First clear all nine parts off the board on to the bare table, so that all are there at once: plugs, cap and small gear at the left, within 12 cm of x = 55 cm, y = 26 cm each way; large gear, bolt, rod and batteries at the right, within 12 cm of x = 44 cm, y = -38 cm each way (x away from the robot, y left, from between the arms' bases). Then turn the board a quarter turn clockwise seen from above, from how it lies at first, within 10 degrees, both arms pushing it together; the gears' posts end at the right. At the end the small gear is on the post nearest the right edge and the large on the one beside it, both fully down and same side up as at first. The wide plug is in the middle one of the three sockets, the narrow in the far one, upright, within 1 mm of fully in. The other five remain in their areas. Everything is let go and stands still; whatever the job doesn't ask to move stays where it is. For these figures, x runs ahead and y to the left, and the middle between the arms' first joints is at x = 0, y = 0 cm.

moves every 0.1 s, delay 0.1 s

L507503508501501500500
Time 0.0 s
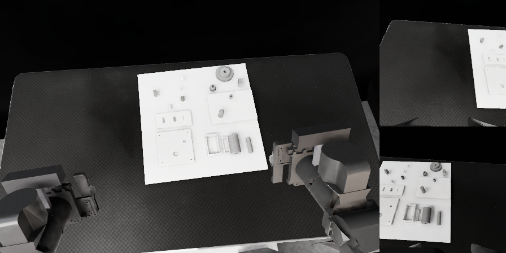C571 R557657288488567573599500516075 L437660268491569571599497515074

L514507516501503500500
L522513524501504500500
L526522528498505500500
L526528530497504500500
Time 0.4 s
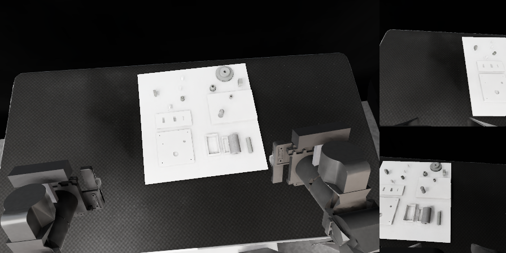C571 R557657288488567573599500516075 L441658274494565576599497511074

L526529529497503500500
L526527529498503500500
L526527529498504500500
L518523520497502501500
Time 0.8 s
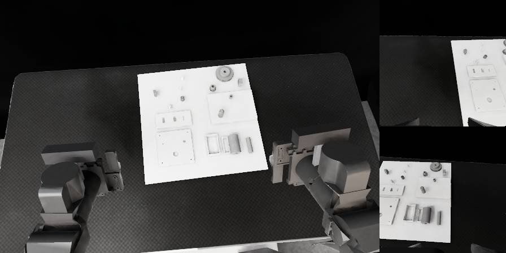C571 R557657288488567573599500516075 L450664284499563578600496505074

L518521521497502501462
L521519526499503501462
L526521533500504501477
L520522521497503501500
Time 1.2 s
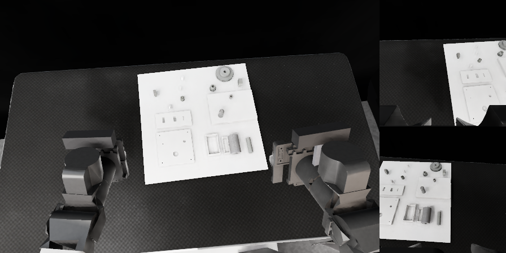C571 R557657288488567573599500516075 L457667293502561579600497500033

L520525520497503501506
L521522525499503501500
L527523532500504501500
L521524521497504501500
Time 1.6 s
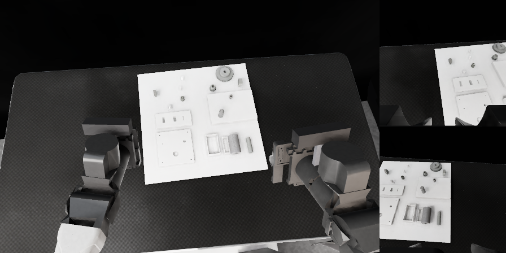C571 R557657288488567573599500516075 L464671302505559580600497496035

L520526521497504501500
L522525525498504501500
L528526531499505501500
L523526520498504502500
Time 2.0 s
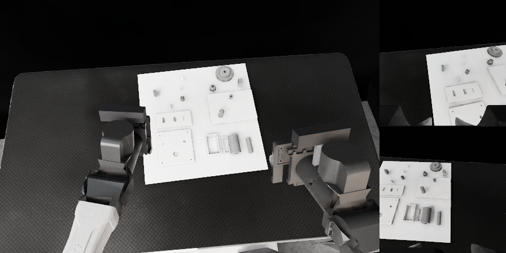C571 R557657288488567573599500516075 L470674310509558581600496492035

L523528520498505502500
L523527524498505502500
L527528531499506502500
L522528520498505502500
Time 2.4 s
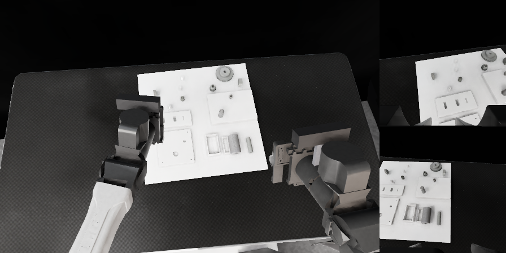C571 R557657288488567573599500516075 L477677319512556582599496488035

L522531519498506503500
L523532523498506503500
L527534530499507503500
L521533520498506503500
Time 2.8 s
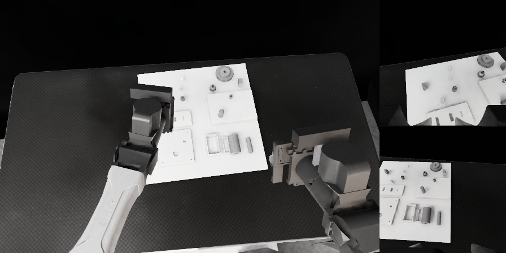C571 R557657288488567573599500516075 L484681328515554583599497485035

L518538516498507503500
L515538516498507503500
L515538518498507503500
L514540514497507503500
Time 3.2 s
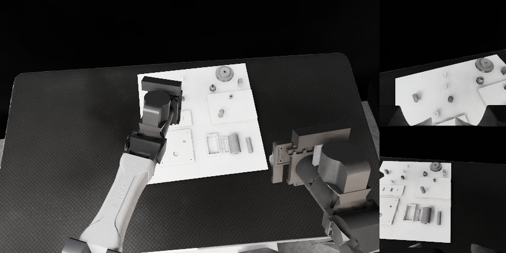C571 R557657288488567573599500516075 L488686335517552584598498481035

L512535507497506502500
L510533504497506502500
L509530504497506502500
L509531505497506502500
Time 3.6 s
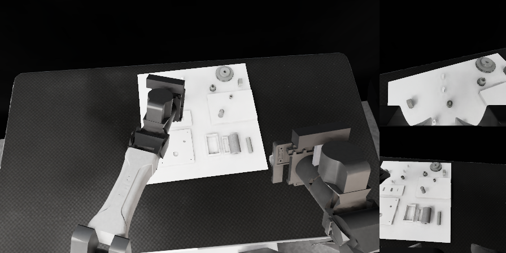C571 R557657288488567573599500516075 L490690339519551584598498479035

L508533504497505502500
L507534503496505502500
L506533502496505503500
L506532503496505503500
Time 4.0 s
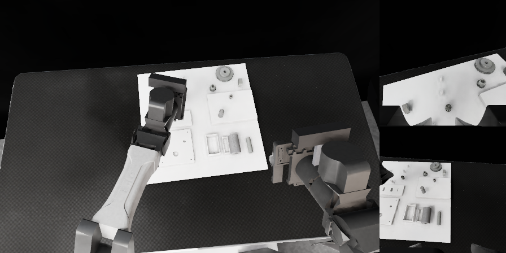C571 R557657288488567573599500516075 L491693341521551584597498477035

L505530502496504502500
L505528500496504502500
L504527498496503502500
L503526498496503502500
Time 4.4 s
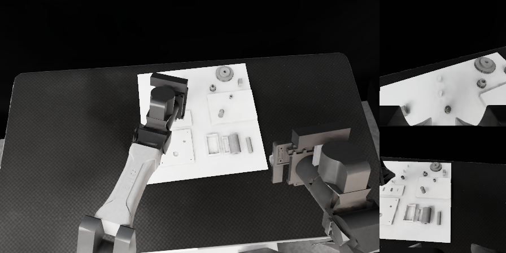C571 R557657288488567573599500516075 L491694342522551583597499476035

L503526498496503502500
L503526498496503502500
L503526498496503502500
L503526498496503502500
L503524497496503502500
L502516498498502502500
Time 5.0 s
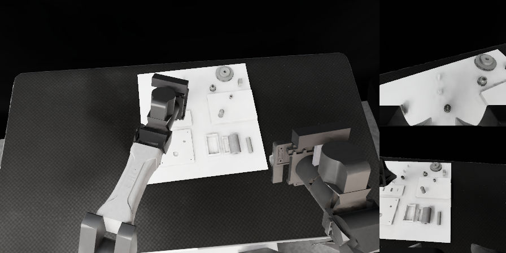C571 R557657288488567573599500516075 L492698342522552582597499474035

L501505499
hold
hold
L501500499
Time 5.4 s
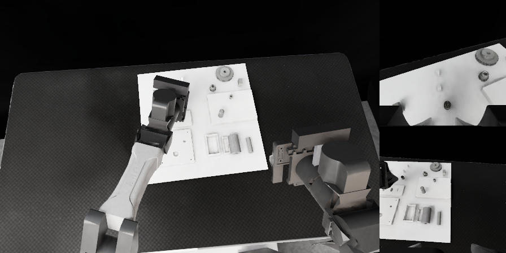C571 R557657288488567573599500516075 L492701342523553581596500473035

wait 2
L501500498
L501501498
L501501498
L501501498
L501501498
L501501498
L501501498
L501501498
L501501498
L501501498
L503505502
L504509506
L506512511
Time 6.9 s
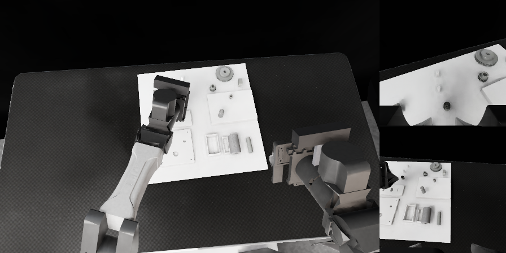C571 R557657288488567573599500516075 L492701342523553582596500473035

L506515513
L504512509
L503510508
L503506509
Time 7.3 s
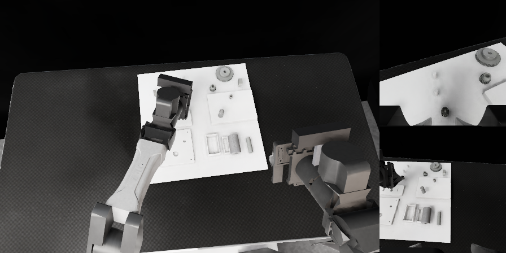C571 R557657288488567573599500516075 L494704345523553581596500472035

L503505510
L502505507
L502507506
L502508506
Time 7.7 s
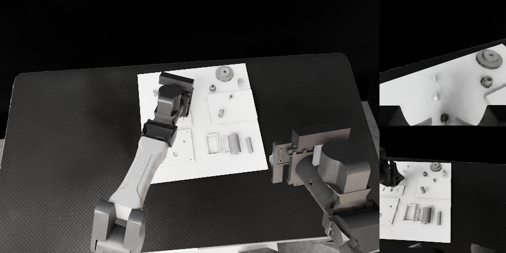C571 R557657288488567573599500516075 L495706347523553582596500472035

L503509507
L503509507
L502507505
L500505503
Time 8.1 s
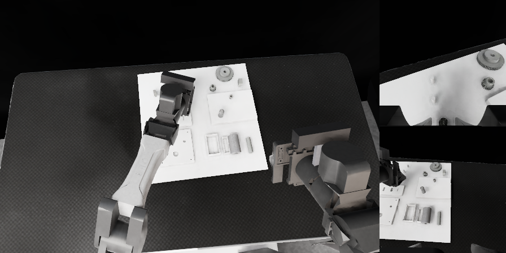C571 R557657288488567573599500516075 L496708349524553581596500472035

L499502503
L499501503
L499502502
L498503502
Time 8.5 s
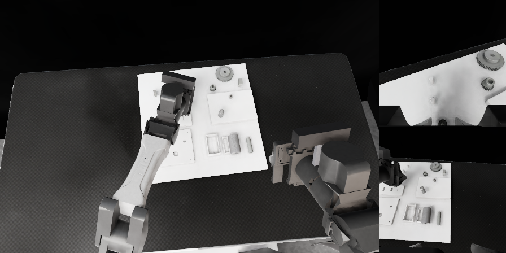C571 R557657288488567573599500516075 L496708349524553581596500472035

L498504501
L499504501
L498504501
L498504501
L498504501
L498504501
L498504501
L499504501
L499503502
L499501501
L499499501
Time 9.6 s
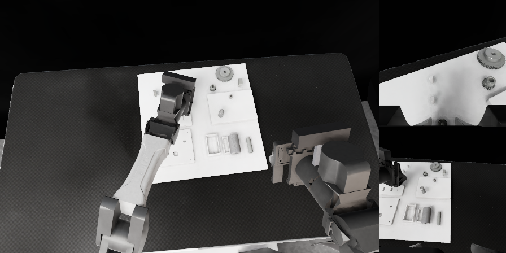C571 R557657288488567573599500516075 L496709349524554581596500472035

L499498501
L499498501
L499498501
L499498501
L499498501
L500498501
L500498501
L500498501
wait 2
L500499501499500499464
L499500500499500499464
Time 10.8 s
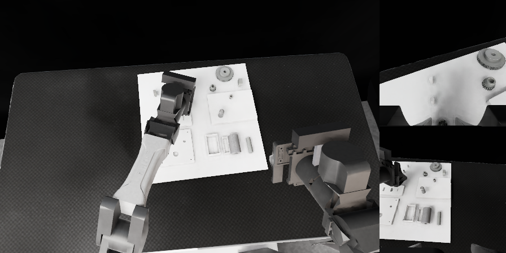C571 R557657288488567573599500516075 L496709350524554581596500472028

L500500501500500499479
L499501500500499499490
L498501500500499500490
L499502500500499500490
L499502500
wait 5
L499502500
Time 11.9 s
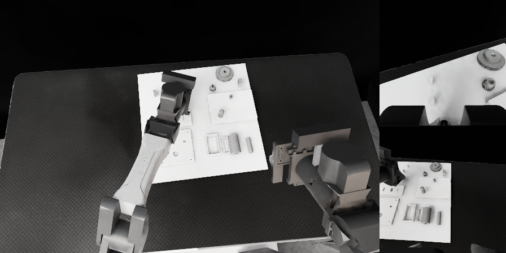C571 R557657288488567573599500516075 L497708350524554581596500472010

L499502499
L499502499
L499502499
L499503499
L499502499
L499502499
L499503499
L499503499
L499503499
L499503499
L499503499
L499503499
L499503499
L499503499
L499502499
L499503499
L499503499
L499503499
L500489501502500499490
L501475504504500498490
L501456504504499499490
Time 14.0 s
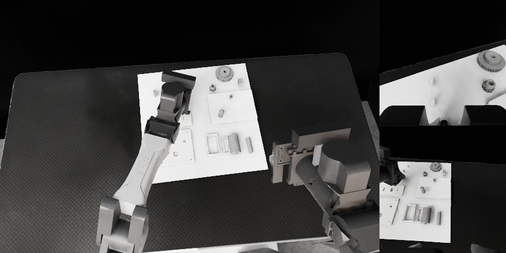C571 R557657288488567573599500516075 L497708350524553582596500472010

L500436504504499499490
L488429502506496498490
L477429501509494497490
L468440494507493498490
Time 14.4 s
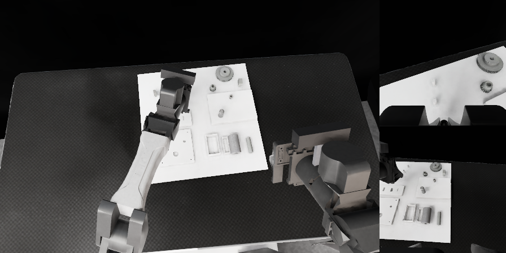C571 R557657288488567573599500516075 L496704349522556580596500473010

L459449490506492498490
L451457489506492498490
L448464486505492499490
L461467489504494499490
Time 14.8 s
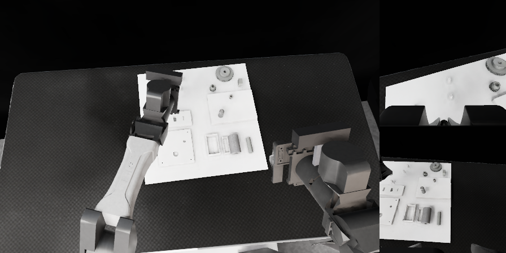C571 R557657288488567573599500516075 L485697345517554583598499480010

L464467488504495499490
L464465487505495499490
L460464484505495499490
L466462489506496499490
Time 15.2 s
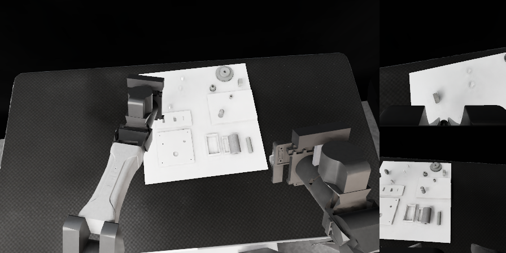C571 R557657288488567573599500516075 L473698341511556582599499487010

L463463489506495499490
L463465487506495499490
L459468484505495499490
L467468488505497500490
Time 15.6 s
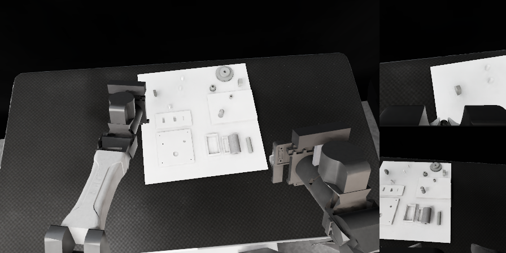C571 R557657288488567573599500516075 L461697337505555583600499494010

L466468488505497500490
L466468486505497500490
L462468483505497500490
L469468488506498500490
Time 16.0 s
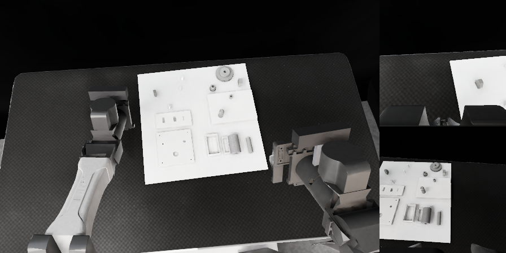C571 R557657288488567573599500516075 L450697333499556583600499501010

L467468488506499500490
L467469486505499500490
L463471483504499501490
L470470487505499501490
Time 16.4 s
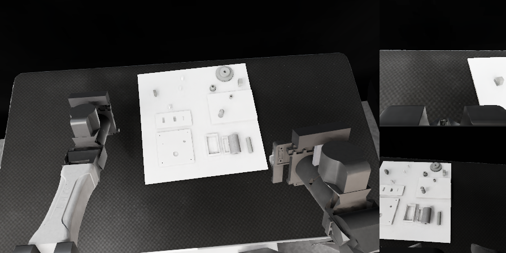C571 R557657288488567573599500516075 L438696328495556582600499508010

L470470487505499501490
L469471485505499501490
L464472483505499501490
L470471487506499502490
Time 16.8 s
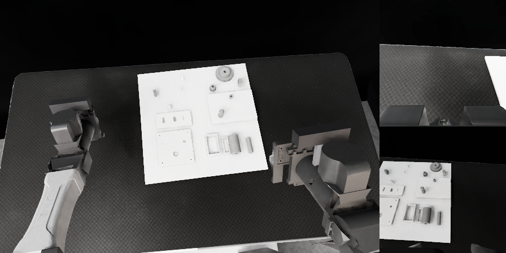C571 R557657288488567573599500516075 L427696324490557582599498513010

L469478491506498502490
L470485495505498502490
L475489495504498501490
L480502503503497501490
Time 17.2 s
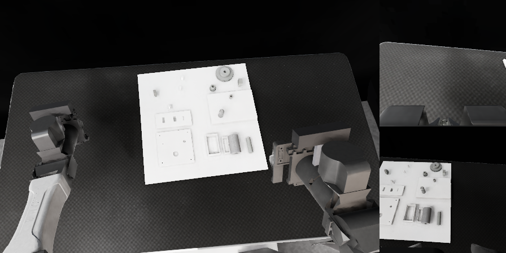C571 R557657288488567573599500516075 L416695322485555582598499519010

L486515508501497501490
L492521508
L494524509498497500490
L493511514501497501490
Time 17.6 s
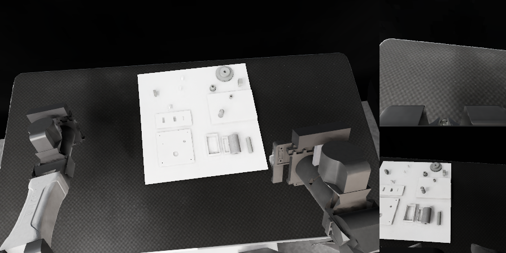C571 R557657288488567573599500516075 L412702323482556581598499522010

L492501518504496501490
L492494518505497501490
L493492516505498501490
L494491515504499501490
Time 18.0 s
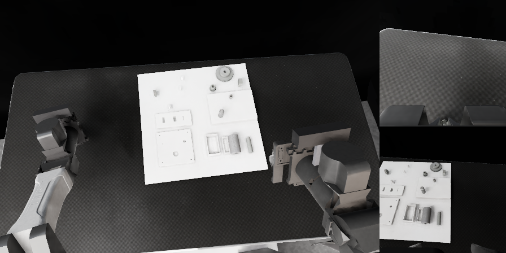C571 R557657288488567573599500516075 L410709325480557580597499525010

L495491515504499501490
L496491512504499501490
L496493510503499501490
L497496510
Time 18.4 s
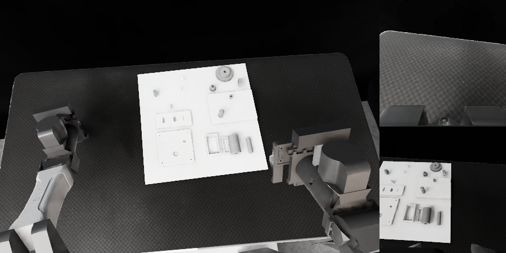C571 R557657288488567573599500516075 L410710327479555581597499526010

L497499511
L497499510
L498499507
L499499505
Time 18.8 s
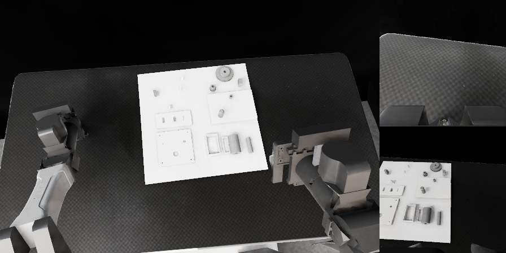C571 R557657288488567573599500516075 L409710329478554581597499526010

L499499504
L499499504
L499499504
L499499504
L499499504
L500499503
L500499502
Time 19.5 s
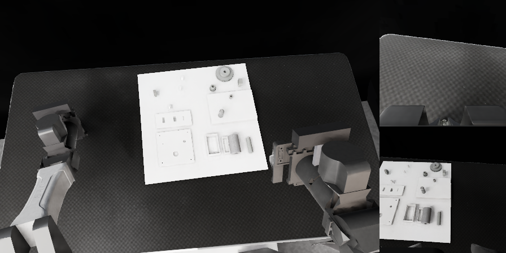C571 R557657288488567573599500516075 L409710329478553582596499526010

hold
hold
L500499501500500500528
L500499501500500500528
L500499501500500500524
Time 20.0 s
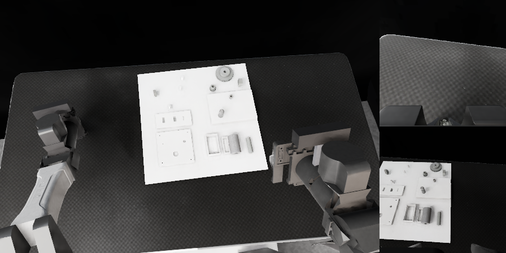C571 R557657288488567573599500516075 L409710330478554581596499526024

L500495502
L500494501
L500494502
L500494502
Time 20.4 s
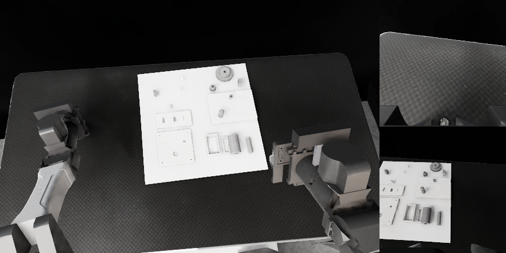C571 R557657288488567573599500516075 L409711329478554581596500526037

L499480505504500501500
L498467509507500501500
L499444509507500501500
L499422508506501501500
L498424508508501502500
L498427512513501503500
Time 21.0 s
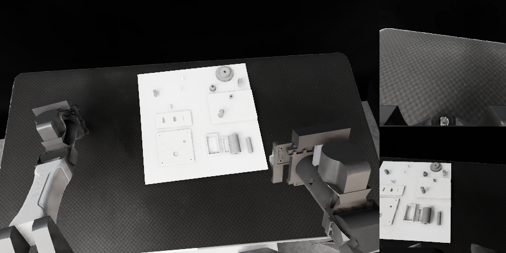C571 R557657288488567573599500516075 L409709329479559578596499527037

L512434511512501503500
L527444507509501502500
L536447506508501502500
L543448507509501502500
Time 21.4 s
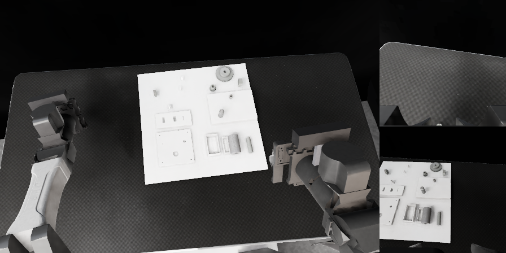C571 R557657288488567573599500516075 L412701331478556580597500526037

L542451505509500501500
L540457503509498501500
L527463500507498501500
L528467498507498501500
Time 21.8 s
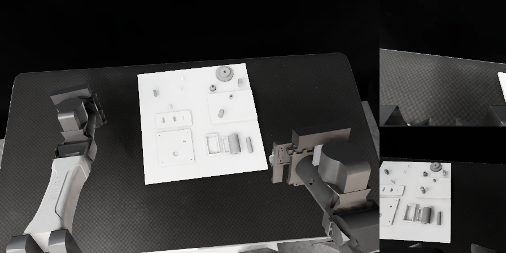C571 R557657288488567573599500516075 L428696334480553582597500524037

L531468498507498500500
L537469498506498500500
L531469497506498500500
L532470498506498500500
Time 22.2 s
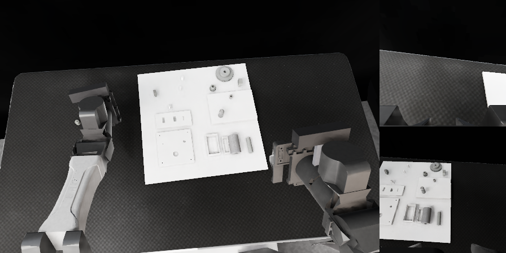C571 R557657288488567573599500516075 L439696335479552583597501524037

L532470498506498500500
L535470499506498500500
L530470500506498500500
L532470503507498499500
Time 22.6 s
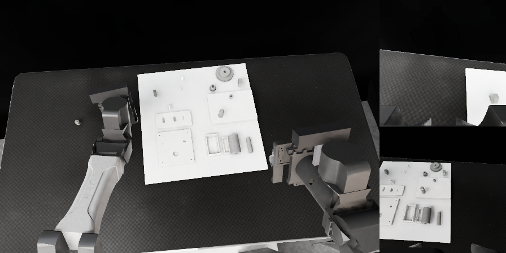C571 R557657288488567573599500516075 L451696335479552583597502524037

L532471505507498499500
L537474506506498499500
L530480505505498499500
L527494509504499499500
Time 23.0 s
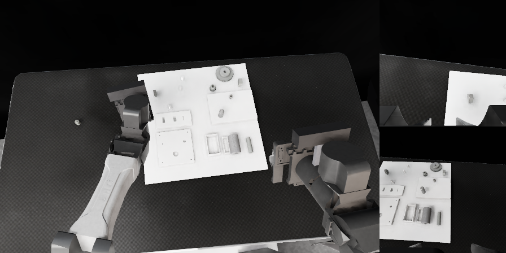C571 R557657288488567573599500516075 L462691336479549585597501524037

L520506512
L517512513
L516509511
L513500507
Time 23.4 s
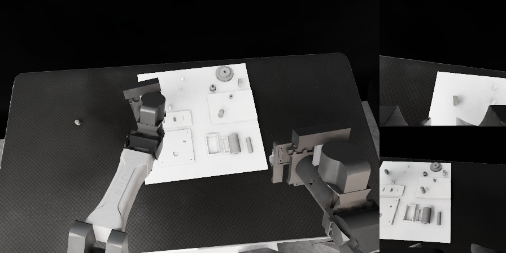C571 R557657288488567573599500516075 L470695340478548585597501525037

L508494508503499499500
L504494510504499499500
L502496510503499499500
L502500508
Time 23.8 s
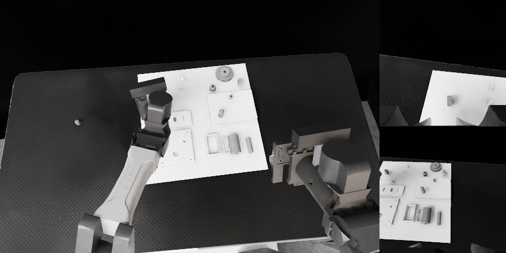C571 R557657288488567573599500516075 L472697341478548585597500525037

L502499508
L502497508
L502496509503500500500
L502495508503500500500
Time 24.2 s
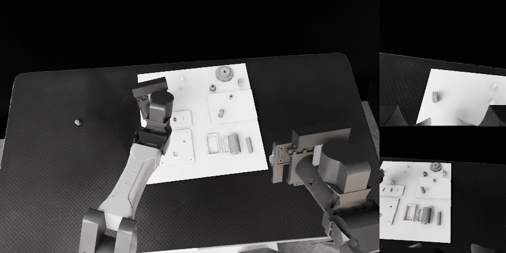C571 R557657288488567573599500516075 L473701343477549584597501526037

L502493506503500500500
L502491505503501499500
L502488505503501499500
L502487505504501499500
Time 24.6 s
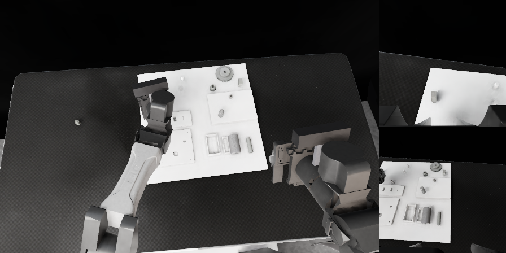C571 R557657288488567573599500516075 L473702344477549584597501526037

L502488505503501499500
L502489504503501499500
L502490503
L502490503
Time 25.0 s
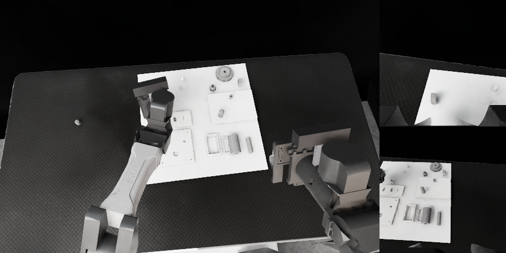C571 R557657288488567573599500516075 L473702344477548585597501526037

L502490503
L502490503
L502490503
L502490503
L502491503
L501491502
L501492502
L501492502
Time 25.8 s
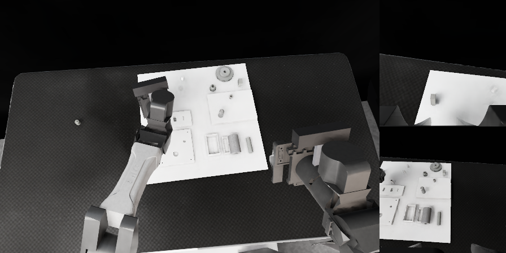C571 R557657288488567573599500516075 L473701345477547585597500526037

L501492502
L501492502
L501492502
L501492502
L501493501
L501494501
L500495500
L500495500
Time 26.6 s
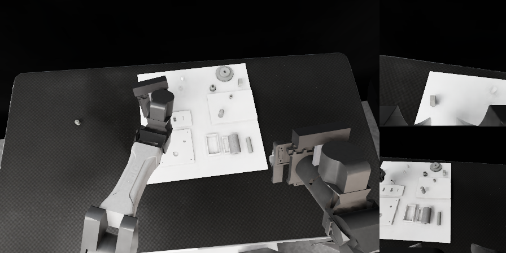C571 R557657288488567573599500516075 L473701345477547585597500526037

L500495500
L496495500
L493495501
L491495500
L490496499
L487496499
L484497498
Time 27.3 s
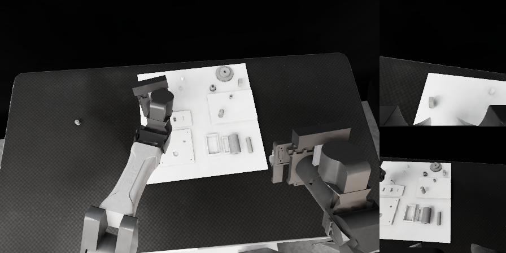C571 R557657288488567573599500516075 L473700346478546586597499525037

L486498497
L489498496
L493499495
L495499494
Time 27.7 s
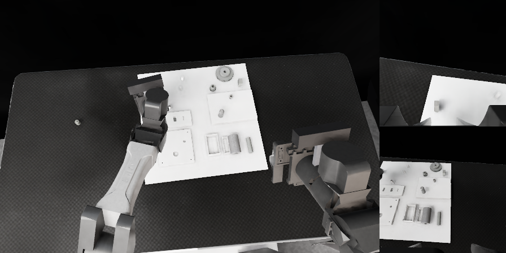C571 R557657288488567573599500516075 L470700347478546586597499525037

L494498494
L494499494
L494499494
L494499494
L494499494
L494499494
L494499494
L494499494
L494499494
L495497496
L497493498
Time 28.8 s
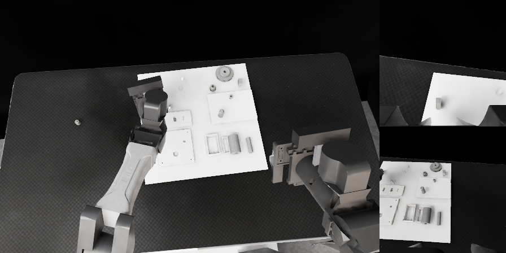C571 R557657288488567573599500516075 L469702346478547586597500525037

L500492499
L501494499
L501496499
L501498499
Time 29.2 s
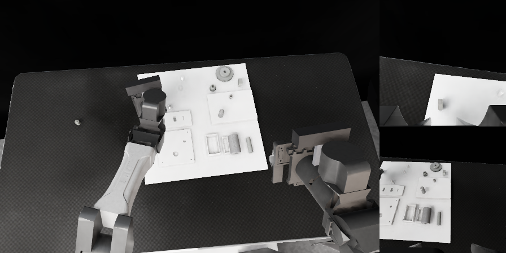C571 R557657288488567573599500516075 L469700346478546586597500525037

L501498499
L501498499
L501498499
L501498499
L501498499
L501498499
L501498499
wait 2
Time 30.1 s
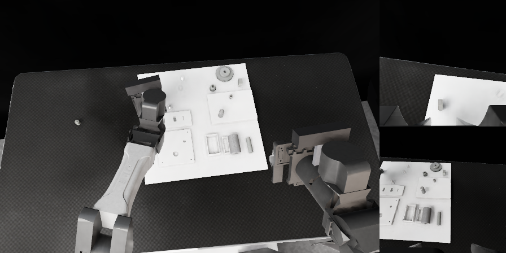C571 R557657288488567573599500516075 L469700345478546586597500525037

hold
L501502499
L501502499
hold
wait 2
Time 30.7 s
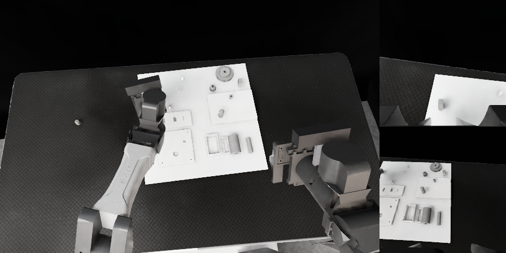C571 R557657288488567573599500516075 L469700345478546586597500525037

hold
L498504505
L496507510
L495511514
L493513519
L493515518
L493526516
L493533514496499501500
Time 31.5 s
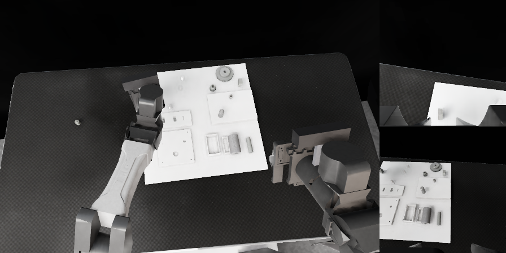C571 R557657288488567573599500516075 L468696349478544587597498525037

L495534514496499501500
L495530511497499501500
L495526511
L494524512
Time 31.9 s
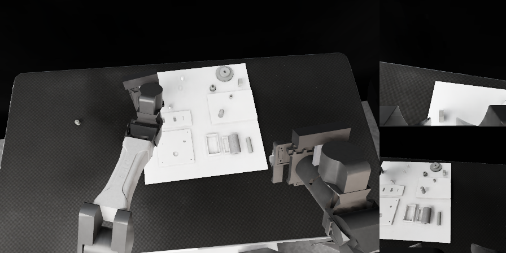C571 R557657288488567573599500516075 L467700350478545586597499525037

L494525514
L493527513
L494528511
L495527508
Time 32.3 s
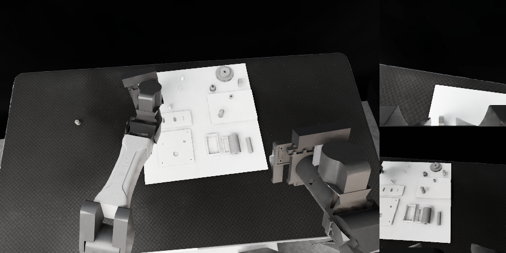C571 R557657288488567573599500516075 L466700353478545587597498526037

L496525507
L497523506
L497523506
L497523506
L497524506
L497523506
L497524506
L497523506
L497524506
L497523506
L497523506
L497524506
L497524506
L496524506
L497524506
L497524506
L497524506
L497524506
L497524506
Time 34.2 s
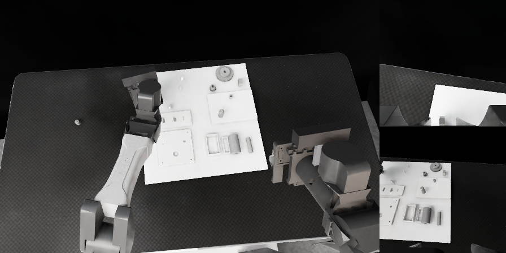C571 R557656288488567573599500516075 L466701354478545587597499526037

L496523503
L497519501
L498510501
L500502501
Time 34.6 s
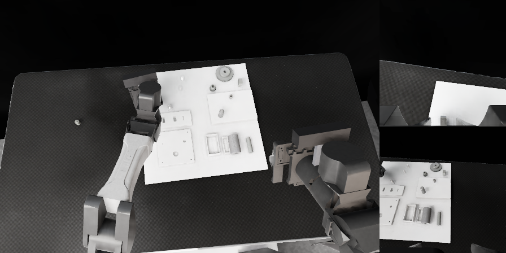C571 R557656288488567573599500516075 L465706354477547585597500526037

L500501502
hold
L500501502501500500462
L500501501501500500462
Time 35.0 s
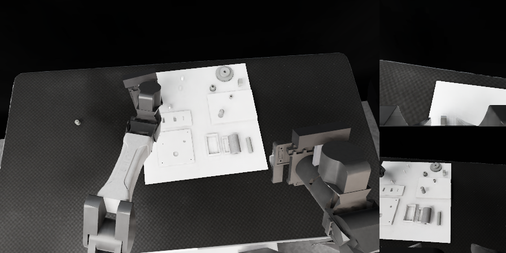C571 R557656288488567573599500516075 L465706354477547585597500526030

L500502501500500500478
L500502501500500500494
L500502501500500500494
L500502501500500500494
L500502501
L500502501
L500502501
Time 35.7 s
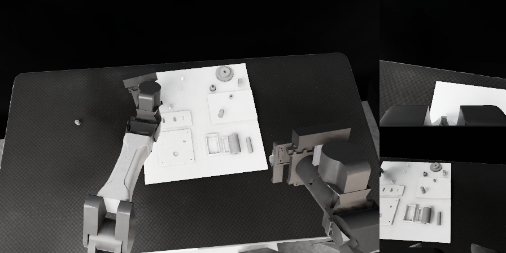C571 R557656288488567574599500516075 L465706354477546586597500526006

L500502500
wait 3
L501488502503500500494
L501476505505500499494
L501456505505503499494
L501436505505505499494
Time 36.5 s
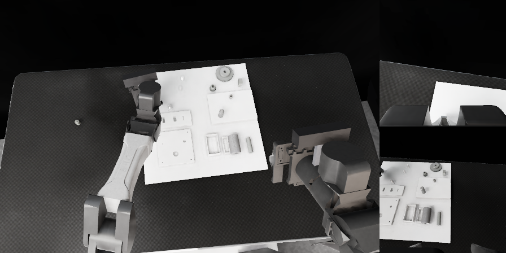C571 R557656288488567574599500516075 L465706355477546586597500526006

L494436492505510499494
L487437481507514499494
L484445471506515500494
L482459465504515500494
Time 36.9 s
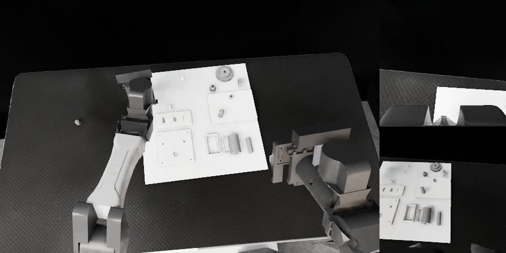C571 R557656288488567574599500516075 L462697352486546588599499517006

L484474460502516501494
L486486455500517501494
L493488466500513501494
L492484466501513500494
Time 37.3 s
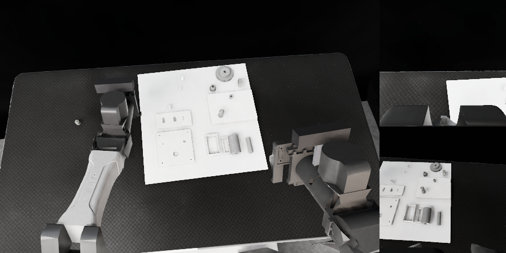C571 R557656288488567574599500516075 L454693342497546589600499504006

L491479463503514500494
L487478456503516500494
L490476468504512501494
L490478468503513501494
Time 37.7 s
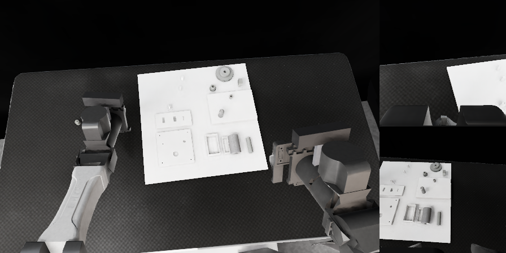C571 R557656288488567574599500516075 L449693331508547588600498492006

L491482463503514501494
L491485455502517500494
L493484465503513500494
L492483466504513501494
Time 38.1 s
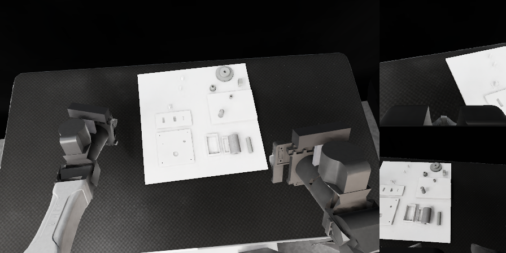C571 R557656288488567574599500516075 L443692322518548586598497481006

L492485461503514501494
L491487454503517501494
L493486464503513501494
L492495468503516501494
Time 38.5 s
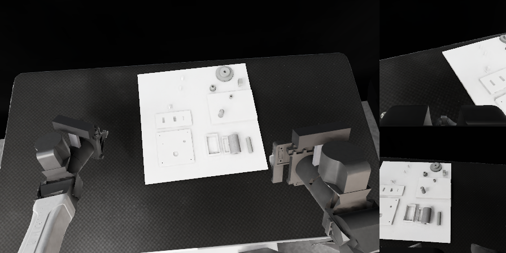C571 R557656288488567574599500516075 L437691312528547584595497470006

L492505467502521502494
L499507470501519501494
L500515486502517501494
L507523499502517501494
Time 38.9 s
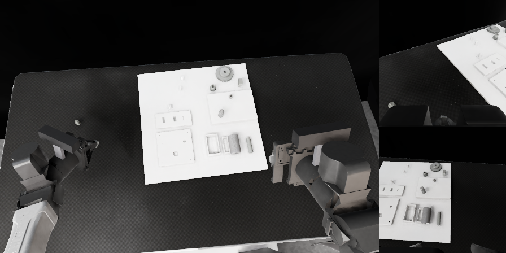C571 R557656288488567574599500516075 L431692306539547579590498457006

L509526502500514500494
L507522506500512501494
L505511509503510501494
L503504513505509502494
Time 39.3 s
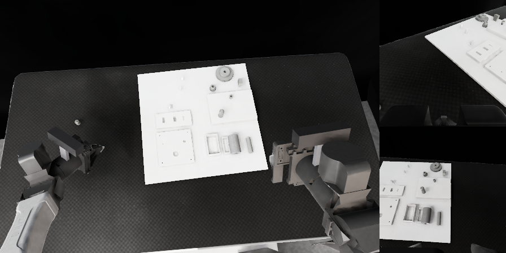C571 R557656288488567574599500516075 L433703306550548572584496445006

L503504509503507501494
L502505507502505501494
L502504505502503501494
L501503505
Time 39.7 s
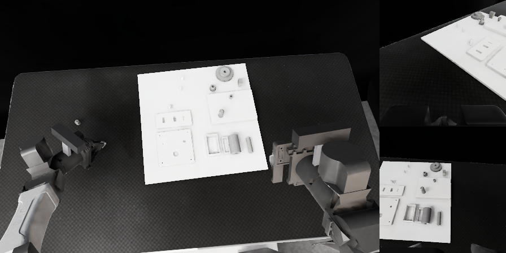C571 R557656288488567574599500516075 L433706309554547570580498440006

L501503505
L501502507
L501502507
L501501505
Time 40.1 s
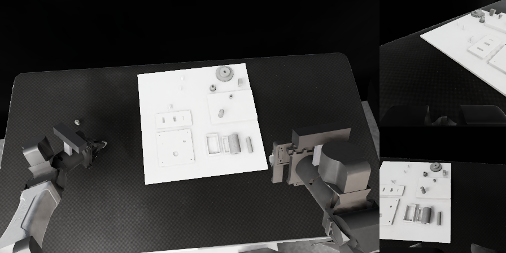C571 R557656288488567574599500516075 L433708310554547569579498439006

L502501503
L502501501
L502501501
L502501501
L502501501
L502501501
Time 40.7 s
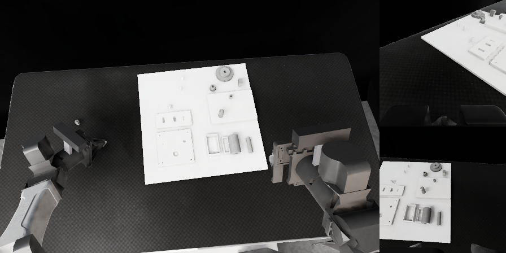C571 R557656288488567574599500516075 L433708311555546570579498439006

hold
hold
hold
L499501499499499500528
L499501499499499500528
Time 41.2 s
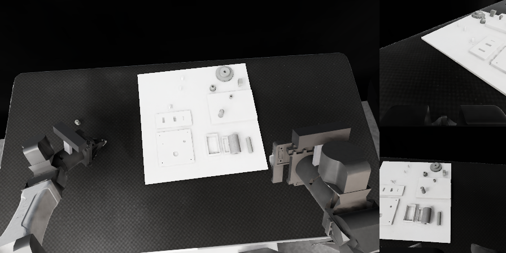C571 R557656288488567574599500516075 L433708311555546570579499439008

L499501499499499500523
hold
hold
hold
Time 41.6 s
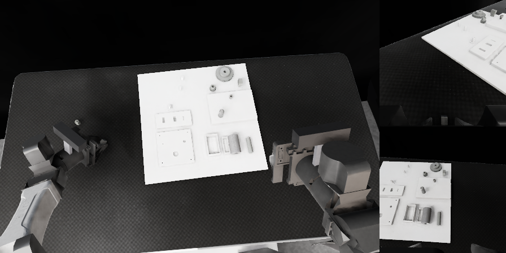C571 R557656288488567574599500516075 L433708311554546570579499439034

hold
hold
R495509501499500500500 L500487503502500501500
R491518503498500500500 L498474507505500502500
R486529504496501500500 L498459507505500502500
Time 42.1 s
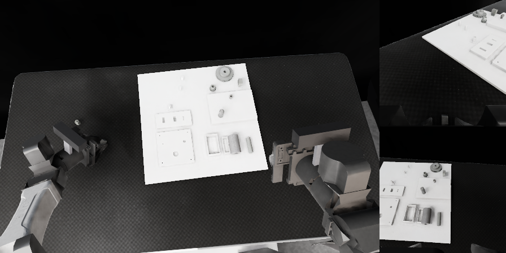C571 R557656288488566574599500516075 L432708311554547570580499440034

R484541502493502499500 L498444508506500502500
R484546502491503499500 L498430509508500502500
R490537500492503499500 L497433511510500503500
R490537501493503499500 L496435508509495503500
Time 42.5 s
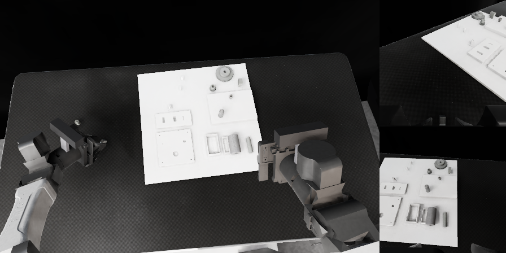C571 R551665290487568572599500517075 L432702311554548569580496440034

R487540503494503499500 L496442502505489502500
R484545503492503499500 L496447498501486501500
R484551502490503498480 L494455487500483501500
R485550504491504498480 L492464477499482500500
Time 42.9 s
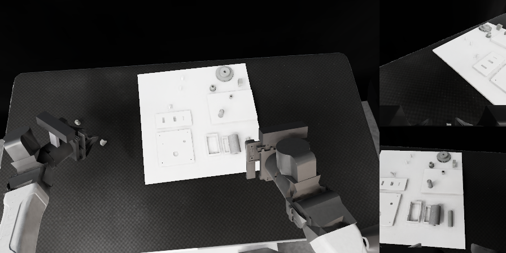C571 R547673292488570570599500516075 L430691312548548574584499446034

R486545504492504498493 L491474470498483500500
R489546507492504498507 L487481465496481499500
R490546511492503499500 L484483460496479499500
R493540508493503499500 L485485465497482499500
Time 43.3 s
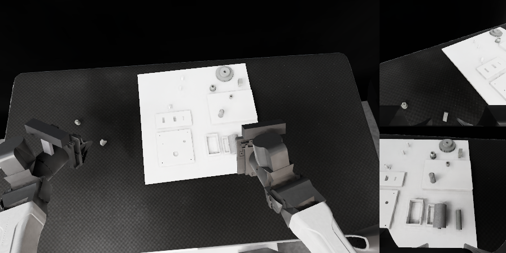C571 R541686296490575565599500514053 L428683304533551580593498463034

R495534507493502499500 L482483464497480500500
R494527510496502499500 L481485460496479500500
R494521510497502499500 L485488463496482499500
R495512508 L482486463497481500500
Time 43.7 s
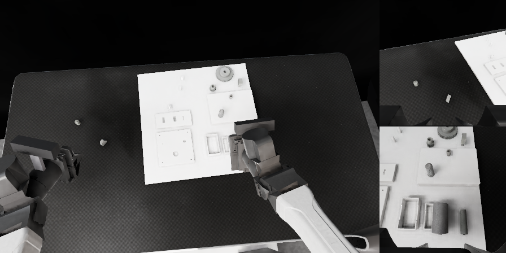C571 R540697298492580560599500513054 L424680294518555582598497481034

R496502507 L481487460496480499500
R496497508 L485490463497482499500
R496496508 L484488463498481500500
R496497508 L484489460496480500500
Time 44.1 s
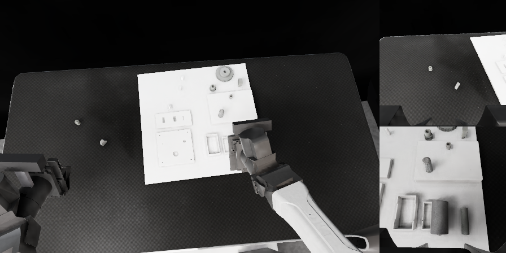C571 R540700298493581558599499512054 L418676284503558581600496499034

R496497508 L486492463496482499500
R496498507 L483490463498481500500
R496498507 L483491459497480500500
R496498507 L486493463497482500500
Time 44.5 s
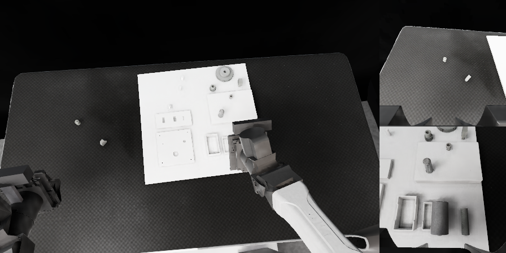C571 R540699298493581559599499512054 L414673273489563577598496517034

R497498505 L485491463497481500500
R498499502 L485492460497481499500
L486493464497482500500
L487491468499484501500
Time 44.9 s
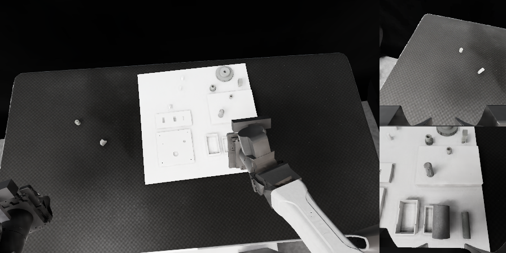C571 R539699300493580560599500512054 L409671262476567570594497535034

L490493471499486500500
L491493472499487500500
L492493476499488501500
L494493481500491501500
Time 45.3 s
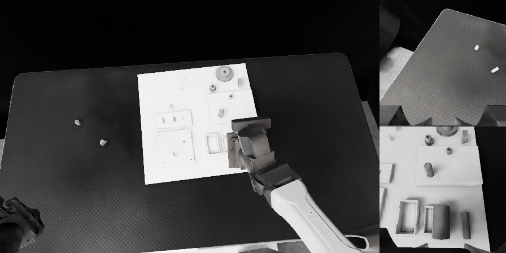C571 R539698300493580560599500511054 L406670255467569564588498547034

L495492484501492501500
L496491485501493501500
L497490486502494501500
L496489487502494501500
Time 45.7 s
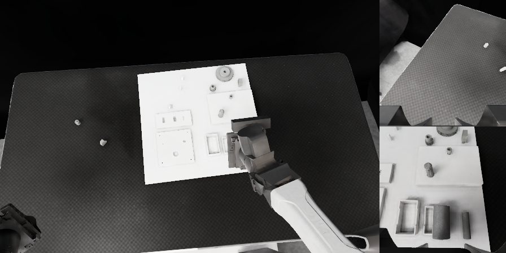C571 R539699300493580560599499512054 L404670250463571559584499554034

L496488487502494501500
L497488490502495502500
L498487494504497502500
L499486496504498503500
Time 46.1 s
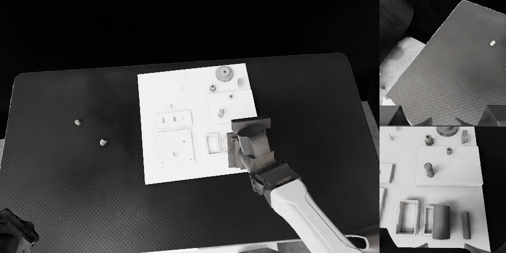C571 R539699300493580560599499511054 L403671248461573556582500557034

L500487497504498502500
L500487497504499502500
L500487497504499502500
L500487497504499502500
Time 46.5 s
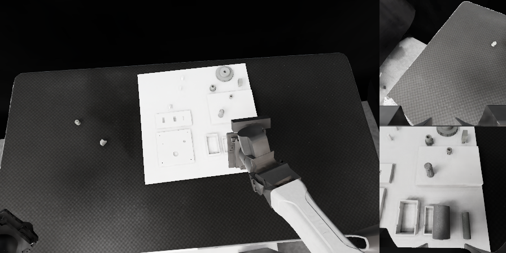C571 R539699300493580560599499512054 L403670247460573556581500558034

L500487497504499502500
L500487497504499502500
L500487497504499502500
L500487498504499502500
L501489498503499502500
L501494499
L500496500
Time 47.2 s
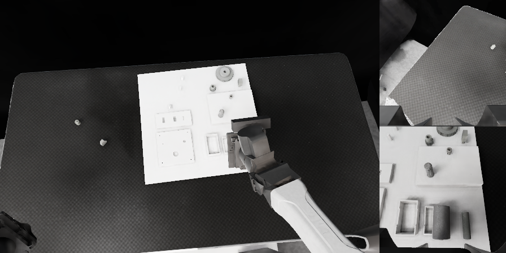C571 R539699300493580560599499512054 L403668247458571557581500559034

L500496500
L501496500
L501496500
L501496500
L501496500
L501496501
L501496501
L500497501
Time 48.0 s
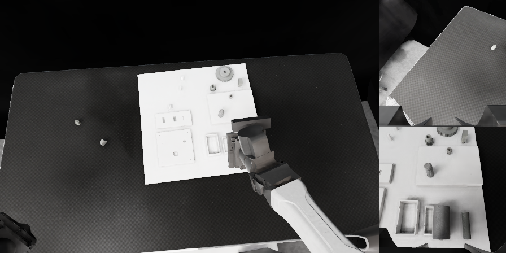C571 R539699300493580560599499511054 L403668246458571557581500559034

L500497500
L500497501
L500497501
L500497501
R499504505 L501497501
R498508509 L500497501
R497511512 L500497501
R497512513 L501497501
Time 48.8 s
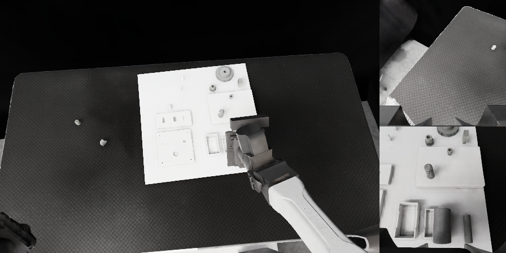C571 R538700301494580560599499511054 L403668246458571557580500559034

R499507509 L501497501
R499505508 L500497501
R500504509 L500497501
R499505510 L500497501
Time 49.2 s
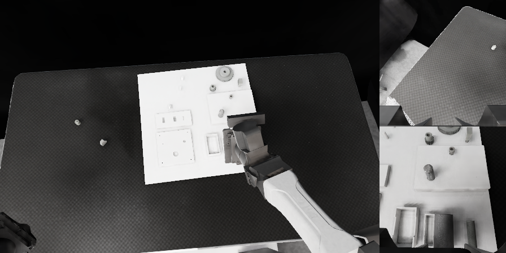C571 R537703304494580559599499512054 L403668246458571557580500559034

R501504506 L500497501
R501504505 L500497501
R501504507 L500497501
R501505509 L500497501
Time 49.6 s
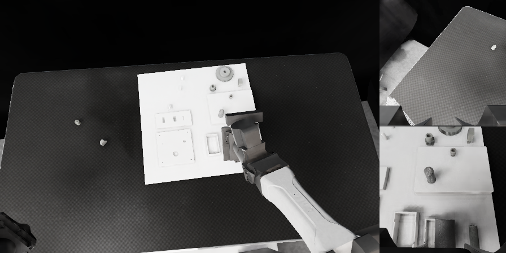C571 R536705306494580559599499512054 L403668246458571557580500559034

R501506508 L501497501
R501504505 L500497501
R502501503 L500498501
R502500503 L500498501
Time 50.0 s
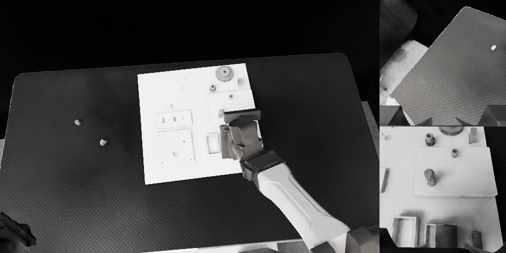C571 R536707308494580559599499512054 L403668246458571557580500559034

R502499503 L500498501
R502500502 L500498501
R502500501 L500498501
R502501501 L500498501
R502501501
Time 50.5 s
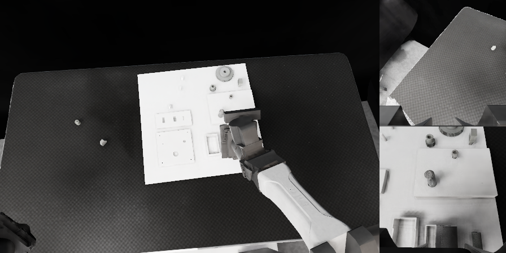C571 R536706308494580560599499511054 L403668246458570557580500559034

R503500501
R503500501
R503501501
R502500501
R502501501
R502500501
R502501501
R503500501
R503501501
R503501501
R502501501
R502501501
R502501501
R503501501
R503501501
R502501501
hold
R501501500500499501460
R501501500500499501460
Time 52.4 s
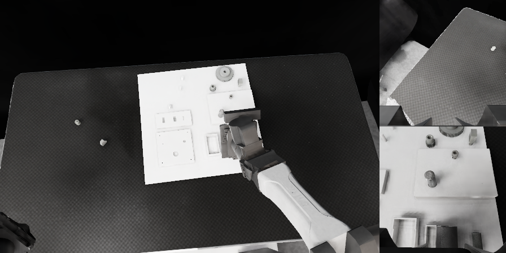C571 R536706308493580560599499511047 L403667247458570557580500559034

R501501500500499501461
R500501499499499501472
R501501499499499501472
R501501499499499501472
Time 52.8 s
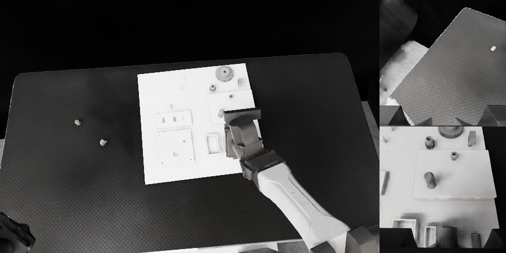C571 R536706309494579560599499511029 L403667247458570557580500559034

hold
R501501499
R501501499
R502501499
R501501499
R501501499
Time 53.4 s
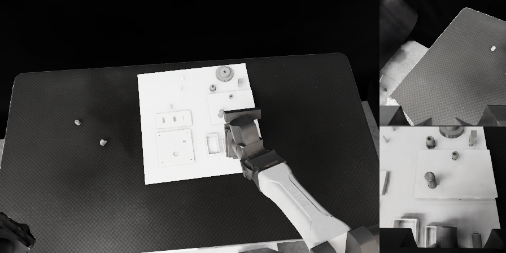C571 R536706309493580560599500512029 L403667247458570557580500559034

hold
R501501499
R502501499
R501501499
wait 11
R500488503503500500490
R498475507506500501490
R499454507505502502490
R498434507505503502490
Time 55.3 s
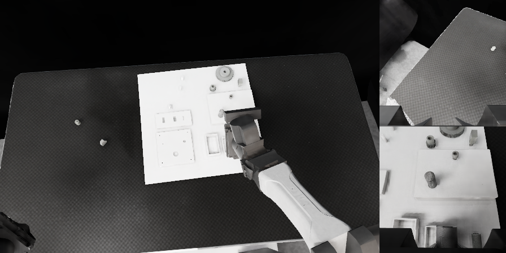C571 R536706308493581559599500512029 L403667247458570557580500559034

R511434507508505503490
R524443505511507504490
R537462496507509502490
R542481488503509501490
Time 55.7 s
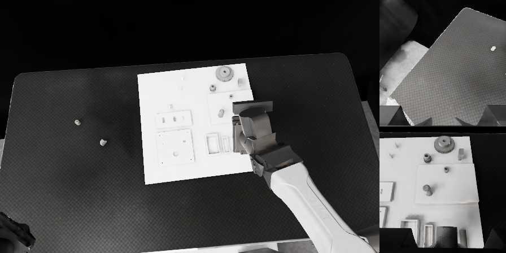C571 R541691309495579562600501508029 L403667247458570557580500559034

R541493481501507500490
R541499477499506500490
R529498483500503500490
R528495484501503500490
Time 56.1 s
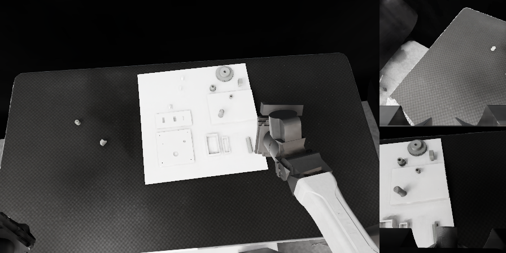C571 R554689306501578562600500498029 L403667247458570557580500559034

R530496482501503500490
R537496480501504500490
R528496484501503500490
R527496485501502500490
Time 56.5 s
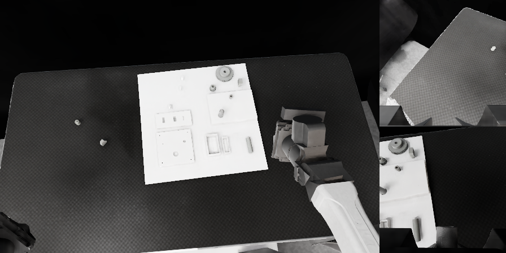C571 R567689302505579561600500491029 L403667247458570557580500559034

R529497483501502501490
R536498480501504501490
R527498483
R525498484501502500490
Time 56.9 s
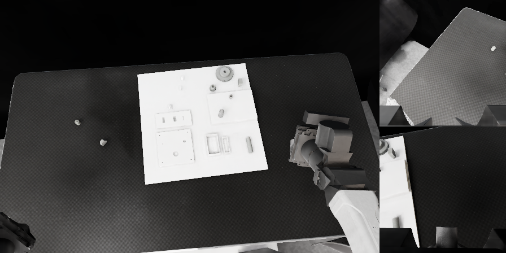C571 R579689299509579561599501485029 L403667247458570557580500559034

R528498483500502500490
R534498481500503500490
R526498483
R524504486500502499490
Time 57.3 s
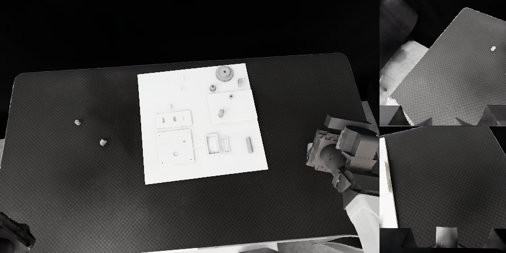C571 R590689295512579560598501479029 L403667247458570557580500559034

R526509488500503500490
R527511489500504500490
R522522499500505500490
R512532507499504500490
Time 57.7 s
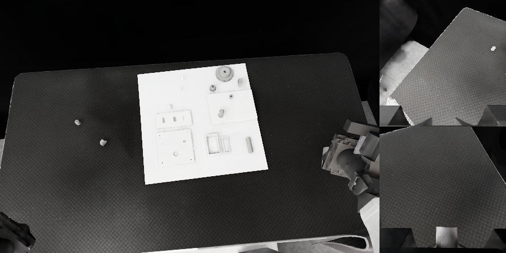C571 R601689294516578560596500474029 L403667247458570557580500559034

R504535504496503501490
R502534500495503502490
R502527503498504501490
R502523505499505500490
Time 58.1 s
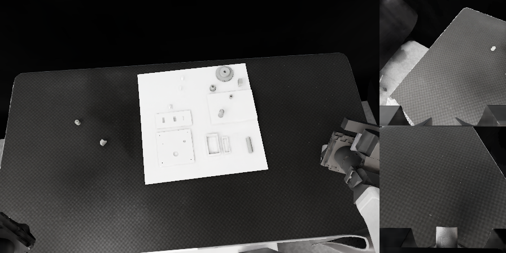C571 R603698298517579559596500473029 L403667247458570557580500559034

R501522500498505501490
R500521498497505501490
R499518498498504501490
R499517499498503501490
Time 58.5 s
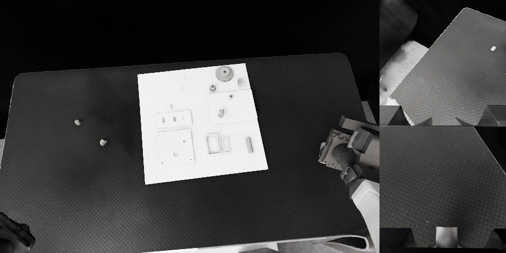C571 R604702300518579559596500471029 L403667247458570557580500559034

R499513497498503500490
R499513497498503500490
R499512499
R499513500
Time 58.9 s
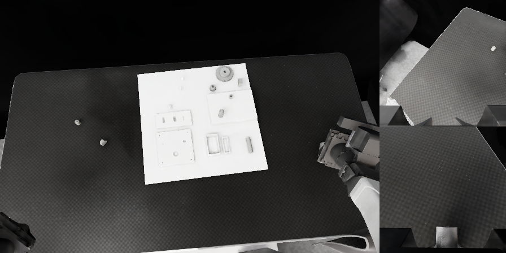C571 R605705301519579558595500470029 L403667247458570557580500559034

R499512498
R499509498
R499506498
R498505497
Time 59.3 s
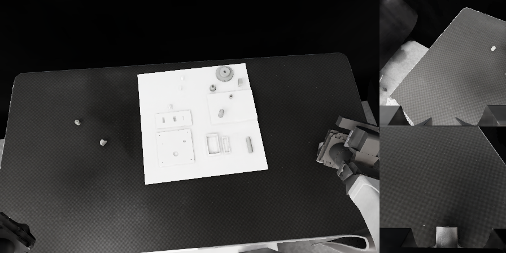C571 R605707301519580558595500469029 L403667247458570557580500559034

R498505497
R498505497
R498505497
R498505497
R498505497
R499505497
R498506496
R498506496
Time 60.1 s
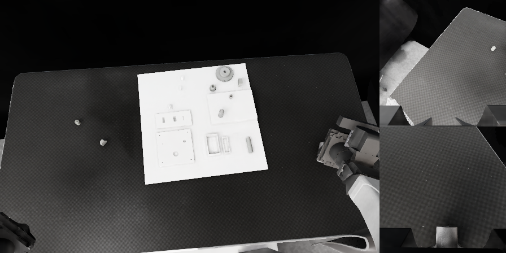C571 R606707302520579558595500468029 L403667247458570557580500559034

R497506496
R497506496
R497506496
R497506496
R497506496
R497506496
R497505496
R497503498
R498501500
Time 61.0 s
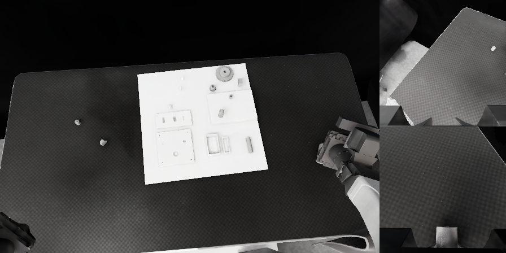C571 R606708301520580557594500467029 L403667247458570557580500559034

hold
hold
R499501500500499500528
R499501500500499500528
R499501500500499500526
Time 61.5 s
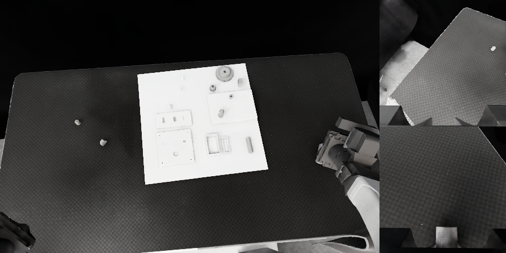C571 R605708301520580557594500467040 L403667247458570557580500559034

R499501500500499501506
hold
hold
hold
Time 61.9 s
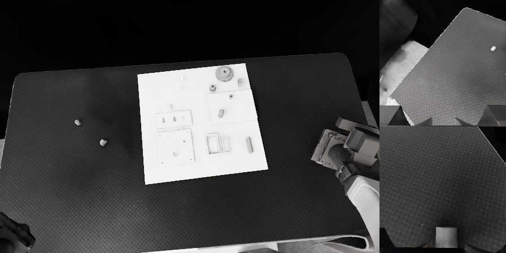C571 R605708301520580557594500467056 L403667247458570557580500559034

hold
R501489504503500499500
R502477508505500498500
R502456507505499498500
R502435508505498498500
R491428512508494497500
R481429516512491496500
R476447510510490497500
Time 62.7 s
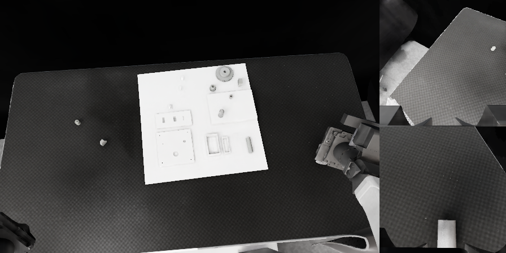C571 R604698299519582555595500468056 L403667247458570557580500559034

R468466504506490498500
R465476500505491499500
R460480496504491499500
R458484491503492499500
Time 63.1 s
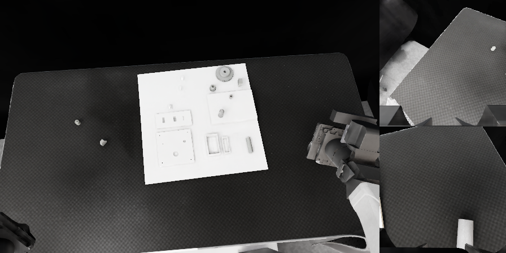C571 R593691300513579560598500479056 L403667247458570557580500559034

R458489488501493499500
R459491487501495499500
R461491487501495499480
R461490487502496500480
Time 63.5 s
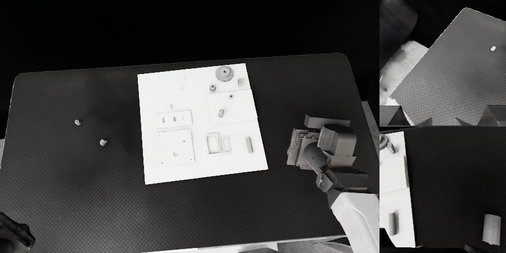C571 R577690297505579561600500491050 L403667247458570557580500559034

R462490487502496500493
R462493489501496500507
R462497491501495500500
R464499493501495499500
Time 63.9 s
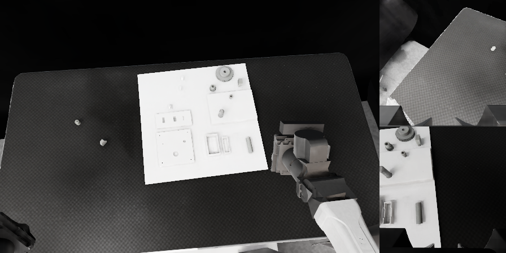C571 R563691294500580560600500500035 L403667247458570557580500559034

R474507501501495499500
R484512509501496500500
R492517511500497499500
R493518508498497499500
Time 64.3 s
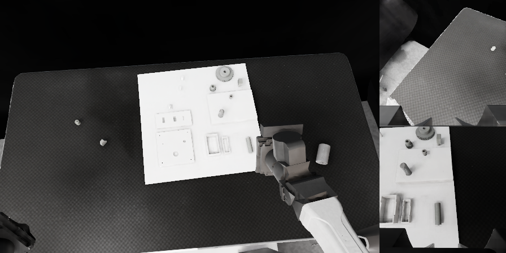C571 R554692295495579562600501507035 L403667247458570557580500559034

R494510504499497499500
R495507505500497500500
R496504507501496500500
R496506506501496500500
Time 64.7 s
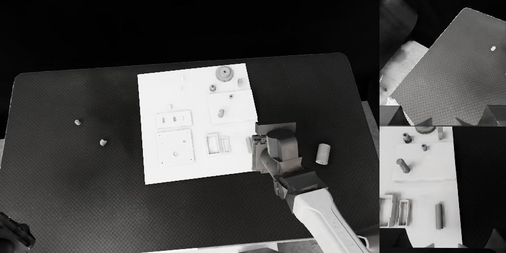C571 R553698297495580560600500508035 L403667247458570557580500559034

R497506505500496499500
R498505505500496499500
R498506505500496499500
R497504507501496500500
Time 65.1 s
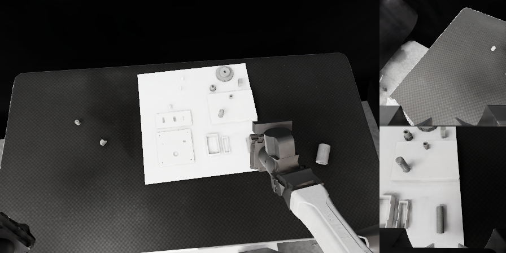C571 R552701299494580560600500510035 L403667247458570557580500559034

R498501505
R499499503
R499497503
R499497503
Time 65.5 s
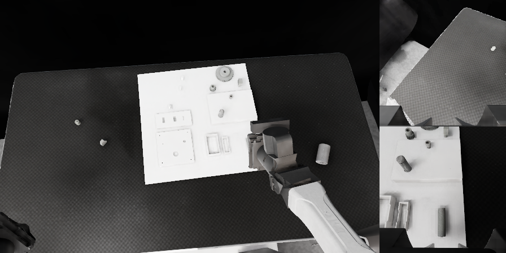C571 R551702300493580559599500512035 L403667247458570557580500559034

R500497502
R500497503
R500497502
R499497502
R499497503
R500497502
R500497502
R500497502
R499497502
R500497502
R500497502
R500497502
R499497502
R499497502
R499497502
R500497502
R500497502
R500497502
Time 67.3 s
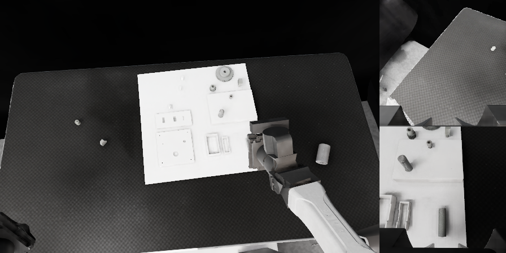C571 R551702300492580559599500513035 L403667247458570557580500559034

R500497502
R500497502
R499497502
R499497502
R498501506
R497505510
R496508513
R496509515
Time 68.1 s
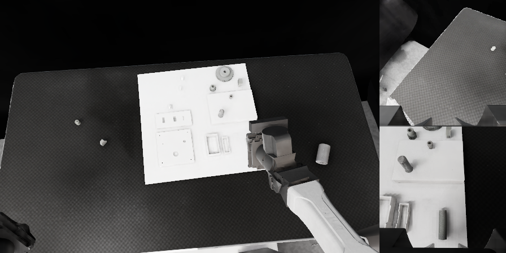C571 R551704301492580559599500513035 L403667247458570557580500559034

R495504517
R495499519
R495497517
R496495514
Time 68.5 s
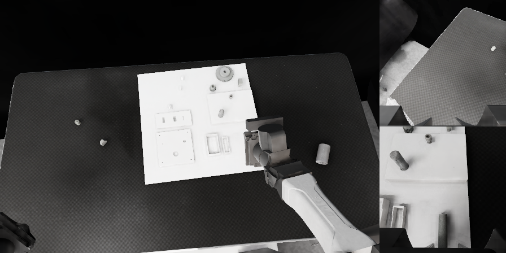C571 R550708303492581558599500513035 L403667247458570557580500559034

R496496513
R496497514
R495498515
R495499514
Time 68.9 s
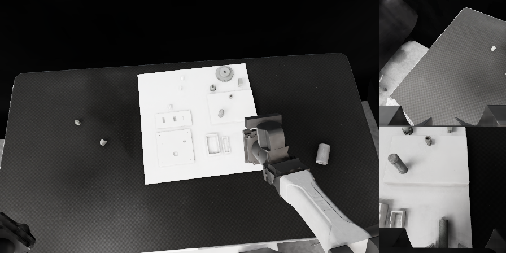C571 R550710305492581558599500513035 L403667247458570557580500559034

R496496512
R496496509
R497496508
R497496508
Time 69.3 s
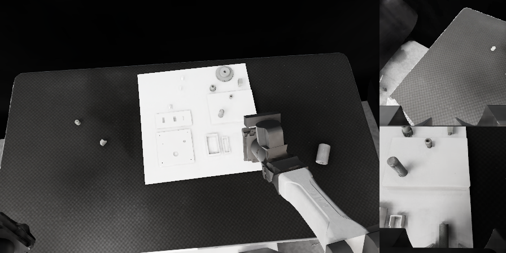C571 R549710306492580559599500513035 L403667247458570557580500559034

R497496507
R497496507
R497496507
R497496507
R497496507
R497497506
R497497504
R498498502
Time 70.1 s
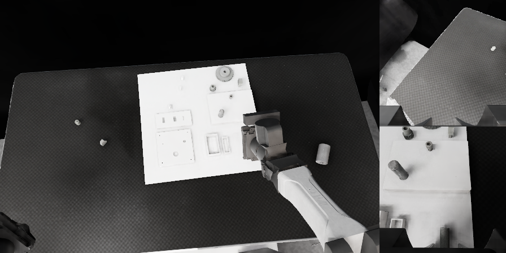C571 R549710308492580559599500514035 L403667247458570557580500559034

R499498502
R499498502
R499498502
R499498502
R499498502
R499498501
hold
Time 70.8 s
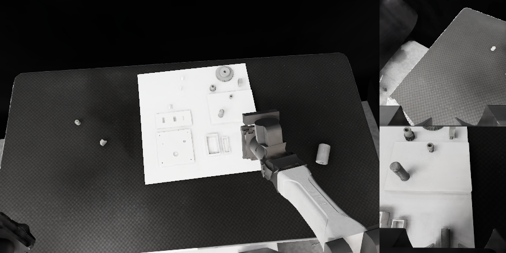C571 R548709308492580560599500514035 L403667247458570557580500559034

hold
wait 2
R501499500500501500465
R501499500500500500465
R501499500500500500480
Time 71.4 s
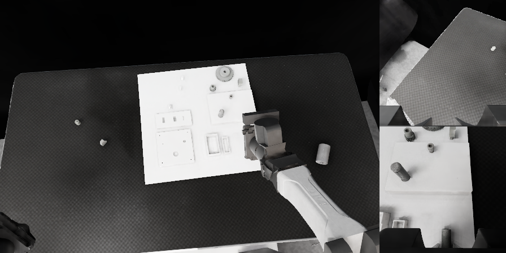C571 R548709308492580560599500514016 L403667247458570557580500559034

R501499500500500500490
R501499500500500500490
R501499500500500500490
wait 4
R500488504503500500490
R499475509506500501490
R499458508505500501490
R499442505504500501490
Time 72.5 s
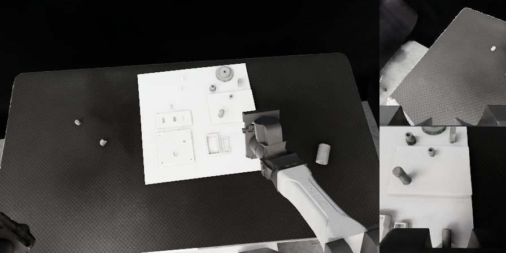C571 R548707309491580560599500514011 L403667247458570557580500559034

R510436498505503501490
R519437493507506501490
R528459483505507501490
R537479478503508500490
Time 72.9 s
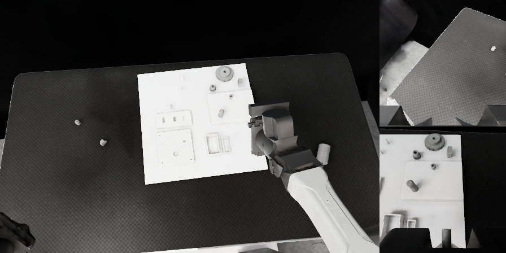C571 R550691308492579561599501512011 L403667247458570557580500559034

R541495472500508500490
R529507472497505499490
R527510470496503499490
R529509467496502499490
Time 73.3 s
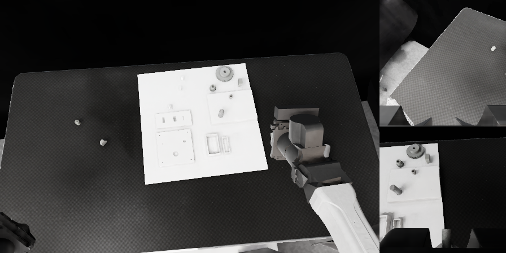C571 R561686304497576565600501503011 L403667247458570557580500559034

R536507463497503499490
R526505471
R524507471498501499490
R526511469497501500490
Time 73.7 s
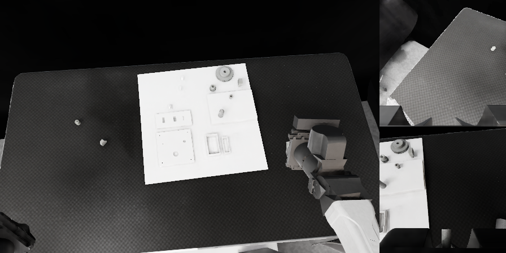C571 R571686297502577564600500497011 L403667247458570557580500559034

R533513464496503500490
R532523474496504500490
R526533483496504500490
R515543495496503500490
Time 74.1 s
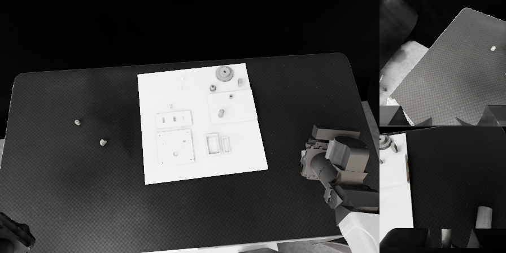C571 R582688292506577564599501490011 L403667247458570557580500559034

R507548500494502500490
R502544497493501501490
R502538495493502500490
R501531497495503500490
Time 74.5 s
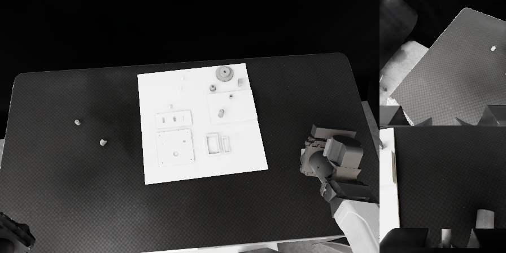C571 R585697295507577563599501488011 L403667247458570557580500559034

R501530497495503500490
R502527493495503500490
R502524493496503500490
R501522492496502500490
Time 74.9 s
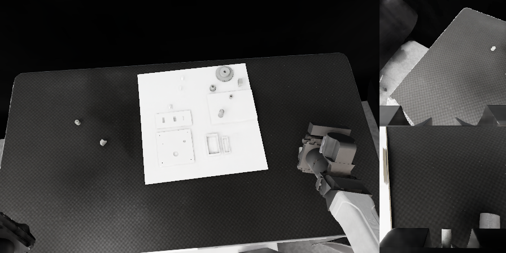C571 R586702298509577563599500486011 L403667247458570557580500559034

R501523491495502500490
R500523490495501501490
R500522491496501500490
R500521492496501500490
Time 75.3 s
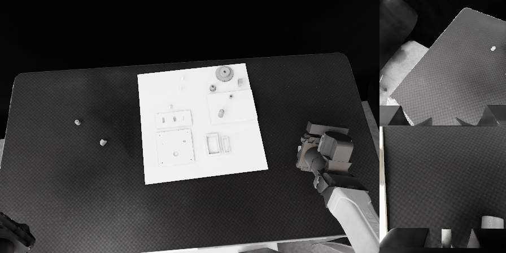C571 R586705300509577563599500485011 L403667247458570557580500559034

R500520489495501501490
R500518488495501501490
R500514488496501500490
R499513489497501500490
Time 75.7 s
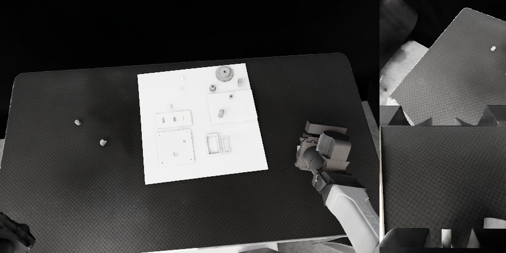C571 R586707300509578562599500485011 L403667247458570557580500559034

R499513489497501500490
R500513488496501500490
R500514486495501500490
R500514487496501501490
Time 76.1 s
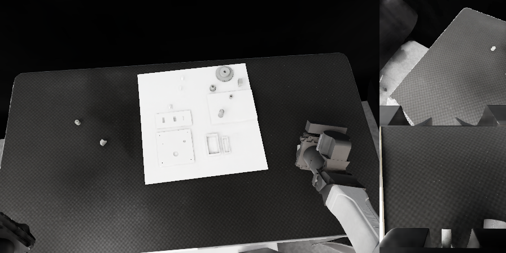C571 R586707301509577563599500485011 L403667247458570557580500559034

R500514487496501500490
R499514487496501500490
R499514487496501501490
R500514486496501501490
R499514487496501500490
R498514487496501500490
R499514487495501500490
R500514487496501500490
R500514487496501501490
R499514487496501501490
R499514487496501500490
R499514487496501500490
R499514487496501501490
R499514487496501501490
R500514486496501500490
R499514487496501500490
R499514487496501500490
R499514487496501500490
R500517487496501500490
R500520488495501500490
R500519490495501501490
R500518493497501500490
R500516494
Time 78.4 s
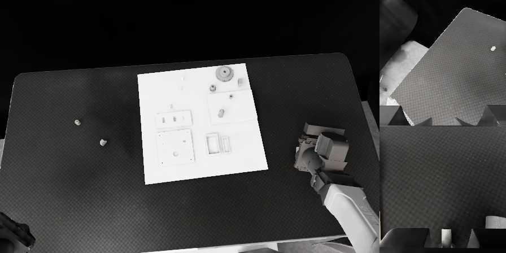C571 R586710300509578561599500485011 L403667247458570557580500559034

R500516493497501500490
R499516490496501501490
R499514490496501501490
R499514490496501501490
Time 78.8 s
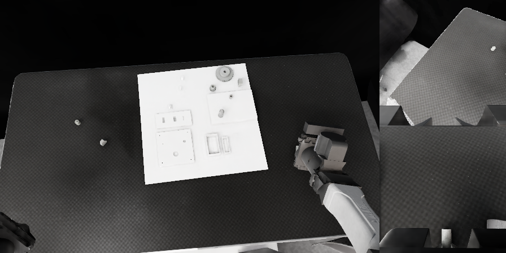C571 R587711301510577563599500485011 L403667247458570557580500559034

R499514489496500501490
R499514489496500501490
R499514489496500501490
R499514489496500501490
R499514489496500501490
R498514489495500500490
R498513489495500500490
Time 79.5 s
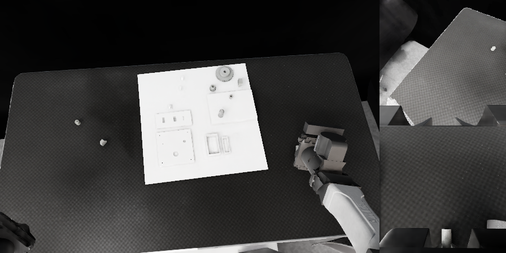C571 R587711301510577563599500485011 L403667247458570557580500559034

R499513489495500501528
R499513489495500501528
R499513490496500501524
R500511490496501500500
R503511489496501499500
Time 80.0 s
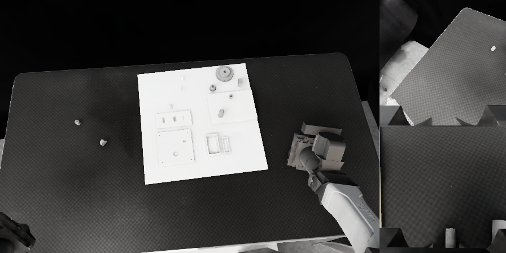C571 R585711301508577563599501486039 L403667247458570557580500559034

R502511489496501499500
R502511489496501499500
R504500497499501499500
R505489505502501499500
R505468509504501499500
R506446512506501498500
R504425515508498498500
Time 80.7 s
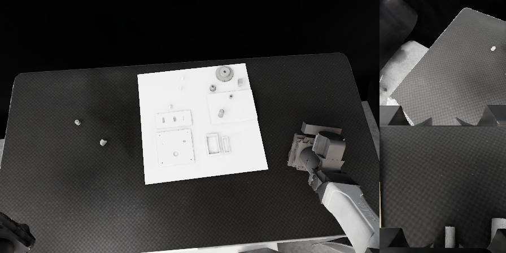C571 R585711300508580560599501486039 L403667247458570557580500559034

R504430519511498497500
R502426518510495497500
R487451513505493498500
R472466516504490498500
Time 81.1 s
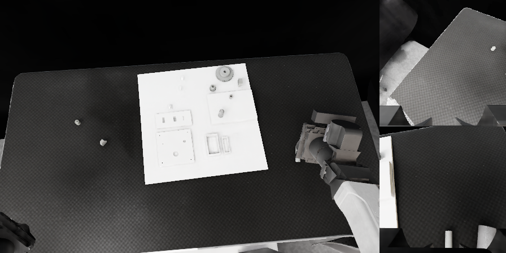C571 R585694303508578562599501487039 L403667247458570557580500559034

R461475519505489499500
R469481514503492499500
R471487513502493499500
R468492514500493499500
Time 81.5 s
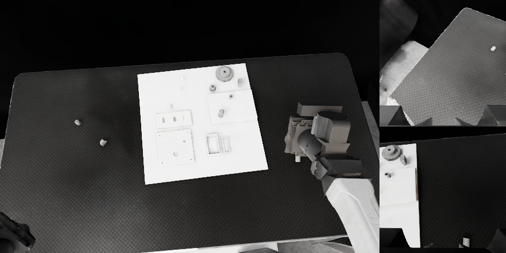C571 R575688307501576565600500498039 L403667247458570557580500559034

R462494516500493499500
R470493513500495500500
R472491513501496500500
R469491515501495500500
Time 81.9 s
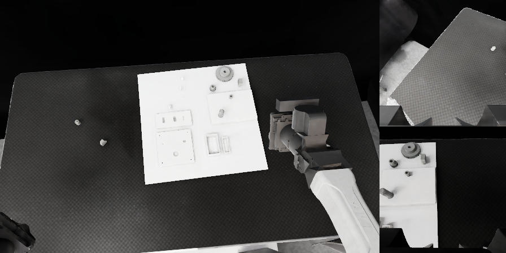C571 R563689310496578563600500507039 L403667247458570557580500559034

R462491517501494499500
R470492513501495500500
R471492513500495500500
R468492514500495500500
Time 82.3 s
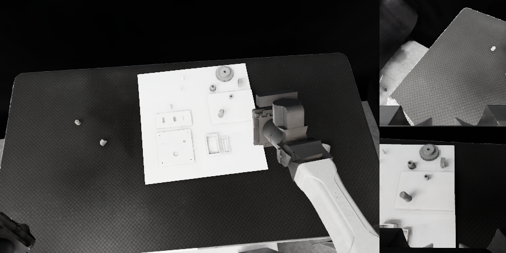C571 R552689314491578562599500514039 L403667247458570557580500559034

R462492518501494500500
R468493512501495500500
R472496513500495500500
R476499515500495500500
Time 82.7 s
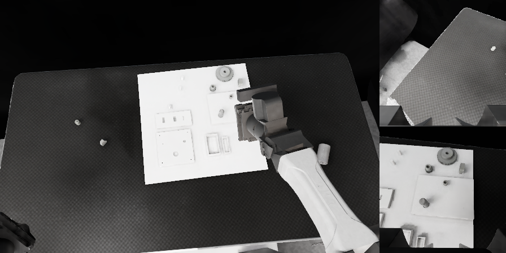C571 R541690317487579560598500521039 L403667247458570557580500559034

R476500518501495500500
R475501514500494500500
R481498510500495500500
R487498510501495500500
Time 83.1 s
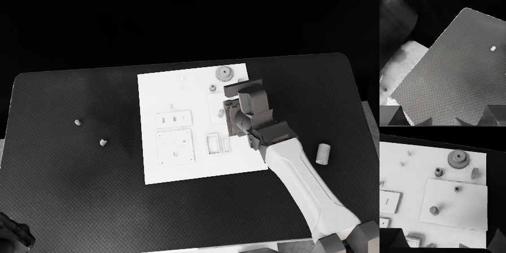C571 R535692321485580558597500525039 L403667246458570557580500559034

R491499510501496500500
R492500511501495500500
R492501510501495500500
R492500509501495500500
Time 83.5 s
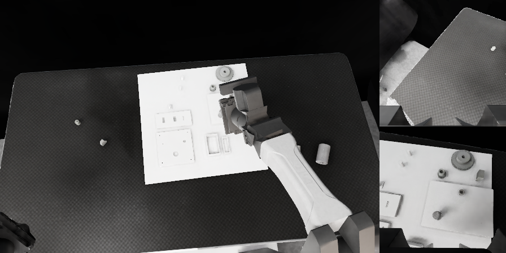C571 R533695323484581557596500527039 L403667246458570557580500559034

R492499510502495500500
R492497511502495501500
R492496510502495501500
R493494509503496501500
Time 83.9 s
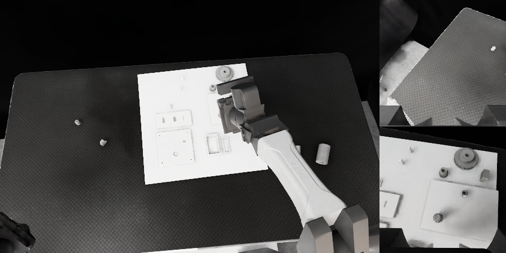C571 R532697324484581556596500529039 L403667246458570557580500559034

R494493507503497501500
R495492507503497501500
R495493505502497500500
R495493505502497500500
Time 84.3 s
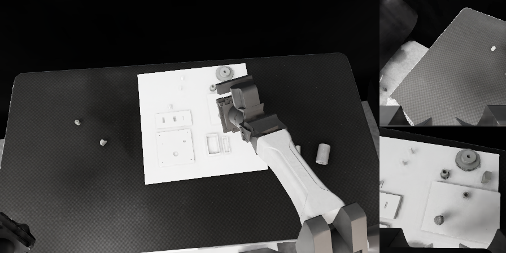C571 R532697325483581556595500530039 L403667246458570557580500559034

R495493506502497500500
R495493506502497501500
R495493505502497501500
R496493505502498500500
R496493505502498500500
R496493505502498500500
R496493505502498500500
R496493505502498500500
R496493505502498500500
R497494504
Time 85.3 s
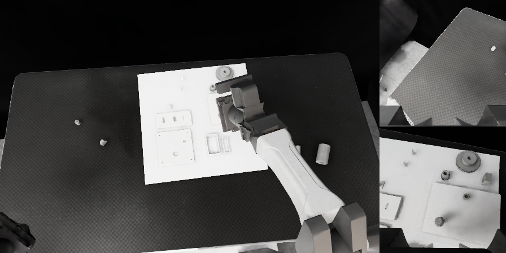C571 R531697326482581556595500530039 L403667246458570557580500559034

R497497501
R498500499
R498501499
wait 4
R497504503
R495507506
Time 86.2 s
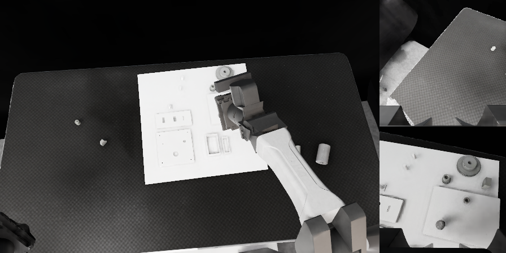C571 R531696327481580557595499531039 L403667246458570557580500559034

R494510509
R493512509
R493510510
R494508509
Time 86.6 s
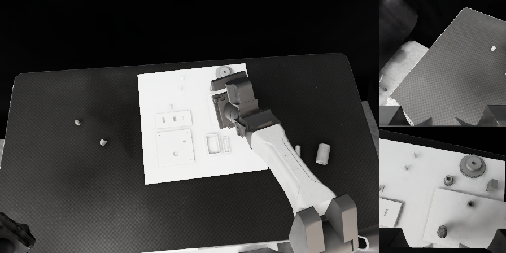C571 R529699329481581556595499532039 L403667246458570557580500559034

R495505509
R497501507
R497501507
R497501508
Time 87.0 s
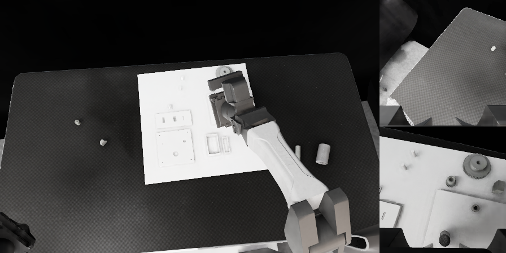C571 R528702331481581555594499533039 L403667246458570557580500559034

R496503509
R496504508
R497503506
R498500504
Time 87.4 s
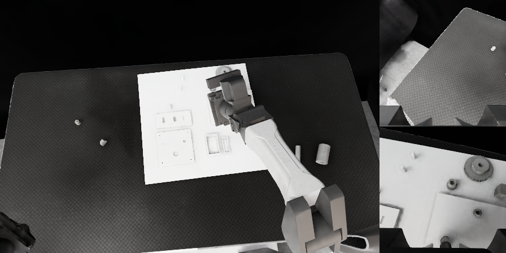C571 R526703332481581555594499533039 L403667246458570557580500559034

R499498504
R500498504
R500498504
R500498504
R500498503
R500498503
R500499503
R500499503
R500499503
R500499503
R500499503
R500499502
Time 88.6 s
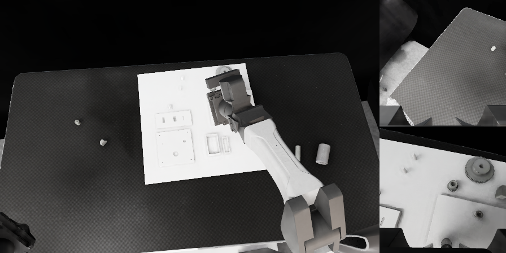C571 R526703333481581556594499533039 L403667246458570557580500559034

hold
hold
R500500501500500501462
R500500501500500501462
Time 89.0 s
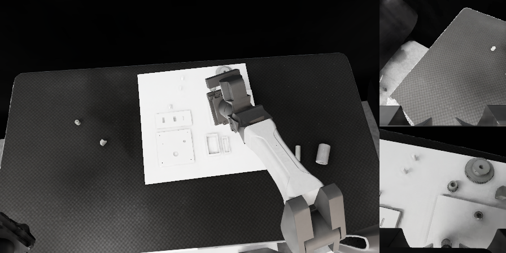C571 R526703333481580556594499533031 L403667246458570557580500559034

R500500501500500501478
R501500501500501501488
R501500501501501501488
R501500501500501501488
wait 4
R500491503502500501490
R500482505504500502490
R499470505505502502490
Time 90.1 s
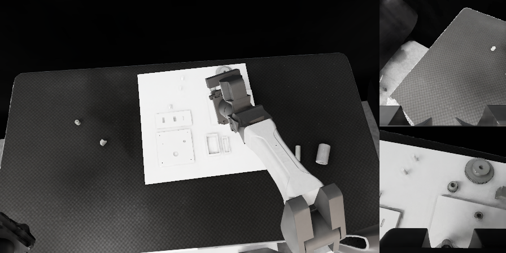C571 R526703333481580556594500533013 L403667246458570557580500559034

R499459506505503502490
R512453506505506502490
R526452505505509502490
R528456502505509501490
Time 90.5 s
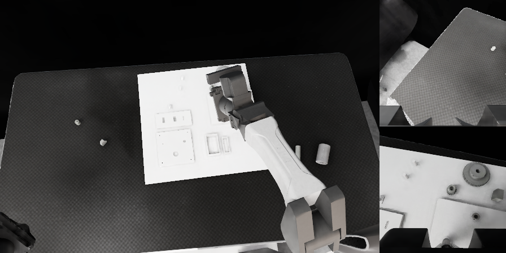C571 R526699334481580557595501531013 L403667246458570557580500559034

R541461501505510501490
R547465502506510500490
R551472498504509500490
R538481494502507500490
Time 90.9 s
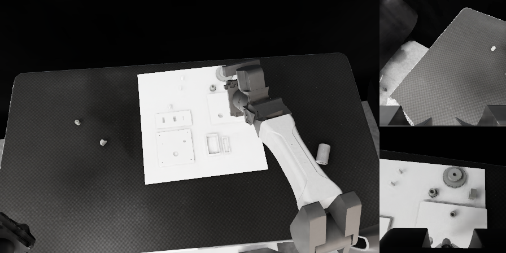C571 R537692336486579560598501522013 L403667246458570557580500559034

R537488491501506499490
R539492490500505499490
R544491489500506499490
R535487491501505499490
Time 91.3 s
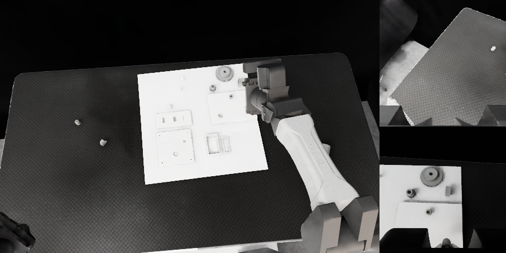C571 R548692337491579560599501513013 L403667246458570557580500559034

R537485491502504499490
R538485490502504499490
R542486489501504499490
R533487490501503499490
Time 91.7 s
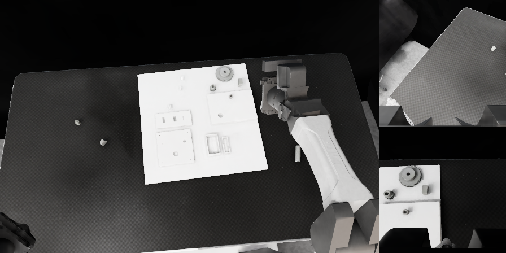C571 R560692337495579561600502506013 L403667246458570557580500559034

R535488489501503499490
R537489488501503499490
R541489488501504499490
R532488489501503499490
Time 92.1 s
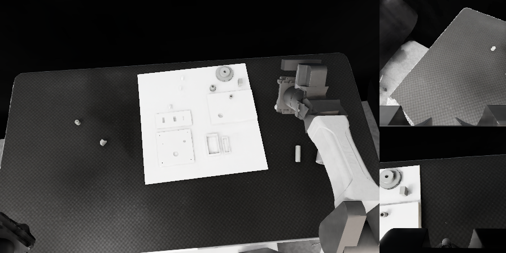C571 R572692337499580561600502499013 L403667246458570557580500559034

R534487489501503499490
R535488489501503499490
R540488490500504499490
R531488491500503499490
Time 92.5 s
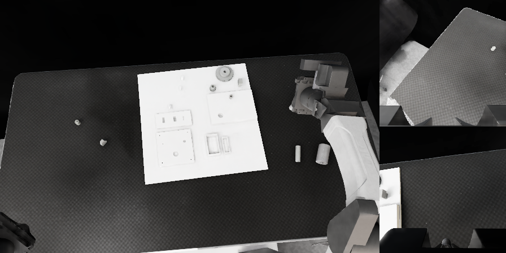C571 R584692336503580560600502493013 L403667246458570557580500559034

R534489493501504498490
R536489497501504498490
R539491498501504498490
R537504505500506499490
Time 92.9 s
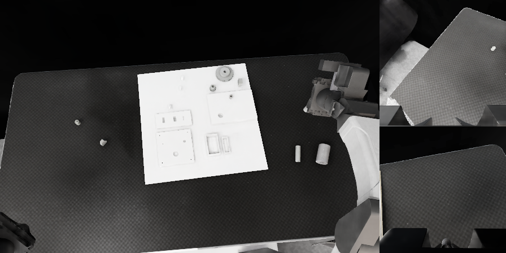C571 R595691335507580560599502486013 L403667246458570557580500559034

R529520508498506499490
R516526506497504500490
R510525505497504500490
R507517507499504499490
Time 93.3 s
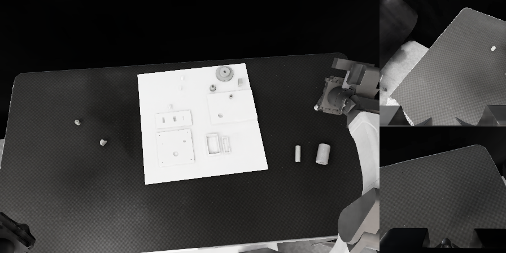C571 R603696337511580559598502480013 L403667246458570557580500559034

R507511509501504498490
R506507507501504498490
R506507505500503499490
R505506505
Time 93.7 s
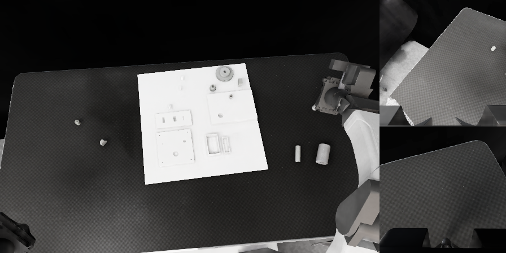C571 R605701340512580558597501477013 L403667246458570557580500559034

R504506505
R504506504
R504506504
R504506504
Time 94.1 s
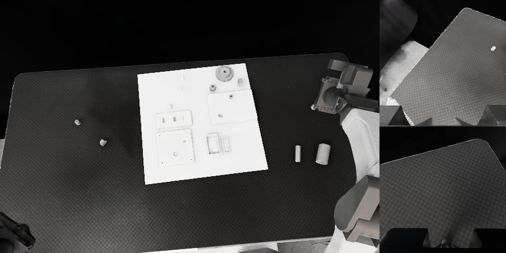C571 R605704342512580558597502477013 L403667246458570557580500559034

R504504503
R504502501
R504501500
R503501500
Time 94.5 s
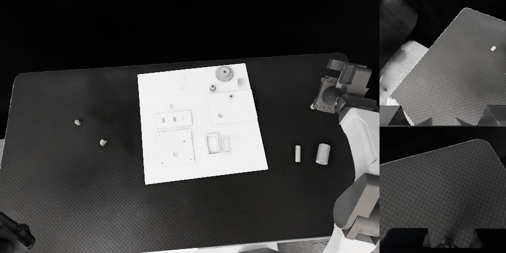C571 R605705343513580559597502477013 L403667246458570557580500559034

R503501500
R503501499
R503501499
R503501499
R503501499
R503501499
R503501499
R503501499
R503501499
R502501499
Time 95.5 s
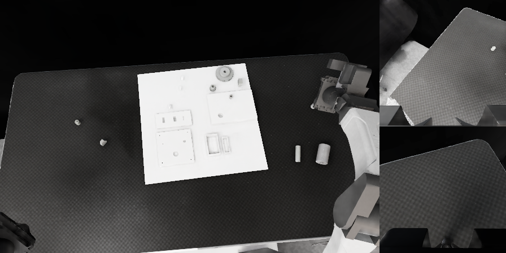C571 R606705343513580559597501477013 L403667246458570557580500559034

R502501499
hold
hold
R500501500499500500528
R500501500499500500528
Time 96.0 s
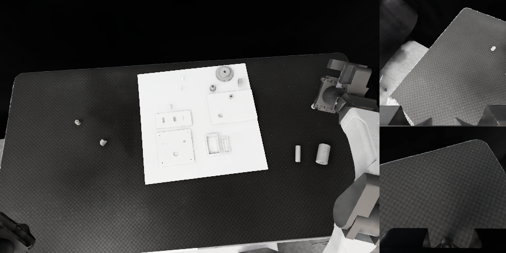C571 R606705343514580559597501476014 L403667246458570557580500559034

R500501499499500500525
R500501498
R499500498
R499500498
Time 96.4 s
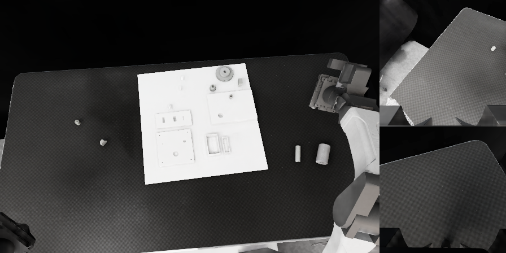C571 R606705343514580559597500476041 L403667246458570557580500559034

R499500498
R500488501502500500500
R501476504505500499500
R495459503504496499500
R489442502504492499500
R475445503505490499500
R461456504507489499500
R450468499505488499500
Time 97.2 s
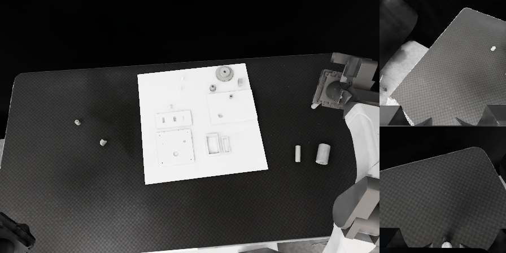C571 R604698343513580558598500478041 L403667246458570557580500559034

R445476494503488500500
R448482490502489500500
R454486489502490500500
R455486488502491500500
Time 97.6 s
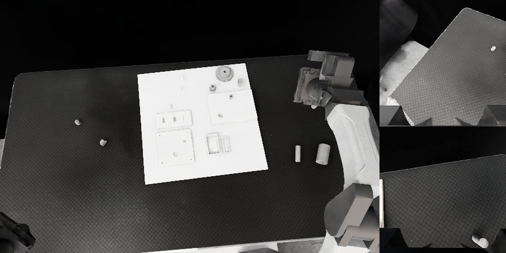C571 R588694344507579561599500490041 L403667246458570557580500559034

R454484488502491500500
R454483489502491500500
R454482490503492501500
R455483489503493501500
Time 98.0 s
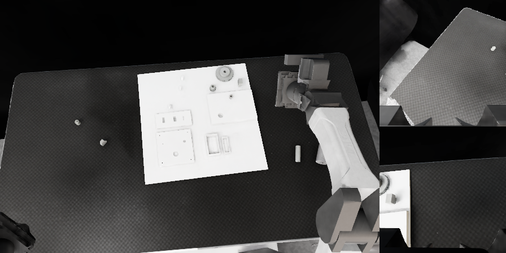C571 R573695342500580560600500500041 L403667246458570557580500559034

R457484488502493500500
R456485488502493500500
R456485487502493500500
R457485487502493501500
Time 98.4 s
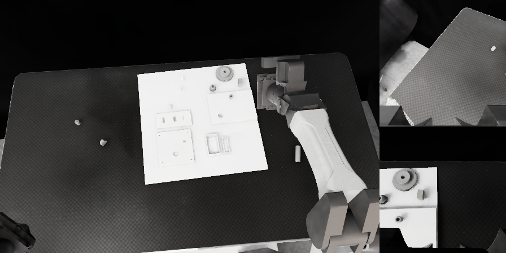C571 R558695341495580560600500509041 L403667246458570557580500559034

R461488491502493501500
R466492494502494501500
R472494497502495501500
R477496499502495501500
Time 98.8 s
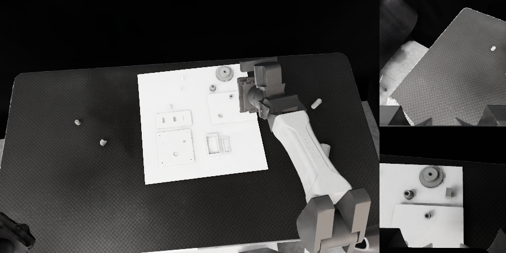C571 R545695339490580560599500517041 L403667246458570557580500559034

R484496500502497500500
R490500504501497500500
R493503506
R494505507501497500500
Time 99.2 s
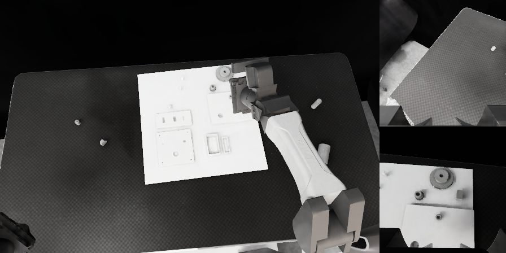C571 R541695339488579560598500519041 L403667246458570557580500559034

R494507505500497500500
R494505506501496500500
R493504506501496501500
R493503506501495501500
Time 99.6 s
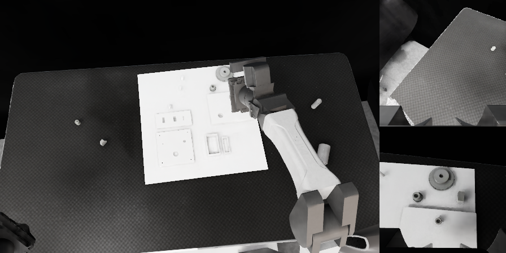C571 R540698341488580559598500519041 L403667246458570557580500559034

R494501505501496500500
R495499503501496500500
R495497501501496500500
R495497501501496501500
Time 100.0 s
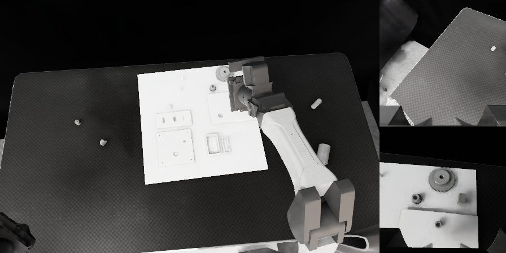C571 R540699342488580559598500520041 L403667246458570557580500559034

R495497500501496501500
R495497500501496501500
R495497500501497500500
R496497500501497500500
R496497500501497500500
R496497500501497500500
R496497500501497500500
R496497500501497500500
R496497500501497501500
R496498500501497501500
R496498499
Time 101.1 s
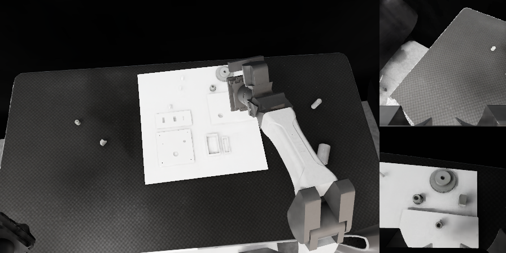C571 R540699342487579560598500522041 L403667246458570557580500559034

R497499498
R498499498
R498499498
R498499498
R498499498
R498499498
R498499498
R498499498
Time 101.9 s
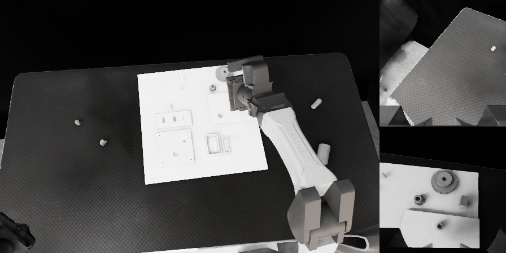C571 R539699343486579560597500523041 L403667246458570557580500559034

R498499498
R499499498
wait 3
R498503502
R496506506
R495510510
R494513513
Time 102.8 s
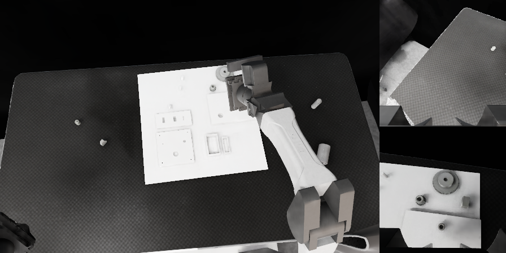C571 R538699343485579560597500523041 L403667246458570557580500559034

R494514512
R495513510
R496510509
R498506506
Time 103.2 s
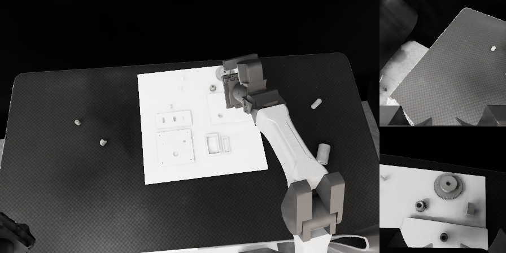C571 R537703347485578560597500524041 L403667246458570557580500559034

R498506506
R498508506
R497510506
R498512505
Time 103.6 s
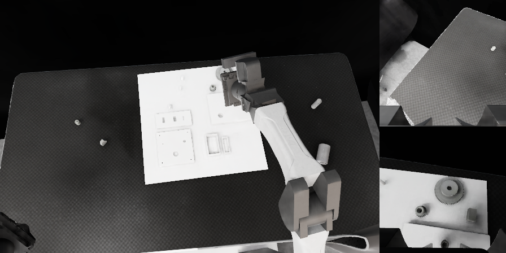C571 R536703349485578561597500524041 L403667246458570557580500559034

R499510503
R500507501
R501505500
R501504500
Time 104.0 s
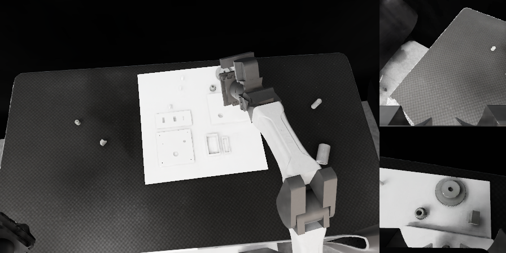C571 R535705350484578561597500525041 L403667246458570557580500559034

R501504500
R501505499
R501505499
R501505499
R501505499
R501505499
R501505499
R501505499
R500505499
R500503500
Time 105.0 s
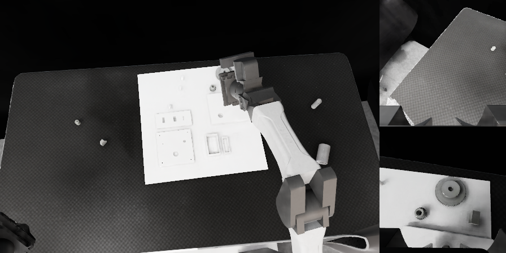C571 R535705350485578560597500525041 L403667246458570557580500559034

hold
hold
hold
hold
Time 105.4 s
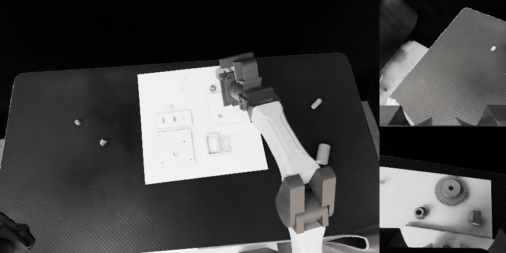C571 R535706350485579560597500525041 L403667246458570557580500559034

hold
R500501500500501500460
R500501500500501500460
R501501500500501500476
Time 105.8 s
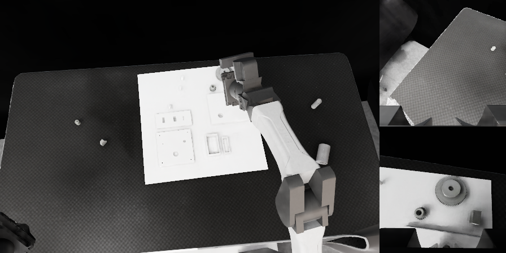C571 R535706350485579560597500524017 L403667246458570557580500559034

R501501500500500500491
R501500500500500500491
R501501500500500500491
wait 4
R501491502502500500491
R500482504503500500491
R500471505504502501491
R500460507505503501491
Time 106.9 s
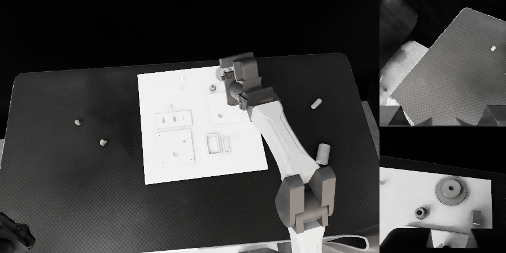C571 R535705350485579560597501524010 L403667246458570557580500559034

R512459500505506501491
R523459493504508500491
R527465488503508500491
R535467483503509500491
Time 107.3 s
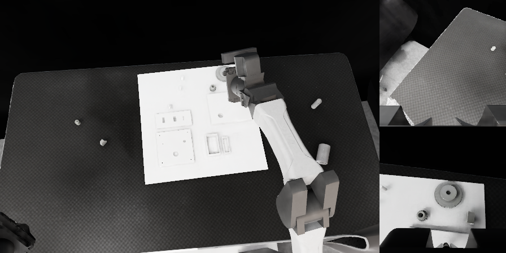C571 R536699349486578561598501521010 L403667246458570557580500559034

R545471481503510500491
R550477479503510500491
R539480484503508500491
R537482483503507500491
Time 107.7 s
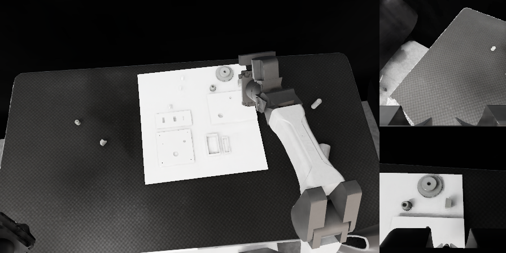C571 R547696344492579561599501513010 L403667246458570557580500559034

R537482481503507500491
R540482476503507500491
R534480483504506500491
R535480482504506500491
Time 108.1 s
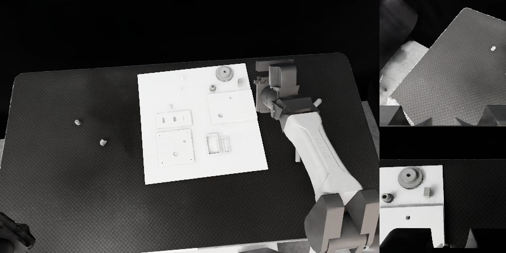C571 R558696339496579561600500506010 L403667246458570557580500559034

R536482480503506500491
R541484475502506500491
R533484482503505500491
R534484481503505500491
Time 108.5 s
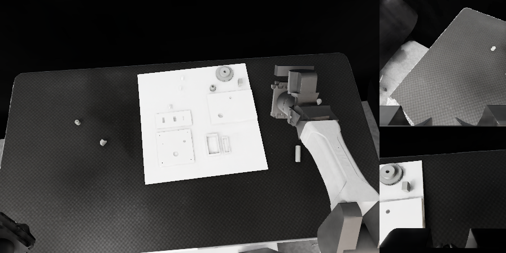C571 R569695334501579561600500498010 L403667246458570557580500559034

R534485479503504500491
R537485475503504499491
R530485481503503499491
R531485480503504499491
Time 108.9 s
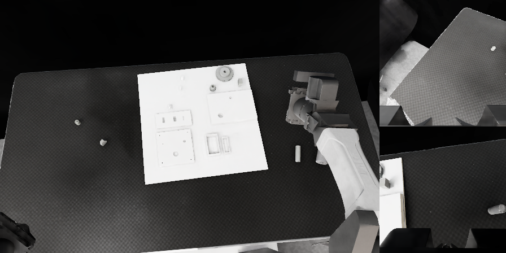C571 R580695329505580560600501490010 L403667246458570557580500559034

R533486478503504499491
R537487474503504499491
R531486480503503499491
R531487480503503499491
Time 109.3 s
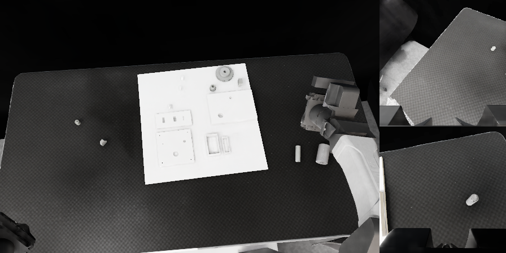C571 R591695324510580560599501483010 L403667246458570557580500559034

R531489479503503499491
R534491475502503499491
R536501483502506499491
R530509493502506499491
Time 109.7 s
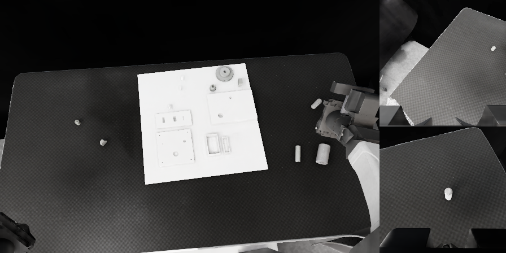C571 R601695320513580559597501477010 L403667246458570557580500559034

R517510497501504499491
R509520498499503500491
R506526500498503500491
R505527500497504501491
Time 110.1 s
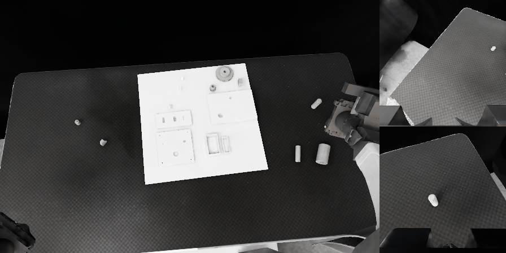C571 R607696322517577562596501473010 L403667246458570557580500559034

R504522497497504501491
R504517498498503500491
R505511500
R505510500
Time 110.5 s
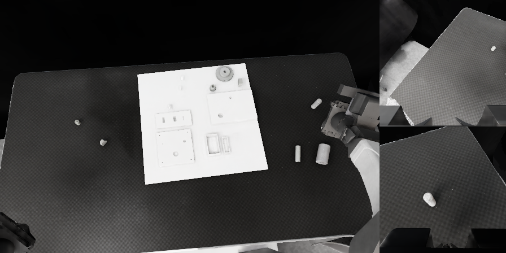C571 R608703322517579559596501471010 L403667246458570557580500559034

R505510500
R505509501
R505507502
R506504502
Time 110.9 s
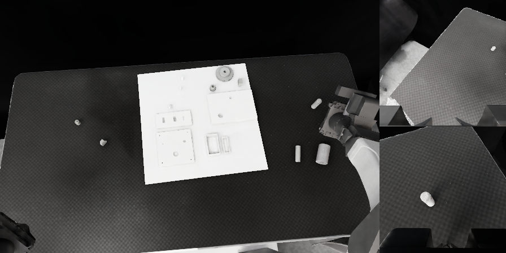C571 R608707323517579558596501471010 L403667246458570557580500559034

R505501501
R505499501
R505499501
R505499500
R505499501
R504499501
R504499501
R505499500
R505499500
R505499500
R505499500
R505499501
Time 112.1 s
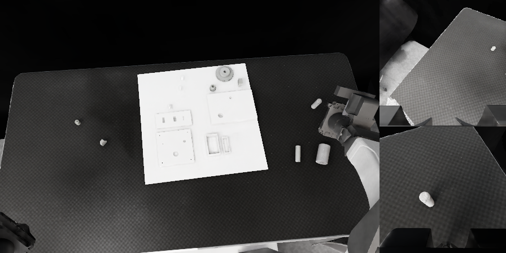C571 R608707324517579558596501471009 L403667246458570557580500559034

R503500500
R502500500
R502499500
R502500499
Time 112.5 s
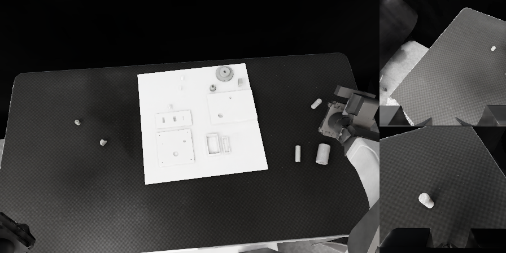C571 R609707324518579559596500471009 L403667246458570557580500559034

R502499500
hold
R502499499
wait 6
R501500499500501500528
R501500499500501500528
R501500499500500500524
hold
hold
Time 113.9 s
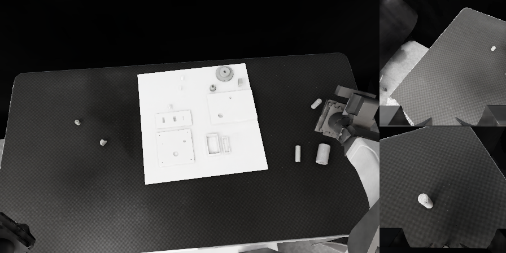C571 R609707324518579559595500470038 L403667246458570557580500559034

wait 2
R502488503503500499500
R502477507506500498500
R500457507506497498500
R498437507507495499500
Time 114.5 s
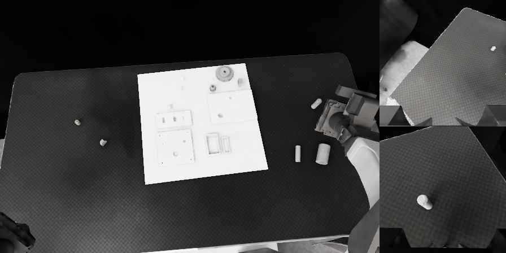C571 R609707324519579559595500470037 L403667246458570557580500559034

R484437512510492498500
R471442520514490497500
R461459519512489498500
R450476517508488499500
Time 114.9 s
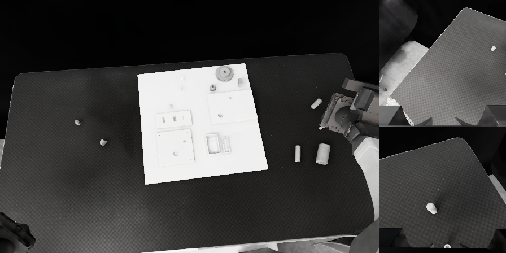C571 R607695326518575564596501473037 L403667246458570557580500559034

R446485513507488500500
R449488510506490501500
R450490505505491501500
R451490505505491501500
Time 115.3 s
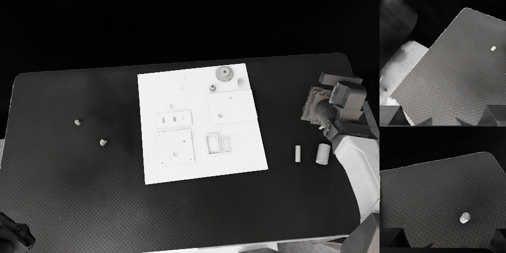C571 R592693332510570570599501484037 L403667246458570557580500559034

R451490505505491501500
R451490505505492501500
R451491505505492501500
R453493504504493501500
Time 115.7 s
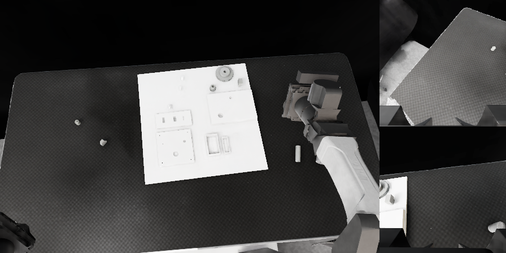C571 R577692336503567575600502494037 L403667246458570557580500559034

R453496504504493500500
R454498504504493500500
R454501505503493500500
R454505504501492500500
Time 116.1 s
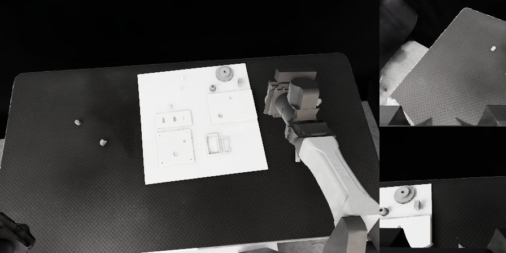C571 R564690339497562579600502502037 L403667246458570557580500559034

R454508506501492500500
R454506509502492500500
R453500513504493500500
R452494515506493500500
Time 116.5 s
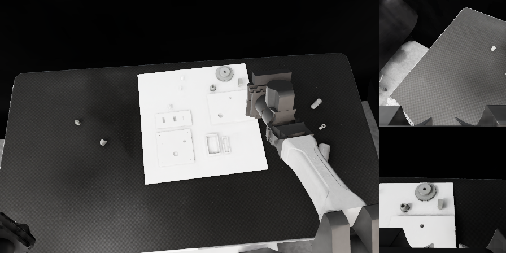C571 R549693340489561579599502512037 L403667246458570557580500559034

R453492515506493501500
R457498516505492501500
R463504516504493500500
R469507515504493500500
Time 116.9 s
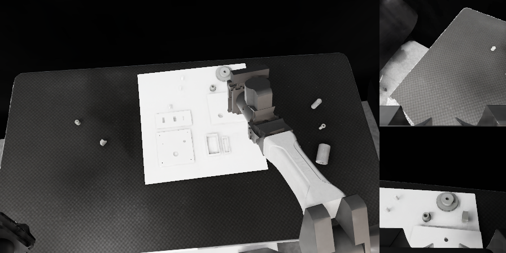C571 R535693345482556581598502520037 L403667246458570557580500559034

R473507512503493500500
R479502509502494500500
R483501509503495499500
R485500509503494500500
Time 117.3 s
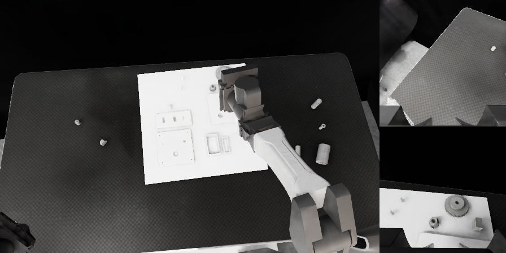C571 R530696348480555581597502523037 L403667246458570557580500559034

R485502508503494499500
R485505506502494499500
R486505506502494499500
R485504507502494500500
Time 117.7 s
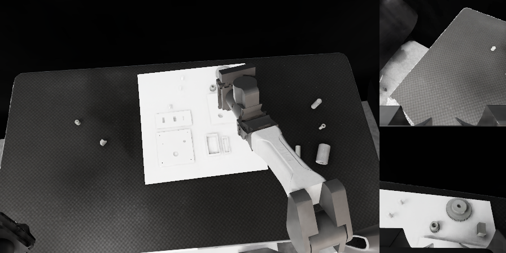C571 R529698350479553582597501524037 L403667246458570557580500559034

R485503507502494500500
R486500506502494500500
R488498503502495500500
R489496503502496500500
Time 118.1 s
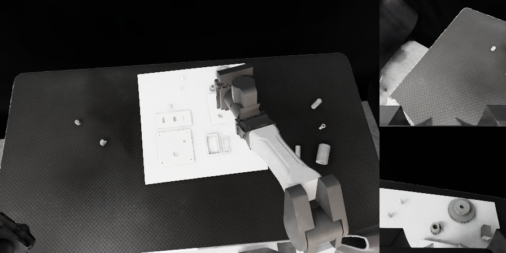C571 R528700352477553582596501526037 L403667246458570557580500559034

R489496502501496500500
R490497501501496499500
R490497502501496499500
R490497501501496499500
R490497501501496500500
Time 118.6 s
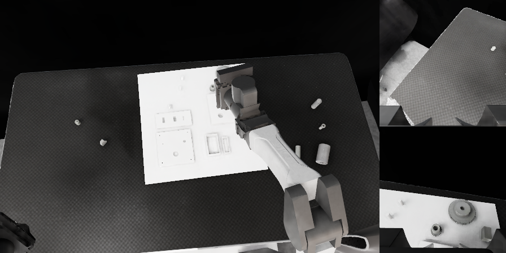C571 R528700352477552582596501527037 L403667246458570557580500559034

R490498501501496500500
R490498501501496500500
R490498501501497499500
R490498501501497499500
R490498501501497499500
R490498501501497499500
R490498501501497500500
R492498501500497500500
R494499501
R496499501
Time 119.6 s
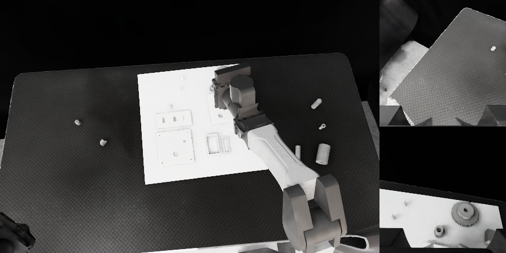C571 R526699352475551582596501528037 L403667246458570557580500559034

R497501499
R497502498
R497503498
R497503498
R497503498
R498503498
R497503498
R498502498
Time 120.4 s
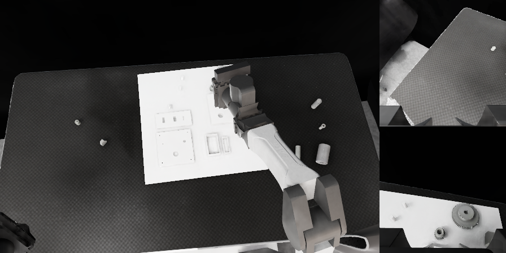C571 R526699353475551582596501529037 L403667246458570557580500559034

R498502499
R494506502
R489509506
R487512508
R487514508
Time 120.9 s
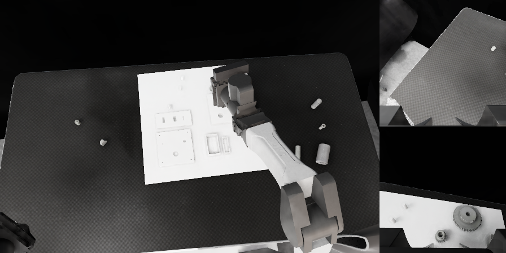C571 R524700354474551582596501529037 L403667246458570557580500559034

R492510505
R496507506
R498505507
R498505508
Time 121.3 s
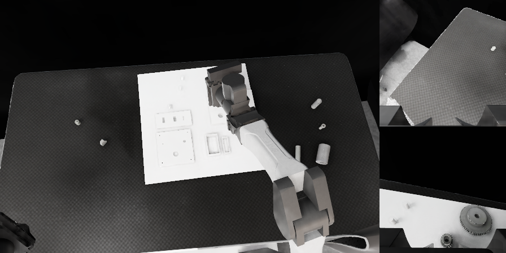C571 R521704356473551582595501531037 L403667246458570557580500559034

R499505505
R499506504
R499507505
R499506506
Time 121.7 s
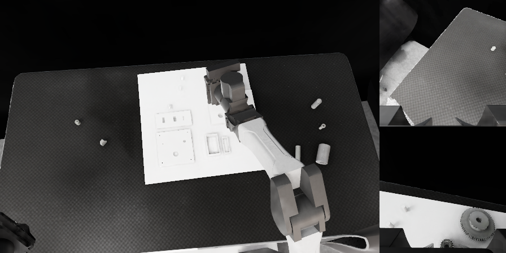C571 R521705358473551582595501531037 L403667246458570557580500559034

R499507506
R500505503
R500504501
R501502500
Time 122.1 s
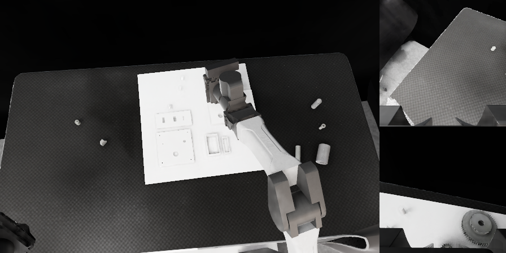C571 R520707360473551582595501531037 L403667246458570557580500559034

hold
hold
R501501500500500500463
R501501500500500500463
R501501500500500500479
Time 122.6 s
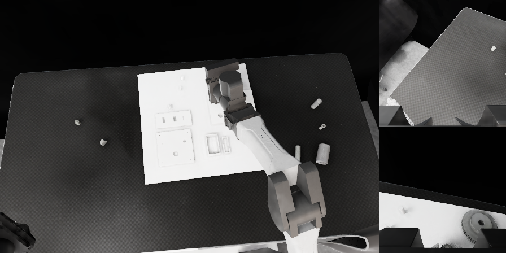C571 R520707360473551582595501531017 L403667246458570557580500559034

R501501500500500500488
R501501500500500500488
R501501500500500500488
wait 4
R500489503502500500490
R499476505504500501490
R494457503504497501490
R490439500504494501490
R479440491506492501490
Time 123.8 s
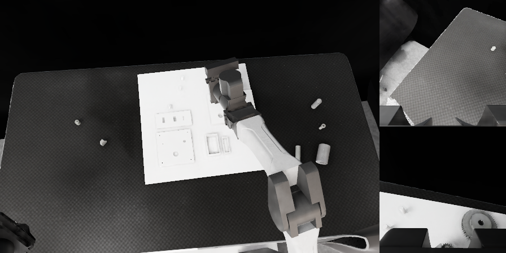C571 R520706360473553580595501531013 L403667246458570557580500559034

R469443484508491502490
R460450475507490502490
R467463477505492502490
R469476474503492502490
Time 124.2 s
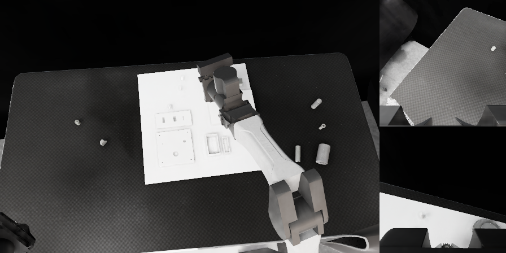C571 R512696356467550580592500538013 L403667246458570557580500559034

R472483472501493501490
R470484467501493500490
R478478476502495501490
R474473475504495502490
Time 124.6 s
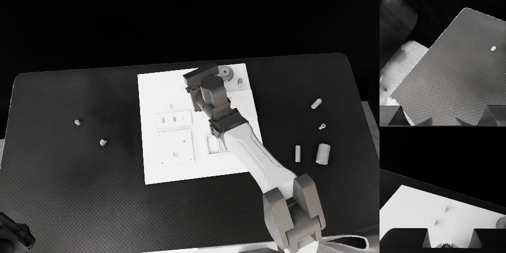C571 R504698350462552577590500544013 L403667246458570557580500559034

R472471474504495502490
R470473469503494502490
R477475476503496502490
R477476475503496502490
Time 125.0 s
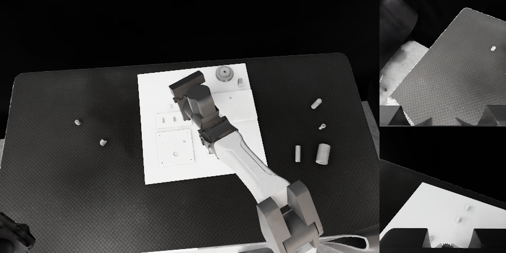C571 R493697341456551574586500551013 L403667246458570557580500559034

R476477474502496501490
R473478471502496501490
R479477477502497502490
R478477474502497502490
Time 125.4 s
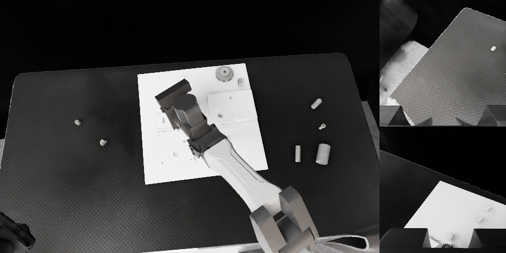C571 R484697334452551571582499557013 L403667246458570557580500559034

R477478473502497502490
R474478470502496502490
R480477476502497503490
R478477475502497503490
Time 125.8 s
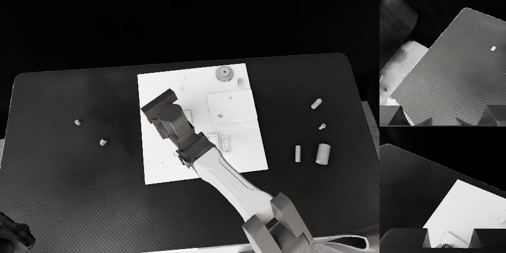C571 R475698327448552568579499562013 L403667246458570557580500559034

R476477474502497503490
R473476471502497503490
R480476477502498503490
R477476475501497503490
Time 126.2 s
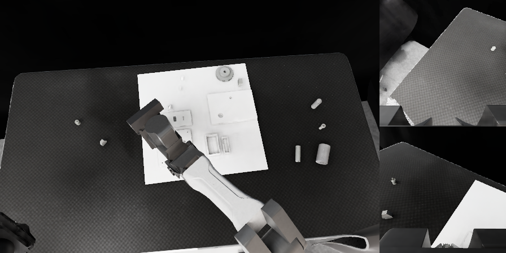C571 R467698319444552564575499566013 L403667246458570557580500559034

R476477475501497503490
R473476473501496503490
R479475480502498503490
R475474479502497504490
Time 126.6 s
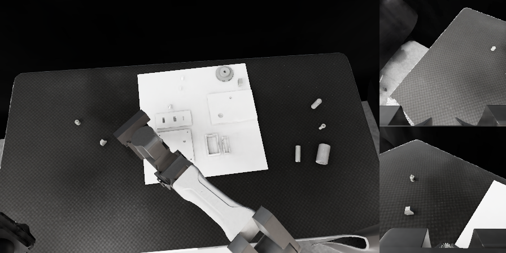C571 R459698311441553561571499570013 L403667246458570557580500559034

R472474479502497504490
R467474477502496504490
R474477482502498504490
R473484480500497503490
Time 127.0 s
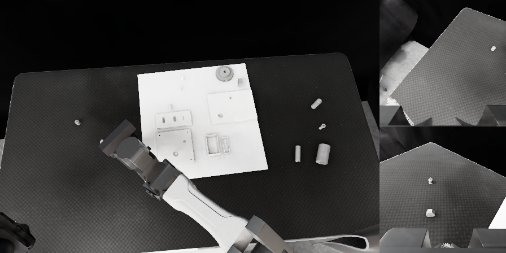C571 R450695303437551558567499574013 L403667246458570557580500559034

R473491478499497501490
R469492477500497501490
R476495481
R474501480499497501490
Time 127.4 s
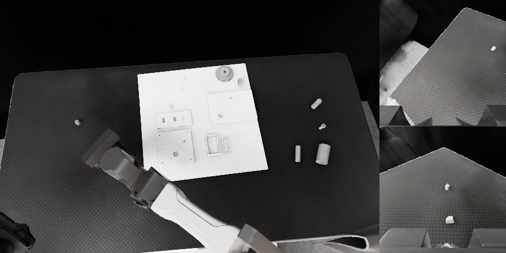C571 R441692296433550555563499578013 L403667246458570557580500559034

R472505481498496500490
R472505483498496500490
R473514489499495500490
R475519495499495501490
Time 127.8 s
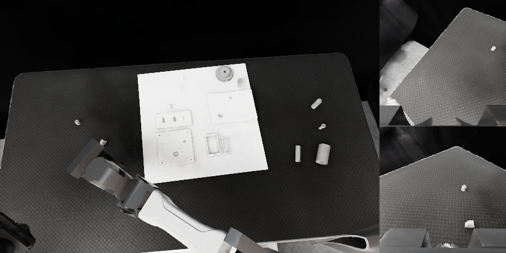C571 R433695291431551551558499581013 L403667246458570557580500559034

R482518499499496501490
R486517502499496501490
R487511503500495502490
R486504504501495503490
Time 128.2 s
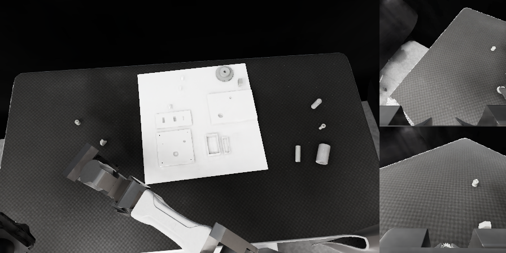C571 R428704290430553547556500583013 L403667246458570557580500559034

R489501503501496502490
R490500502501497502490
R491500502
R492501502
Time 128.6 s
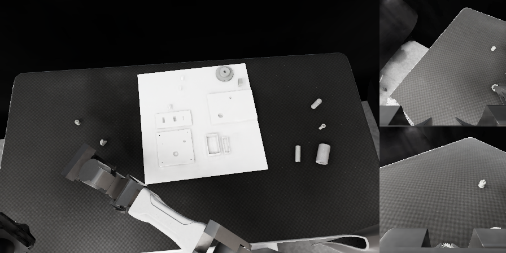C571 R425707291428552545553500585013 L403667246458570557580500559034

R493502503
R493503503
R493505502
R495505501
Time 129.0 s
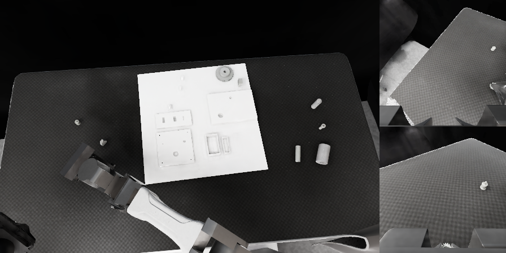C571 R423708292427551545553500585013 L403667246458570557580500559034

R497505500
R499505499
R499505499
R499505499
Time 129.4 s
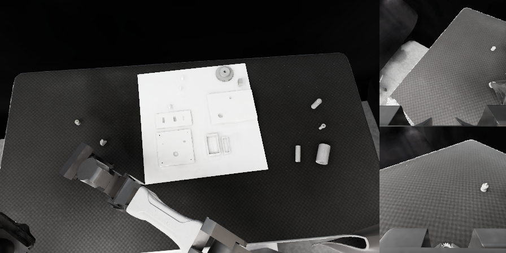C571 R422708292427551546553500585013 L403667246458570557580500559034

R499505499
R499505499
R499505499
R499505499
R499505499
R500505499
R500505499
R501505498
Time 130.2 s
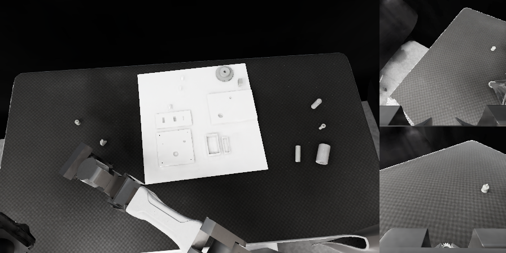C571 R422708292426550545553500585013 L403667246458570557580500559034

R501505498
R501505499
R501505499
R501505498
R501505498
R501505499
R501505498
R501504498
R501505498
R501505498
R501505499
R501505499
R501505498
R501506499
R500508499
R500508499
R501508499
R501508499
R502508499
R501508498
R502508498
R502508499
R502508498
R502508498
R502508498
R502508498
R502508498
R502508498
R502507499
R502507499
R502507499
R502507499
R502507499
R502507499
R502507499
R502507499
R502507499
R502507499
R502507499
R502507499
R502507499499500498528
R502507499499500498528
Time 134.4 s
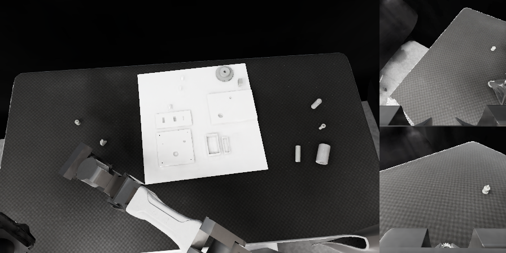C571 R421708292426550545552500585014 L403667246457570557580500559034

R502506499499500499525
hold
R500500500
R500500500500500500500
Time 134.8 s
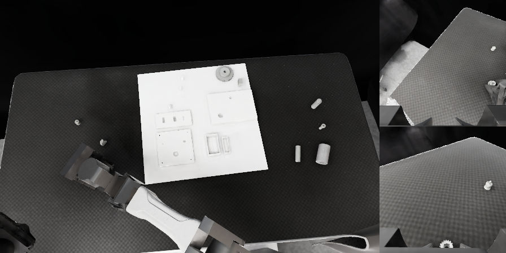C571 R422710292426551544552500586041 L403667246457570557580500559034

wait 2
R498487501501500502500
R495474502502500504500
R494451502502500504500
R494428502503500504500
R492429504504500506500
R501421512506505510500
R516421515506510508500
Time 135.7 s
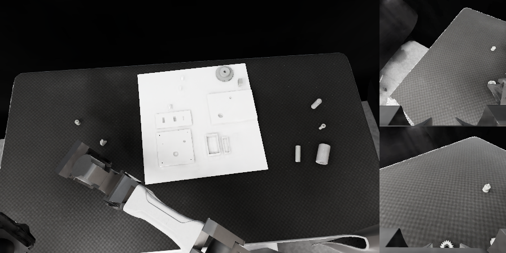C571 R422705292428554543551500586041 L403667246457570557580500559034

R517428512505509507500
R512428512506508509500
R521435517506509509500
R533445521505511508500
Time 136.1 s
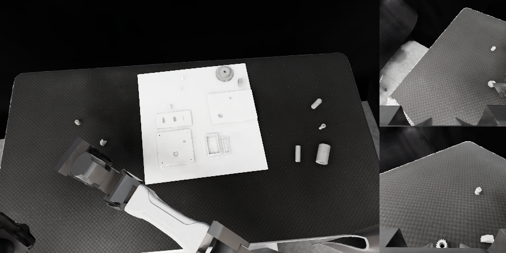C571 R425700293429554546554500584041 L403667246457570557580500559034

R543450525505513507500
R535449523505511507500
R534447523505511507500
R534445521506511508500
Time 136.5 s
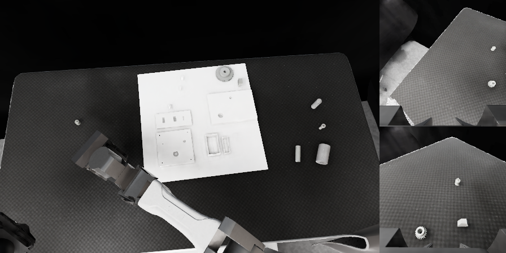C571 R436701298434555551561499579041 L403667246457570557580500559034

R539445521506512508500
R531445518506510508500
R533446520507511508500
R536448521507511508500
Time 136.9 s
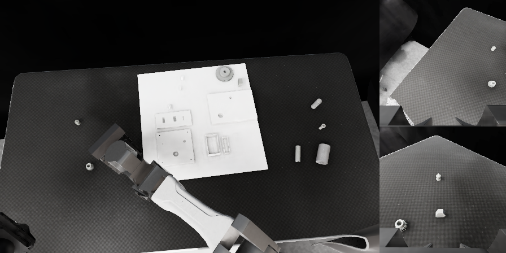C571 R446700303438555556567499574041 L403667246457570557580500559034

R542451521506512508500
R533451519506510508500
R534451520507510507500
R535451519507510507500
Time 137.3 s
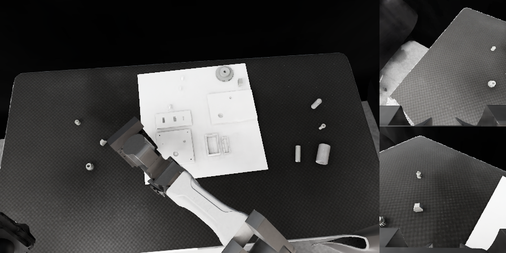C571 R458700308443555561573499568041 L403667246457570557580500559034

R540452520507511507500
R532452518507510507500
R534452519507510507500
R536453519507511507500
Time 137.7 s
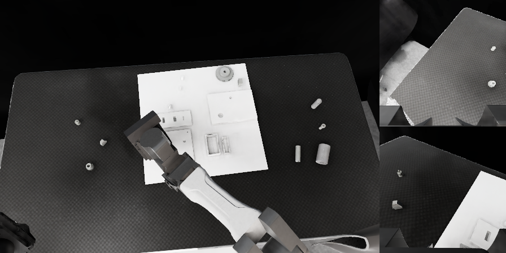C571 R468700313448555566578499563041 L403667246457570557580500559034

R541454520507511506500
R533453518508510506500
R534454518508510506500
R536455518508510506500
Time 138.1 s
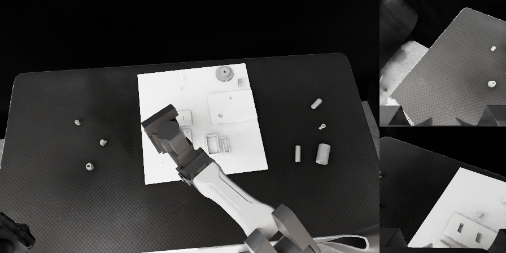C571 R479700318453555570583499556041 L403667246457570557580500559034

R541456519508511506500
R533455517508509506500
R534455517508509506500
R535455517508509505500
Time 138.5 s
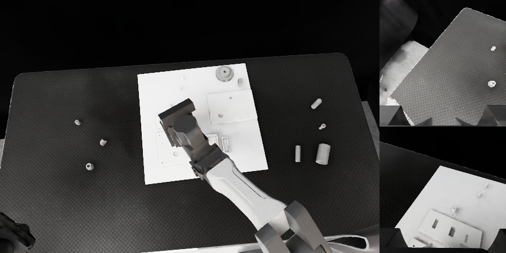C571 R490700323459554573587499549041 L403667246457570557580500559034

R540456519508510505500
R532456516508509505500
R533457516508509505500
R535457516508509505500
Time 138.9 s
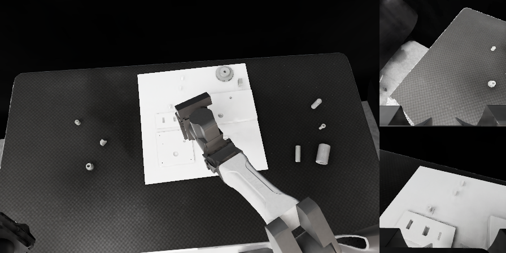C571 R500701328465555576590499543041 L403667246457570557580500559034

R539457518509510505500
R533456516509508505500
R534457516509508504500
R534457516509508504500
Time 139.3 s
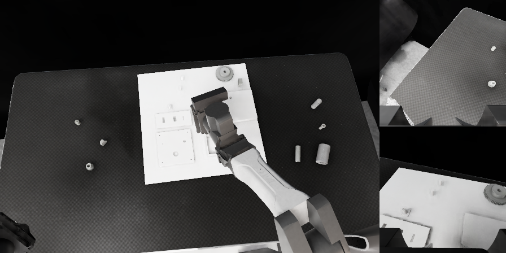C571 R511701333471554579594499535041 L403667246457570557580500559034

R539457518509509504500
R532458514509508504500
R533459515509508503500
R534460516508508503500
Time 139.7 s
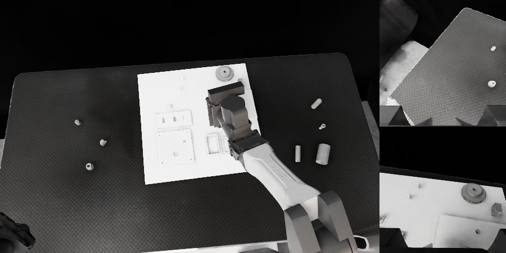C571 R524701338478554582597499526041 L403667246457570557580500559034

R538461518508509503500
R532461516508507503500
R529465520508508502500
R524468522508507502500
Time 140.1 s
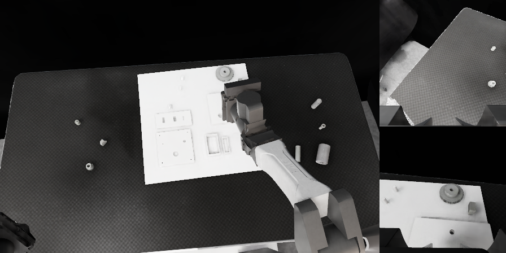C571 R535701342485554583598499518041 L403667246457570557580500559034

R522470525509508502500
R522474524508508502500
R517475520507507502500
R511475519508506502500
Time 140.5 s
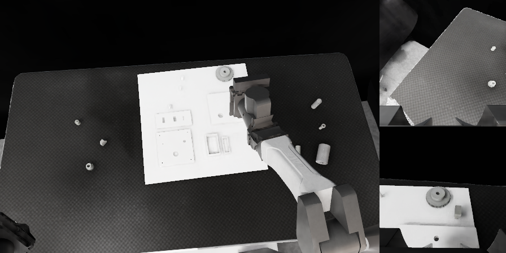C571 R541702346489553584599499514041 L403667246457570557580500559034

R506474520508506502500
R504474520508506502500
R504475519508506502500
R504474518508506501500
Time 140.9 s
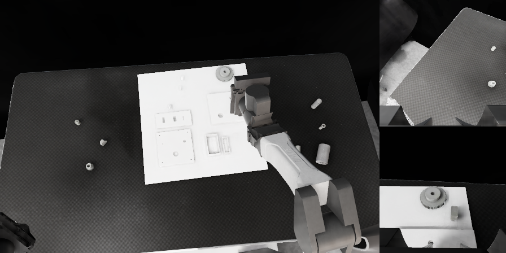C571 R542705348491553584599499511041 L403667246457570557580500559034

R504473518508506501500
R504472519509506502500
R503473517508506502500
R503473514508505502500
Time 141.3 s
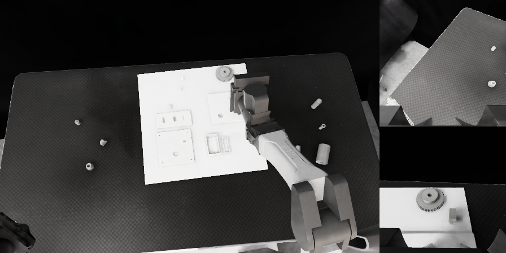C571 R542706351493553585600499509041 L403667246457570557580500559034

R503473512507504501500
R503473511507504501500
R502472510507504501500
R502473510507504501500
R503473510507504501500
R503473510507504501500
R503473510507504501500
R502473510507504501500
R502473510506503501500
R503473510506503501500
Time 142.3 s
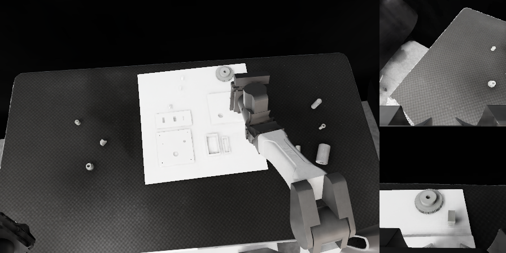C571 R543706351494552585600499508041 L403667246457570557580500559034

R502472510507503501500
R502472510507503501500
R502473510506503501500
R502473509506503501500
R502472510507503501500
R502472510507503501500
R502473509506503501500
R502473509506503501500
R502472510507503501500
R502473510507503501500
R502473509506503501500
R502473509506503501500
R502473509507503501500
R502472509507503501500
R503476515506504501500
R503478520506504501500
R504480524506505501500
R506484523505505501500
R507483517505505501500
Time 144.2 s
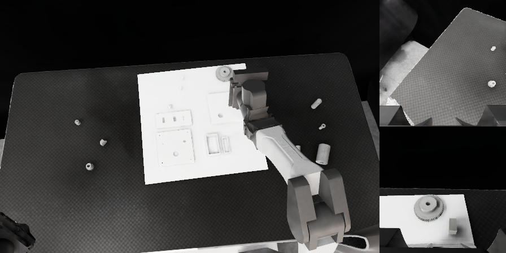C571 R542706356494550586600499507040 L403667246457570557580500559034

R508483516504505501500
R509483516504505501500
R509484517504505501500
R509482513504505501500
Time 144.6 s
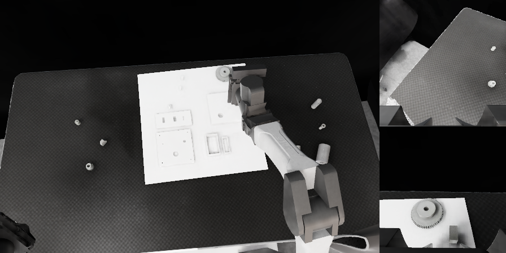C571 R542708359495550586600499507040 L403667246457570557580500559034

R508481512504505502500
R508482513504505502500
R509482515504505501500
R509483515505505501500
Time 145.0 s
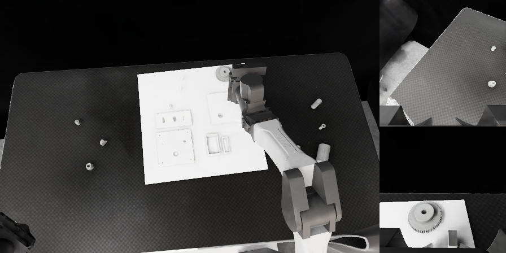C571 R542709361495550586600499506040 L403667246457570557580500559034

R508483512504504501500
R508482509504504501500
R508481508504504501500
R508481507504504501500
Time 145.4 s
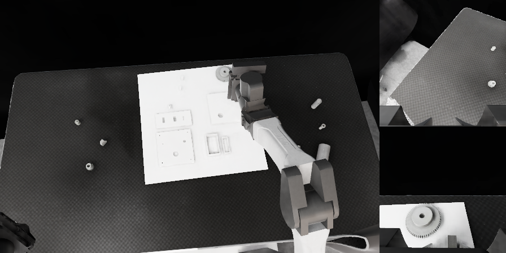C571 R542709363496550587600499505040 L403667246457570557580500559034

R508481507504504501500
R508481507504504501500
R508481507504504501500
R508481507504504501500
R507481507504504501500
R505482506504503501500
R501484505503501501500
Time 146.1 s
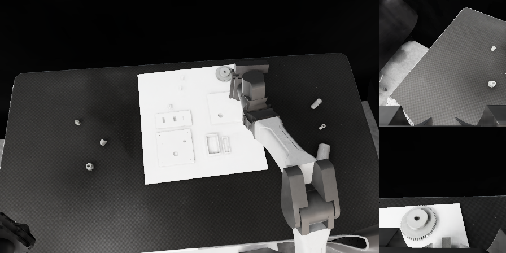C571 R544708364498549587600500502040 L403667246457570557580500559034

R498486503
R497486503
R497486503
R497486503
R497486503
R497486503
R497486503
R497487503
R497489502
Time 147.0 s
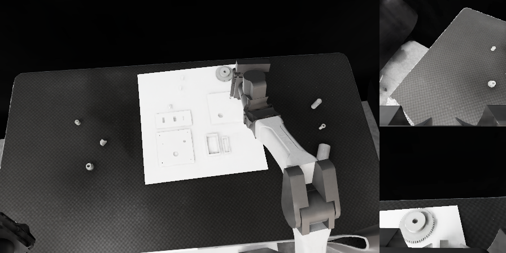C571 R545708364499549587600500501040 L403667246457570557580500559034

R498490501
R498491501
R498491501
R498491501
R498491501
R498491501
R498491501502500500460
R498491501501500500460
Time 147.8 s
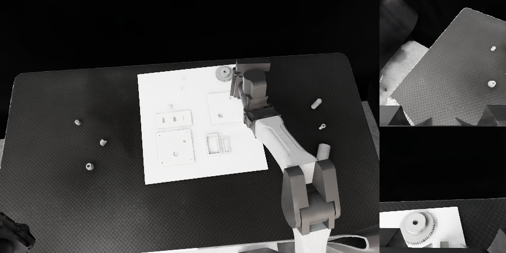C571 R545707365499548588600500501033 L403667246457570557580500559034

R498492501501500500476
R498491501502500500491
R498492501502500500491
R498493500502500500491
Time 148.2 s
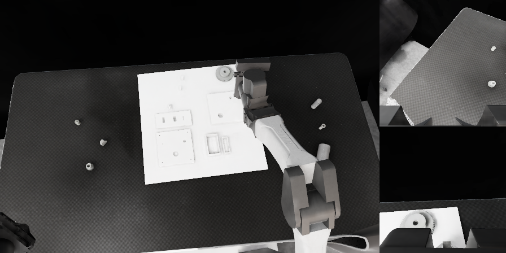C571 R545707365499548588600500501009 L403667246457570557580500559034

R498493500
R498493500
R499493500
R499493500
R499493500
R499493500
R499493500
R500494500
R500495500
R500496499
R500496499
R500496499
R500496499
R500496499
R500496499
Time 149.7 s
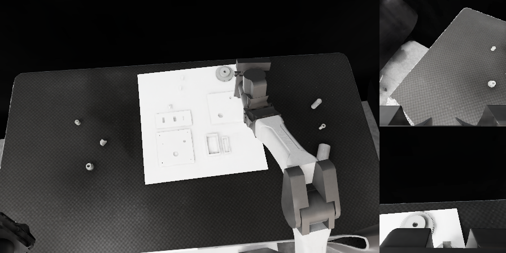C571 R545706365499547588600500501009 L403667246457570557580500559034

R500497499
hold
R501503498
R501504498
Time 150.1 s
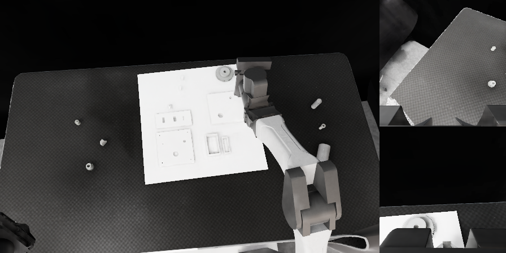C571 R545704365499546589600500501009 L403667246457570557580500559034

R500504498
R500504498
R500504498
R500504498
R501504498
R501504498
R500491501501500500491
R499478503504500501491
R491464498504499501491
R483453492503498501491
R473464483
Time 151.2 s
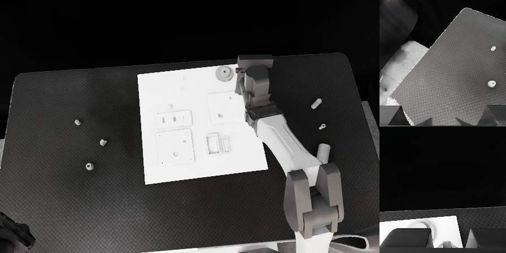C571 R545698365499544590600501501009 L403667246457570557580500559034

R463480477501497500491
R458502471498497500491
R471517477496498499491
R475521478495500499491
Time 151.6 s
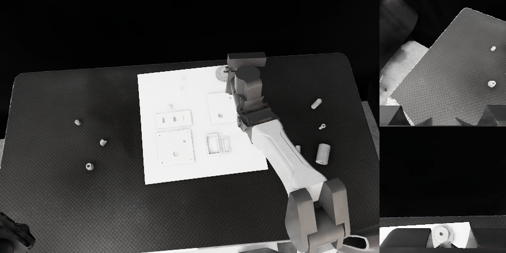C571 R533687359495540591600501505009 L403667246457570557580500559034

R475515476496501500491
R472508474498501500491
R477502480
R472501479
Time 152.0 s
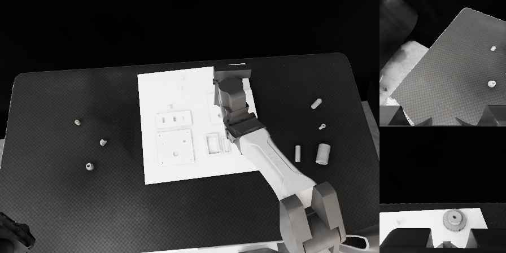C571 R525691352495543590600500505009 L403667246457570557580500559034

R472504477499500500491
R470507473
R476508479
R475507479498500500491
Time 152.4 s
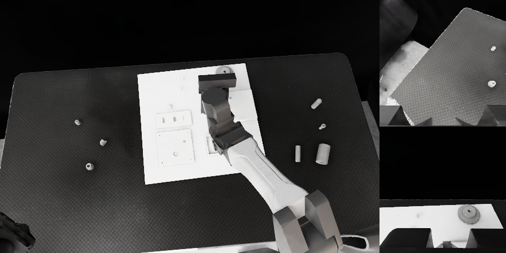C571 R515689345494543590600500507009 L403667246457570557580500559034

R475507477
R473507473498500500491
R478508478
R475509477
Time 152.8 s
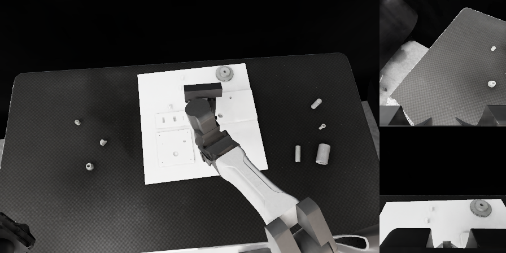C571 R506689338492542590600501508009 L403667246457570557580500559034

R475510475497500499491
R472510472497501498491
R478510477497500498491
R476508477
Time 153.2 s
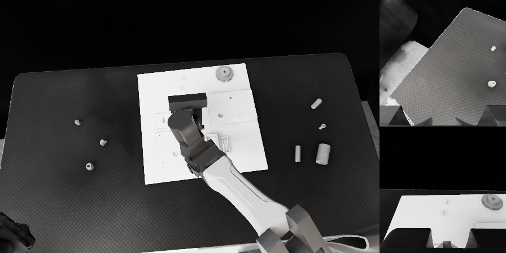C571 R496689331491543590600501510009 L403667246457570557580500559034

R476508477497500499491
R472507474
R477504481
R472501481
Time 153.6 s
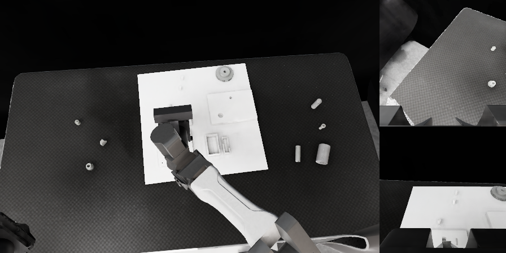C571 R489691323490545589599499511009 L403667246457570557580500559034

R471500482500500501491
R466500480
R471501485
R470504484
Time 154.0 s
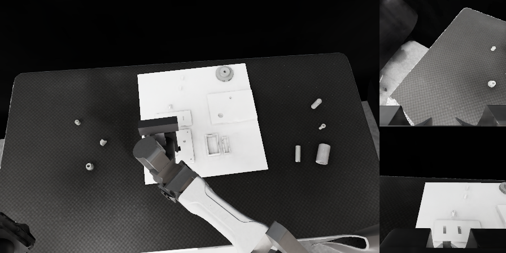C571 R482690316490545589599500512009 L403667246457570557580500559034

R469510482498500499491
R466513481
R471517485
R470523483498500498491
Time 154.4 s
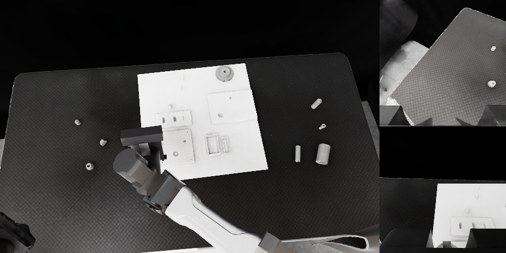C571 R471685309487543589599502514009 L403667246457570557580500559034

R470525481497500497491
R466524479497500497491
R471522483498500497491
R469521482
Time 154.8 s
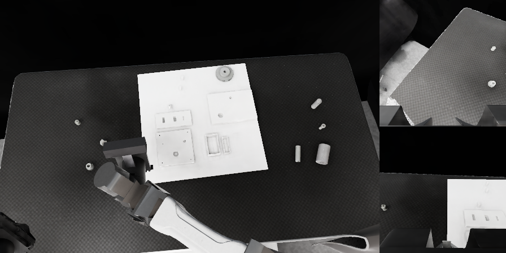C571 R462686302486544589599501515009 L403667246457570557580500559034

R468522482498500498491
R464523480498500498491
R472524484498500498491
R473534490498500498491
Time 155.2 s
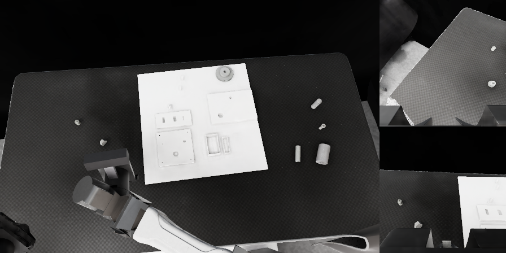C571 R452686295485544589599502516009 L403667246457570557580500559034

R475542497498500497491
R480544500497500496491
R486548503497500495491
R487544503497499496491
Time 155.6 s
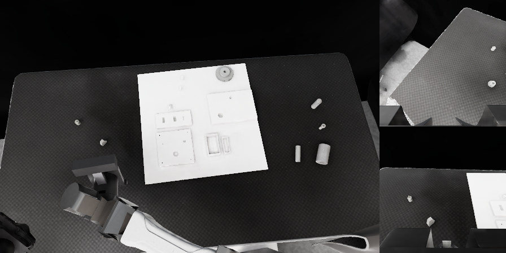C571 R445691294484544589599503516009 L403667246457570557580500559034

R487540504498499497491
R489535503498499497491
R490533503498499497491
R491532503498499497491
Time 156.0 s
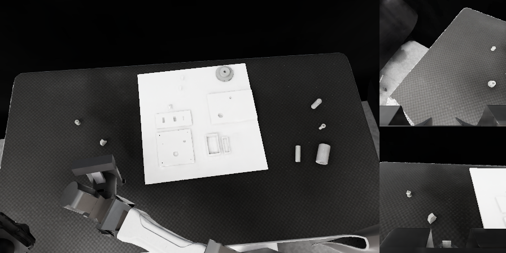C571 R443696295485544588599502516009 L403667246457570557580500559034

R492533503498499497491
R493534502498499497491
R493535502498499497491
R493534503498499497491
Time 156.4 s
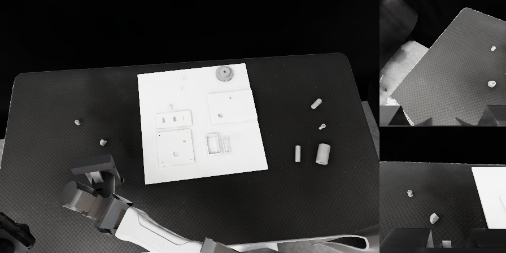C571 R441698296484544588599502516009 L403667246457570557580500559034

R494532502498499497491
R495529501498499497491
R495526501498499497491
R496525501498499497491
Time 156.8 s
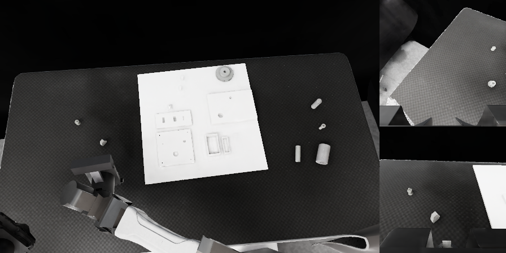C571 R440700296484544588599502516009 L403667246457570557580500559034

R497526500498499497491
R498528499498499496491
R498528499497499496491
R498528500497499496491
R498528500498499496491
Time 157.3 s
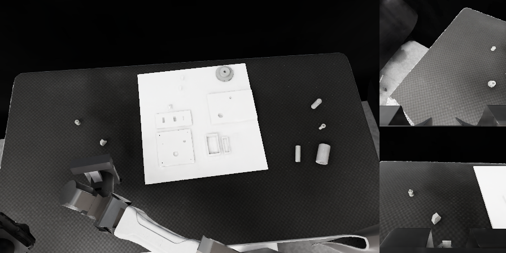C571 R440700296484544589599503516009 L403667246457570557580500559034

R498528499497499496491
R498529499497499495491
R498529499497499496491
R499529499497499496491
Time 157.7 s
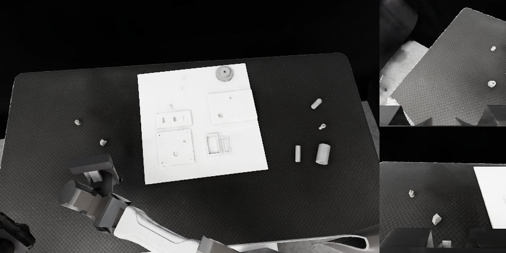C571 R439699297484543589599503516009 L403667246457570557580500559034

R499530499497499496491
R499530499497499496491
R499530499497499496491
R499530498497499496491
R499530498497499495491
R499527498498499496491
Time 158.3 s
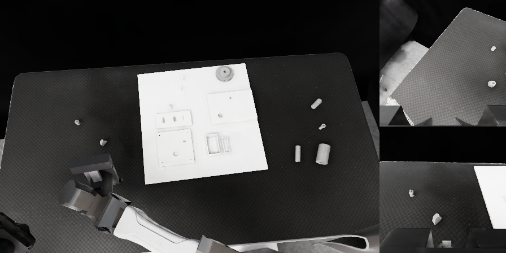C571 R439701297484544588599502516009 L403667246457570557580500559034

R499522499498499497491
R499519500498499497491
R499519500498499497491
R498519499498499497491
R498519499498499497491
R498519499498499497491
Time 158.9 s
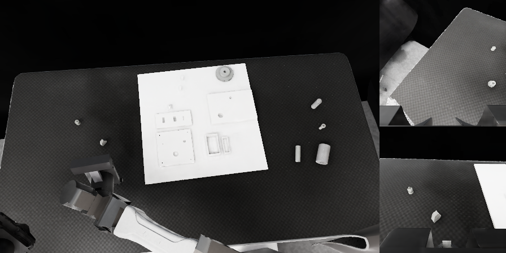C571 R439702297484544588599502516009 L403667246457570557580500559034

R499520499498499497491
R500520499498499497491
R500521499498499497491
R499524499498499497491
R498528499498499497491
R498530500498499497491
R498533500498499496491
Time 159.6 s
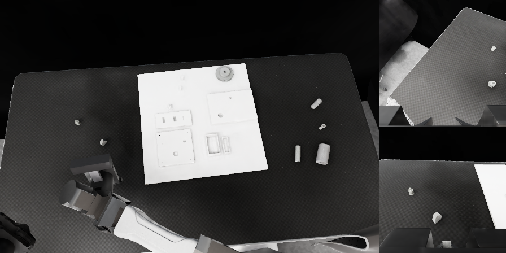C571 R439702297484544588599502516009 L403667246457570557580500559034

R498531500498499496491
R497529500498499497491
R496525501
R495521502
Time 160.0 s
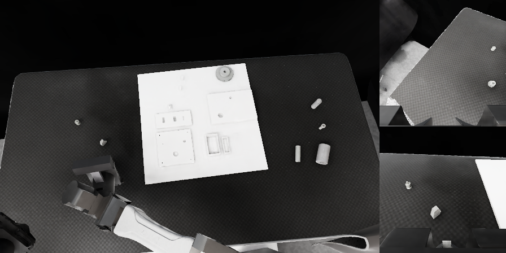C571 R439707297485545588599500516009 L403667246457570557580500559034

R496519501
R497518500
R497518500
R497518500
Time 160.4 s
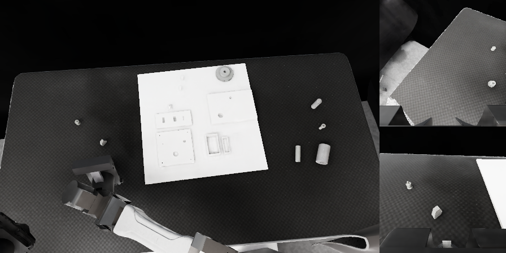C571 R439707297485545588599501516009 L403667246457570557580500559034

R498518500
R498518499498499498491
R498519499498499498491
R498519499498499498491
R498519499498499498491
R498519499498498498491
R498519499498499498491
R498519499498498498491
R498519499498499497491
R498520498498499497491
R498519498498499497491
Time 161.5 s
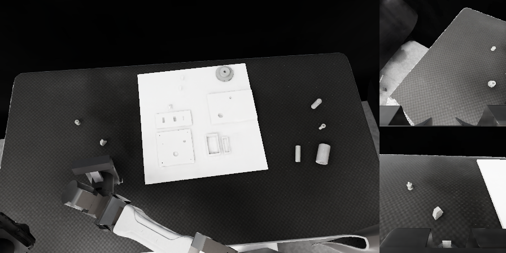C571 R438707297484544588599502517009 L403667246457570557580500559034

R500520499498499497491
R500520499498499497491
R500521499498499497491
R500521498498499497491
R500521498498499497491
R500521499498499497491
R500521499498499497491
R500521499498499497491
R500521498498499497491
R500521498498499497491
R500518499498499497491
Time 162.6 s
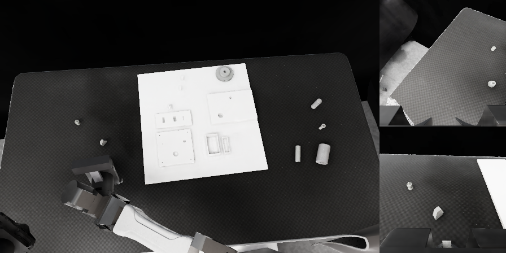C571 R438708297485545588599501517009 L403667246457570557580500559034

R500515499
R499514499
R500508499499499499491
R500501499500500500491
R500502498499500499528
R501503499499500499528
R501502500500500500524
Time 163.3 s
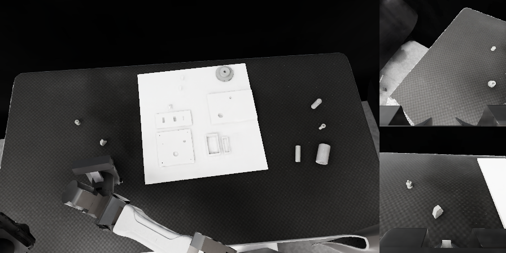C571 R438708297485545588599501517024 L403667246457570557580500559034

hold
R500502499
R502503499
R502503499
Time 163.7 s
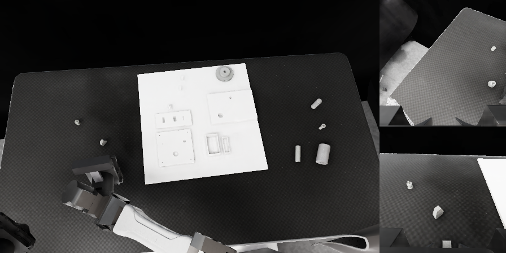C571 R438708297485544588599502517037 L403667246457570557580500559034

R499490500500500501500
R496477501501500504500
R498455503502500504520
R499433505502500504520
R510435512502499505509
R519442520503499507500
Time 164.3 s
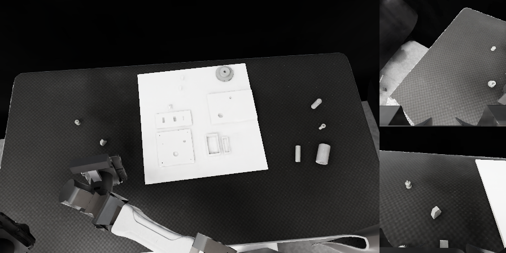C571 R439706297486547587599498516059 L403667246457570557580500559034

R533460525502499504500
R532482521
R534500518498498496500
R534505515498496496500
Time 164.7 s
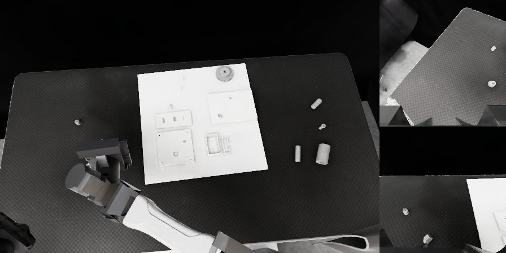C571 R446690305484542589599507514057 L403667246457570557580500559034

R537501515498496496500
R527492511499496497500
R529485516500497499500
R532484517500496500500
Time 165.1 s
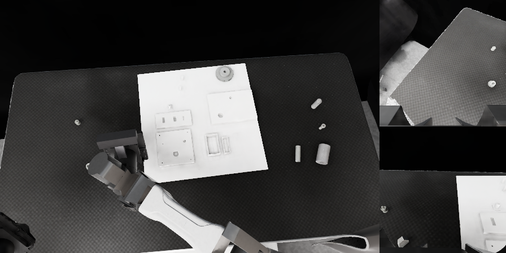C571 R456695310485545588599504515057 L403667246457570557580500559034

R537488518500496499500
R530491514500497498500
R530494514499497497500
R532494514499496498500
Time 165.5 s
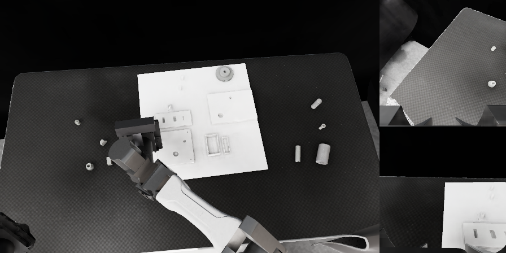C571 R466693318484544588599504515057 L403667246457570557580500559034

R535493515499495498500
R528491512500496498500
R530490515500497499500
R531491515500496499500
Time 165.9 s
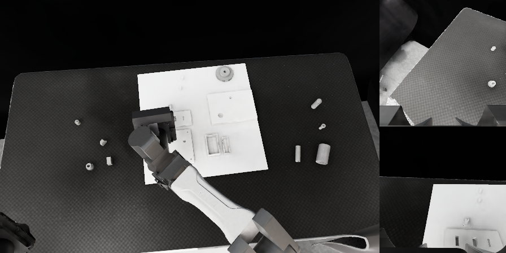C571 R476693324484546588599503516057 L403667246457570557580500559034

R534493515500496498500
R528493511500496498500
R530492513500497498500
R531492513500496499500
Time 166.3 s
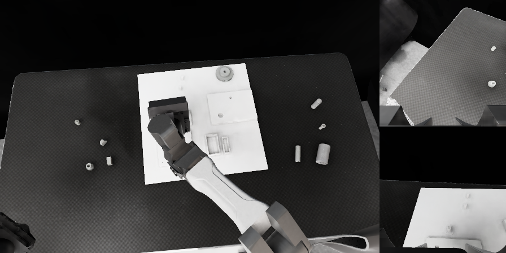C571 R486694330484546587599503516057 L403667246457570557580500559034

R534491516500496499500
R529492512500496499500
R530492513500496499500
R530492512500496498500
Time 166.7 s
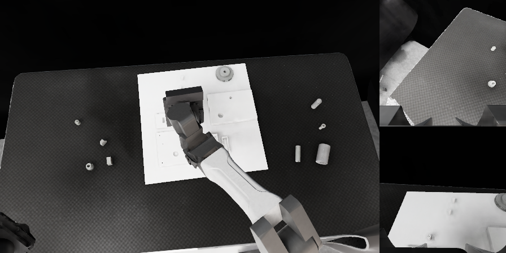C571 R496694336484547587599503516057 L403667246457570557580500559034

R533492514500495498500
R527492511501496499500
R529491512501496499500
R530492513500496499500
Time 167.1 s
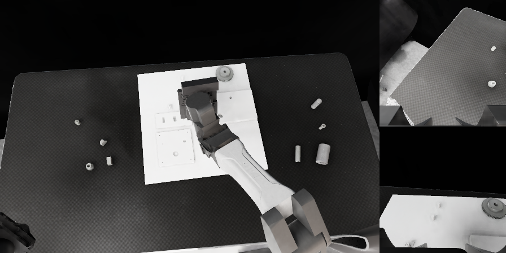C571 R506694342484548586599502517057 L403667246457570557580500559034

R533493515500496498500
R526492512501496499500
R527491515501496498500
R527492517501496499500
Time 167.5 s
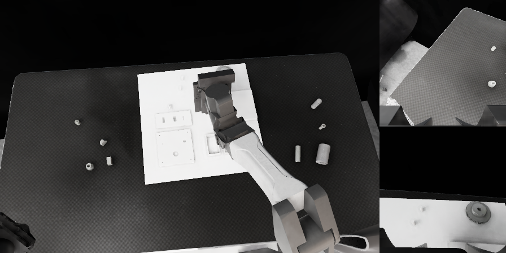C571 R515694347484548586599502517057 L403667246457570557580500559034

R530491521501495499500
R524493518501496499500
R523502520500496498500
R519512519498496497500
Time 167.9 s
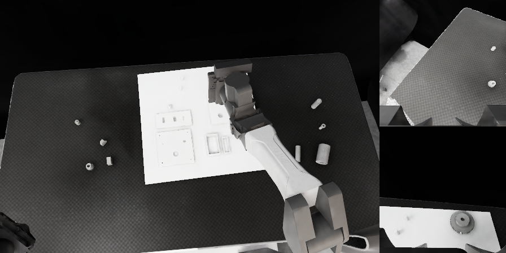C571 R526690354483546587598502518057 L403667246457570557580500559034

R516518519497496497500
R516520516497496498500
R513517512497497498500
R507516510498497498500
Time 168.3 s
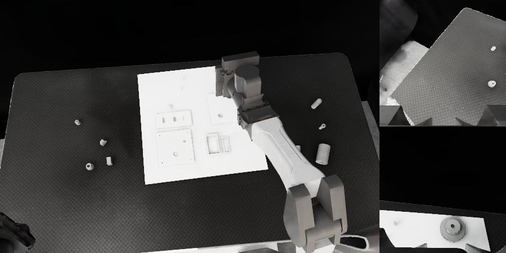C571 R531692359482547586598502519057 L403667246457570557580500559034

R501515510499497498500
R498517509499497498500
R499517509498498498500
R500516508
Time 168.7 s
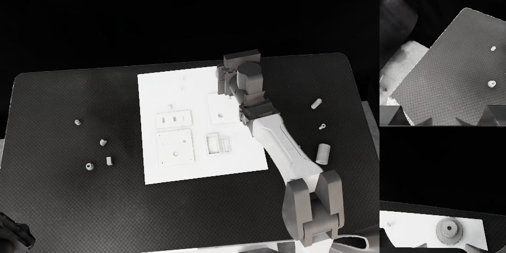C571 R532694362482547586598501520057 L403667246457570557580500559034

R501515508
R501515507
R502515506
R502514504
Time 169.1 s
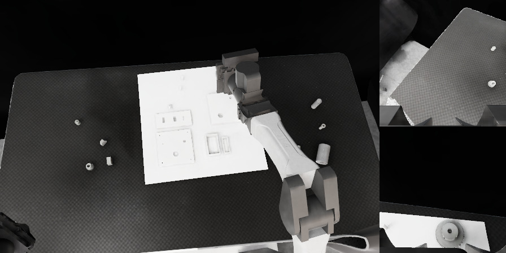C571 R531696364481547586598501521057 L403667246457570557580500559034

R502512503
R502510503
R502509503
R503510502
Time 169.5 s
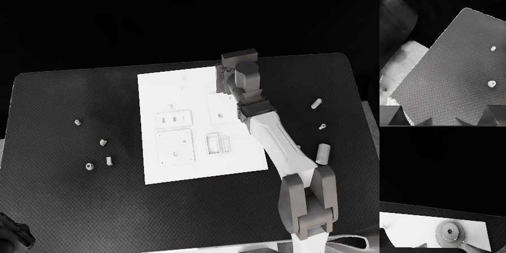C571 R531697364481547586598501521057 L403667246457570557580500559034

R503511502
R503512502
R503512502
R503511502
R503511502
R503511502
R503511502
R503511501
R503511501
R503511501
R503511501
R503512501
R503510501
R502507501
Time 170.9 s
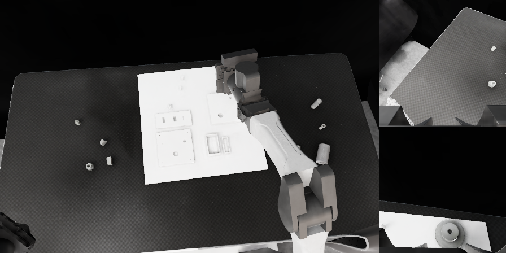C571 R531698364481548586598501521057 L403667246457570557580500559034

R501503501
R500501501
R500502501
R500502501
R501502501
R501502501
R500506506
R500509511
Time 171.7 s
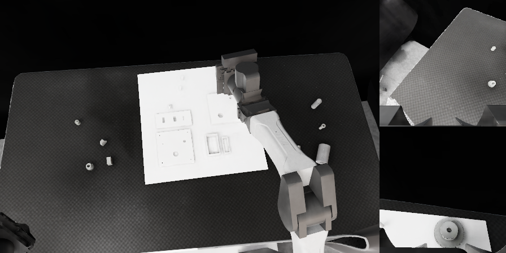C571 R532699365481549585598500521057 L403667246457570557580500559034

R500513514
R501517514
R502516513
R501513511
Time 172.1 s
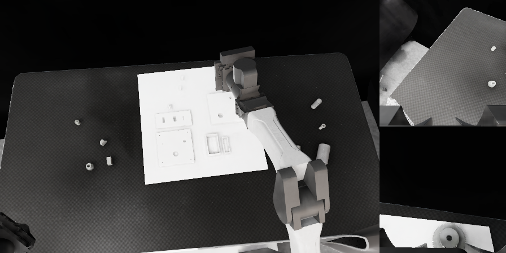C571 R531702369481548585598500521057 L403667246457570557580500559034

R501509509
R501505506
R500505506
R501506507
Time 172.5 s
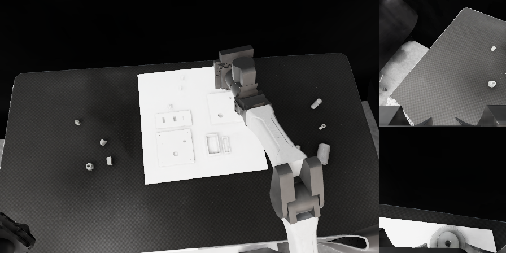C571 R531705372481549585598500521057 L403667246457570557580500559034

R501508507
R502511507
R502510505
R501507503
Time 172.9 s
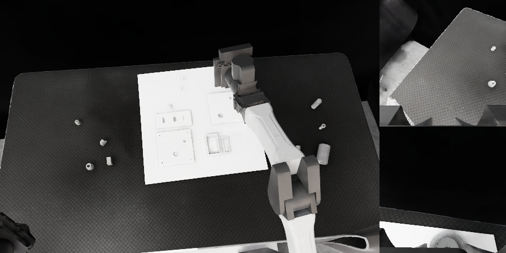C571 R531706374481548585598500521057 L403667246457570557580500559034

R501504501
R501502501
R501502501
R501502501
R501502501
R501503500
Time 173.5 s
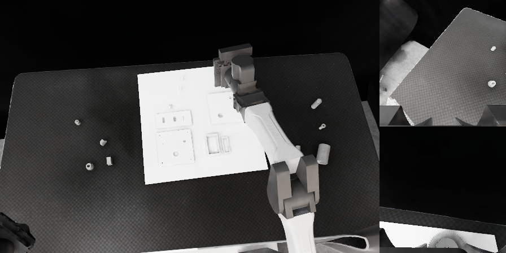C571 R531706374481549585598500521057 L403667246457570557580500559034

R501504500
R501504500
R501504500
R501504500
R501503500
R501503500
R501503500
R501504500
R501504500
R501503500
R501504500
R501503500
R501504500
R501503500
R501503500
R501504500
R501504500
R501503500
R501504500500499500460
R501503500500499500460
R501504500499499500460
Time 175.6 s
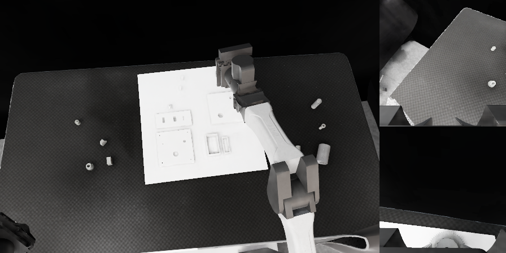C571 R531706374481548585598500522037 L403667246457570557580500559034

R502505499499500499470
R501504500499500499470
R501504500500500500470
R501504500
R501504500
R501504500
R501504500
R501504500
R501504500
R501504500
R501504500
R501504500
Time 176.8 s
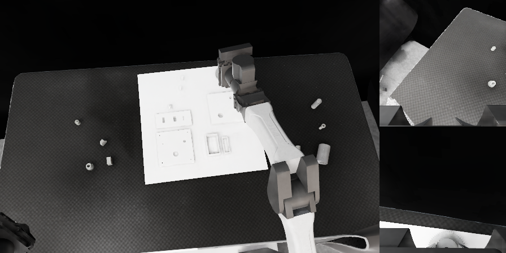C571 R531706374480548585597500522031 L403667246457570557580500559034

R501505499
R501505499
R500506498
R500506498
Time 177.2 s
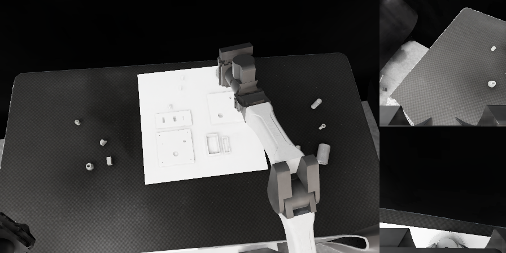C571 R531706375480548586597500522031 L403667246457570557580500559034

R500506498
R500506498
R500506498
R500506498
R500506498
R500506498
R500506498
R500506498
R500505498
R500504498
R500504498
R500504498
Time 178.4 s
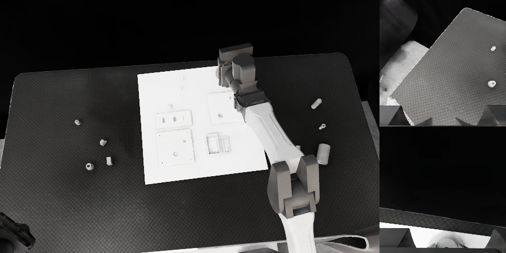C571 R531706375480548586597500522031 L403667246457570557580500559034

R500491500501500500490
R499479503503500500490
R503460499503502500490
R507442496503504500490
R517442486504506501490
R526443481506507501490
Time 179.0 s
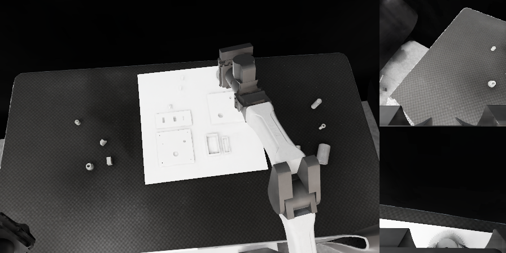C571 R532706373481550584597500522031 L403667246457570557580500559034

R533449475507508501490
R527454484507507501490
R526459483506507501490
R526462479506506502490
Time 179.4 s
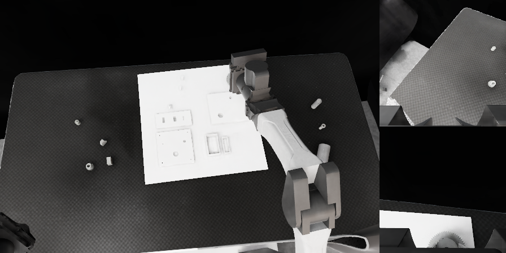C571 R540701365485550585599499517031 L403667246457570557580500559034

R530463472505507502490
R523460483506506502490
R524458484507506502490
R525459480507506502490
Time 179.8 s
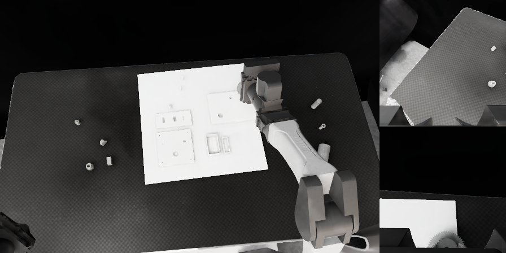C571 R549701357489551585599499513031 L403667246457570557580500559034

R529463472506506501490
R522463483506505501490
R522464483506505501490
R523466480507505501490
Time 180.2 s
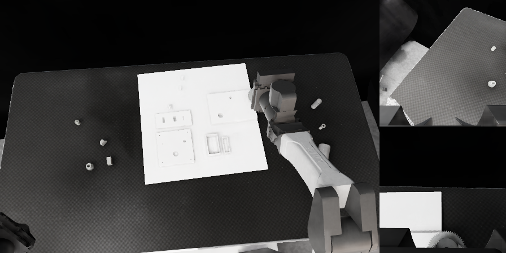C571 R557700349493551585600500508031 L403667246457570557580500559034

R528468473506506501490
R522467483506505501490
R523467483506505501490
R523467479507504501490
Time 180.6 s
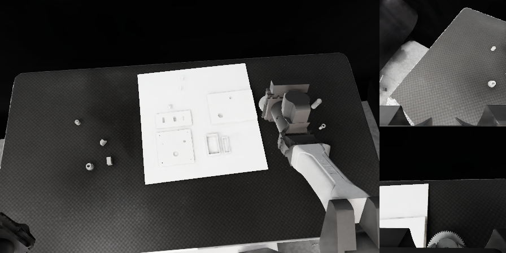C571 R566699342498552586600500502031 L403667246457570557580500559034

R527469472506505501490
R520469482506503500490
R520470483506503500490
R521471480506503500490
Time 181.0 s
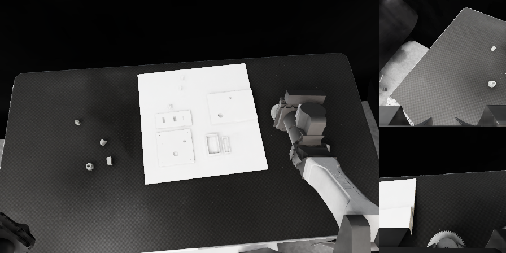C571 R574698333502552586600500497031 L403667246457570557580500559034

R527473473505504500490
R521473483506503499490
R521475484507503499490
R522479481506502499490
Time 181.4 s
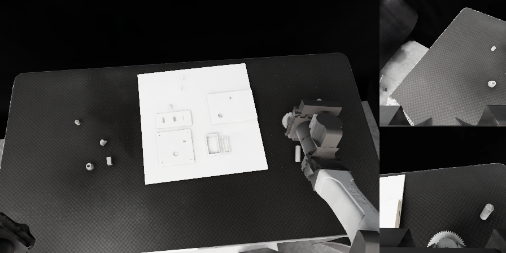C571 R582697326507552585600501492031 L403667246457570557580500559034

R524482477505503499490
R522492491505504498490
R514500505505504498490
R507502509504502499490
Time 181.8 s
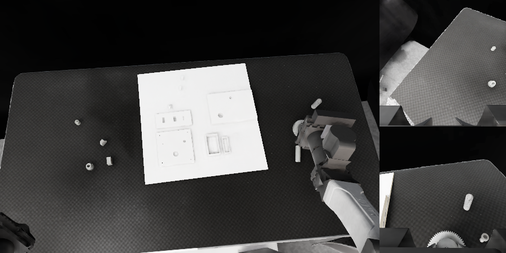C571 R590698320510551585599501487031 L403667246457570557580500559034

R505513508500503499490
R504512509500503499490
R504508511501503499490
R504501511502503499490
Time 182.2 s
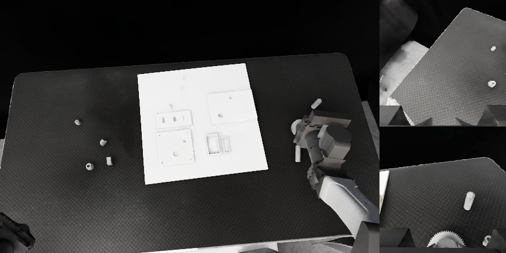C571 R591705322511550586599501487031 L403667246457570557580500559034

R504495512503503499490
R504491514505503499490
R504492514504502499490
R503494514503502499490
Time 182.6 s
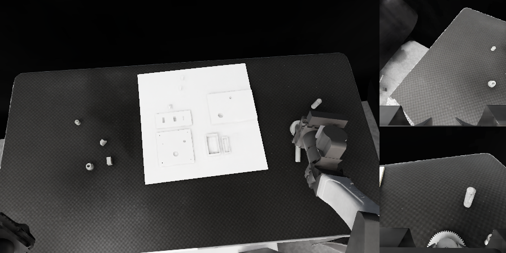C571 R591708323512550586599500486031 L403667246457570557580500559034

R502496513502502500490
R502499513
R502499510
R501499508
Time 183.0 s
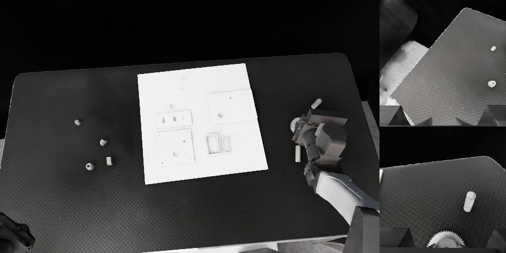C571 R592708326513548587599500485031 L403667246457570557580500559034

R501499506
R501499506
R501499505
R500499505
R500499505
R500499505
R500499505
R500499505
R500499505
R500499504
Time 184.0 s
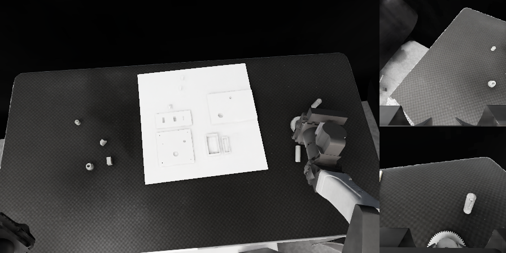C571 R592708327513548587599500485031 L403667246457570557580500559034

R501499502
hold
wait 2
R500499501500501500528
R500499501500501500528
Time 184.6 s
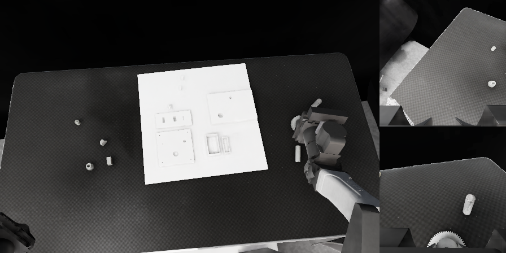C571 R593708327514548587599500484031 L403667246457570557580500559034

R501499501500501500526
R501496501501500500506
R501496501
R499496501
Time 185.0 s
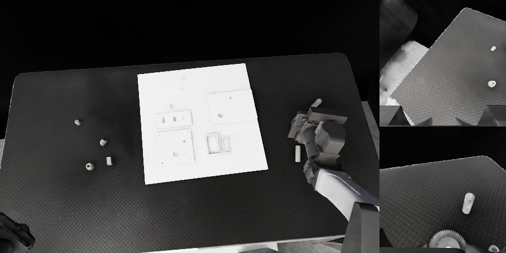C571 R593709327515549586599500483058 L403667246457570557580500559034

R499496501
R499496501
R499483505504499499500 L510503504500498497500
R500469509507499499500 L519506508499496495500
R500460509505497496500 L530510512498492492500
R500450509504494493500 L535512514497488490500
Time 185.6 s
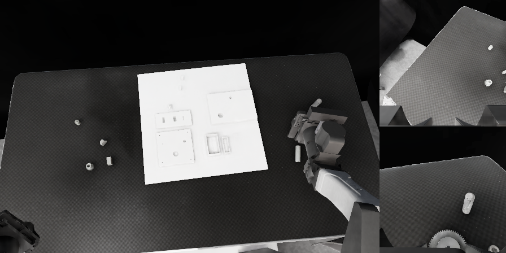C571 R593709327514550586599500483058 L407668248459571557580499559034

R500442509505491491500 L533512514497486490500
R497439514507488488500 L531508516498484491500
R493442517508485486500 L530503519500483491500
R491448517507484485500 L532501521501482491500
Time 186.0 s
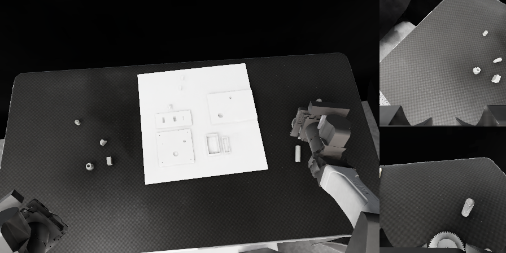C571 R593703327513554583599494489058 L420674252464580548575495566034

R491457512506487488500 L520499516502485494500
R485461515506486488500 L521500517502485494466
R481462517506485488500 L526501518501485493466
R477463521505484486500 L535503522501485491481
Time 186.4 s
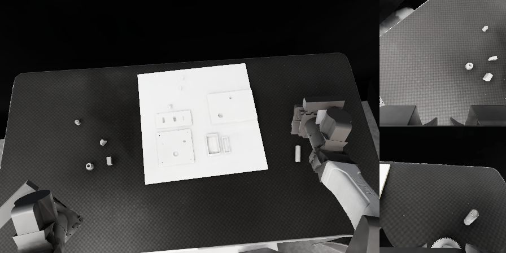C571 R591700329509555583599485500058 L429677255465584541566492574009

R482467517505487489500 L524501517502488494500
R483472516504487489500 L524501518502487493500
R483479515502486488500 L527501519501486493500
R479481518501485487500 L536504523501486491500
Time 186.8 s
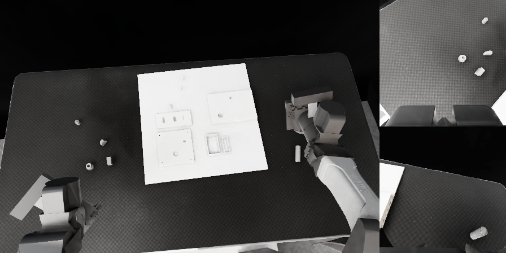C571 R586696333504555584596476511058 L439680259467588535558489581000

R482483516502487490500 L526503518501489493500
R482484515502487489460 L526503518501488492500
R482484515501487488460 L531503519501487491500
R479484518501485487460 L541506523500487490500
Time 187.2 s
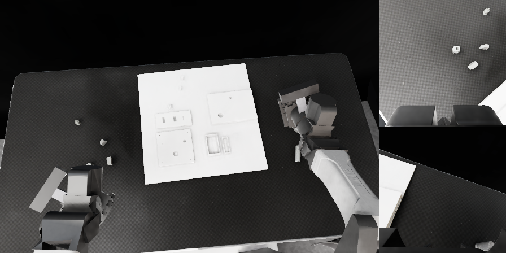C571 R581695336500557582593469521043 L446682263470590531550488586000

R483483515503488490479 L531504517501490492500
R484483515503488490500 L531504517501489490500
R484484515501487488500 L535504519500488489500
R480484518500485487500 L544507522499487487500
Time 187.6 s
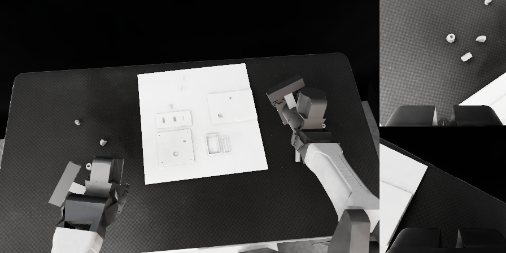C571 R576696339496561580586461533000 L456685268473593526539486591000

R483483515502488490500 L535506516499491490500
R483482516503488490500 L534506515499490489500
R483483516502487489500 L537505517499489489500
R479484518501485487500 L545508521498488487500
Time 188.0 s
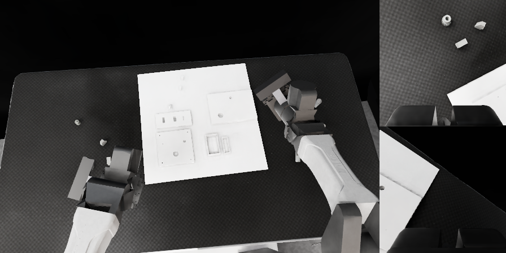C571 R571696342493564576578456544000 L466688273478595522529485594000

R483484514502488490500 L535507514498491490500
R481483516502487488500 L533511515498489489500
R479483519501485486500 L533514518498488488500
R481483519502486487500 L530513517498490489500
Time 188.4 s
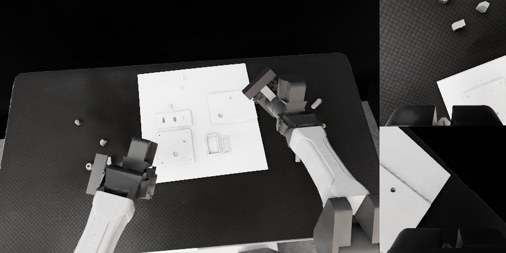C571 R565696345491568572568451555000 L476691277484597518519485597000

R477483520502484486500 L526520517498490489500
R475484520500482484500 L521524519498490488500
R472484524500480482500 L517525519499491489500
R470484525500478481500 L513524515497492491500
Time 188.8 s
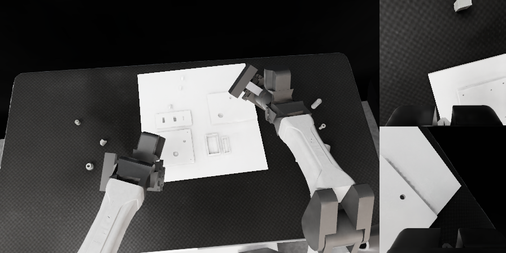C571 R558696349489574566552447567000 L482699282492598516509485598000

R473489524500477480500 L510519511498495494500
R478493524500477480500 L508516510498496496500
R486502521500478480500 L506514511500497497500
R492509519500478481500 L506514511500498497500
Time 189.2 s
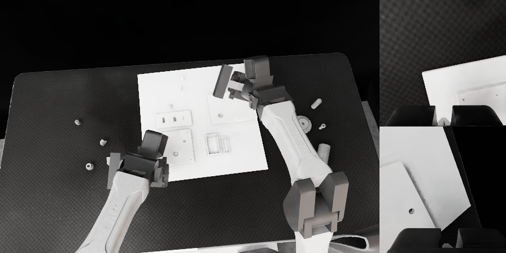C571 R550699354489580559526445580000 L484705284495599514504487599000

R496510515500480483500 L506514511500499497500
R497507513500482485500 L505516509
R495502512502487490500 L505512508
R494497513504491494500 L504506507
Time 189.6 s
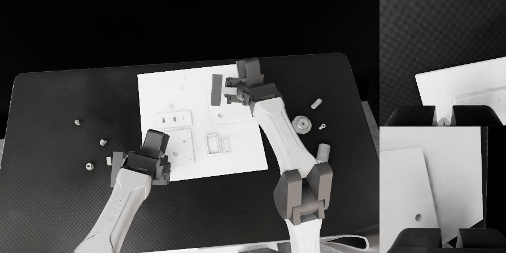C571 R550707357492585553504448585000 L485709286496599514503486599000

R495500511504494497500 L504502506
R495500510504495498500 L504501507
R495497510504496499500 L504501507
R495497509504497499500 L504501507
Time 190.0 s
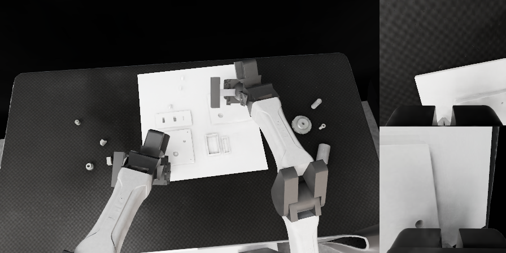C571 R549710358493585552499447585000 L485709286496599513503487599000

R495498509504497499500 L504501507
R495500508503497499500 L504501507
R495501508503497499500 L503501505
R495500507503497499500 L501501503
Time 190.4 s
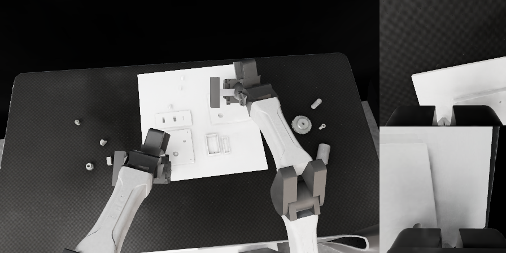C571 R549711359493584553498446584000 L486710287497599513503487599000

R495500505502497500500 L500500502
R495501505502497500500
R495500505502497500500 L499500502
R495501504502497500500 L499500502
R495501504502497500500 L499501502
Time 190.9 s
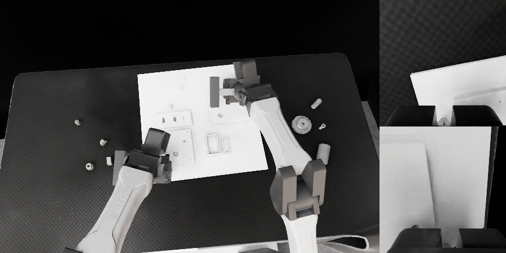C571 R549711360493584554498446584000 L486710287497599513503487599000

R495501504501497500500 L499501502
R496501503501497499500 L499501502
R496500503501497500500
R495500503501497500500
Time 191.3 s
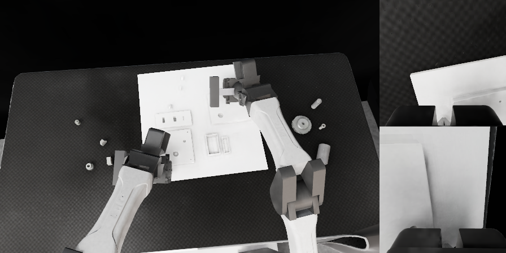C571 R549711360493583555498445584000 L486710287497599513503487599000

R496501503501497500500
R496501503501497500500
R496500503501497500500
R495501502501497500500
R496501503501497500500
R497502499499497499500 L499501502
R497504495498497499500 L497504503500499500500
R497507495498497499500 L497505503
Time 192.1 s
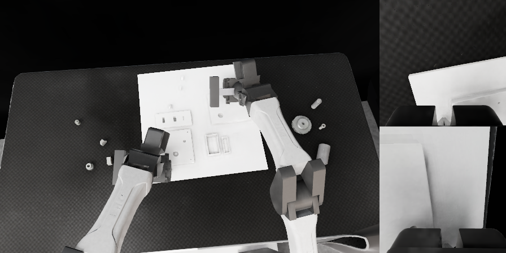C571 R549711360493583555498445584000 L486710288498599514502486599000

R498511494497497499500 L497506503500498501500
R498515493497497499500 L498506502
R498519493497498499500 L497506503
R498523491496498499500 L496508503
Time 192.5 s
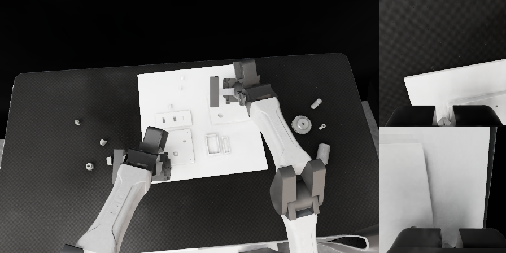C571 R549711360494583555498445583000 L486711289498599514501486599000

R498526490495497500500 L496508504500498502500
R497526487494498502500 L494508505500497502500
R496526484493498503500 L492508505500497503500
R497526481492499504500 L490509508501496503500
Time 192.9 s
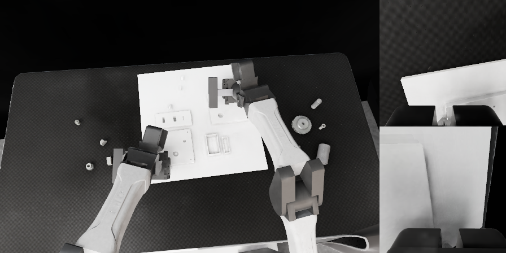C571 R549711361496583556498444583000 L486711290499599515500485599000

R498526478491500505500 L488509510501495503500
R498526475489502505500 L485509513502494504500
R499527472488503506500 L482509516503493504500
R499526470487504507500 L481509518503492505500
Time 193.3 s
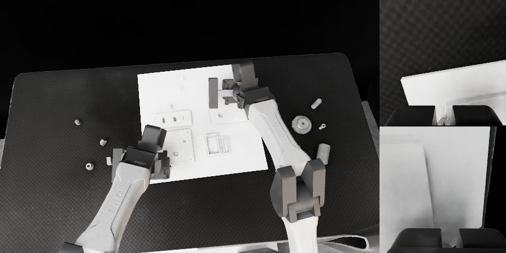C571 R549711360495582557499443582000 L486711290500599514500486599000

R499526468486505508500 L479509519503491505500
R500527467485506509500 L477509521504491505500
R500528465484506509500 L475508523505491505500
R500528462483507510500 L474508525505492505500
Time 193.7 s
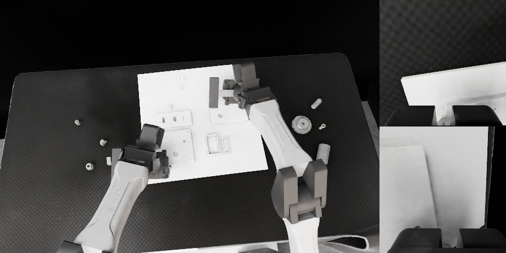C571 R549711359494583556503444583000 L486711290503599512498488599000

R500528459482508510500 L472508526505493506500
R500529457481509510500 L472507527505496507500
R499531455480509510500 L471507528506498507500
R498531454480509510500 L471507528507500508500
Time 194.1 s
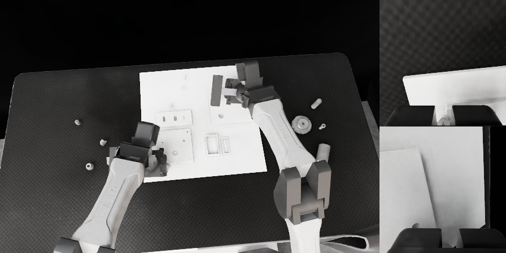C571 R550710357492584554510447584000 L484711292506599510498490599000

R496531454479509511500 L472505529507502508500
R495534453478509511500 L473503529507502508500
R494533453478509511500 L474505529507503508500
R494534453478509511500 L475505529508503507500
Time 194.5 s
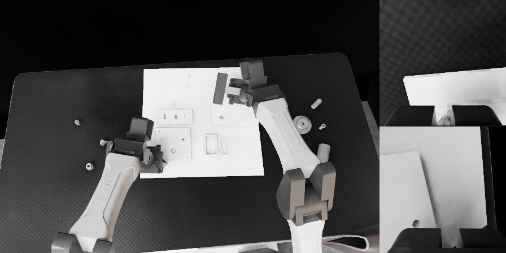C571 R552709354492586550518452586000 L482711294508599509504491599000

R493533452478508511500 L477506528508504507500
R491533452478508511500 L478508527507504506500
R489535451478508511500 L479509527507504506500
R487535451477508512500 L480509527507504506500
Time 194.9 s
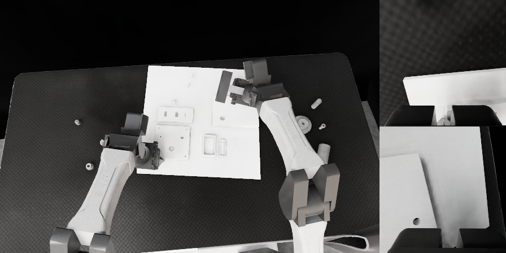C571 R554709351492588547526457586000 L480711296510599509511490599000

R486535449476508512500 L481511527507504506500
R484533448476507512500 L479511531508505506500
R483534449476507513500 L481511531508507506500
R481534449477507513500 L478509536510507506500
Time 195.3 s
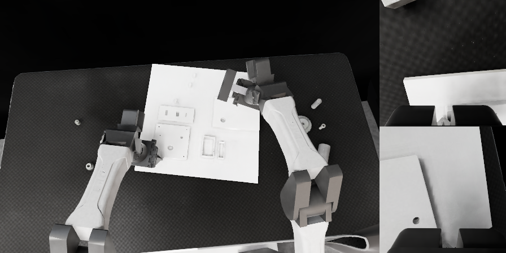C571 R555708347492590542532462587000 L479711297512599507515491598000

R479531449478507514500 L481510535510509505500
R478530447477507513500 L478511540513508507500
R477529445476506513500 L482512538513510507500
R476531446476506514500 L481510542516509508500
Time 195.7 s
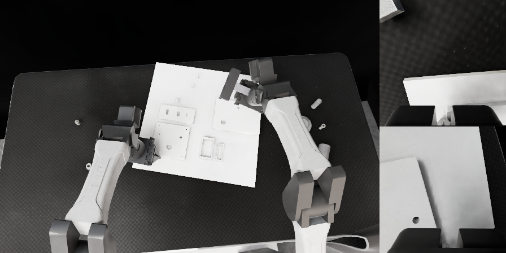C571 R556708344491592539539468586000 L477711298513599505521492598000

R475530448477506514500 L485509540516511508500
R472528448477506514500 L489510532514508507500
R469528448477505515500 L493511522511507506500
R468525449478505515500 L494511526513509506500
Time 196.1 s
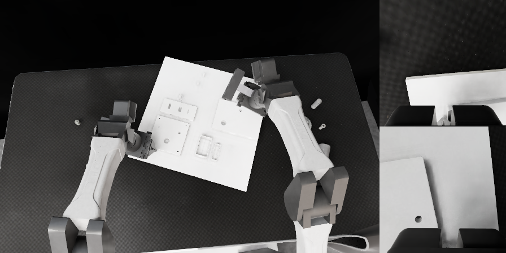C571 R558709339492594533546474585000 L474711304512598513529484594000

R467522450478505515500 L495509524512510506500
R465522450478505515500 L497511517509508504500
R464520451479505516500 L498512515508507503500
R463519455481505516500 L500512514507507503500
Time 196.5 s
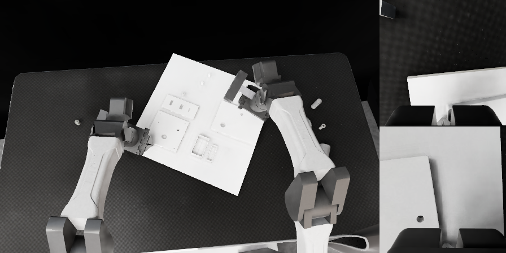C571 R558710334492596526551482584000 L471711310511597523538475589000

R462517457481504516500 L503514510506507502500
R462517456481504516500 L504515509506507502500
R461515454480505516500 L504517510506507502500
R460514459482505516500 L506519505504507502500
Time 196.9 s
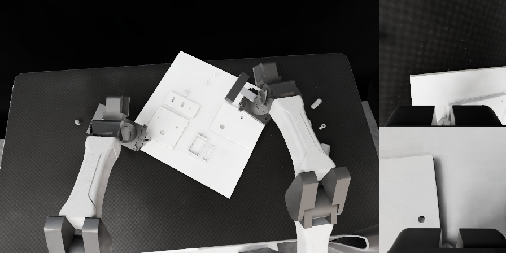C571 R558711330491597521556488582000 L469710314510595531543468584000

R460513461482504516500 L509520501502508501500
R459512459482504516500 L509522502503509502500
R458510461483505516500 L510520501503509501500
R459511466485505516500 L516521505505512502500
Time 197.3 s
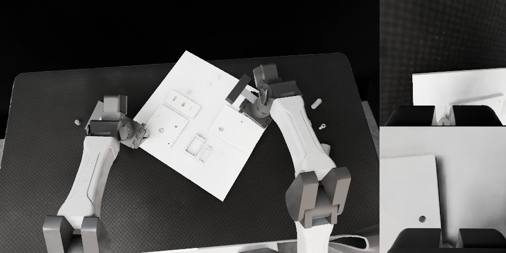C571 R558711326490598515561494579000 L467710316511593534547465581000

R458510464484505516500 L513522504505512502500
R458509464484504516500 L514521500503511502500
R458510463484505516500 L515520498502511501500
R459510468486503515500 L516521494500509500500
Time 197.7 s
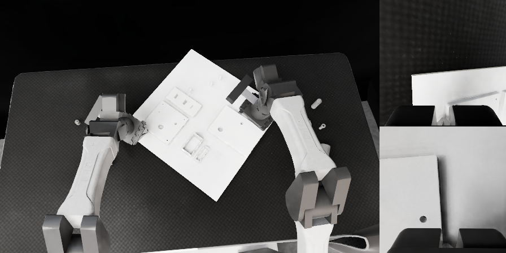C571 R557711323489599511565499576000 L466710320511590542554460574000

R458509467485503515500 L517522494500509500500
R457508465484504515500 L517522496500509500500
R458510467485503515500 L518522494499508500500
R458510471486503515500 L519523492499508500500
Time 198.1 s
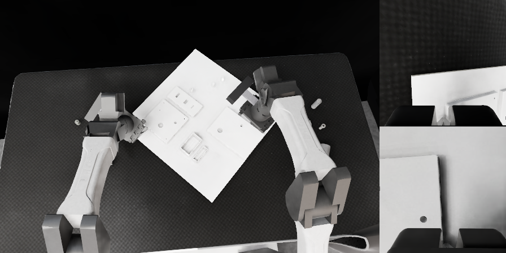C571 R557711320489599508569502573000 L466710322511589545559457569000

R457509469485504515500 L519523494500510501500
R457509470486503515500 L520523493499509500500
R457511474488502515500 L520524490497507499500
R458510475489500515500 L520524489496506499500
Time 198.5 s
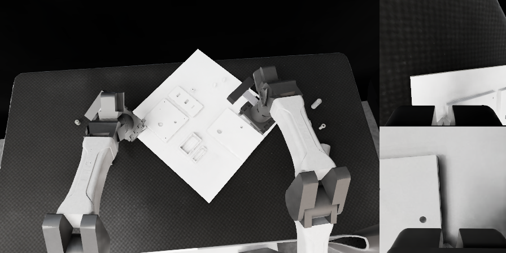C571 R557711319488599505571505570000 L465710324512587548562456565000

R458510475488500515500 L520524488496505499500
R500500500500500500500 L500500500500500500500
hold
R497500498
R497500498 L504501500
R497501498 L504501500
R497501498 L504501500
R497500498 L504500500
R497500498 L505501500
R497500498 L505501500
R497500498 L505500500
R497500498 L504500500
R497500498 L504501500
R497501498 L504500500
R497500498 L505501500
R497500498 L505501500
R497500498 L504501500
R497501498 L504501500
R497500498 L504501500
R497500498 L504501500
R497501498 L504501500
R497500498 L503500500
R497501498 L502501500
R497501498 L502500500
R497500498 L502501500
R497501498 L502500500
R497500498
R497501498
R497500498
R497501498 L502501500
R495500495498501502500 L503500502502502500500
R492500492496502503500 L505500505503504501500
R489501489495504503500 L507501506504506502500
R487501486493505504500 L509501508505508502500
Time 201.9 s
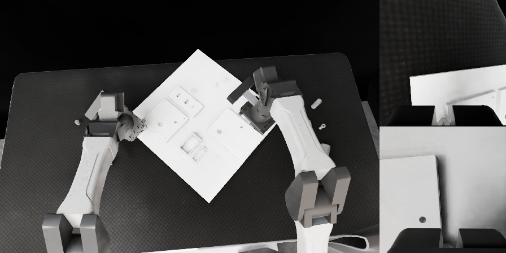C571 R557711319489599505572505569000 L465710324512587548563456564000

R484502483492505505500 L511501510506509502500
R481504482492505507500 L513500511506509502500
R478504481492506508500 L515501511506509502500
R476505479491506509500 L517501511506510502500
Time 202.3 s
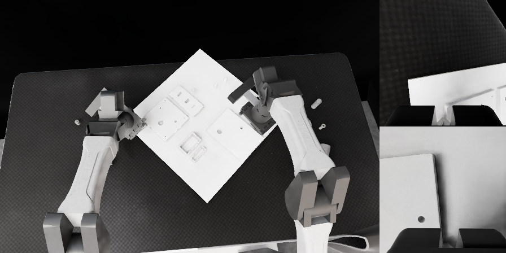C571 R557711317490599503575505566000 L465710326512585551568456559000

R473506477489506510500 L520501510506510501500
R471506474488506510500 L522499508506510501500
R469506473488506511500 L524500507506511501500
R466507474488505512500 L527501506506512501500
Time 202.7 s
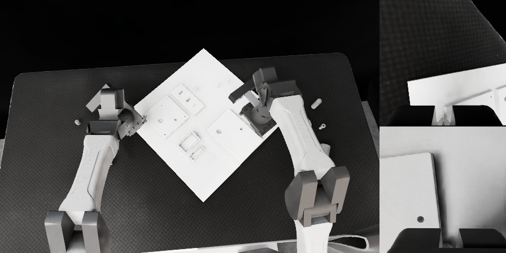C571 R557711316490599501578507562000 L465710329512583554572455553000

R464507473487505512500 L529501507506512501500
R462507471487506513500 L531501507505512500500
R460508471487506514500 L534502506505513500500
R459509471487505514500 L536501505505513500500
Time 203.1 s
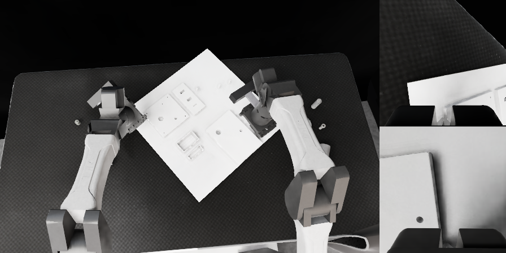C571 R556711313490599498582510557000 L464710332512581558576455547000

R456509469487505515500 L538502505505514499500
R454508466486506515500 L540502505505514499500
R452508464486506516500 L542503505506514499500
R451508464486505516500 L544503504505515499500
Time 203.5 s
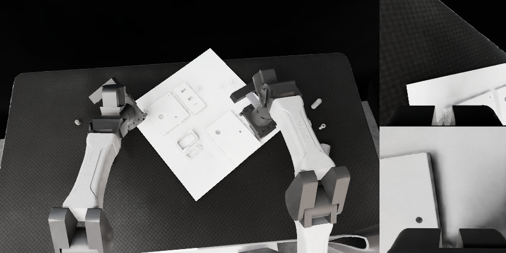C571 R555711312489599497584511553000 L464710334512578561580456541000

R450506464486505516500 L544505503505515498500
R450505465487505516500 L544505502504515498500
R449505465488505516500 L545506501504516498500
R448504465488505516500 L545506500504516499500
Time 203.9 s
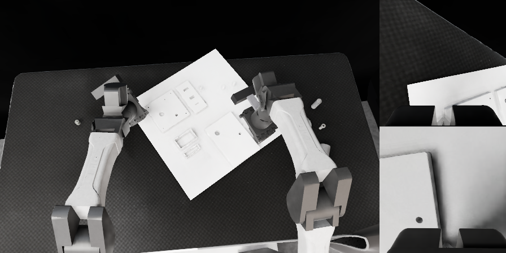C571 R554711309489599496587512548000 L465710338512575565584457534000

R448503466488505516500 L546506500505516499500
R448502466489506516500 L546507500505516499500
R444499466490505518500 L546507498504516499500
R446497464489506517500 L546507496503516499500
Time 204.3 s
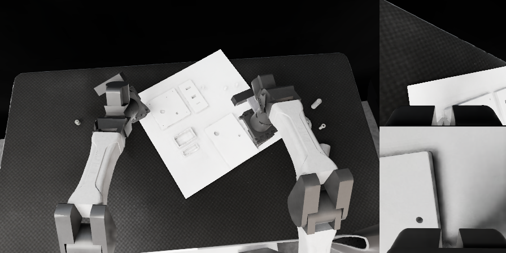C571 R553711307489599495590512543000 L466710341513571569587459527000

R446497467490506517500 L547508495502516499500
R440496466491506518500 L547509496502516499500
R443495464490507518500 L548509498503516498500
R444495468490506517500 L548510497503516499500
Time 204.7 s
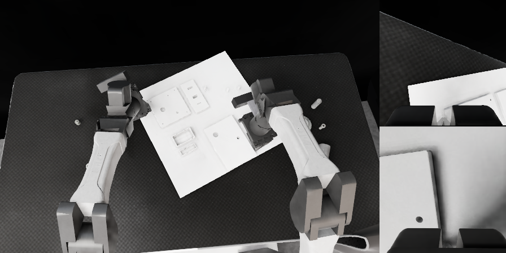C571 R551711303488599494592513537000 L466710344513568572590461521000

R448494472492506517500 L548509494502517499500
R449493473493506517500 L549509493502517499500
R449493473493506517500 L550509494502517499500
R449490473493505517500 L551508494502517499500
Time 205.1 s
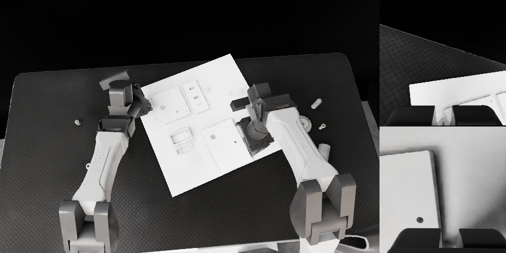C571 R548711300487599493594515531000 L467710346514565575592463515000

R451491475494505516500 L551509494502517499500
R451490476494506516500 L552510494503517499500
R451490476495506516500 L553510494503517499500
R452489477495505516500 L553512494502517499500
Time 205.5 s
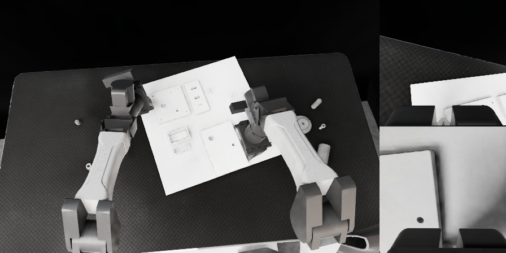C571 R546711297486599492595516525000 L468709349515561578594466509000

R452487477495505515500 L553512492501517499500
R452488478495505515500 L554512492502517499500
R452488478496505515500 L555512492502517498500
R453490479496505515500 L555514491502517499500
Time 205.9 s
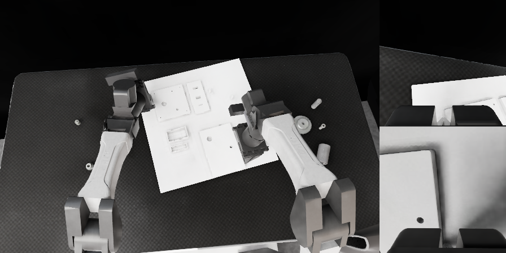C571 R543711294486599491597516520000 L469709352515557581595469504000

R454490479496506515500 L556515491501518499500
R453490480496506515500 L556516491500518499500
R454489479496505515500 L557516491501517499500
R453489479496505515500 L558515490501517499500
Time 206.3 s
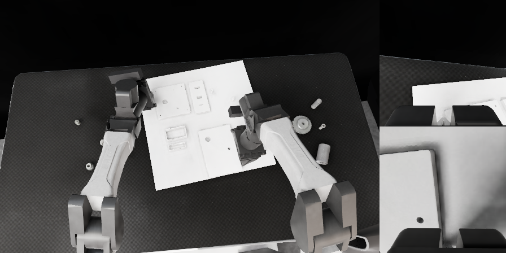C571 R541711292485599492598516514000 L470710354516553583596472499000

R456490480496504515500 L557516487499517498500
R456491481496504515500 L557516487499517498500
R455492481496504515500 L558518488500517498500
R456490481497503515500 L558518487499517498500
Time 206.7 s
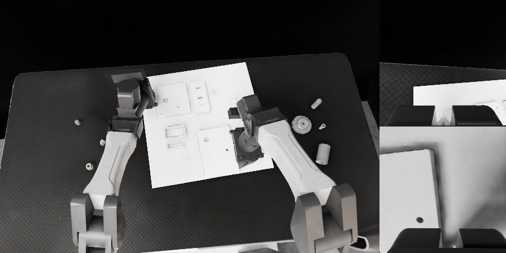C571 R539711291485599493598515508000 L470710356517549585597475495000

R459490482496501515500 L557518485497516497500
R461489483496500515500 L556519484496515497500
R461490484496499515500 L556520484495515497500
R462490485497499515500 L556520483495515497500
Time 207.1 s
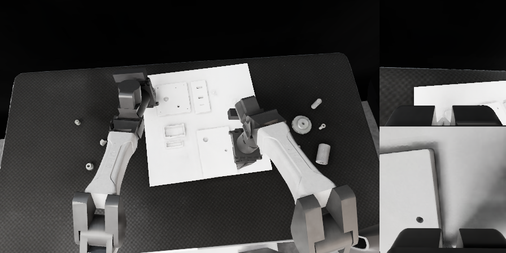C571 R538711290485599494599515506000 L471710357518547586597476493000

R500500500500500500500 L500500500500500500500
R500500500 L500500500
R498500500 L504501499
R497500501 L505501499
R497500501 L505501499
R497500501 L504501499
R497499500 L504501499
R497499500 L505501499
R498499500 L505501499
R498499500 L505501499
R498500500 L504501499
R497500500 L505501499
R498499500 L504501499
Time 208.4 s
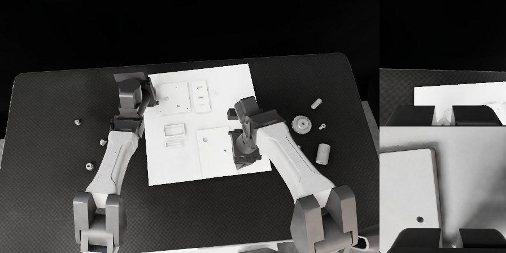C571 R537711290485599493599516506000 L471709358518547587597476493000

R498499500 L505501498
R497499500 L504501498
R497500500 L504501498
R498500500 L504501498
R498499500 L505501498
R498499500 L505501498
R498499500 L504501498
R498499500 L504501498
R497499500 L505501498
R498500500 L505501498
R498500500 L504501498
R498499500 L504501498
R498499500 L505501498
R498500500 L505501498
R498499500 L504501498
R498499500 L504501498
R497487504503500502500 L505488501502501500500
R496475508506500502500 L505476504504501499500
R495453509506500502500 L505454504505501499500
R496432510507500503500 L505432504505501499500
R503426517515502502540 L502417499504499500500
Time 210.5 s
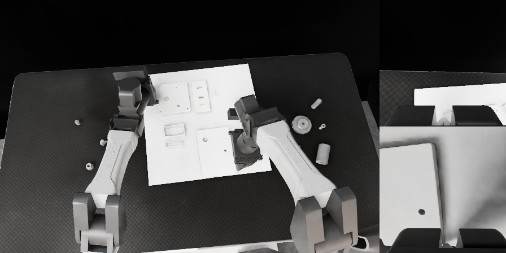C571 R537706289486598490599515505000 L471707358518548586597476493000

R505445517516502502540 L502425500506498500500
R514445514518504499540 L498418496506496501500
R528461515518505497526 L490430484504494502500
R541471518519506496509 L482439473504492502500
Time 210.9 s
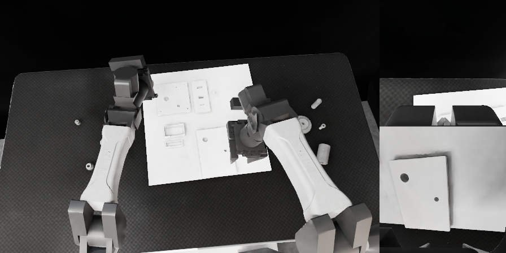C571 R537693292484599499599516505051 L472696357518550585597475494000

R552480519519507495500 L475449464503491503500
R543487509512504495500 L478465471502492503500
R541492507511502494500 L476479469499492503500
R542492509513502495500 L472488464497491503500
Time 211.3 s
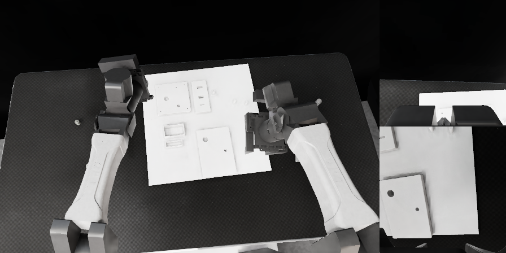C571 R549690298488598514599513498057 L469683350514548587597476498000

R547490511515502494500 L466490457496490503500
R540486507512502495500 L469482468499491503500
R542486507512502494500 L469475468501491503500
R543488508513502494500 L468475464501491503500
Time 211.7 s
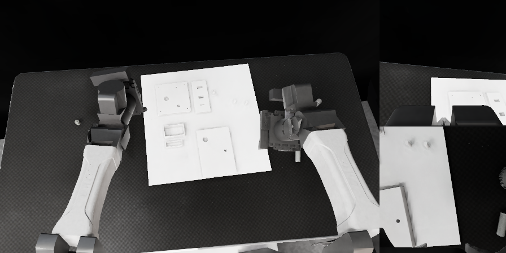C571 R559692302491597523599510495057 L463685340508553584597478504000

R547490510515502494500 L466478457499491503500
R539488505511502494500 L472481467500492503500
R540488504511502494500 L471483466499492503500
R542488507513502494500 L470486461498491504500
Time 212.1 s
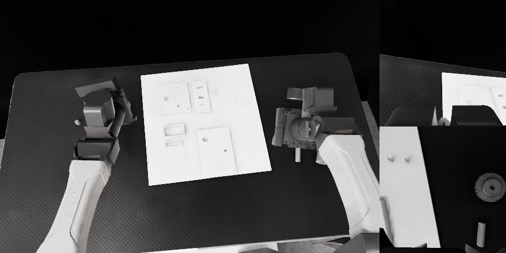C571 R570694306495594533599509491057 L457681331503554584597479510000

R546489509515502493500 L467487454497490504500
R538488504511502494500 L472488463498492503500
R532493506510502494500 L471487462498492503500
R529498512512502494500 L471490458497491503500
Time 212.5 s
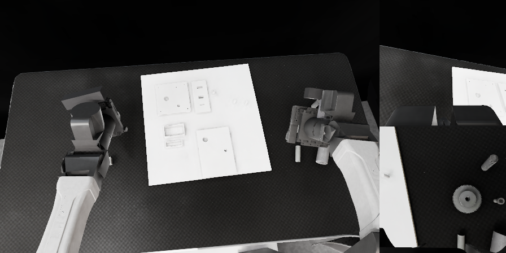C571 R581695309499591542599507488057 L451679323498556583597481515000

R531502515514503493500 L468492451496490504500
R527501505509503494500 L473491462498492504500
R521505502506503495500 L473491461498492504500
R515508505506502495500 L472493457497492504500
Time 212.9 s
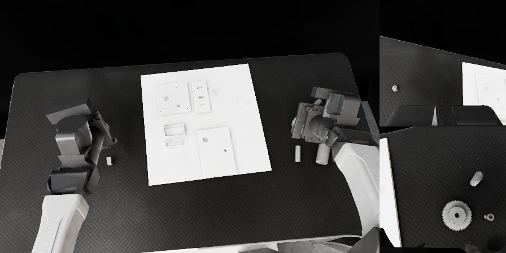C571 R587698316503584554599505486057 L444676313492558581596482522000

R514511509506503495500 L468495449495491504500
R512512502503503495500 L474494461497492504500
R510510496500502496500 L474493461498493504500
R508506493499502497500 L474496457496493504500
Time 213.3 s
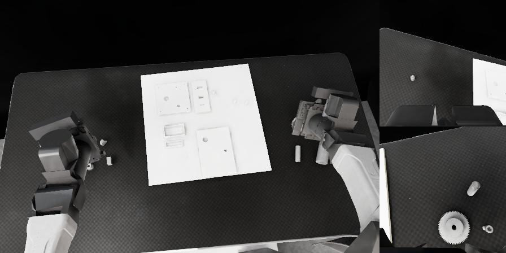C571 R589700320506580560599504485057 L437674303487560579594484528000

R508501496 L470499449494492504500
R508500496 L476497460497494505500
R508501496 L476497460497494505500
R508501496 L475499455495494505500
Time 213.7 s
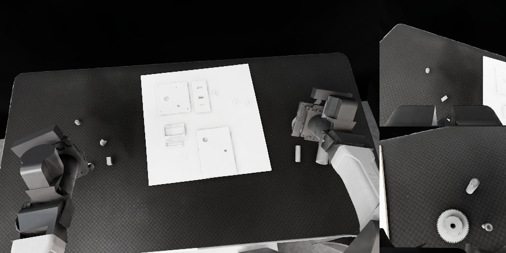C571 R589701319507580559599503484057 L431672294482562576593485535000

R508500496 L471500448494493505500
R507500496 L477499460496495505500
R507501496 L479499461497495505500
R508501496 L478502456495495505500
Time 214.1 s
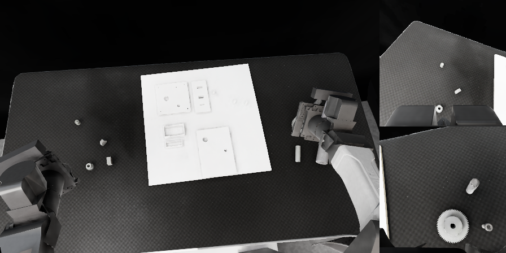C571 R589701319507580559599503484057 L424670284476564573590487541000

R508501496 L474504448493494505500
R507501496 L480502460495496505500
R507501496 L482501461496496505500
R507501496 L481503456494496504500
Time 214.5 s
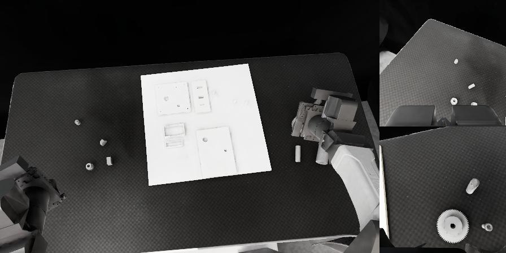C571 R589701319507580559599503484057 L417668274470565570588490547000

R508500496 L476504448493494504500
R508501496 L483503460495496504500
R506500496 L487504464496498504500
R506499497 L489507464495499503500
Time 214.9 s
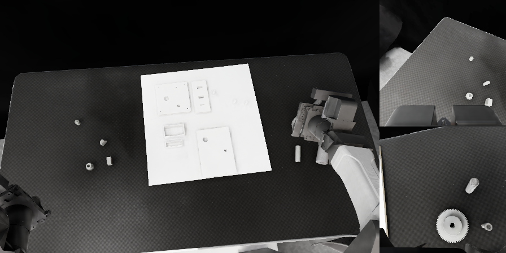C571 R589701319508580559599503484057 L410666264464567565584494553000

R506499497 L488508461494498502500
R506499497 L491507466495499502500
R506499497 L494507471496500502500
R506499497 L498508477496501501500
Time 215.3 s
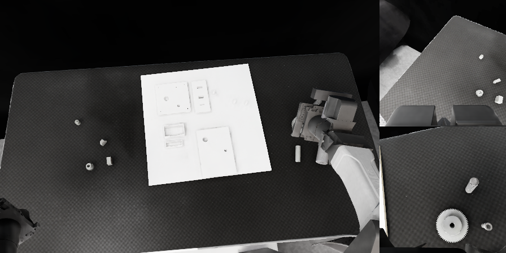C571 R589701319508580559599502484057 L405666257460568562582496557000

R505499497 L500509478495501501500
R506499497 L501509479496500501500
R505498497 L499507478496500502500
R505497498 L499507478497500502500
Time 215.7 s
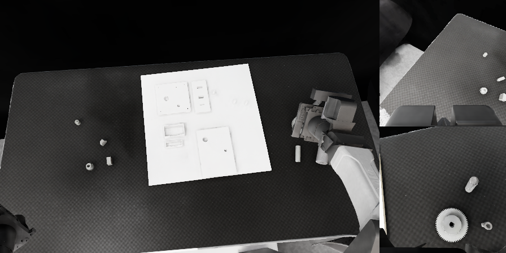C571 R589702319508581559599502484057 L403666254460569561582497558000

R505497498 L499508478496500501500
R505497498 L500509478496500501500
R505497499 L501509480496500501500
R505497499 L503508484497501501500
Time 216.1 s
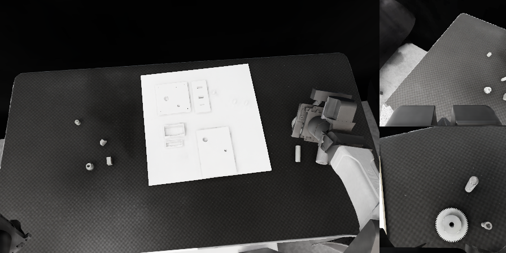C571 R589702319508581559599502484057 L402665251458569560581498559000

R505497499 L504509485497501501500
R505497499 L505509485497501500500
R505497498 L505509485497501501500
R505497499 L505509486497501501500
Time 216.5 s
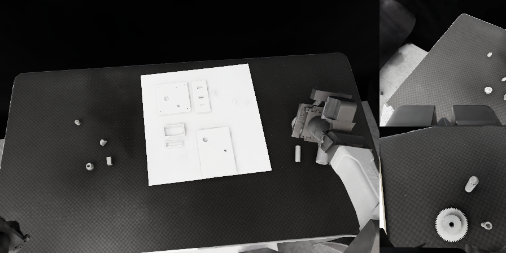C571 R589702319508581559599502483057 L401665251458569560581498559000

R505497499 L504509486497501501500
R505497499 L504510486497501501500
R505497499 L504510486497501500500
R505497499 L504510486497500500500
R505497498 L505510486497500501500
R504497499 L505509486497500501500
R502496499 L505510486497500501500
R501496500 L504509487497500501500
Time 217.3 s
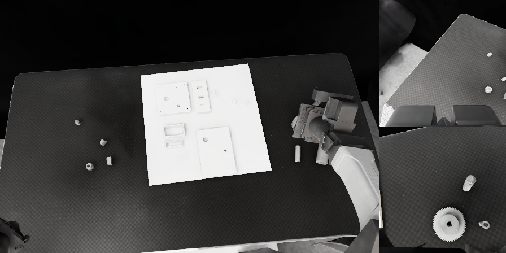C571 R590702318509581558598502482057 L401665250459569560581498559000

R501496500 L505509486497500501500
R501495500 L504509487497500501500
R500495500 L504509487497500501500
R500495500 L504509487497500501500
R501495500 L505509487497500501500
R500495500 L504509487497500501500
R500495500 L503507489497500501500
R500495501 L502507490497500501500
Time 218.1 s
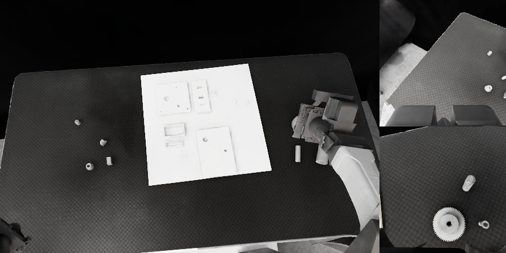C571 R591702318509581558598502482057 L402666250459569560581498559000

R501495500 L502507490497500501500
R500495500 L502507490497500501500
R500495500 L502507490497500501500
R500495500 L502507490497500501500
R501495501 L501505492
R500495501 L500502495
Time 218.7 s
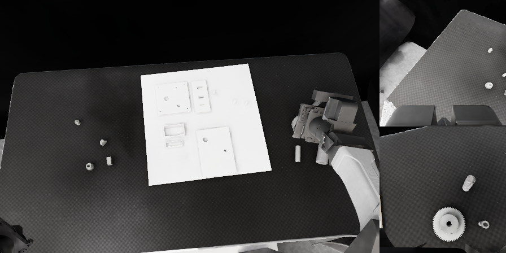C571 R591702318509581558598502482057 L403667248459570559581499558000

R500495500 L500501497
R500495500 L499501498
R500495500 L499501498
R500495501 L499501498
R502499505
R503502509
R504506512
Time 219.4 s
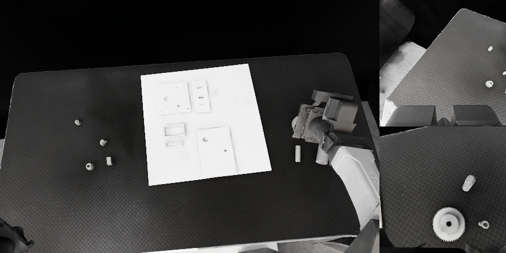C571 R591702318509580559598501483057 L403667248459570559582499558000

R505510515
R505511516
R505506519
R505500520503499499500
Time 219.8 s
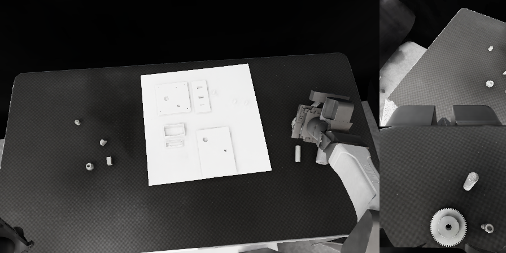C571 R591707319509582557598501483057 L403667247459570559582499558000

R505495519504499499500
R504496517503499500500
R504498517
R504500518
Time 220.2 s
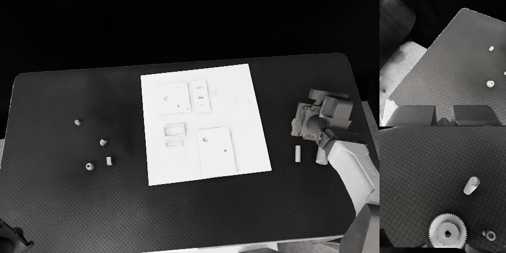C571 R592708321509581558599501483057 L403667247459570558581500558000

R504501517
R503499515
R503496514503500500500
R502494513503500500500
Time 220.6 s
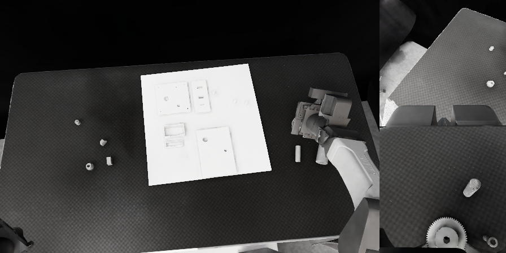C571 R593710323509582557598501483057 L403667247459570558581500558000

R502494513503500500500
R501494512503499500500
R501494512503499500500
R501494512503499500500
R501495512
R501495512
R501496510
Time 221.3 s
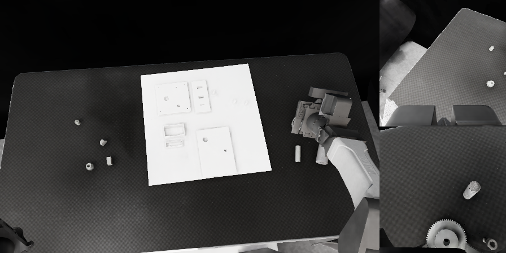C571 R593709324510581558599501483057 L403667247459570558581500558000

R501497508
R501498508
R500498506
R500498504
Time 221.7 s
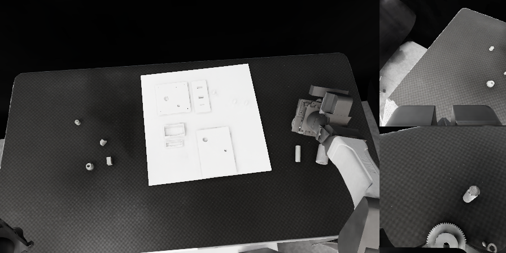C571 R593709325510580559599501483057 L403667247459570558581500558000

R500499504
R500499504
R500499504
R500499504
R500499504
R500498504
R500499503
R500499502
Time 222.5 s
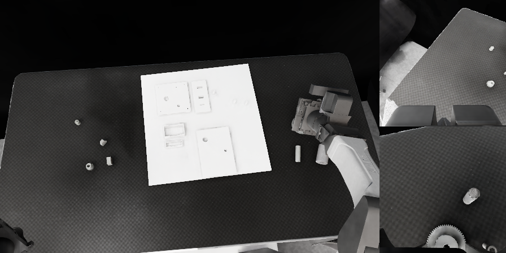C571 R593709326510580559599501483057 L403667247459570558581500558000

hold
hold
hold
R499500500500500501460
R499500500500500500460
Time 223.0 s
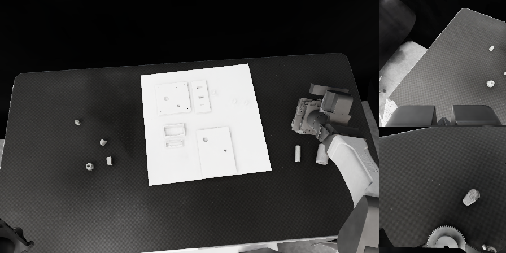C571 R593709326510580559599501483050 L403667247459570558581500558000

R500500500500500500460
R500501499500500500470
R500501499500500500470
R500501499500500500470
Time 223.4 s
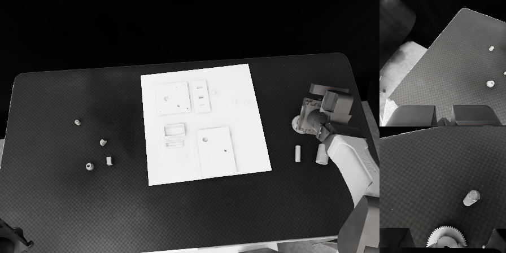C571 R593708327509580560599501483031 L403667247459570558581500558000

R499501498
hold
R499501498
R499502498
R499502498
R499501498
R499501498
R499501498
R499501498
R499502498
R499502498
R499502498
R499501498
R499502498
R499502498
R499502498
R499502498
R499501498
R500502497
R499502497
R499502497
R499502497
R499502497
R499502497
R499502497
R500490501501500500490
R501478505504500499490
R500458506505498499490
R498439506505496499490
R484438512508493499490
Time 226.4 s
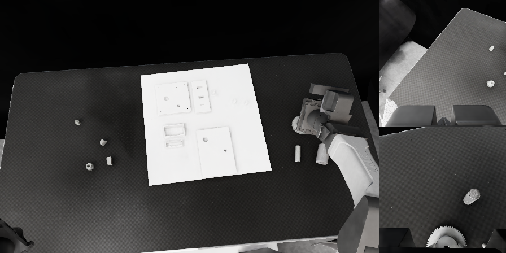C571 R593708325509582557599501484031 L403667247459570558581500558000

R471441519512492499490
R462455516510491499490
R451470512507490500490
R449476511506490500490
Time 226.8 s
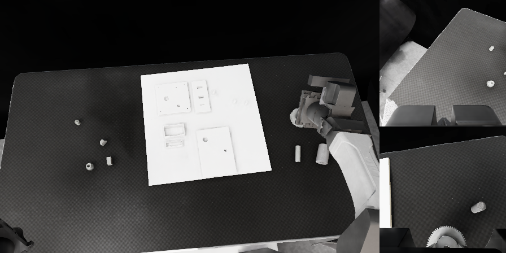C571 R586698329505578562600501491031 L403667247459570558581500558000

R452476510506492500490
R454476510506493500490
R455476512507494500490
R455475513507494501490
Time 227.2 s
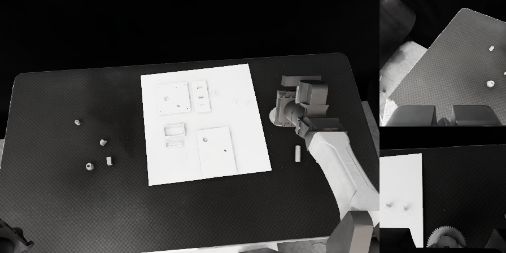C571 R570697330497578562600501503031 L403667247459570558581500558000

R456476514507495501490
R456478515507495501490
R456483514506495500490
R456490514505495500490
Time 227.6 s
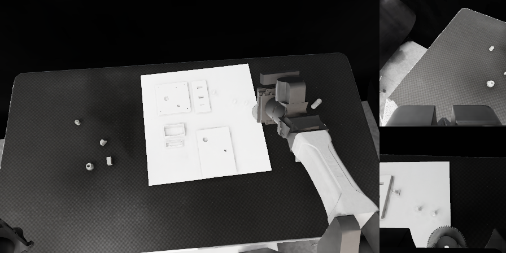C571 R555693332490575565599501513031 L403667247459570558581500558000

R460496514503495500490
R468499513502497500490
R481503515502498500490
R490505516502499501490
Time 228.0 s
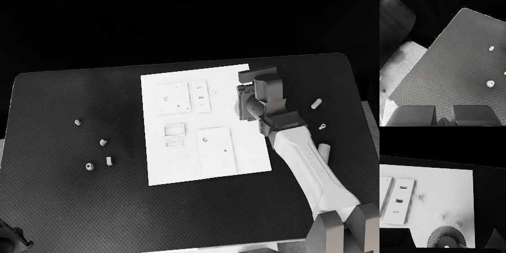C571 R543694335485574566598501521031 L403667247459570558581500558000

R494506516503499501490
R495502513
R495500511
R495498511
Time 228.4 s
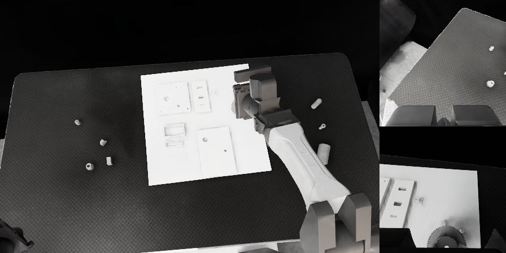C571 R542698337485574566598501521031 L403667247459570558581500558000

R494498512
R494499512
R495500512
R495500512
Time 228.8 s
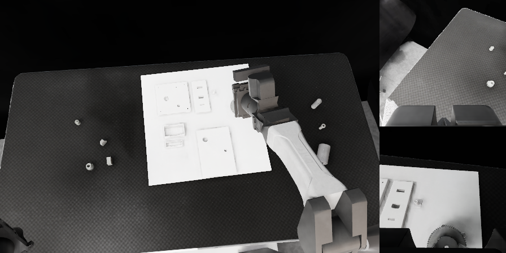C571 R541700339485574566598501521031 L403667247459570558581500558000

R495498510
R495495509
R495493508
R495492508
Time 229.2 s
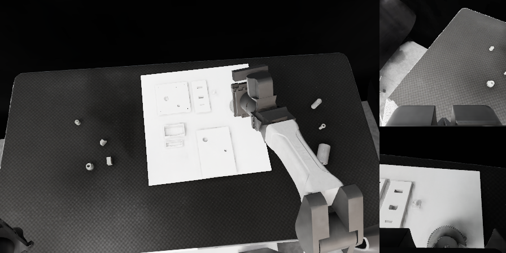C571 R541701340485574566598501521031 L403667247459570558581500558000

R496493507
R496494506
R497495504
R497496503
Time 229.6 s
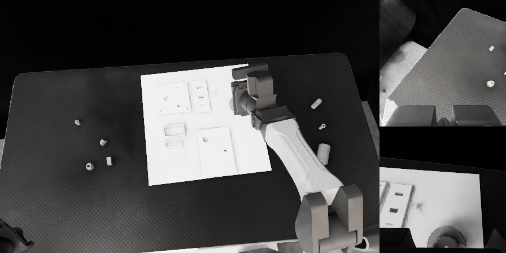C571 R541700341485573567598501521031 L403667247459570558581500558000

R498496503
R498496503
R497496503
R497496503
R497496503
R498496503
R498496503
R498497503
R498497503
R498497503
R498497503
R498498502
R498498502
R498498502
R498498501
R498499501
hold
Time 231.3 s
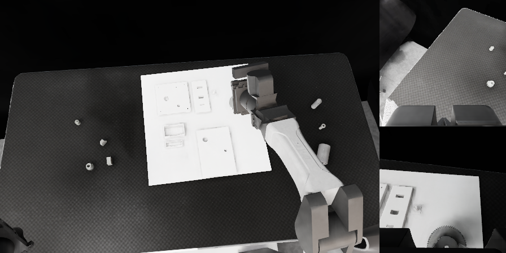C571 R541700342484572567598501521031 L403667247459570558581500558000

hold
R496501503
R495502505
R493504506
R492504505
R493504504
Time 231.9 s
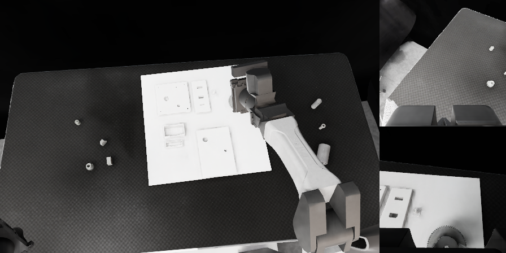C571 R540700344484572568598501521031 L403667247459570558581500558000

R494503503
R496503502
R497504502
R497506500499500499490
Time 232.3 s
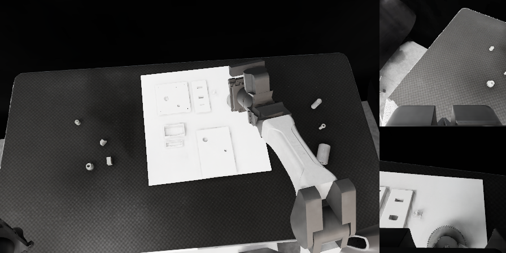C571 R539701345484572568598501522031 L403667247459570558581500558000

R497507498
R498506498498500499490
R498508496
R498510495497500499490
R499511494497500499490
R499511495497500499490
R498511494497500499490
R498511494497500499490
R499511494497500499490
R499511494497500499490
R499511494497500499490
R498511494497500499490
R498511494497500499490
R499511495497500499490
R499511495497500499490
R499511495497500499490
R499511495497500499490
R499511495497500499490
R498510495497500499490
R498510495497500499490
R499510495497500499490
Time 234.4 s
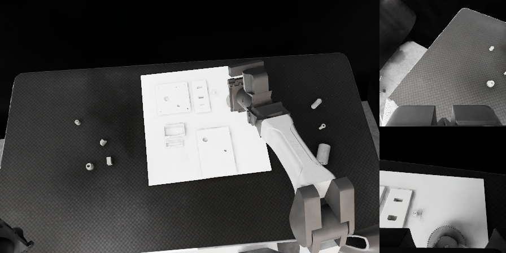C571 R539703345484572567598501522031 L403667247459570558581500558000

R499510495497500499490
R499510495497500499490
R499510495497500500490
R499510495497500500490
R499510495497500500490
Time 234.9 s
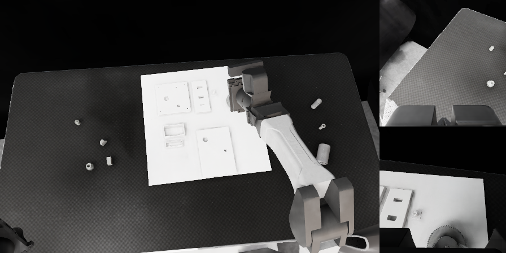C571 R539703345485572567598500522031 L403667247459570558581500558000

R499510495497500500490
R499510495497500500490
R499510495497500500490
R499510495497500500490
R499510495497500500490
R499509495
R498511496497500500490
R498511496497500500490
R498512496496500500490
R499513497496500499490
R499514497496500499490
R499515497496500500490
R500511495496500500490
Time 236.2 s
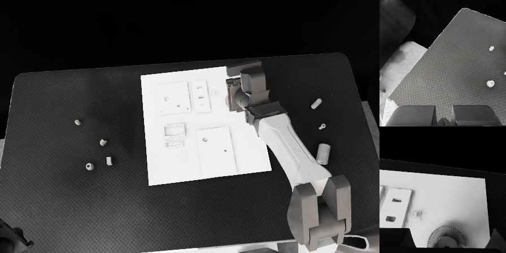C571 R538705346485573567598500522031 L403667247459570558581500558000

R500504495
R500504495
R500504495
R500503495
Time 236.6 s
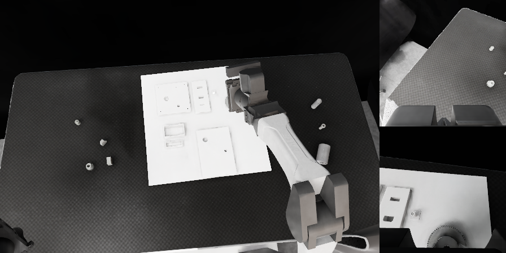C571 R538706346485574566598500522031 L403667247459570558581500558000

R500503495
R500503495
R500503495
R500503495
R500502496
R500503496497500501508
R499504496496500501500
R498505496496499501500
R498506496496499501500
R497506496495499501508
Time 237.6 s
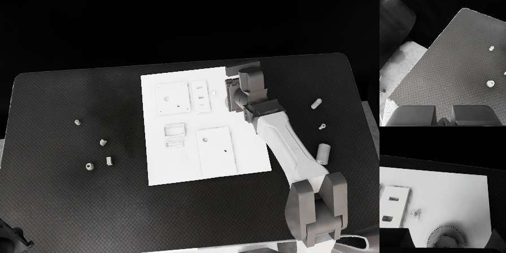C571 R538706346486575565598500522032 L403667247459570558581500558000

R497506496495499502500
R496507496495499502500
R496507496495499502500
R495508496495499502500
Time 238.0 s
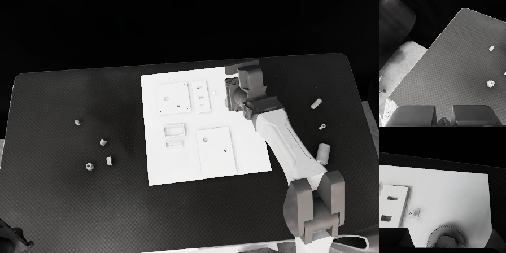C571 R538707346487577562598499521032 L403667247459570558581500558000

R495509496494498503500
R495509496495498503500
R495508496497498503500
R495508496497499503500
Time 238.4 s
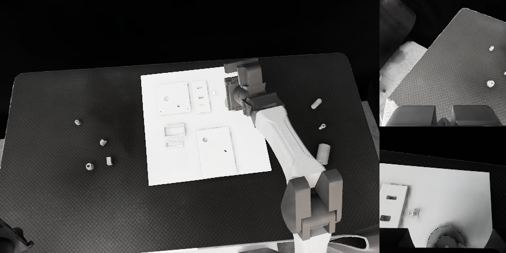C571 R538707346487579560598500522032 L403667247459570558581500558000

R495509495497499503500
R495508496497499503500
R495509495497499503500
R495508495497499503500
R495508495497498503500
R500497501498499502518
R505485507500500500518
R504484510502500501510
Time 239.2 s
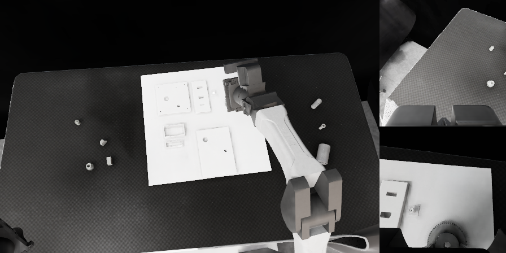C571 R538708344486582556597501522046 L403667247459570558581500558000

R507485513505501500500
R506485512506501500500
R505485512506501500500
R505485512506501500500
R505485512506501500500
R506485512506501500500
R506485512506501500500
R504485511506501500500
R504486511506501500500
R504486511506501500500
R504486511505501500500
R504486511505501500500
R504485511506501500500
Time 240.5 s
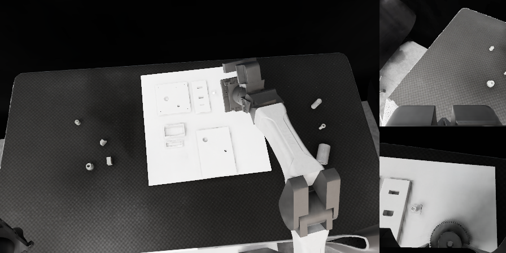C571 R537708344486583554597501523050 L403667247459570558581500558000

R504486510506501500500
R504486510505501500500
R504486510505501500500
R504485510505501500500
R504486510505501500500
R504485510506501500500
R504485510506501500500
R504486510505501500500
R504486510505501500500
R504485510506501500500
R504485510506501500500
R504473513508501501500
R503461516511501501500
R503439517511500501500
R503417516511499502500
R502423520513499502500
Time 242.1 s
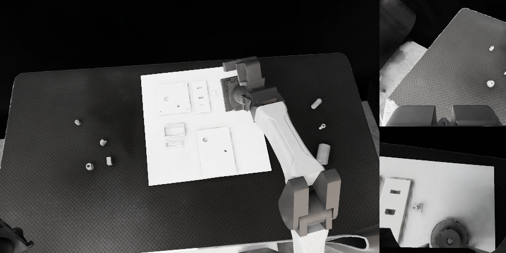C571 R538703344486584553597501523050 L403667247459570558581500558000

R490439512515496503500
R481460495511493503500
R478464489509492503500
R468458485510490503500
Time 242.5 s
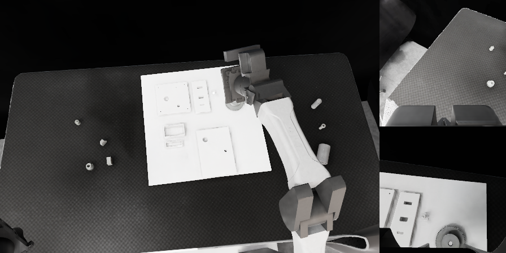C571 R535695345484581557597502525050 L403667247459570558581500558000

R462452485513490504500
R460453482514490504500
R473457487512493504500
R475462486510494504500
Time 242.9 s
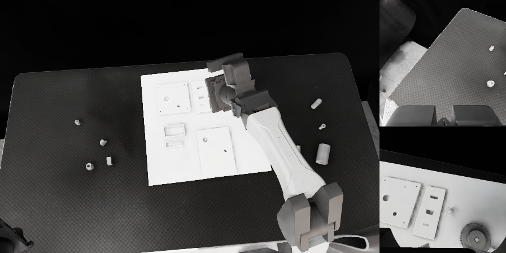C571 R524694340477578558594503533050 L403667247459570558581500558000

R473465486511494504500
R469465482511493504500
R476463487510495504500
R472461486510495504485
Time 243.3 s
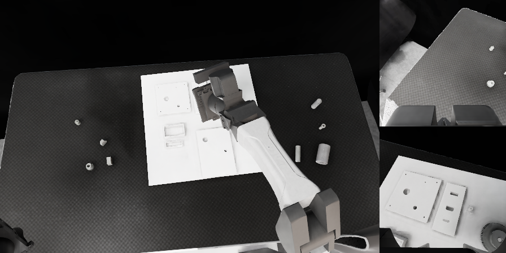C571 R515694334471577557591504540050 L403667247459570558581500558000

R471461487512495505485
R468462484512495506500
R476463487510496505500
R475463486510496505500
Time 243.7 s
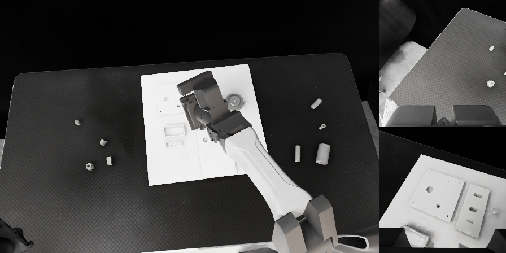C571 R503694327465575557587504549036 L403667247459570558581500558000

R473463486510496506500
R470463484511496506500
R476463488510497506500
R475463487510497506500
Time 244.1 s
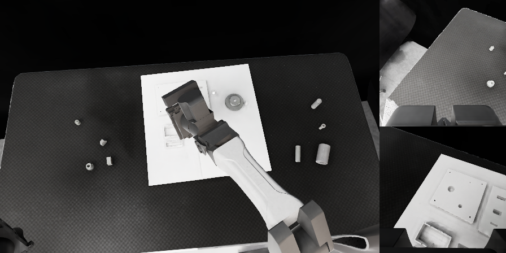C571 R493695321459573555583505555035 L403667247459570558581500558000

R473463487510497506500
R470464485511496506500
R477463489510497506500
R476464487509497506500
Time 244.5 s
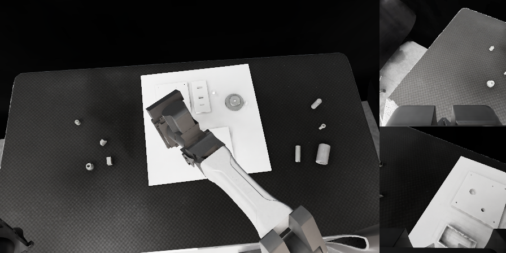C571 R483695315454571554579505561035 L403667247459570558581500558000

R474463487510497507500
R469464485510496507500
R478466488509498506500
R475467487509497506500
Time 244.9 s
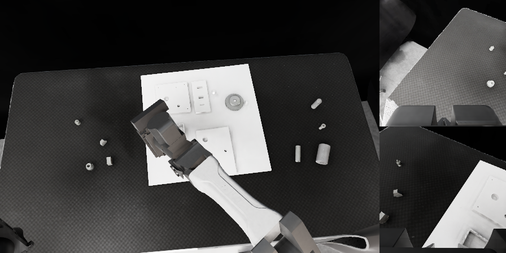C571 R474695309449568553575505566035 L403667247459570558581500558000

R474469488509497507500
R470470486509497507500
R478473489507498506500
R475477487507497505500
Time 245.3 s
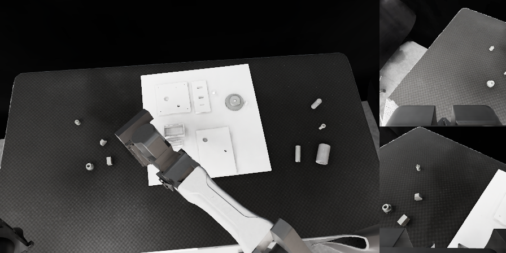C571 R464693303444564552571504571035 L403667247459570558581500558000

R472478489507497506500
R467479488508496506500
R474481492506497505500
R470481492506497505500
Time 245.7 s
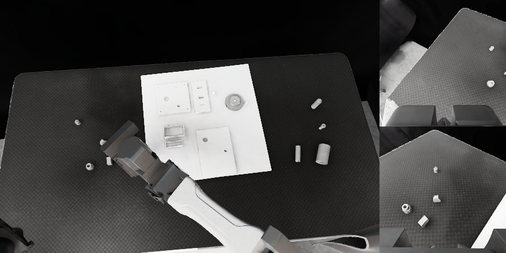C571 R456693296440562549566504575035 L403667247459570558581500558000

R466476493508497507500
R461473492509496508500
R469473494508497507500
R468477496507496507500
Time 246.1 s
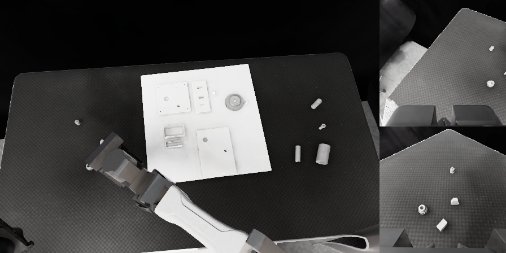C571 R446695290436561546561503579035 L403667247459570558581500558000

R469479501508497507500
R470481504508497508500
R473482502507496507500
R478479502507497506500
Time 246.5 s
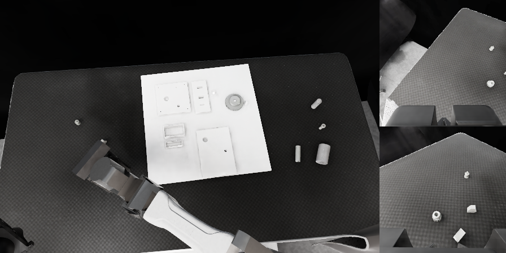C571 R438697287432559544557503582035 L403667247459570558581500558000

R481478507507497506500
R483477510507498507500
R485478511507498507500
R486480510507498507500
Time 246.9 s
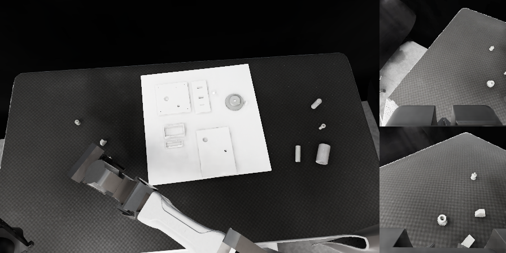C571 R434699286431558544555503583035 L403667247459570558581500558000

R487480510507497506500
R487480510506497506500
R486478510506497506500
R487476510506497507500
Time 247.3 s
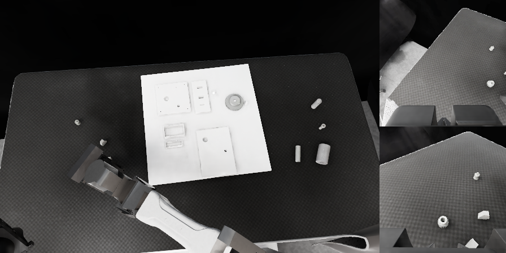C571 R433702287430558543554502584035 L403667247459570558581500558000

R489474509506498507500
R491472509506499506500
R492472509506499506500
R492472509506499506500
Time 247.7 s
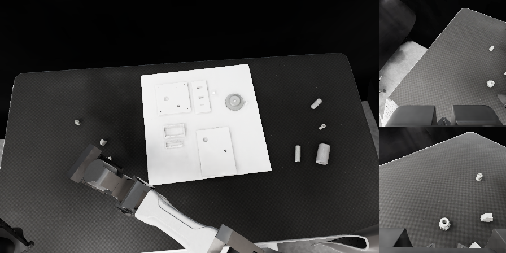C571 R432703287429557542553502585035 L403667247459570558581500558000

R493473509506499506500
R493473509506499506500
R493473508506500506500
R494474508505500506500
R494474508505500505500
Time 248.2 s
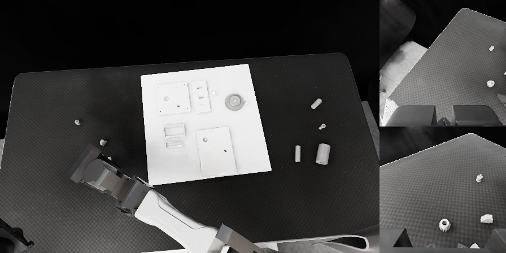C571 R431702287429556542552502585035 L403667247459570558581500558000

R494474508505500505500
R494474508505500506500
R494474508505500506500
R494474508505500505500
R494474508505500505500
R494474508505500505500
R494474508505500506500
R494474508505500506500
R494474508505500505500
R494474508505500505500
R494474508505500506500
R494474508505500506500
R494474508505500505500
R494474508505500505500
R494474508505500506500
R494474508505500506500
R489479510505500505500
R484483512505500505500
R481487513505500505500
R482491512505500505500
R483490511505500504500
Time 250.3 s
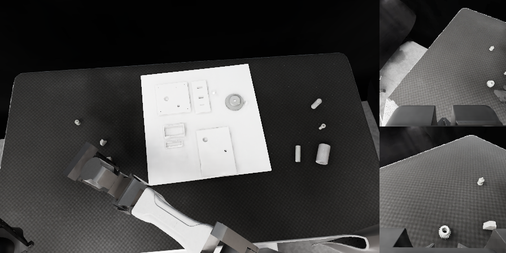C571 R428705289428555542552502585035 L403667247459570558581500558000

R483487510505500504500
R484482509505500505500
R487478508505500505500
R488477508505500505500
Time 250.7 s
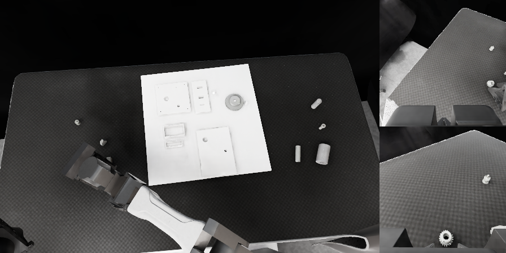C571 R425709290428556542552502585035 L403667247459570558581500558000

R488478509505500505500
R488480509505500505500
R488483508504500504500
R489483507504500504500
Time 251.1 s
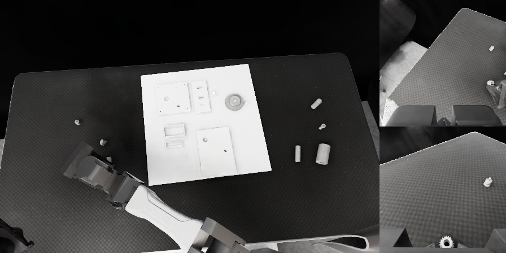C571 R423710291428555542552502585035 L403667247459570558581500558000

R490480507505500505500
R493480506504500504500
R494479505504500504500
R494479505504500504500
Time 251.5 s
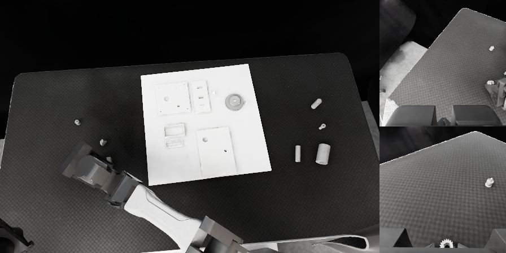C571 R422710292428555542552502586035 L403667247459570558581500558000

R494479505504500504500
R494479505504500504500
R494479506504500504500
R494479505504500504500
R494479506504500504500
R494479505504500504500
R494479505504500504500
R494479505504500504500
R494479505505500504500
R494479505505500504500
R495480505504500504500
R494480505504500504500
R495480505504500504500
R494480505504500504500
R495480505504500504500
R495480505504500504500
R495480505504500504500
R495480505504500504500
R495480505504500504500
R495481505504500504500
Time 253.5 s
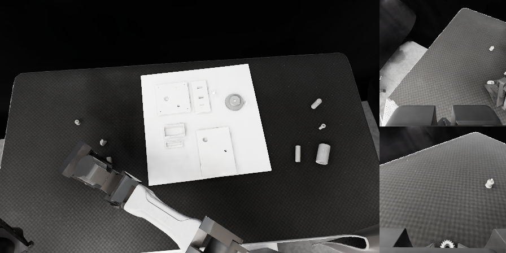C571 R421710292428555542552502586035 L403667247459570558581500558000

R496483504503500503500
R497485503502500502500
R498487502
R499490502
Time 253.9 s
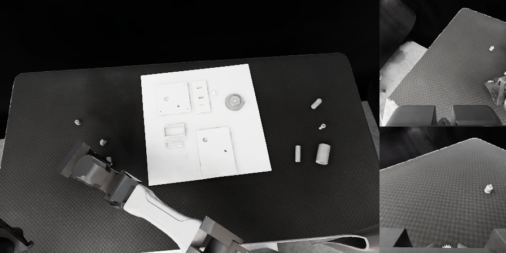C571 R420708292426552543551502586035 L403667247459570558581500558000

R500493501
R500493501
R500492501501500501465
R500493501501500501465
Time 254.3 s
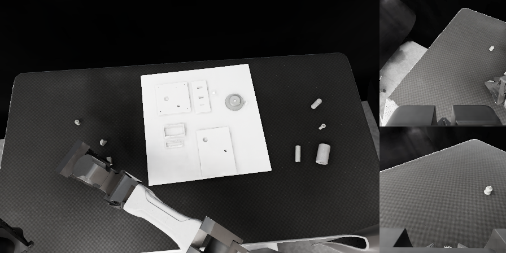C571 R420707292426552543551502586027 L403667247459570558581500558000

R500493501501500501481
R500493501501501501488
R500493501501501501488
R501493501501501501488
R500493501
R501493501
R501493501
R501494501
R501494501
R501494501
R501494501
R501494501
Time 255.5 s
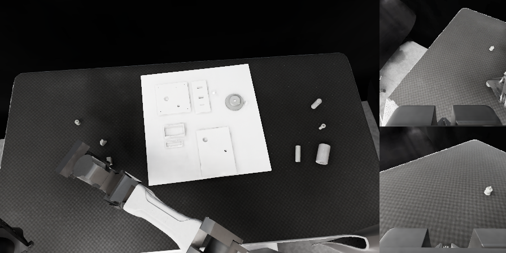C571 R420707293426552543551502586012 L403667247459570558581500558000

R501495500
R501495500
R501495500
R501495500
R501495500
R501495500
R501495500
R501495500
R501495500
R501495500
R501495500
R501495500
R501495500
R501495499
R501495499
R501495499
R501496499
R501496499500500500516
R501496499500500500516
R501496499500500500516
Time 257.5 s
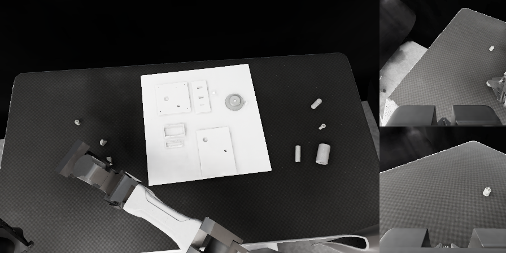C571 R420707293426551544552501585022 L403667247459570558581500558000

R501496499
R501496499
R501496499
R501496499
R501496499
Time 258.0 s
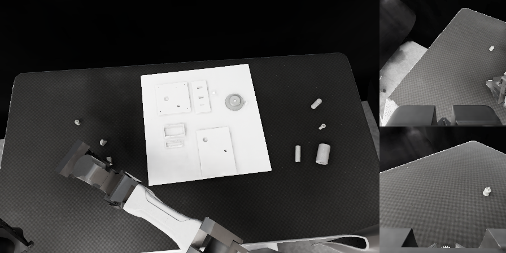C571 R420707293426551544552501585028 L403667247459570558581500558000

R500496500
R500498500
hold
hold
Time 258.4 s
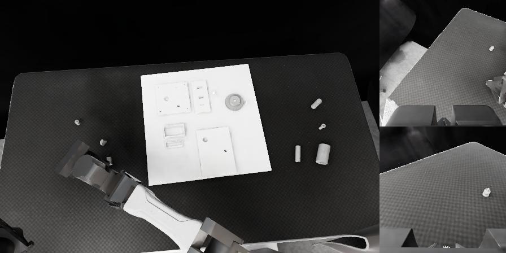C571 R420706293426551544552501586028 L403667247459570558581500558000

R500501500
R501503500
R501505499
R501507499
R500504500
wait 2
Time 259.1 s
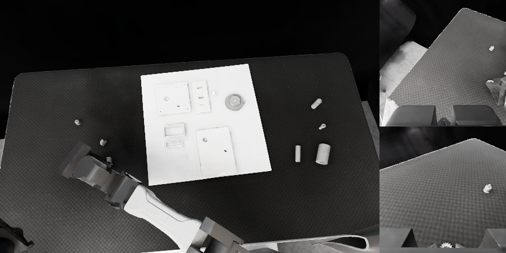C571 R421708292427552544552501586028 L403667247459570558581500558000

hold
R499500501500500500472
R499500500500500500472
R499500500500500500487
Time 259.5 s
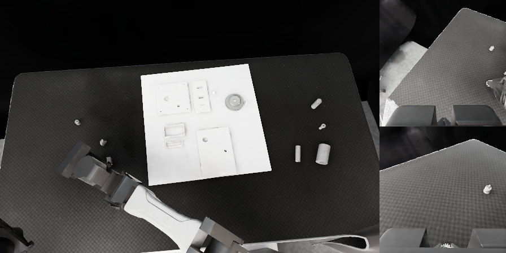C571 R421708292426552544552501585013 L403667247459570558581500558000

R499500501500500500488
R499500501500500500488
R499500500500500500488
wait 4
R497487502501500502490
R495474503503500504490
R495454504503501505490
R495435504503502505490
R506432509504505507490
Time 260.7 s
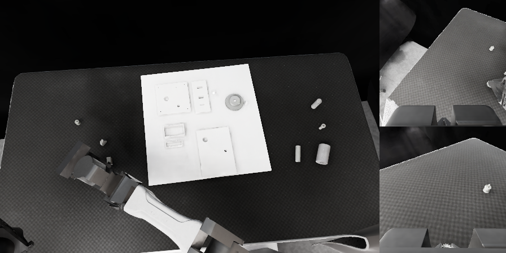C571 R421706292428554544552501585013 L403667247459570558581500558000

R518436514506508509490
R528455515504509506490
R537484515501510502490
R544508519498510499490
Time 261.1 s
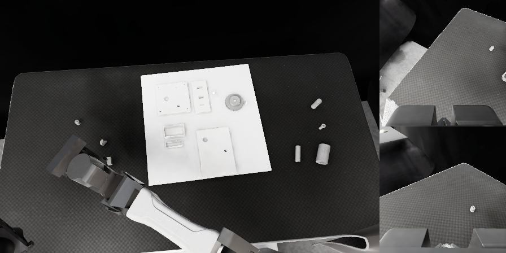C571 R423686293425544549555499584013 L403667247459570558581500558000

R551521522497511497490
R539518519497509498490
R537508517498509500490
R538499515499508502490
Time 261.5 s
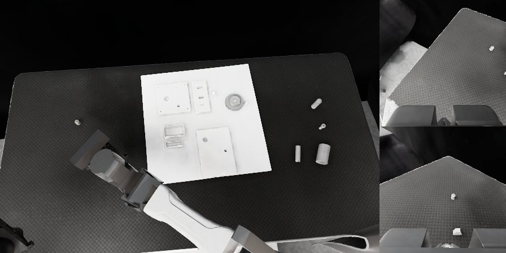C571 R437689298431546556563498578013 L403667247459570558581500558000

R543496515500509502490
R534496516500508502490
R536500517500508501490
R539505516499508501490
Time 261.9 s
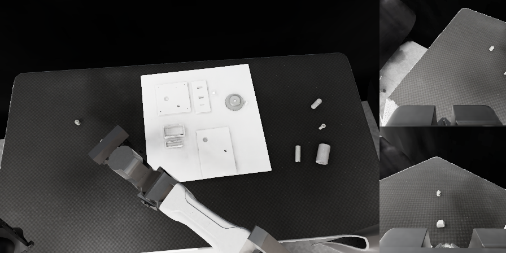C571 R448687301435544561568498573012 L403667247459570558581500558000

R546508515498509500490
R536506514498507501490
R536503515499508501490
R538503514500508502490
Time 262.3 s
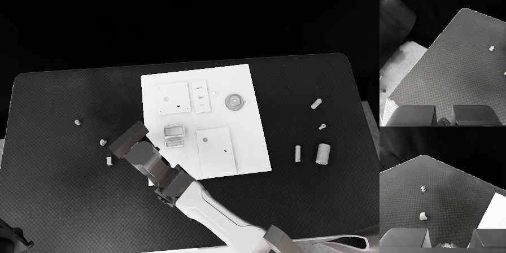C571 R459688305439544566573498568012 L403667247459570558581500558000

R544504514499509501490
R536504513499507501490
R537504514499508501490
R538505513499508501490
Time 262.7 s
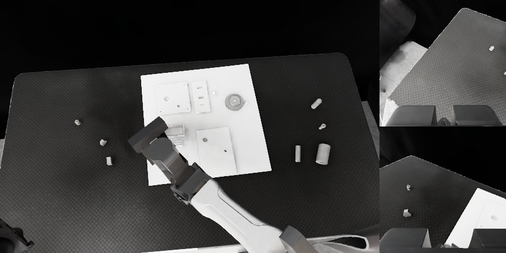C571 R470688309444543570578498563012 L403667247459570558581500558000

R545506514499508501490
R535505513499507501490
R536505513499507501490
R537505512499507501490
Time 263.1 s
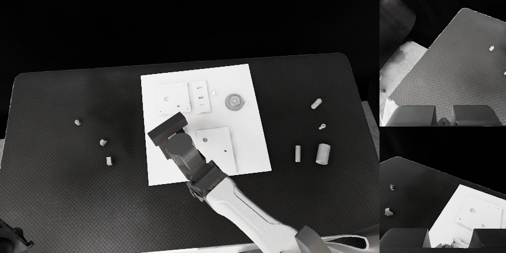C571 R482688313449542575582498557012 L403667247459570558581500558000

R543506511499507501490
R535506511499506501490
R535506511499506501490
R536506510499506501490
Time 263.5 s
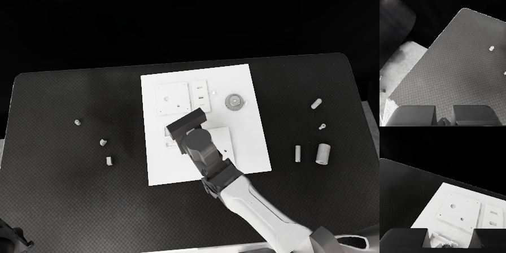C571 R493688317455542579587499550012 L403667247459570558581500558000

R542507510499506501490
R533506509499505501490
R534506510499504501490
R535506509500504501490
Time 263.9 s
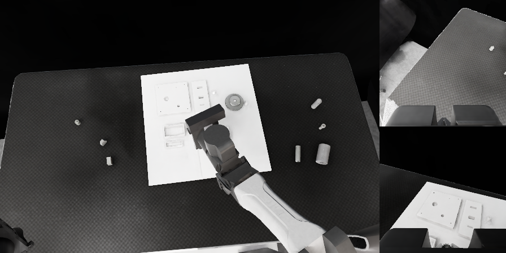C571 R505688321461541582590499543012 L403667247459570558581500558000

R540507510499505501490
R533507508499504500490
R533506508499504500490
R535506508500504500490
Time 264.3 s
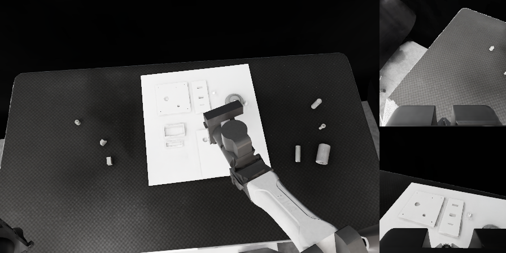C571 R516688324467541585593500537012 L403667247459570558581500558000

R541506510500505500490
R533507508499504500490
R533507508499504500490
R535507508500504500490
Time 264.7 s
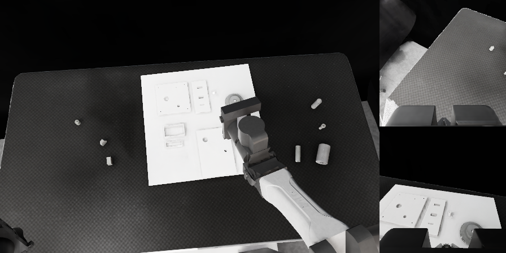C571 R527689328473540587595500530012 L403667247459570558581500558000

R541507509500505501490
R534508507499504500490
R533509508499504500490
R531510509499503500490
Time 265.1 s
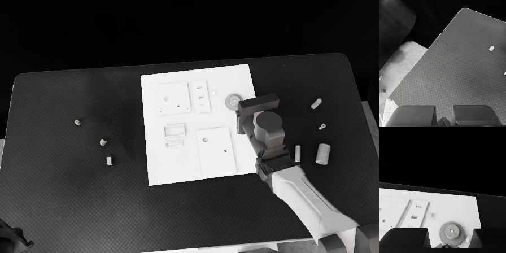C571 R539689332479539590597500523012 L403667247459570558581500558000

R531511510499503501490
R525512507498503500490
R513519510498502500490
R503524513498502500490
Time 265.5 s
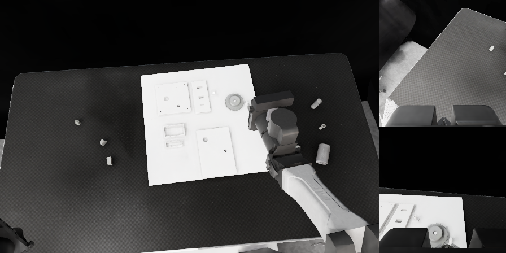C571 R547688334483538591598501518012 L403667247459570558581500558000

R502528515498502500490
R503527513497502500490
R503521514
R502514515
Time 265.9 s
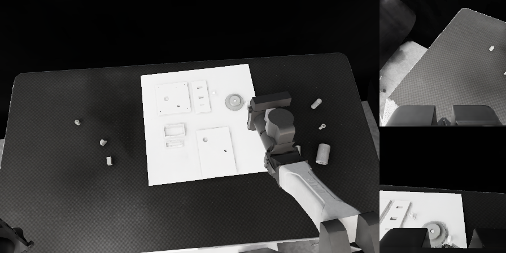C571 R548693335484539591599500517012 L403667247459570558581500558000

R501514516
R502516515
R502519514
R502519514
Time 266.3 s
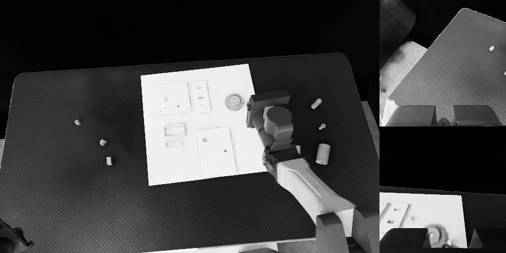C571 R548694338484538591599500517012 L403667247459570558581500558000

R502517512
R502514511
R502512509
R502511509
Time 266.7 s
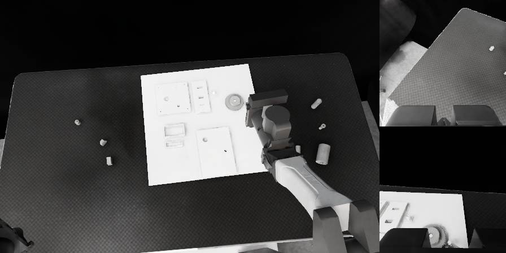C571 R547696339484538591599500517012 L403667247459570558581500558000

R502512509
R502512509
R502512508
R502512508
R502512508
R502512508
R502512508
R502512508
R502511505
R502507503
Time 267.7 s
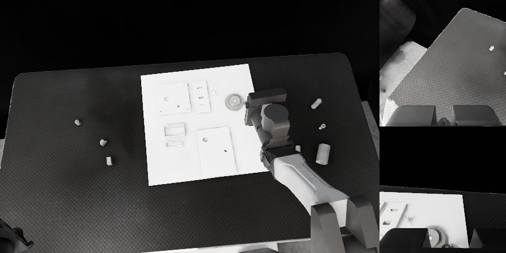C571 R547698341485539591599500517012 L403667247459570558581500558000

R501502502
R501499503
R500499502
R500500502
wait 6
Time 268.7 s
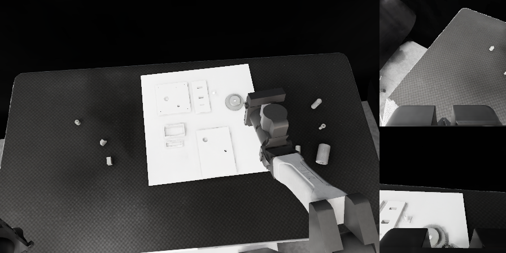C571 R547699341485539591599500517012 L403667247459570558581500558000

hold
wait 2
R502501503
R503503505
R504504506
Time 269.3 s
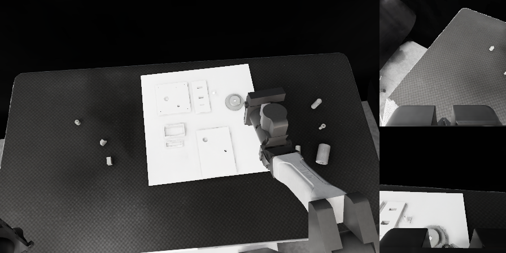C571 R547699342485539591599501516012 L403667247459570558581500558000

R505505506
R505505505
R504504504
R503504502
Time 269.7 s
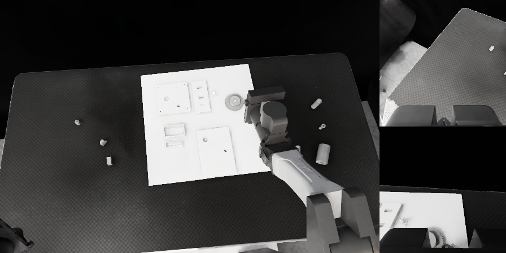C571 R548701344485539591599501516012 L403667247459570558581500558000

R502504502
R502506501499500500490
R502508499498500499490
R502508498
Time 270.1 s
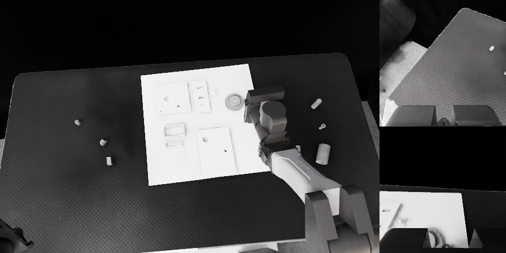C571 R548702344486539591599501515012 L403667247459570558581500558000

R502508497497500500490
R502511495496499499490
R502512495496499499490
R502512495496500499490
R502512495496500499490
R502512495496499499490
R502512495496499499490
R502512495496499499490
R502512495496500499490
R502512495496500499490
R502511495497500499490
R502511495497500499490
R502512495496499499490
R502512495496499499490
R502511495497500499490
R502511495497500499490
R502511495497500499490
R502511495497500499490
R502512495497500499490
R502512495497499499490
R502512495496499499490
R502512495496500499490
R502511495497500499490
R502511495497500499490
R502512495497500499490
R502512495497500499490
R502512494496499499490
R502512494496499499490
R503514494496500499490
R505517493495500499490
R507519492494500499490
R508522491494500499490
R508522491494500499490
R507523491493500499490
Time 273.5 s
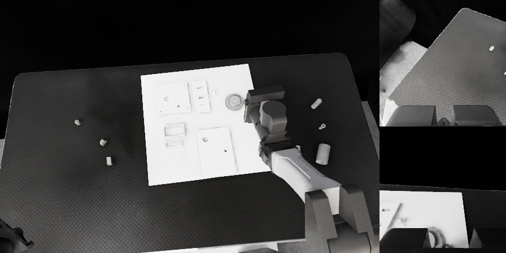C571 R548702344485539591599501516012 L403667247459570558581500558000

R506524491493500498490
R506525491493500498490
R505526491493500498490
R504525490492500498490
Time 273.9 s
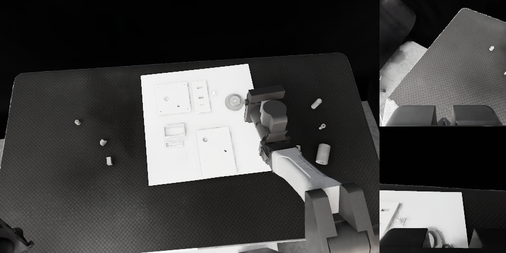C571 R548703345485540591599501516012 L403667247459570558581500558000

R503526490492500498490
R504523489493500498490
R504522489493500498490
R504521489494500498490
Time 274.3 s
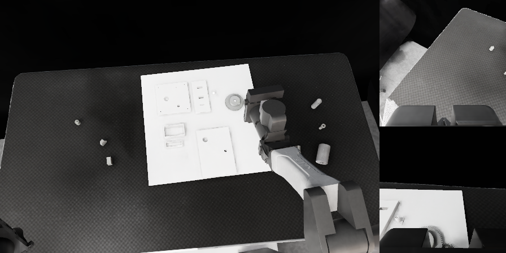C571 R548704345485541590599501516012 L403667247459570558581500558000

R504521489494500498490
R504521489493500498490
R504521489493500498490
R504521489494500498490
R504520489494500498490
R504521489494500498490
R504521489494500498490
R504521489494500498490
R504521489494500498490
R504520489494500498490
R504520489494500499490
R504520490493499498508
R504520491492497498500
R504520492491495497500
R505519492491494497500
R504518492492493496500
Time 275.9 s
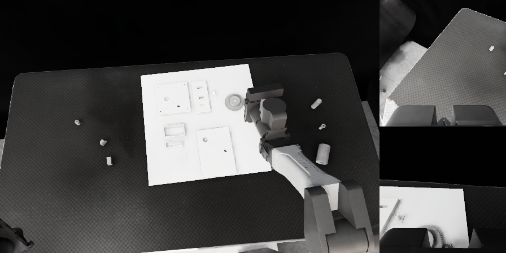C571 R548705345483544588598501518013 L403667247459570558581500558000

R504516493492493496500
R505516494492493496500
R505515494493493497500
R505514495493493497500
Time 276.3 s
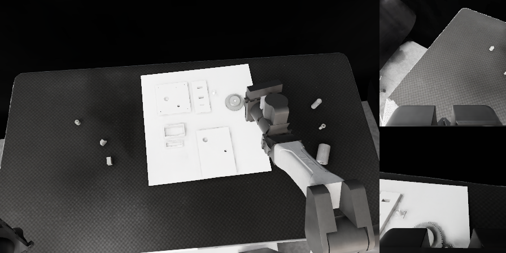C571 R548706345478548585597501525013 L403667247459570558581500558000

R505512496494494497500
R505511496495496497500
R506511495496497497500
R506511495497499497500
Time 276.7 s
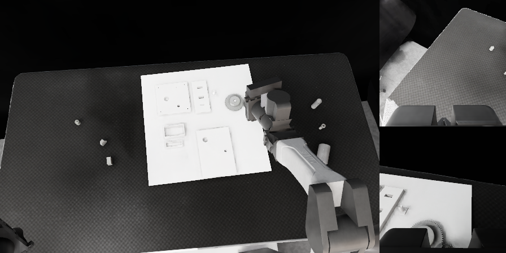C571 R548707345474551582595500530013 L403667247459570558581500558000

R506511496497499498500
R506511495497500498500
R506511495497500498500
R506511495497500498500
R506511495497500498500
R506511495497500498500
R506511495497500498500
R506511495497500498500
R506511496497500498500
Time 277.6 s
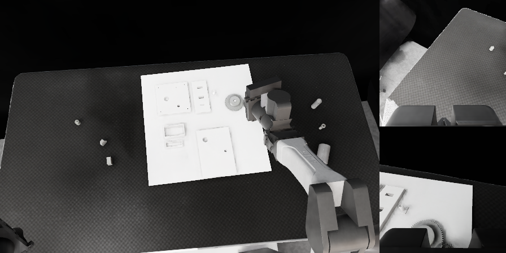C571 R548707345473551581595500531013 L403667247459570558581500558000

R498498501498500499514
R490486506500500500514
R491486506501501501508
R491487506
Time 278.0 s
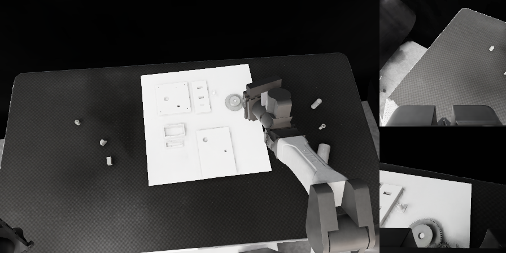C571 R549707345474554580595499531028 L403667247459570558581500558000

R492487506503500501500
R492487506503500501500
R493487506503500501500
R493487506503500501500
R493487506503500501500
R492487506503500501500
R492487506503500501500
R492487506503500501500
R493487506504500501500
R493487506504500501500
R492487506503500501500
R492487506503500501500
R493487506504500501500
R493487506504500501500
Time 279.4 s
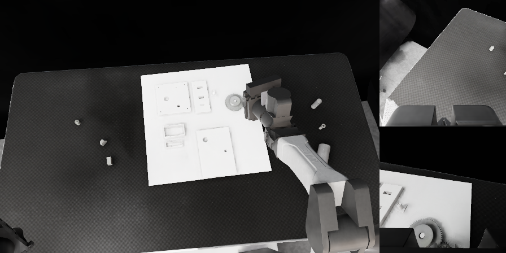C571 R549707345474555580595500531027 L403667247459570558581500558000

R493487506504500501500
R492487506504500501500
R492487506504500501500
R492487506504500501500
R493487506504500501500
R493487506504500501500
R493487506503500501500
R493487506503500501500
R493487506504500501500
R493474510506500502500
R492461513509500502500
R492439513509499502500
R492418512509498502500
R491420512511498502513
R492423515515499503513
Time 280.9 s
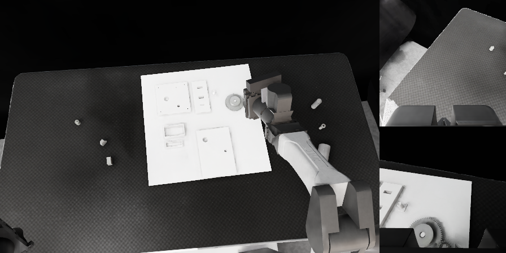C571 R549704345475559577595500531031 L403667247459570558581500558000

R480430507514496503506
R467438497510493503500
R462441494509492503500
R455443493511492503500
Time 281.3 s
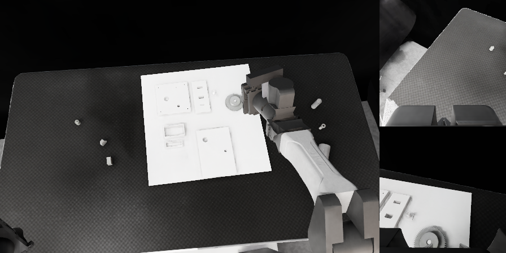C571 R545697345473557578594500533040 L403667247459570558581500558000

R453445492512492503500
R452451488511493504500
R464457490509495504500
R466464487507496504500
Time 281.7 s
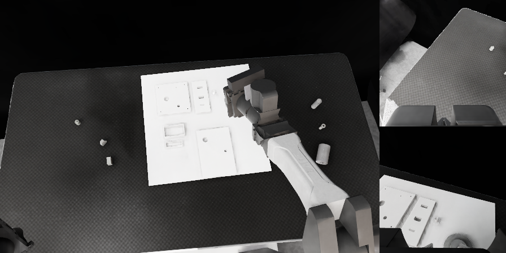C571 R531692342465554577591499542040 L403667247459570558581500558000

R465469484506496503500
R460471481506496503500
R466469484507496504500
R464467484507496505500
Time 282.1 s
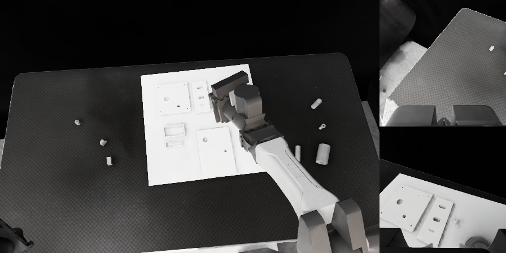C571 R521692337461555574588499547040 L403667247459570558581500558000

R464467484507496505500
R461466483507496505500
R468467485506496505500
R465467484506496505500
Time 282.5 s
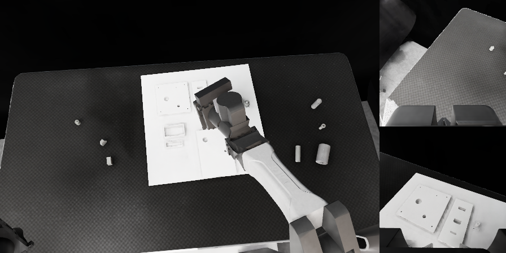C571 R510693332457554572586499552040 L403667247459570558581500558000

R464468484506496505500
R459469483506496505500
R466469486506496505500
R464469486506496506500
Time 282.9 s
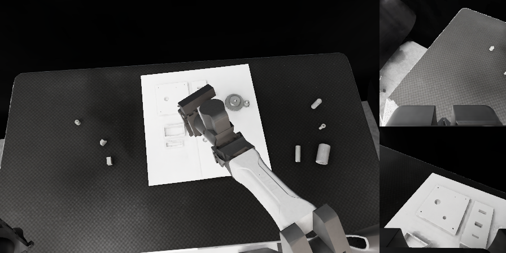C571 R500693327453554570583499556040 L403667247459570558581500558000

R463470487506496506500
R459471487506496506500
R464471490506496506500
R461472490505496506500
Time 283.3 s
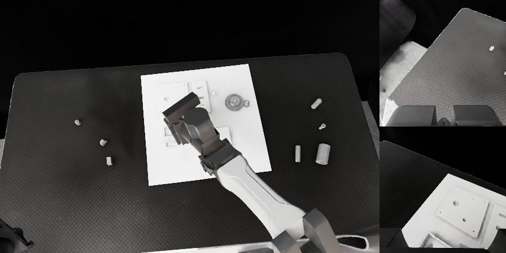C571 R490693321450554567579499561040 L403667247459570558581500558000

R458473492505496506500
R454475491505496506500
R462479490504496505500
R462482488503496505500
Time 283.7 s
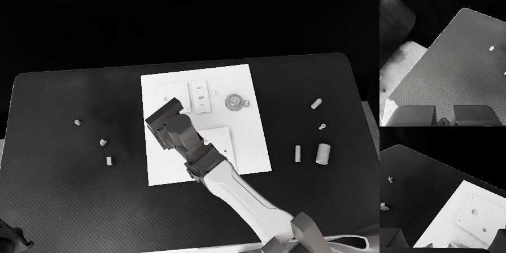C571 R479691317445552566576498565040 L403667247459570558581500558000

R460481489503496505500
R455480488503496505500
R462479489503496505500
R461480487502496505500
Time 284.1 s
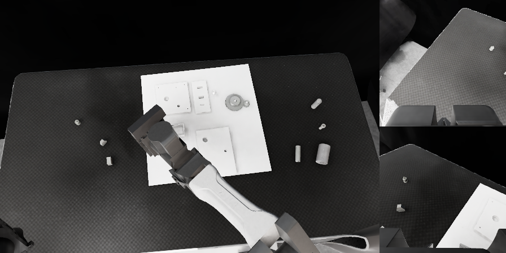C571 R468692313442552563573498569040 L403667247459570558581500558000

R460480487502496505500
R455480487503496506500
R463481488503496506500
R462485489502496505500
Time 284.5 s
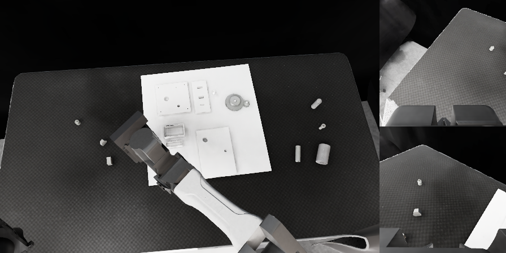C571 R458692308439552560569498572040 L403667247459570558581500558000

R464487493502496505500
R464487496502496506500
R467487493501496505500
R473484493501497505500
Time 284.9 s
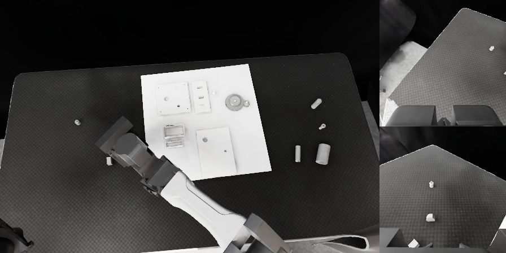C571 R449695306436552557566498575040 L403667247459570558581500558000

R477484497502497506500
R480485500502497506500
R482487502502497506500
R482487501502497506500
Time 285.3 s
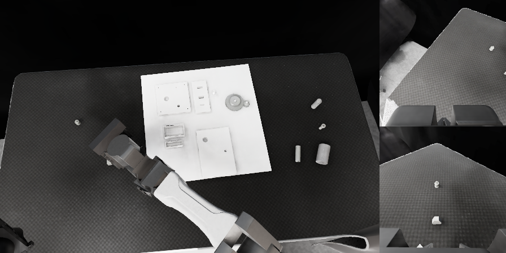C571 R445697306435552556565498576040 L403667247459570558581500558000

R483485501502497506500
R482483501502496506500
R481481502503496507500
R482481501503496506500
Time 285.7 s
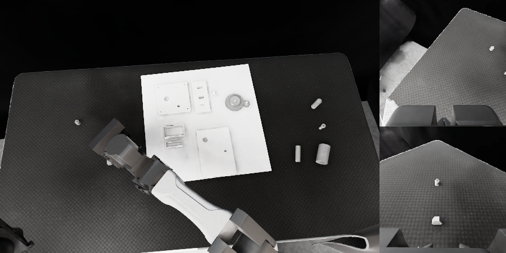C571 R444701306435553555564499577040 L403667247459570558581500558000

R485481500503497506500
R487479499503497506500
R487477499503497506500
R487477499503497506500
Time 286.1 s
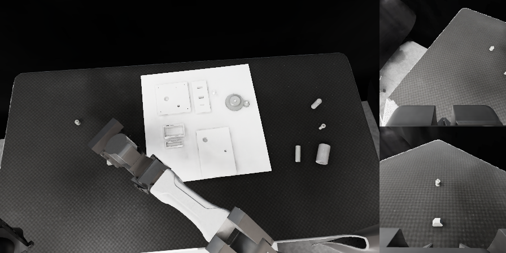C571 R443702307435553554564499577040 L403667247459570558581500558000

R487477499503497506500
R487477499503497506500
R487477499503497506500
R489479499502498505500
R493485498501498503500
R495491497
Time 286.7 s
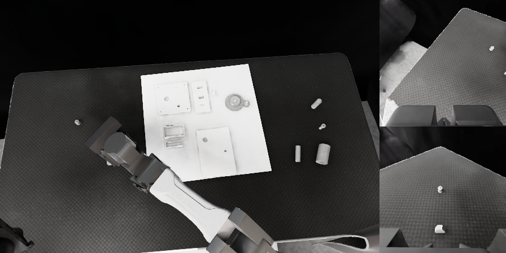C571 R440698307432549554562500578040 L403667247459570558581500558000

R497494497
R498494497
R498494497
R498494497
R498494498
R498494498
R498494498
R499495498
R499495498
R499496498
R499495499
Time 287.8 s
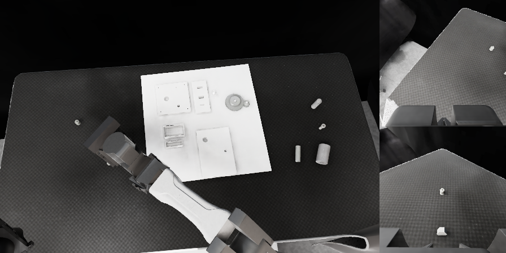C571 R440697307431549554562501579040 L403667247459570558581500558000

R500496499
R500495499
R500496499
R500496499
R496501501
R492506503
R489511504
R490521503
R491526503
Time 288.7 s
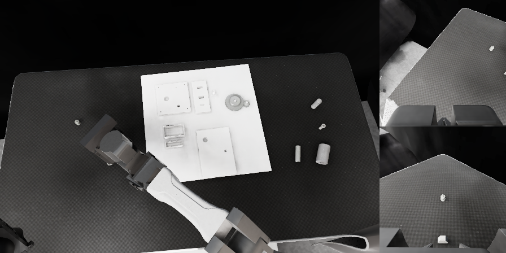C571 R436696309430546554561501579040 L403667247459570558581500558000

R491526504
R492522504
R493518504
R494515503
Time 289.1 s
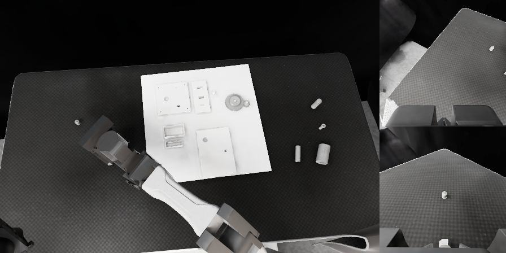C571 R433702310430547553561501579040 L403667247459570558581500558000

R497511502
R497512501
R497512501
R497514502
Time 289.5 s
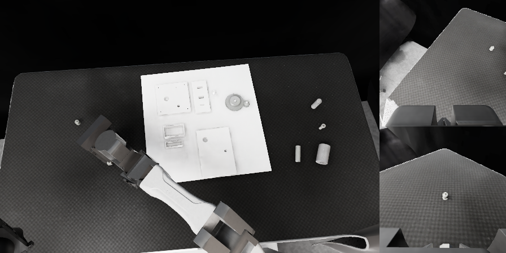C571 R431704311430547553561501580040 L403667247459570558581500558000

R497517501
R498516501
R500513500
R501510499
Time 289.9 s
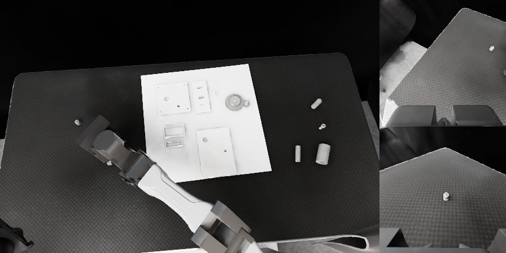C571 R430706312429547553560501580040 L403667247459570558581500558000

R501507500
R501507500
R501507500
R502509499
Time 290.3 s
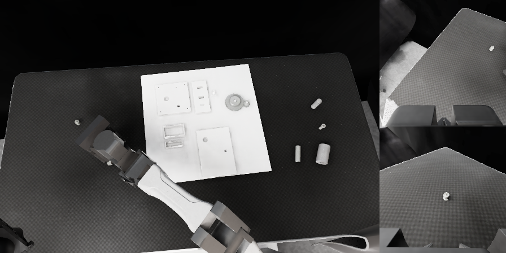C571 R430706312429547553560501580040 L403667247459570558581500558000

R502510499
R502510499
R502510499
R502510499
R502510499
R502510499
R502509499
R502507499
R501504500
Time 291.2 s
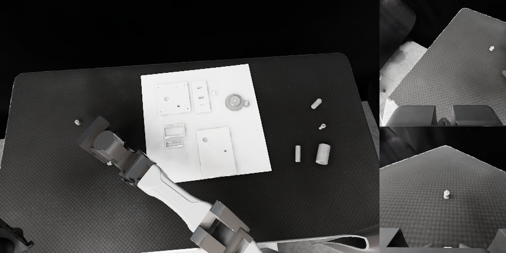C571 R430707311430548553560501580040 L403667247459570558581500558000

R501502500
hold
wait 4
R501502500
R502504499
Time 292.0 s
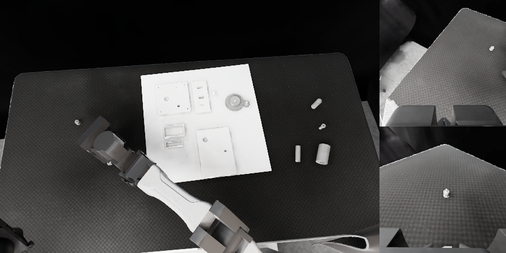C571 R430708311430548553561501579040 L403667247459570558581500558000

R502504499
R502504499
R502504499
R502504499
R502504499
R502504499
R502504499
R502504499
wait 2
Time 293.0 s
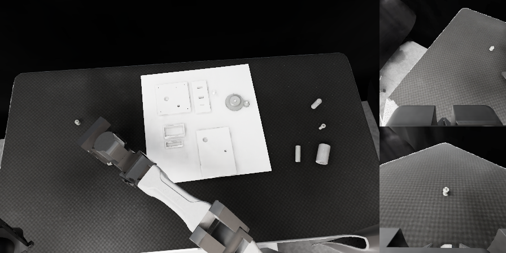C571 R430709311431548553561501579040 L403667247459570558581500558000

hold
R501500500500500500460
R501499500500500500460
R500498500501500501476
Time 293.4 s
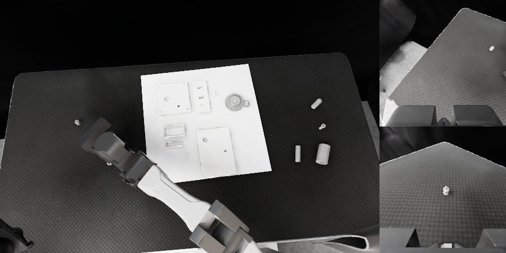C571 R430709311431549553561501579021 L403667247459570558581500558000

R500498500501500501484
R501498500500500500484
R502498499499500499484
R502498499
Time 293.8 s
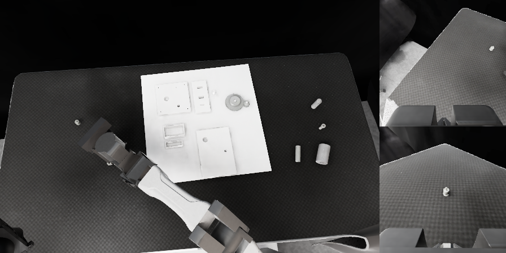C571 R430709311430547554561501579017 L403667247459570558581500558000

R501497499
R501497499
R501497499
R501497499
R501497499
R501497499
R501497499
R501497500
R501497500
R501497500
R501497500
R501497500
R501497500
R501497500
R501497500
R500497500
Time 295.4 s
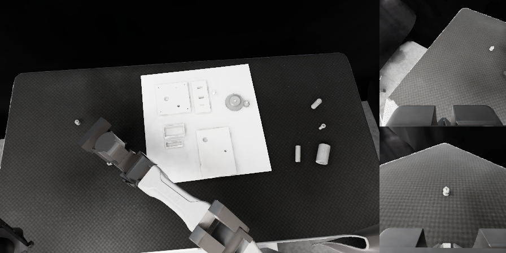C571 R430709311430548553561501579017 L403667247459570558581500558000

R500497500
R500497501
R500497500
R500497500
R500497500
R500497501
R500497501
R500497501
R498485502502500502490
R496472504504500504490
R496454504504501504490
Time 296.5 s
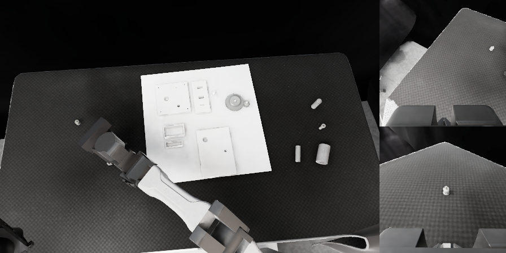C571 R430709311431548553561501579017 L403667247459570558581500558000

R495436505504501505490
R507428513504507506490
R503429515507507510490
R514429520507511510490
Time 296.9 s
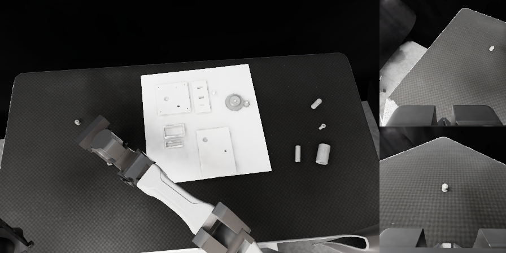C571 R433705310434553553563501578017 L403667247459570558581500558000

R526445522505512508490
R538463525503513506490
R545477530502514505490
R548485531501514504490
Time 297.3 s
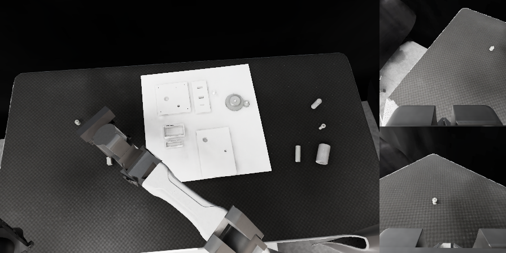C571 R439693314437549560570502572017 L403667247459570558581500558000

R546485528501513504490
R542480525502512504490
R540474524503511505490
R539471525504511506490
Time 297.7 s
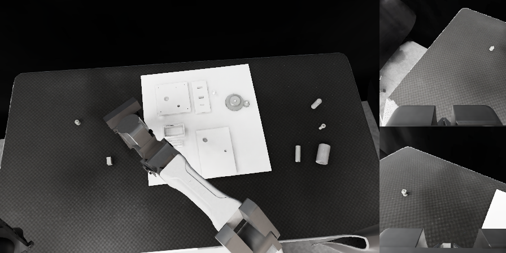C571 R455698321446554565578503562017 L403667247459570558581500558000

R541472525504512506490
R543475526504512505490
R543477525503512504490
R542479525503512504490
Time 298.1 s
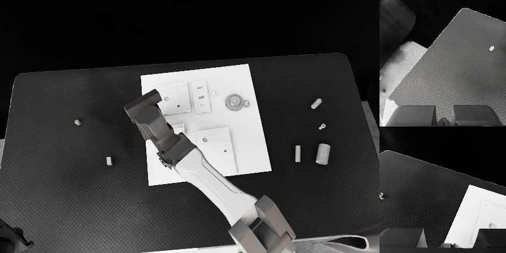C571 R468696327454554570585504553017 L403667247459570558581500558000

R542479524503512504490
R543479524503511504490
R543479524504511504490
R544479524504511504490
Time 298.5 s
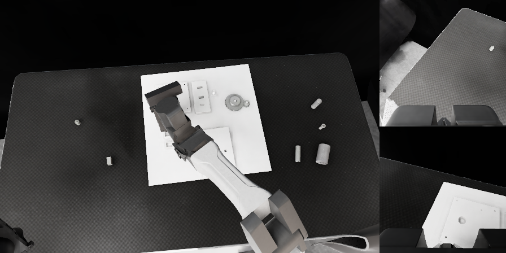C571 R481697333462556574590505543017 L403667247459570558581500558000

R544479524504512504490
R542479524504512504490
R543478523504511503490
R543479522503511503490
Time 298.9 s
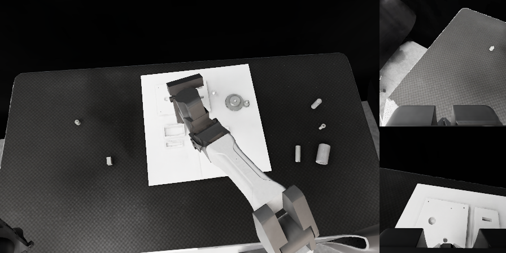C571 R495697340471557577595506532017 L403667247459570558581500558000

R543481521503511503490
R535487525503512503490
R525492526503511502490
R513491523504509502490
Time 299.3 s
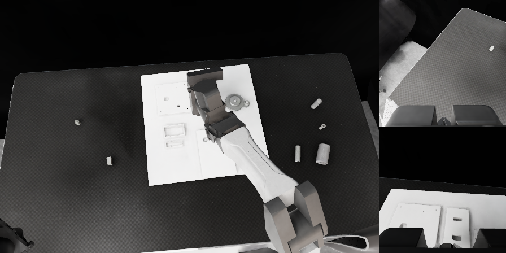C571 R508698345480559578598506521017 L403667247459570558581500558000

R502496526505507503490
R498507523503506502490
R498514521502506501490
R499513517501505501490
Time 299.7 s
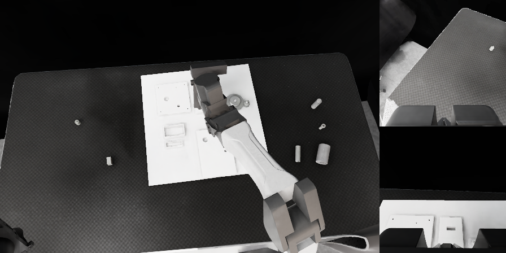C571 R509697350484557581599507515017 L403667247459570558581500558000

R499508516502504501490
R497502517504502502490
R496500517504502502490
R497501517504501502490
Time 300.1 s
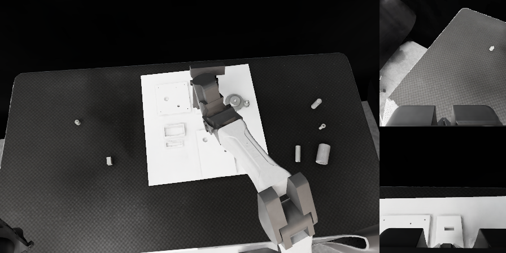C571 R509701351487558580599506512017 L403667247459570558581500558000

R497503517504501502490
R496505516503501501490
R496504515503501501490
R498501513503501501490
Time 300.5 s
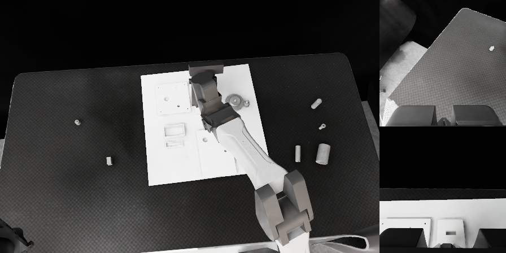C571 R508702353487558580599506512017 L403667247459570558581500558000

R499499511503501502490
R499498511504501502490
R498498511504501502490
R498498510503501501490
R498498510503501501490
R499498511504501502490
R499498511504501502490
R499499510503501501490
R498499510503501501490
R498499510504501502490
R499498511504501502490
R499499510503501501490
R499499510503501501490
R499499510503501501490
R499499510503501501490
R499498510503501502490
R499498511504501502490
R498499510503501501490
R498499510503501501490
R499499510504501501490
R499499511503501501490
R499499510503501501490
R499499511503501502490
R499499510503501501490
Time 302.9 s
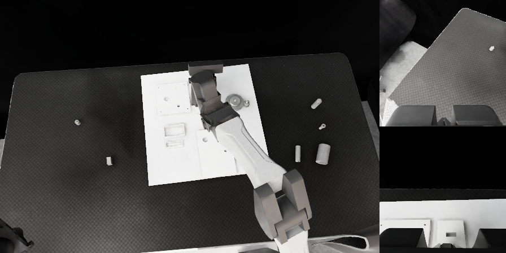C571 R508703354487558580599506512017 L403667247459570558581500558000

R500501512503501501490
R501503514504501501490
R502504515504501501490
R503506516503501501490
R504505517504501502490
R505503519504501502490
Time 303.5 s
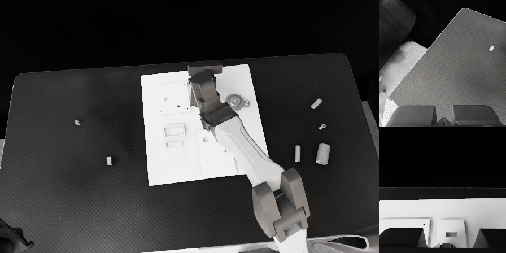C571 R508705354487559580599506511017 L403667247459570558581500558000

R505504516503500501490
R503506513
R502508510502499501490
R501510508501499501490
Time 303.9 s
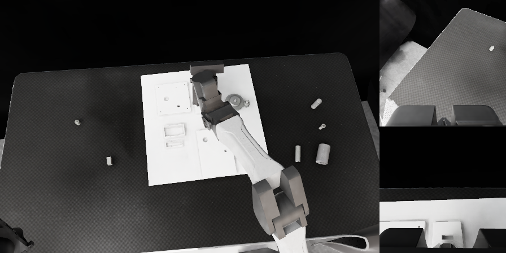C571 R510706356488559580599506510017 L403667247459570558581500558000

R501511508
R501513507500499500490
R502516506
R502517506
R502517506
R502517506
R502517506
R502517506
R502517506
R503517503
R503517501
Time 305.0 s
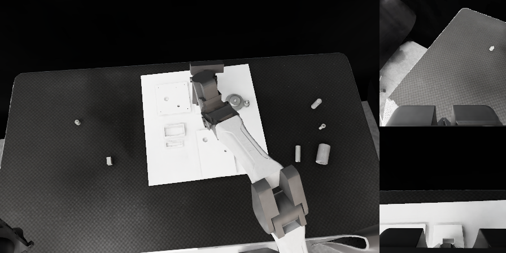C571 R509706357487557581599507511017 L403667247459570558581500558000

R503517501497499499490
R503517501497499499490
R503516501497499499490
R504516499497500498490
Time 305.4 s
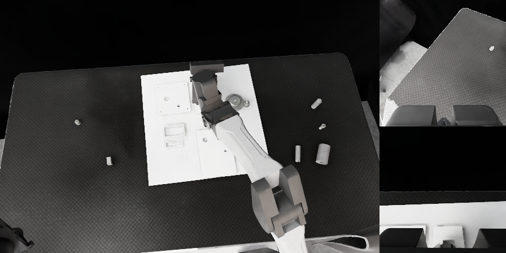C571 R509706358487556581599507511017 L403667247459570558581500558000

R504516499497500498490
R504516499497500498490
R504516500497500498490
R504515501497500499490
R504515503
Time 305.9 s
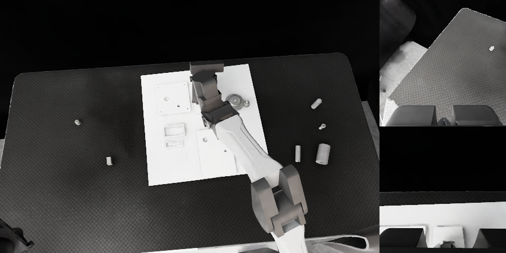C571 R509706358487556582599507511017 L403667247459570558581500558000

R505514503
R505514504
R505514504498500498490
R510514503498501498490
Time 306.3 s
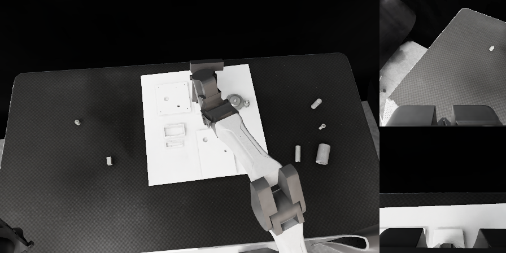C571 R509706359487557581599507511017 L403667247459570558581500558000

R514514503498502497490
R519514503498503496490
R522514504498504495490
R527515504498506494490
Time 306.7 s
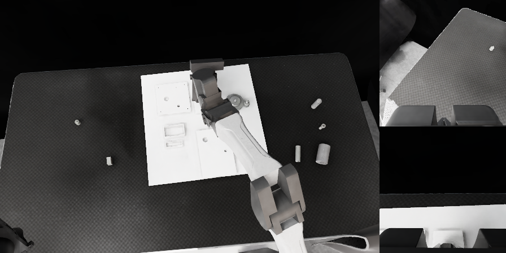C571 R509706359487556581599508511017 L403667247459570558581500558000

R531514505499507493490
R533515505499507492490
R537515506499509492490
R537515505499509492490
R536515505499509492490
R535515505498508492490
R533516506498508492490
R532516506498507493490
R531516507498507493490
R529516507498507493490
R528517507498506494490
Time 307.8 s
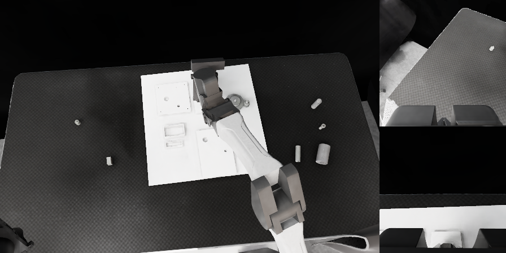C571 R510706360487556582599507511017 L403667247459570558581500558000

R526517506498506494490
R525517506498505494490
R524518506497505494490
R523517506497505495490
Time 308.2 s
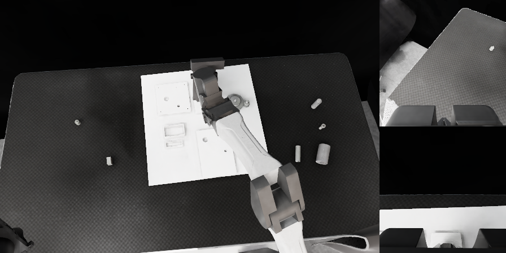C571 R510707360487557581599507511017 L403667247459570558581500558000

R518515505498504496490
R515514504498503497490
R512514503498502498490
R512514503498502498490
R509514502498501498490
R506514502498500499490
R504514501498499500490
R501513501
R502513501
R503513501
R503513501
R503513501
R503513501
R503513501
R503513501
R503513501
R502514500499499499507
R502515499500499498500
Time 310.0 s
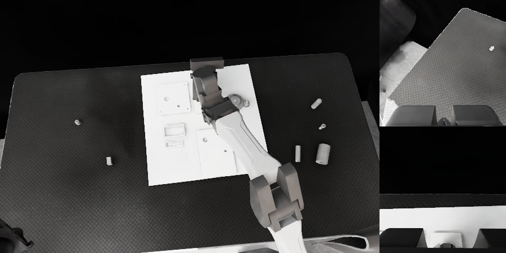C571 R510707360487557581599507511017 L403667247459570558581500558000

R502517498500499497500
R502519496501499496500
R502519494501499495500
R502520492500499495500
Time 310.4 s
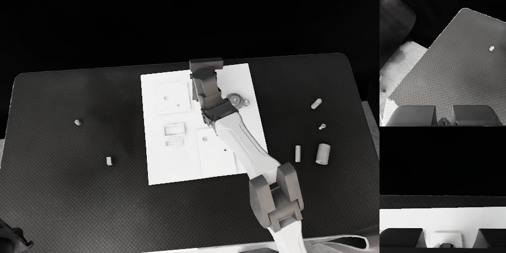C571 R509707361487555583599505511018 L403667247459570558581500558000

R502521491499499495500
R501522491499499495500
R501523490498498494500
R501524489498498494500
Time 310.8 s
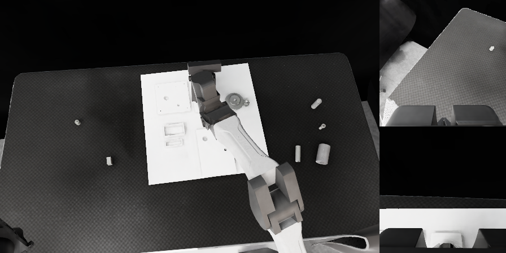C571 R509707361489552585599502512018 L403667247459570558581500558000

R501523489497498496500
R501523489496498497500
R501523489495498497500
R501523489495498497500
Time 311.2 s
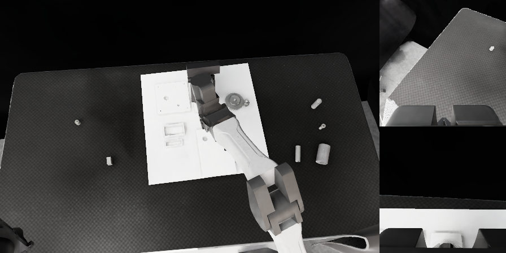C571 R509707361490549586599500512018 L403667247459570558581500558000

R501523490495499497500
R501523489495499497500
R501523490495499497500
R502523490495499497500
R501523489495498497500
R501523488494498497500
R501523488494498496500
R500523487494498496500
R500523486494498496500
R501523486494498496500
R503523487494499496500
R503523487494499496500
R502523487494499496500
R502523487494498496500
R502523487494498496500
R502523486494498496500
R502523487494498496500
R502523487494498496500
R501520488494498496500
R501516489495498497500
R500513490496498497500
R499510491497498497500
R498507491497498498500
R497504492498498498500
R497504492498498498500
R497504492498498498500
R497504492498498498500
R497504492498498498500
R498504493498498498500
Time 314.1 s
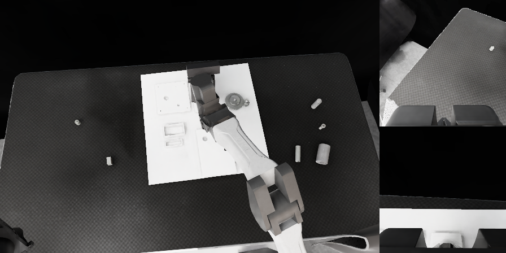C571 R509707361490549586599500512018 L403667247459570558581500558000

R498504493498498498500
R498504493
R498504493
R497507492497498499500
R497510491497498499500
R496512491496498498500
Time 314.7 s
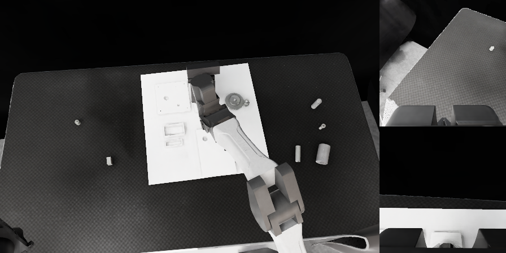C571 R509707361489549587599500512018 L403667247459570558581500558000

R496515489495497498500
R495517489494497498500
R495520487494497498500
R494519488494497498500
R495520488494497498500
R495519488494497498500
R495519488494497498500
R495519488494497498500
R494519488494497498500
R495519488494497498500
R495519488494497498500
R497503497497498499521
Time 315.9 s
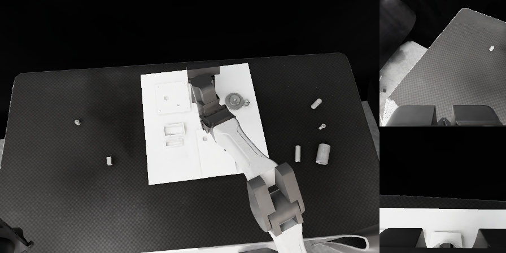C571 R509707361489549587599500512018 L403667247459570558581500558000

R499486505500500500521
R496486505501499501513
R489488504501497503500
R490489505502498503500
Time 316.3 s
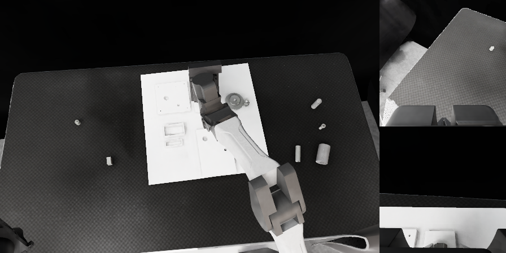C571 R512707361492551586599497511038 L403667247459570558581500558000

R490488505502498503500
R490488505503498503500
R490488505503498503500
R490489505503498503500
R490489505503498503500
R490489505503498503500
R490489505503498503500
R490489505503498503500
R491489505503498503500
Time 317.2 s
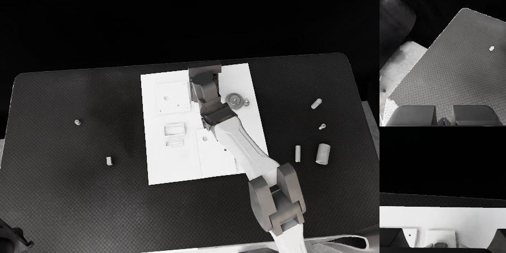C571 R511707360491551585599498511038 L403667247459570558581500558000

R493489505503499502500
R498490506503501502500
R502490508503502501500
R504490508503503501500
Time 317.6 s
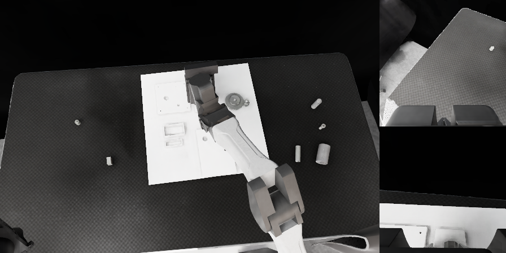C571 R508707359487552585599499515038 L403667247459570558581500558000

R505490508503503501500
R505492507502503501500
R505493507502503501500
R505492507502503501500
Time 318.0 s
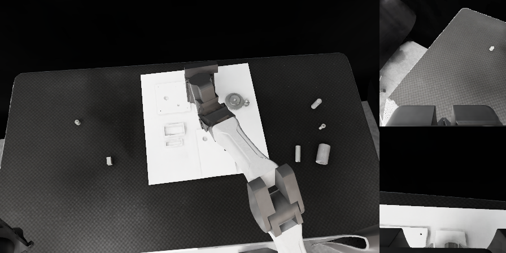C571 R508706360487551585599499515038 L403667247459570558581500558000

R505493507502503500500
R506493507502503500500
R506493508503503501500
R506494507502503501500
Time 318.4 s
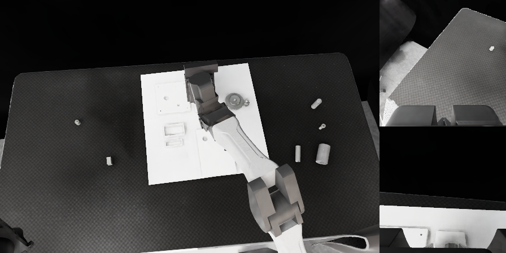C571 R508706360487551585599499515038 L403667247459570558581500558000

R506495507502503500500
R505482509505503501500
R504469511507503502500
R503450512507500503500
R503431512507498503500
R497427505508491503506
R492428498509484504506
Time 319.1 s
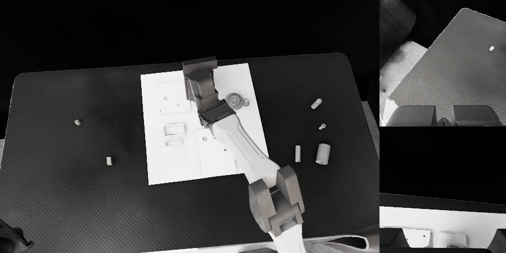C571 R506702360484552584598500518040 L403667247459570558581500558000

R485440485509480503500
R481455474507479502500
R486470477505484501500
R484482474503484500500
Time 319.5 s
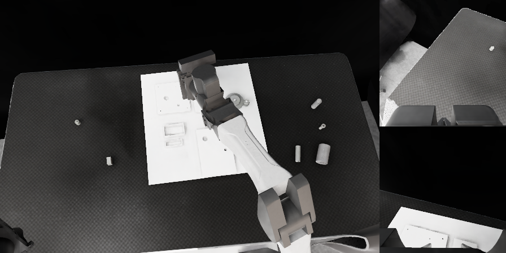C571 R500690355466548581593502537044 L403667247459570558581500558000

R479485470504482500500
R482481474504485501500
R480474473505484501500
R479470473507483502500
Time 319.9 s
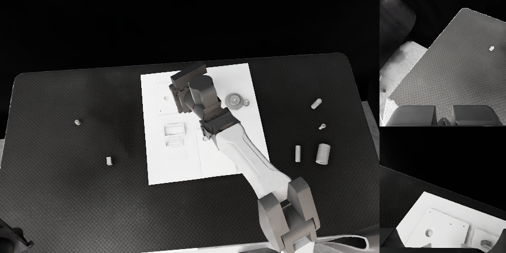C571 R493694346452550572584503553044 L403667247459570558581500558000

R484469478507486502500
R481472475506484502500
R479475472506483502500
R484477476506486502500
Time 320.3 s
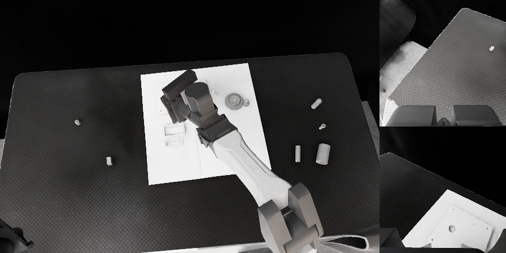C571 R486693337439549563573504568044 L403667247459570558581500558000

R482477474506485502500
R480477471506483502500
R484475477506486502500
R482475475506484502500
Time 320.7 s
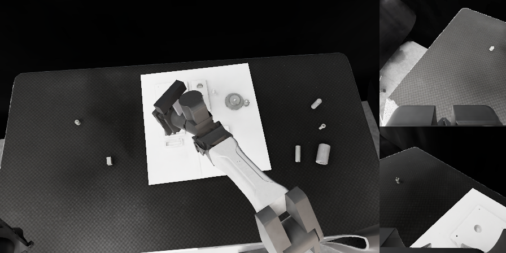C571 R478694327429548551560505580044 L403667247459570558581500558000

R480475472506483502500
R485477476506486502500
R483479473505485502500
R481481470505483502500
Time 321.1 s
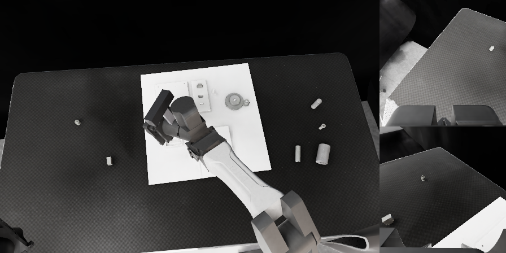C571 R470693319420547538545505589044 L403667247459570558581500558000

R486481475505486502500
R483481473505484502500
R482483470504483501500
R485482477505486501500
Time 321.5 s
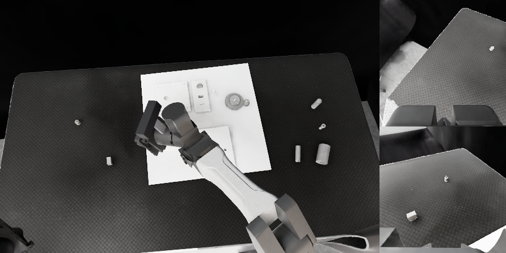C571 R464694309414546522528505596044 L403667247459570558581500558000

R480481478506484503500
R478480480506484503500
R481480487506486504500
R480489494506487504500
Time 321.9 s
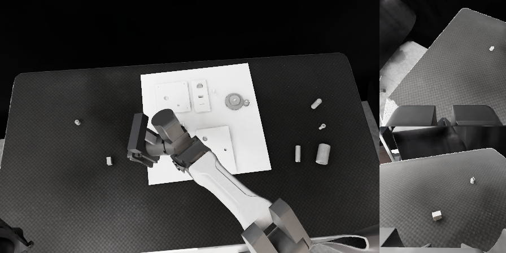C571 R457693298411546506510506599044 L403667247459570558581500558000

R483501500505487502500
R487510503504489501500
R489510504504490501500
R491504506504493501500
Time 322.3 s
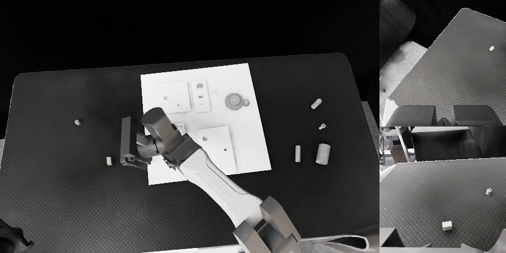C571 R452694295411544494495505600044 L403667247459570558581500558000

R492499509505494502500
R493497511505495502500
R494499512504496502500
R495502512504497502500
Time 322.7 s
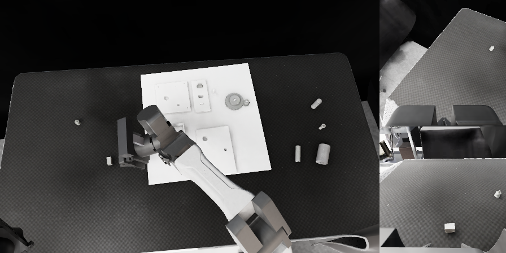C571 R450696295411544487487504599044 L403667247459570558581500558000

R496503512503497501500
R498501511503499501500
R499497511504500501500
R501495511504501501500
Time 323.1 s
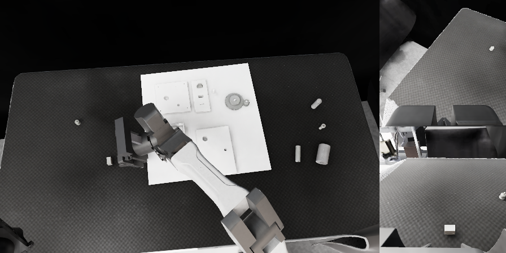C571 R448698295412544483483504598044 L403667247459570558581500558000

R501495511504502501500
R501496511503502501500
R501497511503502500500
R501496511503502500500
R501497511503503500500
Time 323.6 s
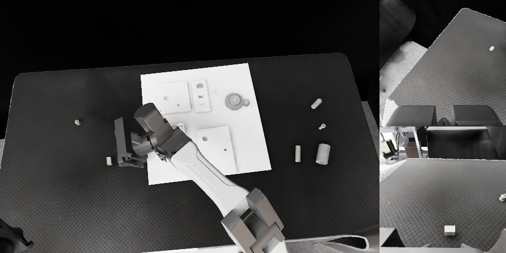C571 R448698295412543482482504598044 L403667247459570558581500558000

R501497511503503501500
R501498511503503500500
R502498510502503500500
R502498510502503500500
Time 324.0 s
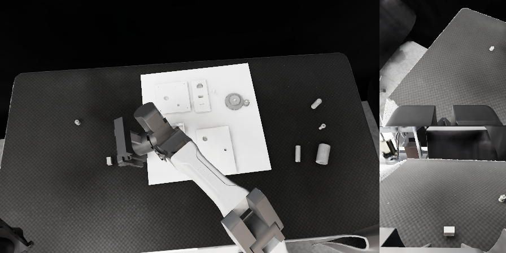C571 R448697295411543482482503598044 L403667247459570558581500558000

R502498510502503500500
R502498510502503500500
R502498510502503500500
R502498510502503500500
R502498510502503500500
R501498508502502500500
R500498506
R500499505
R500500504
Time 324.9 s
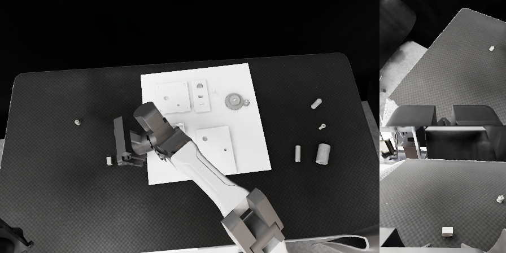C571 R448697296411543483482502598044 L403667247459570558581500558000

R500501504
R500501504
R501501504
R501501503
R501501503
R501500503
R496505503
R492509502
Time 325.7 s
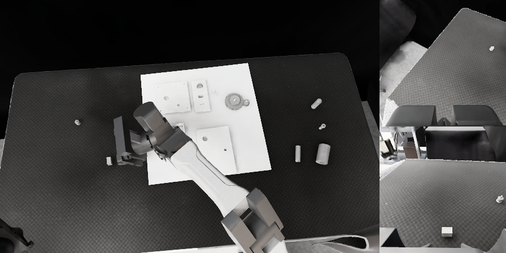C571 R447697296411543483482502598044 L403667247459570558581500558000

R489513501
R488515500
R486514497
R484512496
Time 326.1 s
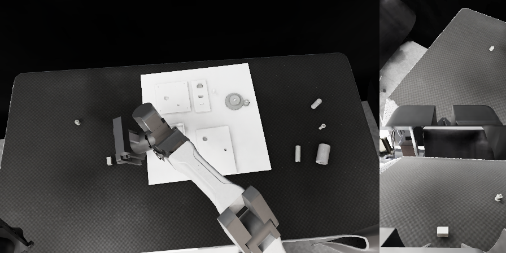C571 R445701298411543485483501599044 L403667247459570558581500558000

R485510496
R487509497500500500500
R489508498
R493505499
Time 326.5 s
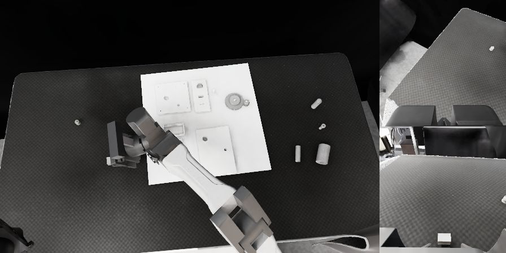C571 R441704296411543484483500598044 L403667247459570558581500558000

R493504500
R492504499
R491505499
R491507497
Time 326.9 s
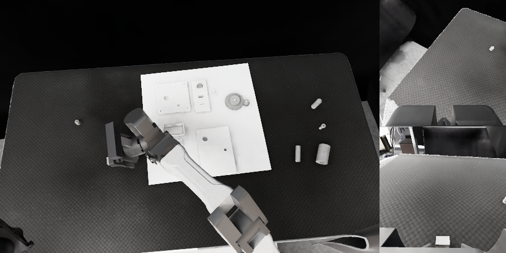C571 R439706297411543484483500598044 L403667247459570558581500558000

R493506497
R495504498
R496501499
R497500500
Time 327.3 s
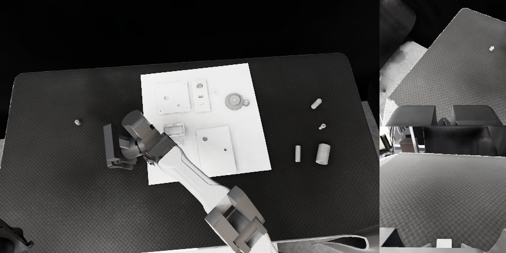C571 R438708296411543484482500598044 L403667247459570558581500558000

R497500500
R497500499
R497500499
R498500499
R498501499
R498500499
R498501499
R498501499
R498501499
R498501499
R498501499
R498501499
R498501499
R498501499
R498500499
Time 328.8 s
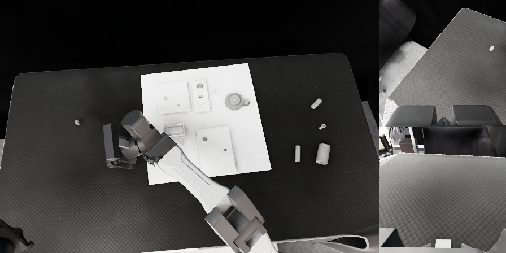C571 R438708296411543484483500599044 L403667247459570558581500558000

R498500499
hold
hold
hold
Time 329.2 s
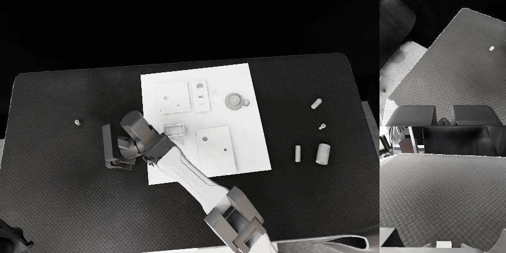C571 R437708296411543484483501599044 L403667247459570558581500558000

hold
R500500500500499500460
R500500500500499500460
R501500500500500500472
R502501499499500500484
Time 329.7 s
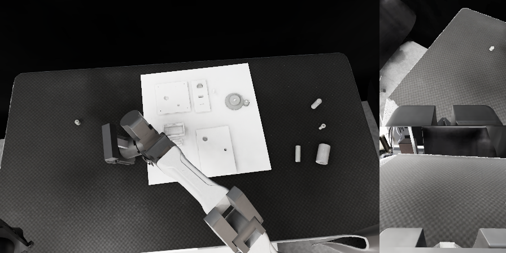C571 R437707296411543485483500599017 L403667247459570558581500558000

R502501498499500499484
R502501498499499499484
R502502498
R502501498
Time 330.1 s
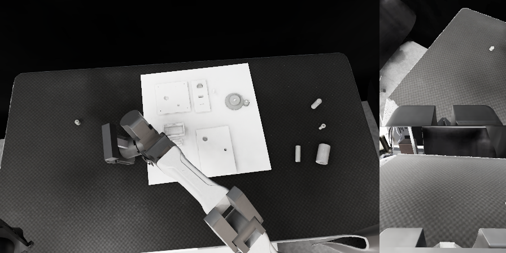C571 R437707296411543485483500599017 L403667247459570558581500558000

R502501498
R502502498
R502502498
R502502498
R502502498
R502501498
R502501499
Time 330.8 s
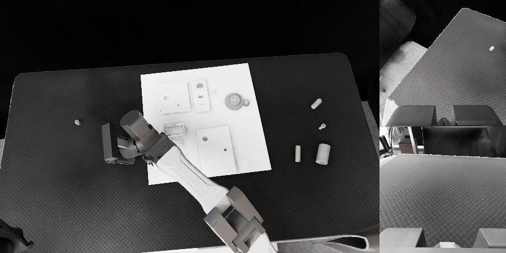C571 R437707296411543484483501599017 L403667247459570558581500558000

R501500499
hold
R499487501502500502490
R497474503504500504490
R497456504504501504490
R497438503504503504490
R503431508503511504490
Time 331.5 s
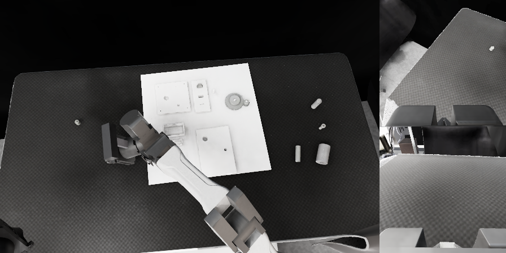C571 R437706296411544484483501599017 L403667247459570558581500558000

R510428511503518504490
R524439516501523504490
R536458519499525502490
R535479515497521500490
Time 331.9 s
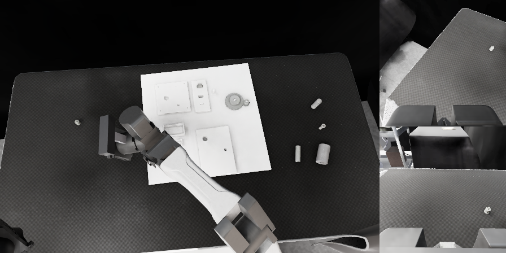C571 R438691299408540499498497600017 L403667247459570558581500558000

R541494519495521498490
R547496524495523498490
R541490520497520500490
R542480522499521501490
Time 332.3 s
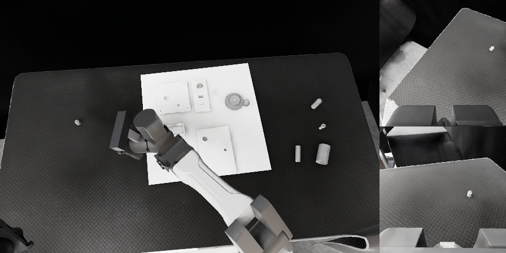C571 R448694304411544515517502599017 L403667247459570558581500558000

R543475522500522502490
R538476517500519502490
R541479519499520502490
R545483521498522502490
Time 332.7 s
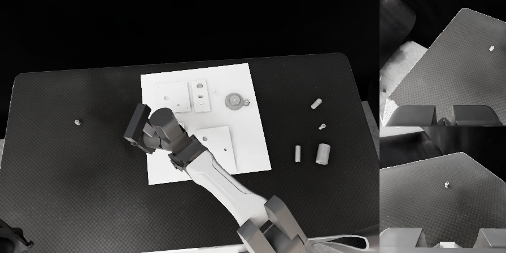C571 R458693311415544530535503594017 L403667247459570558581500558000

R540485517499519501490
R543484519499520501490
R545482519499522502490
R539481516500519502490
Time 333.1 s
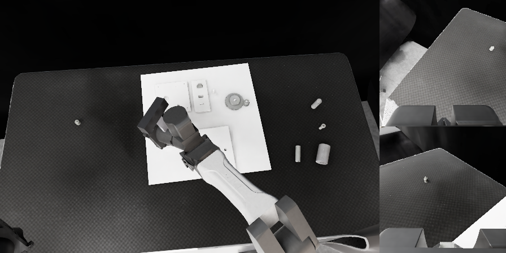C571 R467694316422546542550504587017 L403667247459570558581500558000

R543481518500520502490
R546483518500522502490
R541483515500519502490
R544484516500521501490
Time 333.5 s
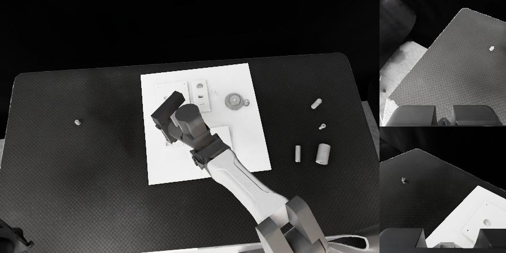C571 R479694323432547556566506575017 L403667247459570558581500558000

R546483517500522501490
R541483514500519502490
R544483515500520502490
R548485516500522502490
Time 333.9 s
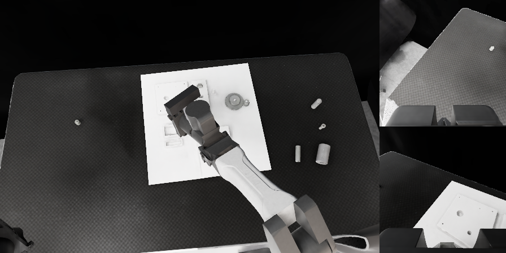C571 R489694329444549567579506561017 L403667247459570558581500558000

R542485512500519501490
R545486513499520501490
R547486513499522501490
R541484512500519502490
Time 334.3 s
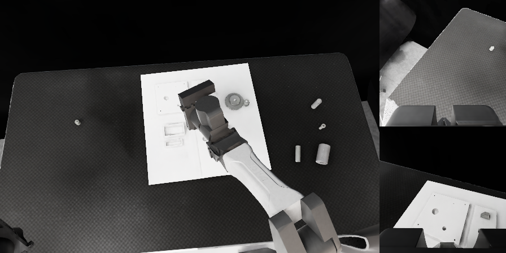C571 R500695334458551575589507545017 L403667247459570558581500558000

R534488517501521502490
R527493519501522502490
R518493517501518501490
R511501517500516501490
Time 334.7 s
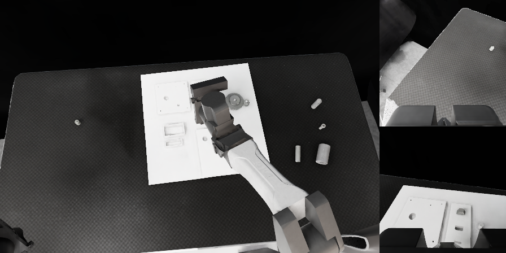C571 R508695340473551582596507528017 L403667247459570558581500558000

R507510513499514500490
R506513512499512501490
R505509506499509500490
R502505505499506501490
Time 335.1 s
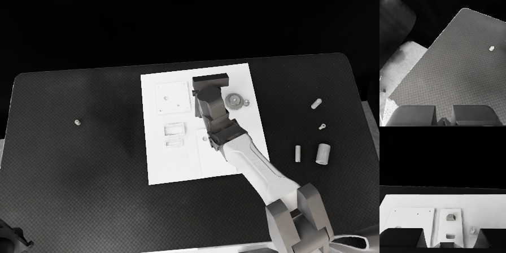C571 R510698345484552584599507515017 L403667247459570558581500558000

R499500506501503501490
R498500506
R499503505
R498504506
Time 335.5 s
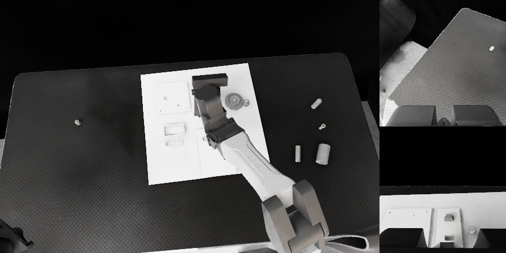C571 R510700346486552584599507512017 L403667247459570558581500558000

R498503507
R498500506
R499496504
R499494503
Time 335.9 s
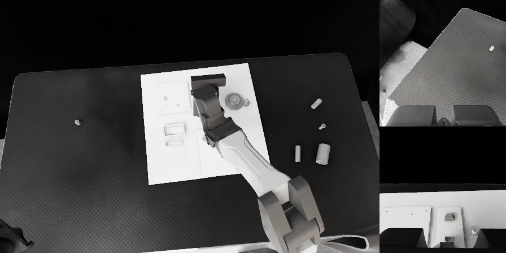C571 R510703347486553584599506512017 L403667247459570558581500558000

R499493503
R500493503
R500494503
R500494503
R500494503
R500494503
R500495502
R500496502
R500496501
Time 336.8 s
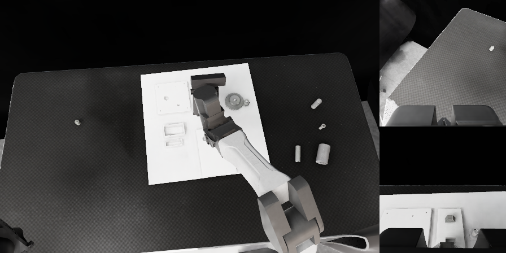C571 R509702347486552584599507512017 L403667247459570558581500558000

R500496501
R500496501
R500496501
R500496501
R500496501
R500497501
R500497501
R500497501
R500498500
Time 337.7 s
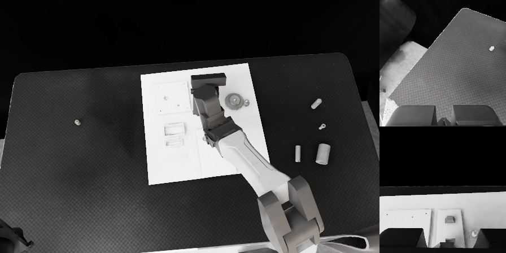C571 R509702348486552584599507512017 L403667247459570558581500558000

R500497500
R500498500
R500498500
R500498500
R500498500
R501499502
R502501504
R503503506
R504505507500501500490
R505508506
R506510506
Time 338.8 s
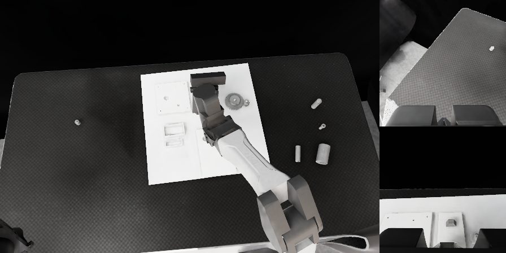C571 R509702349486551585599508512017 L403667247459570558581500558000

R505512503
R506512501498500499490
R507513499497500498490
R507515498496500498490
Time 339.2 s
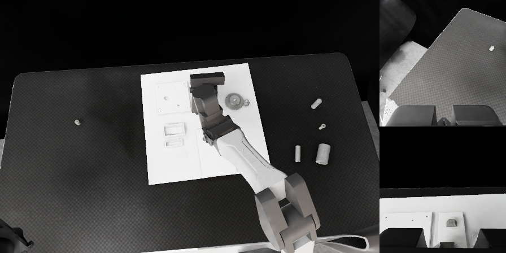C571 R508703350486551585599507512017 L403667247459570558581500558000

R507515498496500498490
R507516497496500498490
R508517496495500498490
R508518496495500498490
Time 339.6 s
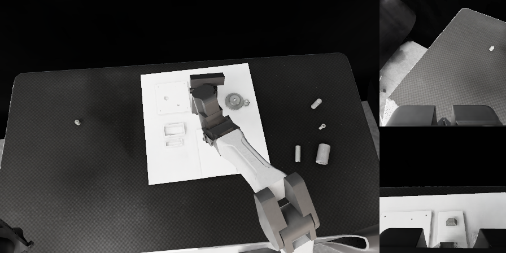C571 R508704350486551585599507512017 L403667247459570558581500558000

R507518496495500498490
R507518496495500498490
R508518496495500498490
R507518496495500498490
R507518496495500498490
R508518496495500498490
R507518496495500498490
R507518496495500498490
R507518496495500498490
R507518496495500498490
R508518496495500498490
R507518496496500498490
R507517496496500498490
R507517496496500498490
R507517496496500498490
R507517496496500498490
R507517496496500498490
R507517496496500498490
R507517496496500498490
R507516497496500498490
R507515497496500498490
R507515498497500498490
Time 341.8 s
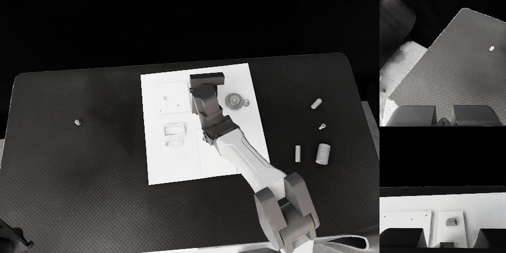C571 R508704350486552585599507512017 L403667247459570558581500558000

R507514499497500498490
R507514499497501498490
R507514500497501498490
R512514500497502497490
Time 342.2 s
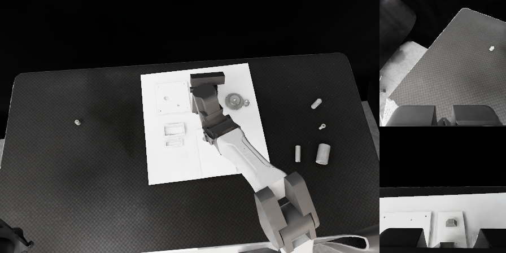C571 R509704350486552585599508512017 L403667247459570558581500558000

R517514500497503496490
R522514500497504495490
R527514501498506494490
R531514501498507493490
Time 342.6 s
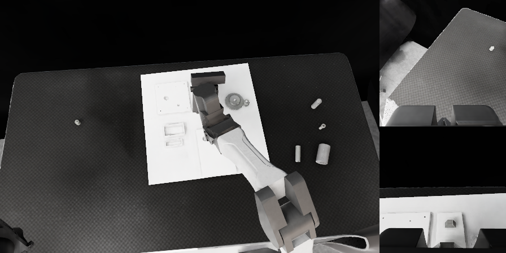C571 R509704351486552585599508511017 L403667247459570558581500558000

R532515501498507493490
R534515500497507492490
R539515501497509491490
R538515501498509491490
R538515501498508491490
R536515501497508491490
R534516501497507492490
R532516501497507492490
R530516501497506493490
R528516501497505493490
R526517502497505493490
R525517502497504494490
R523517502496504494490
R521518502496503494490
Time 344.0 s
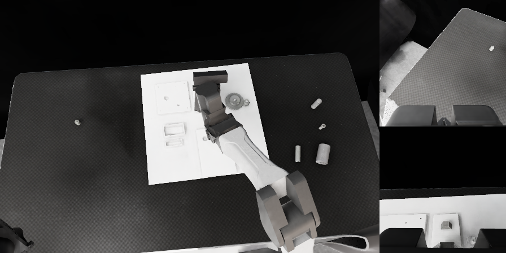C571 R511704351487551585599508511017 L403667247459570558581500558000

R519518502497503495490
R515517500497502496490
R512514499497501496490
R510508498498501497490
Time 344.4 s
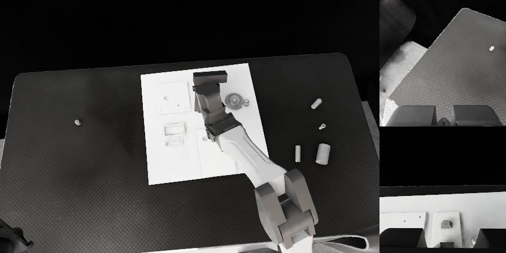C571 R510707352486553584599508512017 L403667247459570558581500558000

R507507498498500498490
R504507497
R502507497498499499490
R500506496498498499490
R500506496
R501506496
R501506497
R501506497
R501506497
R501506497
R501506497
R501506497
R501506497
R501506497
R501505497
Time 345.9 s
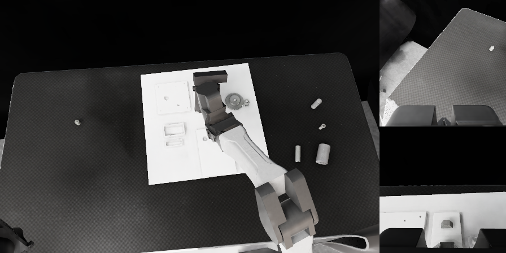C571 R510707352485553584599508512017 L403667247459570558581500558000

R501505497
R501505497
R501505497
R501505497
R501505497
R501505497
R501505497
R501505497
R501505497
R501505497
R501505497
R500504497500500499507
R499502497501500499500
R498502496503499498500
R497501495504499497500
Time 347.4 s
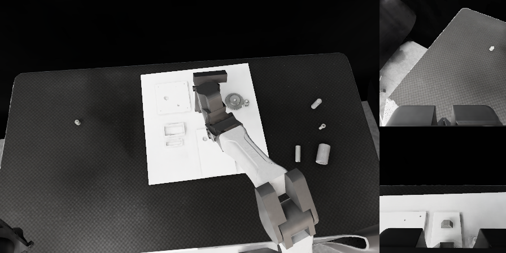C571 R510707352485553584599508513018 L403667247459570558581500558000

R495500495504499497500
R495499495504499497500
R495498495505500497507
R495496496505500497500
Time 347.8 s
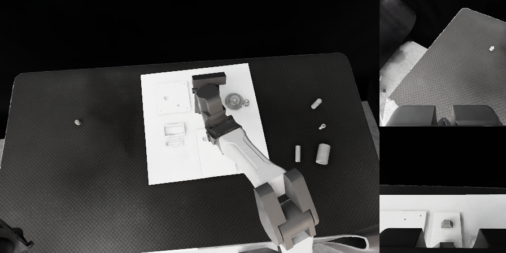C571 R510707352485550585599505515018 L403667247459570558581500558000

R494495496505500498500
R493494495506499498500
R494494495505500499500
R494494496
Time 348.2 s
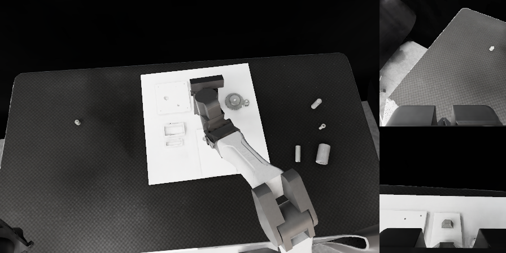C571 R510707352486546588599501515018 L403667247459570558581500558000

R494494496
R494494496
R494494496
R494494496
R494494496
R494494496
R494494496
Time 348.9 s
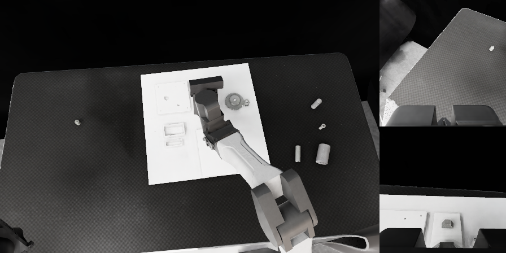C571 R510707351487545588599500515018 L403667247459570558581500558000

R494494496
R493489501500500501520
R492485505500500500520
R492484506501500501512
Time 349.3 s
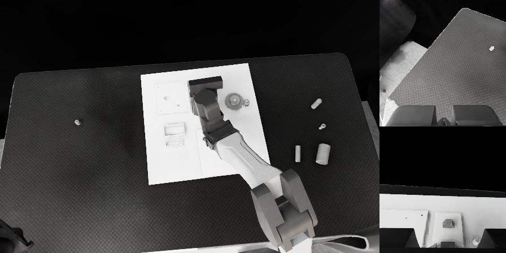C571 R510707351486545588599500515026 L403667247459570558581500558000

R495484508503501502500
R494484509504501502500
R494484509504501502500
R494484509504501503500
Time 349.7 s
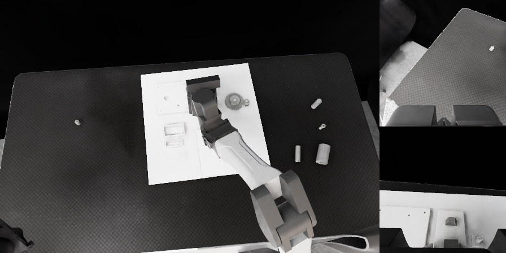C571 R509707350486549586599499516039 L403667247459570558581500558000

R495484509504501503500
R495484509504501503500
R494484509504501503500
R493484508504501503500
R493484508504501503500
R494484509505501503500
R495484509505501503500
R495485509504501503500
R494485508504501503500
R494484508504501503500
R494484509504501503500
R494484509505501503500
R494484509505501503500
R494484508504501503500
R494485508504501503500
R494484509505501503500
R495484509505501503500
R495484509504501503500
R494485508504501503512
R494484508505501503512
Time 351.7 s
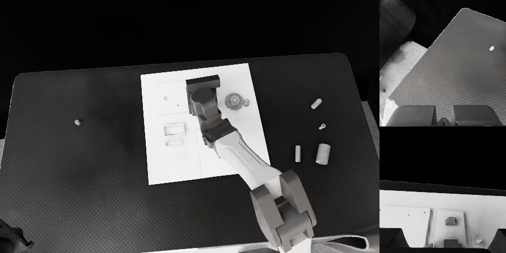C571 R509707350486549586599499517042 L403667247459570558581500558000

R495484509505502503506
R496484509504502503500
R496485509504502503500
R495484509505501503500
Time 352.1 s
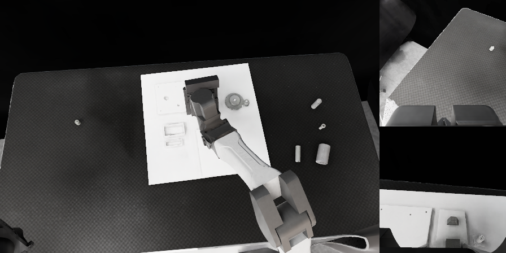C571 R508707350486549586599498517051 L403667247459570558581500558000

R495484509505501503500
R500483510505501503500
R505481511505502503500
R503469513507501504500
R501458516509502505500
R502438514507501505500
R503418512504500504500
R501419513506501505500
R497420518513501508500
R494422520516501509500
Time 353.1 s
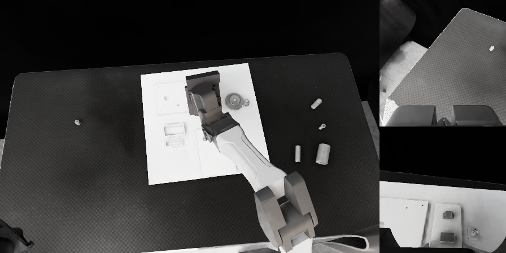C571 R511707348488559580598496518051 L403667247459570558581500558000

R493425518515501508500
R493425518516501508500
R493425519516501508500
R493425518516501509500
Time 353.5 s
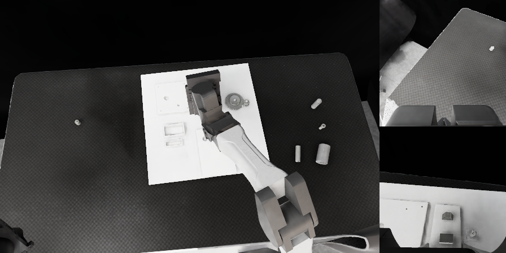C571 R511706348488559580598496518051 L403667247459570558581500558000

R493425518516501509500
R493425518516501508500
R493425518516501508500
R493425518516501508500
R493425518516501509500
R493425518516501509500
R500500500500500500500
R500500500500500500500
hold
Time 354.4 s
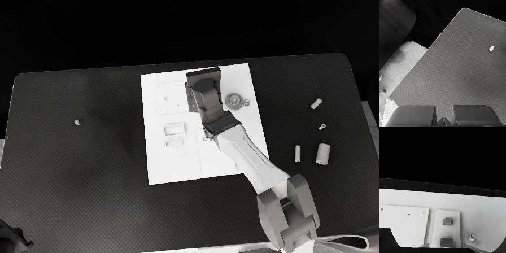C571 R510703349487557581598497518051 L403667247459570558581500558000

R500499501
R500499502
R500489499
R500480496499500501500
R501470493499499501500
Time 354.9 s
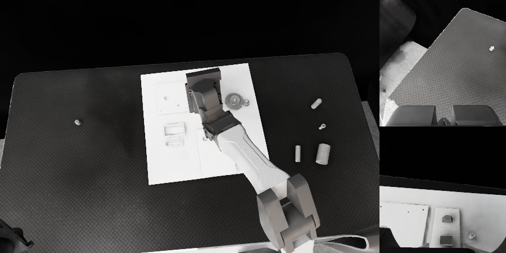C571 R511704348488559580598496518051 L403667247459570558581500558000

R499455494502499503500
R499441489505499505500
R500434482506499506500
R503438472506499506500
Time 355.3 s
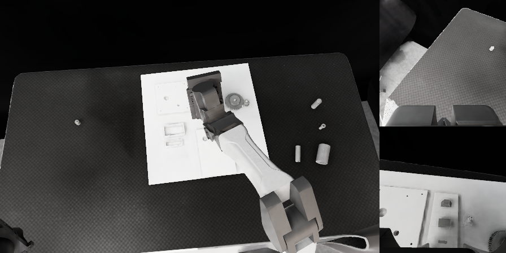C571 R513705343489566574598494520051 L403667247459570558581500558000

R504448466504498505500
R503462471503499504500
R502470473502499504500
R501473474502499504500
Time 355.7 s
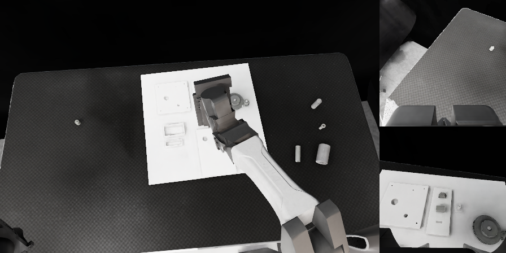C571 R517694332487566574598496521051 L403667247459570558581500558000

R499473474502499504500
R497469479504499505500
R494470486505500505500
R494471488504500505500
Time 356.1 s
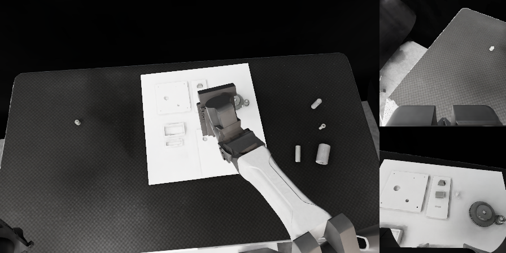C571 R520693325487569572597496522051 L403667247459570558581500558000

R495474489504500505500
R496475488504500505500
R495475489504500505500
R495474490504500505500
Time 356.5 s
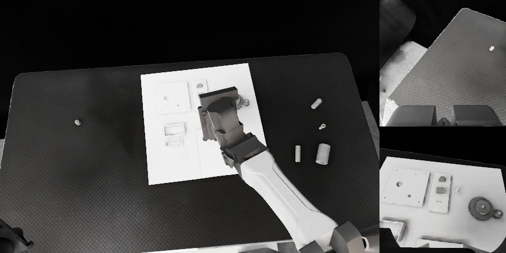C571 R520692321487569571597496522051 L403667247459570558581500558000

R494474490504500505500
R494475491505500505500
R494476494505500505500
R494477496505500505500
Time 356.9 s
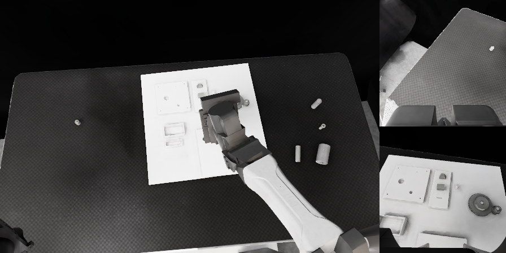C571 R521691319486570570597496523051 L403667247459570558581500558000

R493476498505501505500
R494477498505501505500
R494476499505501505500
R493476499505501504500
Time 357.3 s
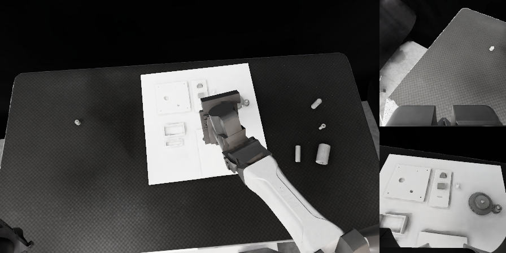C571 R521691318486570570597497523051 L403667247459570558581500558000

R493476499505501504500
R493475500506500505500
R493475500506500505500
R493475500506500505500
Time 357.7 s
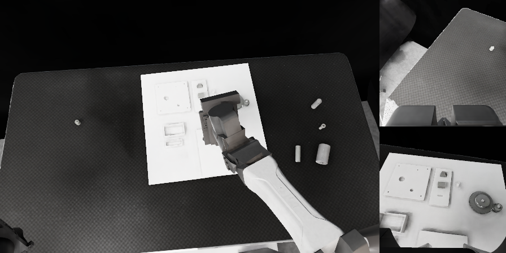C571 R521691318486571569597497523051 L403667247459570558581500558000

R494475501506501505500
R494475501506501505500
R494475501506501505500
R494475500506501505500
R494475500506501505500
R494478500505500504500
R494484500504500503500
R495487500504500503500
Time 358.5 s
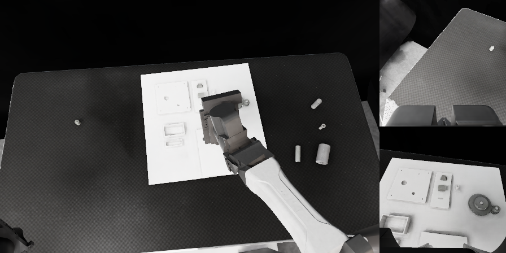C571 R520688318485569571597498523051 L403667247459570558581500558000

R495487501504500503500
R495487500504500503500
R495486501504500503500
R495487501504500503500
R495486501504500503500
R495487500503500503500
R495487500503500503500
R495486501504500503500 L500500500500500500540
R496486501504500503500 L500500500500500500540
R496486501504500503500 L500500500500500500540
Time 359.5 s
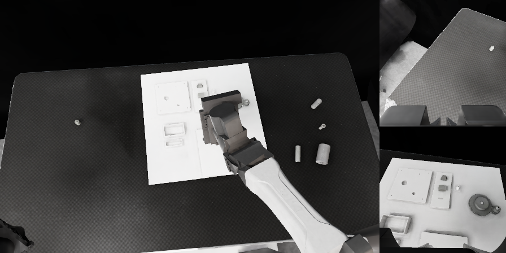C571 R520688318485569571597498523051 L403667247459570558581500558019

R496486500503500503500 L500500500500500500540
R496486500504500503500 L500500500500500500526
R496486501504500502500 L500500500500500500514
R496486501504501502500
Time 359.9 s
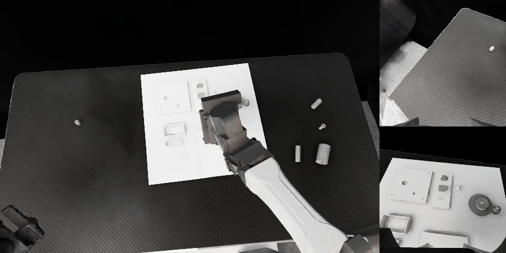C571 R520689318485569571597498523051 L403667247459570558581500558075

R496486501504500503500
R495486501504500503500
R496486501504500503500
R496486501504500503500
R496486501504500503500
R496486501504500503500
R496486501504500502500
R496486501504501502500
R496488500503501502500
R496489500503500502500
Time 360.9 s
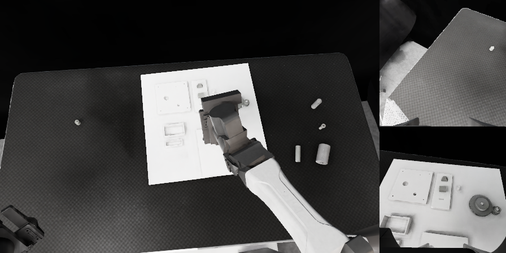C571 R520688318484568571597498523051 L403667247459570558581500558074

R497489501503500502500
R498489501503501502500
R498489501503501502500
R498489501503501502500
R498489501503500502500
R498490501503500502500
R498491501
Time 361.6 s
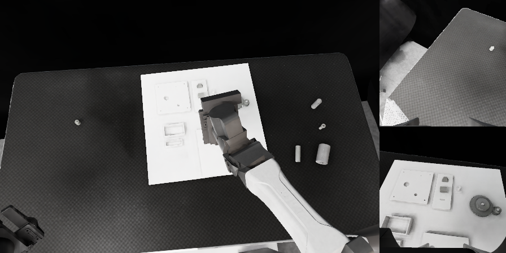C571 R519687318484568572597499523051 L403667247459570558581500558074

R498494500
R498496499
R499496499
R499496500
R498495500
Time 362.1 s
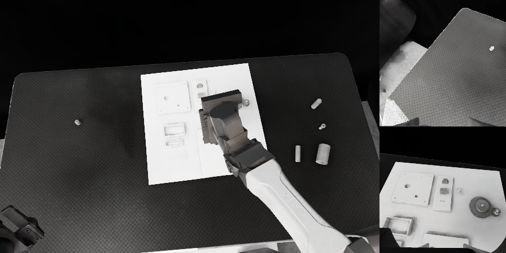C571 R519686318484567572597499523051 L403667247459570558581500558074

R498495500
R498495500
R498495500
R498495500
R498495500
R498495500
R499497500
hold
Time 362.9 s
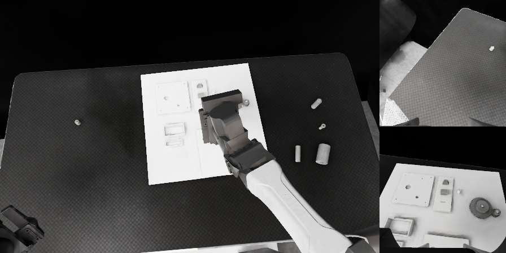C571 R519685318483566573597499523051 L403667247459570558581500558074

hold
hold
hold
hold
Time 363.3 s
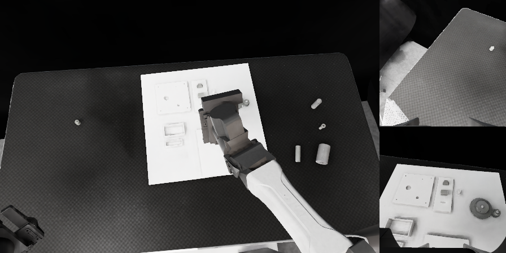C571 R519685318483566573597500523051 L403667247459570558581500558074

hold
hold
hold
hold
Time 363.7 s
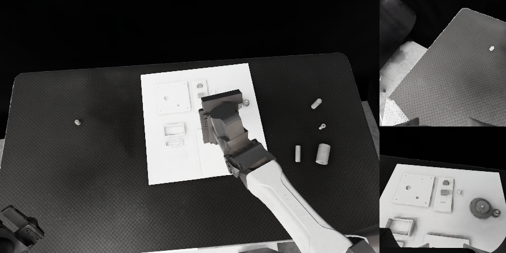C571 R519685318483566573597500523051 L403667247459570558581500558074

hold
hold
hold
hold
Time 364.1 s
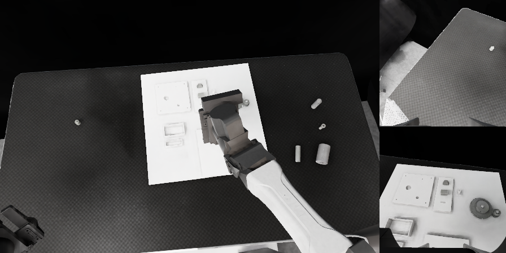C571 R519685318483566573597500523051 L403667247459570558581500558074

done
